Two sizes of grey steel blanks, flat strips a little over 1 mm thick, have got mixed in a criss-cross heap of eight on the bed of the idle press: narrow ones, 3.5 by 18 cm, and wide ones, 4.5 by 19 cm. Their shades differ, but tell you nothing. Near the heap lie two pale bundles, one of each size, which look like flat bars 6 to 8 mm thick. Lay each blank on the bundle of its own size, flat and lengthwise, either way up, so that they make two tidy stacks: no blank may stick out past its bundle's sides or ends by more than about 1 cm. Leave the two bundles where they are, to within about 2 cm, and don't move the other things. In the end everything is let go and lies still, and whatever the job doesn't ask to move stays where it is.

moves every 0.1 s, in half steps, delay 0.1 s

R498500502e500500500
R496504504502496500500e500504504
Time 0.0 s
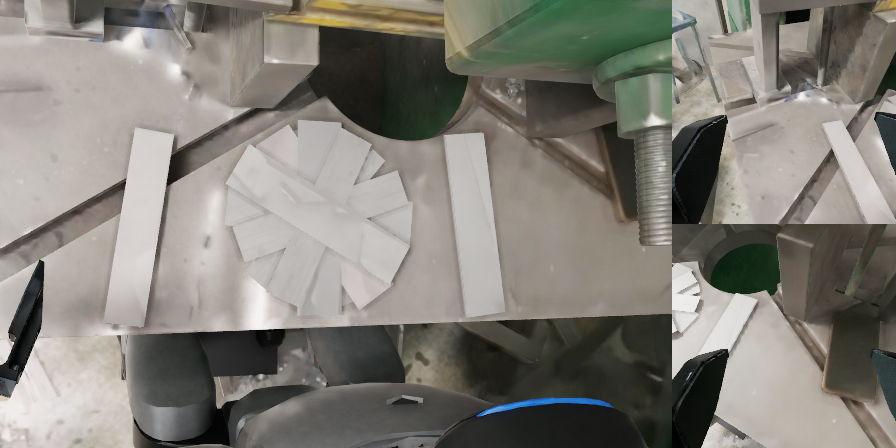C572 R635630260458558569587504550082e629619196 L482632256532527591595497468082e483651197

R491508509502492498500e503508508
R485510513504486496500e503512512
R480516518506480495500e506514516
R472518525507474493500e506516520
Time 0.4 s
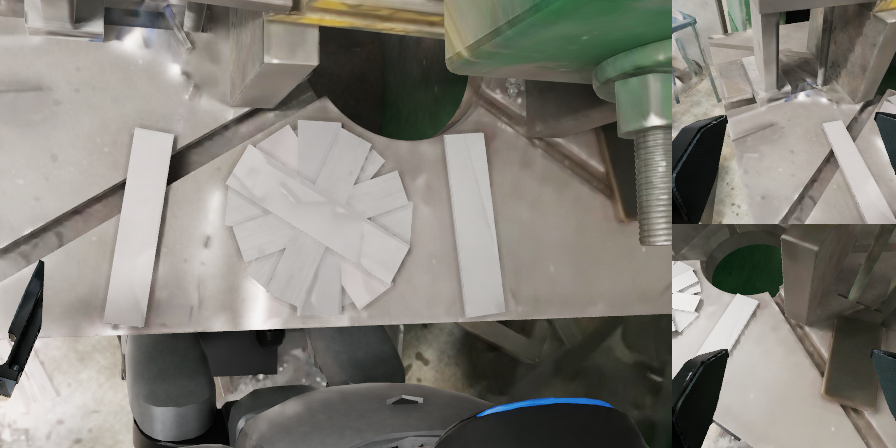C572 R633632262454557568583502555082e630621198 L482632256532527591595497468082e483651197

R465522530509470491500e506518524
R459522532509466489500e507520529
R449522535511462487500e507522533
R441522536513456487500e506522538
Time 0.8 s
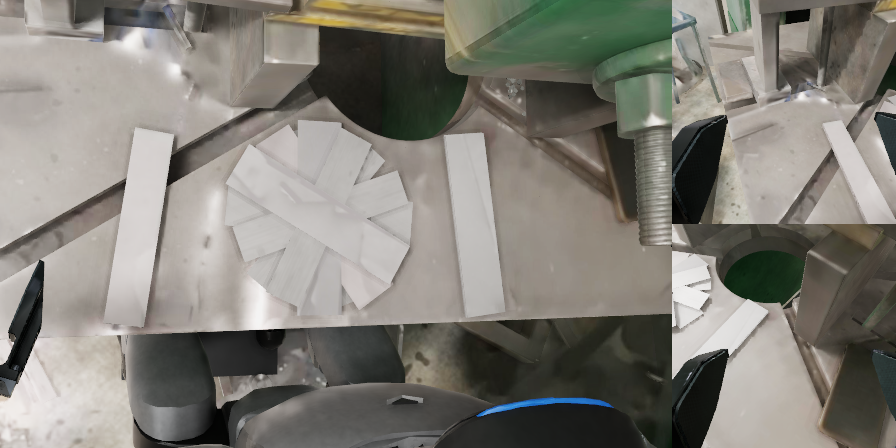C572 R626635268444555562571493570082e631625203 L482632256532527591595497468082e483651197

R431524535517452484500e506520542
R425522533518446482500e504518546
R417518532522444480500e503516550
R410516529524440478500e501512554
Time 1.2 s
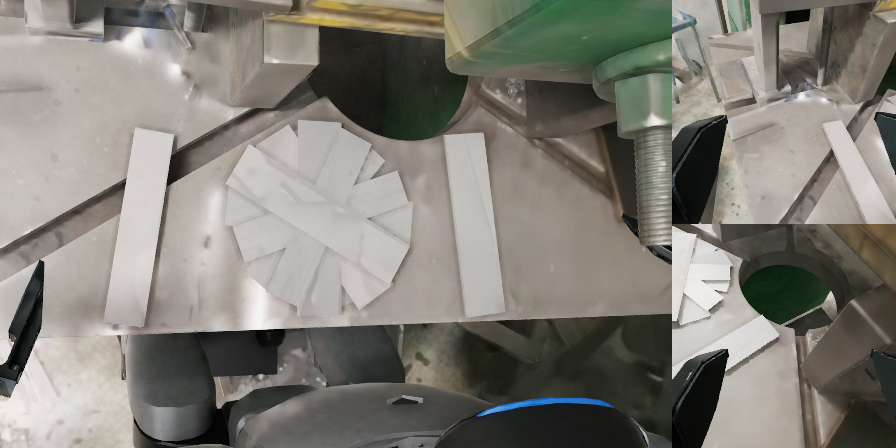C572 R613637275432553550546477586082e632629211 L482632256532526591595497468082e483651197

R406516521526436475500e499508556
R401514516530434473500e498504560
R400512506531432471500e496500561
R401512497533428471500e494494561
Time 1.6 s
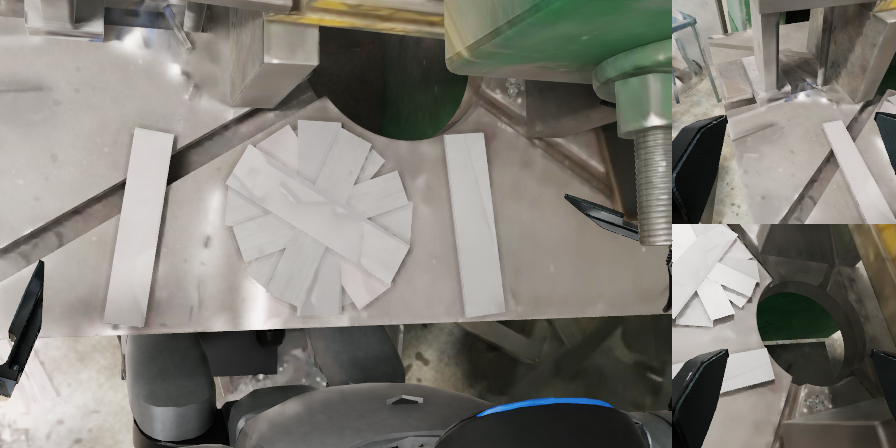C572 R596638279424556532506457590082e631630221 L482632256532526591595497468082e483651197

R407512489535426468500e490488561
R412514480535426468500e488484559
R419518472535426466500e487480557
R428520467535426465500e485474554
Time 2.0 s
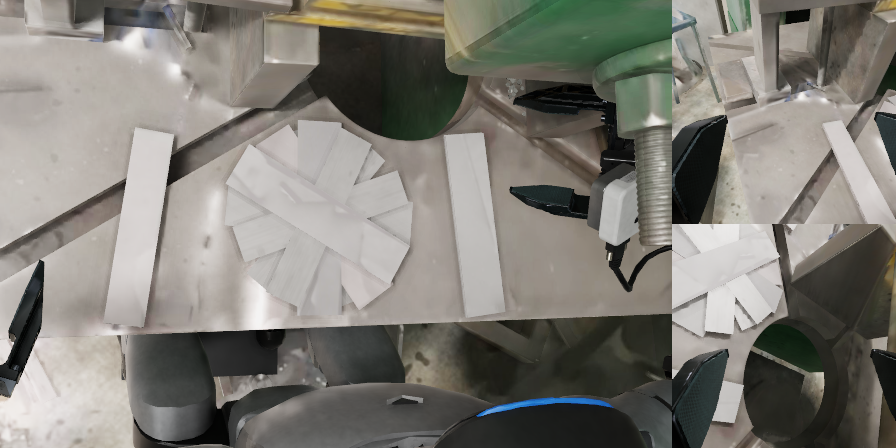C572 R580639277425565512460441570082e630628232 L482632256532526591595497468082e483651197

R440522464535426465500e483470552
R452526460535426465500e483466548
R464530457533428465500e482464542
R476530460531430463500e482462538
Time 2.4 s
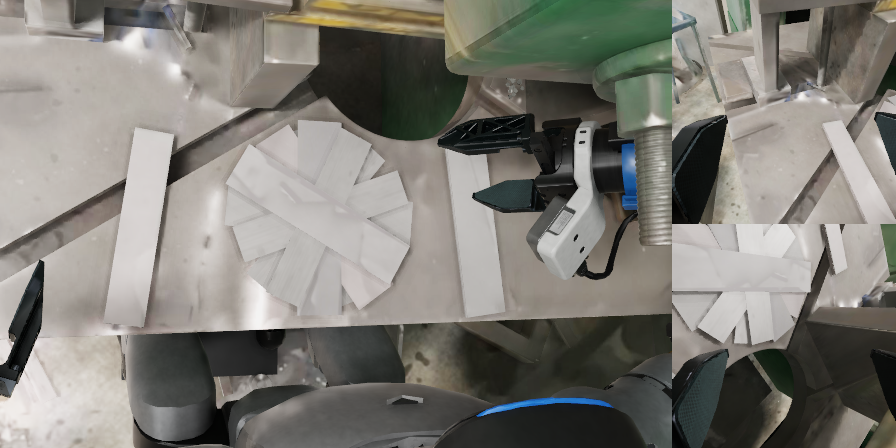C572 R570642271439579498424442529082e626623241 L482632256532526591595497468082e483651197

R488528463529432463500e481460534
R501528466527436463500e481460528
R511528469523440464500e482460522
R518526474521442466500e484460518
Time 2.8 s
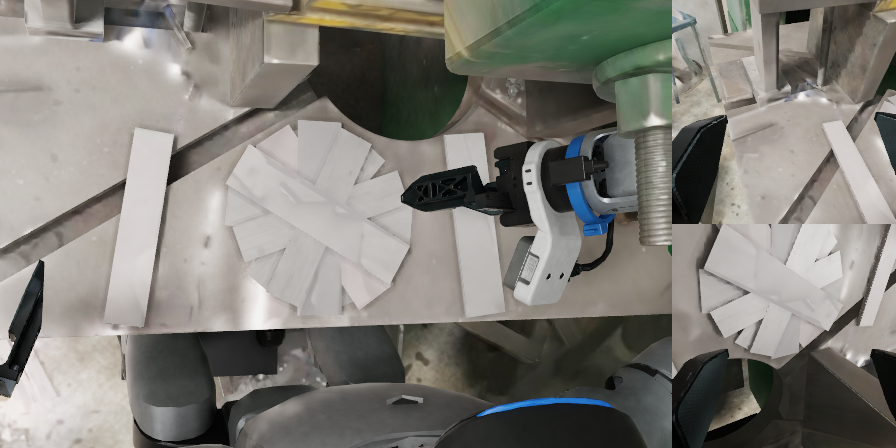C572 R569646265459591493410459486082e623616246 L482632256532526591595497468082e483651197

R524522480519446466500e483460514
R531518483517452468500e485462509
R533514485513458469500e487466507
R533512489511462471500e488468505
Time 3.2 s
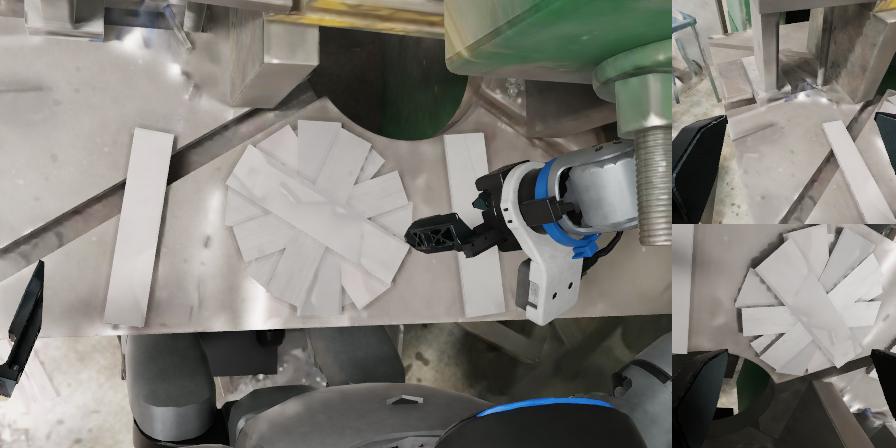C572 R573649262480598495413480455082e620609249 L482632256532526591595497468082e483651197

R531508493509466473500e488472503
R532506495508470477500e490474501
R528504495506476481500e492478499
R524502498504480483500e494482499
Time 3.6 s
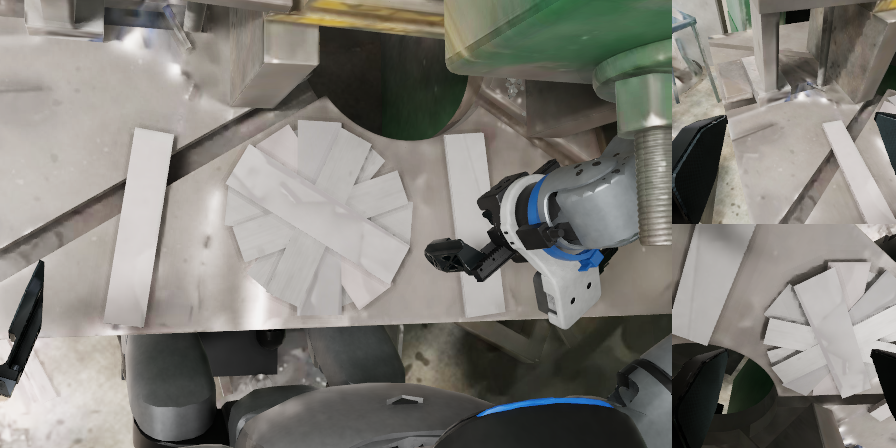C572 R578650261495600498421495438082e619605249 L482632256532526591595497468082e483651197

R516500498503486488500e494486501
R510498501501492492500e496490500
R504498502e498494500
hold
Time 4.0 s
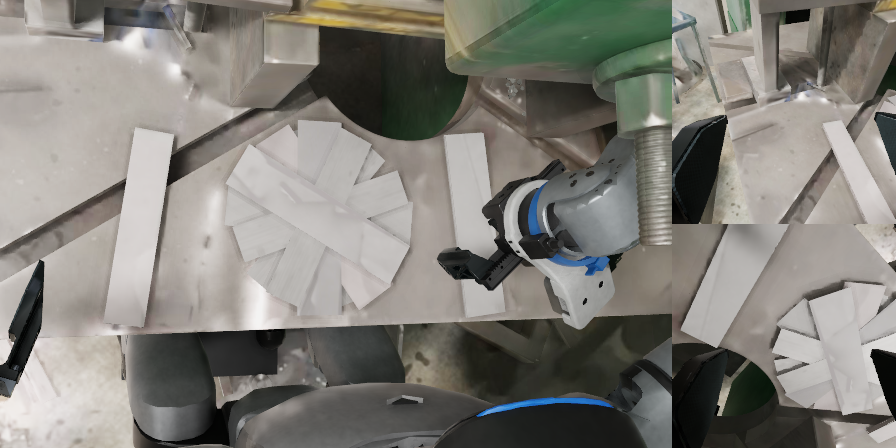C572 R580651261500600498425499434082e618603249 L482632256532526591595497468082e483651197

R500496502
R498496502
R498496502
hold
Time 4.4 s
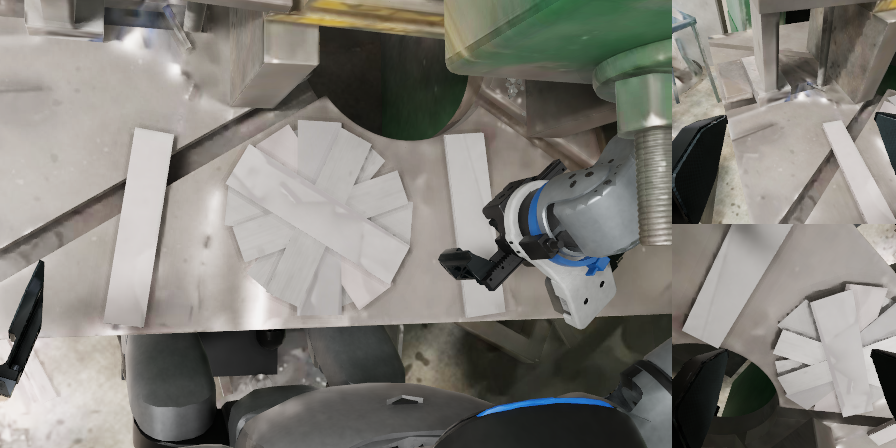C572 R580650261501600499425500433082e618603249 L482632256532526591595497468082e483651197

hold
R484510502500494502500
R468520505500488500500
R451534511502484500500
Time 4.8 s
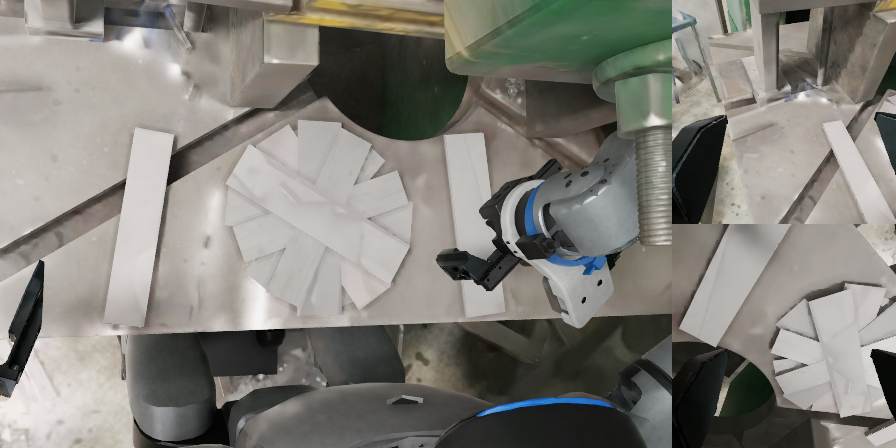C572 R578652261501600498428499430082e616604252 L482632256532526591595497468082e483651197

R439540516504484502500
R447536515504488502500e455508534
R445536517504488502500e451506531
R450540519504488500500
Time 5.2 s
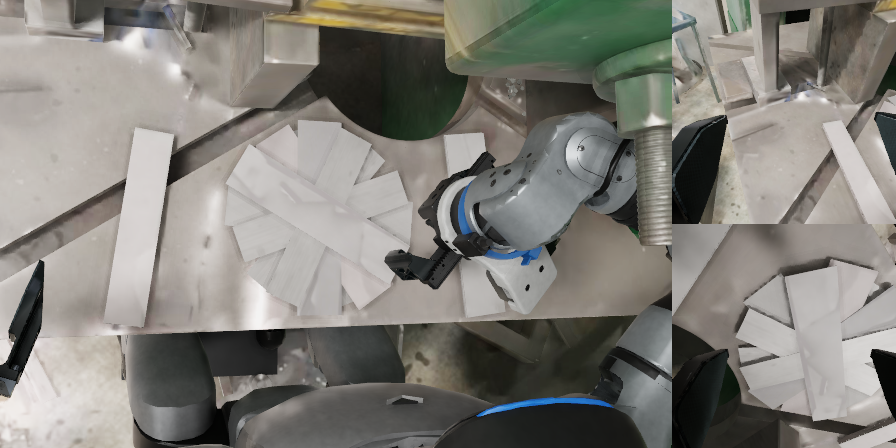C572 R568658263500600499436500423082e607608259 L482632256532526591595497468082e483651197

R449542513500486500500
R457534514502488500500
R465526511504490500500
R473520511504492500500
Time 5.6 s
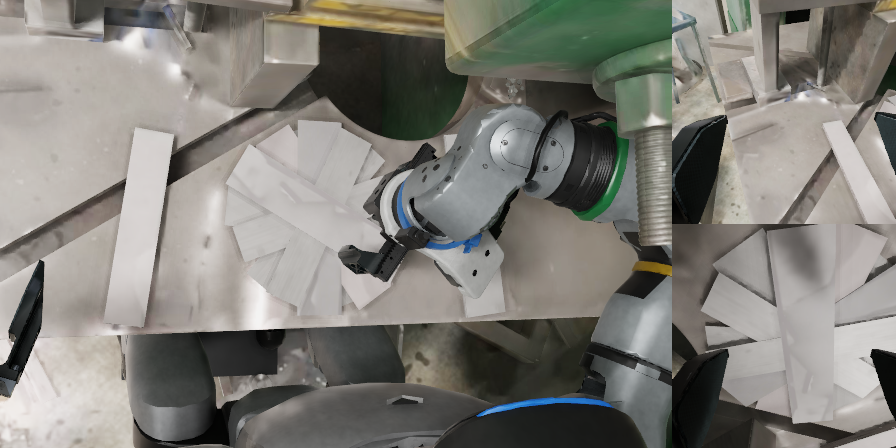C572 R559665264501600498443499418082e599611263 L482632256532526591595497468082e483651197

R479516510502494502500
R483512508502494502500
R484510506502494502500
R486504505
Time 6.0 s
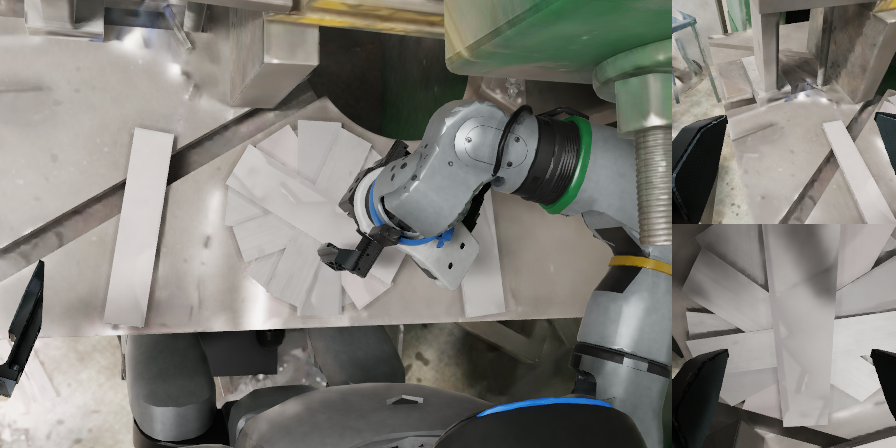C572 R556668265501600499446500416082e595614265 L482632256532526591595497468082e483651197

R488502505502496502500
R488502503500494502500
R488504503500492502500
R488504505502492502500
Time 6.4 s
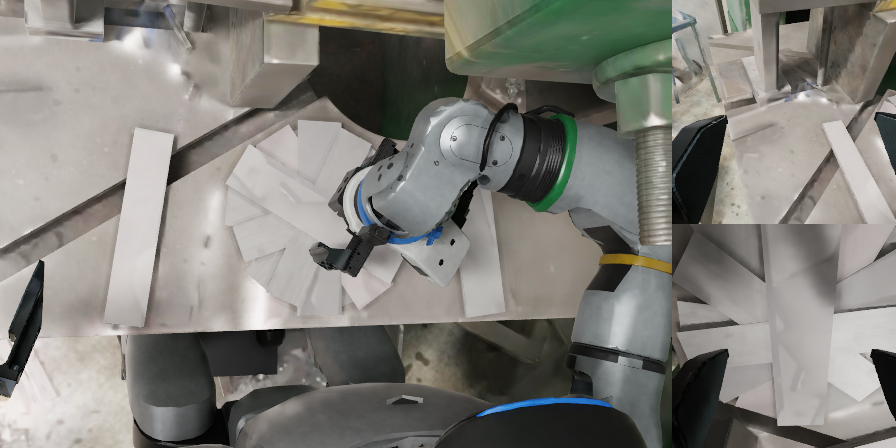C572 R554669265501600499449500414082e593615265 L482632256532526591595497468082e483651197

R488504505502494502500
R492502503
R494500503
R496498500
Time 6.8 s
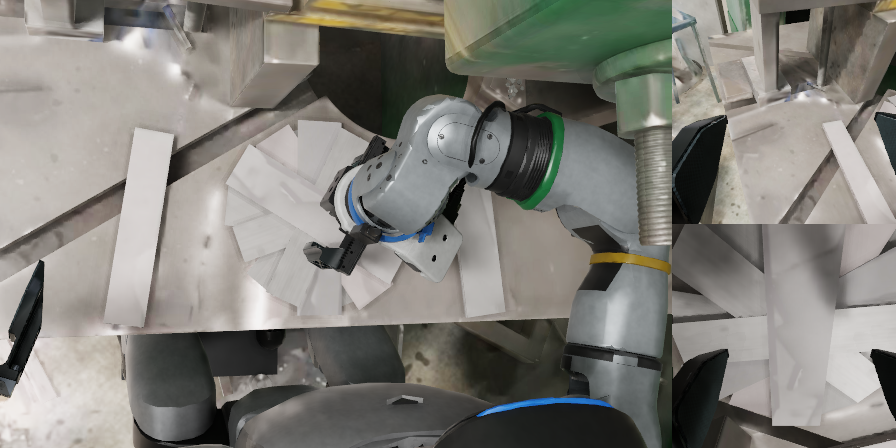C572 R553670265502600499451500413082e592616265 L482632256532526591595497468082e483651197

R496496500
R496496500
R496496500
R498498502
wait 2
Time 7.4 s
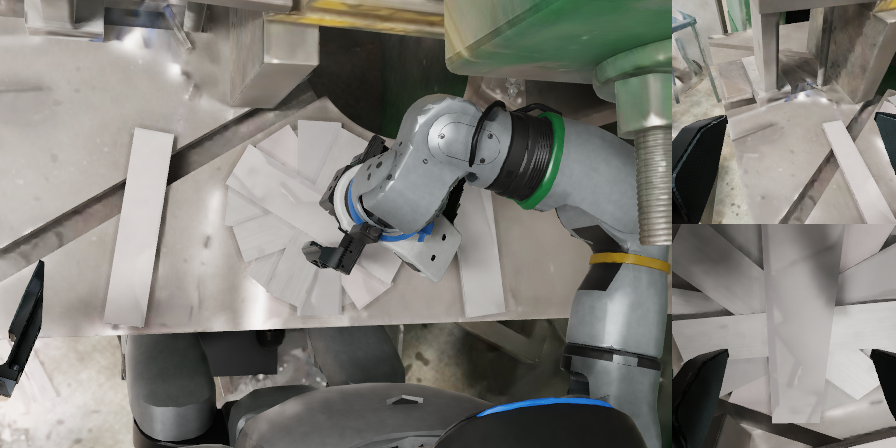C572 R553670266501600500451500413082e592616265 L482632256532526591595497468082e483651197

hold
hold
R500506498500500500474
R498512498500500500474
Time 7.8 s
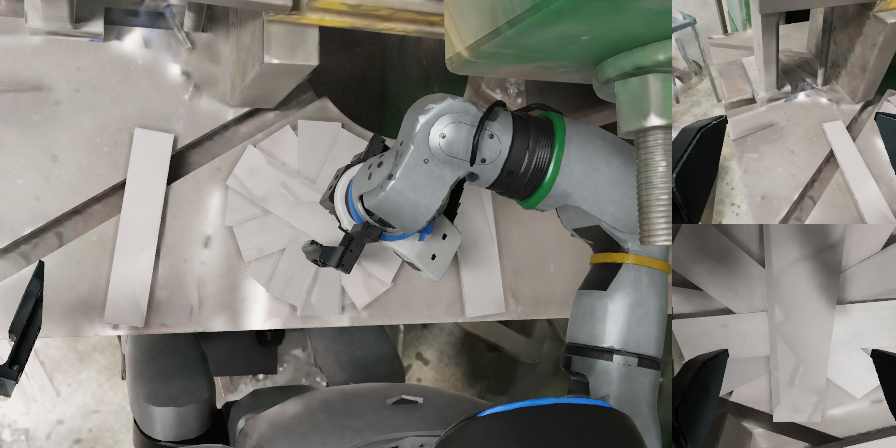C572 R553670266501600500451500413071e592617265 L482632256532526591595497468082e483651197

R496516500500500500485
R494516501
R494516501
R496516500
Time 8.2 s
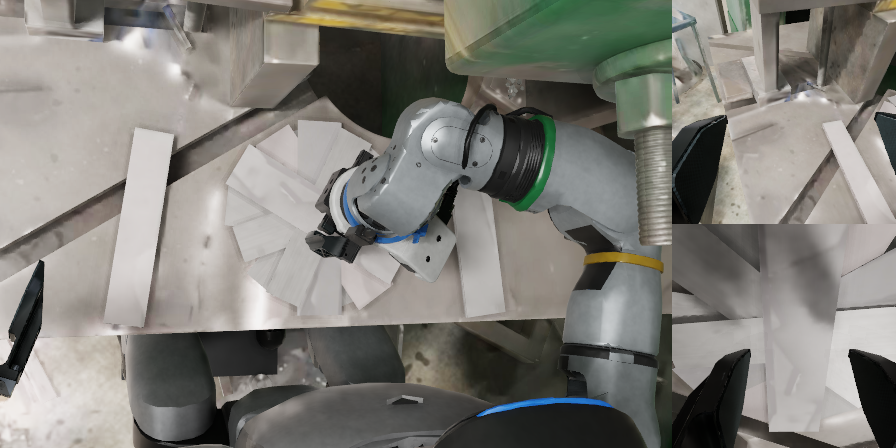C572 R553673265501600499451500413056e591619265 L482632256532526591595497468082e483651197

R498518500
R498520502
R498518502
R498516502
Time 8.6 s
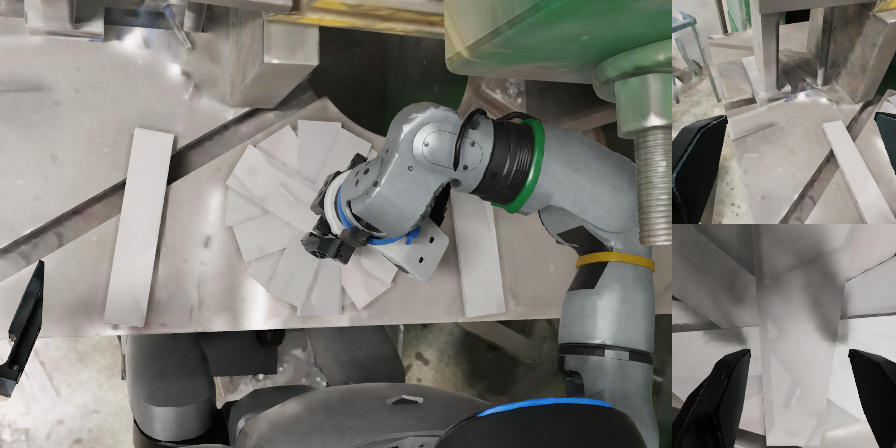C572 R552676265501600499451500413056e591622265 L482632256532526591595497468082e483651197

R498512502
R498512500
R498510498500498500476
R500510498498500500476
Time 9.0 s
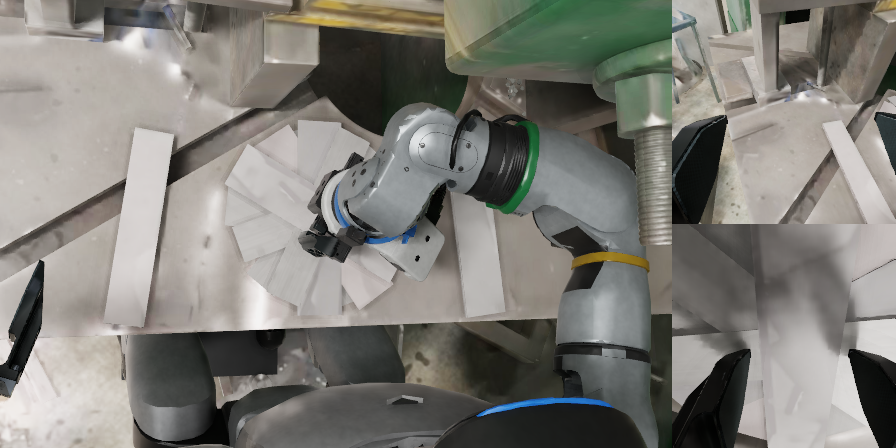C572 R552677266500600501452501412046e591623265 L482632256532526591595497468082e483651197

R501508494498500498487
R501508494498500498489e498494500
R501508494498500498489
R502508496498500498489
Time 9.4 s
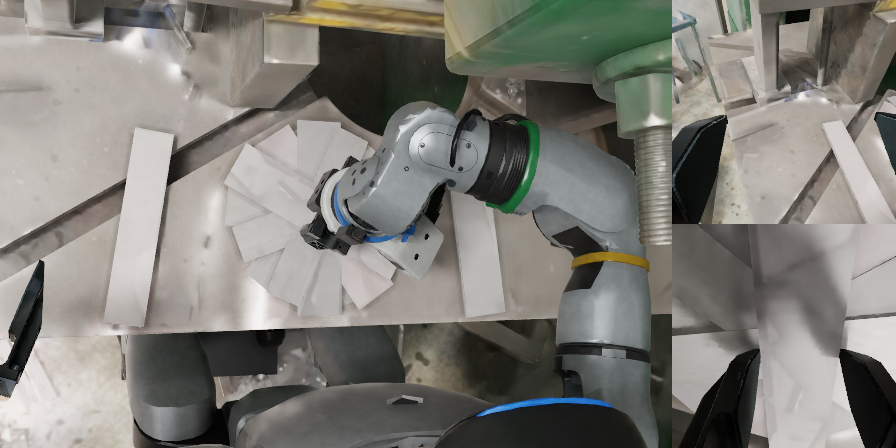C572 R552677266500600501452500412045e591622265 L482632256532526591595497468082e483651197

R502496496
R504484496
R504470496
R501462494
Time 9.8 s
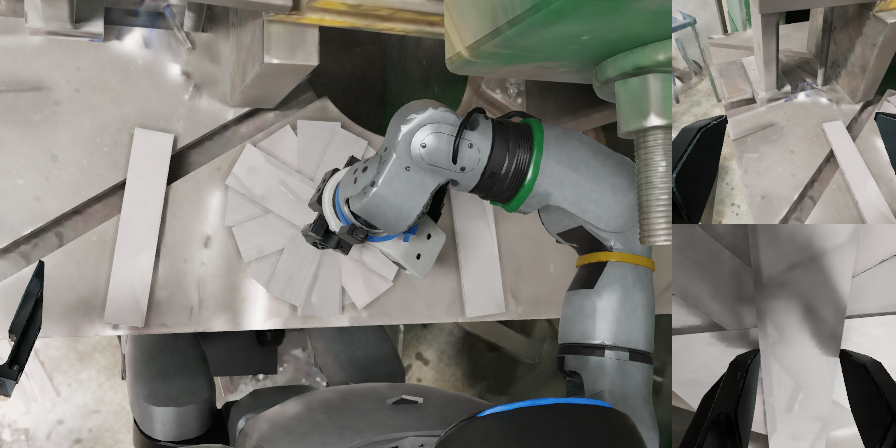C572 R552674266500600500452500412045e591620265 L482632256532526591595497468082e483651197

R499474494
R501490494
hold
hold
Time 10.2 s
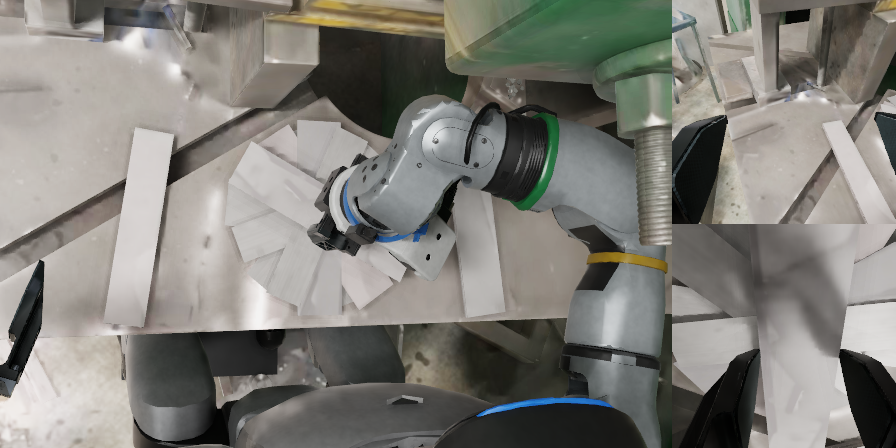C572 R552671265500600500452500412045e591617265 L482632256532526591595497468082e483651197

hold
hold
hold
hold
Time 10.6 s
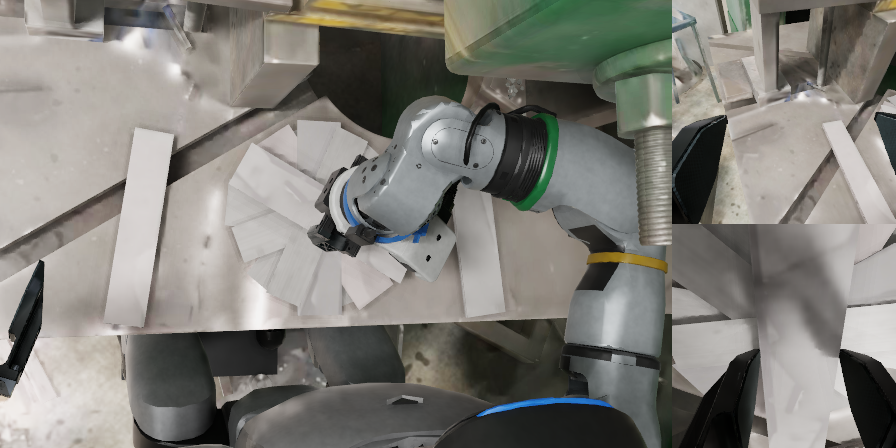C572 R552671265500600499452500412045e592616265 L482632256532526591595497468082e483651197

hold
R512500501500510500490
R524500502500520500490
R546500500500532500490
R560502494498536500490
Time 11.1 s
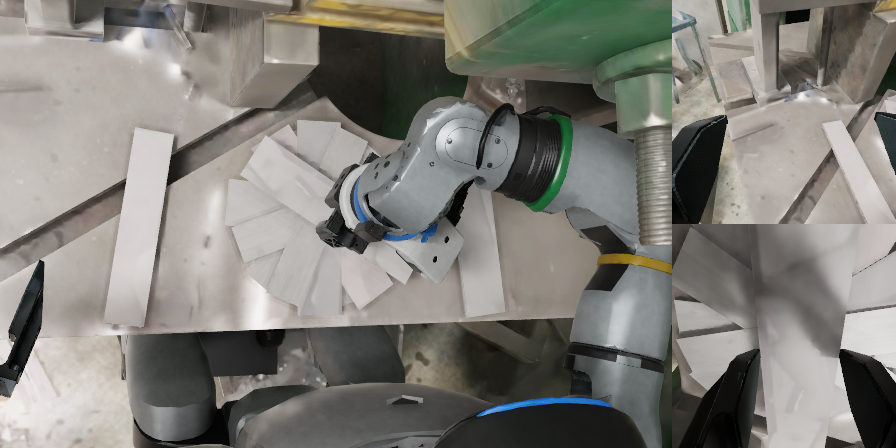C572 R556671266500600501442501418045e597616264 L482632256532526591595497468082e483651197

R567502491498538500490
R565502490498538500490
R566502492498540500490
R566502492498540502490
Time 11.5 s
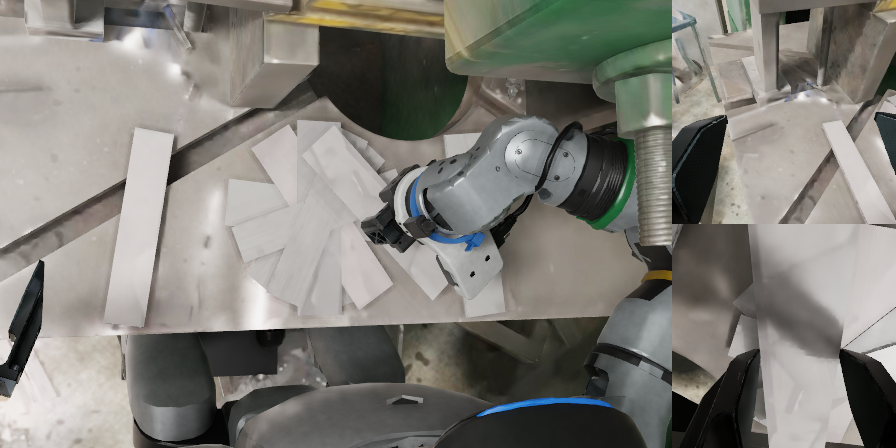C572 R570671266501600500423501436045e609614259 L482632256532526591595497468082e483651197

R564502494498540502490
R562500496500538502490
R562500498500538502490
R562502496500538502490
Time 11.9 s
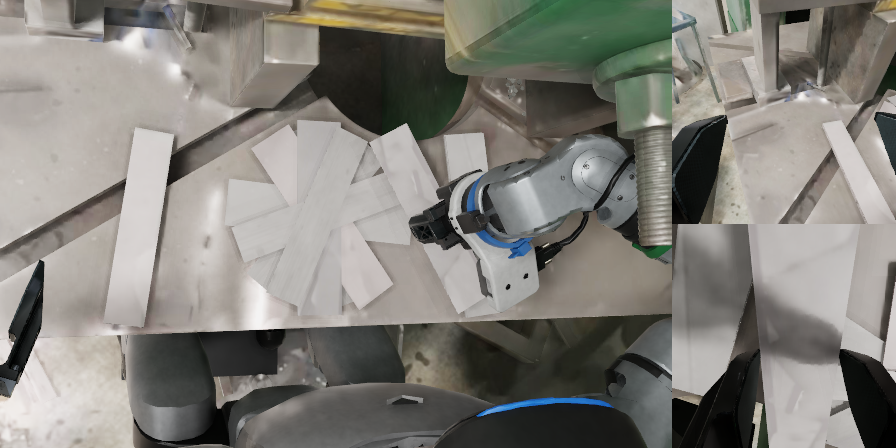C572 R583671265501600499409501458045e619613251 L482632256532526591595497468082e483651197

R540502500500524502490
R532506501500522502490
R530510501500522502490
R538510500500526500490
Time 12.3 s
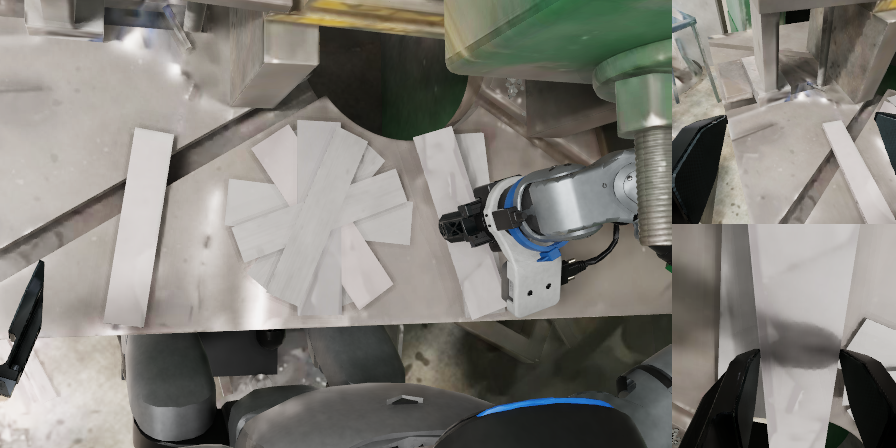C572 R590672265500600499404500473045e624611245 L482632256532526591595497468082e483651197

R522508502502516500490
R516510502502514500490
R514514501500516500490
R516516500500518500490
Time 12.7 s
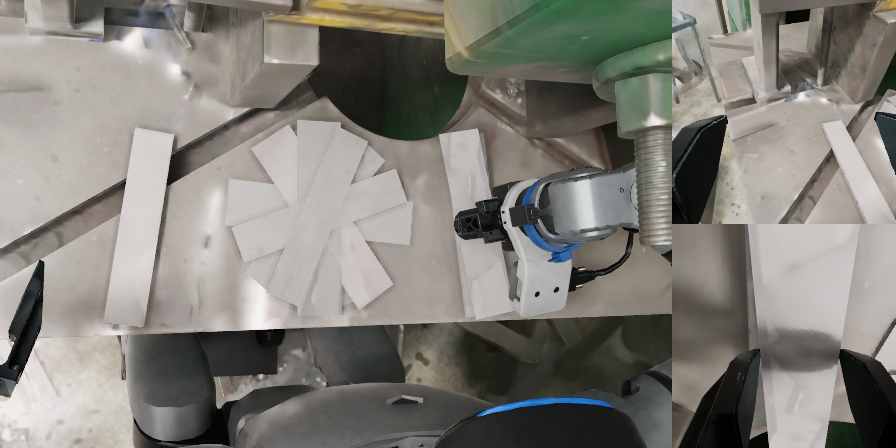C572 R594673265500600499401500483045e626611242 L482632256532526591595497468082e483651197

R510512501500512500490
R506512499
R504514500
R504518498
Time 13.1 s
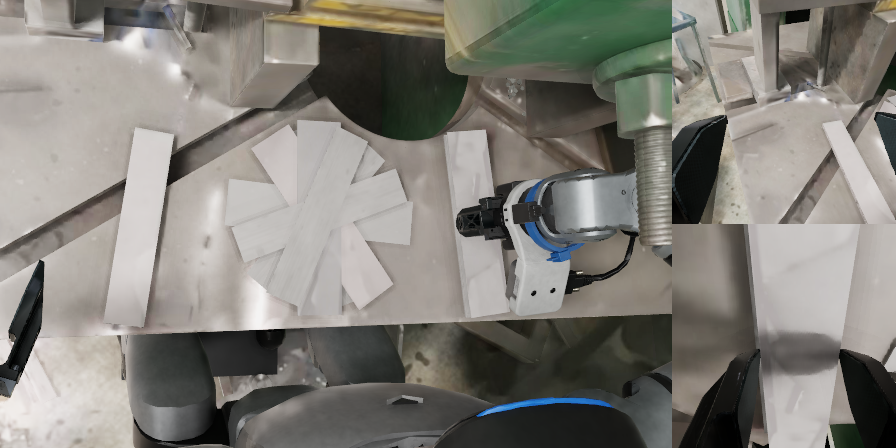C572 R594674265500600500401500488045e626611241 L482632256532526591595497468082e483651197

R504516498
R506514497
R504514498
R504512496498500498514
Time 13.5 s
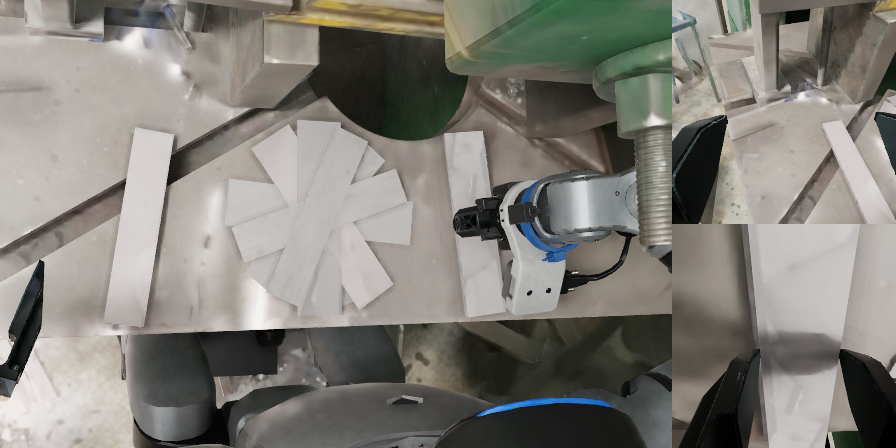C572 R594676265500600500401500488045e626612241 L482632256532526591595497468082e483651197

R504508498498500498512
R504506498498500498508
R504506498
R504504496
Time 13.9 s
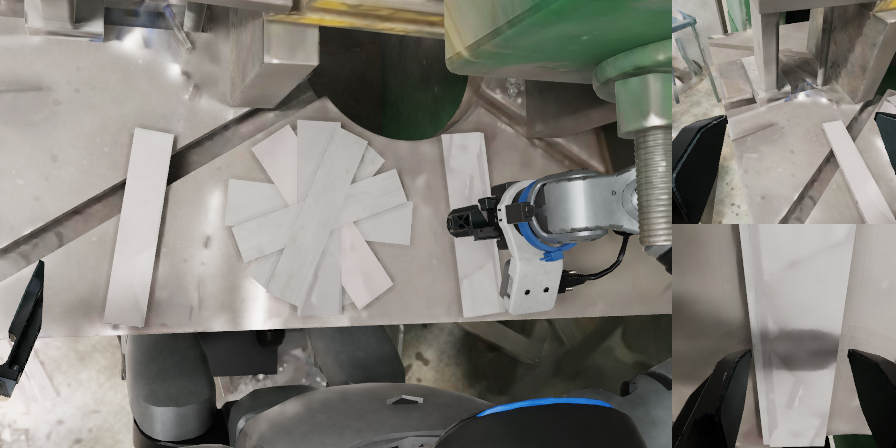C572 R594677265500600500401500488055e626613242 L482632256532526591595497468082e483651197

R504504496
R504504498
R504504498
hold
hold
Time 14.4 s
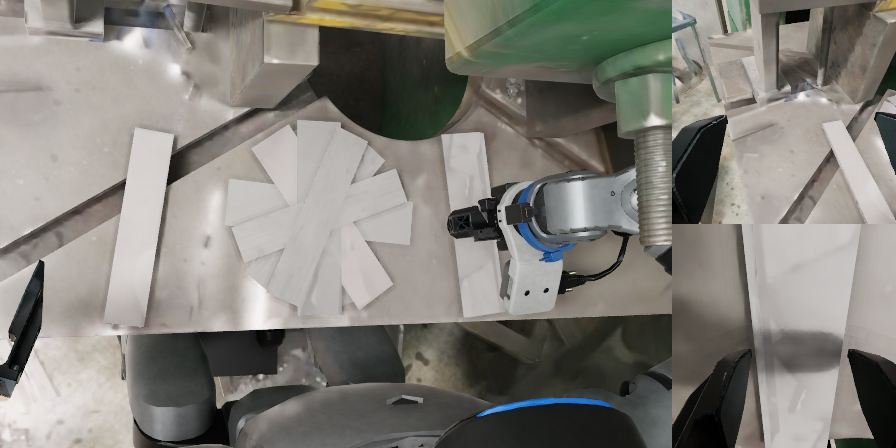C572 R595677265500600499401500488055e626612241 L482632256532526591595497468082e483651197

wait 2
R500486500
R500474500
R516462500
R530458499
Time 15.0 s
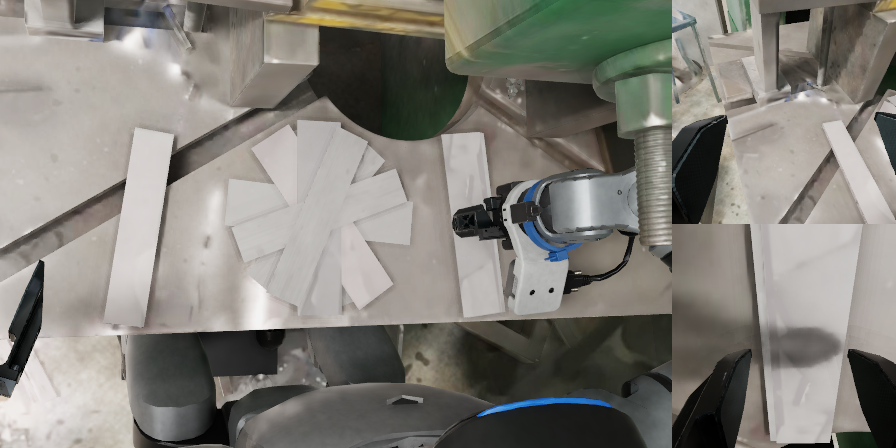C572 R596674265501600499401501489055e627611240 L482632256532526591595497468082e483651197

R536466501
R528478503
R524488504
R522490504
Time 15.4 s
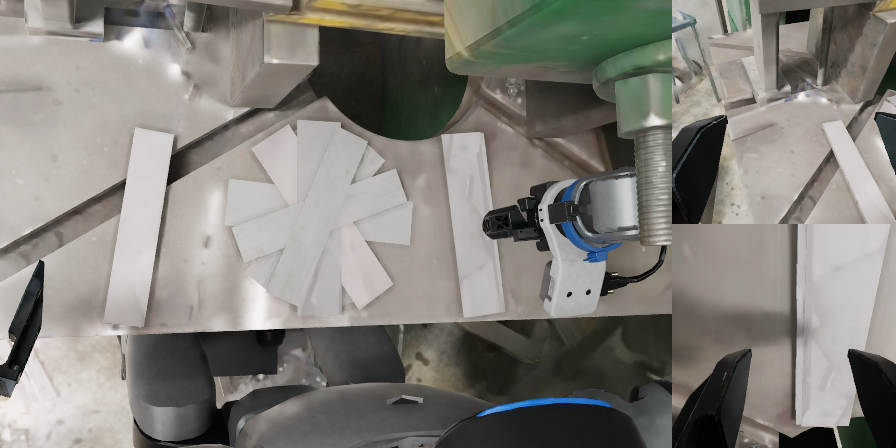C572 R602670265501600498401501489055e628608237 L482632256532526591595497468082e483651197

R518492504
R512494503
R512494503
R512494503
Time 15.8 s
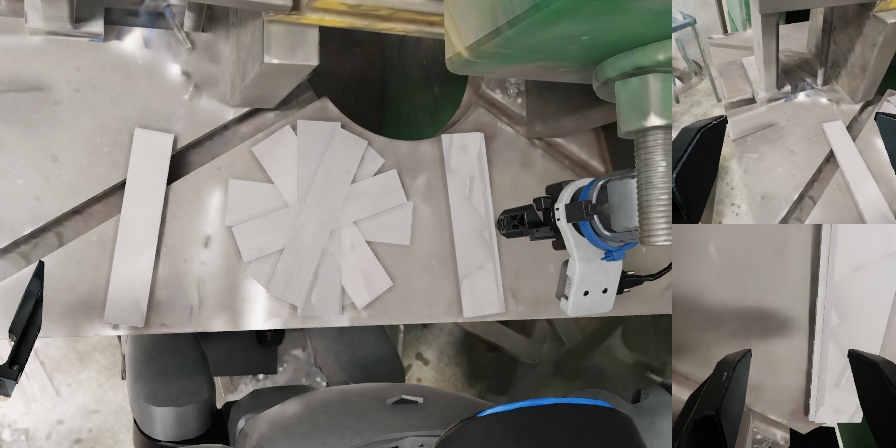C572 R605669265501600498401500488055e628607236 L482632256532526591595497468082e483651197

R513494505
R512494503
R508496503
R502496504
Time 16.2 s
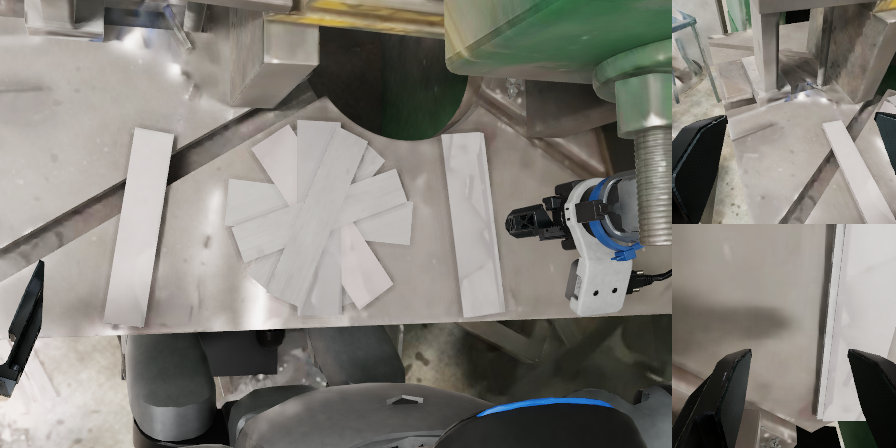C572 R607668265501600498401501488055e628607235 L482632256532526591595497468082e483651197

R500498504
hold
R498498502
R498498502
hold
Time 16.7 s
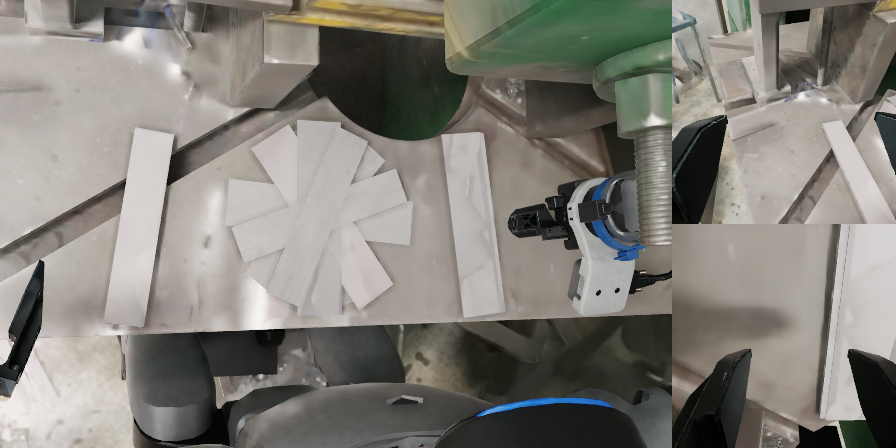C572 R608668265501600499401501488055e628607235 L482632256532526591595497468082e483651198

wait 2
Le500500500
L502500504502502500500e500502504
L507500509502506500500e501504508
L511502515504510500500e499506512
L514502521504514500500e500508516
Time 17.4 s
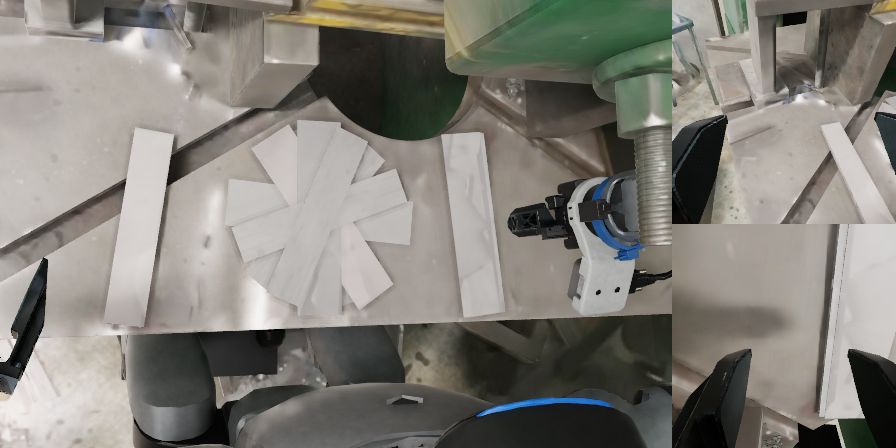C572 R607668265500600499401500488055e628607235 L483632257535525590593497465082e483651199

L519502526506516501500e500510522
L521502530508520501500e500512526
L527502534510522503500e501512530
L534504537510526503500e503514534
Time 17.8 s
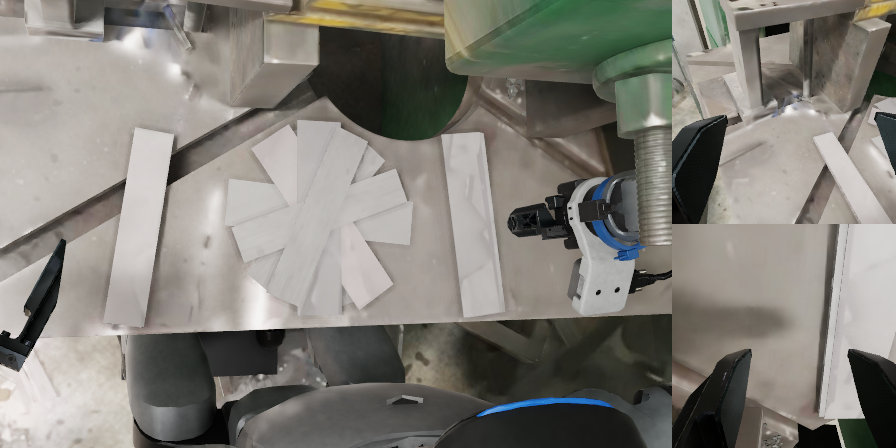C572 R607668265501600499401500488055e628607235 L487632262545520587589500454082e483653203

L542502540511528505500e504512538
L548502542513532505500e504512542
L556500543515534507500e506512544
L563500544517538508500e507510548
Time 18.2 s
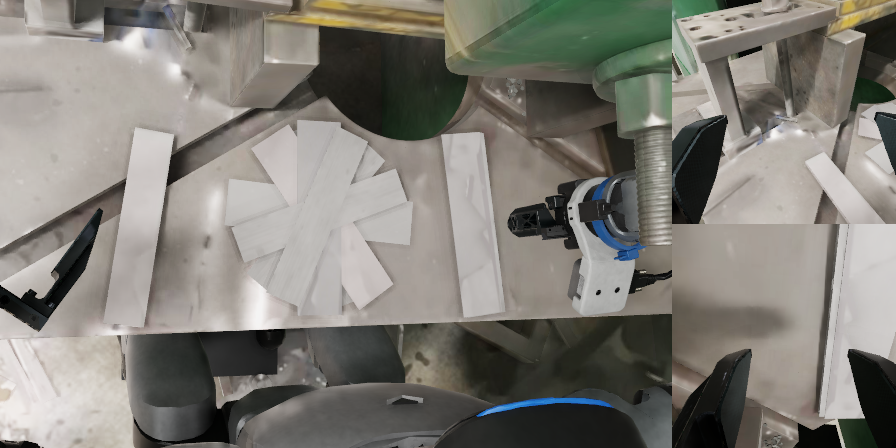C572 R607668265501600499401500488055e628607235 L495631270560514579579506439082e484655211

L570498543517540510500e507506552
L580496540519542512500e509504555
L588494536520544516500e510502557
L595494531522546518500e512498559
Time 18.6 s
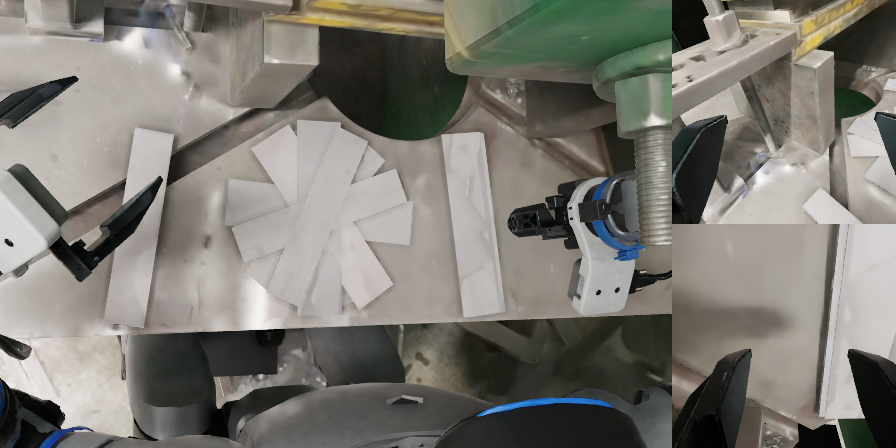C572 R607668265501600499401500488055e628607235 L508630277577510564561519423082e485656220

L601494526524548520500e514496561
L608496518526550522500e516492561
L611498509529552525500e518488563
L615500501531554529500e520484562
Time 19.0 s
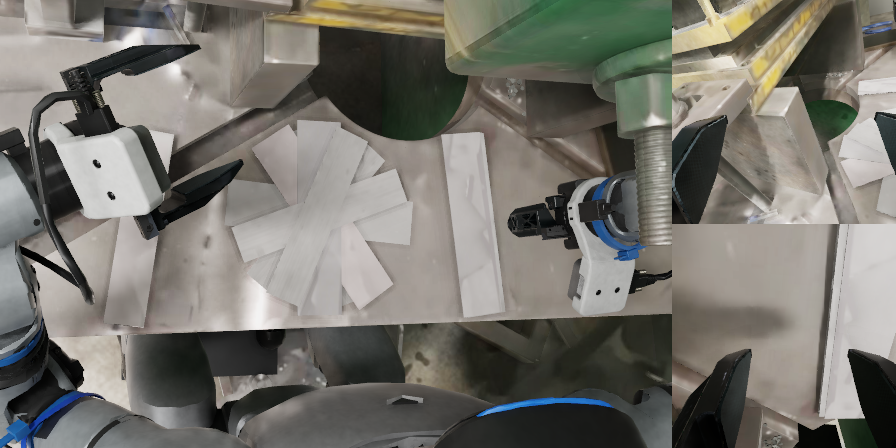C572 R607668265501600499401500488055e628607235 L525629281591513541534537414082e488655231

L614502493533554531500e520480562
L613508483535554533500e522476558
L610516473535554535500e523474556
L605522466538556537500e525470554
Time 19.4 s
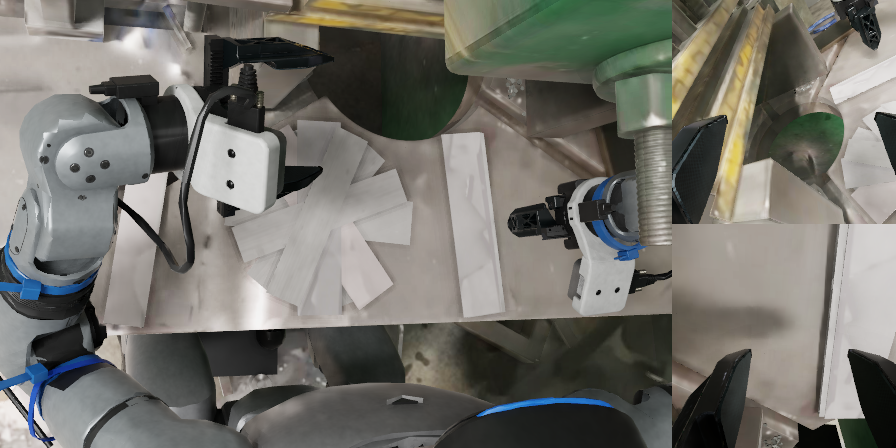C572 R607668265501600499401500488055e628607235 L545629279596525514497558418082e491651241

L597528461538556539500e525466552
L586536456540554538500e525464550
L574544455540554540500e524462544
L562548454540552540500e526460542
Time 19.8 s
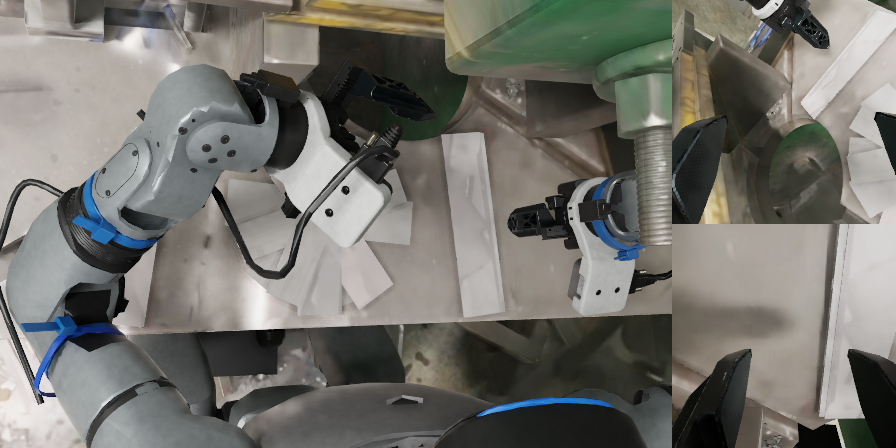C572 R607668265501600499401500488055e628607235 L560636271588546491458568440082e495645250

L550552457540552542500e528456540
L536558460540550542500e526456536
L525562465538550543500e525456532
L511564471536548543500e525456528
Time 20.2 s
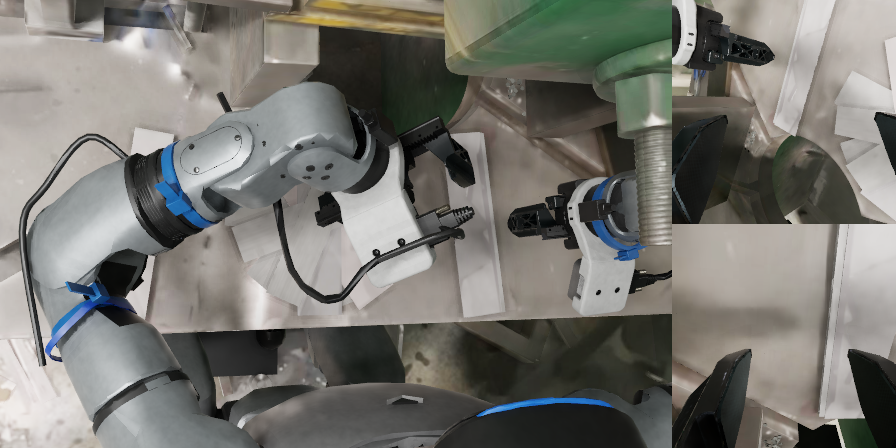C572 R607668265501600499401500488055e628607235 L567646264568570481427563473082e499638256

L500562478534546543500e524456524
L489558485534542543500e522458520
L481554494532540541500e522458518
L474548500530538539500e519460514
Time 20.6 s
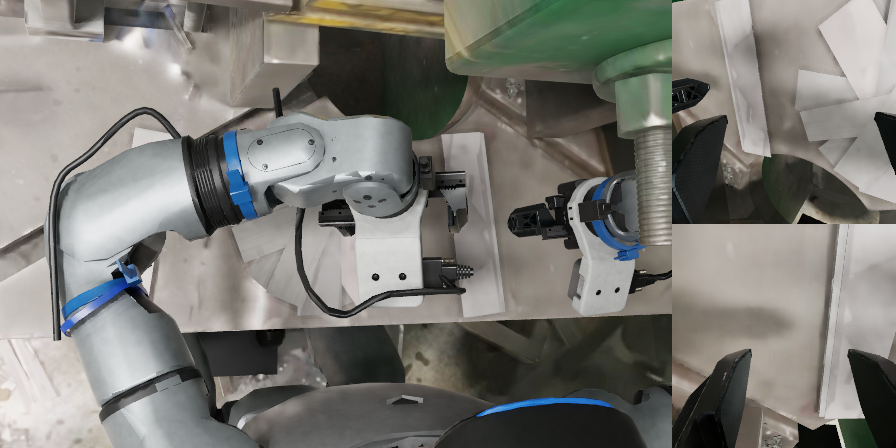C572 R607668265501600499401500488055e628607235 L565657261542589482410543505082e503631260

L469544507528534538500e519462512
L467536511526530536500e517464510
L467528513523528532500e515466509
L467522515521526530500e515468507
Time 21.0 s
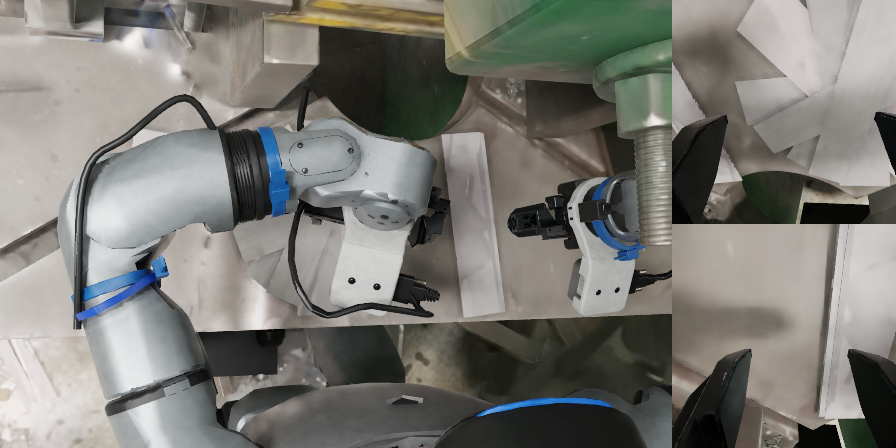C572 R607668265501600499401500488055e628607235 L559666262518598489406520527082e506625261

L469516517519522526500e513472505
L474510519516518521500e510476503
L479504516514514517500e508480501
L485500515511510511500e506482501
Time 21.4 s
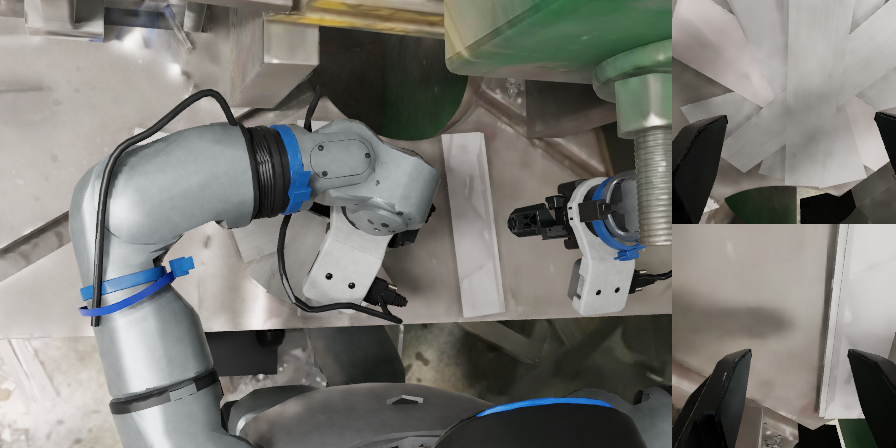C572 R607668265501600499401500488055e628607235 L553670264502600495408504538082e507622262

L493496513509506507500e506486501
L501492510506504501500e504490502
L507488507506502499500
L509488507506502497500
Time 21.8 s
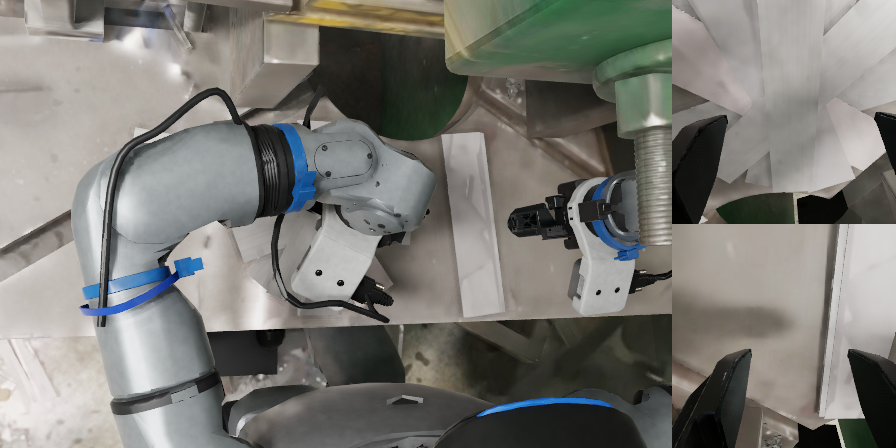C572 R607668265501600499401500488055e628607235 L551670264498600497408499540082e508620262

L509488507506502497500
L507488507506502497500
L507490505
L506492503
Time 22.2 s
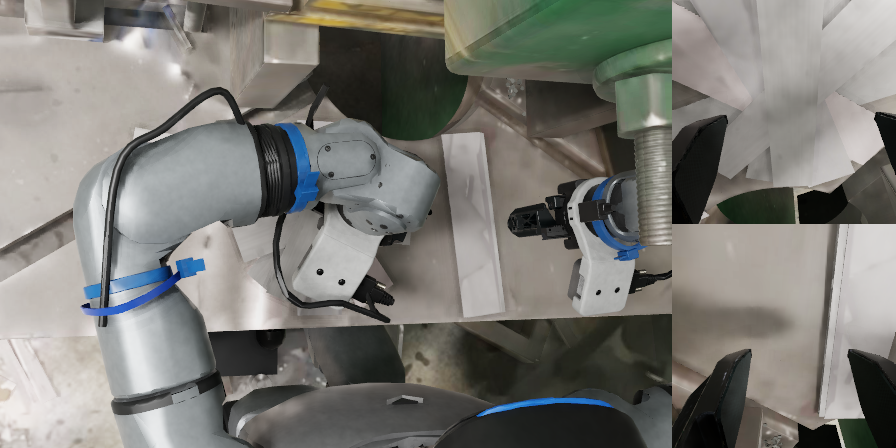C572 R607668265501600499401500488055e628607235 L552670265498600499409499541082e508620262

L504496502
hold
hold
hold
L500504498500500500463
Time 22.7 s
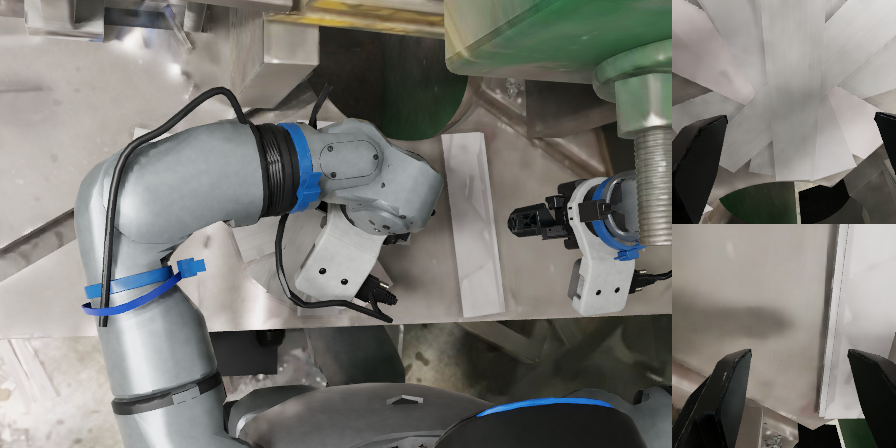C572 R607668265500600499401500488055e628607235 L552669265499600499409499541082e508620262

L500510498500500500464
L500516496500498500477
L497518494498498500495e502484500
L497520494e504478500
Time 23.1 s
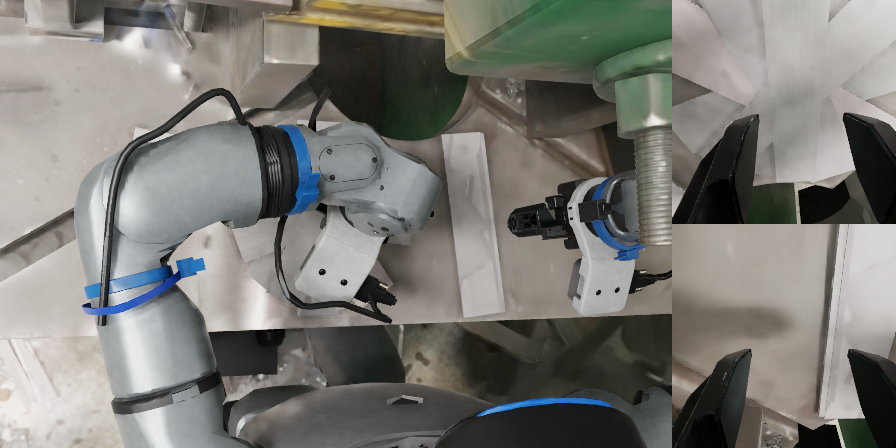C572 R607668265500600499401500488055e628607235 L553670265500600500409500541046e508620262

L494522497
L493528495
L496526498
L496524498
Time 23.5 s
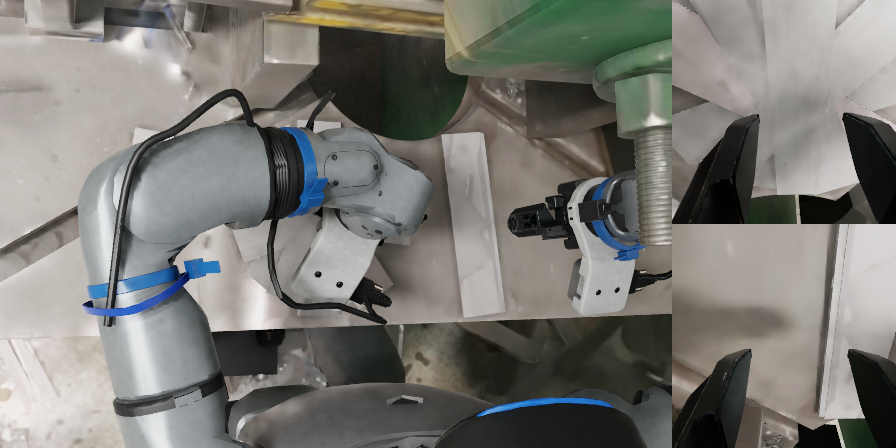C572 R607668265500600499401500488055e628607235 L552674265500600500409500541046e509618262

L496522500e504498502
L496520498e504496502
L496518500
L496514498500498502476
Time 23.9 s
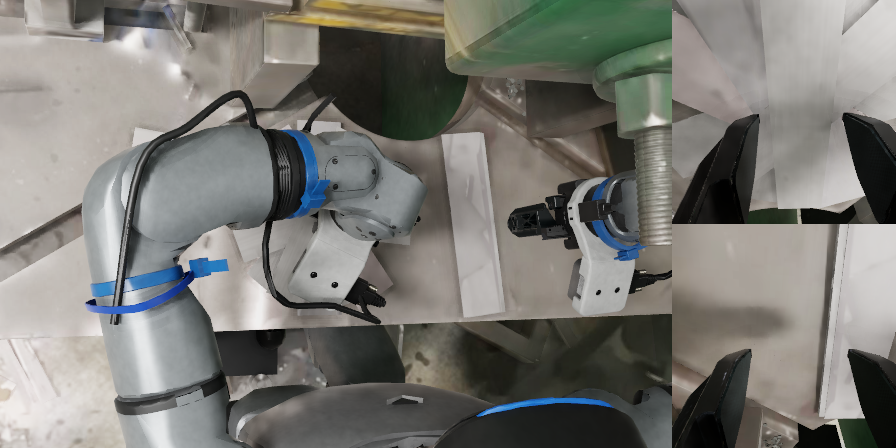C572 R607668265500600499401500488055e628607235 L552676265500600500409500541046e509618262

L496508498500498502476
L496506498498498500487
L496504498498500500488
L496504498498500502488
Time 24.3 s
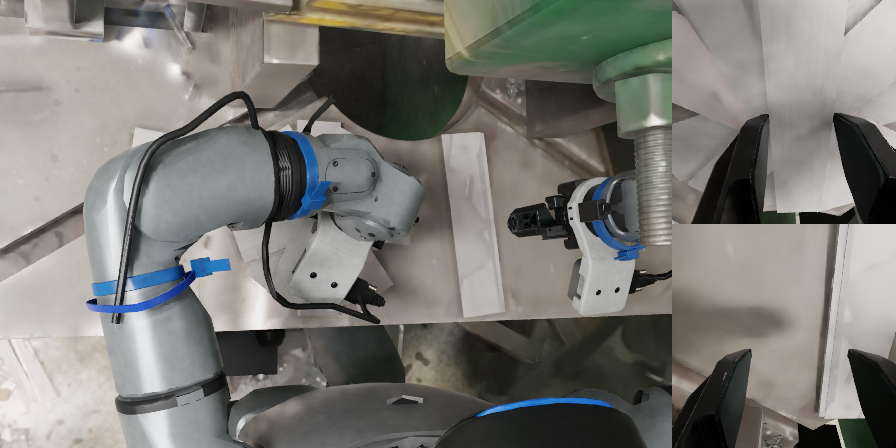C572 R607668265500600499401500488055e628607235 L553677265500600500408500540035e509618262

L496504498
L496492498
L496480498
L498478498
L502474498
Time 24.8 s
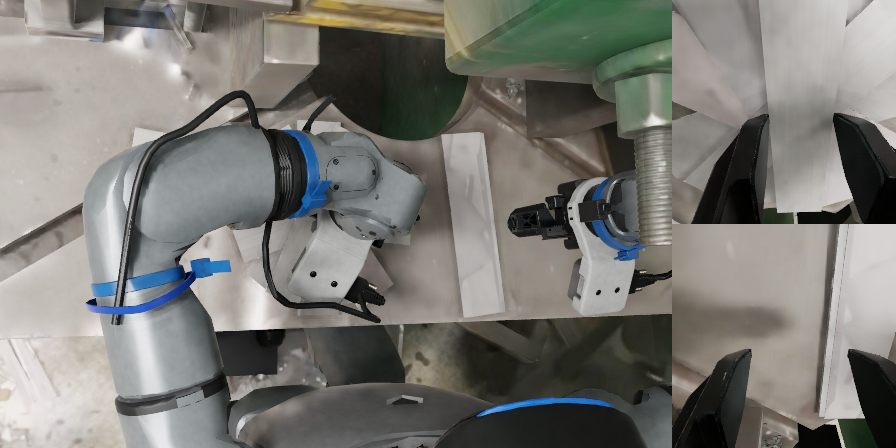C572 R607668265500600499401500488055e628607235 L552675265498600500408498540035e509617262

L504468498
L504468498
L504478498
L504488498e500484498
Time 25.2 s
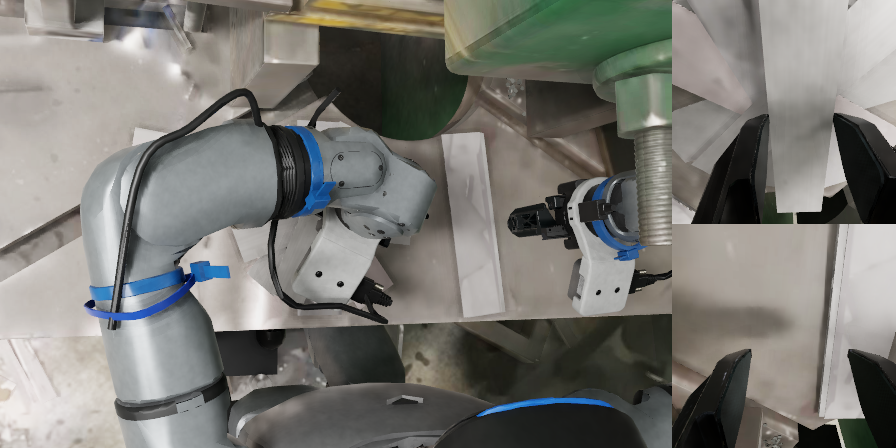C572 R607668265500600499401500488055e628607235 L552671265498600500408498540035e509615262

L502492500e500486498
L500496498
hold
hold
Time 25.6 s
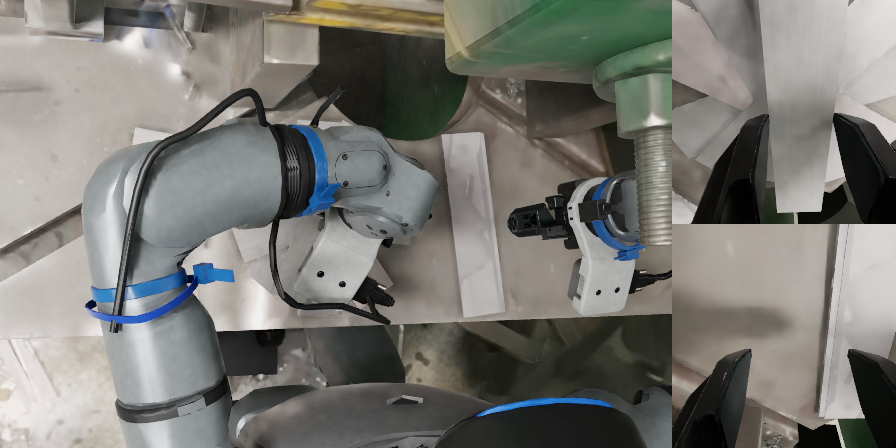C572 R607668265500600499401500488055e628607235 L552671265498600500408498540035e509613262

hold
hold
hold
hold
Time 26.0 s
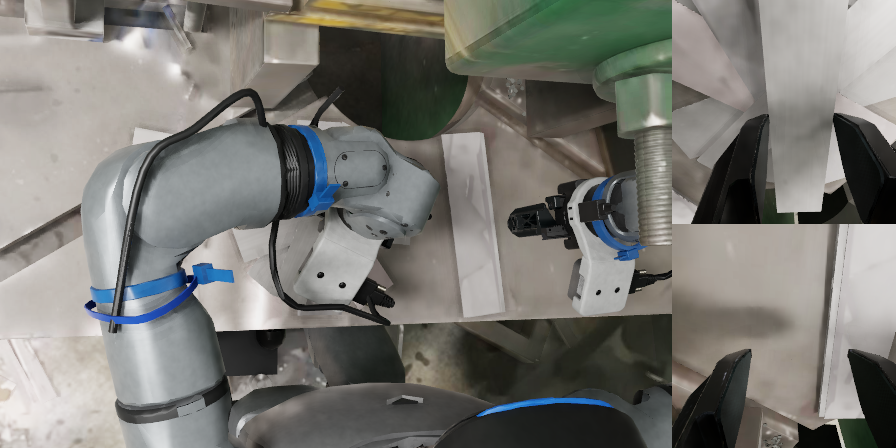C572 R607668265500600499401500488055e628607235 L552670265498600500408499540035e508613262

hold
L490498499500496498490
L478496498
L470496497500494500490
L479498494
L477500494500496500490
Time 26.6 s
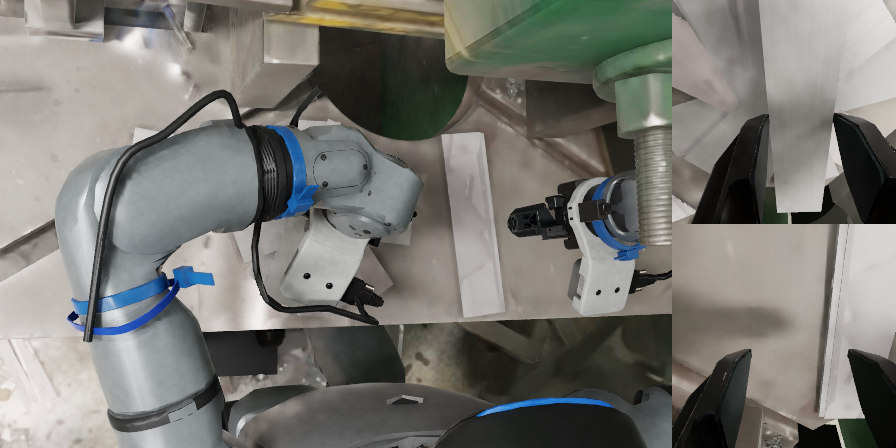C572 R607668265500600499401500488055e628607235 L548669265500600500407500537035e504612261

L471502495
L467502495500496502490
L467504495500496502490
L465506495
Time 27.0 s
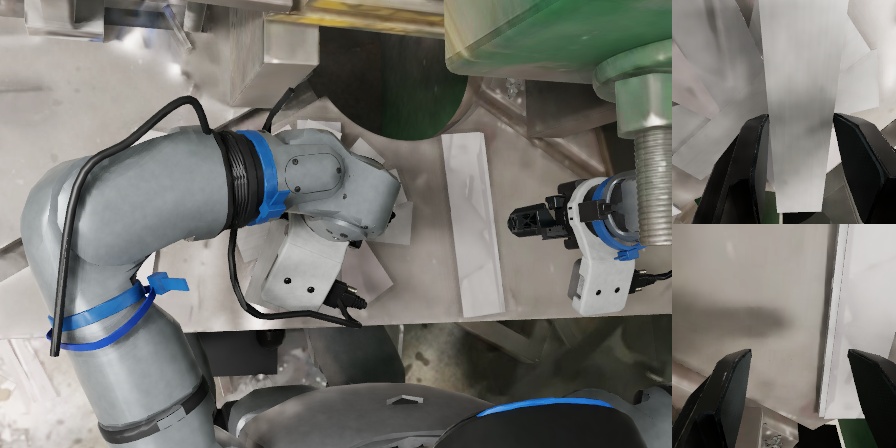C572 R607668265500600499401500488055e628607235 L543669264500600500406500534035e500612259

L463506495500496502490
L475506494
L475504494498498502490
L471506495498498500490
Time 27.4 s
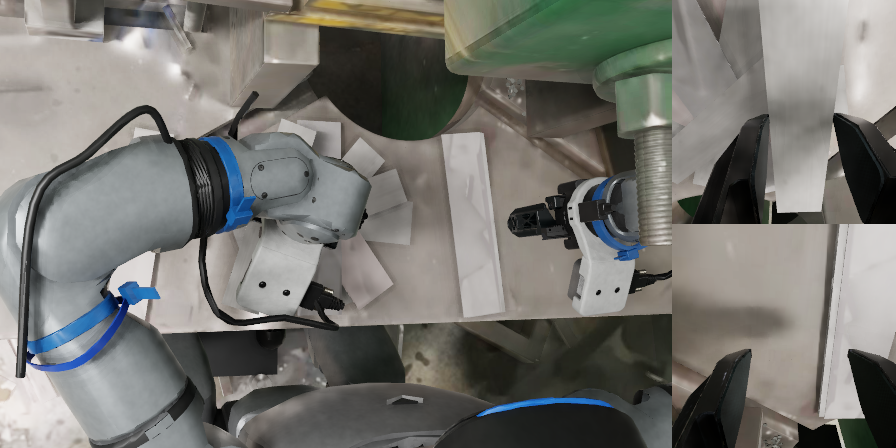C572 R607668265500600499401500488055e628607235 L538669264499600500405500531035e495611256

L465506495498496500490
L465506493500496502490
L465504493
L465506493500498502490
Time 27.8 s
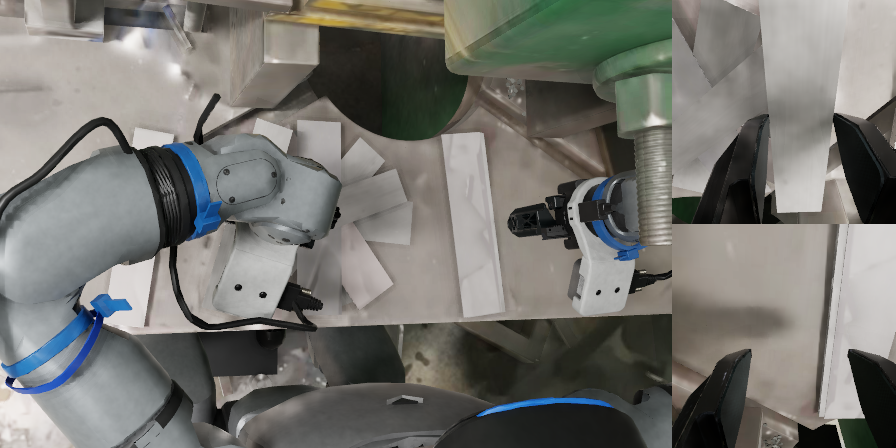C572 R607668265500600499401500488055e628607235 L532669263500600500404500527035e490611253

L473506495
L473506495498498502490
L471506495498498500490
L465506493498496500490
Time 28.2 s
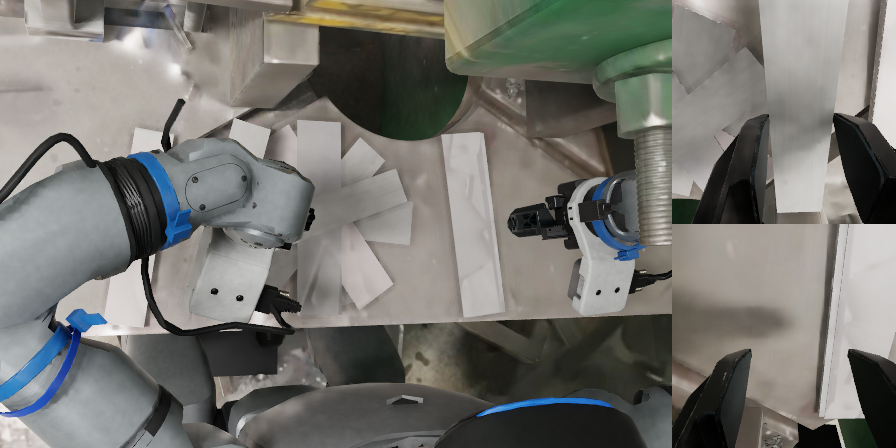C572 R607668265500600499401500488055e628607235 L527669263500600500403500525035e487611250

L465506493498496502490
L465506491
L465506491498498502490
L473506493
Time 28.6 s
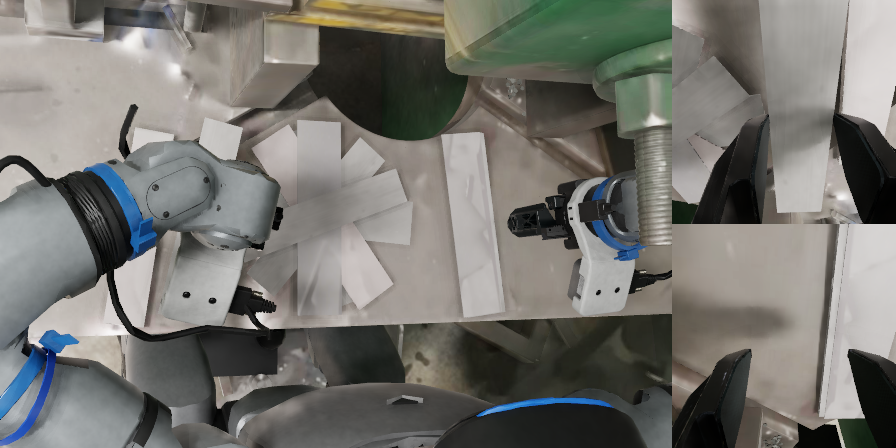C572 R607668265500600499401500488055e628607235 L521669262500600500402500522035e483611246

L475508494498498502490
L473510493498496502490
L469512493
L471512493498496502490
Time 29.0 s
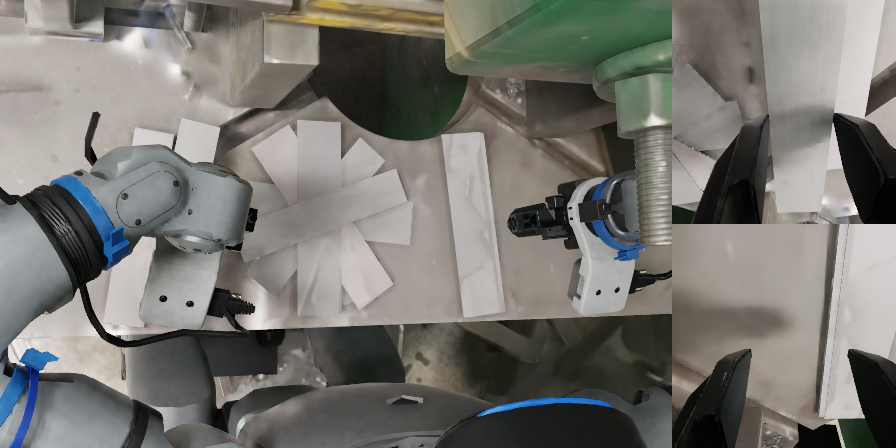C572 R607668265500600499401500488055e628607235 L517669262500600501402500519035e480611242

L475510494
L477510494496498502490
L478510496496498502490
L480510496
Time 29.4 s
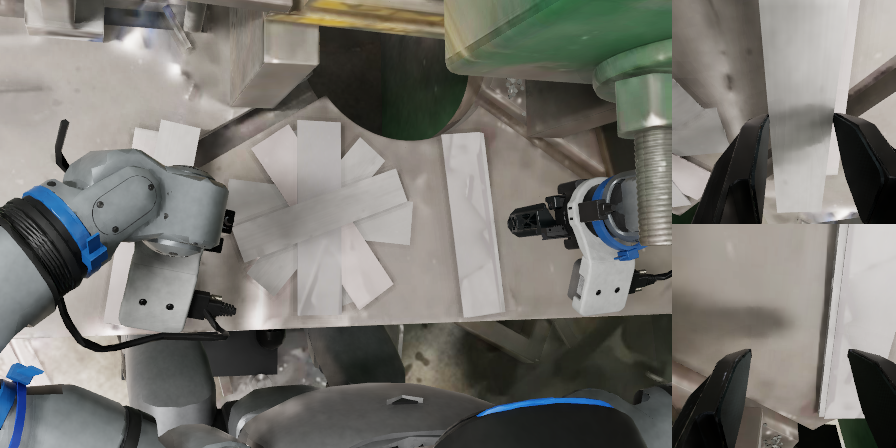C572 R607668265500600499401500488055e628607235 L514670261500600500402500517035e479611240

L482510496498496502490
L483512494
L485514493498496502490
L487514495
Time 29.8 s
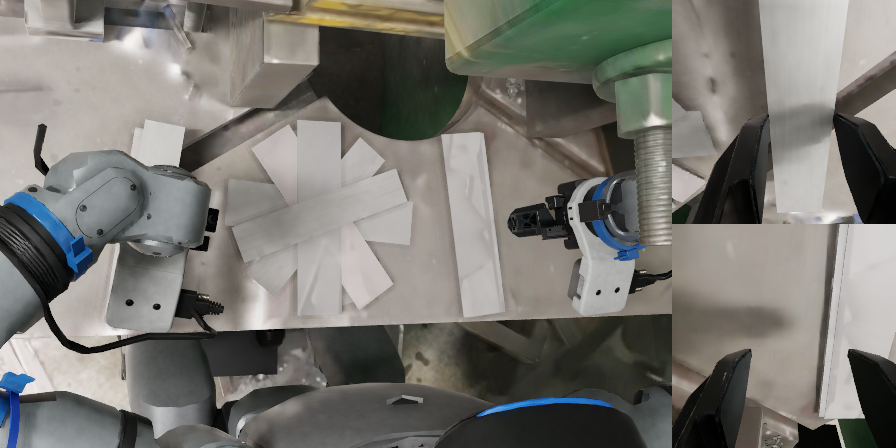C572 R607668265500600499401500488055e628607235 L511671261500600501401500515035e478611238

L489512495498498500490
L489512495
L487512495498496502490
L492514497
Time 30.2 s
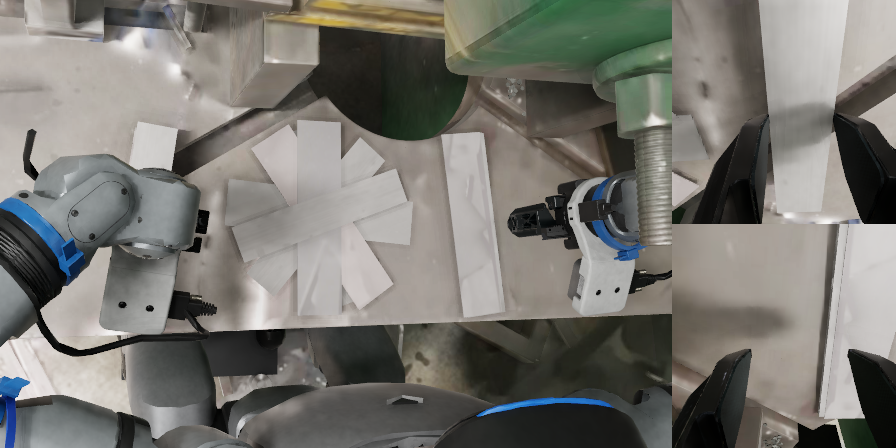C572 R607668265500600499401500488055e628607235 L510672261500600501401500514035e477612237

L494514497
L496516496
L495516494
L496514496
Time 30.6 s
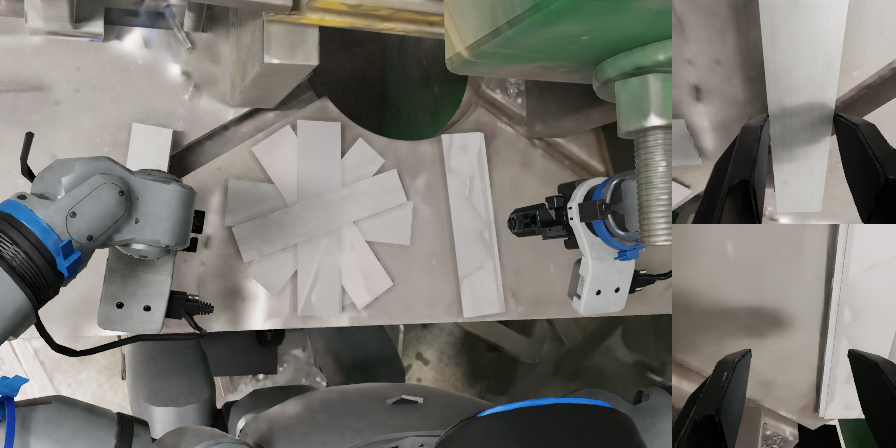C572 R607668265500600499401500488055e628607235 L510673261500600501401500513035e477612237

L498514496
L498514496
L496514496496500502514
L495510494496502502511
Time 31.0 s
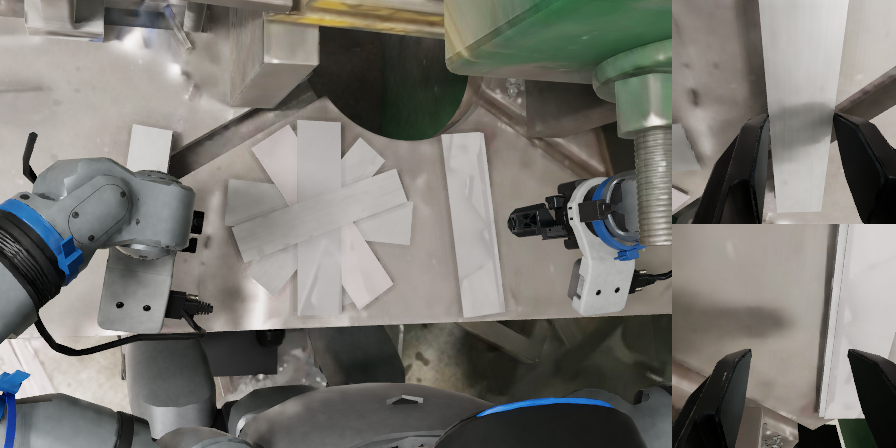C572 R607668265500600499401500488055e628607235 L510675261500600501401500513037e477613238

L495508494498502502507
L497508494
L497508494
L497506494
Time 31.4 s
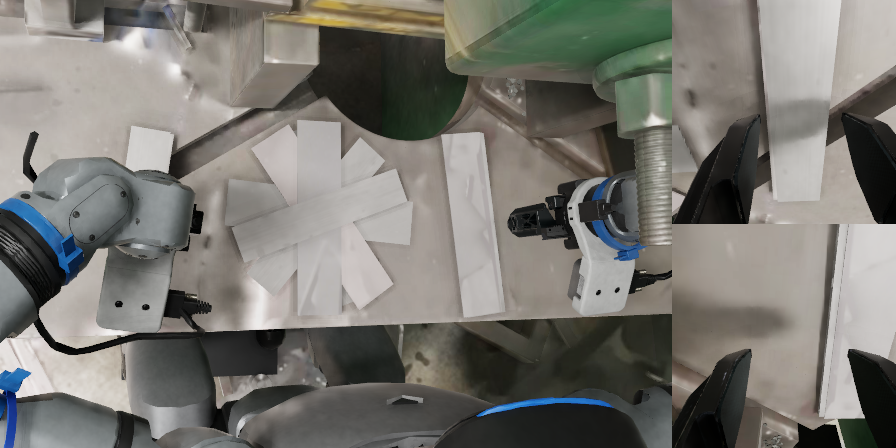C572 R607668265500600499401500488055e628607235 L510675261500600500401500513045e477613238

L498504496
L498502498
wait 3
L500488500
L500476500
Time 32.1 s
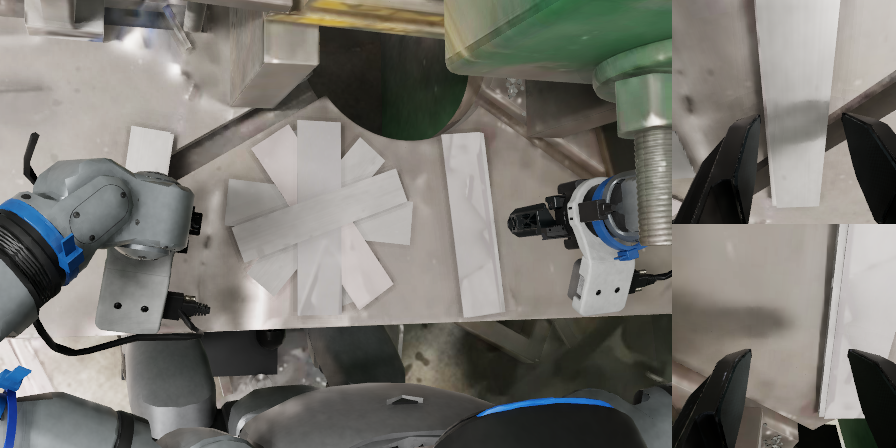C572 R607668265500600499401500488055e628607235 L509675261499600500401499514045e477613238

L512474501498508498500
L524480500498516498500
L526486501500516498500
L526488503502516498500
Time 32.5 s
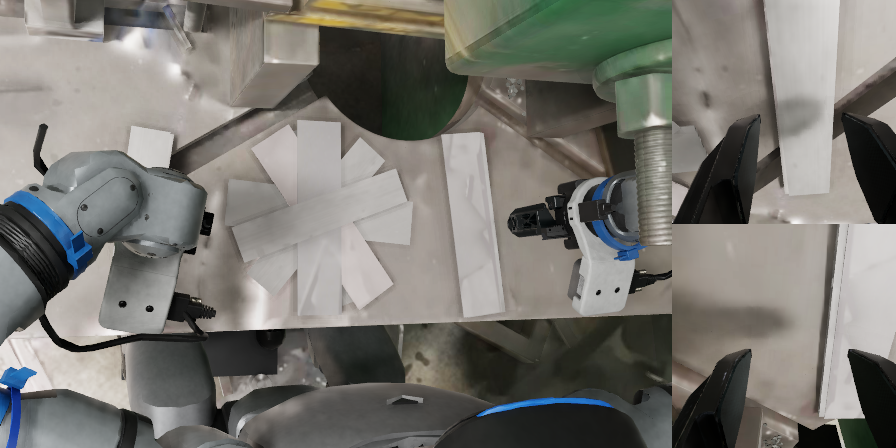C572 R607668265500600499401500488055e628607235 L512672261499600499402499521045e478612240

L531488505500518498500
L535488505500520498500
L535488507500520498500
L529488505502516498500
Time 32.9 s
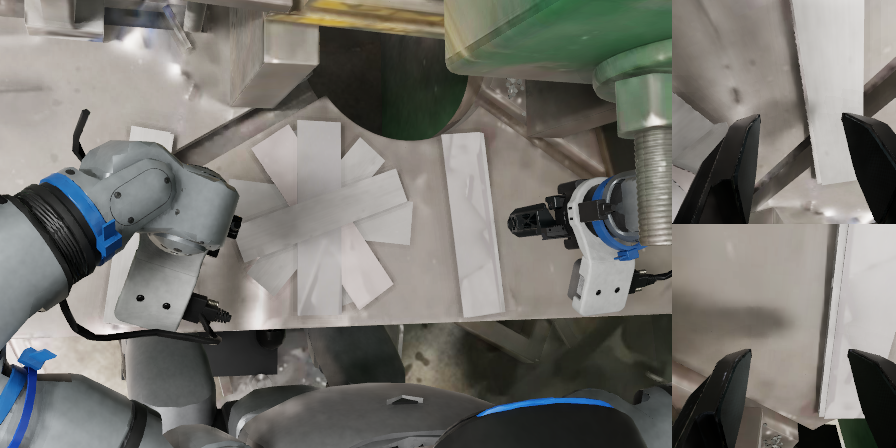C572 R607668265500600499401500488055e628607235 L517671261499600499405499533045e481611244

L531490507502518498500
L531494507502518498500
L535494507502520498500
L535494509502520500500
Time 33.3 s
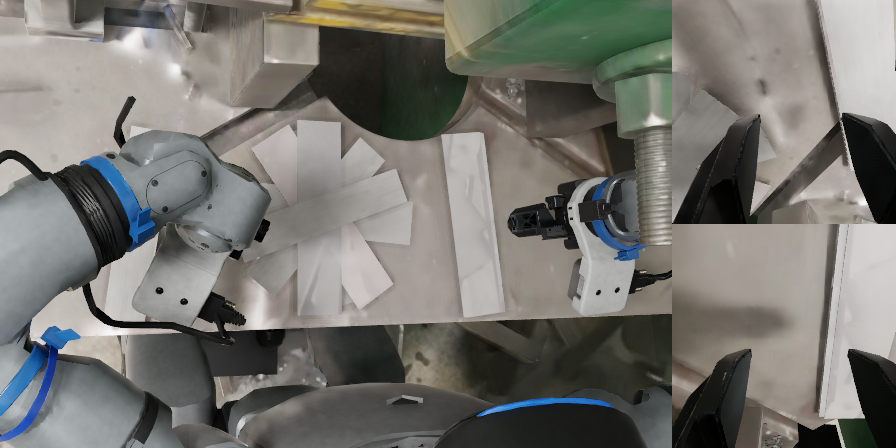C572 R607668265500600499401500488055e628607235 L522671261499600499410500544045e485611248

L529494509502516500500
L527494507502516500500
L529494507502516498500
L535494509502520498500
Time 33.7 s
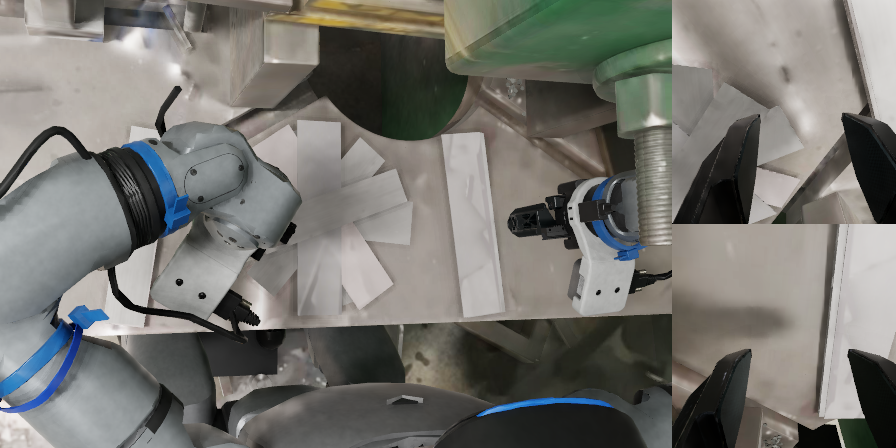C572 R607668265500600499401500488055e628607235 L527671262498600498416499554045e489612252

L535494511504520498500
L529492511504516498500
L529492511504516498500
L531492511502518498500
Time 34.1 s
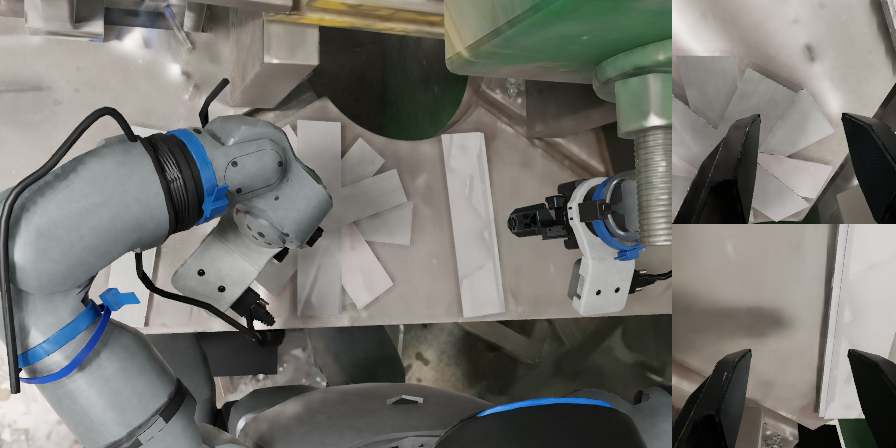C572 R607668265500600499401500488055e628607235 L532671262499600499422500563045e494612256

L535494511502520498500
L533494511504520498500
L529492509504516498500
L527492511504516498500
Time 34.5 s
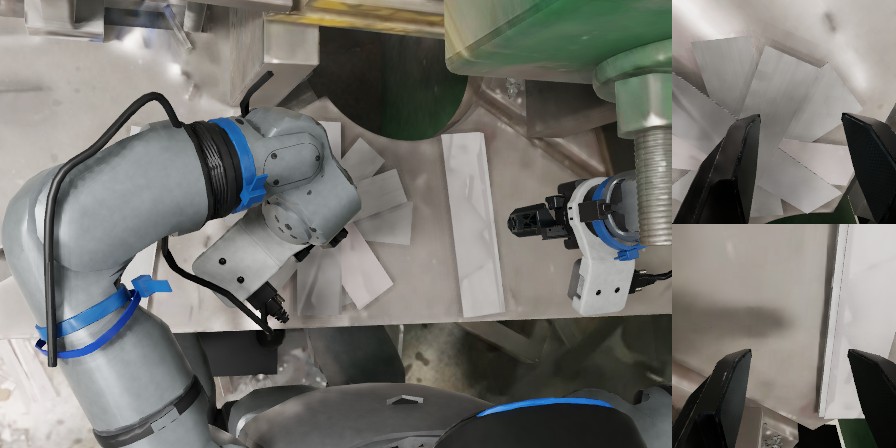C572 R607668265500600499401500488055e628607235 L538671263499600498431500572045e500613259

L529492511504516498500
L529492511504516498500
L529492509504514498500
L525492510504514500500
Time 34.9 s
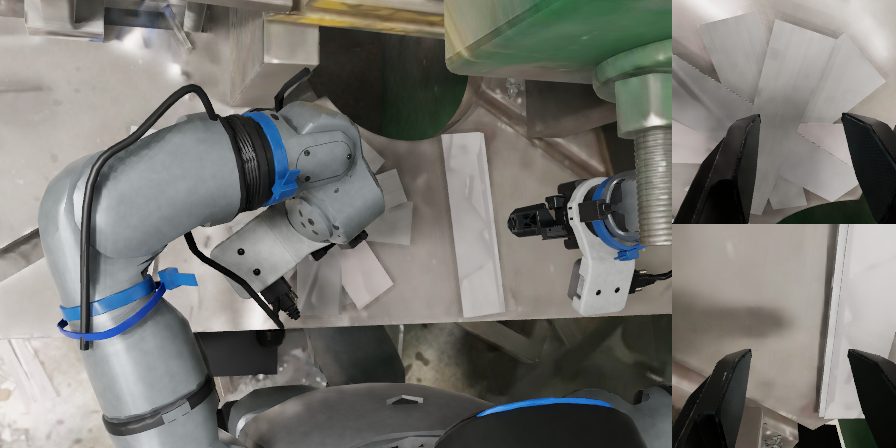C572 R607668265500600499401500488055e628607235 L543671263499600499439500579045e504613261

L523492510502512500500
L515492509502508498500
L515492509502508498500
L517492508504510498500
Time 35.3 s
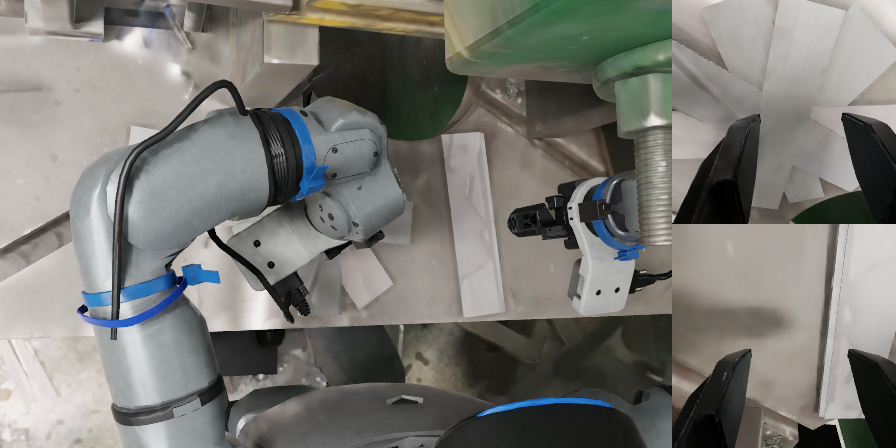C572 R607668265500600499401500488055e628607235 L545671264498600499444500583045e508614262

L519494508504510498500
L517492506502510498500
L515492507502508498500
L513494507502508498500
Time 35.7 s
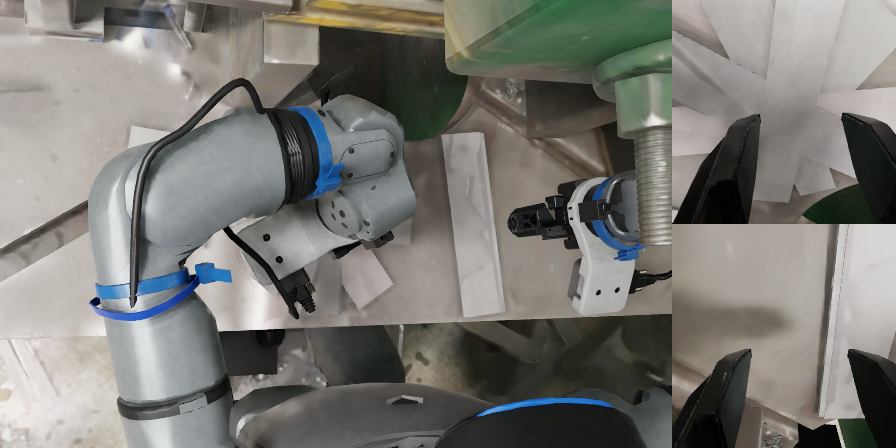C572 R607668265500600499401500488055e628607235 L548671264498600499450500586045e511614262

L513494507502506498500
L515494505502506498500
L515494505502506498500
L513494505502508498500
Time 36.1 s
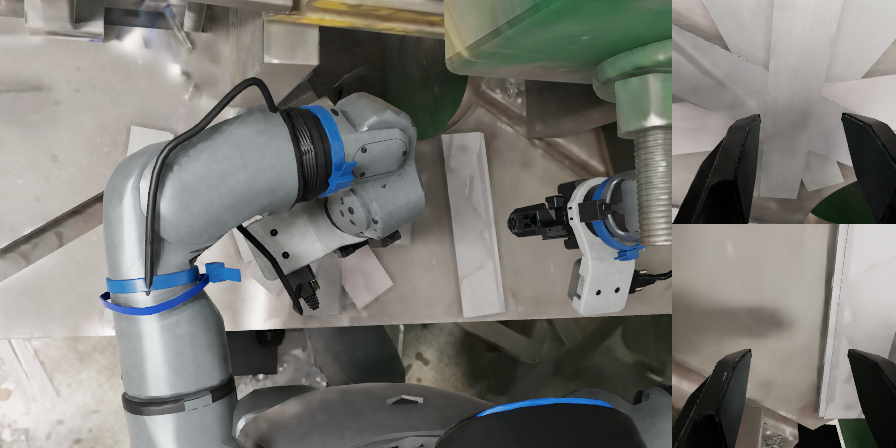C572 R607668265500600499401500488055e628607235 L550671264498600499453500588045e513615263

L513494507502508498500
L513494507502510498500
L513492507502510498500
L513492505502512498500e512490499
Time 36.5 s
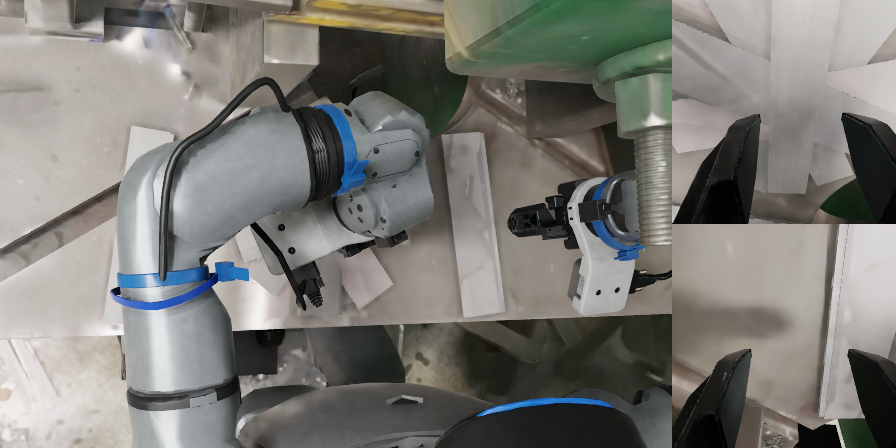C572 R607668265500600499401500488055e628607235 L551671265498600500459500591045e515615263

L513494505502512498500
L509494507504510500500
L505496506502506500500
L505494506
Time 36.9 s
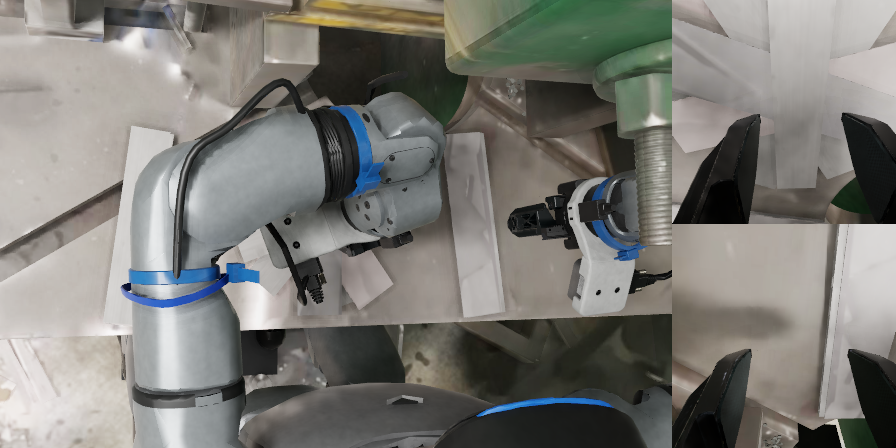C572 R607668265500600499401500488055e628607235 L553671265498600500464500593045e517615263

L504494504
L502494504
L502494502
L502494502
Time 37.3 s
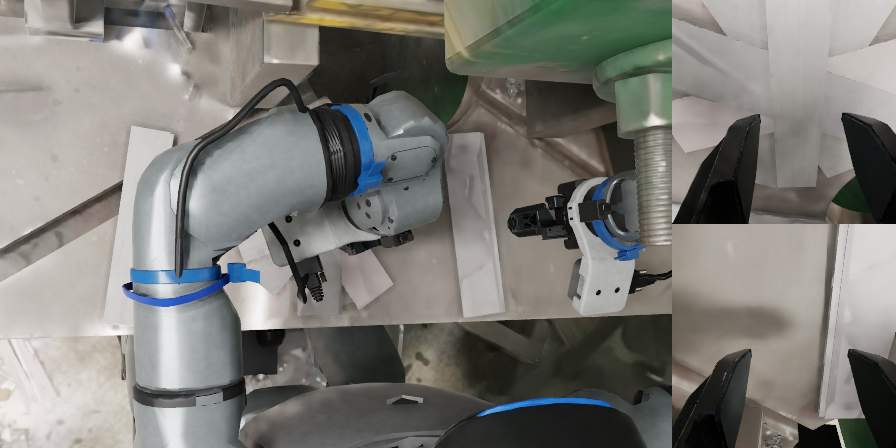C572 R607668265500600499401500488055e628607235 L553670265499600500465500594045e517615263

L502496502
hold
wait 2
L500512500
L500522502
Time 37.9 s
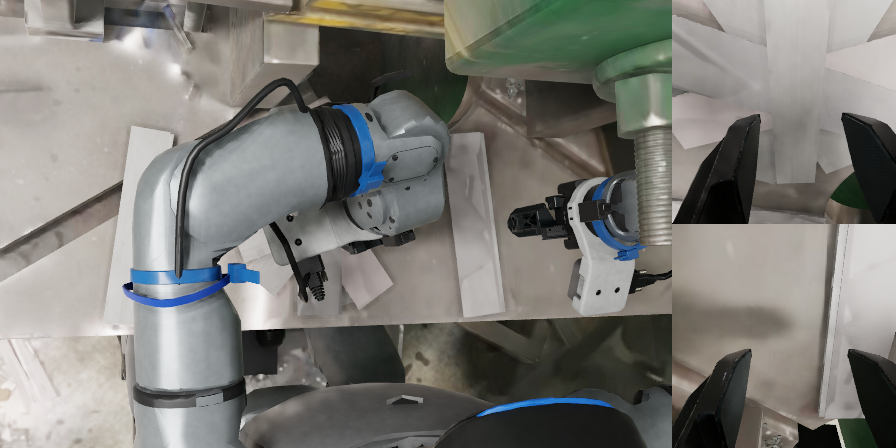C572 R607668265500600499401500488055e628607235 L553670265499600500465500594045e517615263

L500526504
L500524504
L500524502
L500522502e502500500
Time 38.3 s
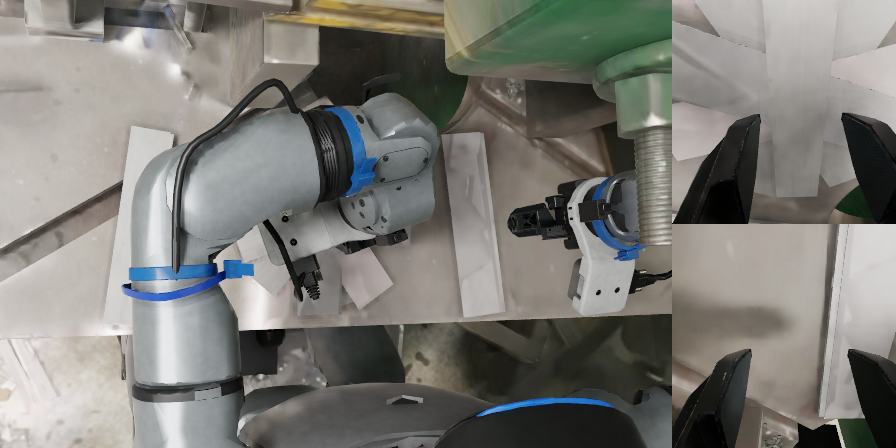C572 R607668265500600499401500488055e628607235 L553674265499600499465500594045e517618263

L502518502e502494500
L498518502
L496518500
L498512500500500502477
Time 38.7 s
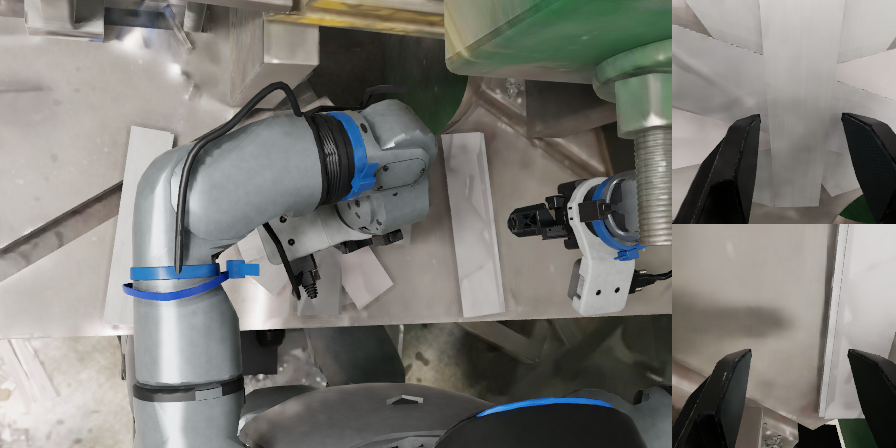C572 R607668265500600499401500488055e628607235 L553677266500600500464500593045e517618263

L498508498500500502477
L498506498500500502487
L496506498e502486500
L496504498e502482500
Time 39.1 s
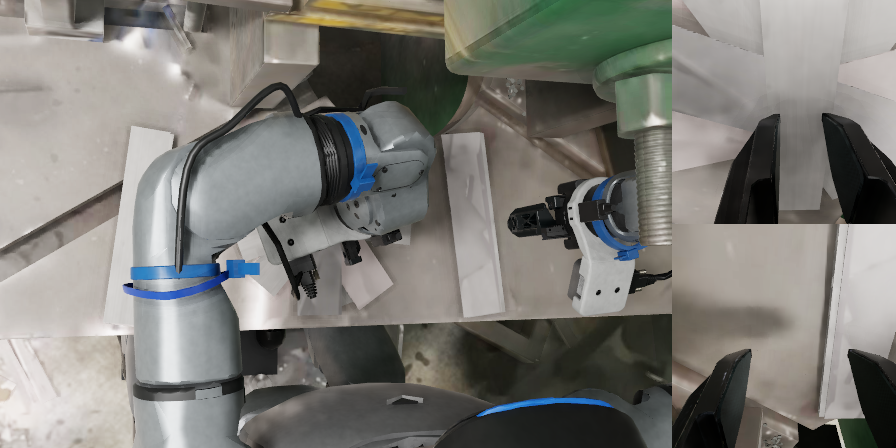C572 R607668265500600499401500488055e628607235 L554677266500600500464500593023e517618263

L496504500
L496492500
L496480500
L498468500
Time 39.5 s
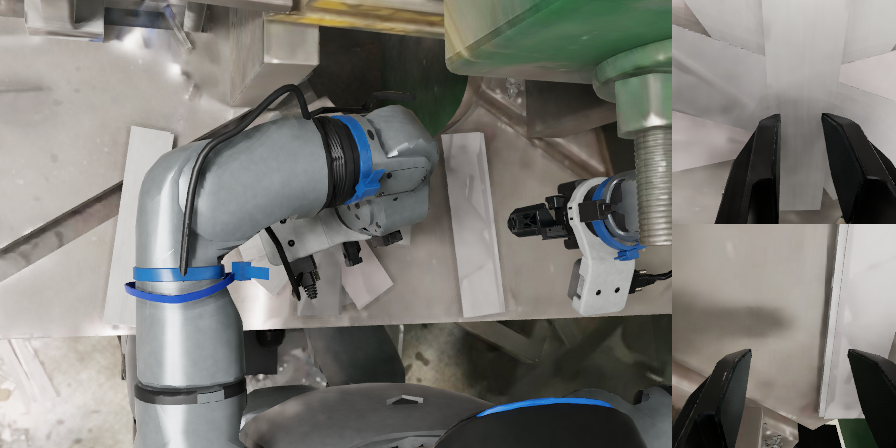C572 R607668265500600499401500488055e628607235 L553676266499600501464499593022e518615263

L500464496
L500470496
L500482496e501472494
L500492498e502478496
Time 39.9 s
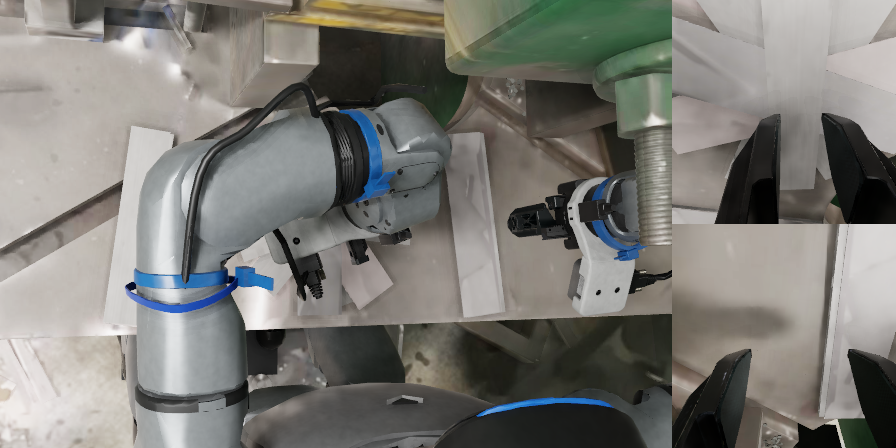C572 R607668265500600499401500488055e628607235 L553671266499600500465499594022e518612263

L500496500
hold
hold
L500496502
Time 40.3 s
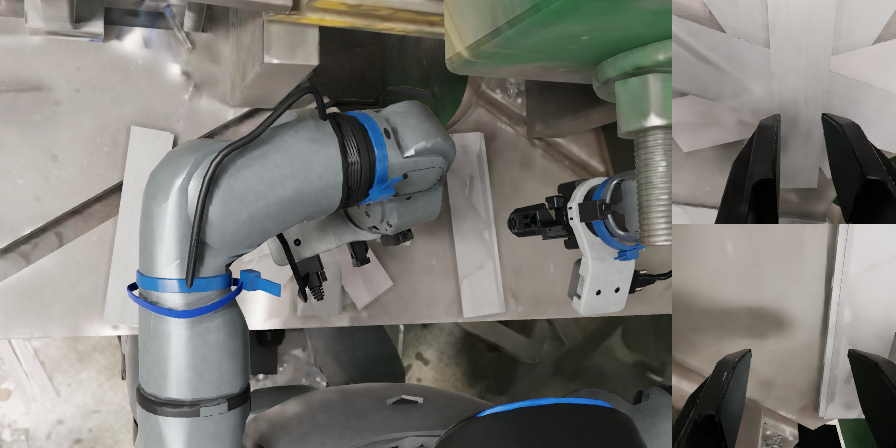C572 R607668265500600499401500488055e628607235 L553671265499600500464500593022e518610262

hold
hold
hold
hold
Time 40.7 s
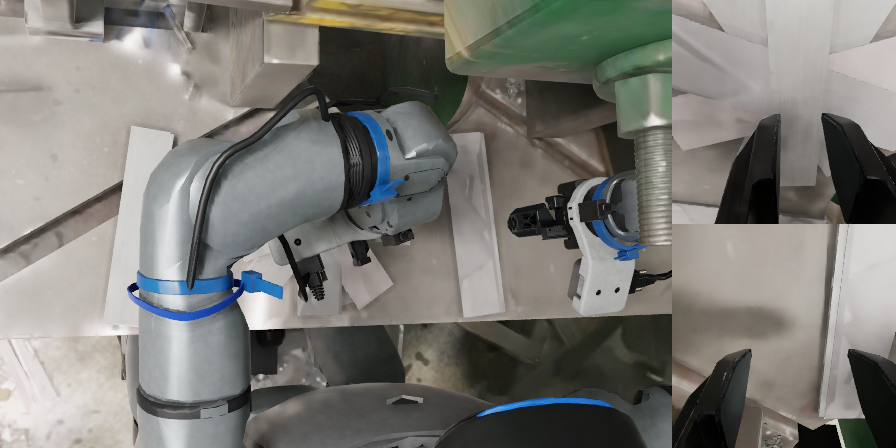C572 R607668265500600499401500488055e628607235 L553671266499600500464500593022e518610262

L500508502500500500523
L500516502500500500523
L500522502500500500513
L502522502
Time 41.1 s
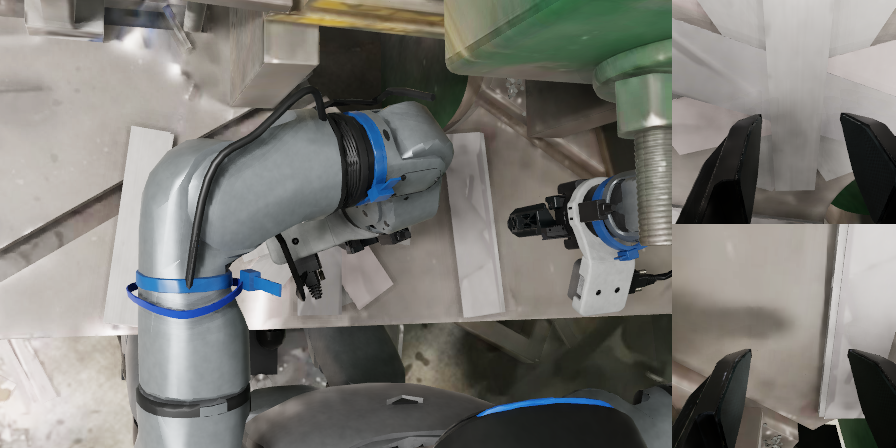C572 R607668265500600499401500488055e628607235 L553673266499600500464500593044e518611262

L502524500
L502524500
L502522500
L502518500
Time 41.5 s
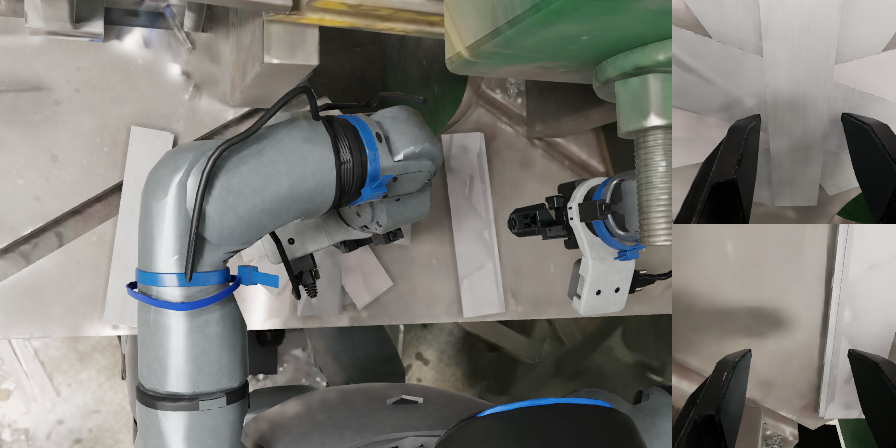C572 R607668265500600499401500488055e628607235 L553676266499600500464500593044e518613263

L502516500e504500500
L500514500e504498500
L500512498500502500477
L500512498500500500477
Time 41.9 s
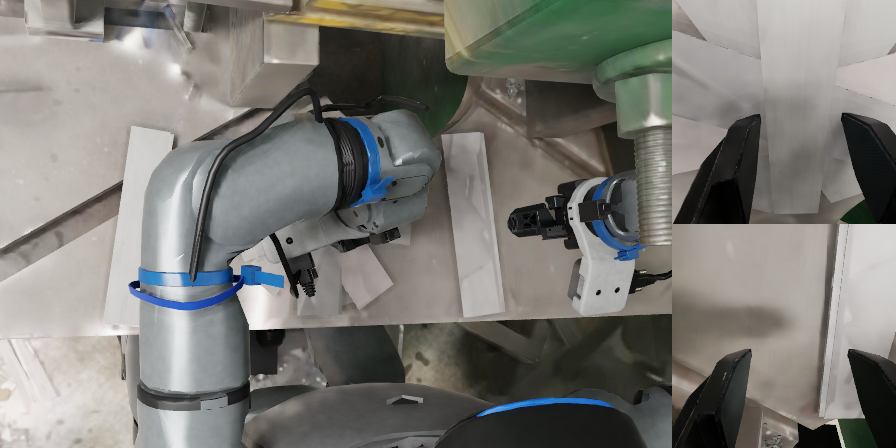C572 R607668265500600499401500488055e628607235 L553677266500600500464500593036e518613263

L498510496500500502487
L498510496498500502488
L498510496498500502488
L497510494498500502488
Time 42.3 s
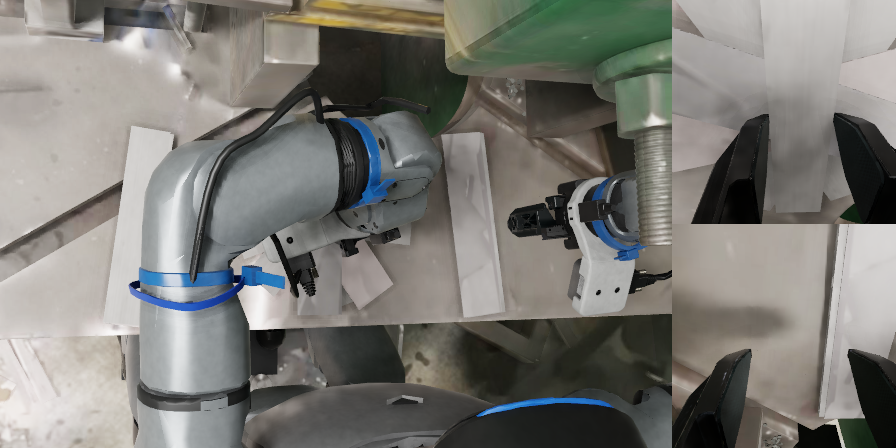C572 R607668265500600499401500488055e628607235 L553677266500600500464500593035e518613263

L498498496
L497486494
L498474496
L499468494
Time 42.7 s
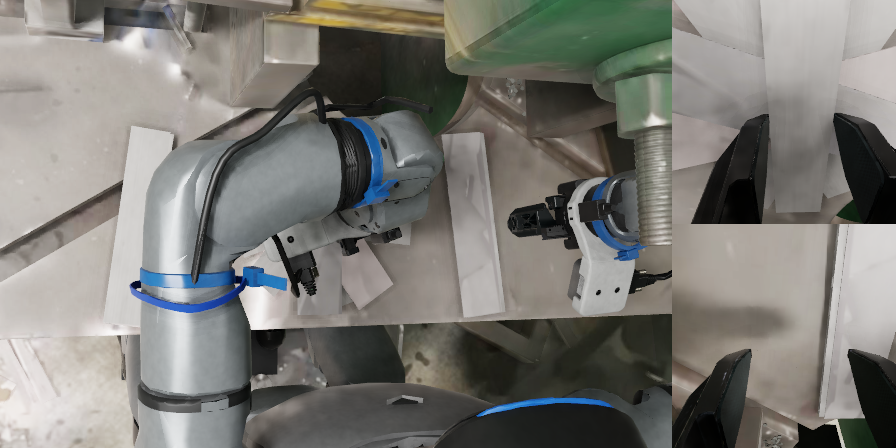C572 R607668265500600499401500488055e628607235 L553675267499600501464499593035e519612263

L501472494
L501484494
L502492496
L502496496
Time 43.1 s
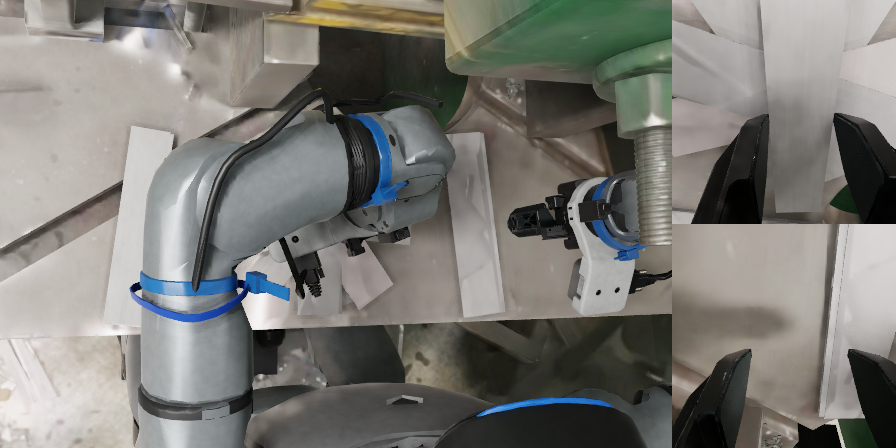C572 R607668265500600499401500488055e628607235 L553672266499600501464499593035e518609262

L504498498
L504498498
L504498498
L504498498
hold
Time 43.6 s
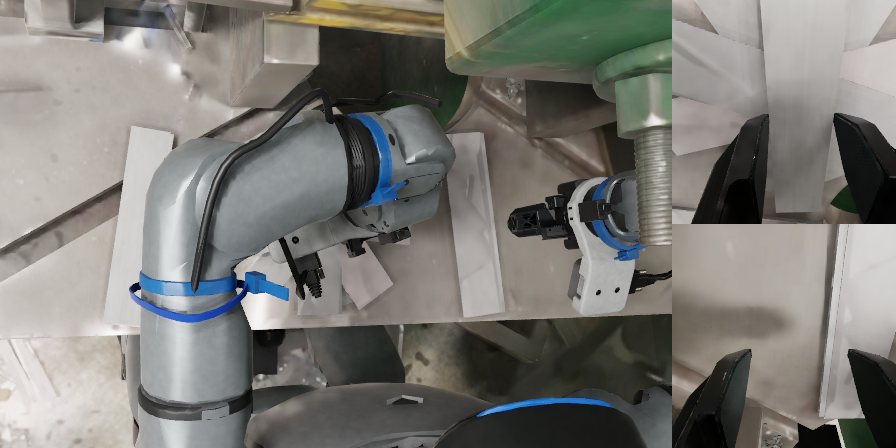C572 R607668265500600499401500488055e628607235 L553672266499600500464500593035e518609262

hold
hold
hold
L488498499500490500490
L476498496500482500490
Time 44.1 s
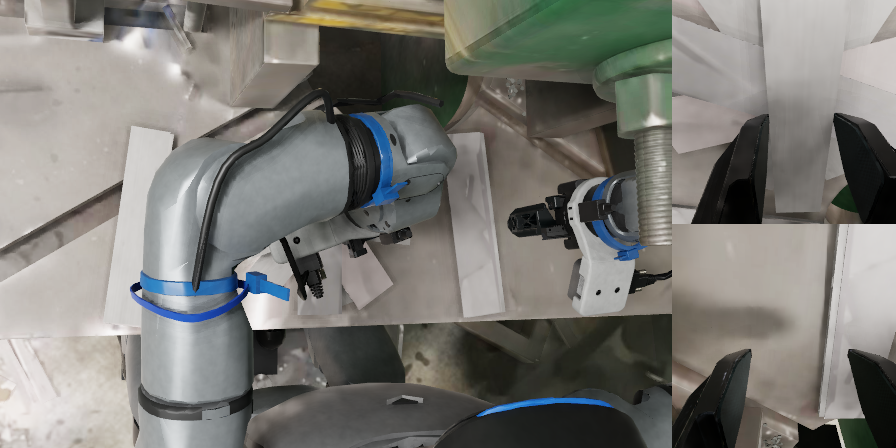C572 R607668265500600499401500488055e628607235 L553672266500600500463500593035e517609262

L474500497500482500490
L473502493498482500490
L471502495498482500490
L465502493498478500490
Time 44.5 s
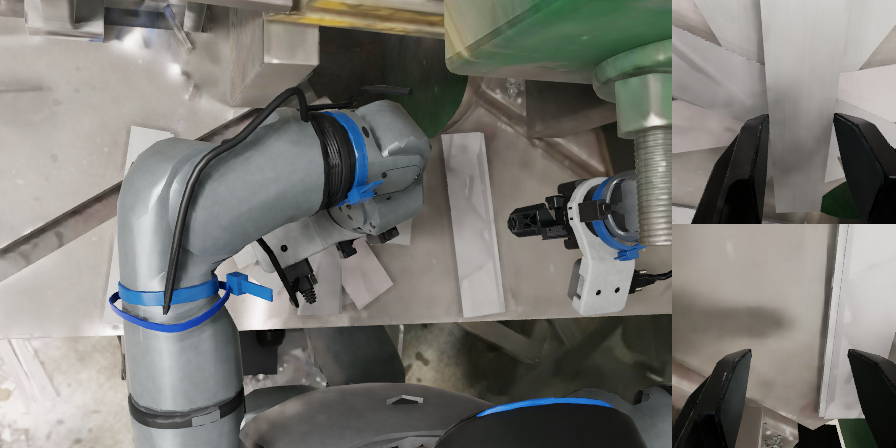C572 R607668265500600499401500488055e628607235 L548671266500600500452500588035e513607261

L465504491498478502490
L471504493500482502490
L471504493500484502490
L469504495500482500490
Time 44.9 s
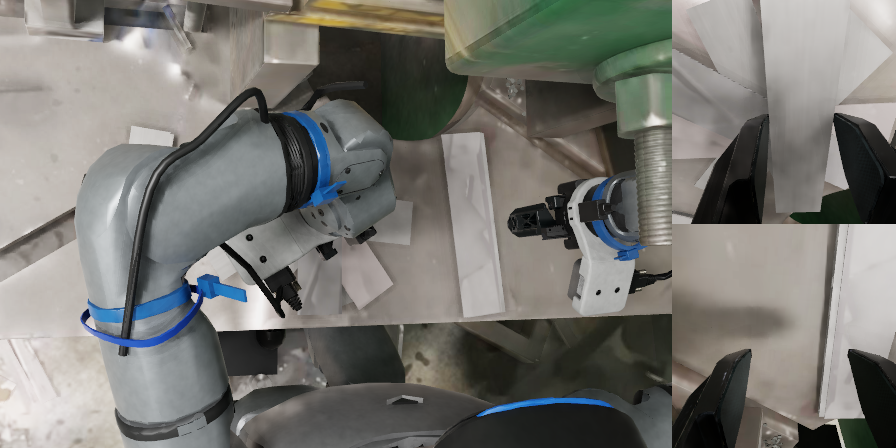C572 R607668265500600499401500488055e628607235 L543671265500600501442500582035e507606260

L465504493498480500490
L465504493498478502490
L471504493498482502490
L471504493498482502490
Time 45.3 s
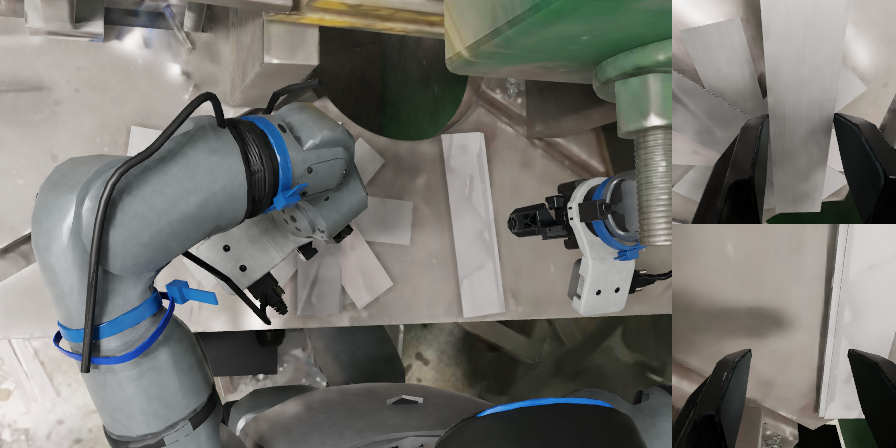C572 R607668265500600499401500488055e628607235 L538671265500600500433499574035e502605258

L467504493498482500490
L463504492498478500490
L463504492498478500490
L473504491498484502490
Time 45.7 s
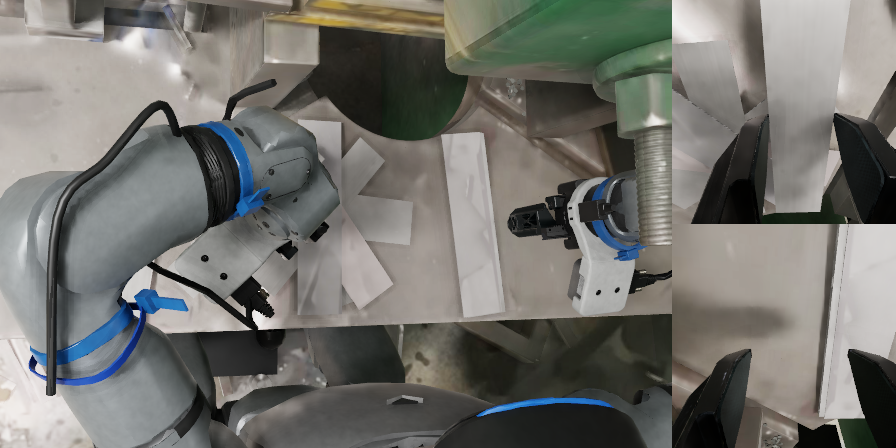C572 R607668265500600499401500488055e628607235 L532671264500600501424500565035e496605255

L471504491498484502490
L469504491498482502490
L463504492498478500490
L465504491498478500490
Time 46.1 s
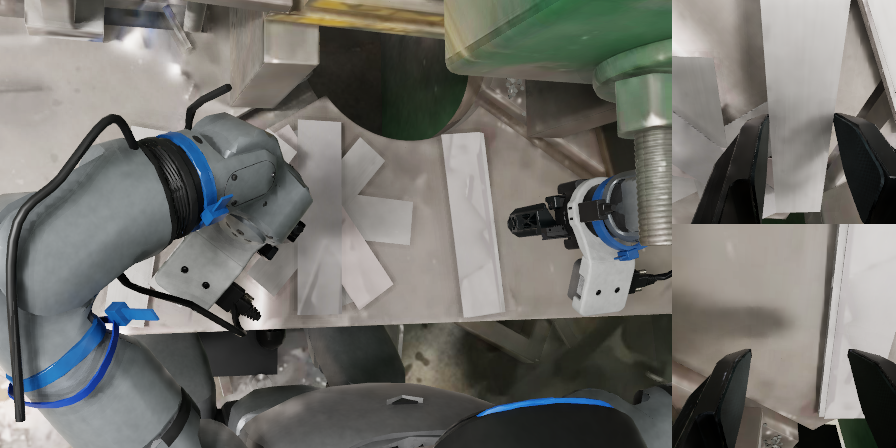C572 R607668265500600499401500488055e628607235 L527671264500600501417500556035e492605252

L471504493498482502490
L473506491496484502490
L469504491496482500490
L465504491498478500490
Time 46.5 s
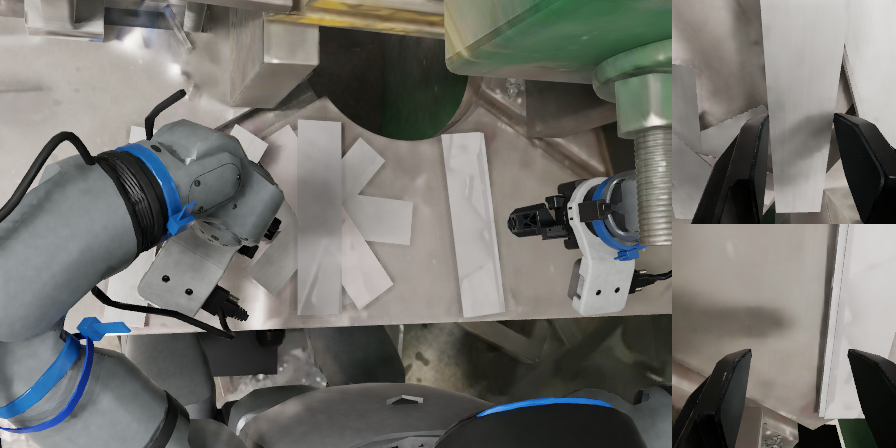C572 R607668265500600499401500488055e628607235 L522671263500600501411500546035e487605249

L467504489498480500490
L473506489496484502490
L475506490496484502490
L475506492496484500490
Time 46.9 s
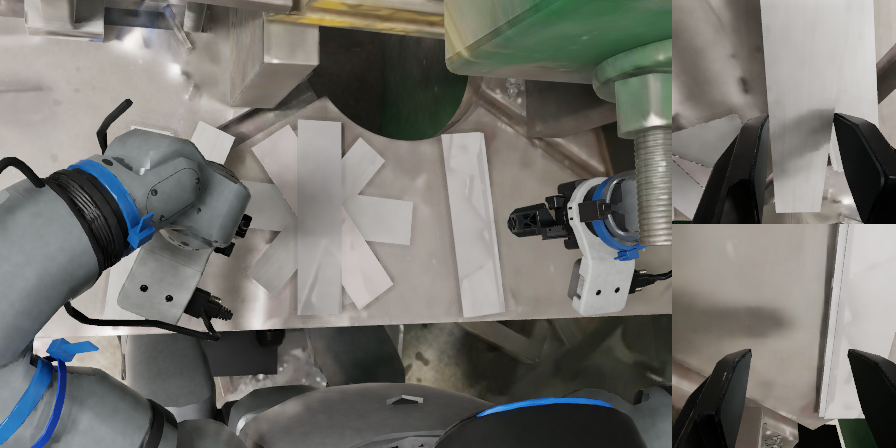C572 R607668265500600499401500488055e628607235 L517671262500600500407500536035e484605244

L475506492498482500490
L477506492498484500490
L481506492498486502490
L483506492496488500490
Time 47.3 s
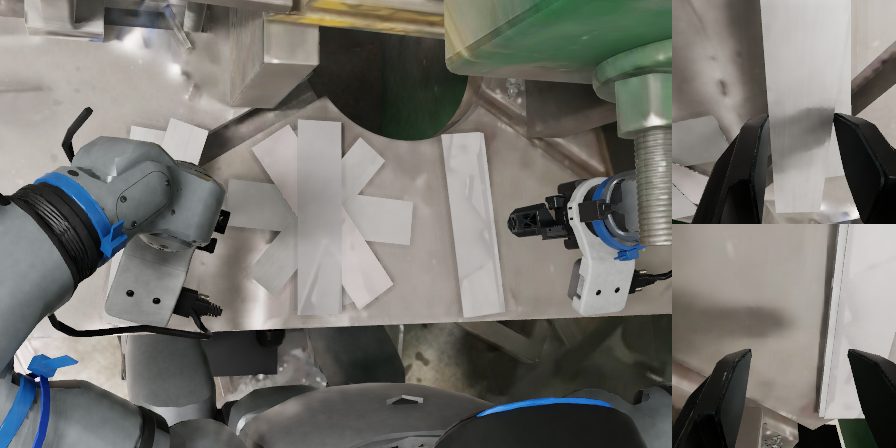C572 R607668265500600499401500488055e628607235 L513671262500600501404500526035e481606242

L487504491496490500490
L487508491496490500490
L489510493496488502490
L489514493498488500490
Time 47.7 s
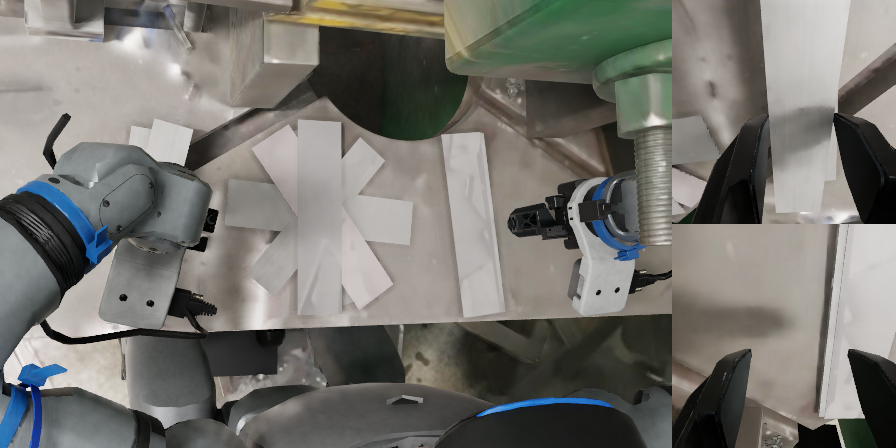C572 R607668265500600499401500488055e628607235 L511671262500600501402500521035e480606240

L491514491496488500490
L491514491496490500490
L491514493498492502490
L493514493498494502490
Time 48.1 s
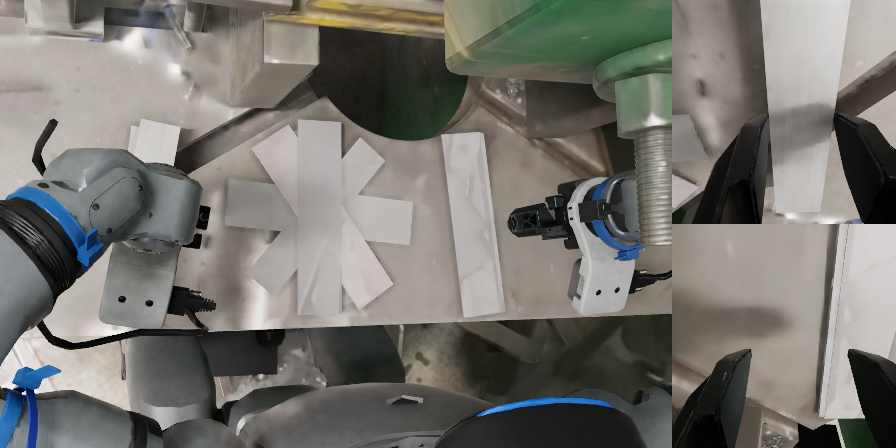C572 R607668265500600499401500488055e628607235 L510673262500600501401500514035e479607239

L493516493
L495516492
L497516492
L497514492
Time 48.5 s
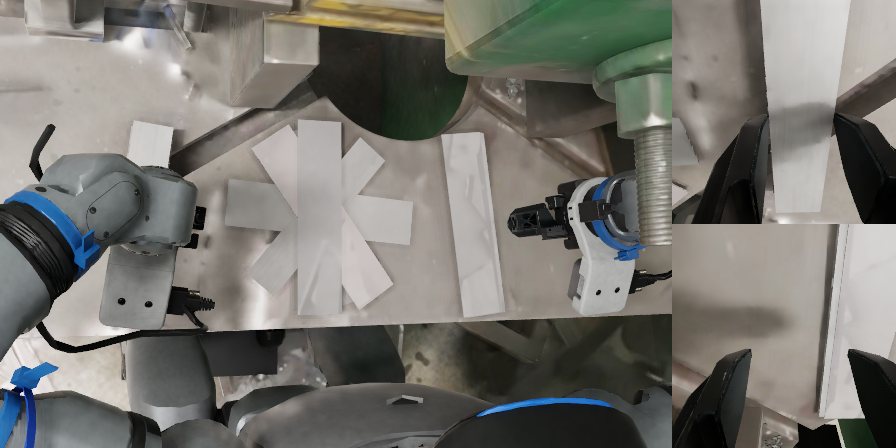C572 R607668265500600499401500488055e628607235 L510674262500600501401499512035e479607239

L497514494
L497516494
L497514494496502500514
L497510494496500500511
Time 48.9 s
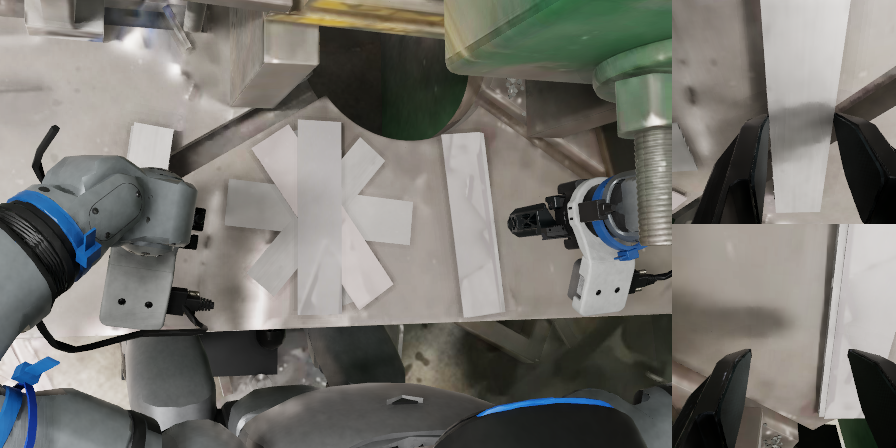C572 R607668265500600499401500488055e628607235 L510675262500600501401500513037e479608240

L495506494496500500507
L497508492
L497508492
L497508492
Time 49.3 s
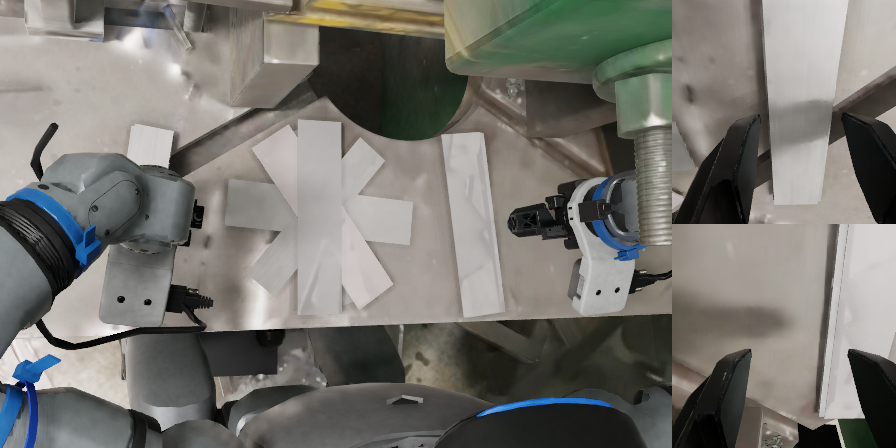C572 R607668265500600499401500488055e628607235 L510676262500600500401500512045e479608240

L497504494
L498502496
hold
hold
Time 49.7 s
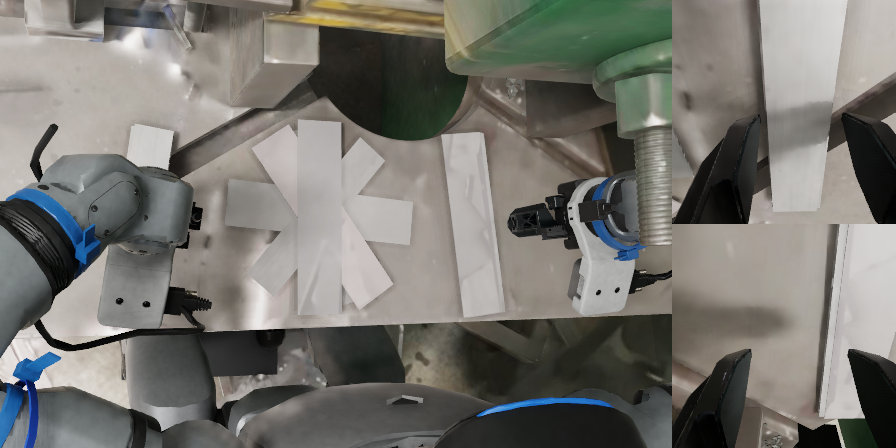C572 R607668265500600499401500488055e628607235 L510676261500600499401500512045e479608240

R488502501 L500494498
R476506500 L500486498
R466508499500502502500 L500478500
R472506499 L502480498
R472504501 L502484498
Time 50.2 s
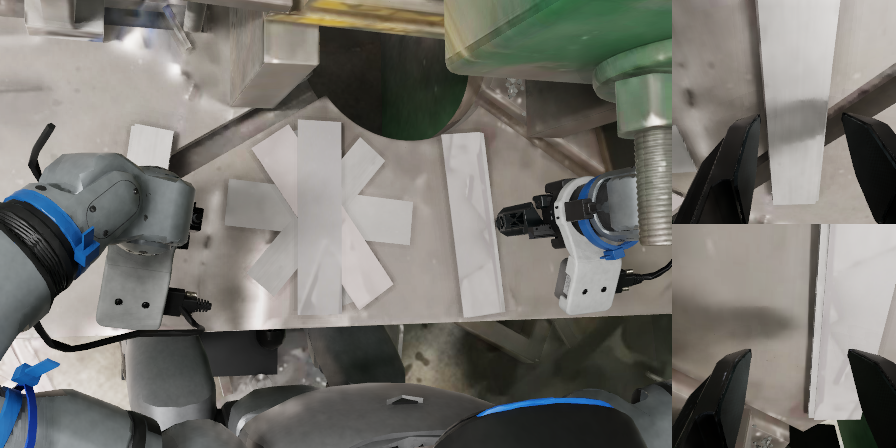C572 R603669265500600499401500489055e628608236 L509674261499600499401499513045e479607239

R470504499500502500500 L502484500
R466504499 L502482502
R464504499 L502482502
R464504499500502500500 L502482502
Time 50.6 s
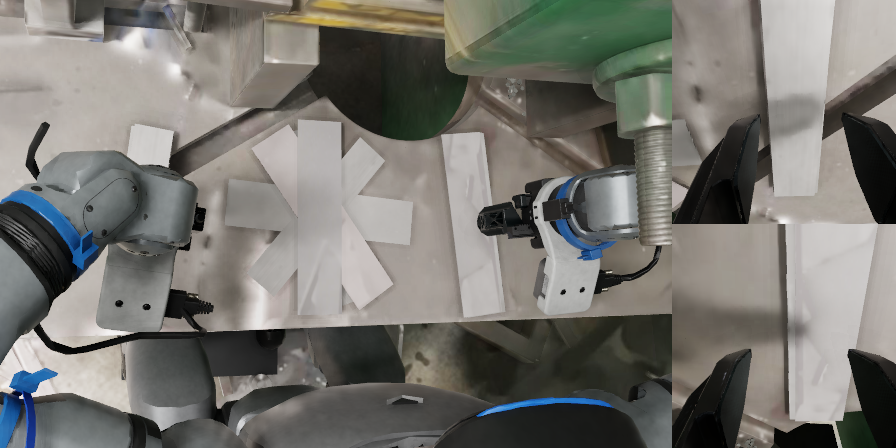C572 R598670265500600499401500489055e627609239 L509672261499600499401499514045e479606238

R466504499 L502482502
R470504499500504500500 L502482502
R470502499 L502488502
R468500499 L502494502
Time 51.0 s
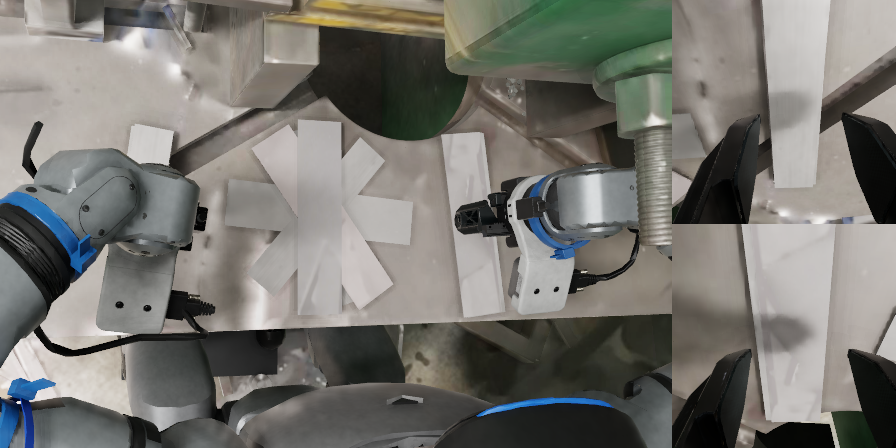C572 R593671266501600499400501491055e626610242 L509669261499600499401499513045e479605238

R466500497 L502496504
R466500497 L502496504
R466498499500502500500 L502496504
R464498499 L502496504
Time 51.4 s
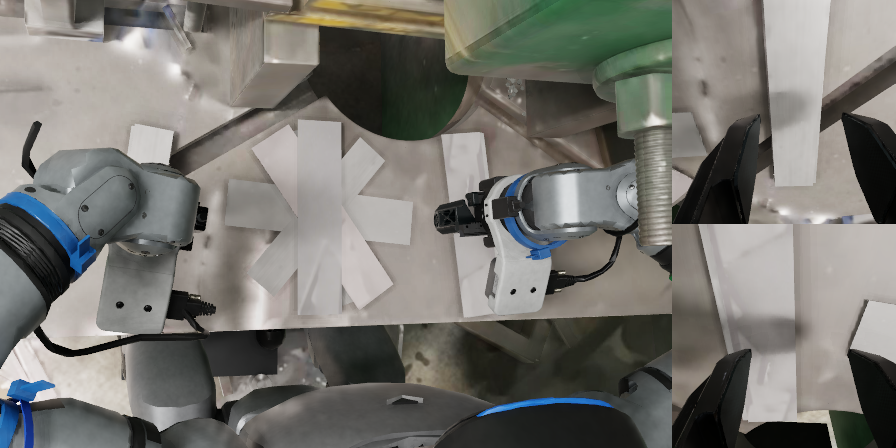C572 R587671266501600500400501491055e624612245 L510669261500600499401500513045e479605238

R470498499
R472500499500502500500
R470500499
R466498499500502500500
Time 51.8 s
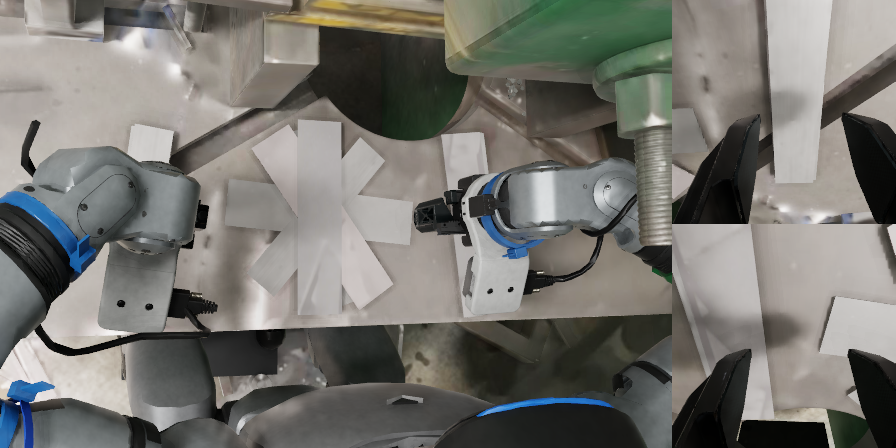C572 R581671266500600500400500493055e621613249 L510669261500600499401500513045e479605238

R466498499
R466498499500504500500
R466498499e476492522
R472498499e478486520
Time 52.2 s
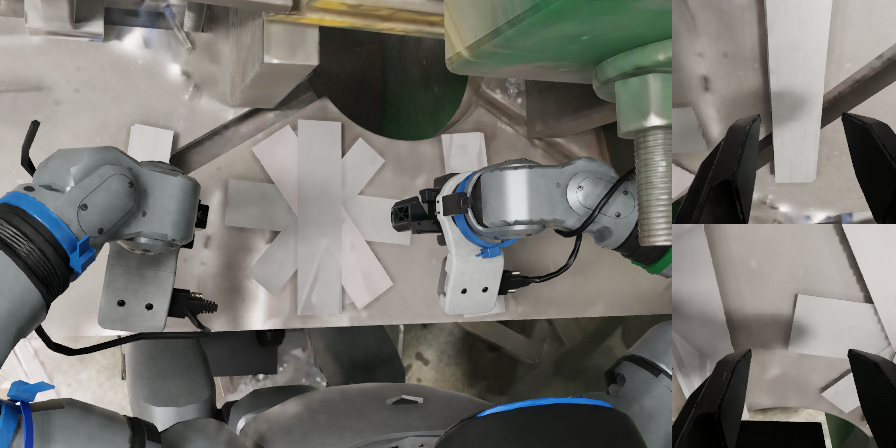C572 R575671266500600500400500494055e618614253 L510669261500600499401500513045e479605238

R474500499
R471504495
R466500497
R468498501500502500500
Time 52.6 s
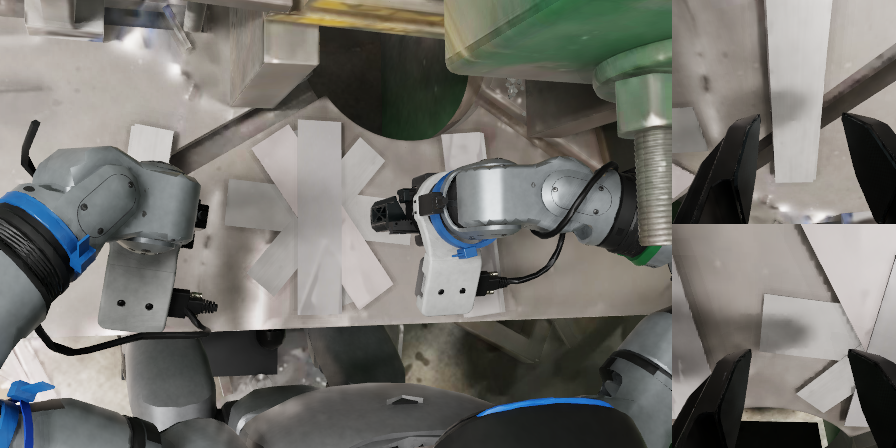C572 R570671265500600499400500494055e613613256 L510669261500600499401500513045e479605238

R466498501
R468498503502504500500e470486519
R472498503e471482515
R476500500
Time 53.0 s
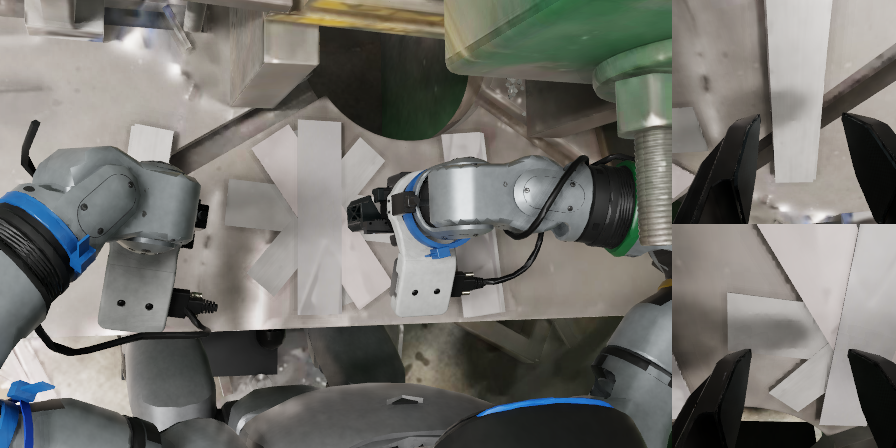C572 R564671266500600500400500495055e609613259 L510669261500600499401500513045e479605238

R478502498
R478498502
R480496502500502500500
R480496502
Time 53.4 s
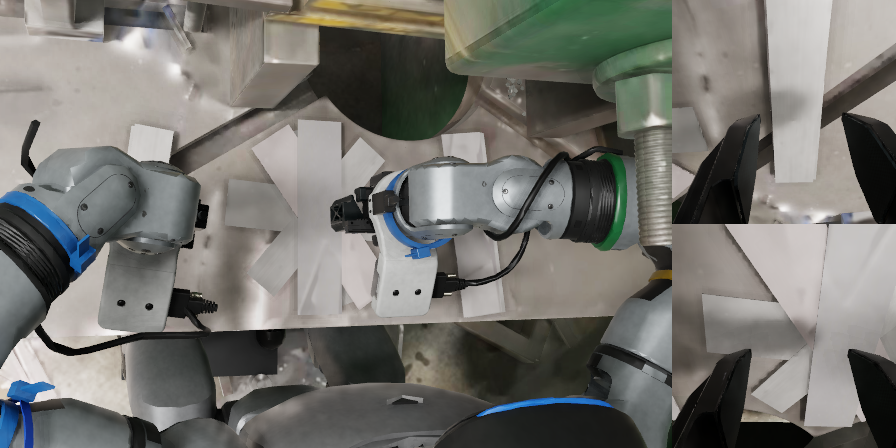C572 R561671265500600499400500496055e605612261 L510669261500600499401500513045e479605238

R482496502e479484508
R482496504e480482506
R486500501
R488502499
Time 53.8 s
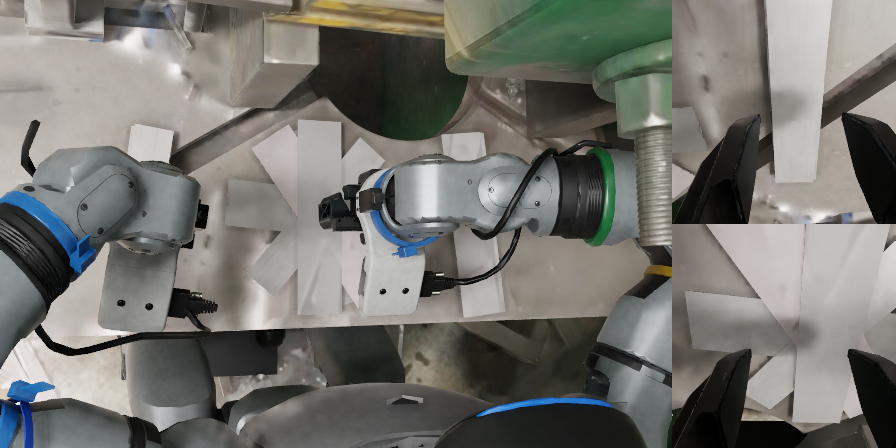C572 R558671265500600499400500496055e602611262 L510669261500600499401500513045e479605238

R488498501
R488496503502502500500
R488496503
R488496503
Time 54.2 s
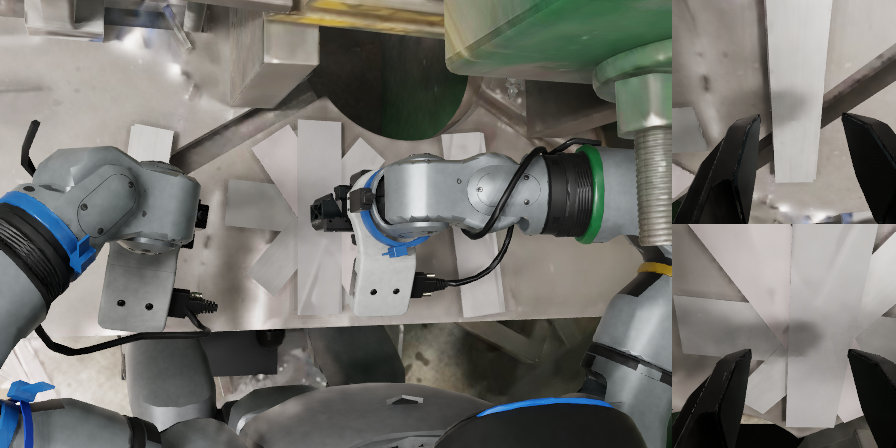C572 R556671265500600498400500497055e600611263 L510669261500600499401500513045e479605238

R488496503
R488496503
R486496503e484486502
R486496503e484484502
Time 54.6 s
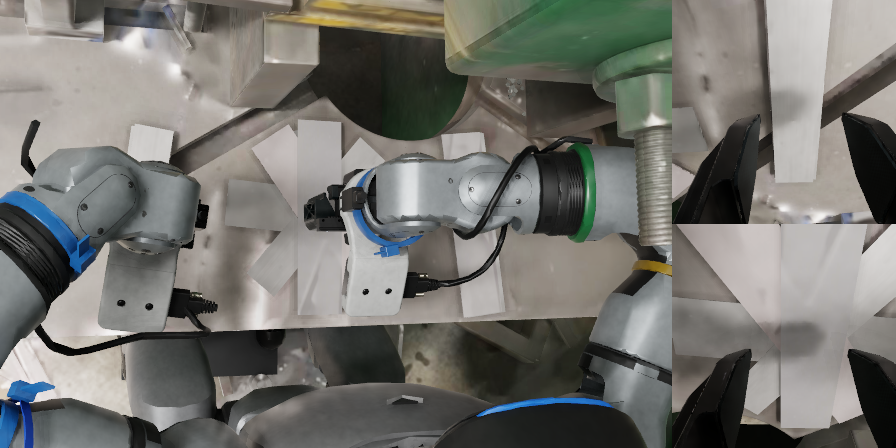C572 R555671265501600499400500497055e599611263 L510669261500600499401500513045e479605238

R488498501
R490500499500502500500
R490498501
R492496503
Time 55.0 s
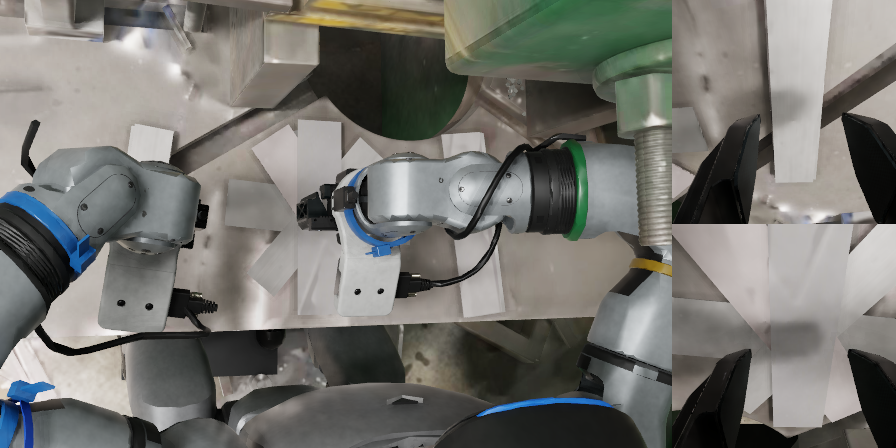C572 R553671265501600498400501498055e597610264 L510669261500600499401500513045e479605238

R494496503
R496496502
R496496502
R496496502
hold
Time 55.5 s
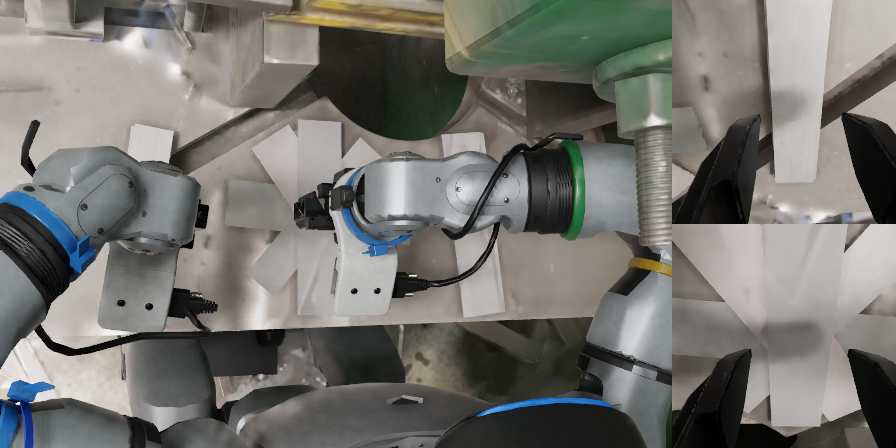C572 R553671265501600499400501498055e596610264 L510669261500600499401500513045e479605238

hold
hold
R499506494
R499514486
R500522484
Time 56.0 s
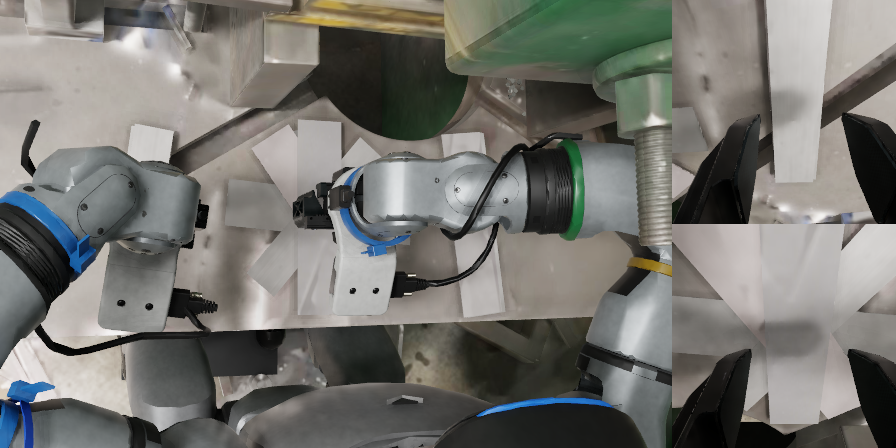C572 R552672265500600499400500499055e596610264 L510669261500600499401500513045e479605238

R502526484
R503526492
R502524496
R502522500
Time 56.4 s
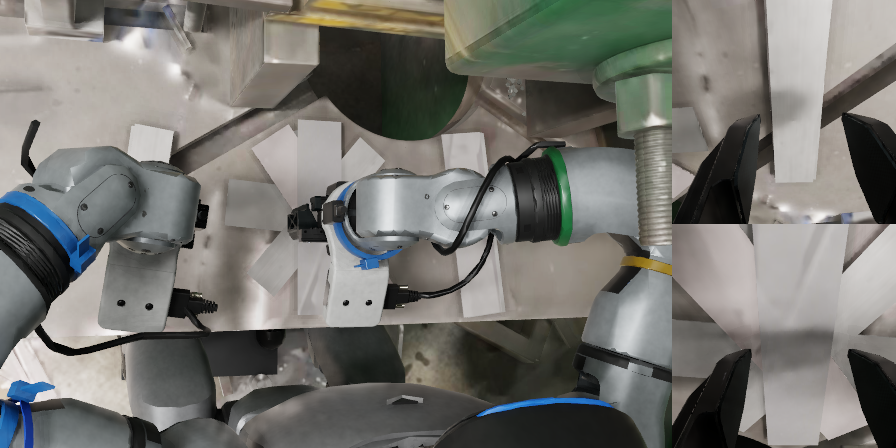C572 R552675262500600499400500498055e595612264 L510669261500600499401500513045e479605238

R502520500
R504518502
R502516500
R502512500500500500477
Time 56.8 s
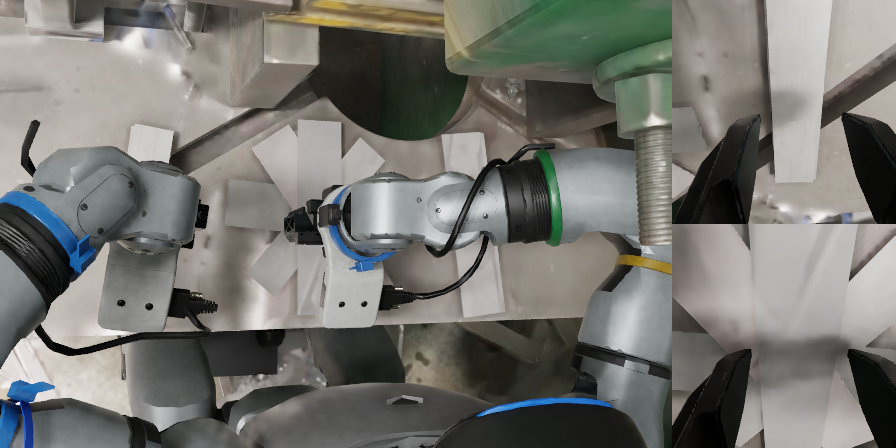C572 R552678262500600499400500498055e595613265 L510669261500600499401500513045e479605238

R502508500500500500477
R500508498500500502487
R500506498500500502489
R500506498500500502489
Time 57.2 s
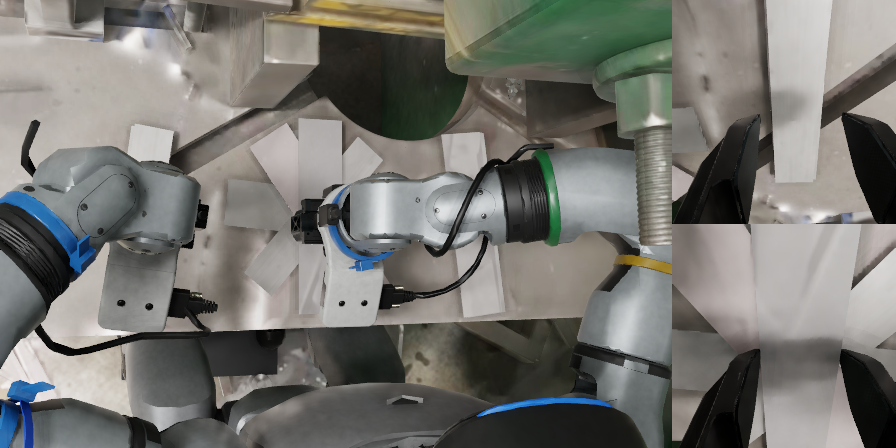C572 R553678263502600500400502498045e595613265 L510669261500600499401500513045e479605238

R500506498500500502489
R500494498
R500482500
R500468498
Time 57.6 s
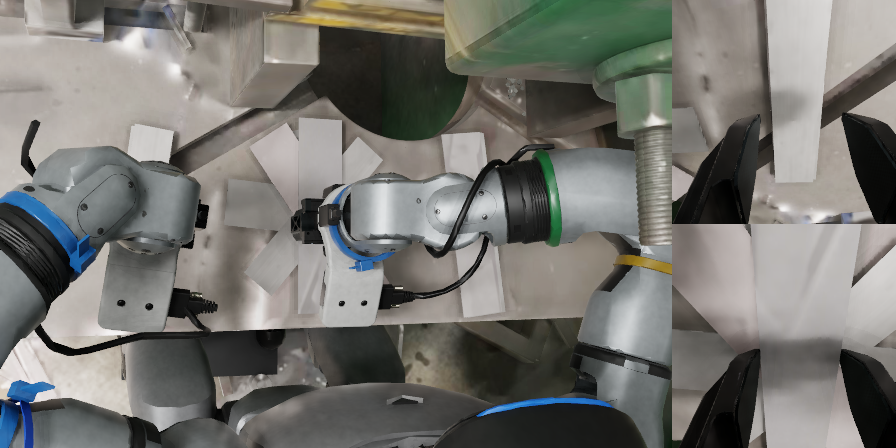C572 R553677263501600500400501499045e595612265 L510669261500600499401500513045e479605238

R498460498
R498472496
R500486496
R500496496
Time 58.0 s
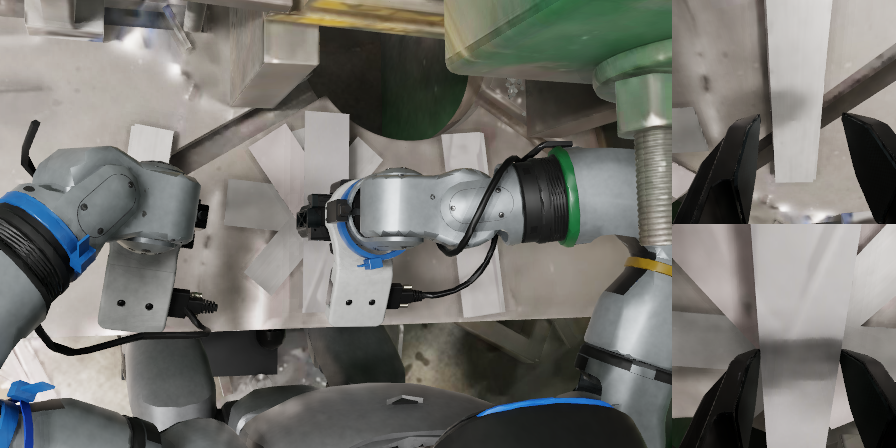C572 R553672263501600500400501499045e596610264 L510669261500600499401500513045e479605238

hold
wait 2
R518494500500498500490
R538488498500496500490
R562492496500494500490
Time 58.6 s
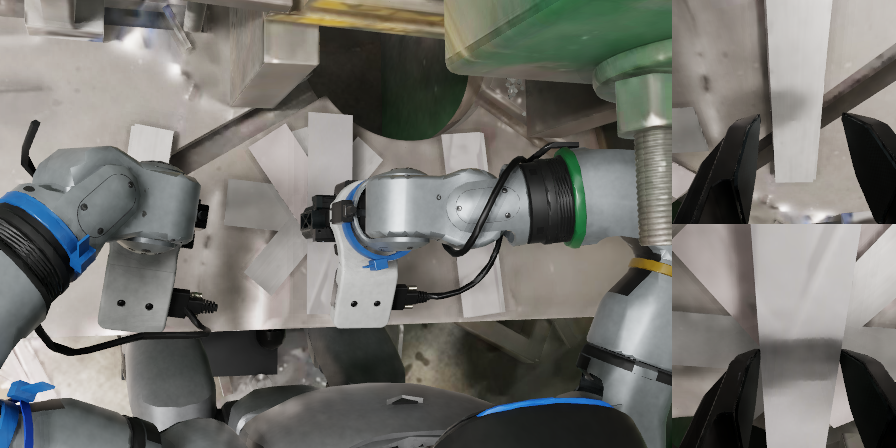C572 R556671263500600500400500499045e600609262 L510669261500600499401500513045e479605238

R574498493498492500490
R567504491498492500490
R569506491498490498490
R573508489498490498490
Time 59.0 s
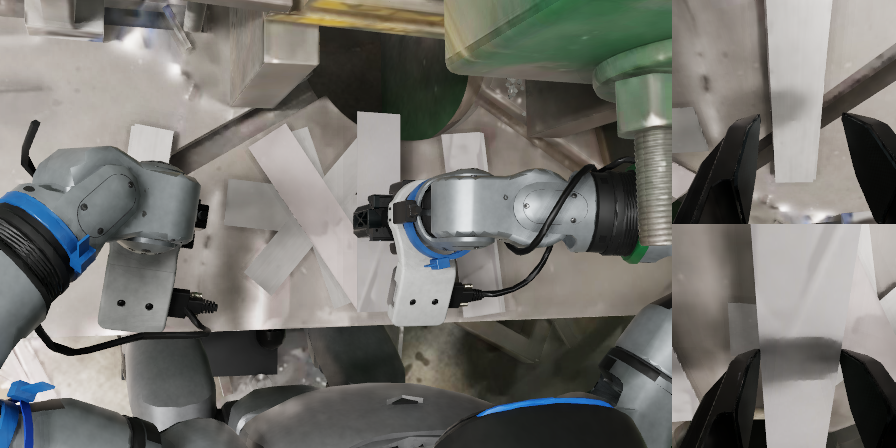C572 R568670263499600501400499497045e611606257 L510669261500600499401500513045e479605238

R569508491498492498490
R571508489496492498490
R575508489496490498490
R571508489496492498490
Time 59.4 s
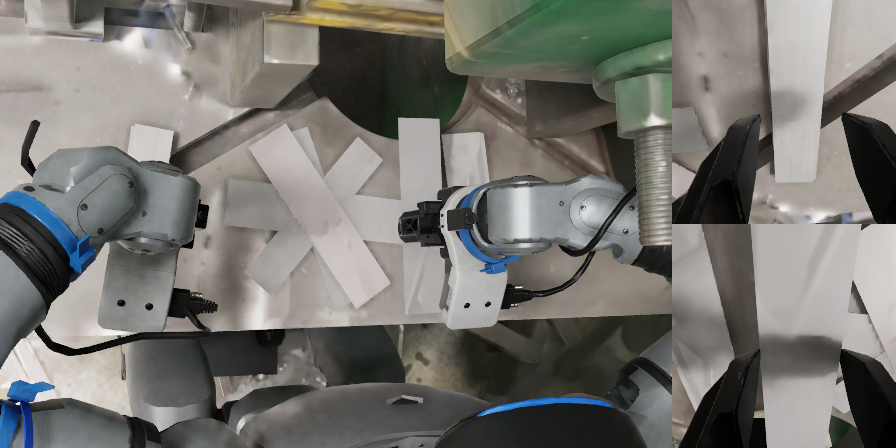C572 R580670263499600501400499493045e619605249 L510669261500600499401500513045e479605238

R563512490496492498490
R555514491496494498490
R554516493496496496490
R541514492496496498490
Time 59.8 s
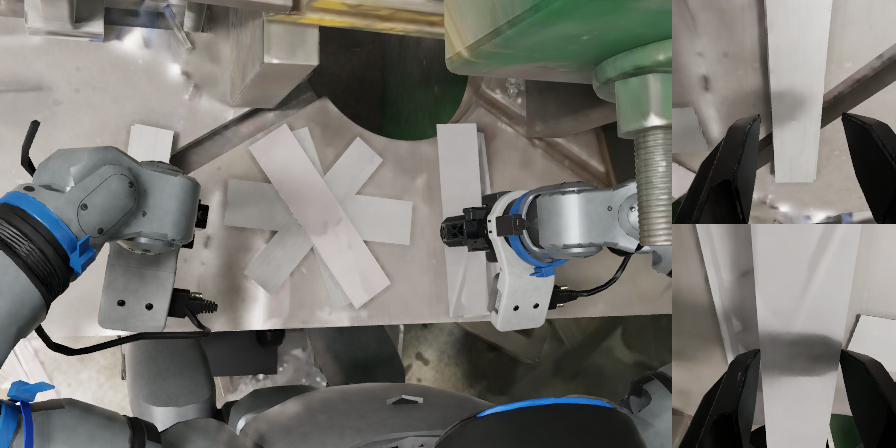C572 R590671262499600501401500490045e624604242 L510669261500600499401500513045e479605238

R533516491496496498490
R527518491
R525520492
R520518494
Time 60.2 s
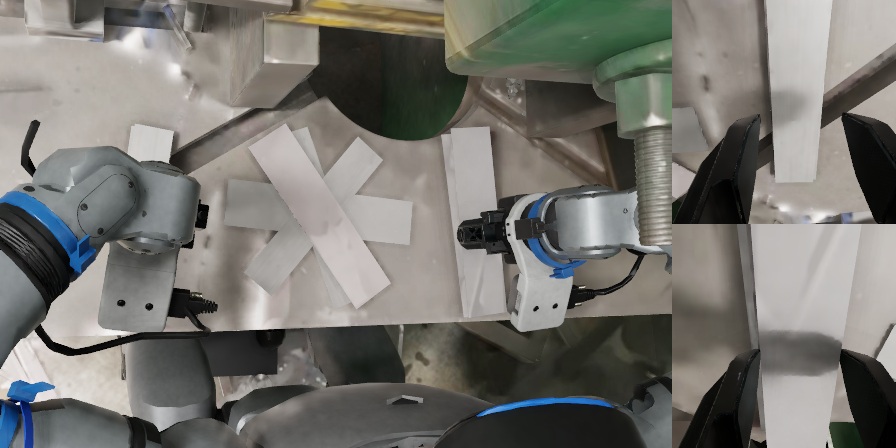C572 R594672262499600501401499488045e625604239 L510669261500600499401500513045e479605238

R513516493
R509518493
R505520491
R505518493
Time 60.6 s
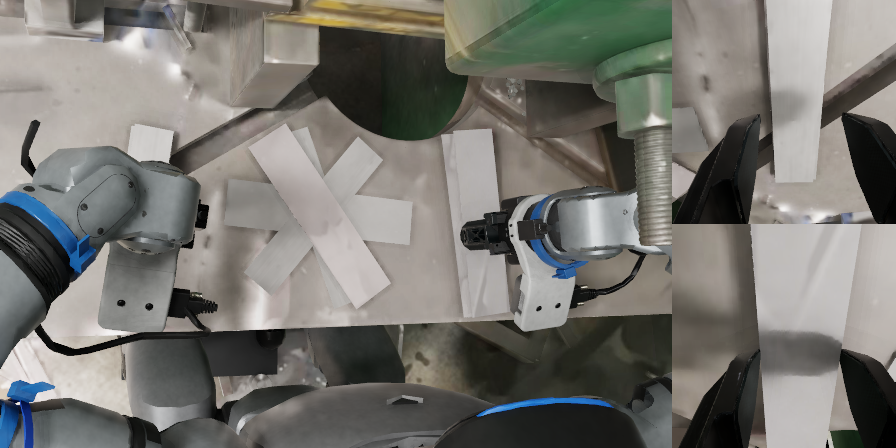C572 R595674262499600501401500487045e626605239 L510669261500600499401500513045e479605238

R505516493
R505516493
R505514491496500498514
R505510491496500498512
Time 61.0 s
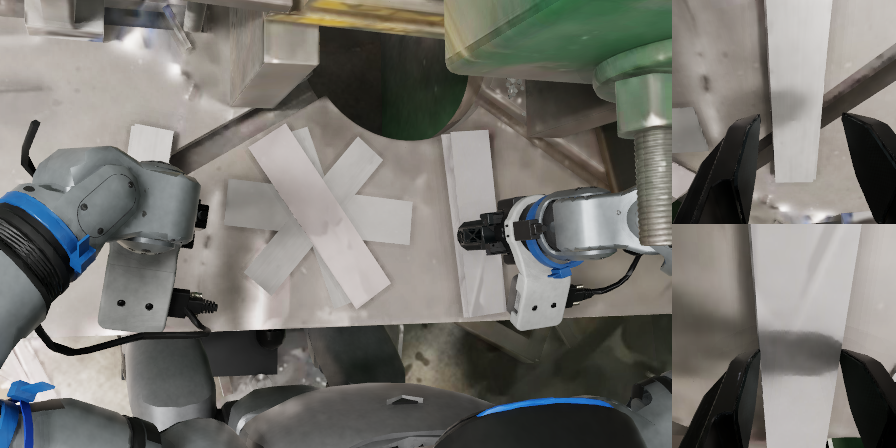C572 R595676262500600501401500487047e626606240 L510669261500600499401500513045e479605238

R505508491496500498508
R505508491
R505508491
R503506494
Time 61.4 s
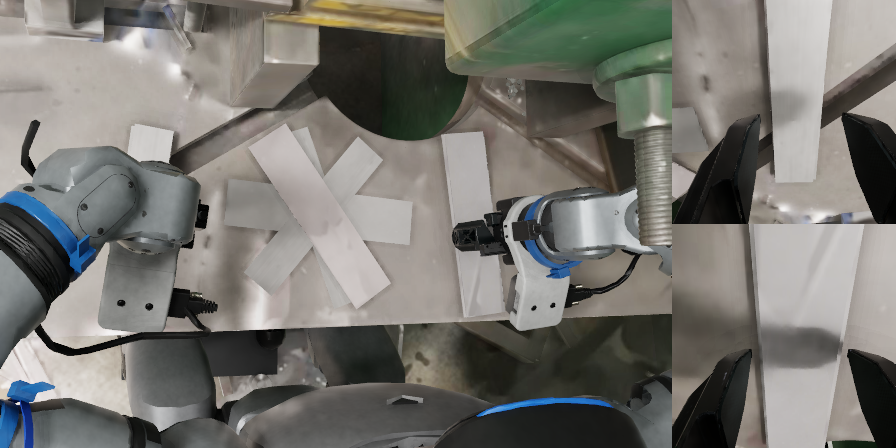C572 R596676262500600500401500487055e626606240 L510669261500600499401500513045e479605238

R502504496
hold
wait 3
R500488500
R500476500
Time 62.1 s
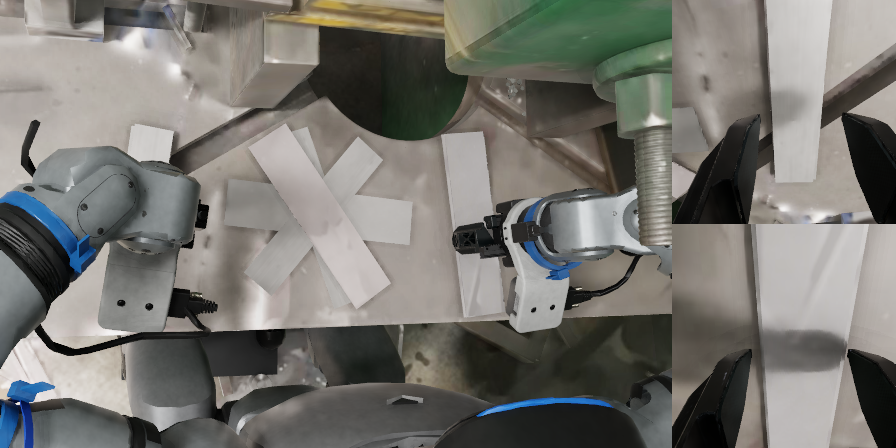C572 R596676261500600499401500487055e625606240 L510669261500600499401500513045e479605238

R480472500500494500500
R460476502500486502500
R434480504500480502500
R422482507500478502500
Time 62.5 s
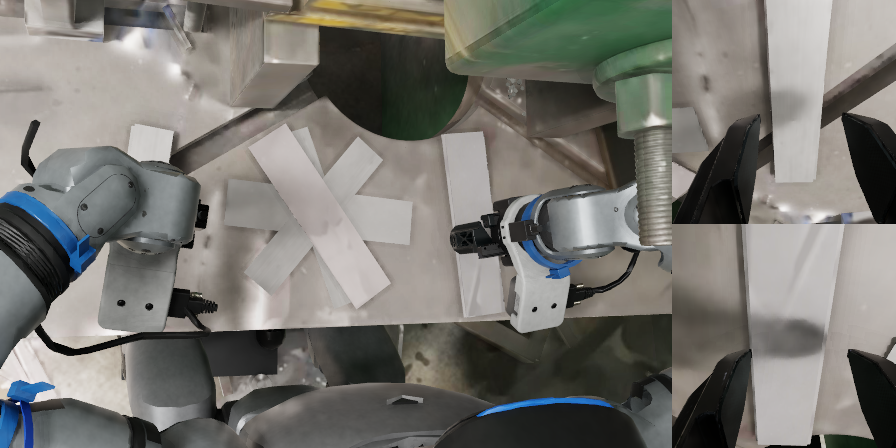C572 R591673262501600499402501480055e623605243 L510669261500600499401500513045e479605238

R428484507500480502500
R433488509500482502500
R427492509502480502500
R431494511502482502500
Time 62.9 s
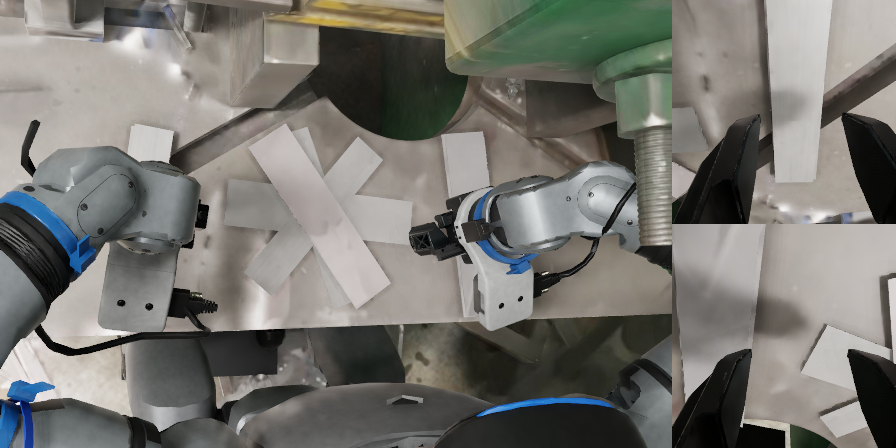C572 R578672262501600498406500465055e616606252 L510669261500600499401500513045e479605238

R431492513502484502500
R431492513502482502500
R431492513502482502500
R443492512504486502500
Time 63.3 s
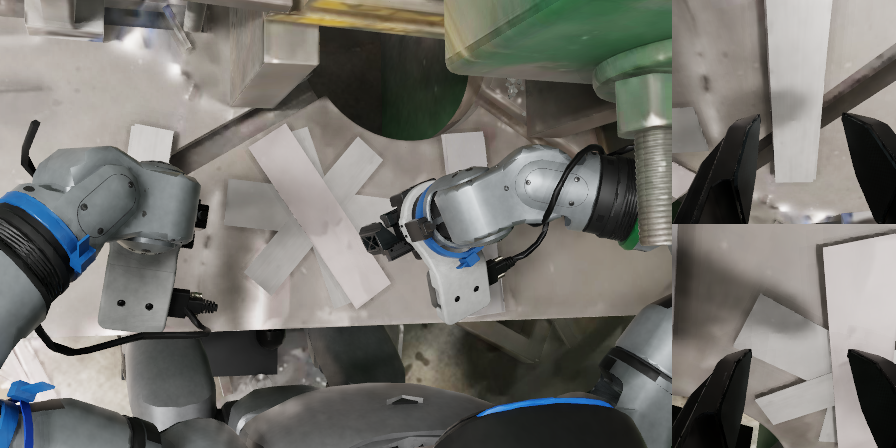C572 R566672263501600498411500454055e606607259 L510669261500600499401500513045e479605238

R453492511504488502500
R461492510502488502500
R465490509502490502500
R473490509502492502500
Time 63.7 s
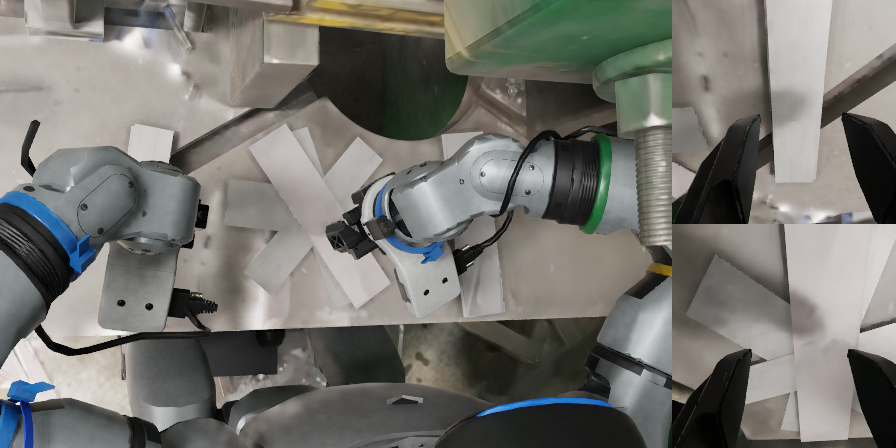C572 R559672264501600499415500448055e599608263 L510669261500600499401500513045e479605238

R476490506502494502500
R482492506
R484492504502494504500
R484492506502492504500
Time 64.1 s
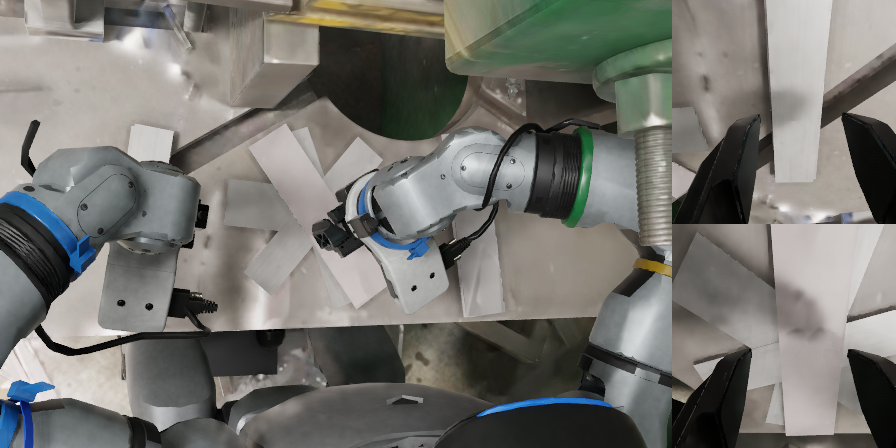C572 R556672264502600499416501445055e596608264 L510669261500600499401500513045e479605238

R482492506502490502500
R480494506502490502500
R482494506502492502500
R486492505502494504500
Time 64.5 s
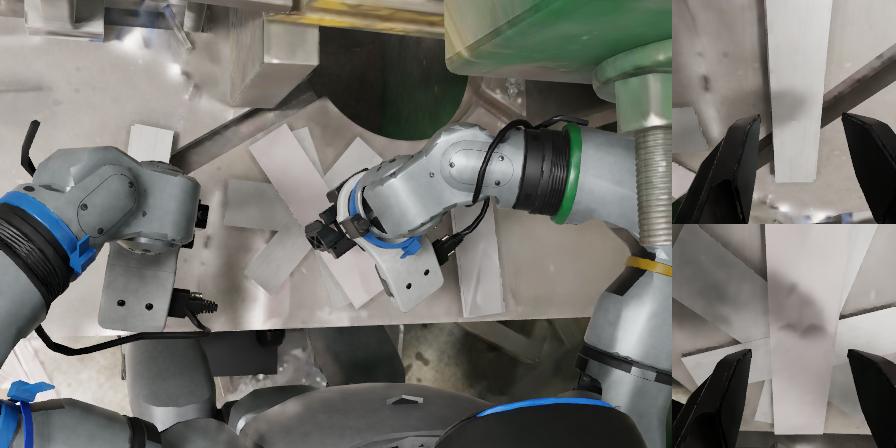C572 R554672264502600498419500441055e595609264 L510669261500600499401500513045e479605238

R491490507
R492490505
R495492507
R495492507
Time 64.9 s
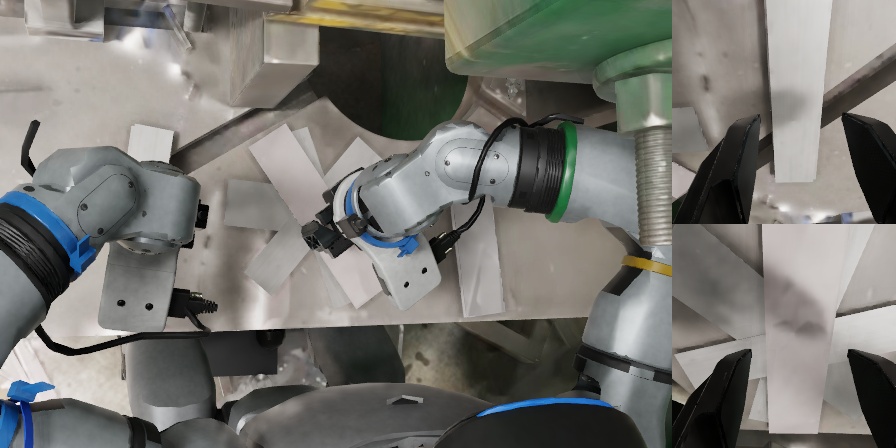C572 R554672264501600498420500440055e594609264 L510669261500600499401500513045e479605238

R494492505
R494492505
R496496502
hold
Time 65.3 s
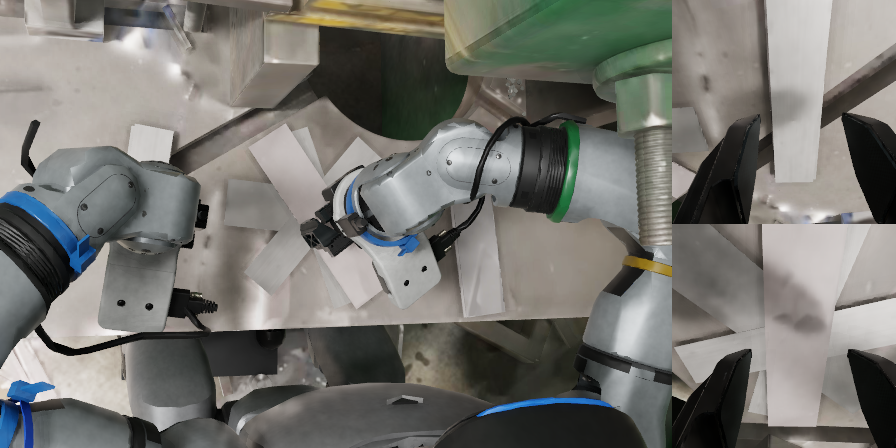C572 R553671265500600499420500440055e594609264 L510669261500600499401500513045e479605238

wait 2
R498514502500502500500
R496530502500504500500
R498534504
R502532502
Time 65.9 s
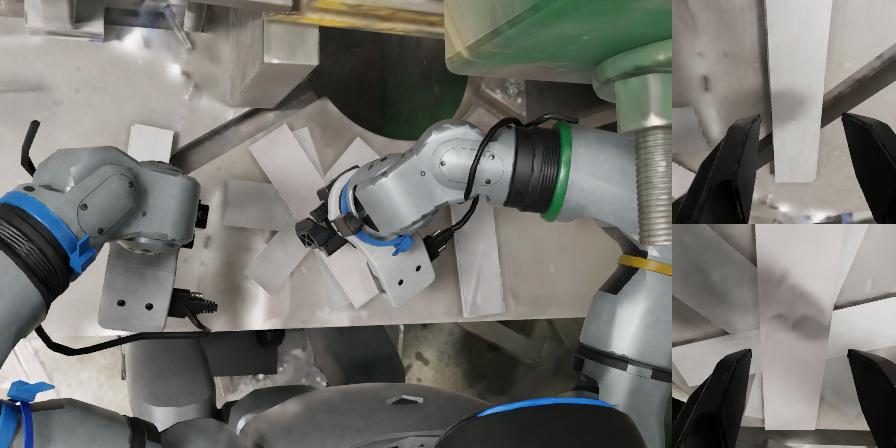C572 R552675265500600499420499441055e593610265 L510669261500600499401500513045e479605238

R504524502
R502522500
R502518500
R504518498
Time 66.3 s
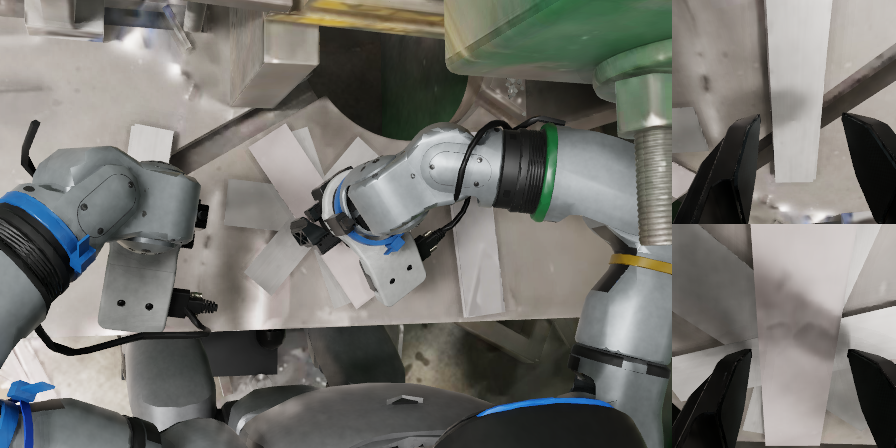C572 R552678266499600500419499441055e593613265 L510669261500600499401500513045e479605238

R504512500500500498477
R504510498500500498477
R501510494498500498487
R501508492496500498489
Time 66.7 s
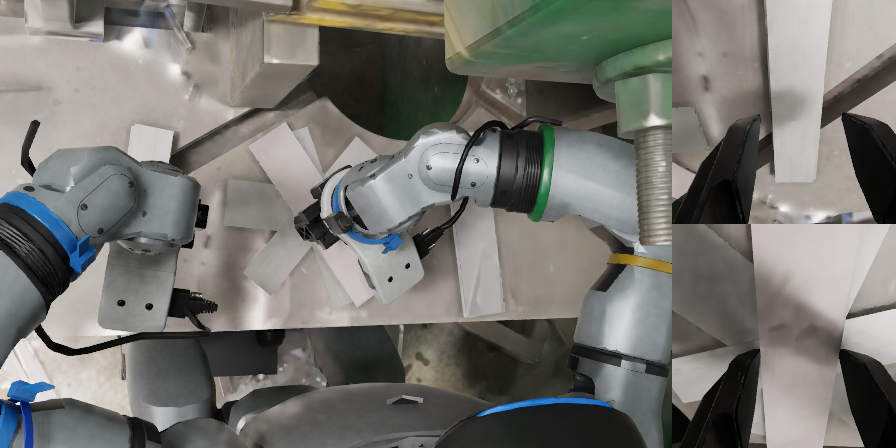C572 R553678266500600501419500441045e593613265 L510669261500600499401500513045e479605238

R501508492496500498489
R503508494496500498489
R503496494
R503484494
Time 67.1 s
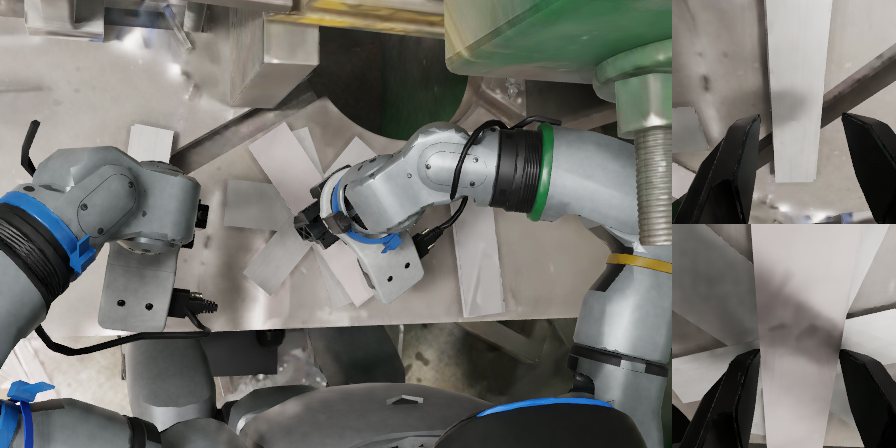C572 R552678266500600500419500441045e593612265 L510669261500600499401500513045e479605238

R503470494
R501462494
R499474494
R499490494
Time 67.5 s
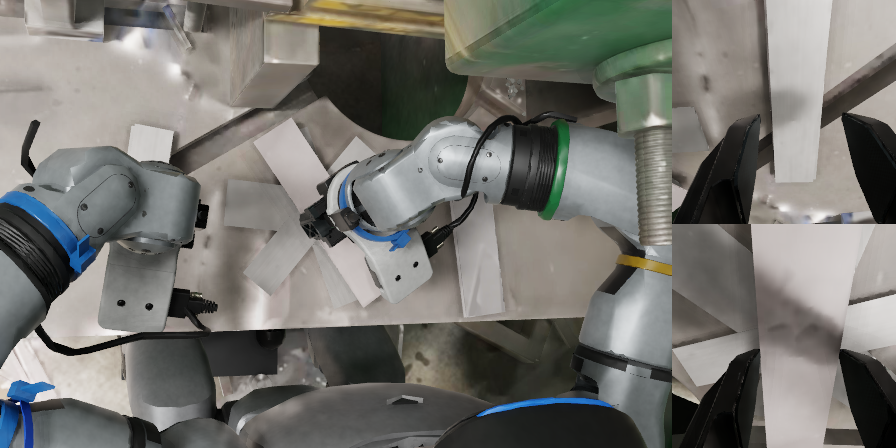C572 R553673266501600500419500441045e593610265 L510669261500600499401500513045e479605238

R502498496
hold
hold
hold
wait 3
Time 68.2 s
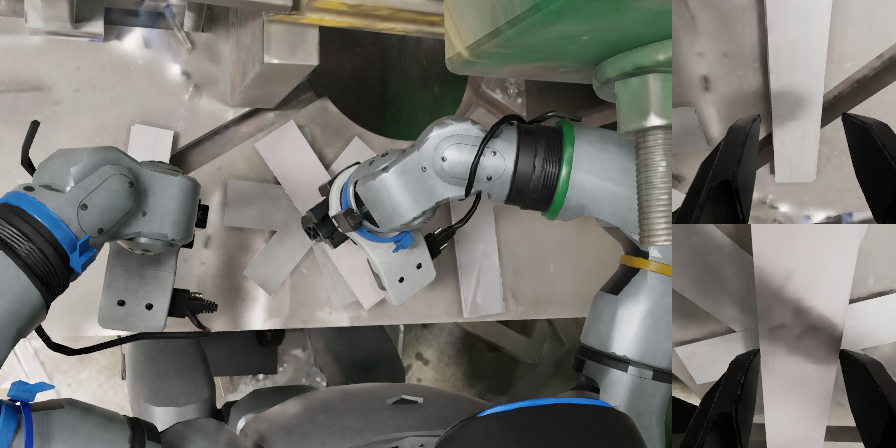C572 R553672266501600499419500441045e594609264 L510669261500600499401500513045e479605238

R510498499500504500490 L506502499500504500500
R522496500500508500490 L514502501500506500500
R530494499500512500490 L518504502502508502500
R532496497500512500490 L522504502502508500500
R522500496500508500490 L514504501
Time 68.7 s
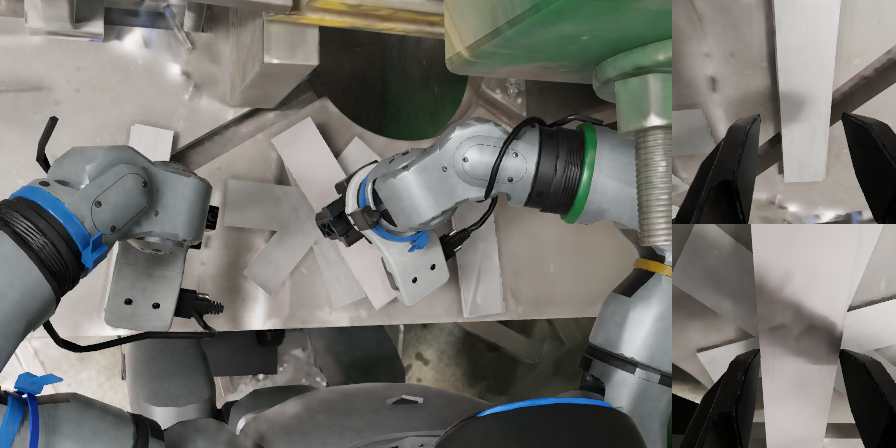C572 R557671266500600500416500446045e598608263 L512669261499600500401499517045e480605239

R524502496498508500490 L512502501500504500500
R528504495498508500490 L512502501500504500500
R534504497498510498490 L514502503500506500500
R534506495498508498490 L516502500
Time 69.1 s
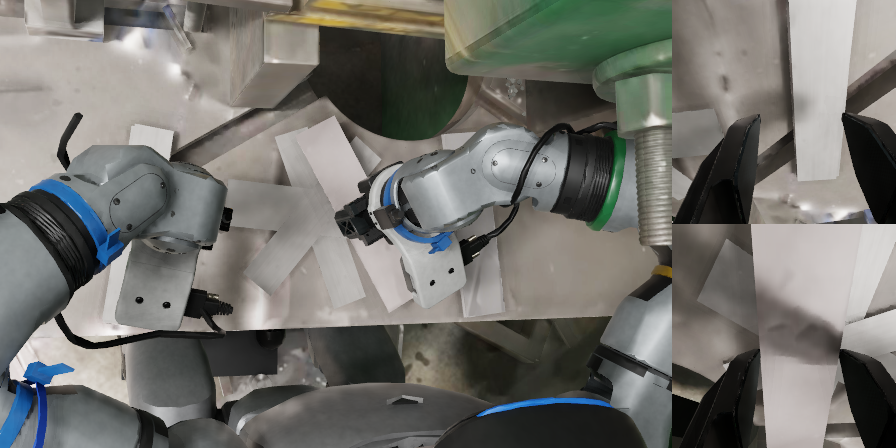C572 R562670266500600500413500451045e603607261 L514670262499600500402499520045e481605241

R536508497500508498490 L516502500500506500500
R536508499500510498490 L518502500
R536506497500508498490 L518504498498506498500
R534506497498508498490 L516502498
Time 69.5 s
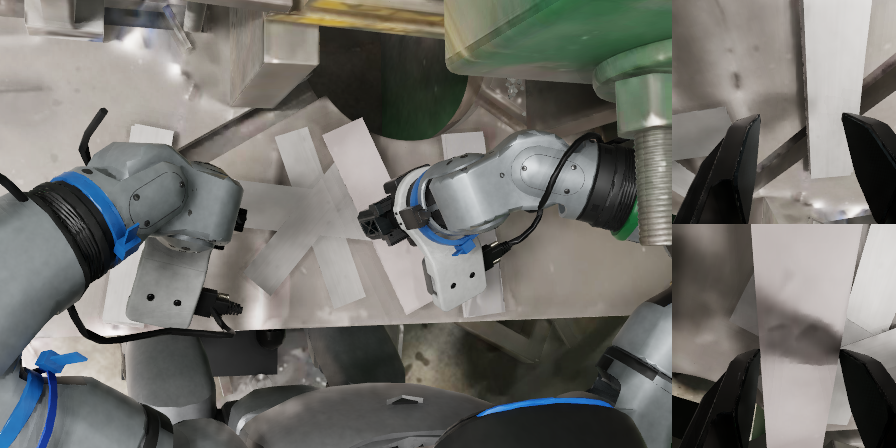C572 R568670266500600500410500456045e608606259 L517670262499600500403499523045e483605244

R536506497498508498490 L518502500498506498500
R536508495498508498490 L520502502
R538508494498508498490 L522502502500506500500
R536508495498508498490 L522502502500506500500
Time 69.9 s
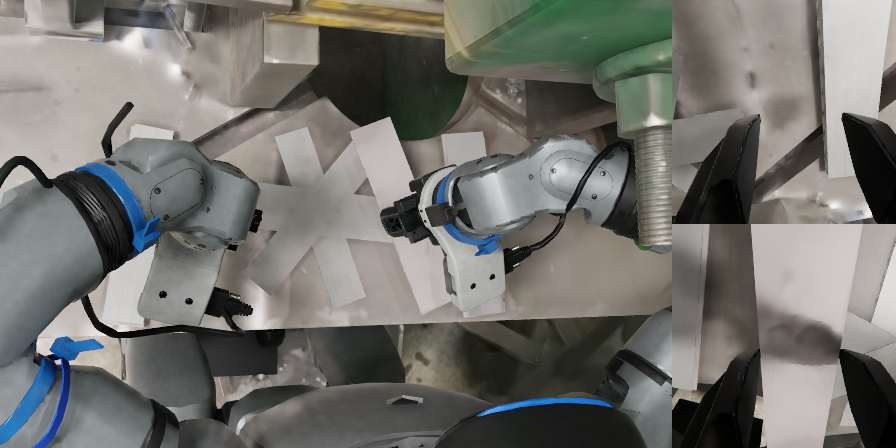C572 R573670266500600501408500461045e613606255 L520670262499600500404499527045e485605246

R536506497498508498490 L522502502500506500500
R538506494498508498490 L522502502500506498500
R538508494498508498490 L522502502
R536508495498508498490 L522500502500504498500
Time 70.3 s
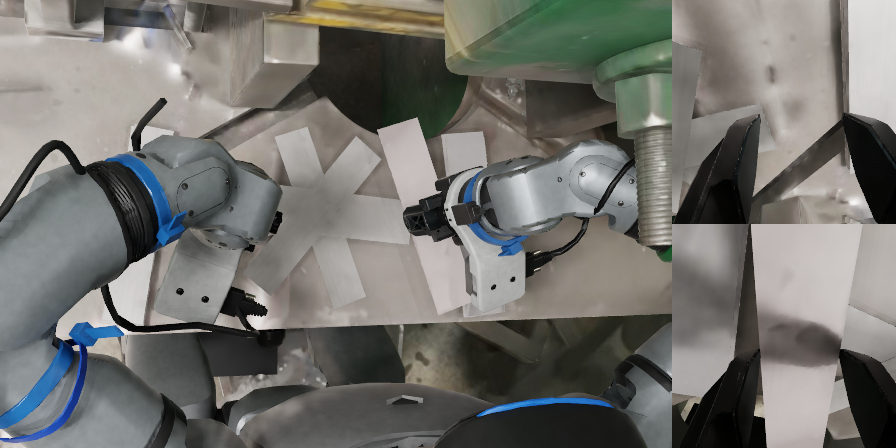C572 R580670266500600501406500467045e617605252 L524671263499600500405499531045e488604249

R536508495496508498490 L524500502500506498500
R536508495496510498490 L524500504500506500500
R538510494496510498490 L526500503500506500500
R538510496498512498490 L526500503500506500500
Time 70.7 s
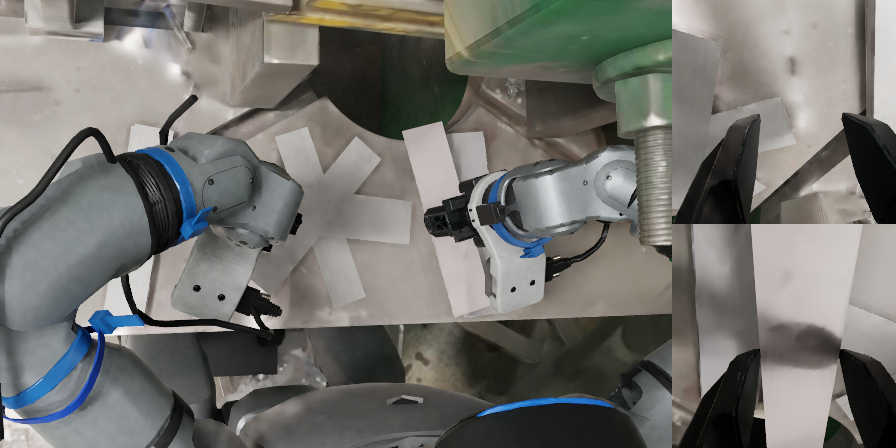C572 R585670266500600500404500472045e620605248 L528671263499600500407499535045e491604252

R540510496498512498490 L524500504500506498500
R538510494498512498490 L524500504500506498500
R534510495498510498490 L522500504500506498500
R528512495498510498490 L526498503500506498500
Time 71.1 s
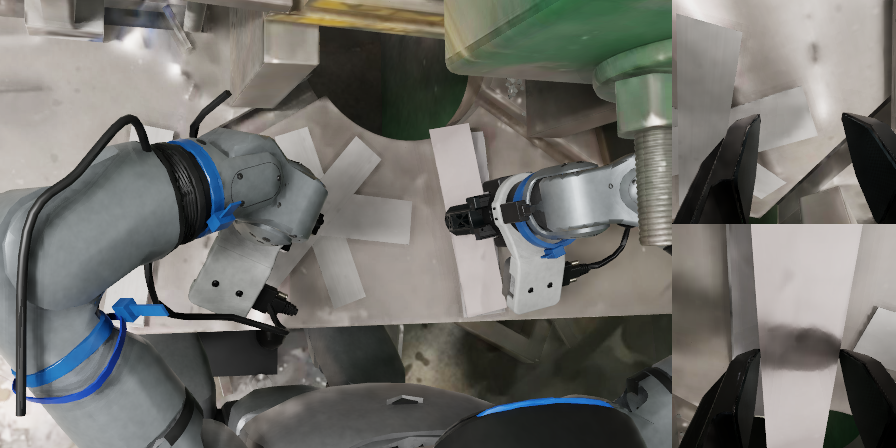C572 R591671266499600501402500479045e623605244 L532671263499600500408499540045e495605254

R524514496496510498490 L530498503500508498500
R522516494496510498490 L535498505500510500500
R522518494498510498490 L535498505500510500500
R520516494498510498490 L533498505500508498500
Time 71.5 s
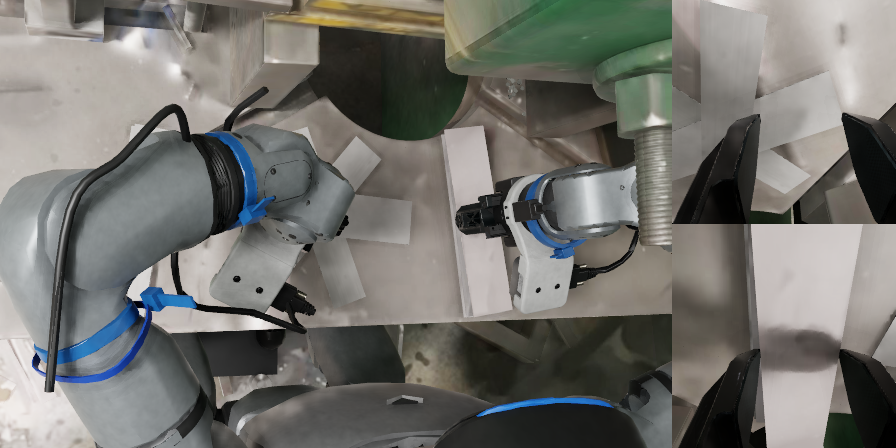C572 R594672266499600500401499484045e624605243 L537671264498600500411499546045e500605257

R514516497498506498490 L529496505500508498500
R508516495 L529496505500508498500
R508516495 L526498503500508498500
R506514495 L524498504500506498500
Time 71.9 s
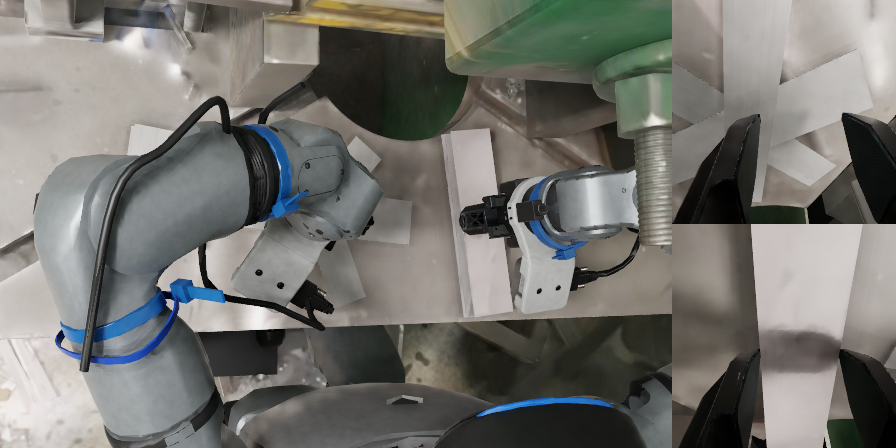C572 R595673266500600500401500486045e624605242 L542671264499600500414499550045e504605259

R506514495 L520496504500506498500
R506514495 L520496502500506498500
R506512495 L516496502
R506512495 L516498502500504500500
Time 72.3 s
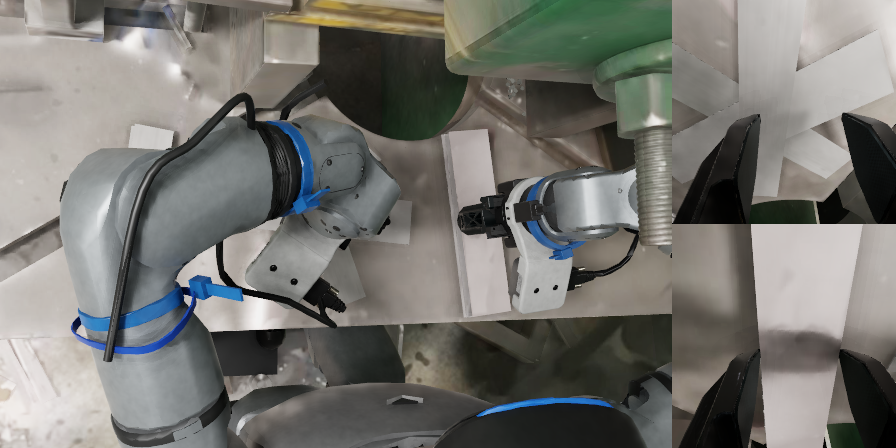C572 R595674266500600500401500486045e624606242 L545671265499600500416499554045e507605260

R505512493 L514498503500506500500
R505512493 L514498503
R505510493 L513498505500504498500
R503510494 L512498503500504498500
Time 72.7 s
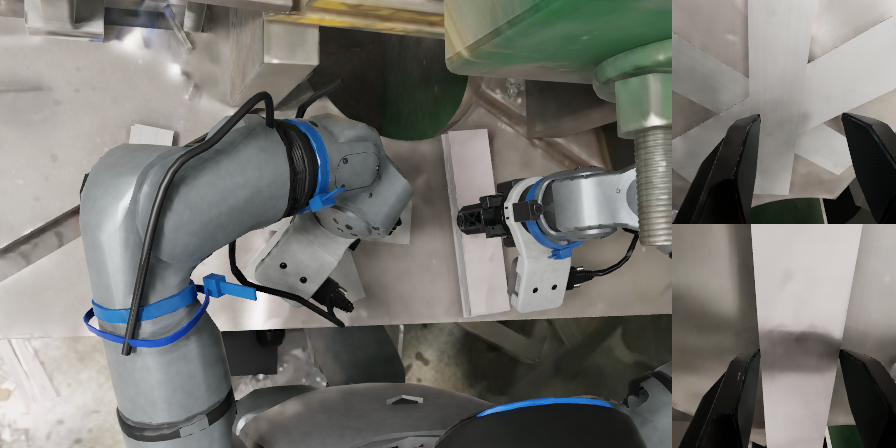C572 R595675266500600501401500486045e624606242 L547672265498600500417499556045e510606260

R503510494 L512498503502504498500
R503510494 L512498503502506498500
R504508496 L513498505
R502506498498502500514 L511500505502506500500
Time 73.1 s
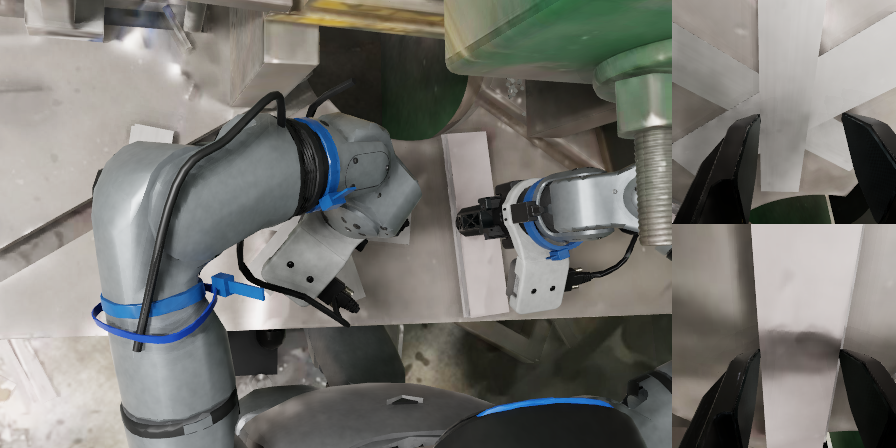C572 R595676265500600499401500486045e624606243 L549672265499600499419500559045e511606261

R502502500500502500512 L511500505500506500500
R502502500500500500508 L511500505500508500500
L511500505502506498500
L510500503502506498500
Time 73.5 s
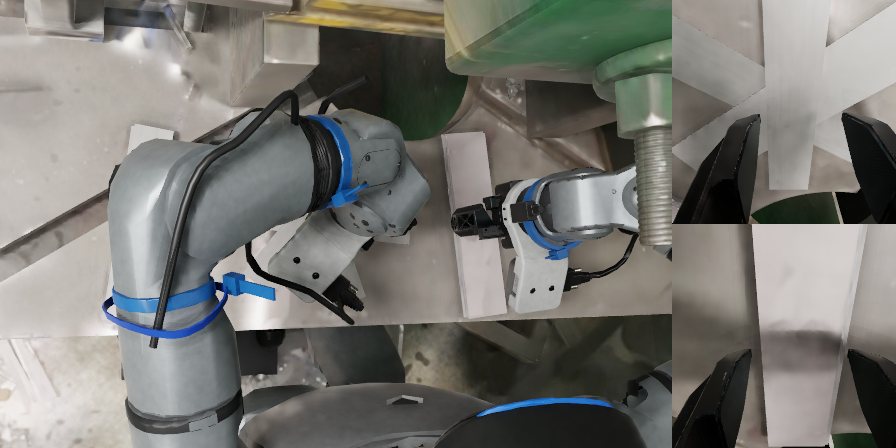C572 R596676266500600500401500487055e624607243 L551672265499600499421499562045e513606261

L508500503
L504500504
L502500504
hold
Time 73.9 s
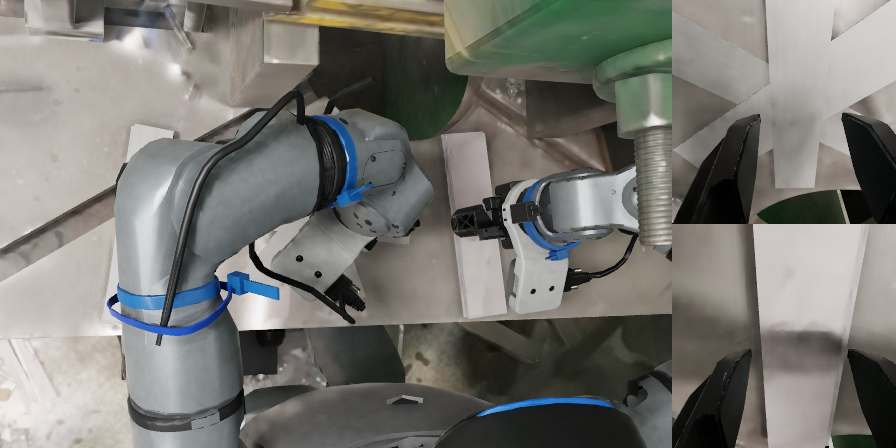C572 R596676265500600499401500487055e624607243 L552672265499600499422500563045e514607261

hold
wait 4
L500510502
L500522502500502500500
L498524502
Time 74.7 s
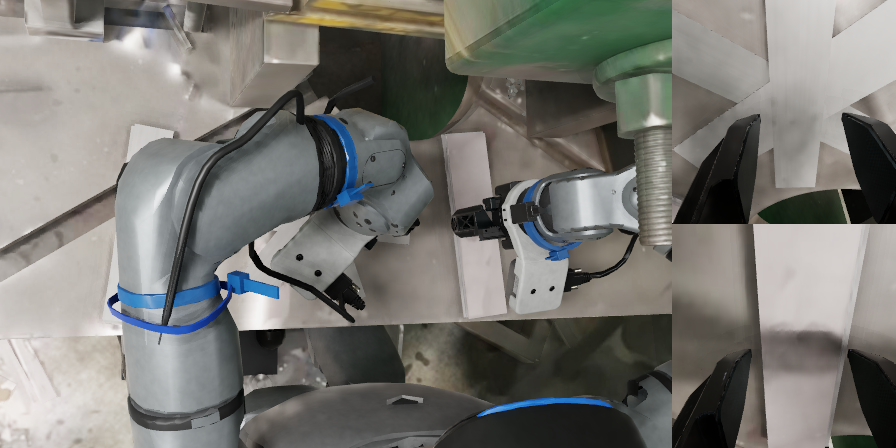C572 R596676265500600499401500487055e624607243 L552674265500600499423500564045e514608262

L498522502
L498522502
L498522502
L496520502
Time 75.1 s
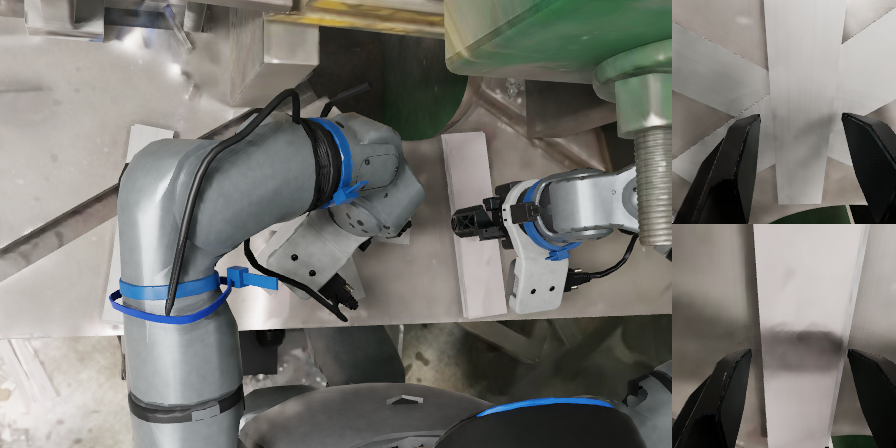C572 R596676265500600499401500487055e624607243 L552677265500600499423500564045e514610262

L496516502
L496514502
L496512502500500502477
L496512500500498502477
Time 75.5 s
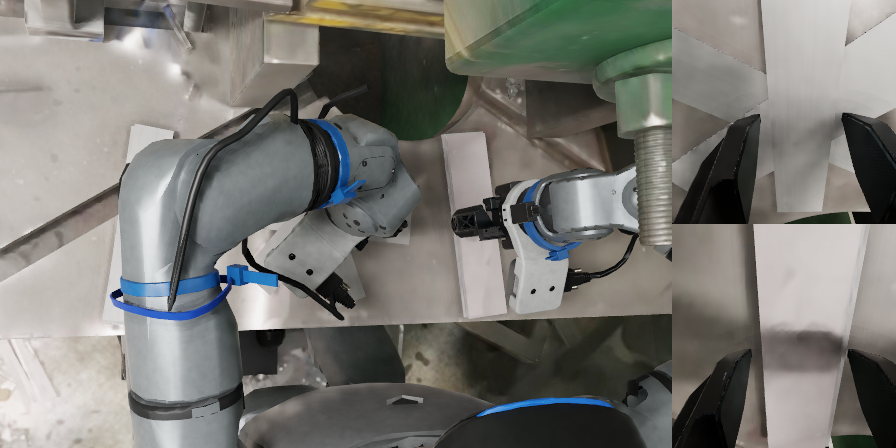C572 R596676265500600499401500487055e624607243 L552678266500600500423500564036e515611262

L496510496498498502487
L495510494498498502488
L493510495498500502488
L493510495498500502488
L495498494
L493486495
L494474497
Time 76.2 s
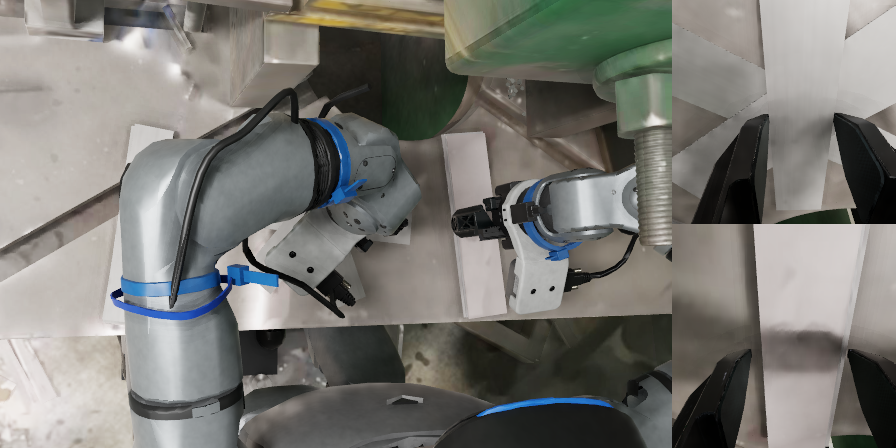C572 R596676265500600499401500487055e624607243 L552678266500600501424500565035e515611262

L496466496
L500470496
L500482496
L500494496
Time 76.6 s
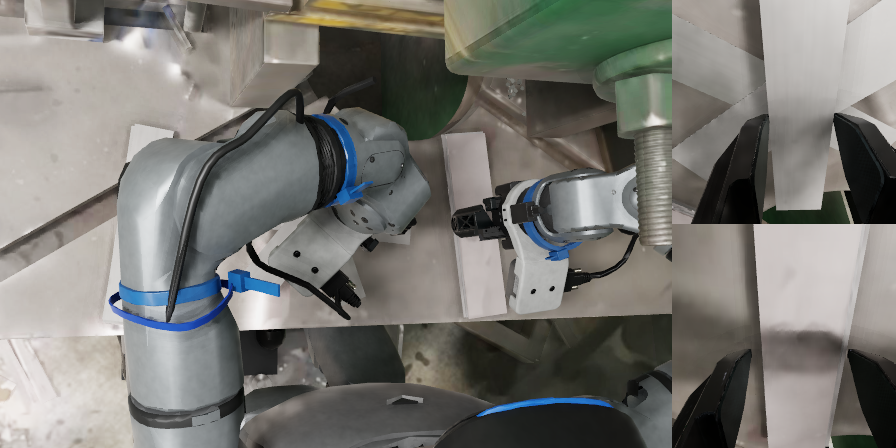C572 R596676265500600499401500487055e624607243 L552673266500600500424500565035e514608262

hold
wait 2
R500490500 L488494497500494500490
R500480500 L478492496500488500490
R498478500 L476492496500488500490
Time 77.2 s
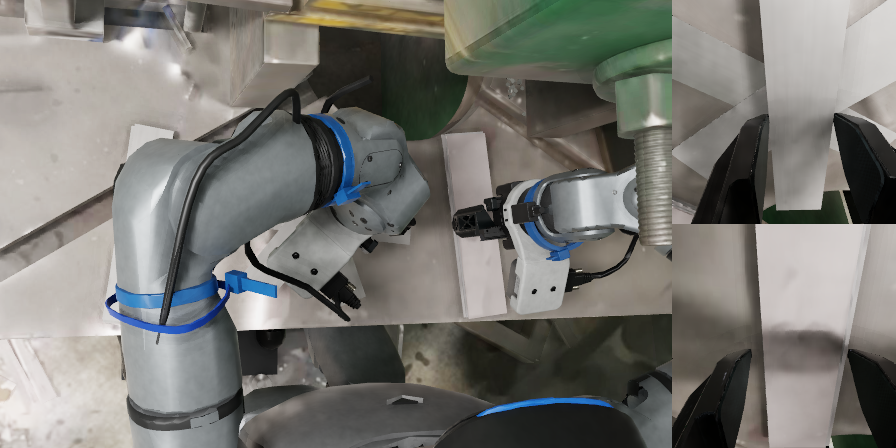C572 R596675265500600499401500487055e624606243 L550672266500600500422500562035e512607261

R490482501500494500500 L471498495498490502490
R484486502500488500500 L467498495498490502490
R480488502500484502500 L465498495500488502490
R482490502500486502500 L471500495500490502490
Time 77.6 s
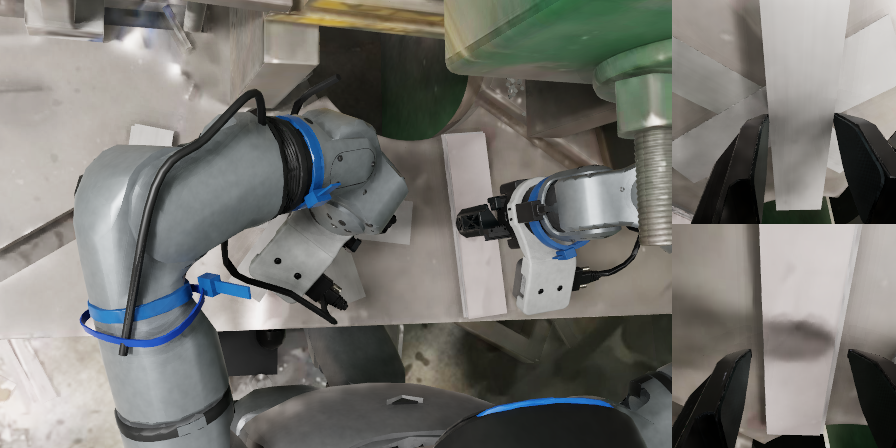C572 R595673265501600499402501482055e624605243 L545671265500600500418500557035e507606260

R480490502502484502500 L471500495500492502490
R476490504502482502500 L469502495500492502490
R472490505502478502500 L465502495500490502490
R474490504502478500500 L463502493500490502490
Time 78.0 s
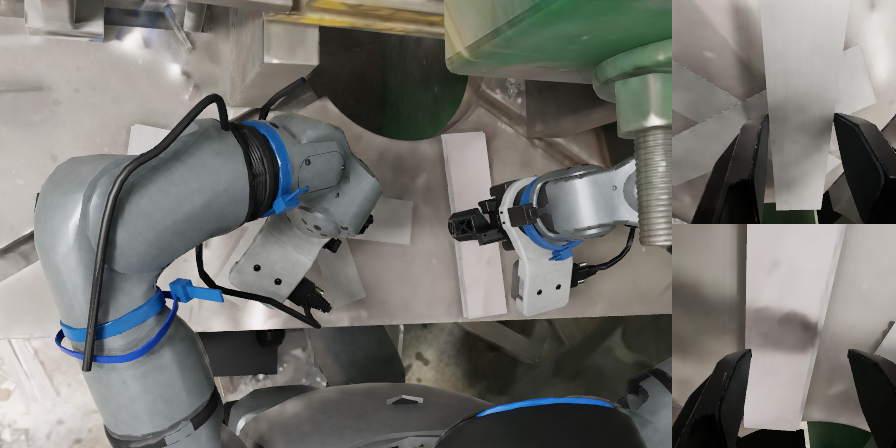C572 R591672265500600498404499472055e623605245 L540671264500600499414500552035e502605258

R474490504502480500500 L463502495500490502490
R476492504502480500500 L463504495500490502490
R474494504502480502500 L465504495500492502490
R474496504502480502500 L463504495500490502490
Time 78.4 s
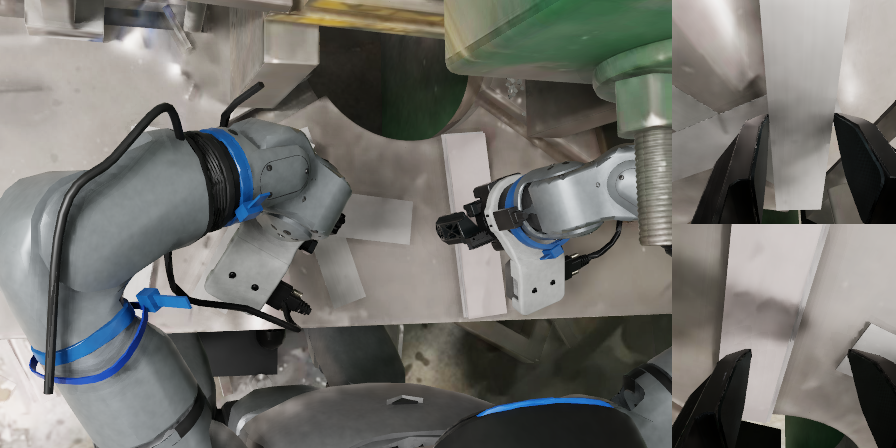C572 R588671265501600498408500461055e620605248 L534671264500600500411500545035e496605255

R475496506502480502500 L463504493500490502490
R475496506502480500500 L465504493498492502490
R475496506504480500500 L465504493498492502490
R475496506504480502500 L465504493498492502490
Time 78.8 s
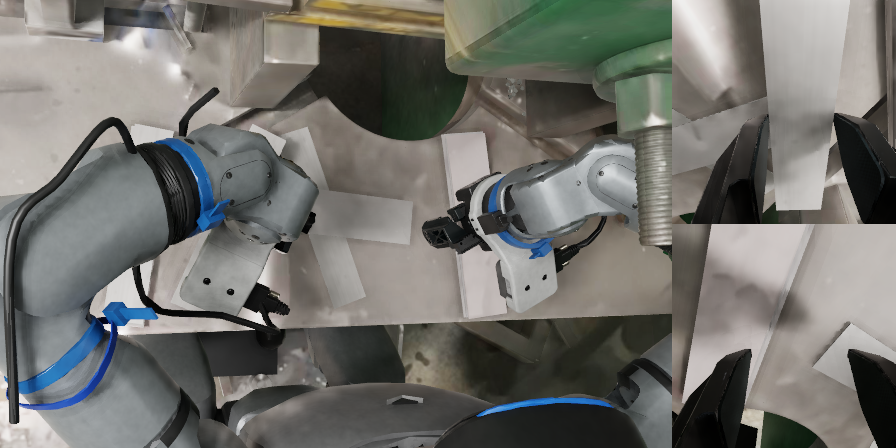C572 R583671265501600498413499450055e618606251 L529671264500600500408500539035e491605252

R475494506504480502500 L463506492498490502490
R473494507502478502500 L463506493498490502490
R475494506502480502500 L467504493498492502490
R475496506502480500500 L467504491498492502490
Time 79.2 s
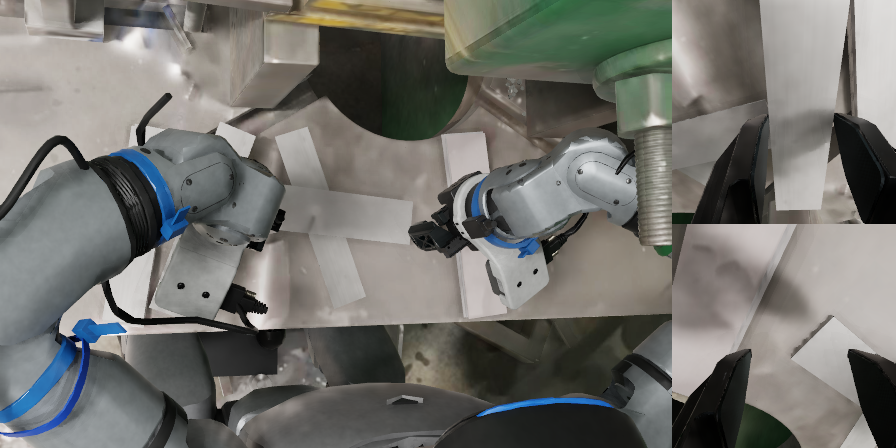C572 R580671265501600498420499440055e615606254 L523671263500600500405500532035e487605248

R473496507502478500500 L465506491498490502490
R469496507502476502500 L463504492498490502490
R469494507504476502500 L463504492498490502490
R479494508504484502500 L475504492498494502490
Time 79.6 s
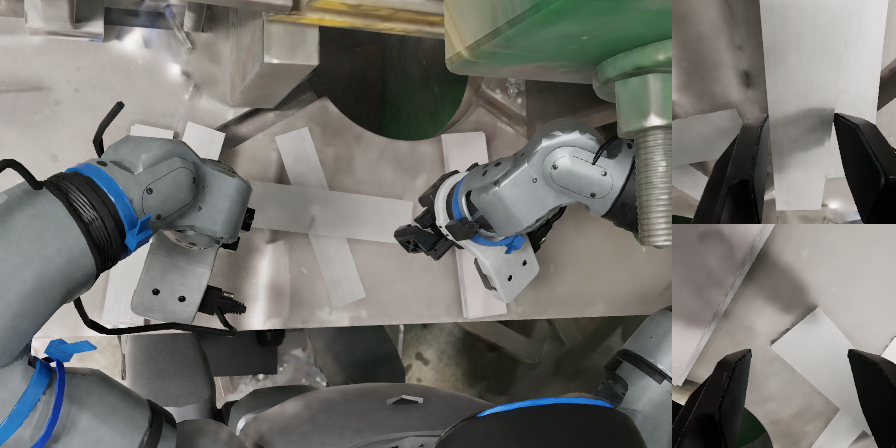C572 R575672265501600498429499430055e611607257 L517671262500600500403500525035e483605244

R475494508504482502500 L479506494498494502490
R471494507502476502500 L477508494498492502490
R462494506502470502500 L473508493498488500490
R471494507504478502500 L479508492498492500490
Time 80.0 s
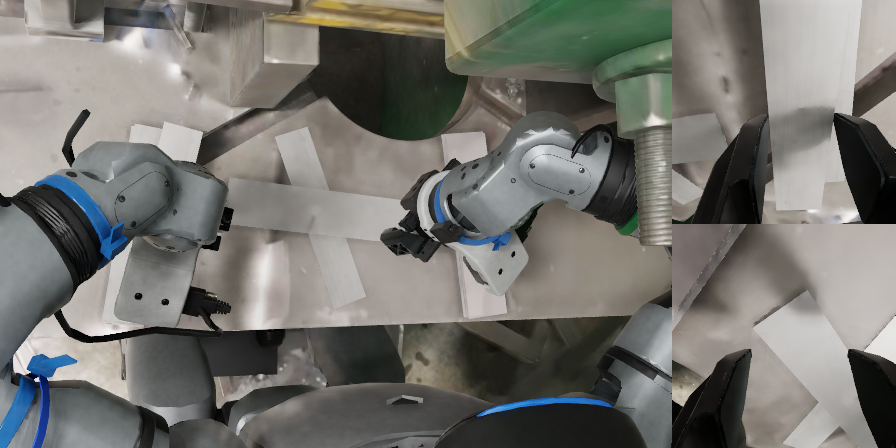C572 R571672265501600498439499421055e607608260 L513671262500600500402500520035e481606241

R471494509504478502500 L483510494498494502490
R469494509504476502500 L485514493498494502490
R465494507502474502500 L483514494498492502490
R471492507502478502500 L485512493498492500490
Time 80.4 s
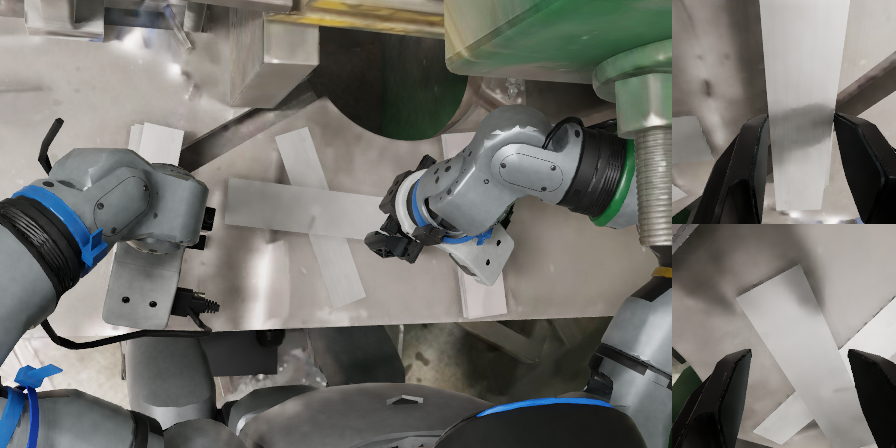C572 R566672265501600498451499413055e602609262 L511672262500600501401500515035e480607239

R473492509504480502500 L491512493
R475492508504480502500 L495514494
R475494508504482502500 L497514494
R475494508504482502500 L497512494
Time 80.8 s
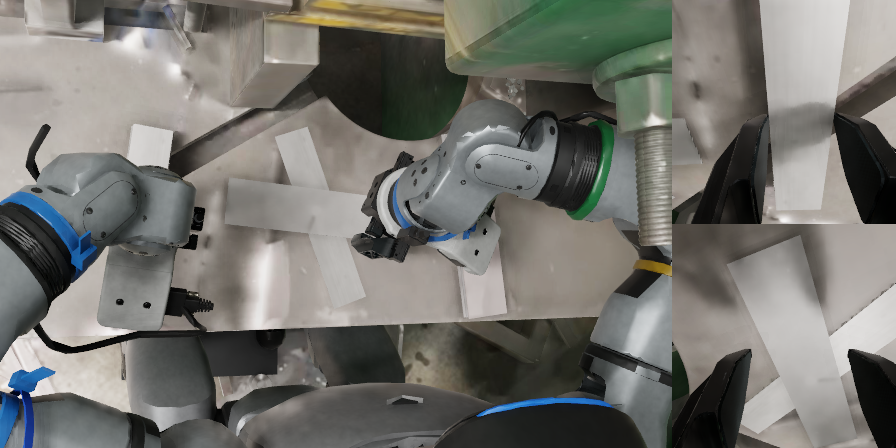C572 R562672265501600498461499408055e598609264 L510673262500600501401500513035e479607239

R476494506502484502500 L499512494
R478492506502486504500 L499512494
R482492506502488504500 L497510494
R482494506502488502500 L497508494
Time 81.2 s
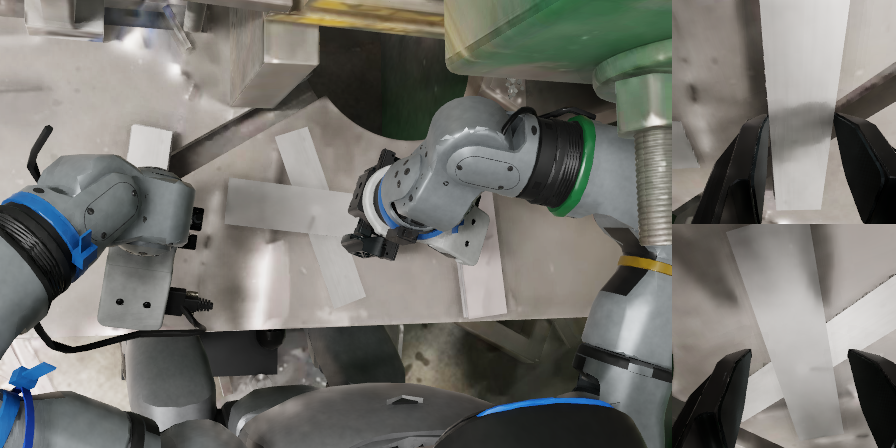C572 R559671266501600498469499405055e594610264 L510674262500600501401500513035e479608239

R482496504502488502500e482486502 L497508494
R484496506502488502500e482482500 L497508494
R487496507504488502500 L497508494
R488498503502488500500 L500506496
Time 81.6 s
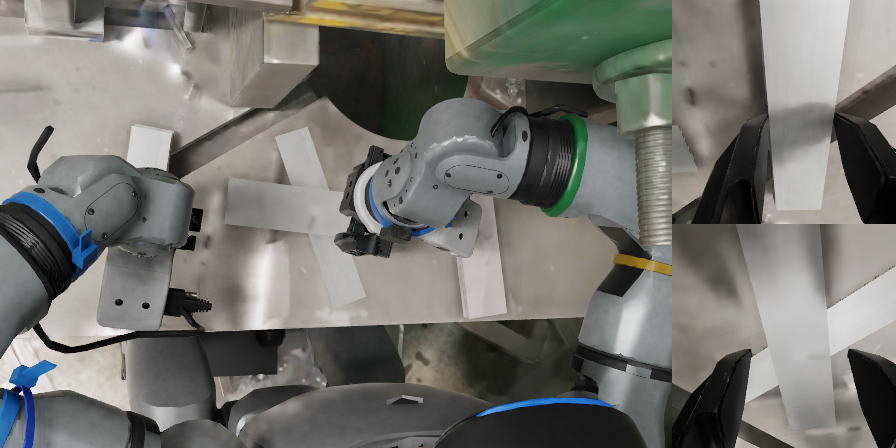C572 R557671266500600498476498403055e592609265 L510675261500600500401500513035e479608239

R486496503502488500500 L500506498
R484494504504488502500 L500504498
R484494506504490502500
R486496505502488502500e488482497 L500502500500500500514
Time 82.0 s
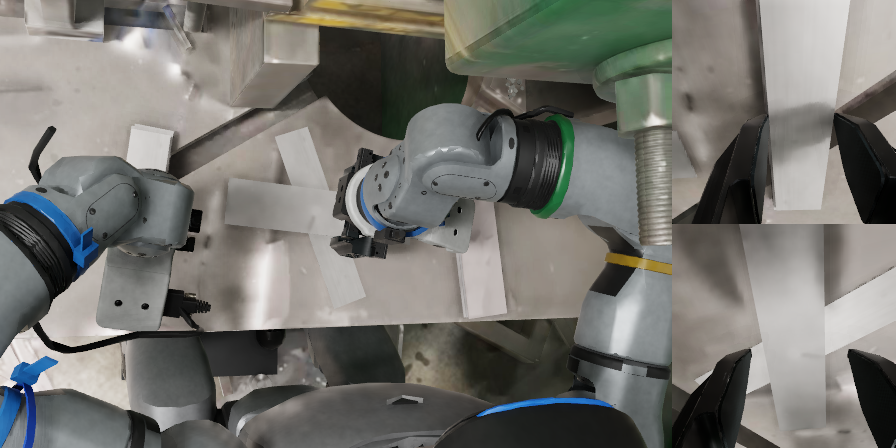C572 R556671266501600498482499402055e590609265 L510676261500600500401500513035e479608239

R486498505502486502500e486482497 L500502500498500500511
R489502507504486502500 L500502500500500500507
R490506503502484502500
R490502503502488502500
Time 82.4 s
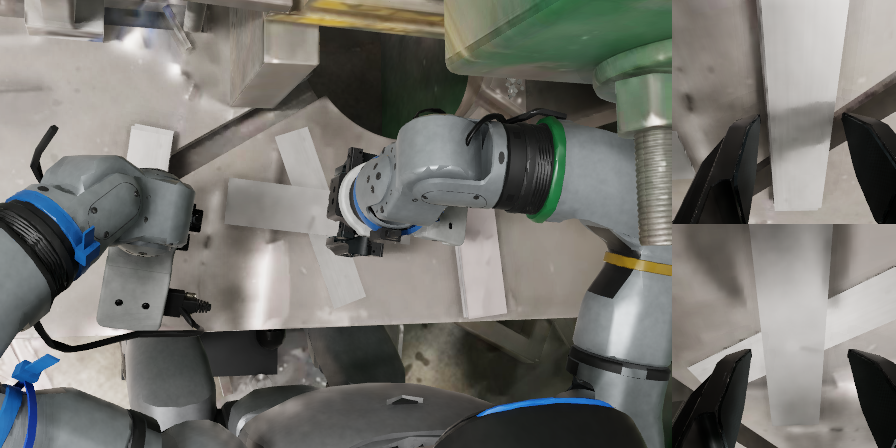C572 R554672266501600498490498401055e589608265 L510676261500600500401500514045e479608240

R492498505502494502500e492488499
R492496503e494484497
R496498504
hold
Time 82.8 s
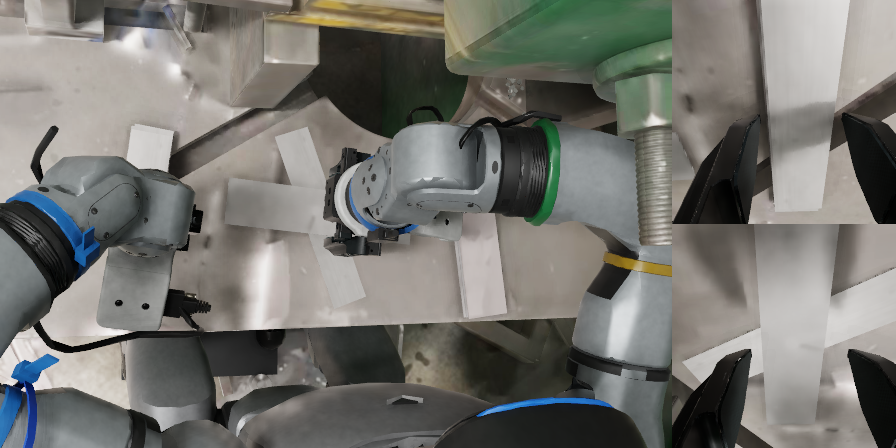C572 R554672266501600498492498400055e588607265 L510676261500600500401500514045e479608240

R496496502
R496496502
R496498502
hold
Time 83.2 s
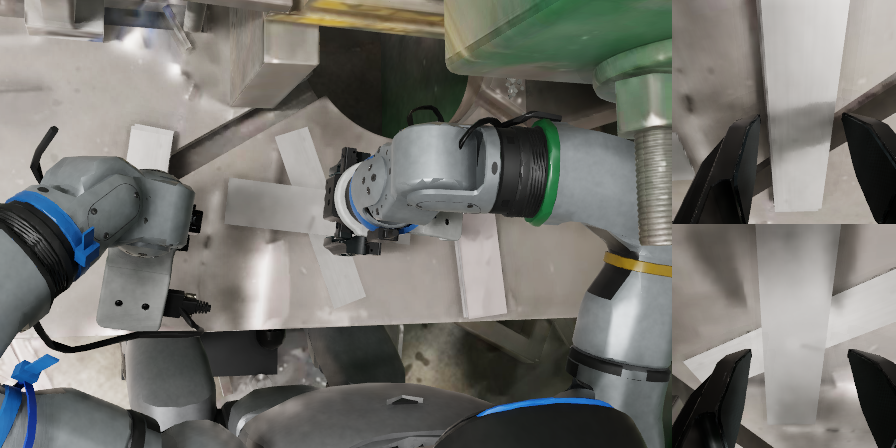C572 R554672266500600499492499400055e588607265 L510676261500600500401500514045e479608240

hold
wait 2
R500514502
R498530504
R500534502
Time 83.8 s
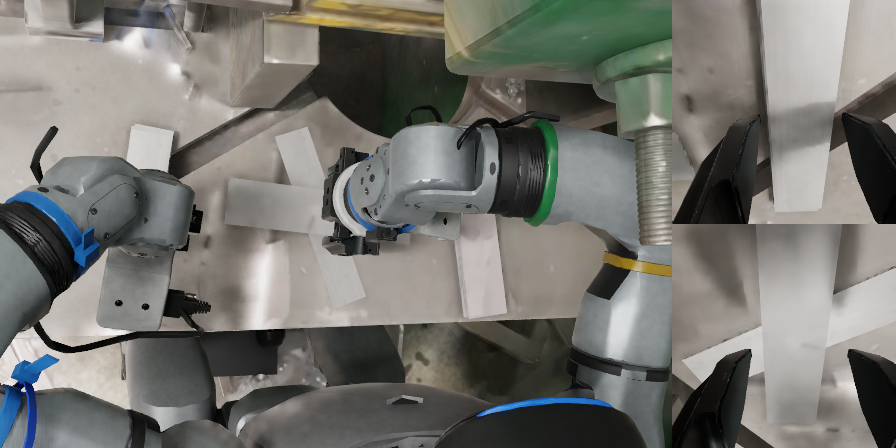C572 R553674266500600499493499400055e587608265 L510676261500600500401500513045e479608240

R500530504
R502522502
R502520502
R502516500
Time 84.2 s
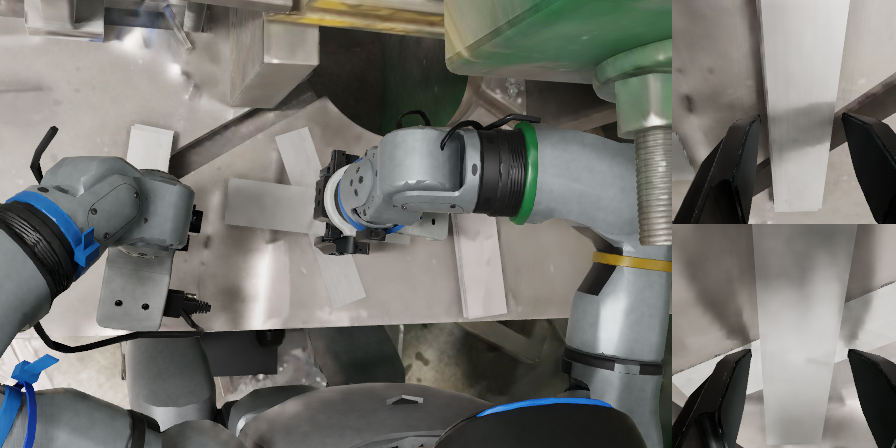C572 R553678266500600499493499400055e587610265 L510676261500600500401500513045e479608240

R500514500e496500500
R502510500500500500477e496498500
R502510500500502500477
R503510492496500498487
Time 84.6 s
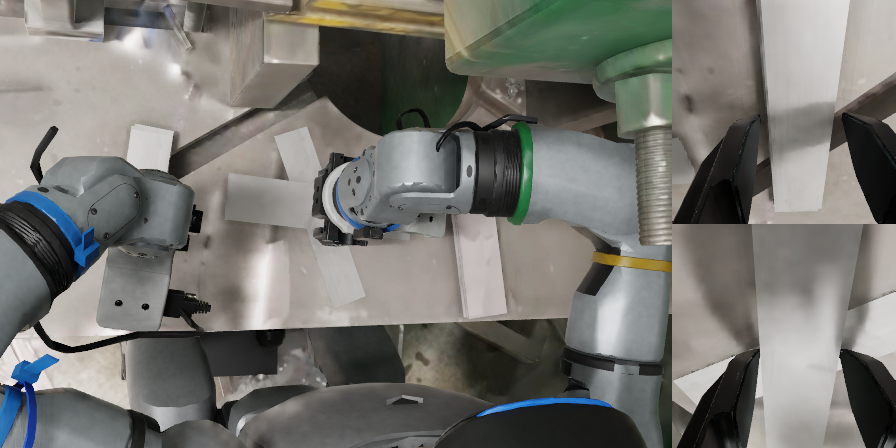C572 R553679267500600501493501400045e586610265 L510676261500600500401500513045e479608240

R503508492498500498489
R503508492498500498488
R503508492496500498488
R503496492
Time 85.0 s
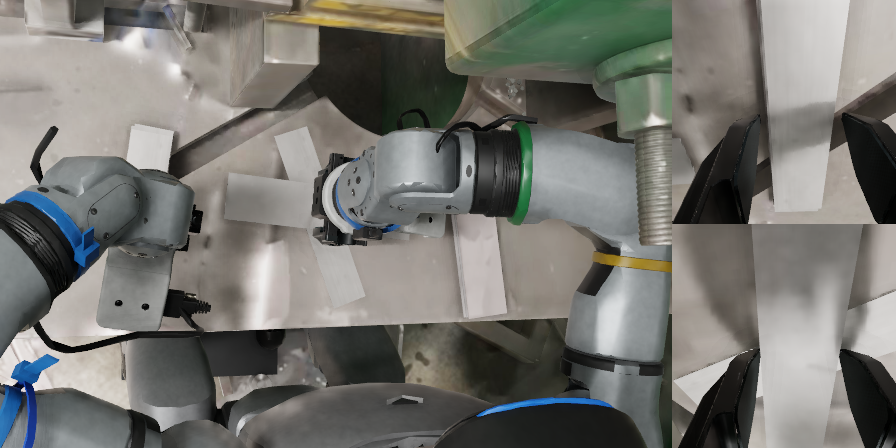C572 R553679267500600501492501400045e586610265 L510676261500600500401500513045e479608240

R503484492
R503470492
R502460496
R499472494
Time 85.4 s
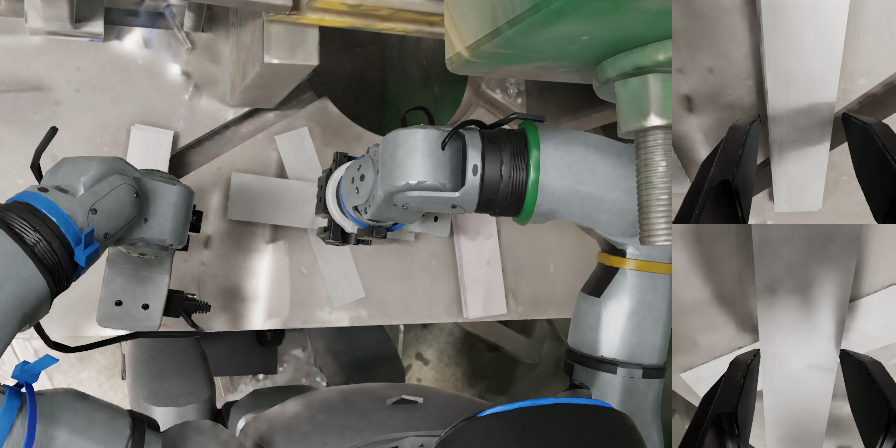C572 R553675267501600500493500400045e586608265 L510676261500600500401500513045e479608240

R499488494
R501496494
R500496498
hold
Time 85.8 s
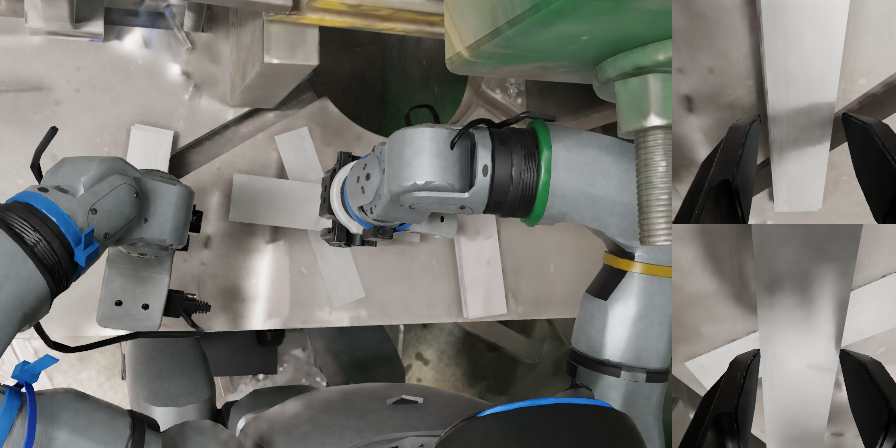C572 R553673267501600499493500400045e587606265 L510676261500600500401500513045e479608240

hold
hold
hold
hold
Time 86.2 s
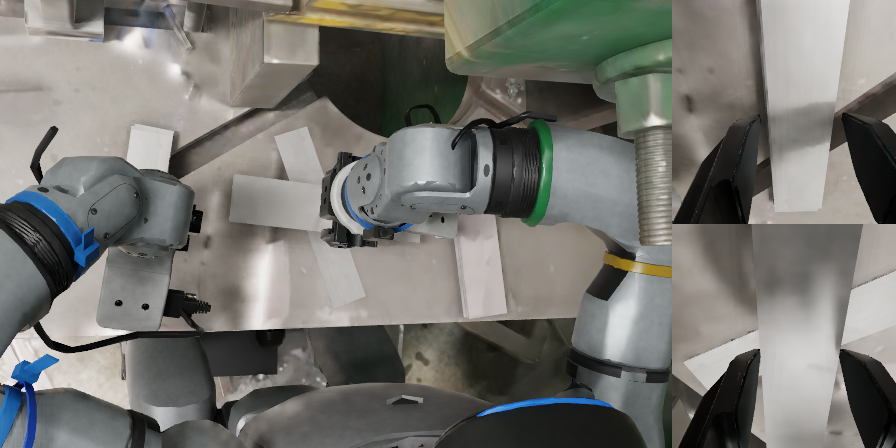C572 R553673266501600499493499400045e587606264 L510676261500600500401500513045e479608239

R510492499500512500490 L500494500
R520486500500522500490 L500488500
R518490498500518500490 L500488500
R522498494498518500490 L502488498
R528502495500522500490 L504488500
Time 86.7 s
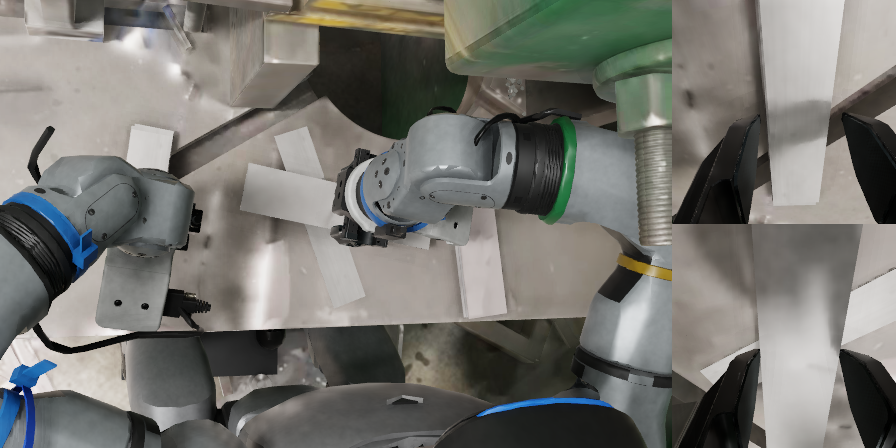C572 R556671267500600500482500402045e590604264 L509675261500600500401500513045e479607239

R534502497500528498490 L506488499
R525506494498520498490 L504490500
R525506494498520498490 L510492501500498500500
R530504495498524500490 L516492502500494500500
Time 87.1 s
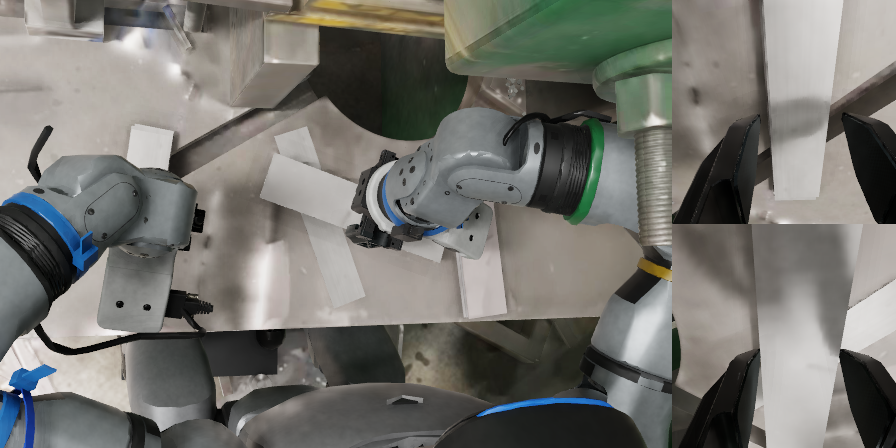C572 R561671267500600500468500405045e595603263 L510673261499600500401499513045e479607239

R535504493498530498490 L520494502500492500500
R527506493498522498490 L516494502
R527506491496522498490 L518494502500494498500
R530506495498524500490 L520494504500494498500
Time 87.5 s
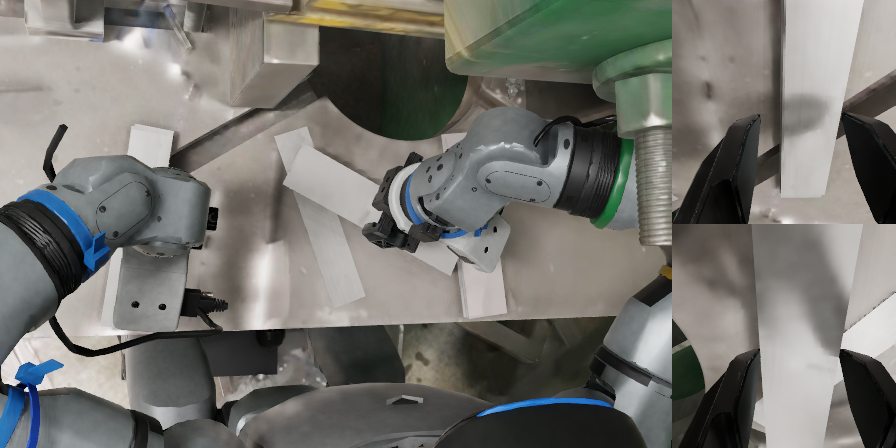C572 R565670267500600500455500411045e600602261 L512673261499600499400499509045e480607240

R536506495498530498490 L526492503500494498500
R527508491496522498490 L520494504
R527506491496522498490 L524494504500492500500
R529506493498524498490 L528494503502490500500
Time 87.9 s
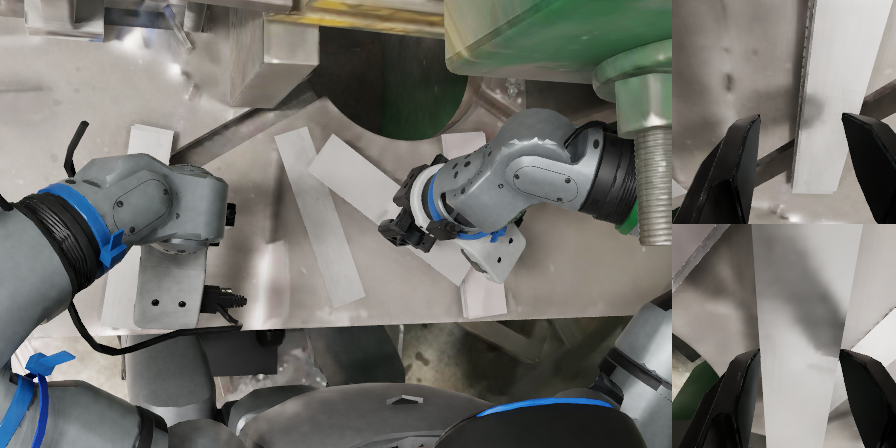C572 R570670267500600500442500419045e605601259 L516672262499600499400499506045e482606243

R533506493498528498490 L536492503502490500500
R527508491496522498490 L530492503502492500500
R527508491496522498490 L531494505500492500500
R531508491496524498490 L531494505500490498500
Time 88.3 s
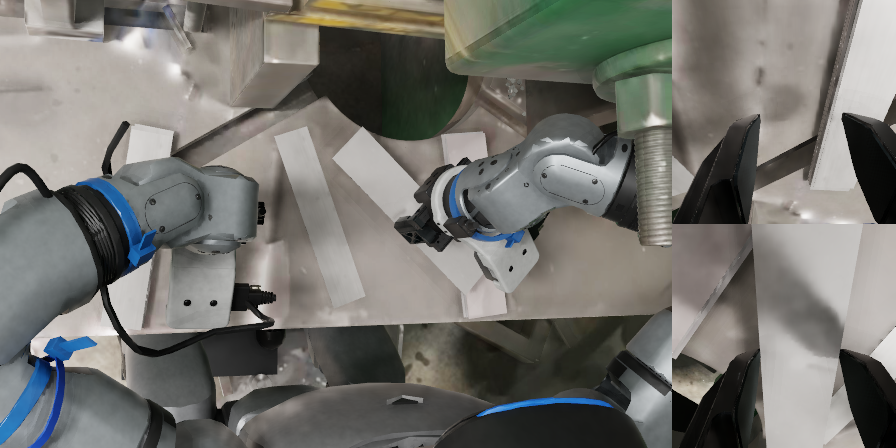C572 R575670267500600501431500428045e609601256 L521672262499600499400499501045e484606246

R535506491496528500490 L535494505500488498500
R527506491496522498490 L529494505502490498500
R527506491496522498490 L528496503500490500500
R531508491496524498490 L531496505500490500500
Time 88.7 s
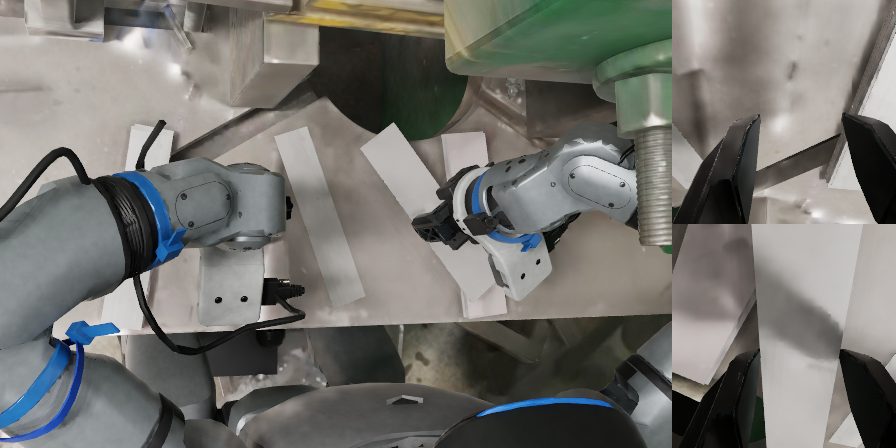C572 R580670267500600500421500439045e613600253 L526671262499600499400499495045e488605249

R535506491498528498490 L535496505500488500500
R527508489496522498490 L529496505502490500500
R527508489496522498490 L528496503502490500500
R531508491496526498490 L530496503500490498500
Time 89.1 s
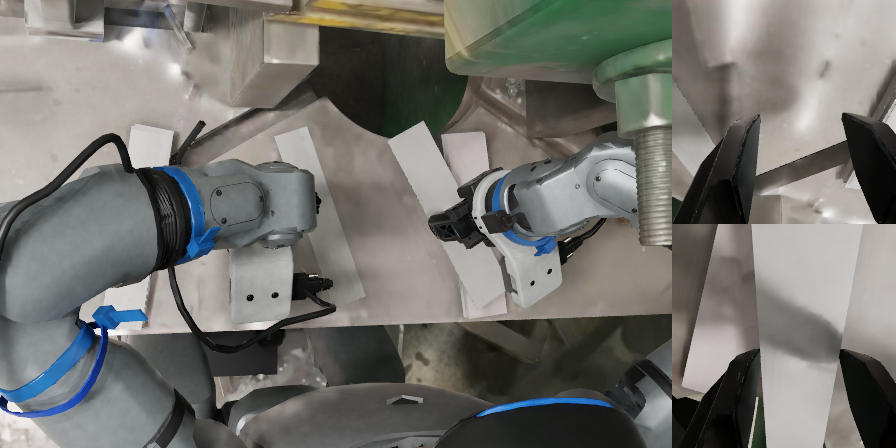C572 R585670266500600501413500451045e617600249 L531671263499600499401499490045e492605252

R535506491496528498490 L535496505500490498500
R527506491496522500490 L529496505500490500500
R525508492496522500490 L529498505502490500500
R527510491496526498490 L531496505502488500500
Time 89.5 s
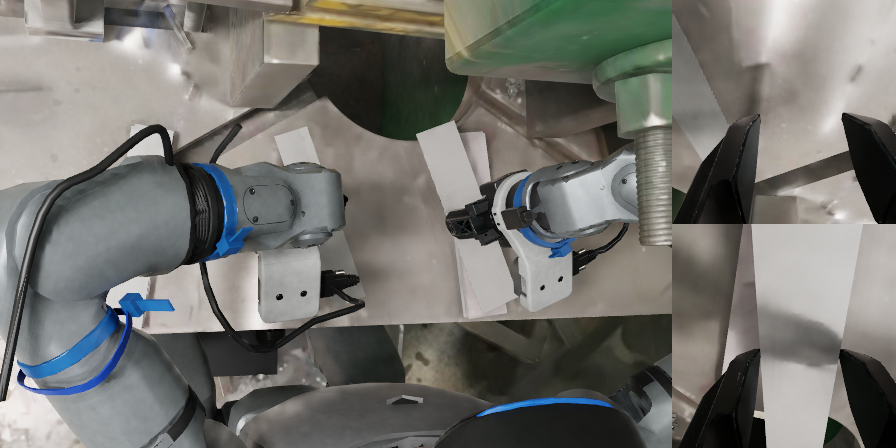C572 R590670266499600501407500464045e620600246 L536671263499600499401499485045e496605255

R529510491496528498490 L533496507502488498500
R523508492496524498490 L529496505500490498500
R517512490496520498490 L527496507500490498500
R513516491496518498490 L527496505500490500500
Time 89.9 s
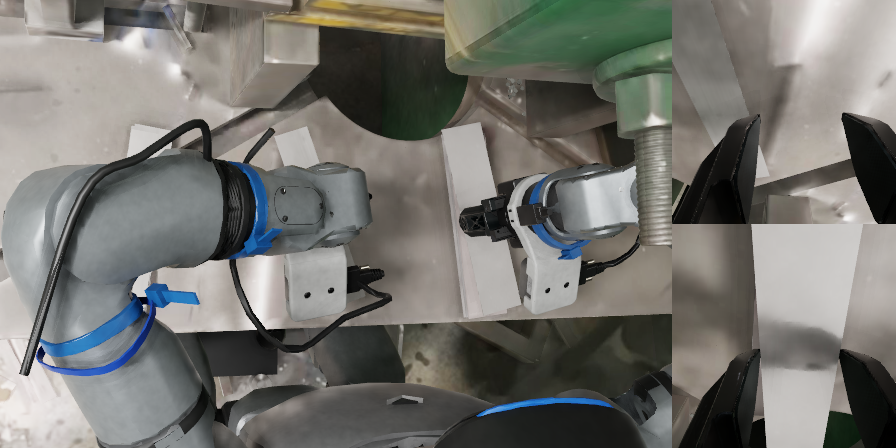C572 R594670266500600501403500477045e622601243 L541671263499600499402499480045e500606257

R511518491496516498490 L527496505502490500500
R509516491496514500490 L525496506502490500500
R507514491496510500490 L518496504502492498500
R505514491496506500490 L517496504502494498500
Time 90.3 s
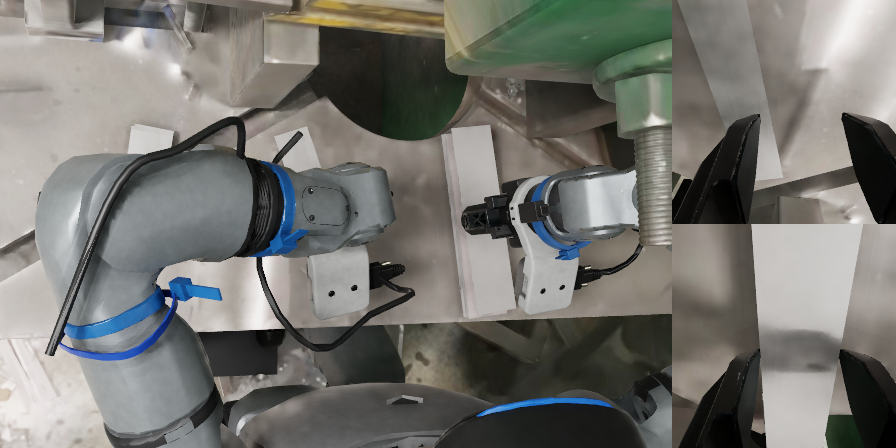C572 R595672266500600501401500485045e623601243 L545672264499600499403499476045e504606259

R503514492 L517496504500494498500
R503514492 L518496504500494500500
R503514494 L519496506502494500500
R503512494 L517496504502494500500
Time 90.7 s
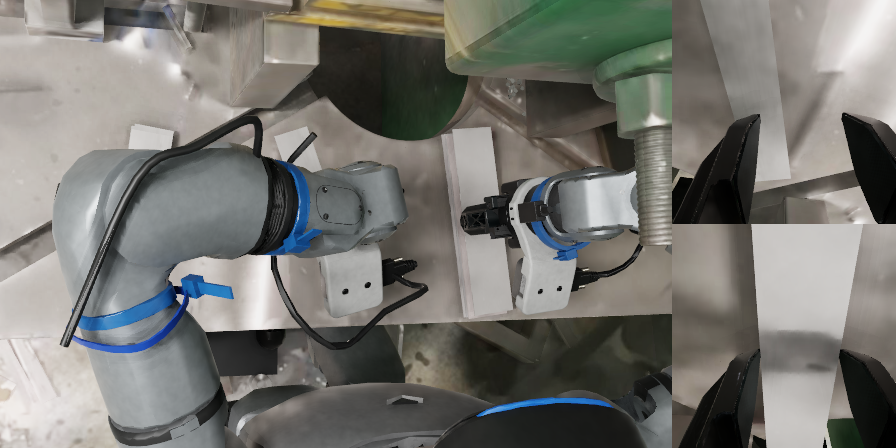C572 R595673266499600501401499486045e623602243 L547672264499600499404498473045e506606260

R503512494 L515494505502494498500
R505512493 L513494505500494498500
R505512493 L511494505
R505512493 L510498503502496500500
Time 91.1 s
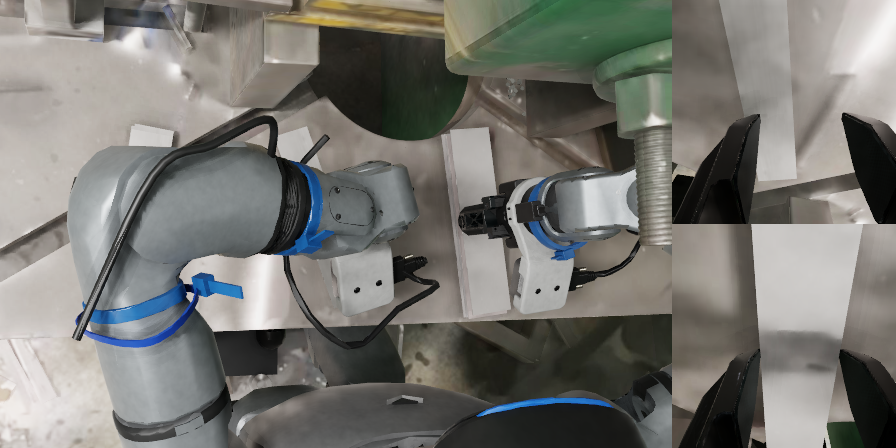C572 R595674266499600501401499486045e623602243 L549672264499600499405499470045e508607260

R505512493 L512498503502496500500
R503512492 L512500503502494500500
R503510492 L512500503500494498500
R503510492 L513498505500494498500
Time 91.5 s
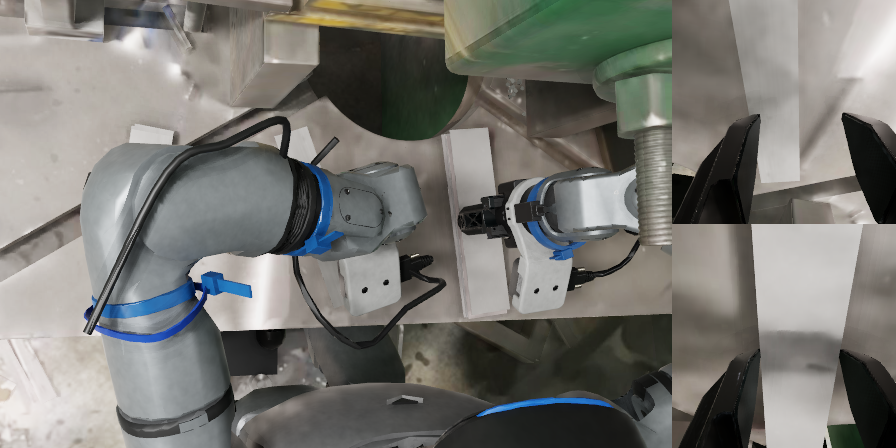C572 R595675266499600501401499486045e623602243 L550672264498600499405498468045e510607261

R505510491496500496514 L513498505
R505510491496500496512 L513498505502494498500
R503506494498502498508 L512500503502494498500
R502504496 L512500503502494498500
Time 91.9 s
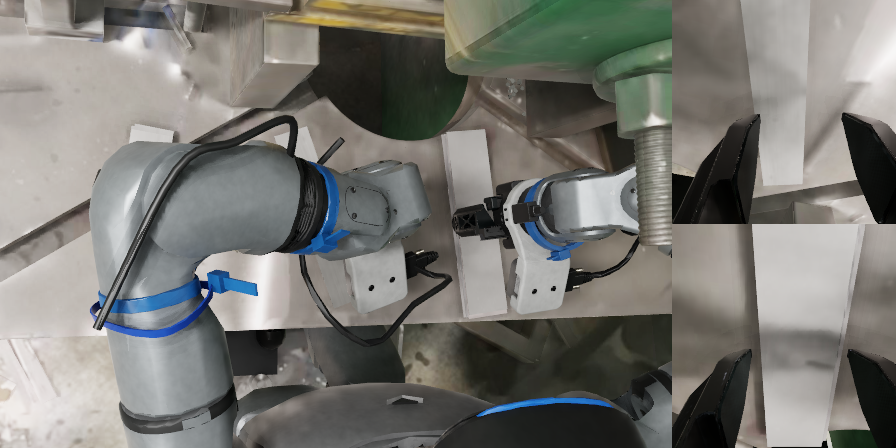C572 R596676265500600500401500487055e622602244 L552673264498600499406498465045e511608261

L510500503
L509498505
L506496503
L504496504
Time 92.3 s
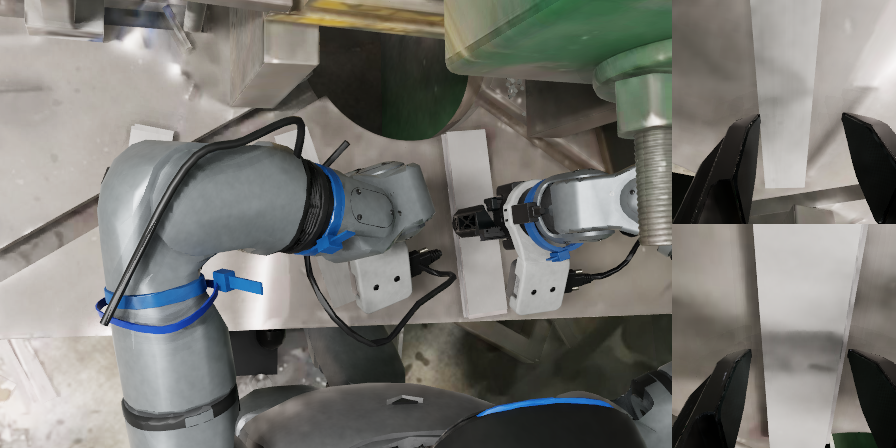C572 R596676265500600500401500487055e622603244 L552673264498600499407498463045e512608261

L504496502
L504496502
L504496502
L502496502
L502496502
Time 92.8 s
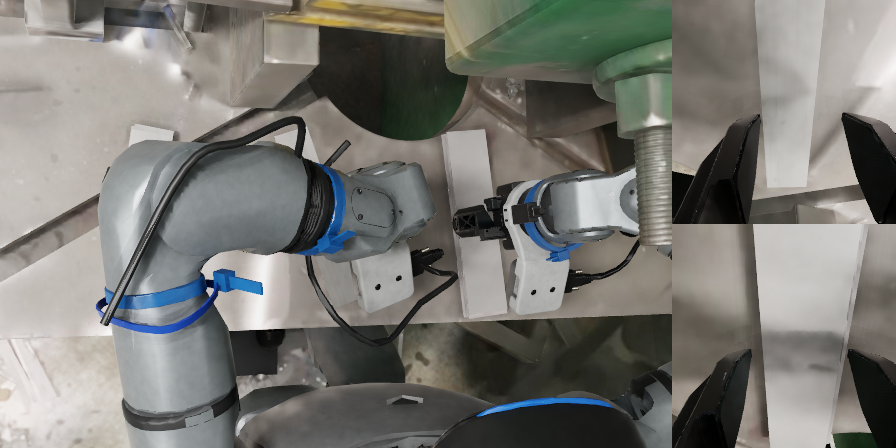C572 R596676265500600500401500487055e622603244 L553673264499600499407499463045e512608261

hold
hold
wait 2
L502512502
L506522503500504500500
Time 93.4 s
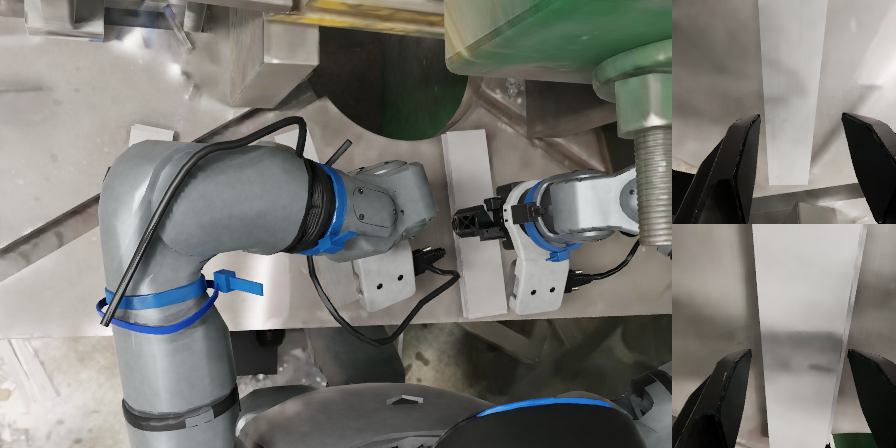C572 R596676265500600500401500487055e622603244 L553673265499600499407499463045e512609262

L506528503
L500528504
L498526502
L496524502
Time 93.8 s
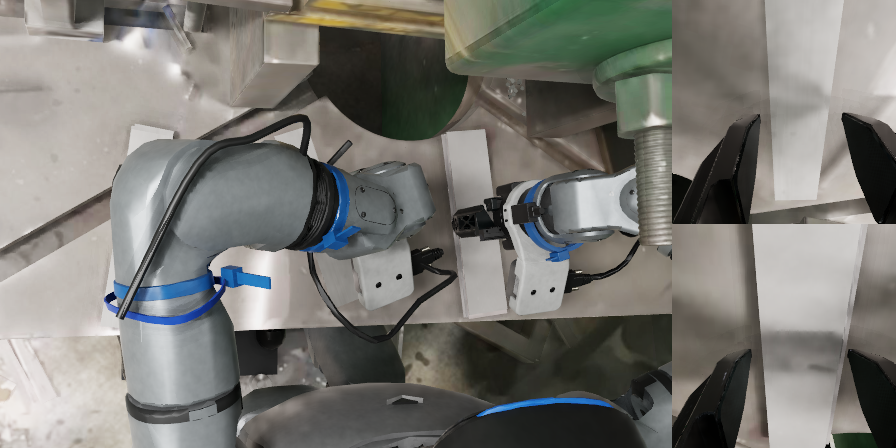C572 R596676265500600500401500487055e622603244 L554677265500600499407499464045e513611262

L498520502
L498518502
L498516500
L496514500500502502477
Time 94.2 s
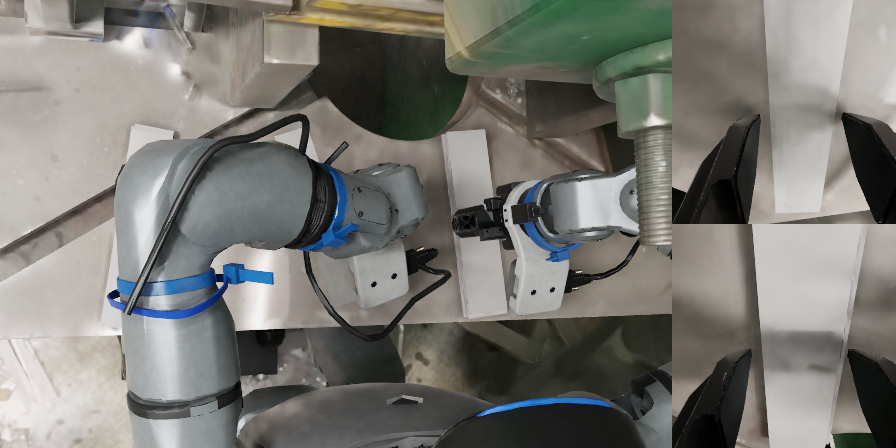C572 R596676265500600500401500487055e622603244 L554679265500600499406499465045e514612262

L496512500500502502477
L494512497498502502487
L494512497498500502488
L494510497498500502488
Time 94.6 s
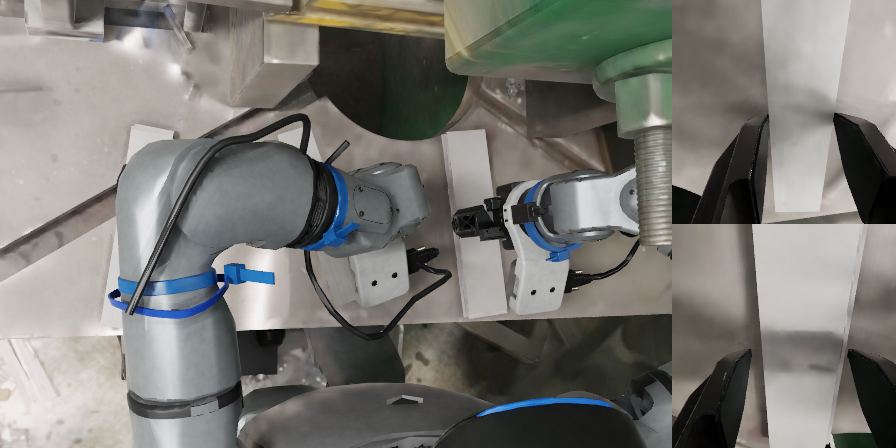C572 R596676265500600500401500487055e622603244 L555679265500600500406500465035e514612262

L494510497
L494498497
L494486497
L494476497
L498468496
L500472496
L500484496
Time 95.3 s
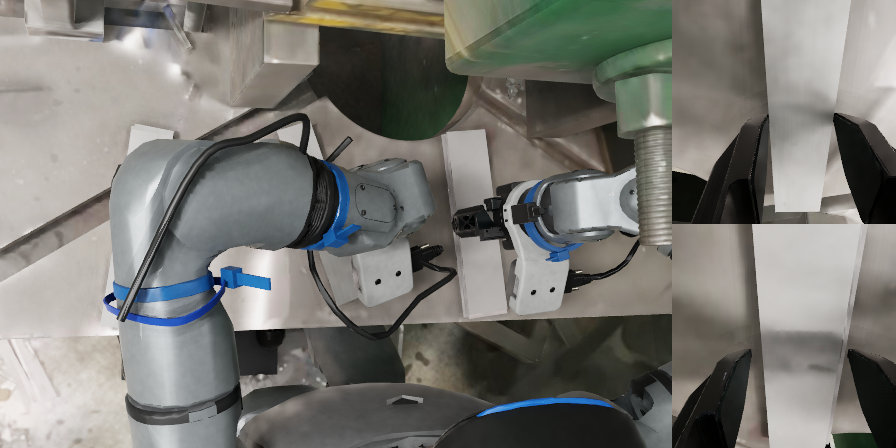C572 R596676265500600500401500487055e622603244 L554674266499600500406499465035e513610262

L500496496
hold
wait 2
R500492500 L490494497500504500490
R500486500 L478490496500508500490
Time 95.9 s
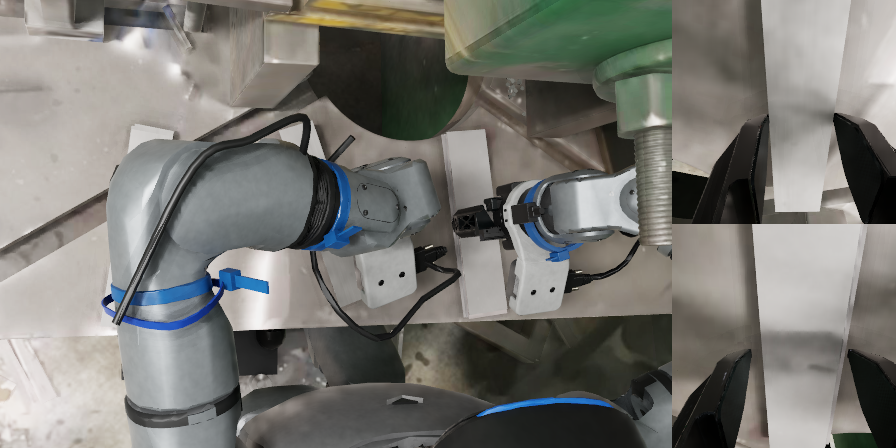C572 R596676265500600500401500488055e623602243 L554673265499600499406499465035e512608261

R500478500 L470488497500512500490
R500480500 L474492497500512500490
R502482502500498500515 L471498495500512502490
R504484502500498500515 L469500495502510502490
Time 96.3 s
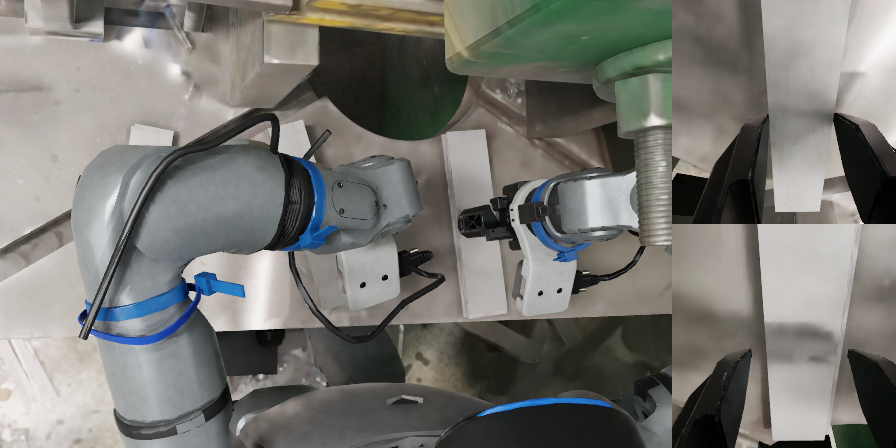C572 R596673265501600499401500487062e623601242 L549671265500600499405500470035e507607260

R508482503500498502508 L465502495502512502490
R511482505 L466504497500512502490
R511482505 L466504497500512502490
R507482505 L465504495500512502490
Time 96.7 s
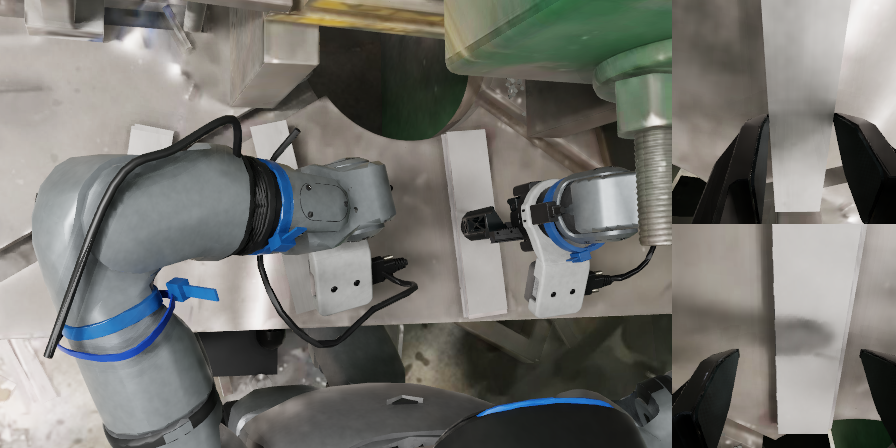C572 R598671265501600498401500487069e623601241 L543671264500600499403500475035e502606258

R505484506 L469504495500510502490
R515484505502500500512 L471504495500510502490
R523484506502500500512 L470504497500510502490
R529482505502500500507 L465504495500510502490
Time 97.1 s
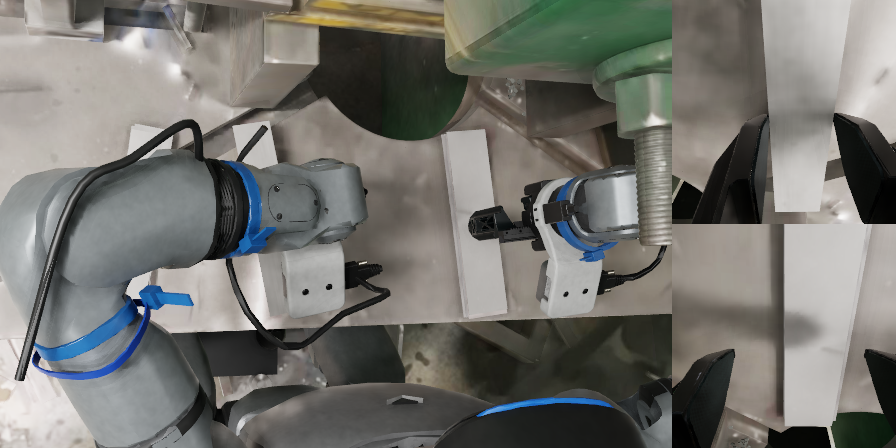C572 R600668265500600498401500487080e624600239 L538671264500600499402499480035e497605256

R531484507 L465504495500512502490
R533484507 L465504493500512502490
R533484507 L465504493500512500490
R527484505 L469504495498510500490
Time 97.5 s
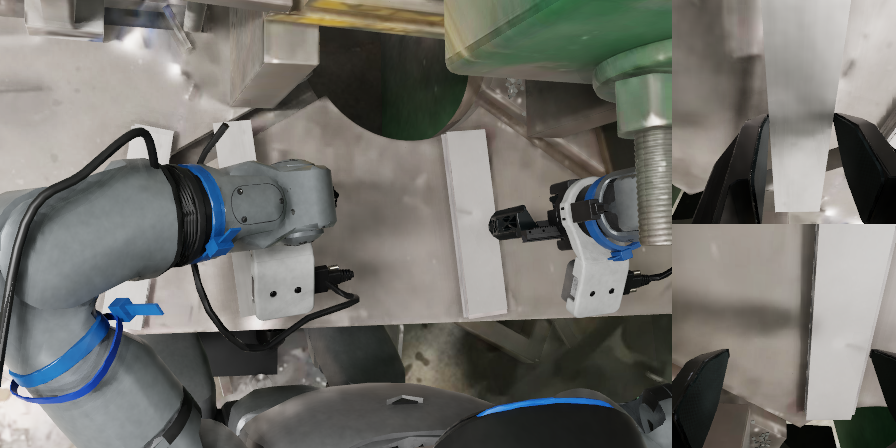C572 R606666265500600498401500487081e625600236 L532671264500600500401500485035e492605253

R525486506 L469504495498512502490
R527486505 L467504493498512502490
R529486507 L463504495500510502490
R531486507 L463504493500510502490
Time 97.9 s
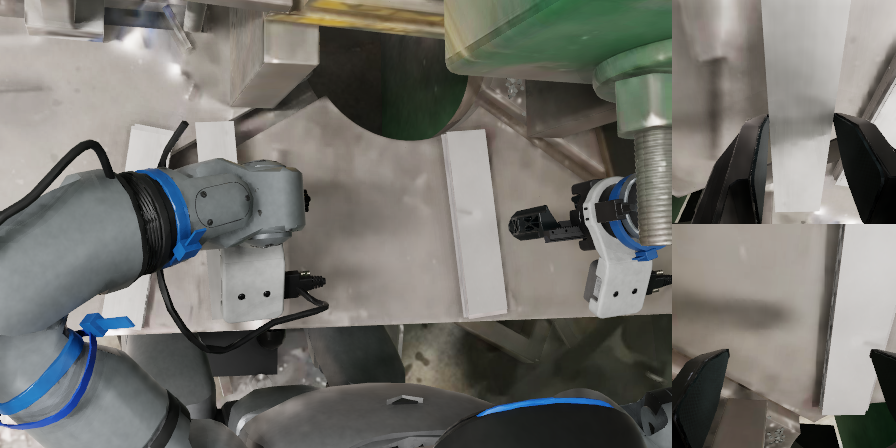C572 R610664265500600498401500487081e626600234 L527671263500600500400500490035e488605249

R529486507 L465504493498512502490
R531486507 L465504493498512502490
R525488506 L471506493498510502490
R517492504 L471506495498510502490
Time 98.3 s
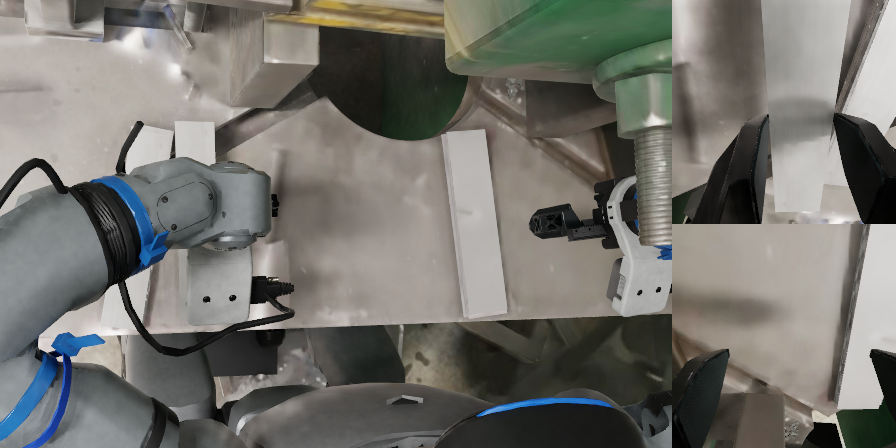C572 R615662265500600498401500487081e626600233 L521671262500600500400500496035e484605245

R508496503 L471506493498510502490
R504498504 L469504495498510502490
R504498504 L471504495498510502490
R502498504 L473504495498508500490
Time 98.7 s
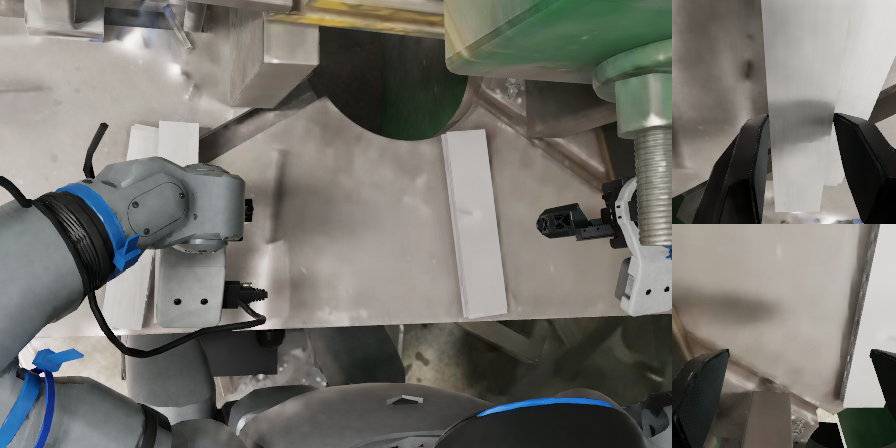C572 R615662265500600498401500487081e626600233 L517671262500600501400500502035e482606242

R502498504 L475506494498508500490
L477506494496506502490
L481506494496506502490
L485504493
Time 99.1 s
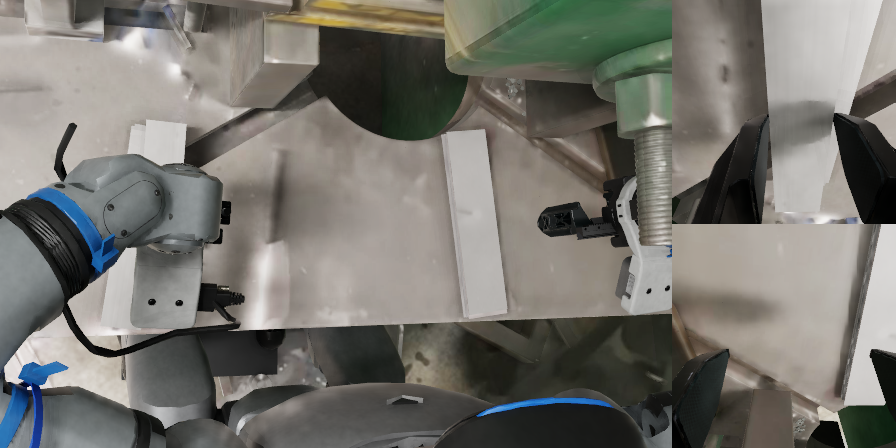C572 R615662266500600499401500487081e626600233 L514671262500600500400500505035e480606240

L487506495498506500490
L487508495498506502490
L485510495498506502490
L487512493496506502490
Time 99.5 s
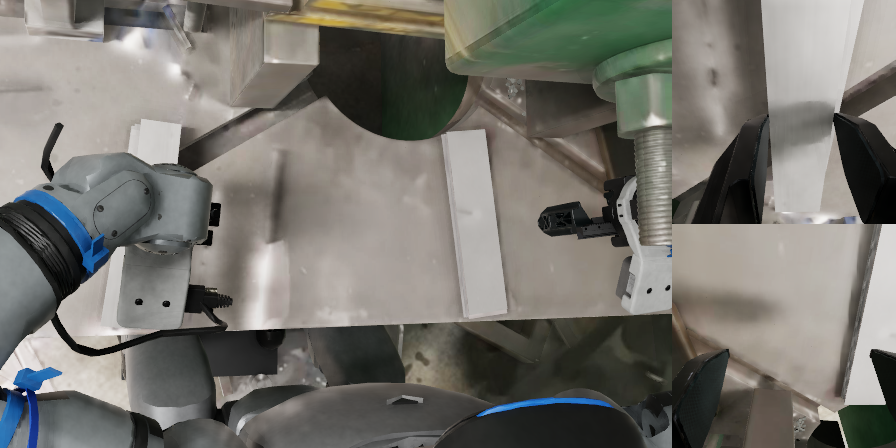C572 R615662266500600499401500487081e626600233 L512671262500600501400500509035e480606239

L487512491496506500490
L487512493496506500490
L489510493
L493512495
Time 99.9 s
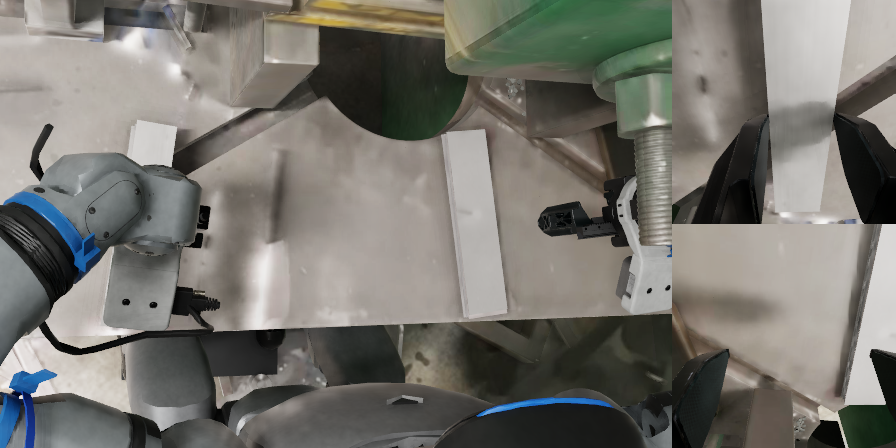C572 R615662266500600499401500487081e626600233 L510672262500600501401500512035e479607239

L495514492
L495516492
L497516494
L497514494
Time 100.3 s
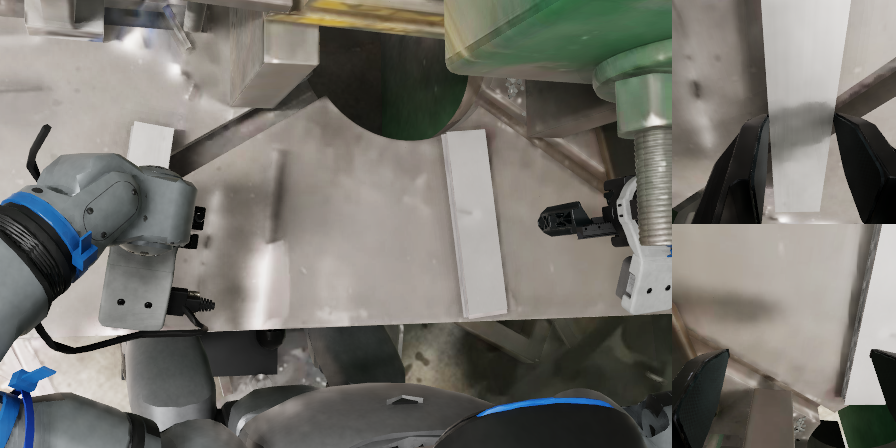C572 R615662266500600499401500487081e626600233 L510673262500600501401500512035e479607239

L497514494
L497514494
L497512494496500502514
L497510494496500502511
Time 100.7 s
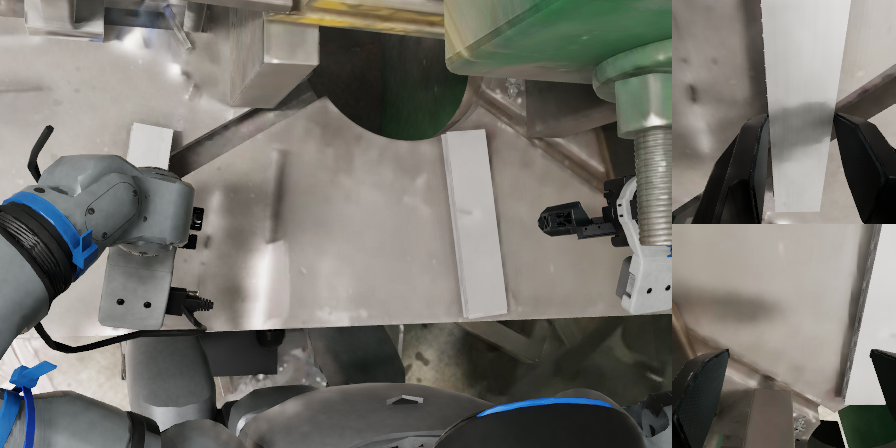C572 R615662266500600499401500487081e626600233 L510675262500600501401500512037e479607239

L497508494496500502507
L497508492
L497508492
L497506492
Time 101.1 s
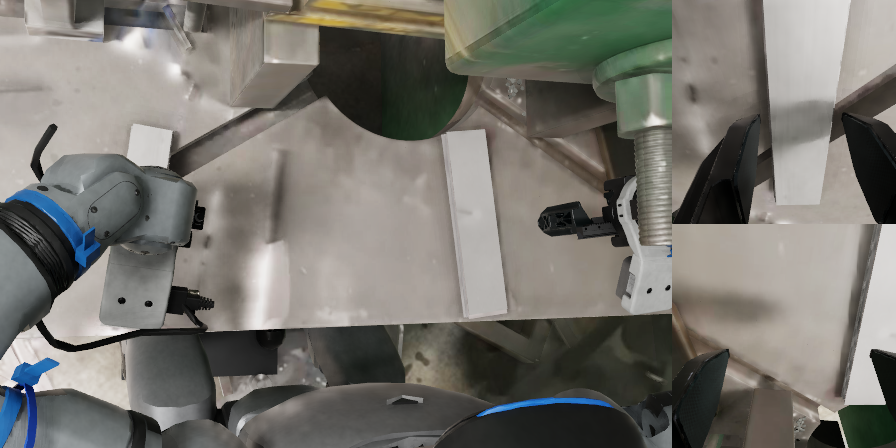C572 R615662266500600499401500487081e626600233 L510675262500600500401500512045e479608239

L497504494
L498502496
hold
hold
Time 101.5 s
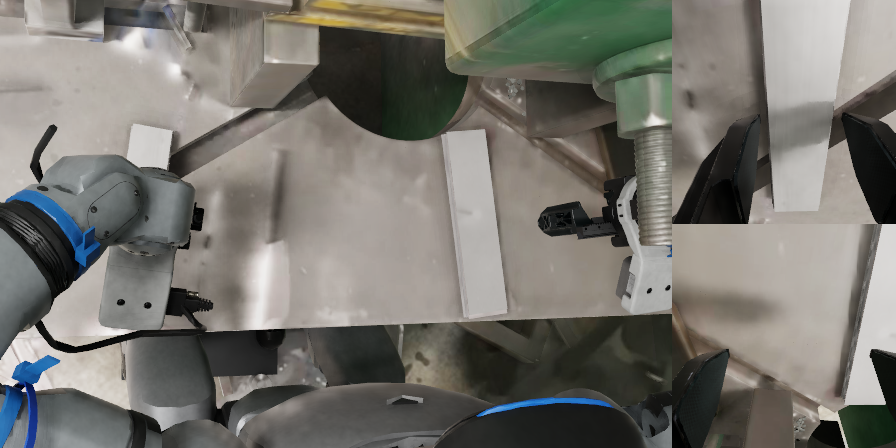C572 R615662266500600499401500487081e626600233 L510675261499600499401500512045e479607239

hold
L500488500
L500476500
L502478500
L496478498500498498525
L490476499500498498525
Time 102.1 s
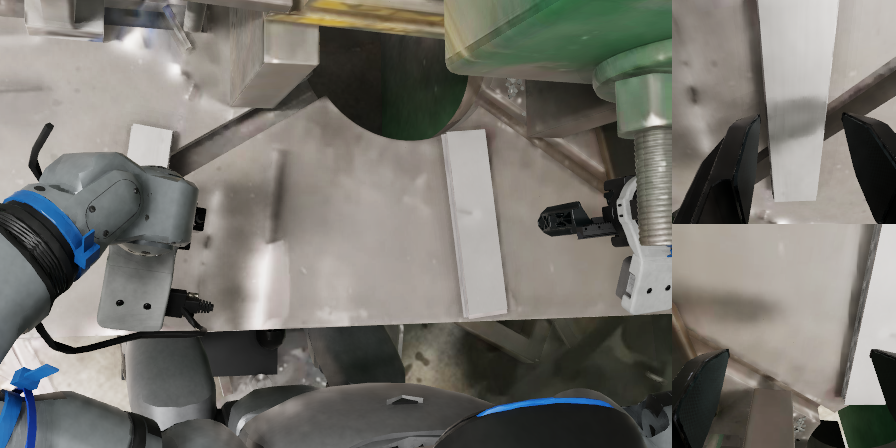C572 R615662266500600499401500487081e626600233 L509673261498600499401499513055e479606238

L484470500502498498514
L488474499
L482480500500500498512
L478484500500500498512
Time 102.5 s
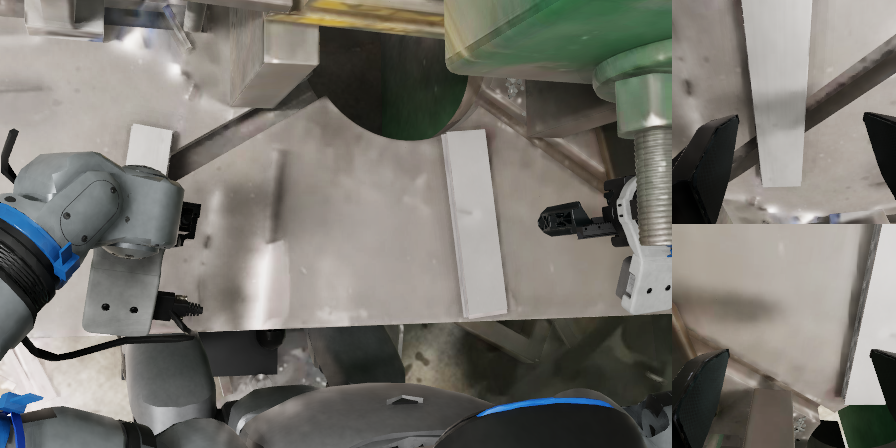C572 R615662266500600499401500487081e626600233 L506668261499600500401499513074e477606235

L472484501500500498507
L472484503
L472484505
L476486504
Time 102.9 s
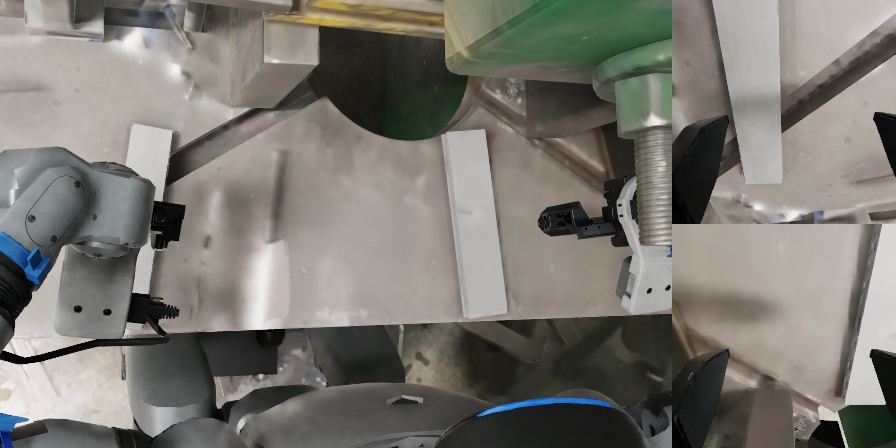C572 R615662266500600499401500487081e626600233 L501666260499600499401499512080e476606232

L478486504
L482488504
L484490506
L484490506
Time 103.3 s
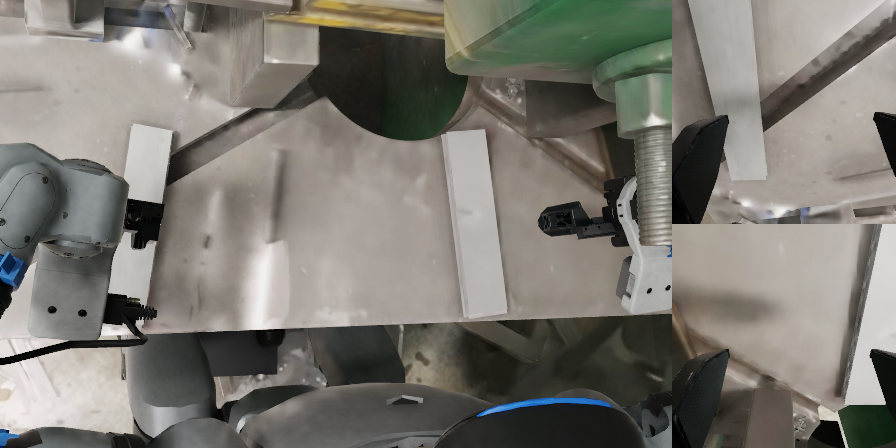C572 R615662266500600499401500487081e626600233 L497665260499600499401499512080e476606230

L484490506
L486490503
L488492503
L490492505
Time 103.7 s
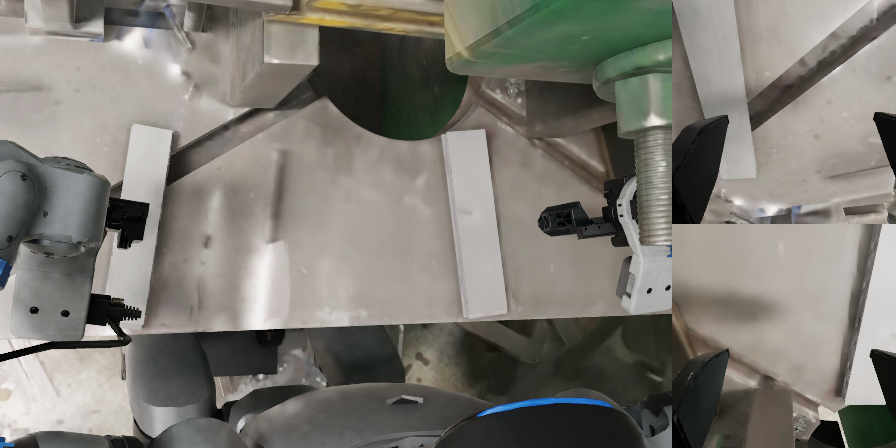C572 R615662266500600499401500487081e626600233 L495664260499600499401499512080e475606229

L490492505
L490492505
L490492505
L492492505
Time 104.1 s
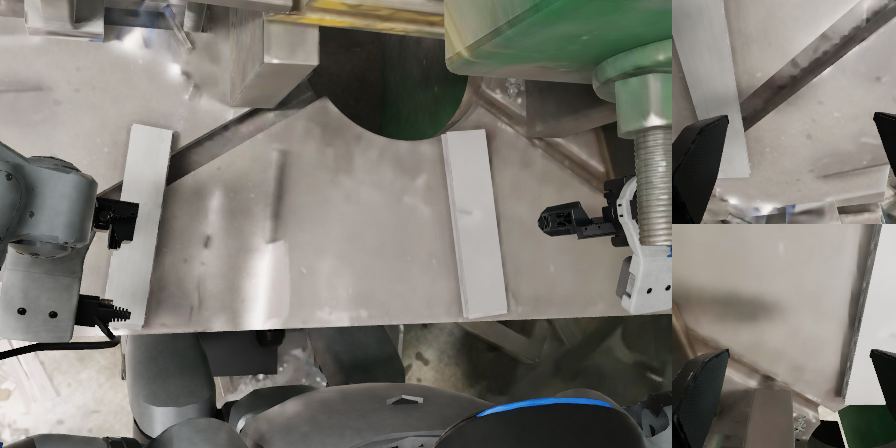C572 R615662266500600499401500487081e626600233 L493663260499600498401499513080e475606228

L492492505
L492494505
L492494505
L492494505
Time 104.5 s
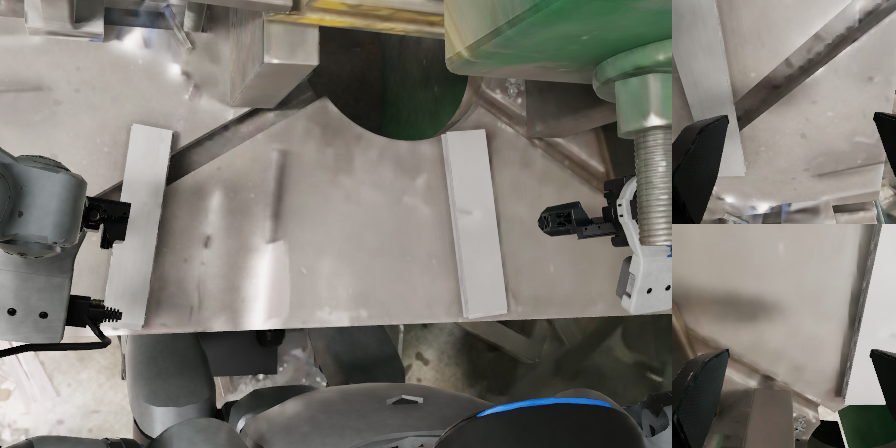C572 R615662266500600499401500487081e626600233 L491663260499600499401499513080e475606228

L490494505
L490492505
L492494503
L496496502
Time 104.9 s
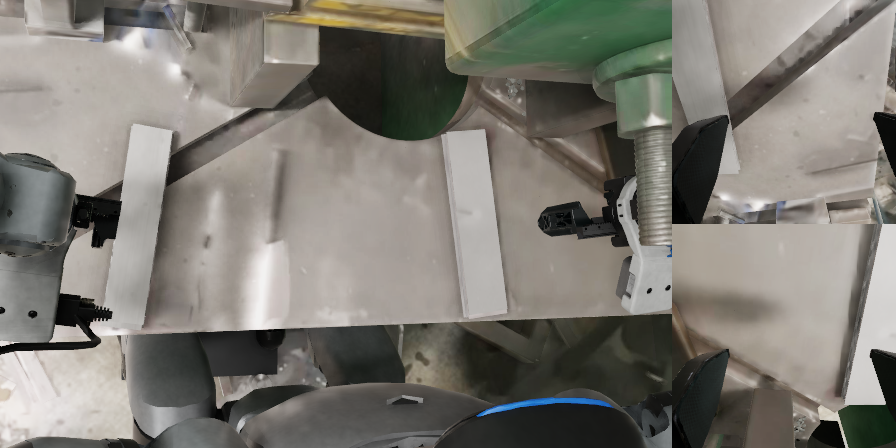C572 R615662266500600499401500487081e626600233 L490662260499600499401499513080e475606228

L498496504
L500496504
L500496504
L500496504
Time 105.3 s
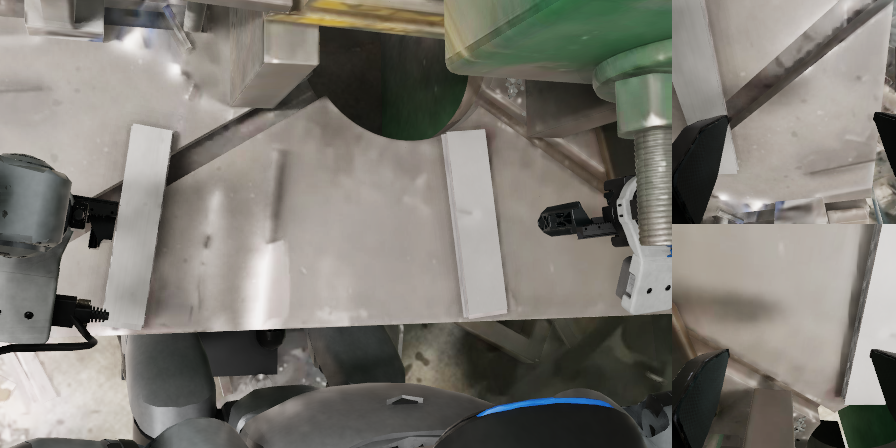C572 R615662266500600499401500487081e626600233 L490662260499600499401499513080e475607227

L500498504
hold
hold
hold
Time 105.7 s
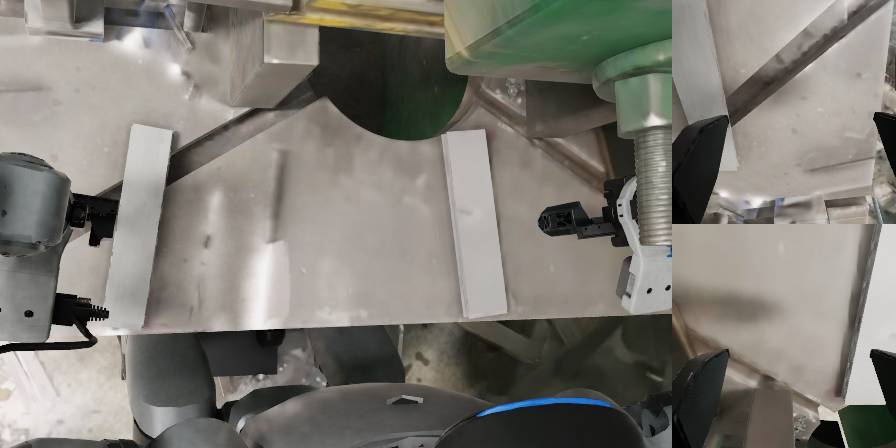C572 R615662266500600499401500487081e626600233 L490662260500600500401500513080e475607227

hold
hold
hold
hold
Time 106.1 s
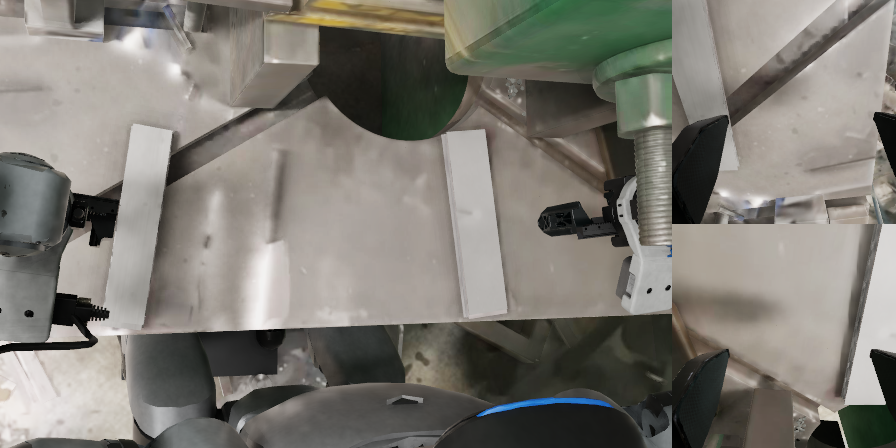C572 R615662266500600499401500487081e626600233 L490662261500600500401500513080e475607227

hold
hold
hold
hold
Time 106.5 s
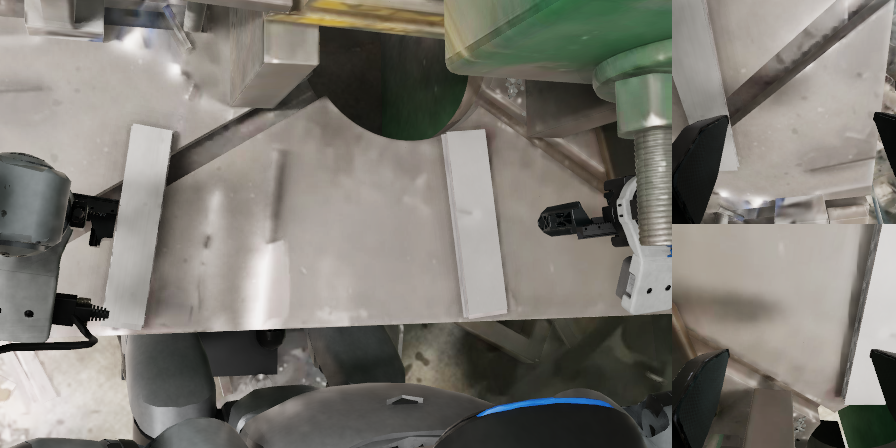C572 R615662266500600499401500487081e626600233 L490662260500600500401500513080e475607227

hold
hold
hold
hold
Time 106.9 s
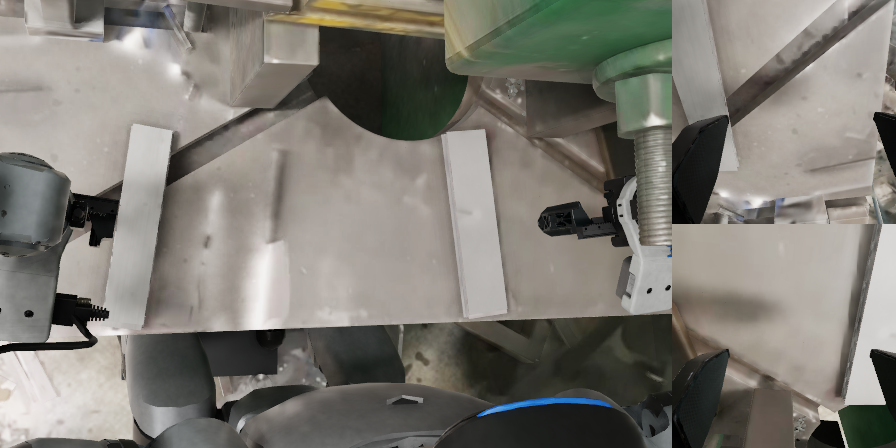C572 R615662266500600499401500487081e626600233 L490662260500600500401500513080e475607227

done
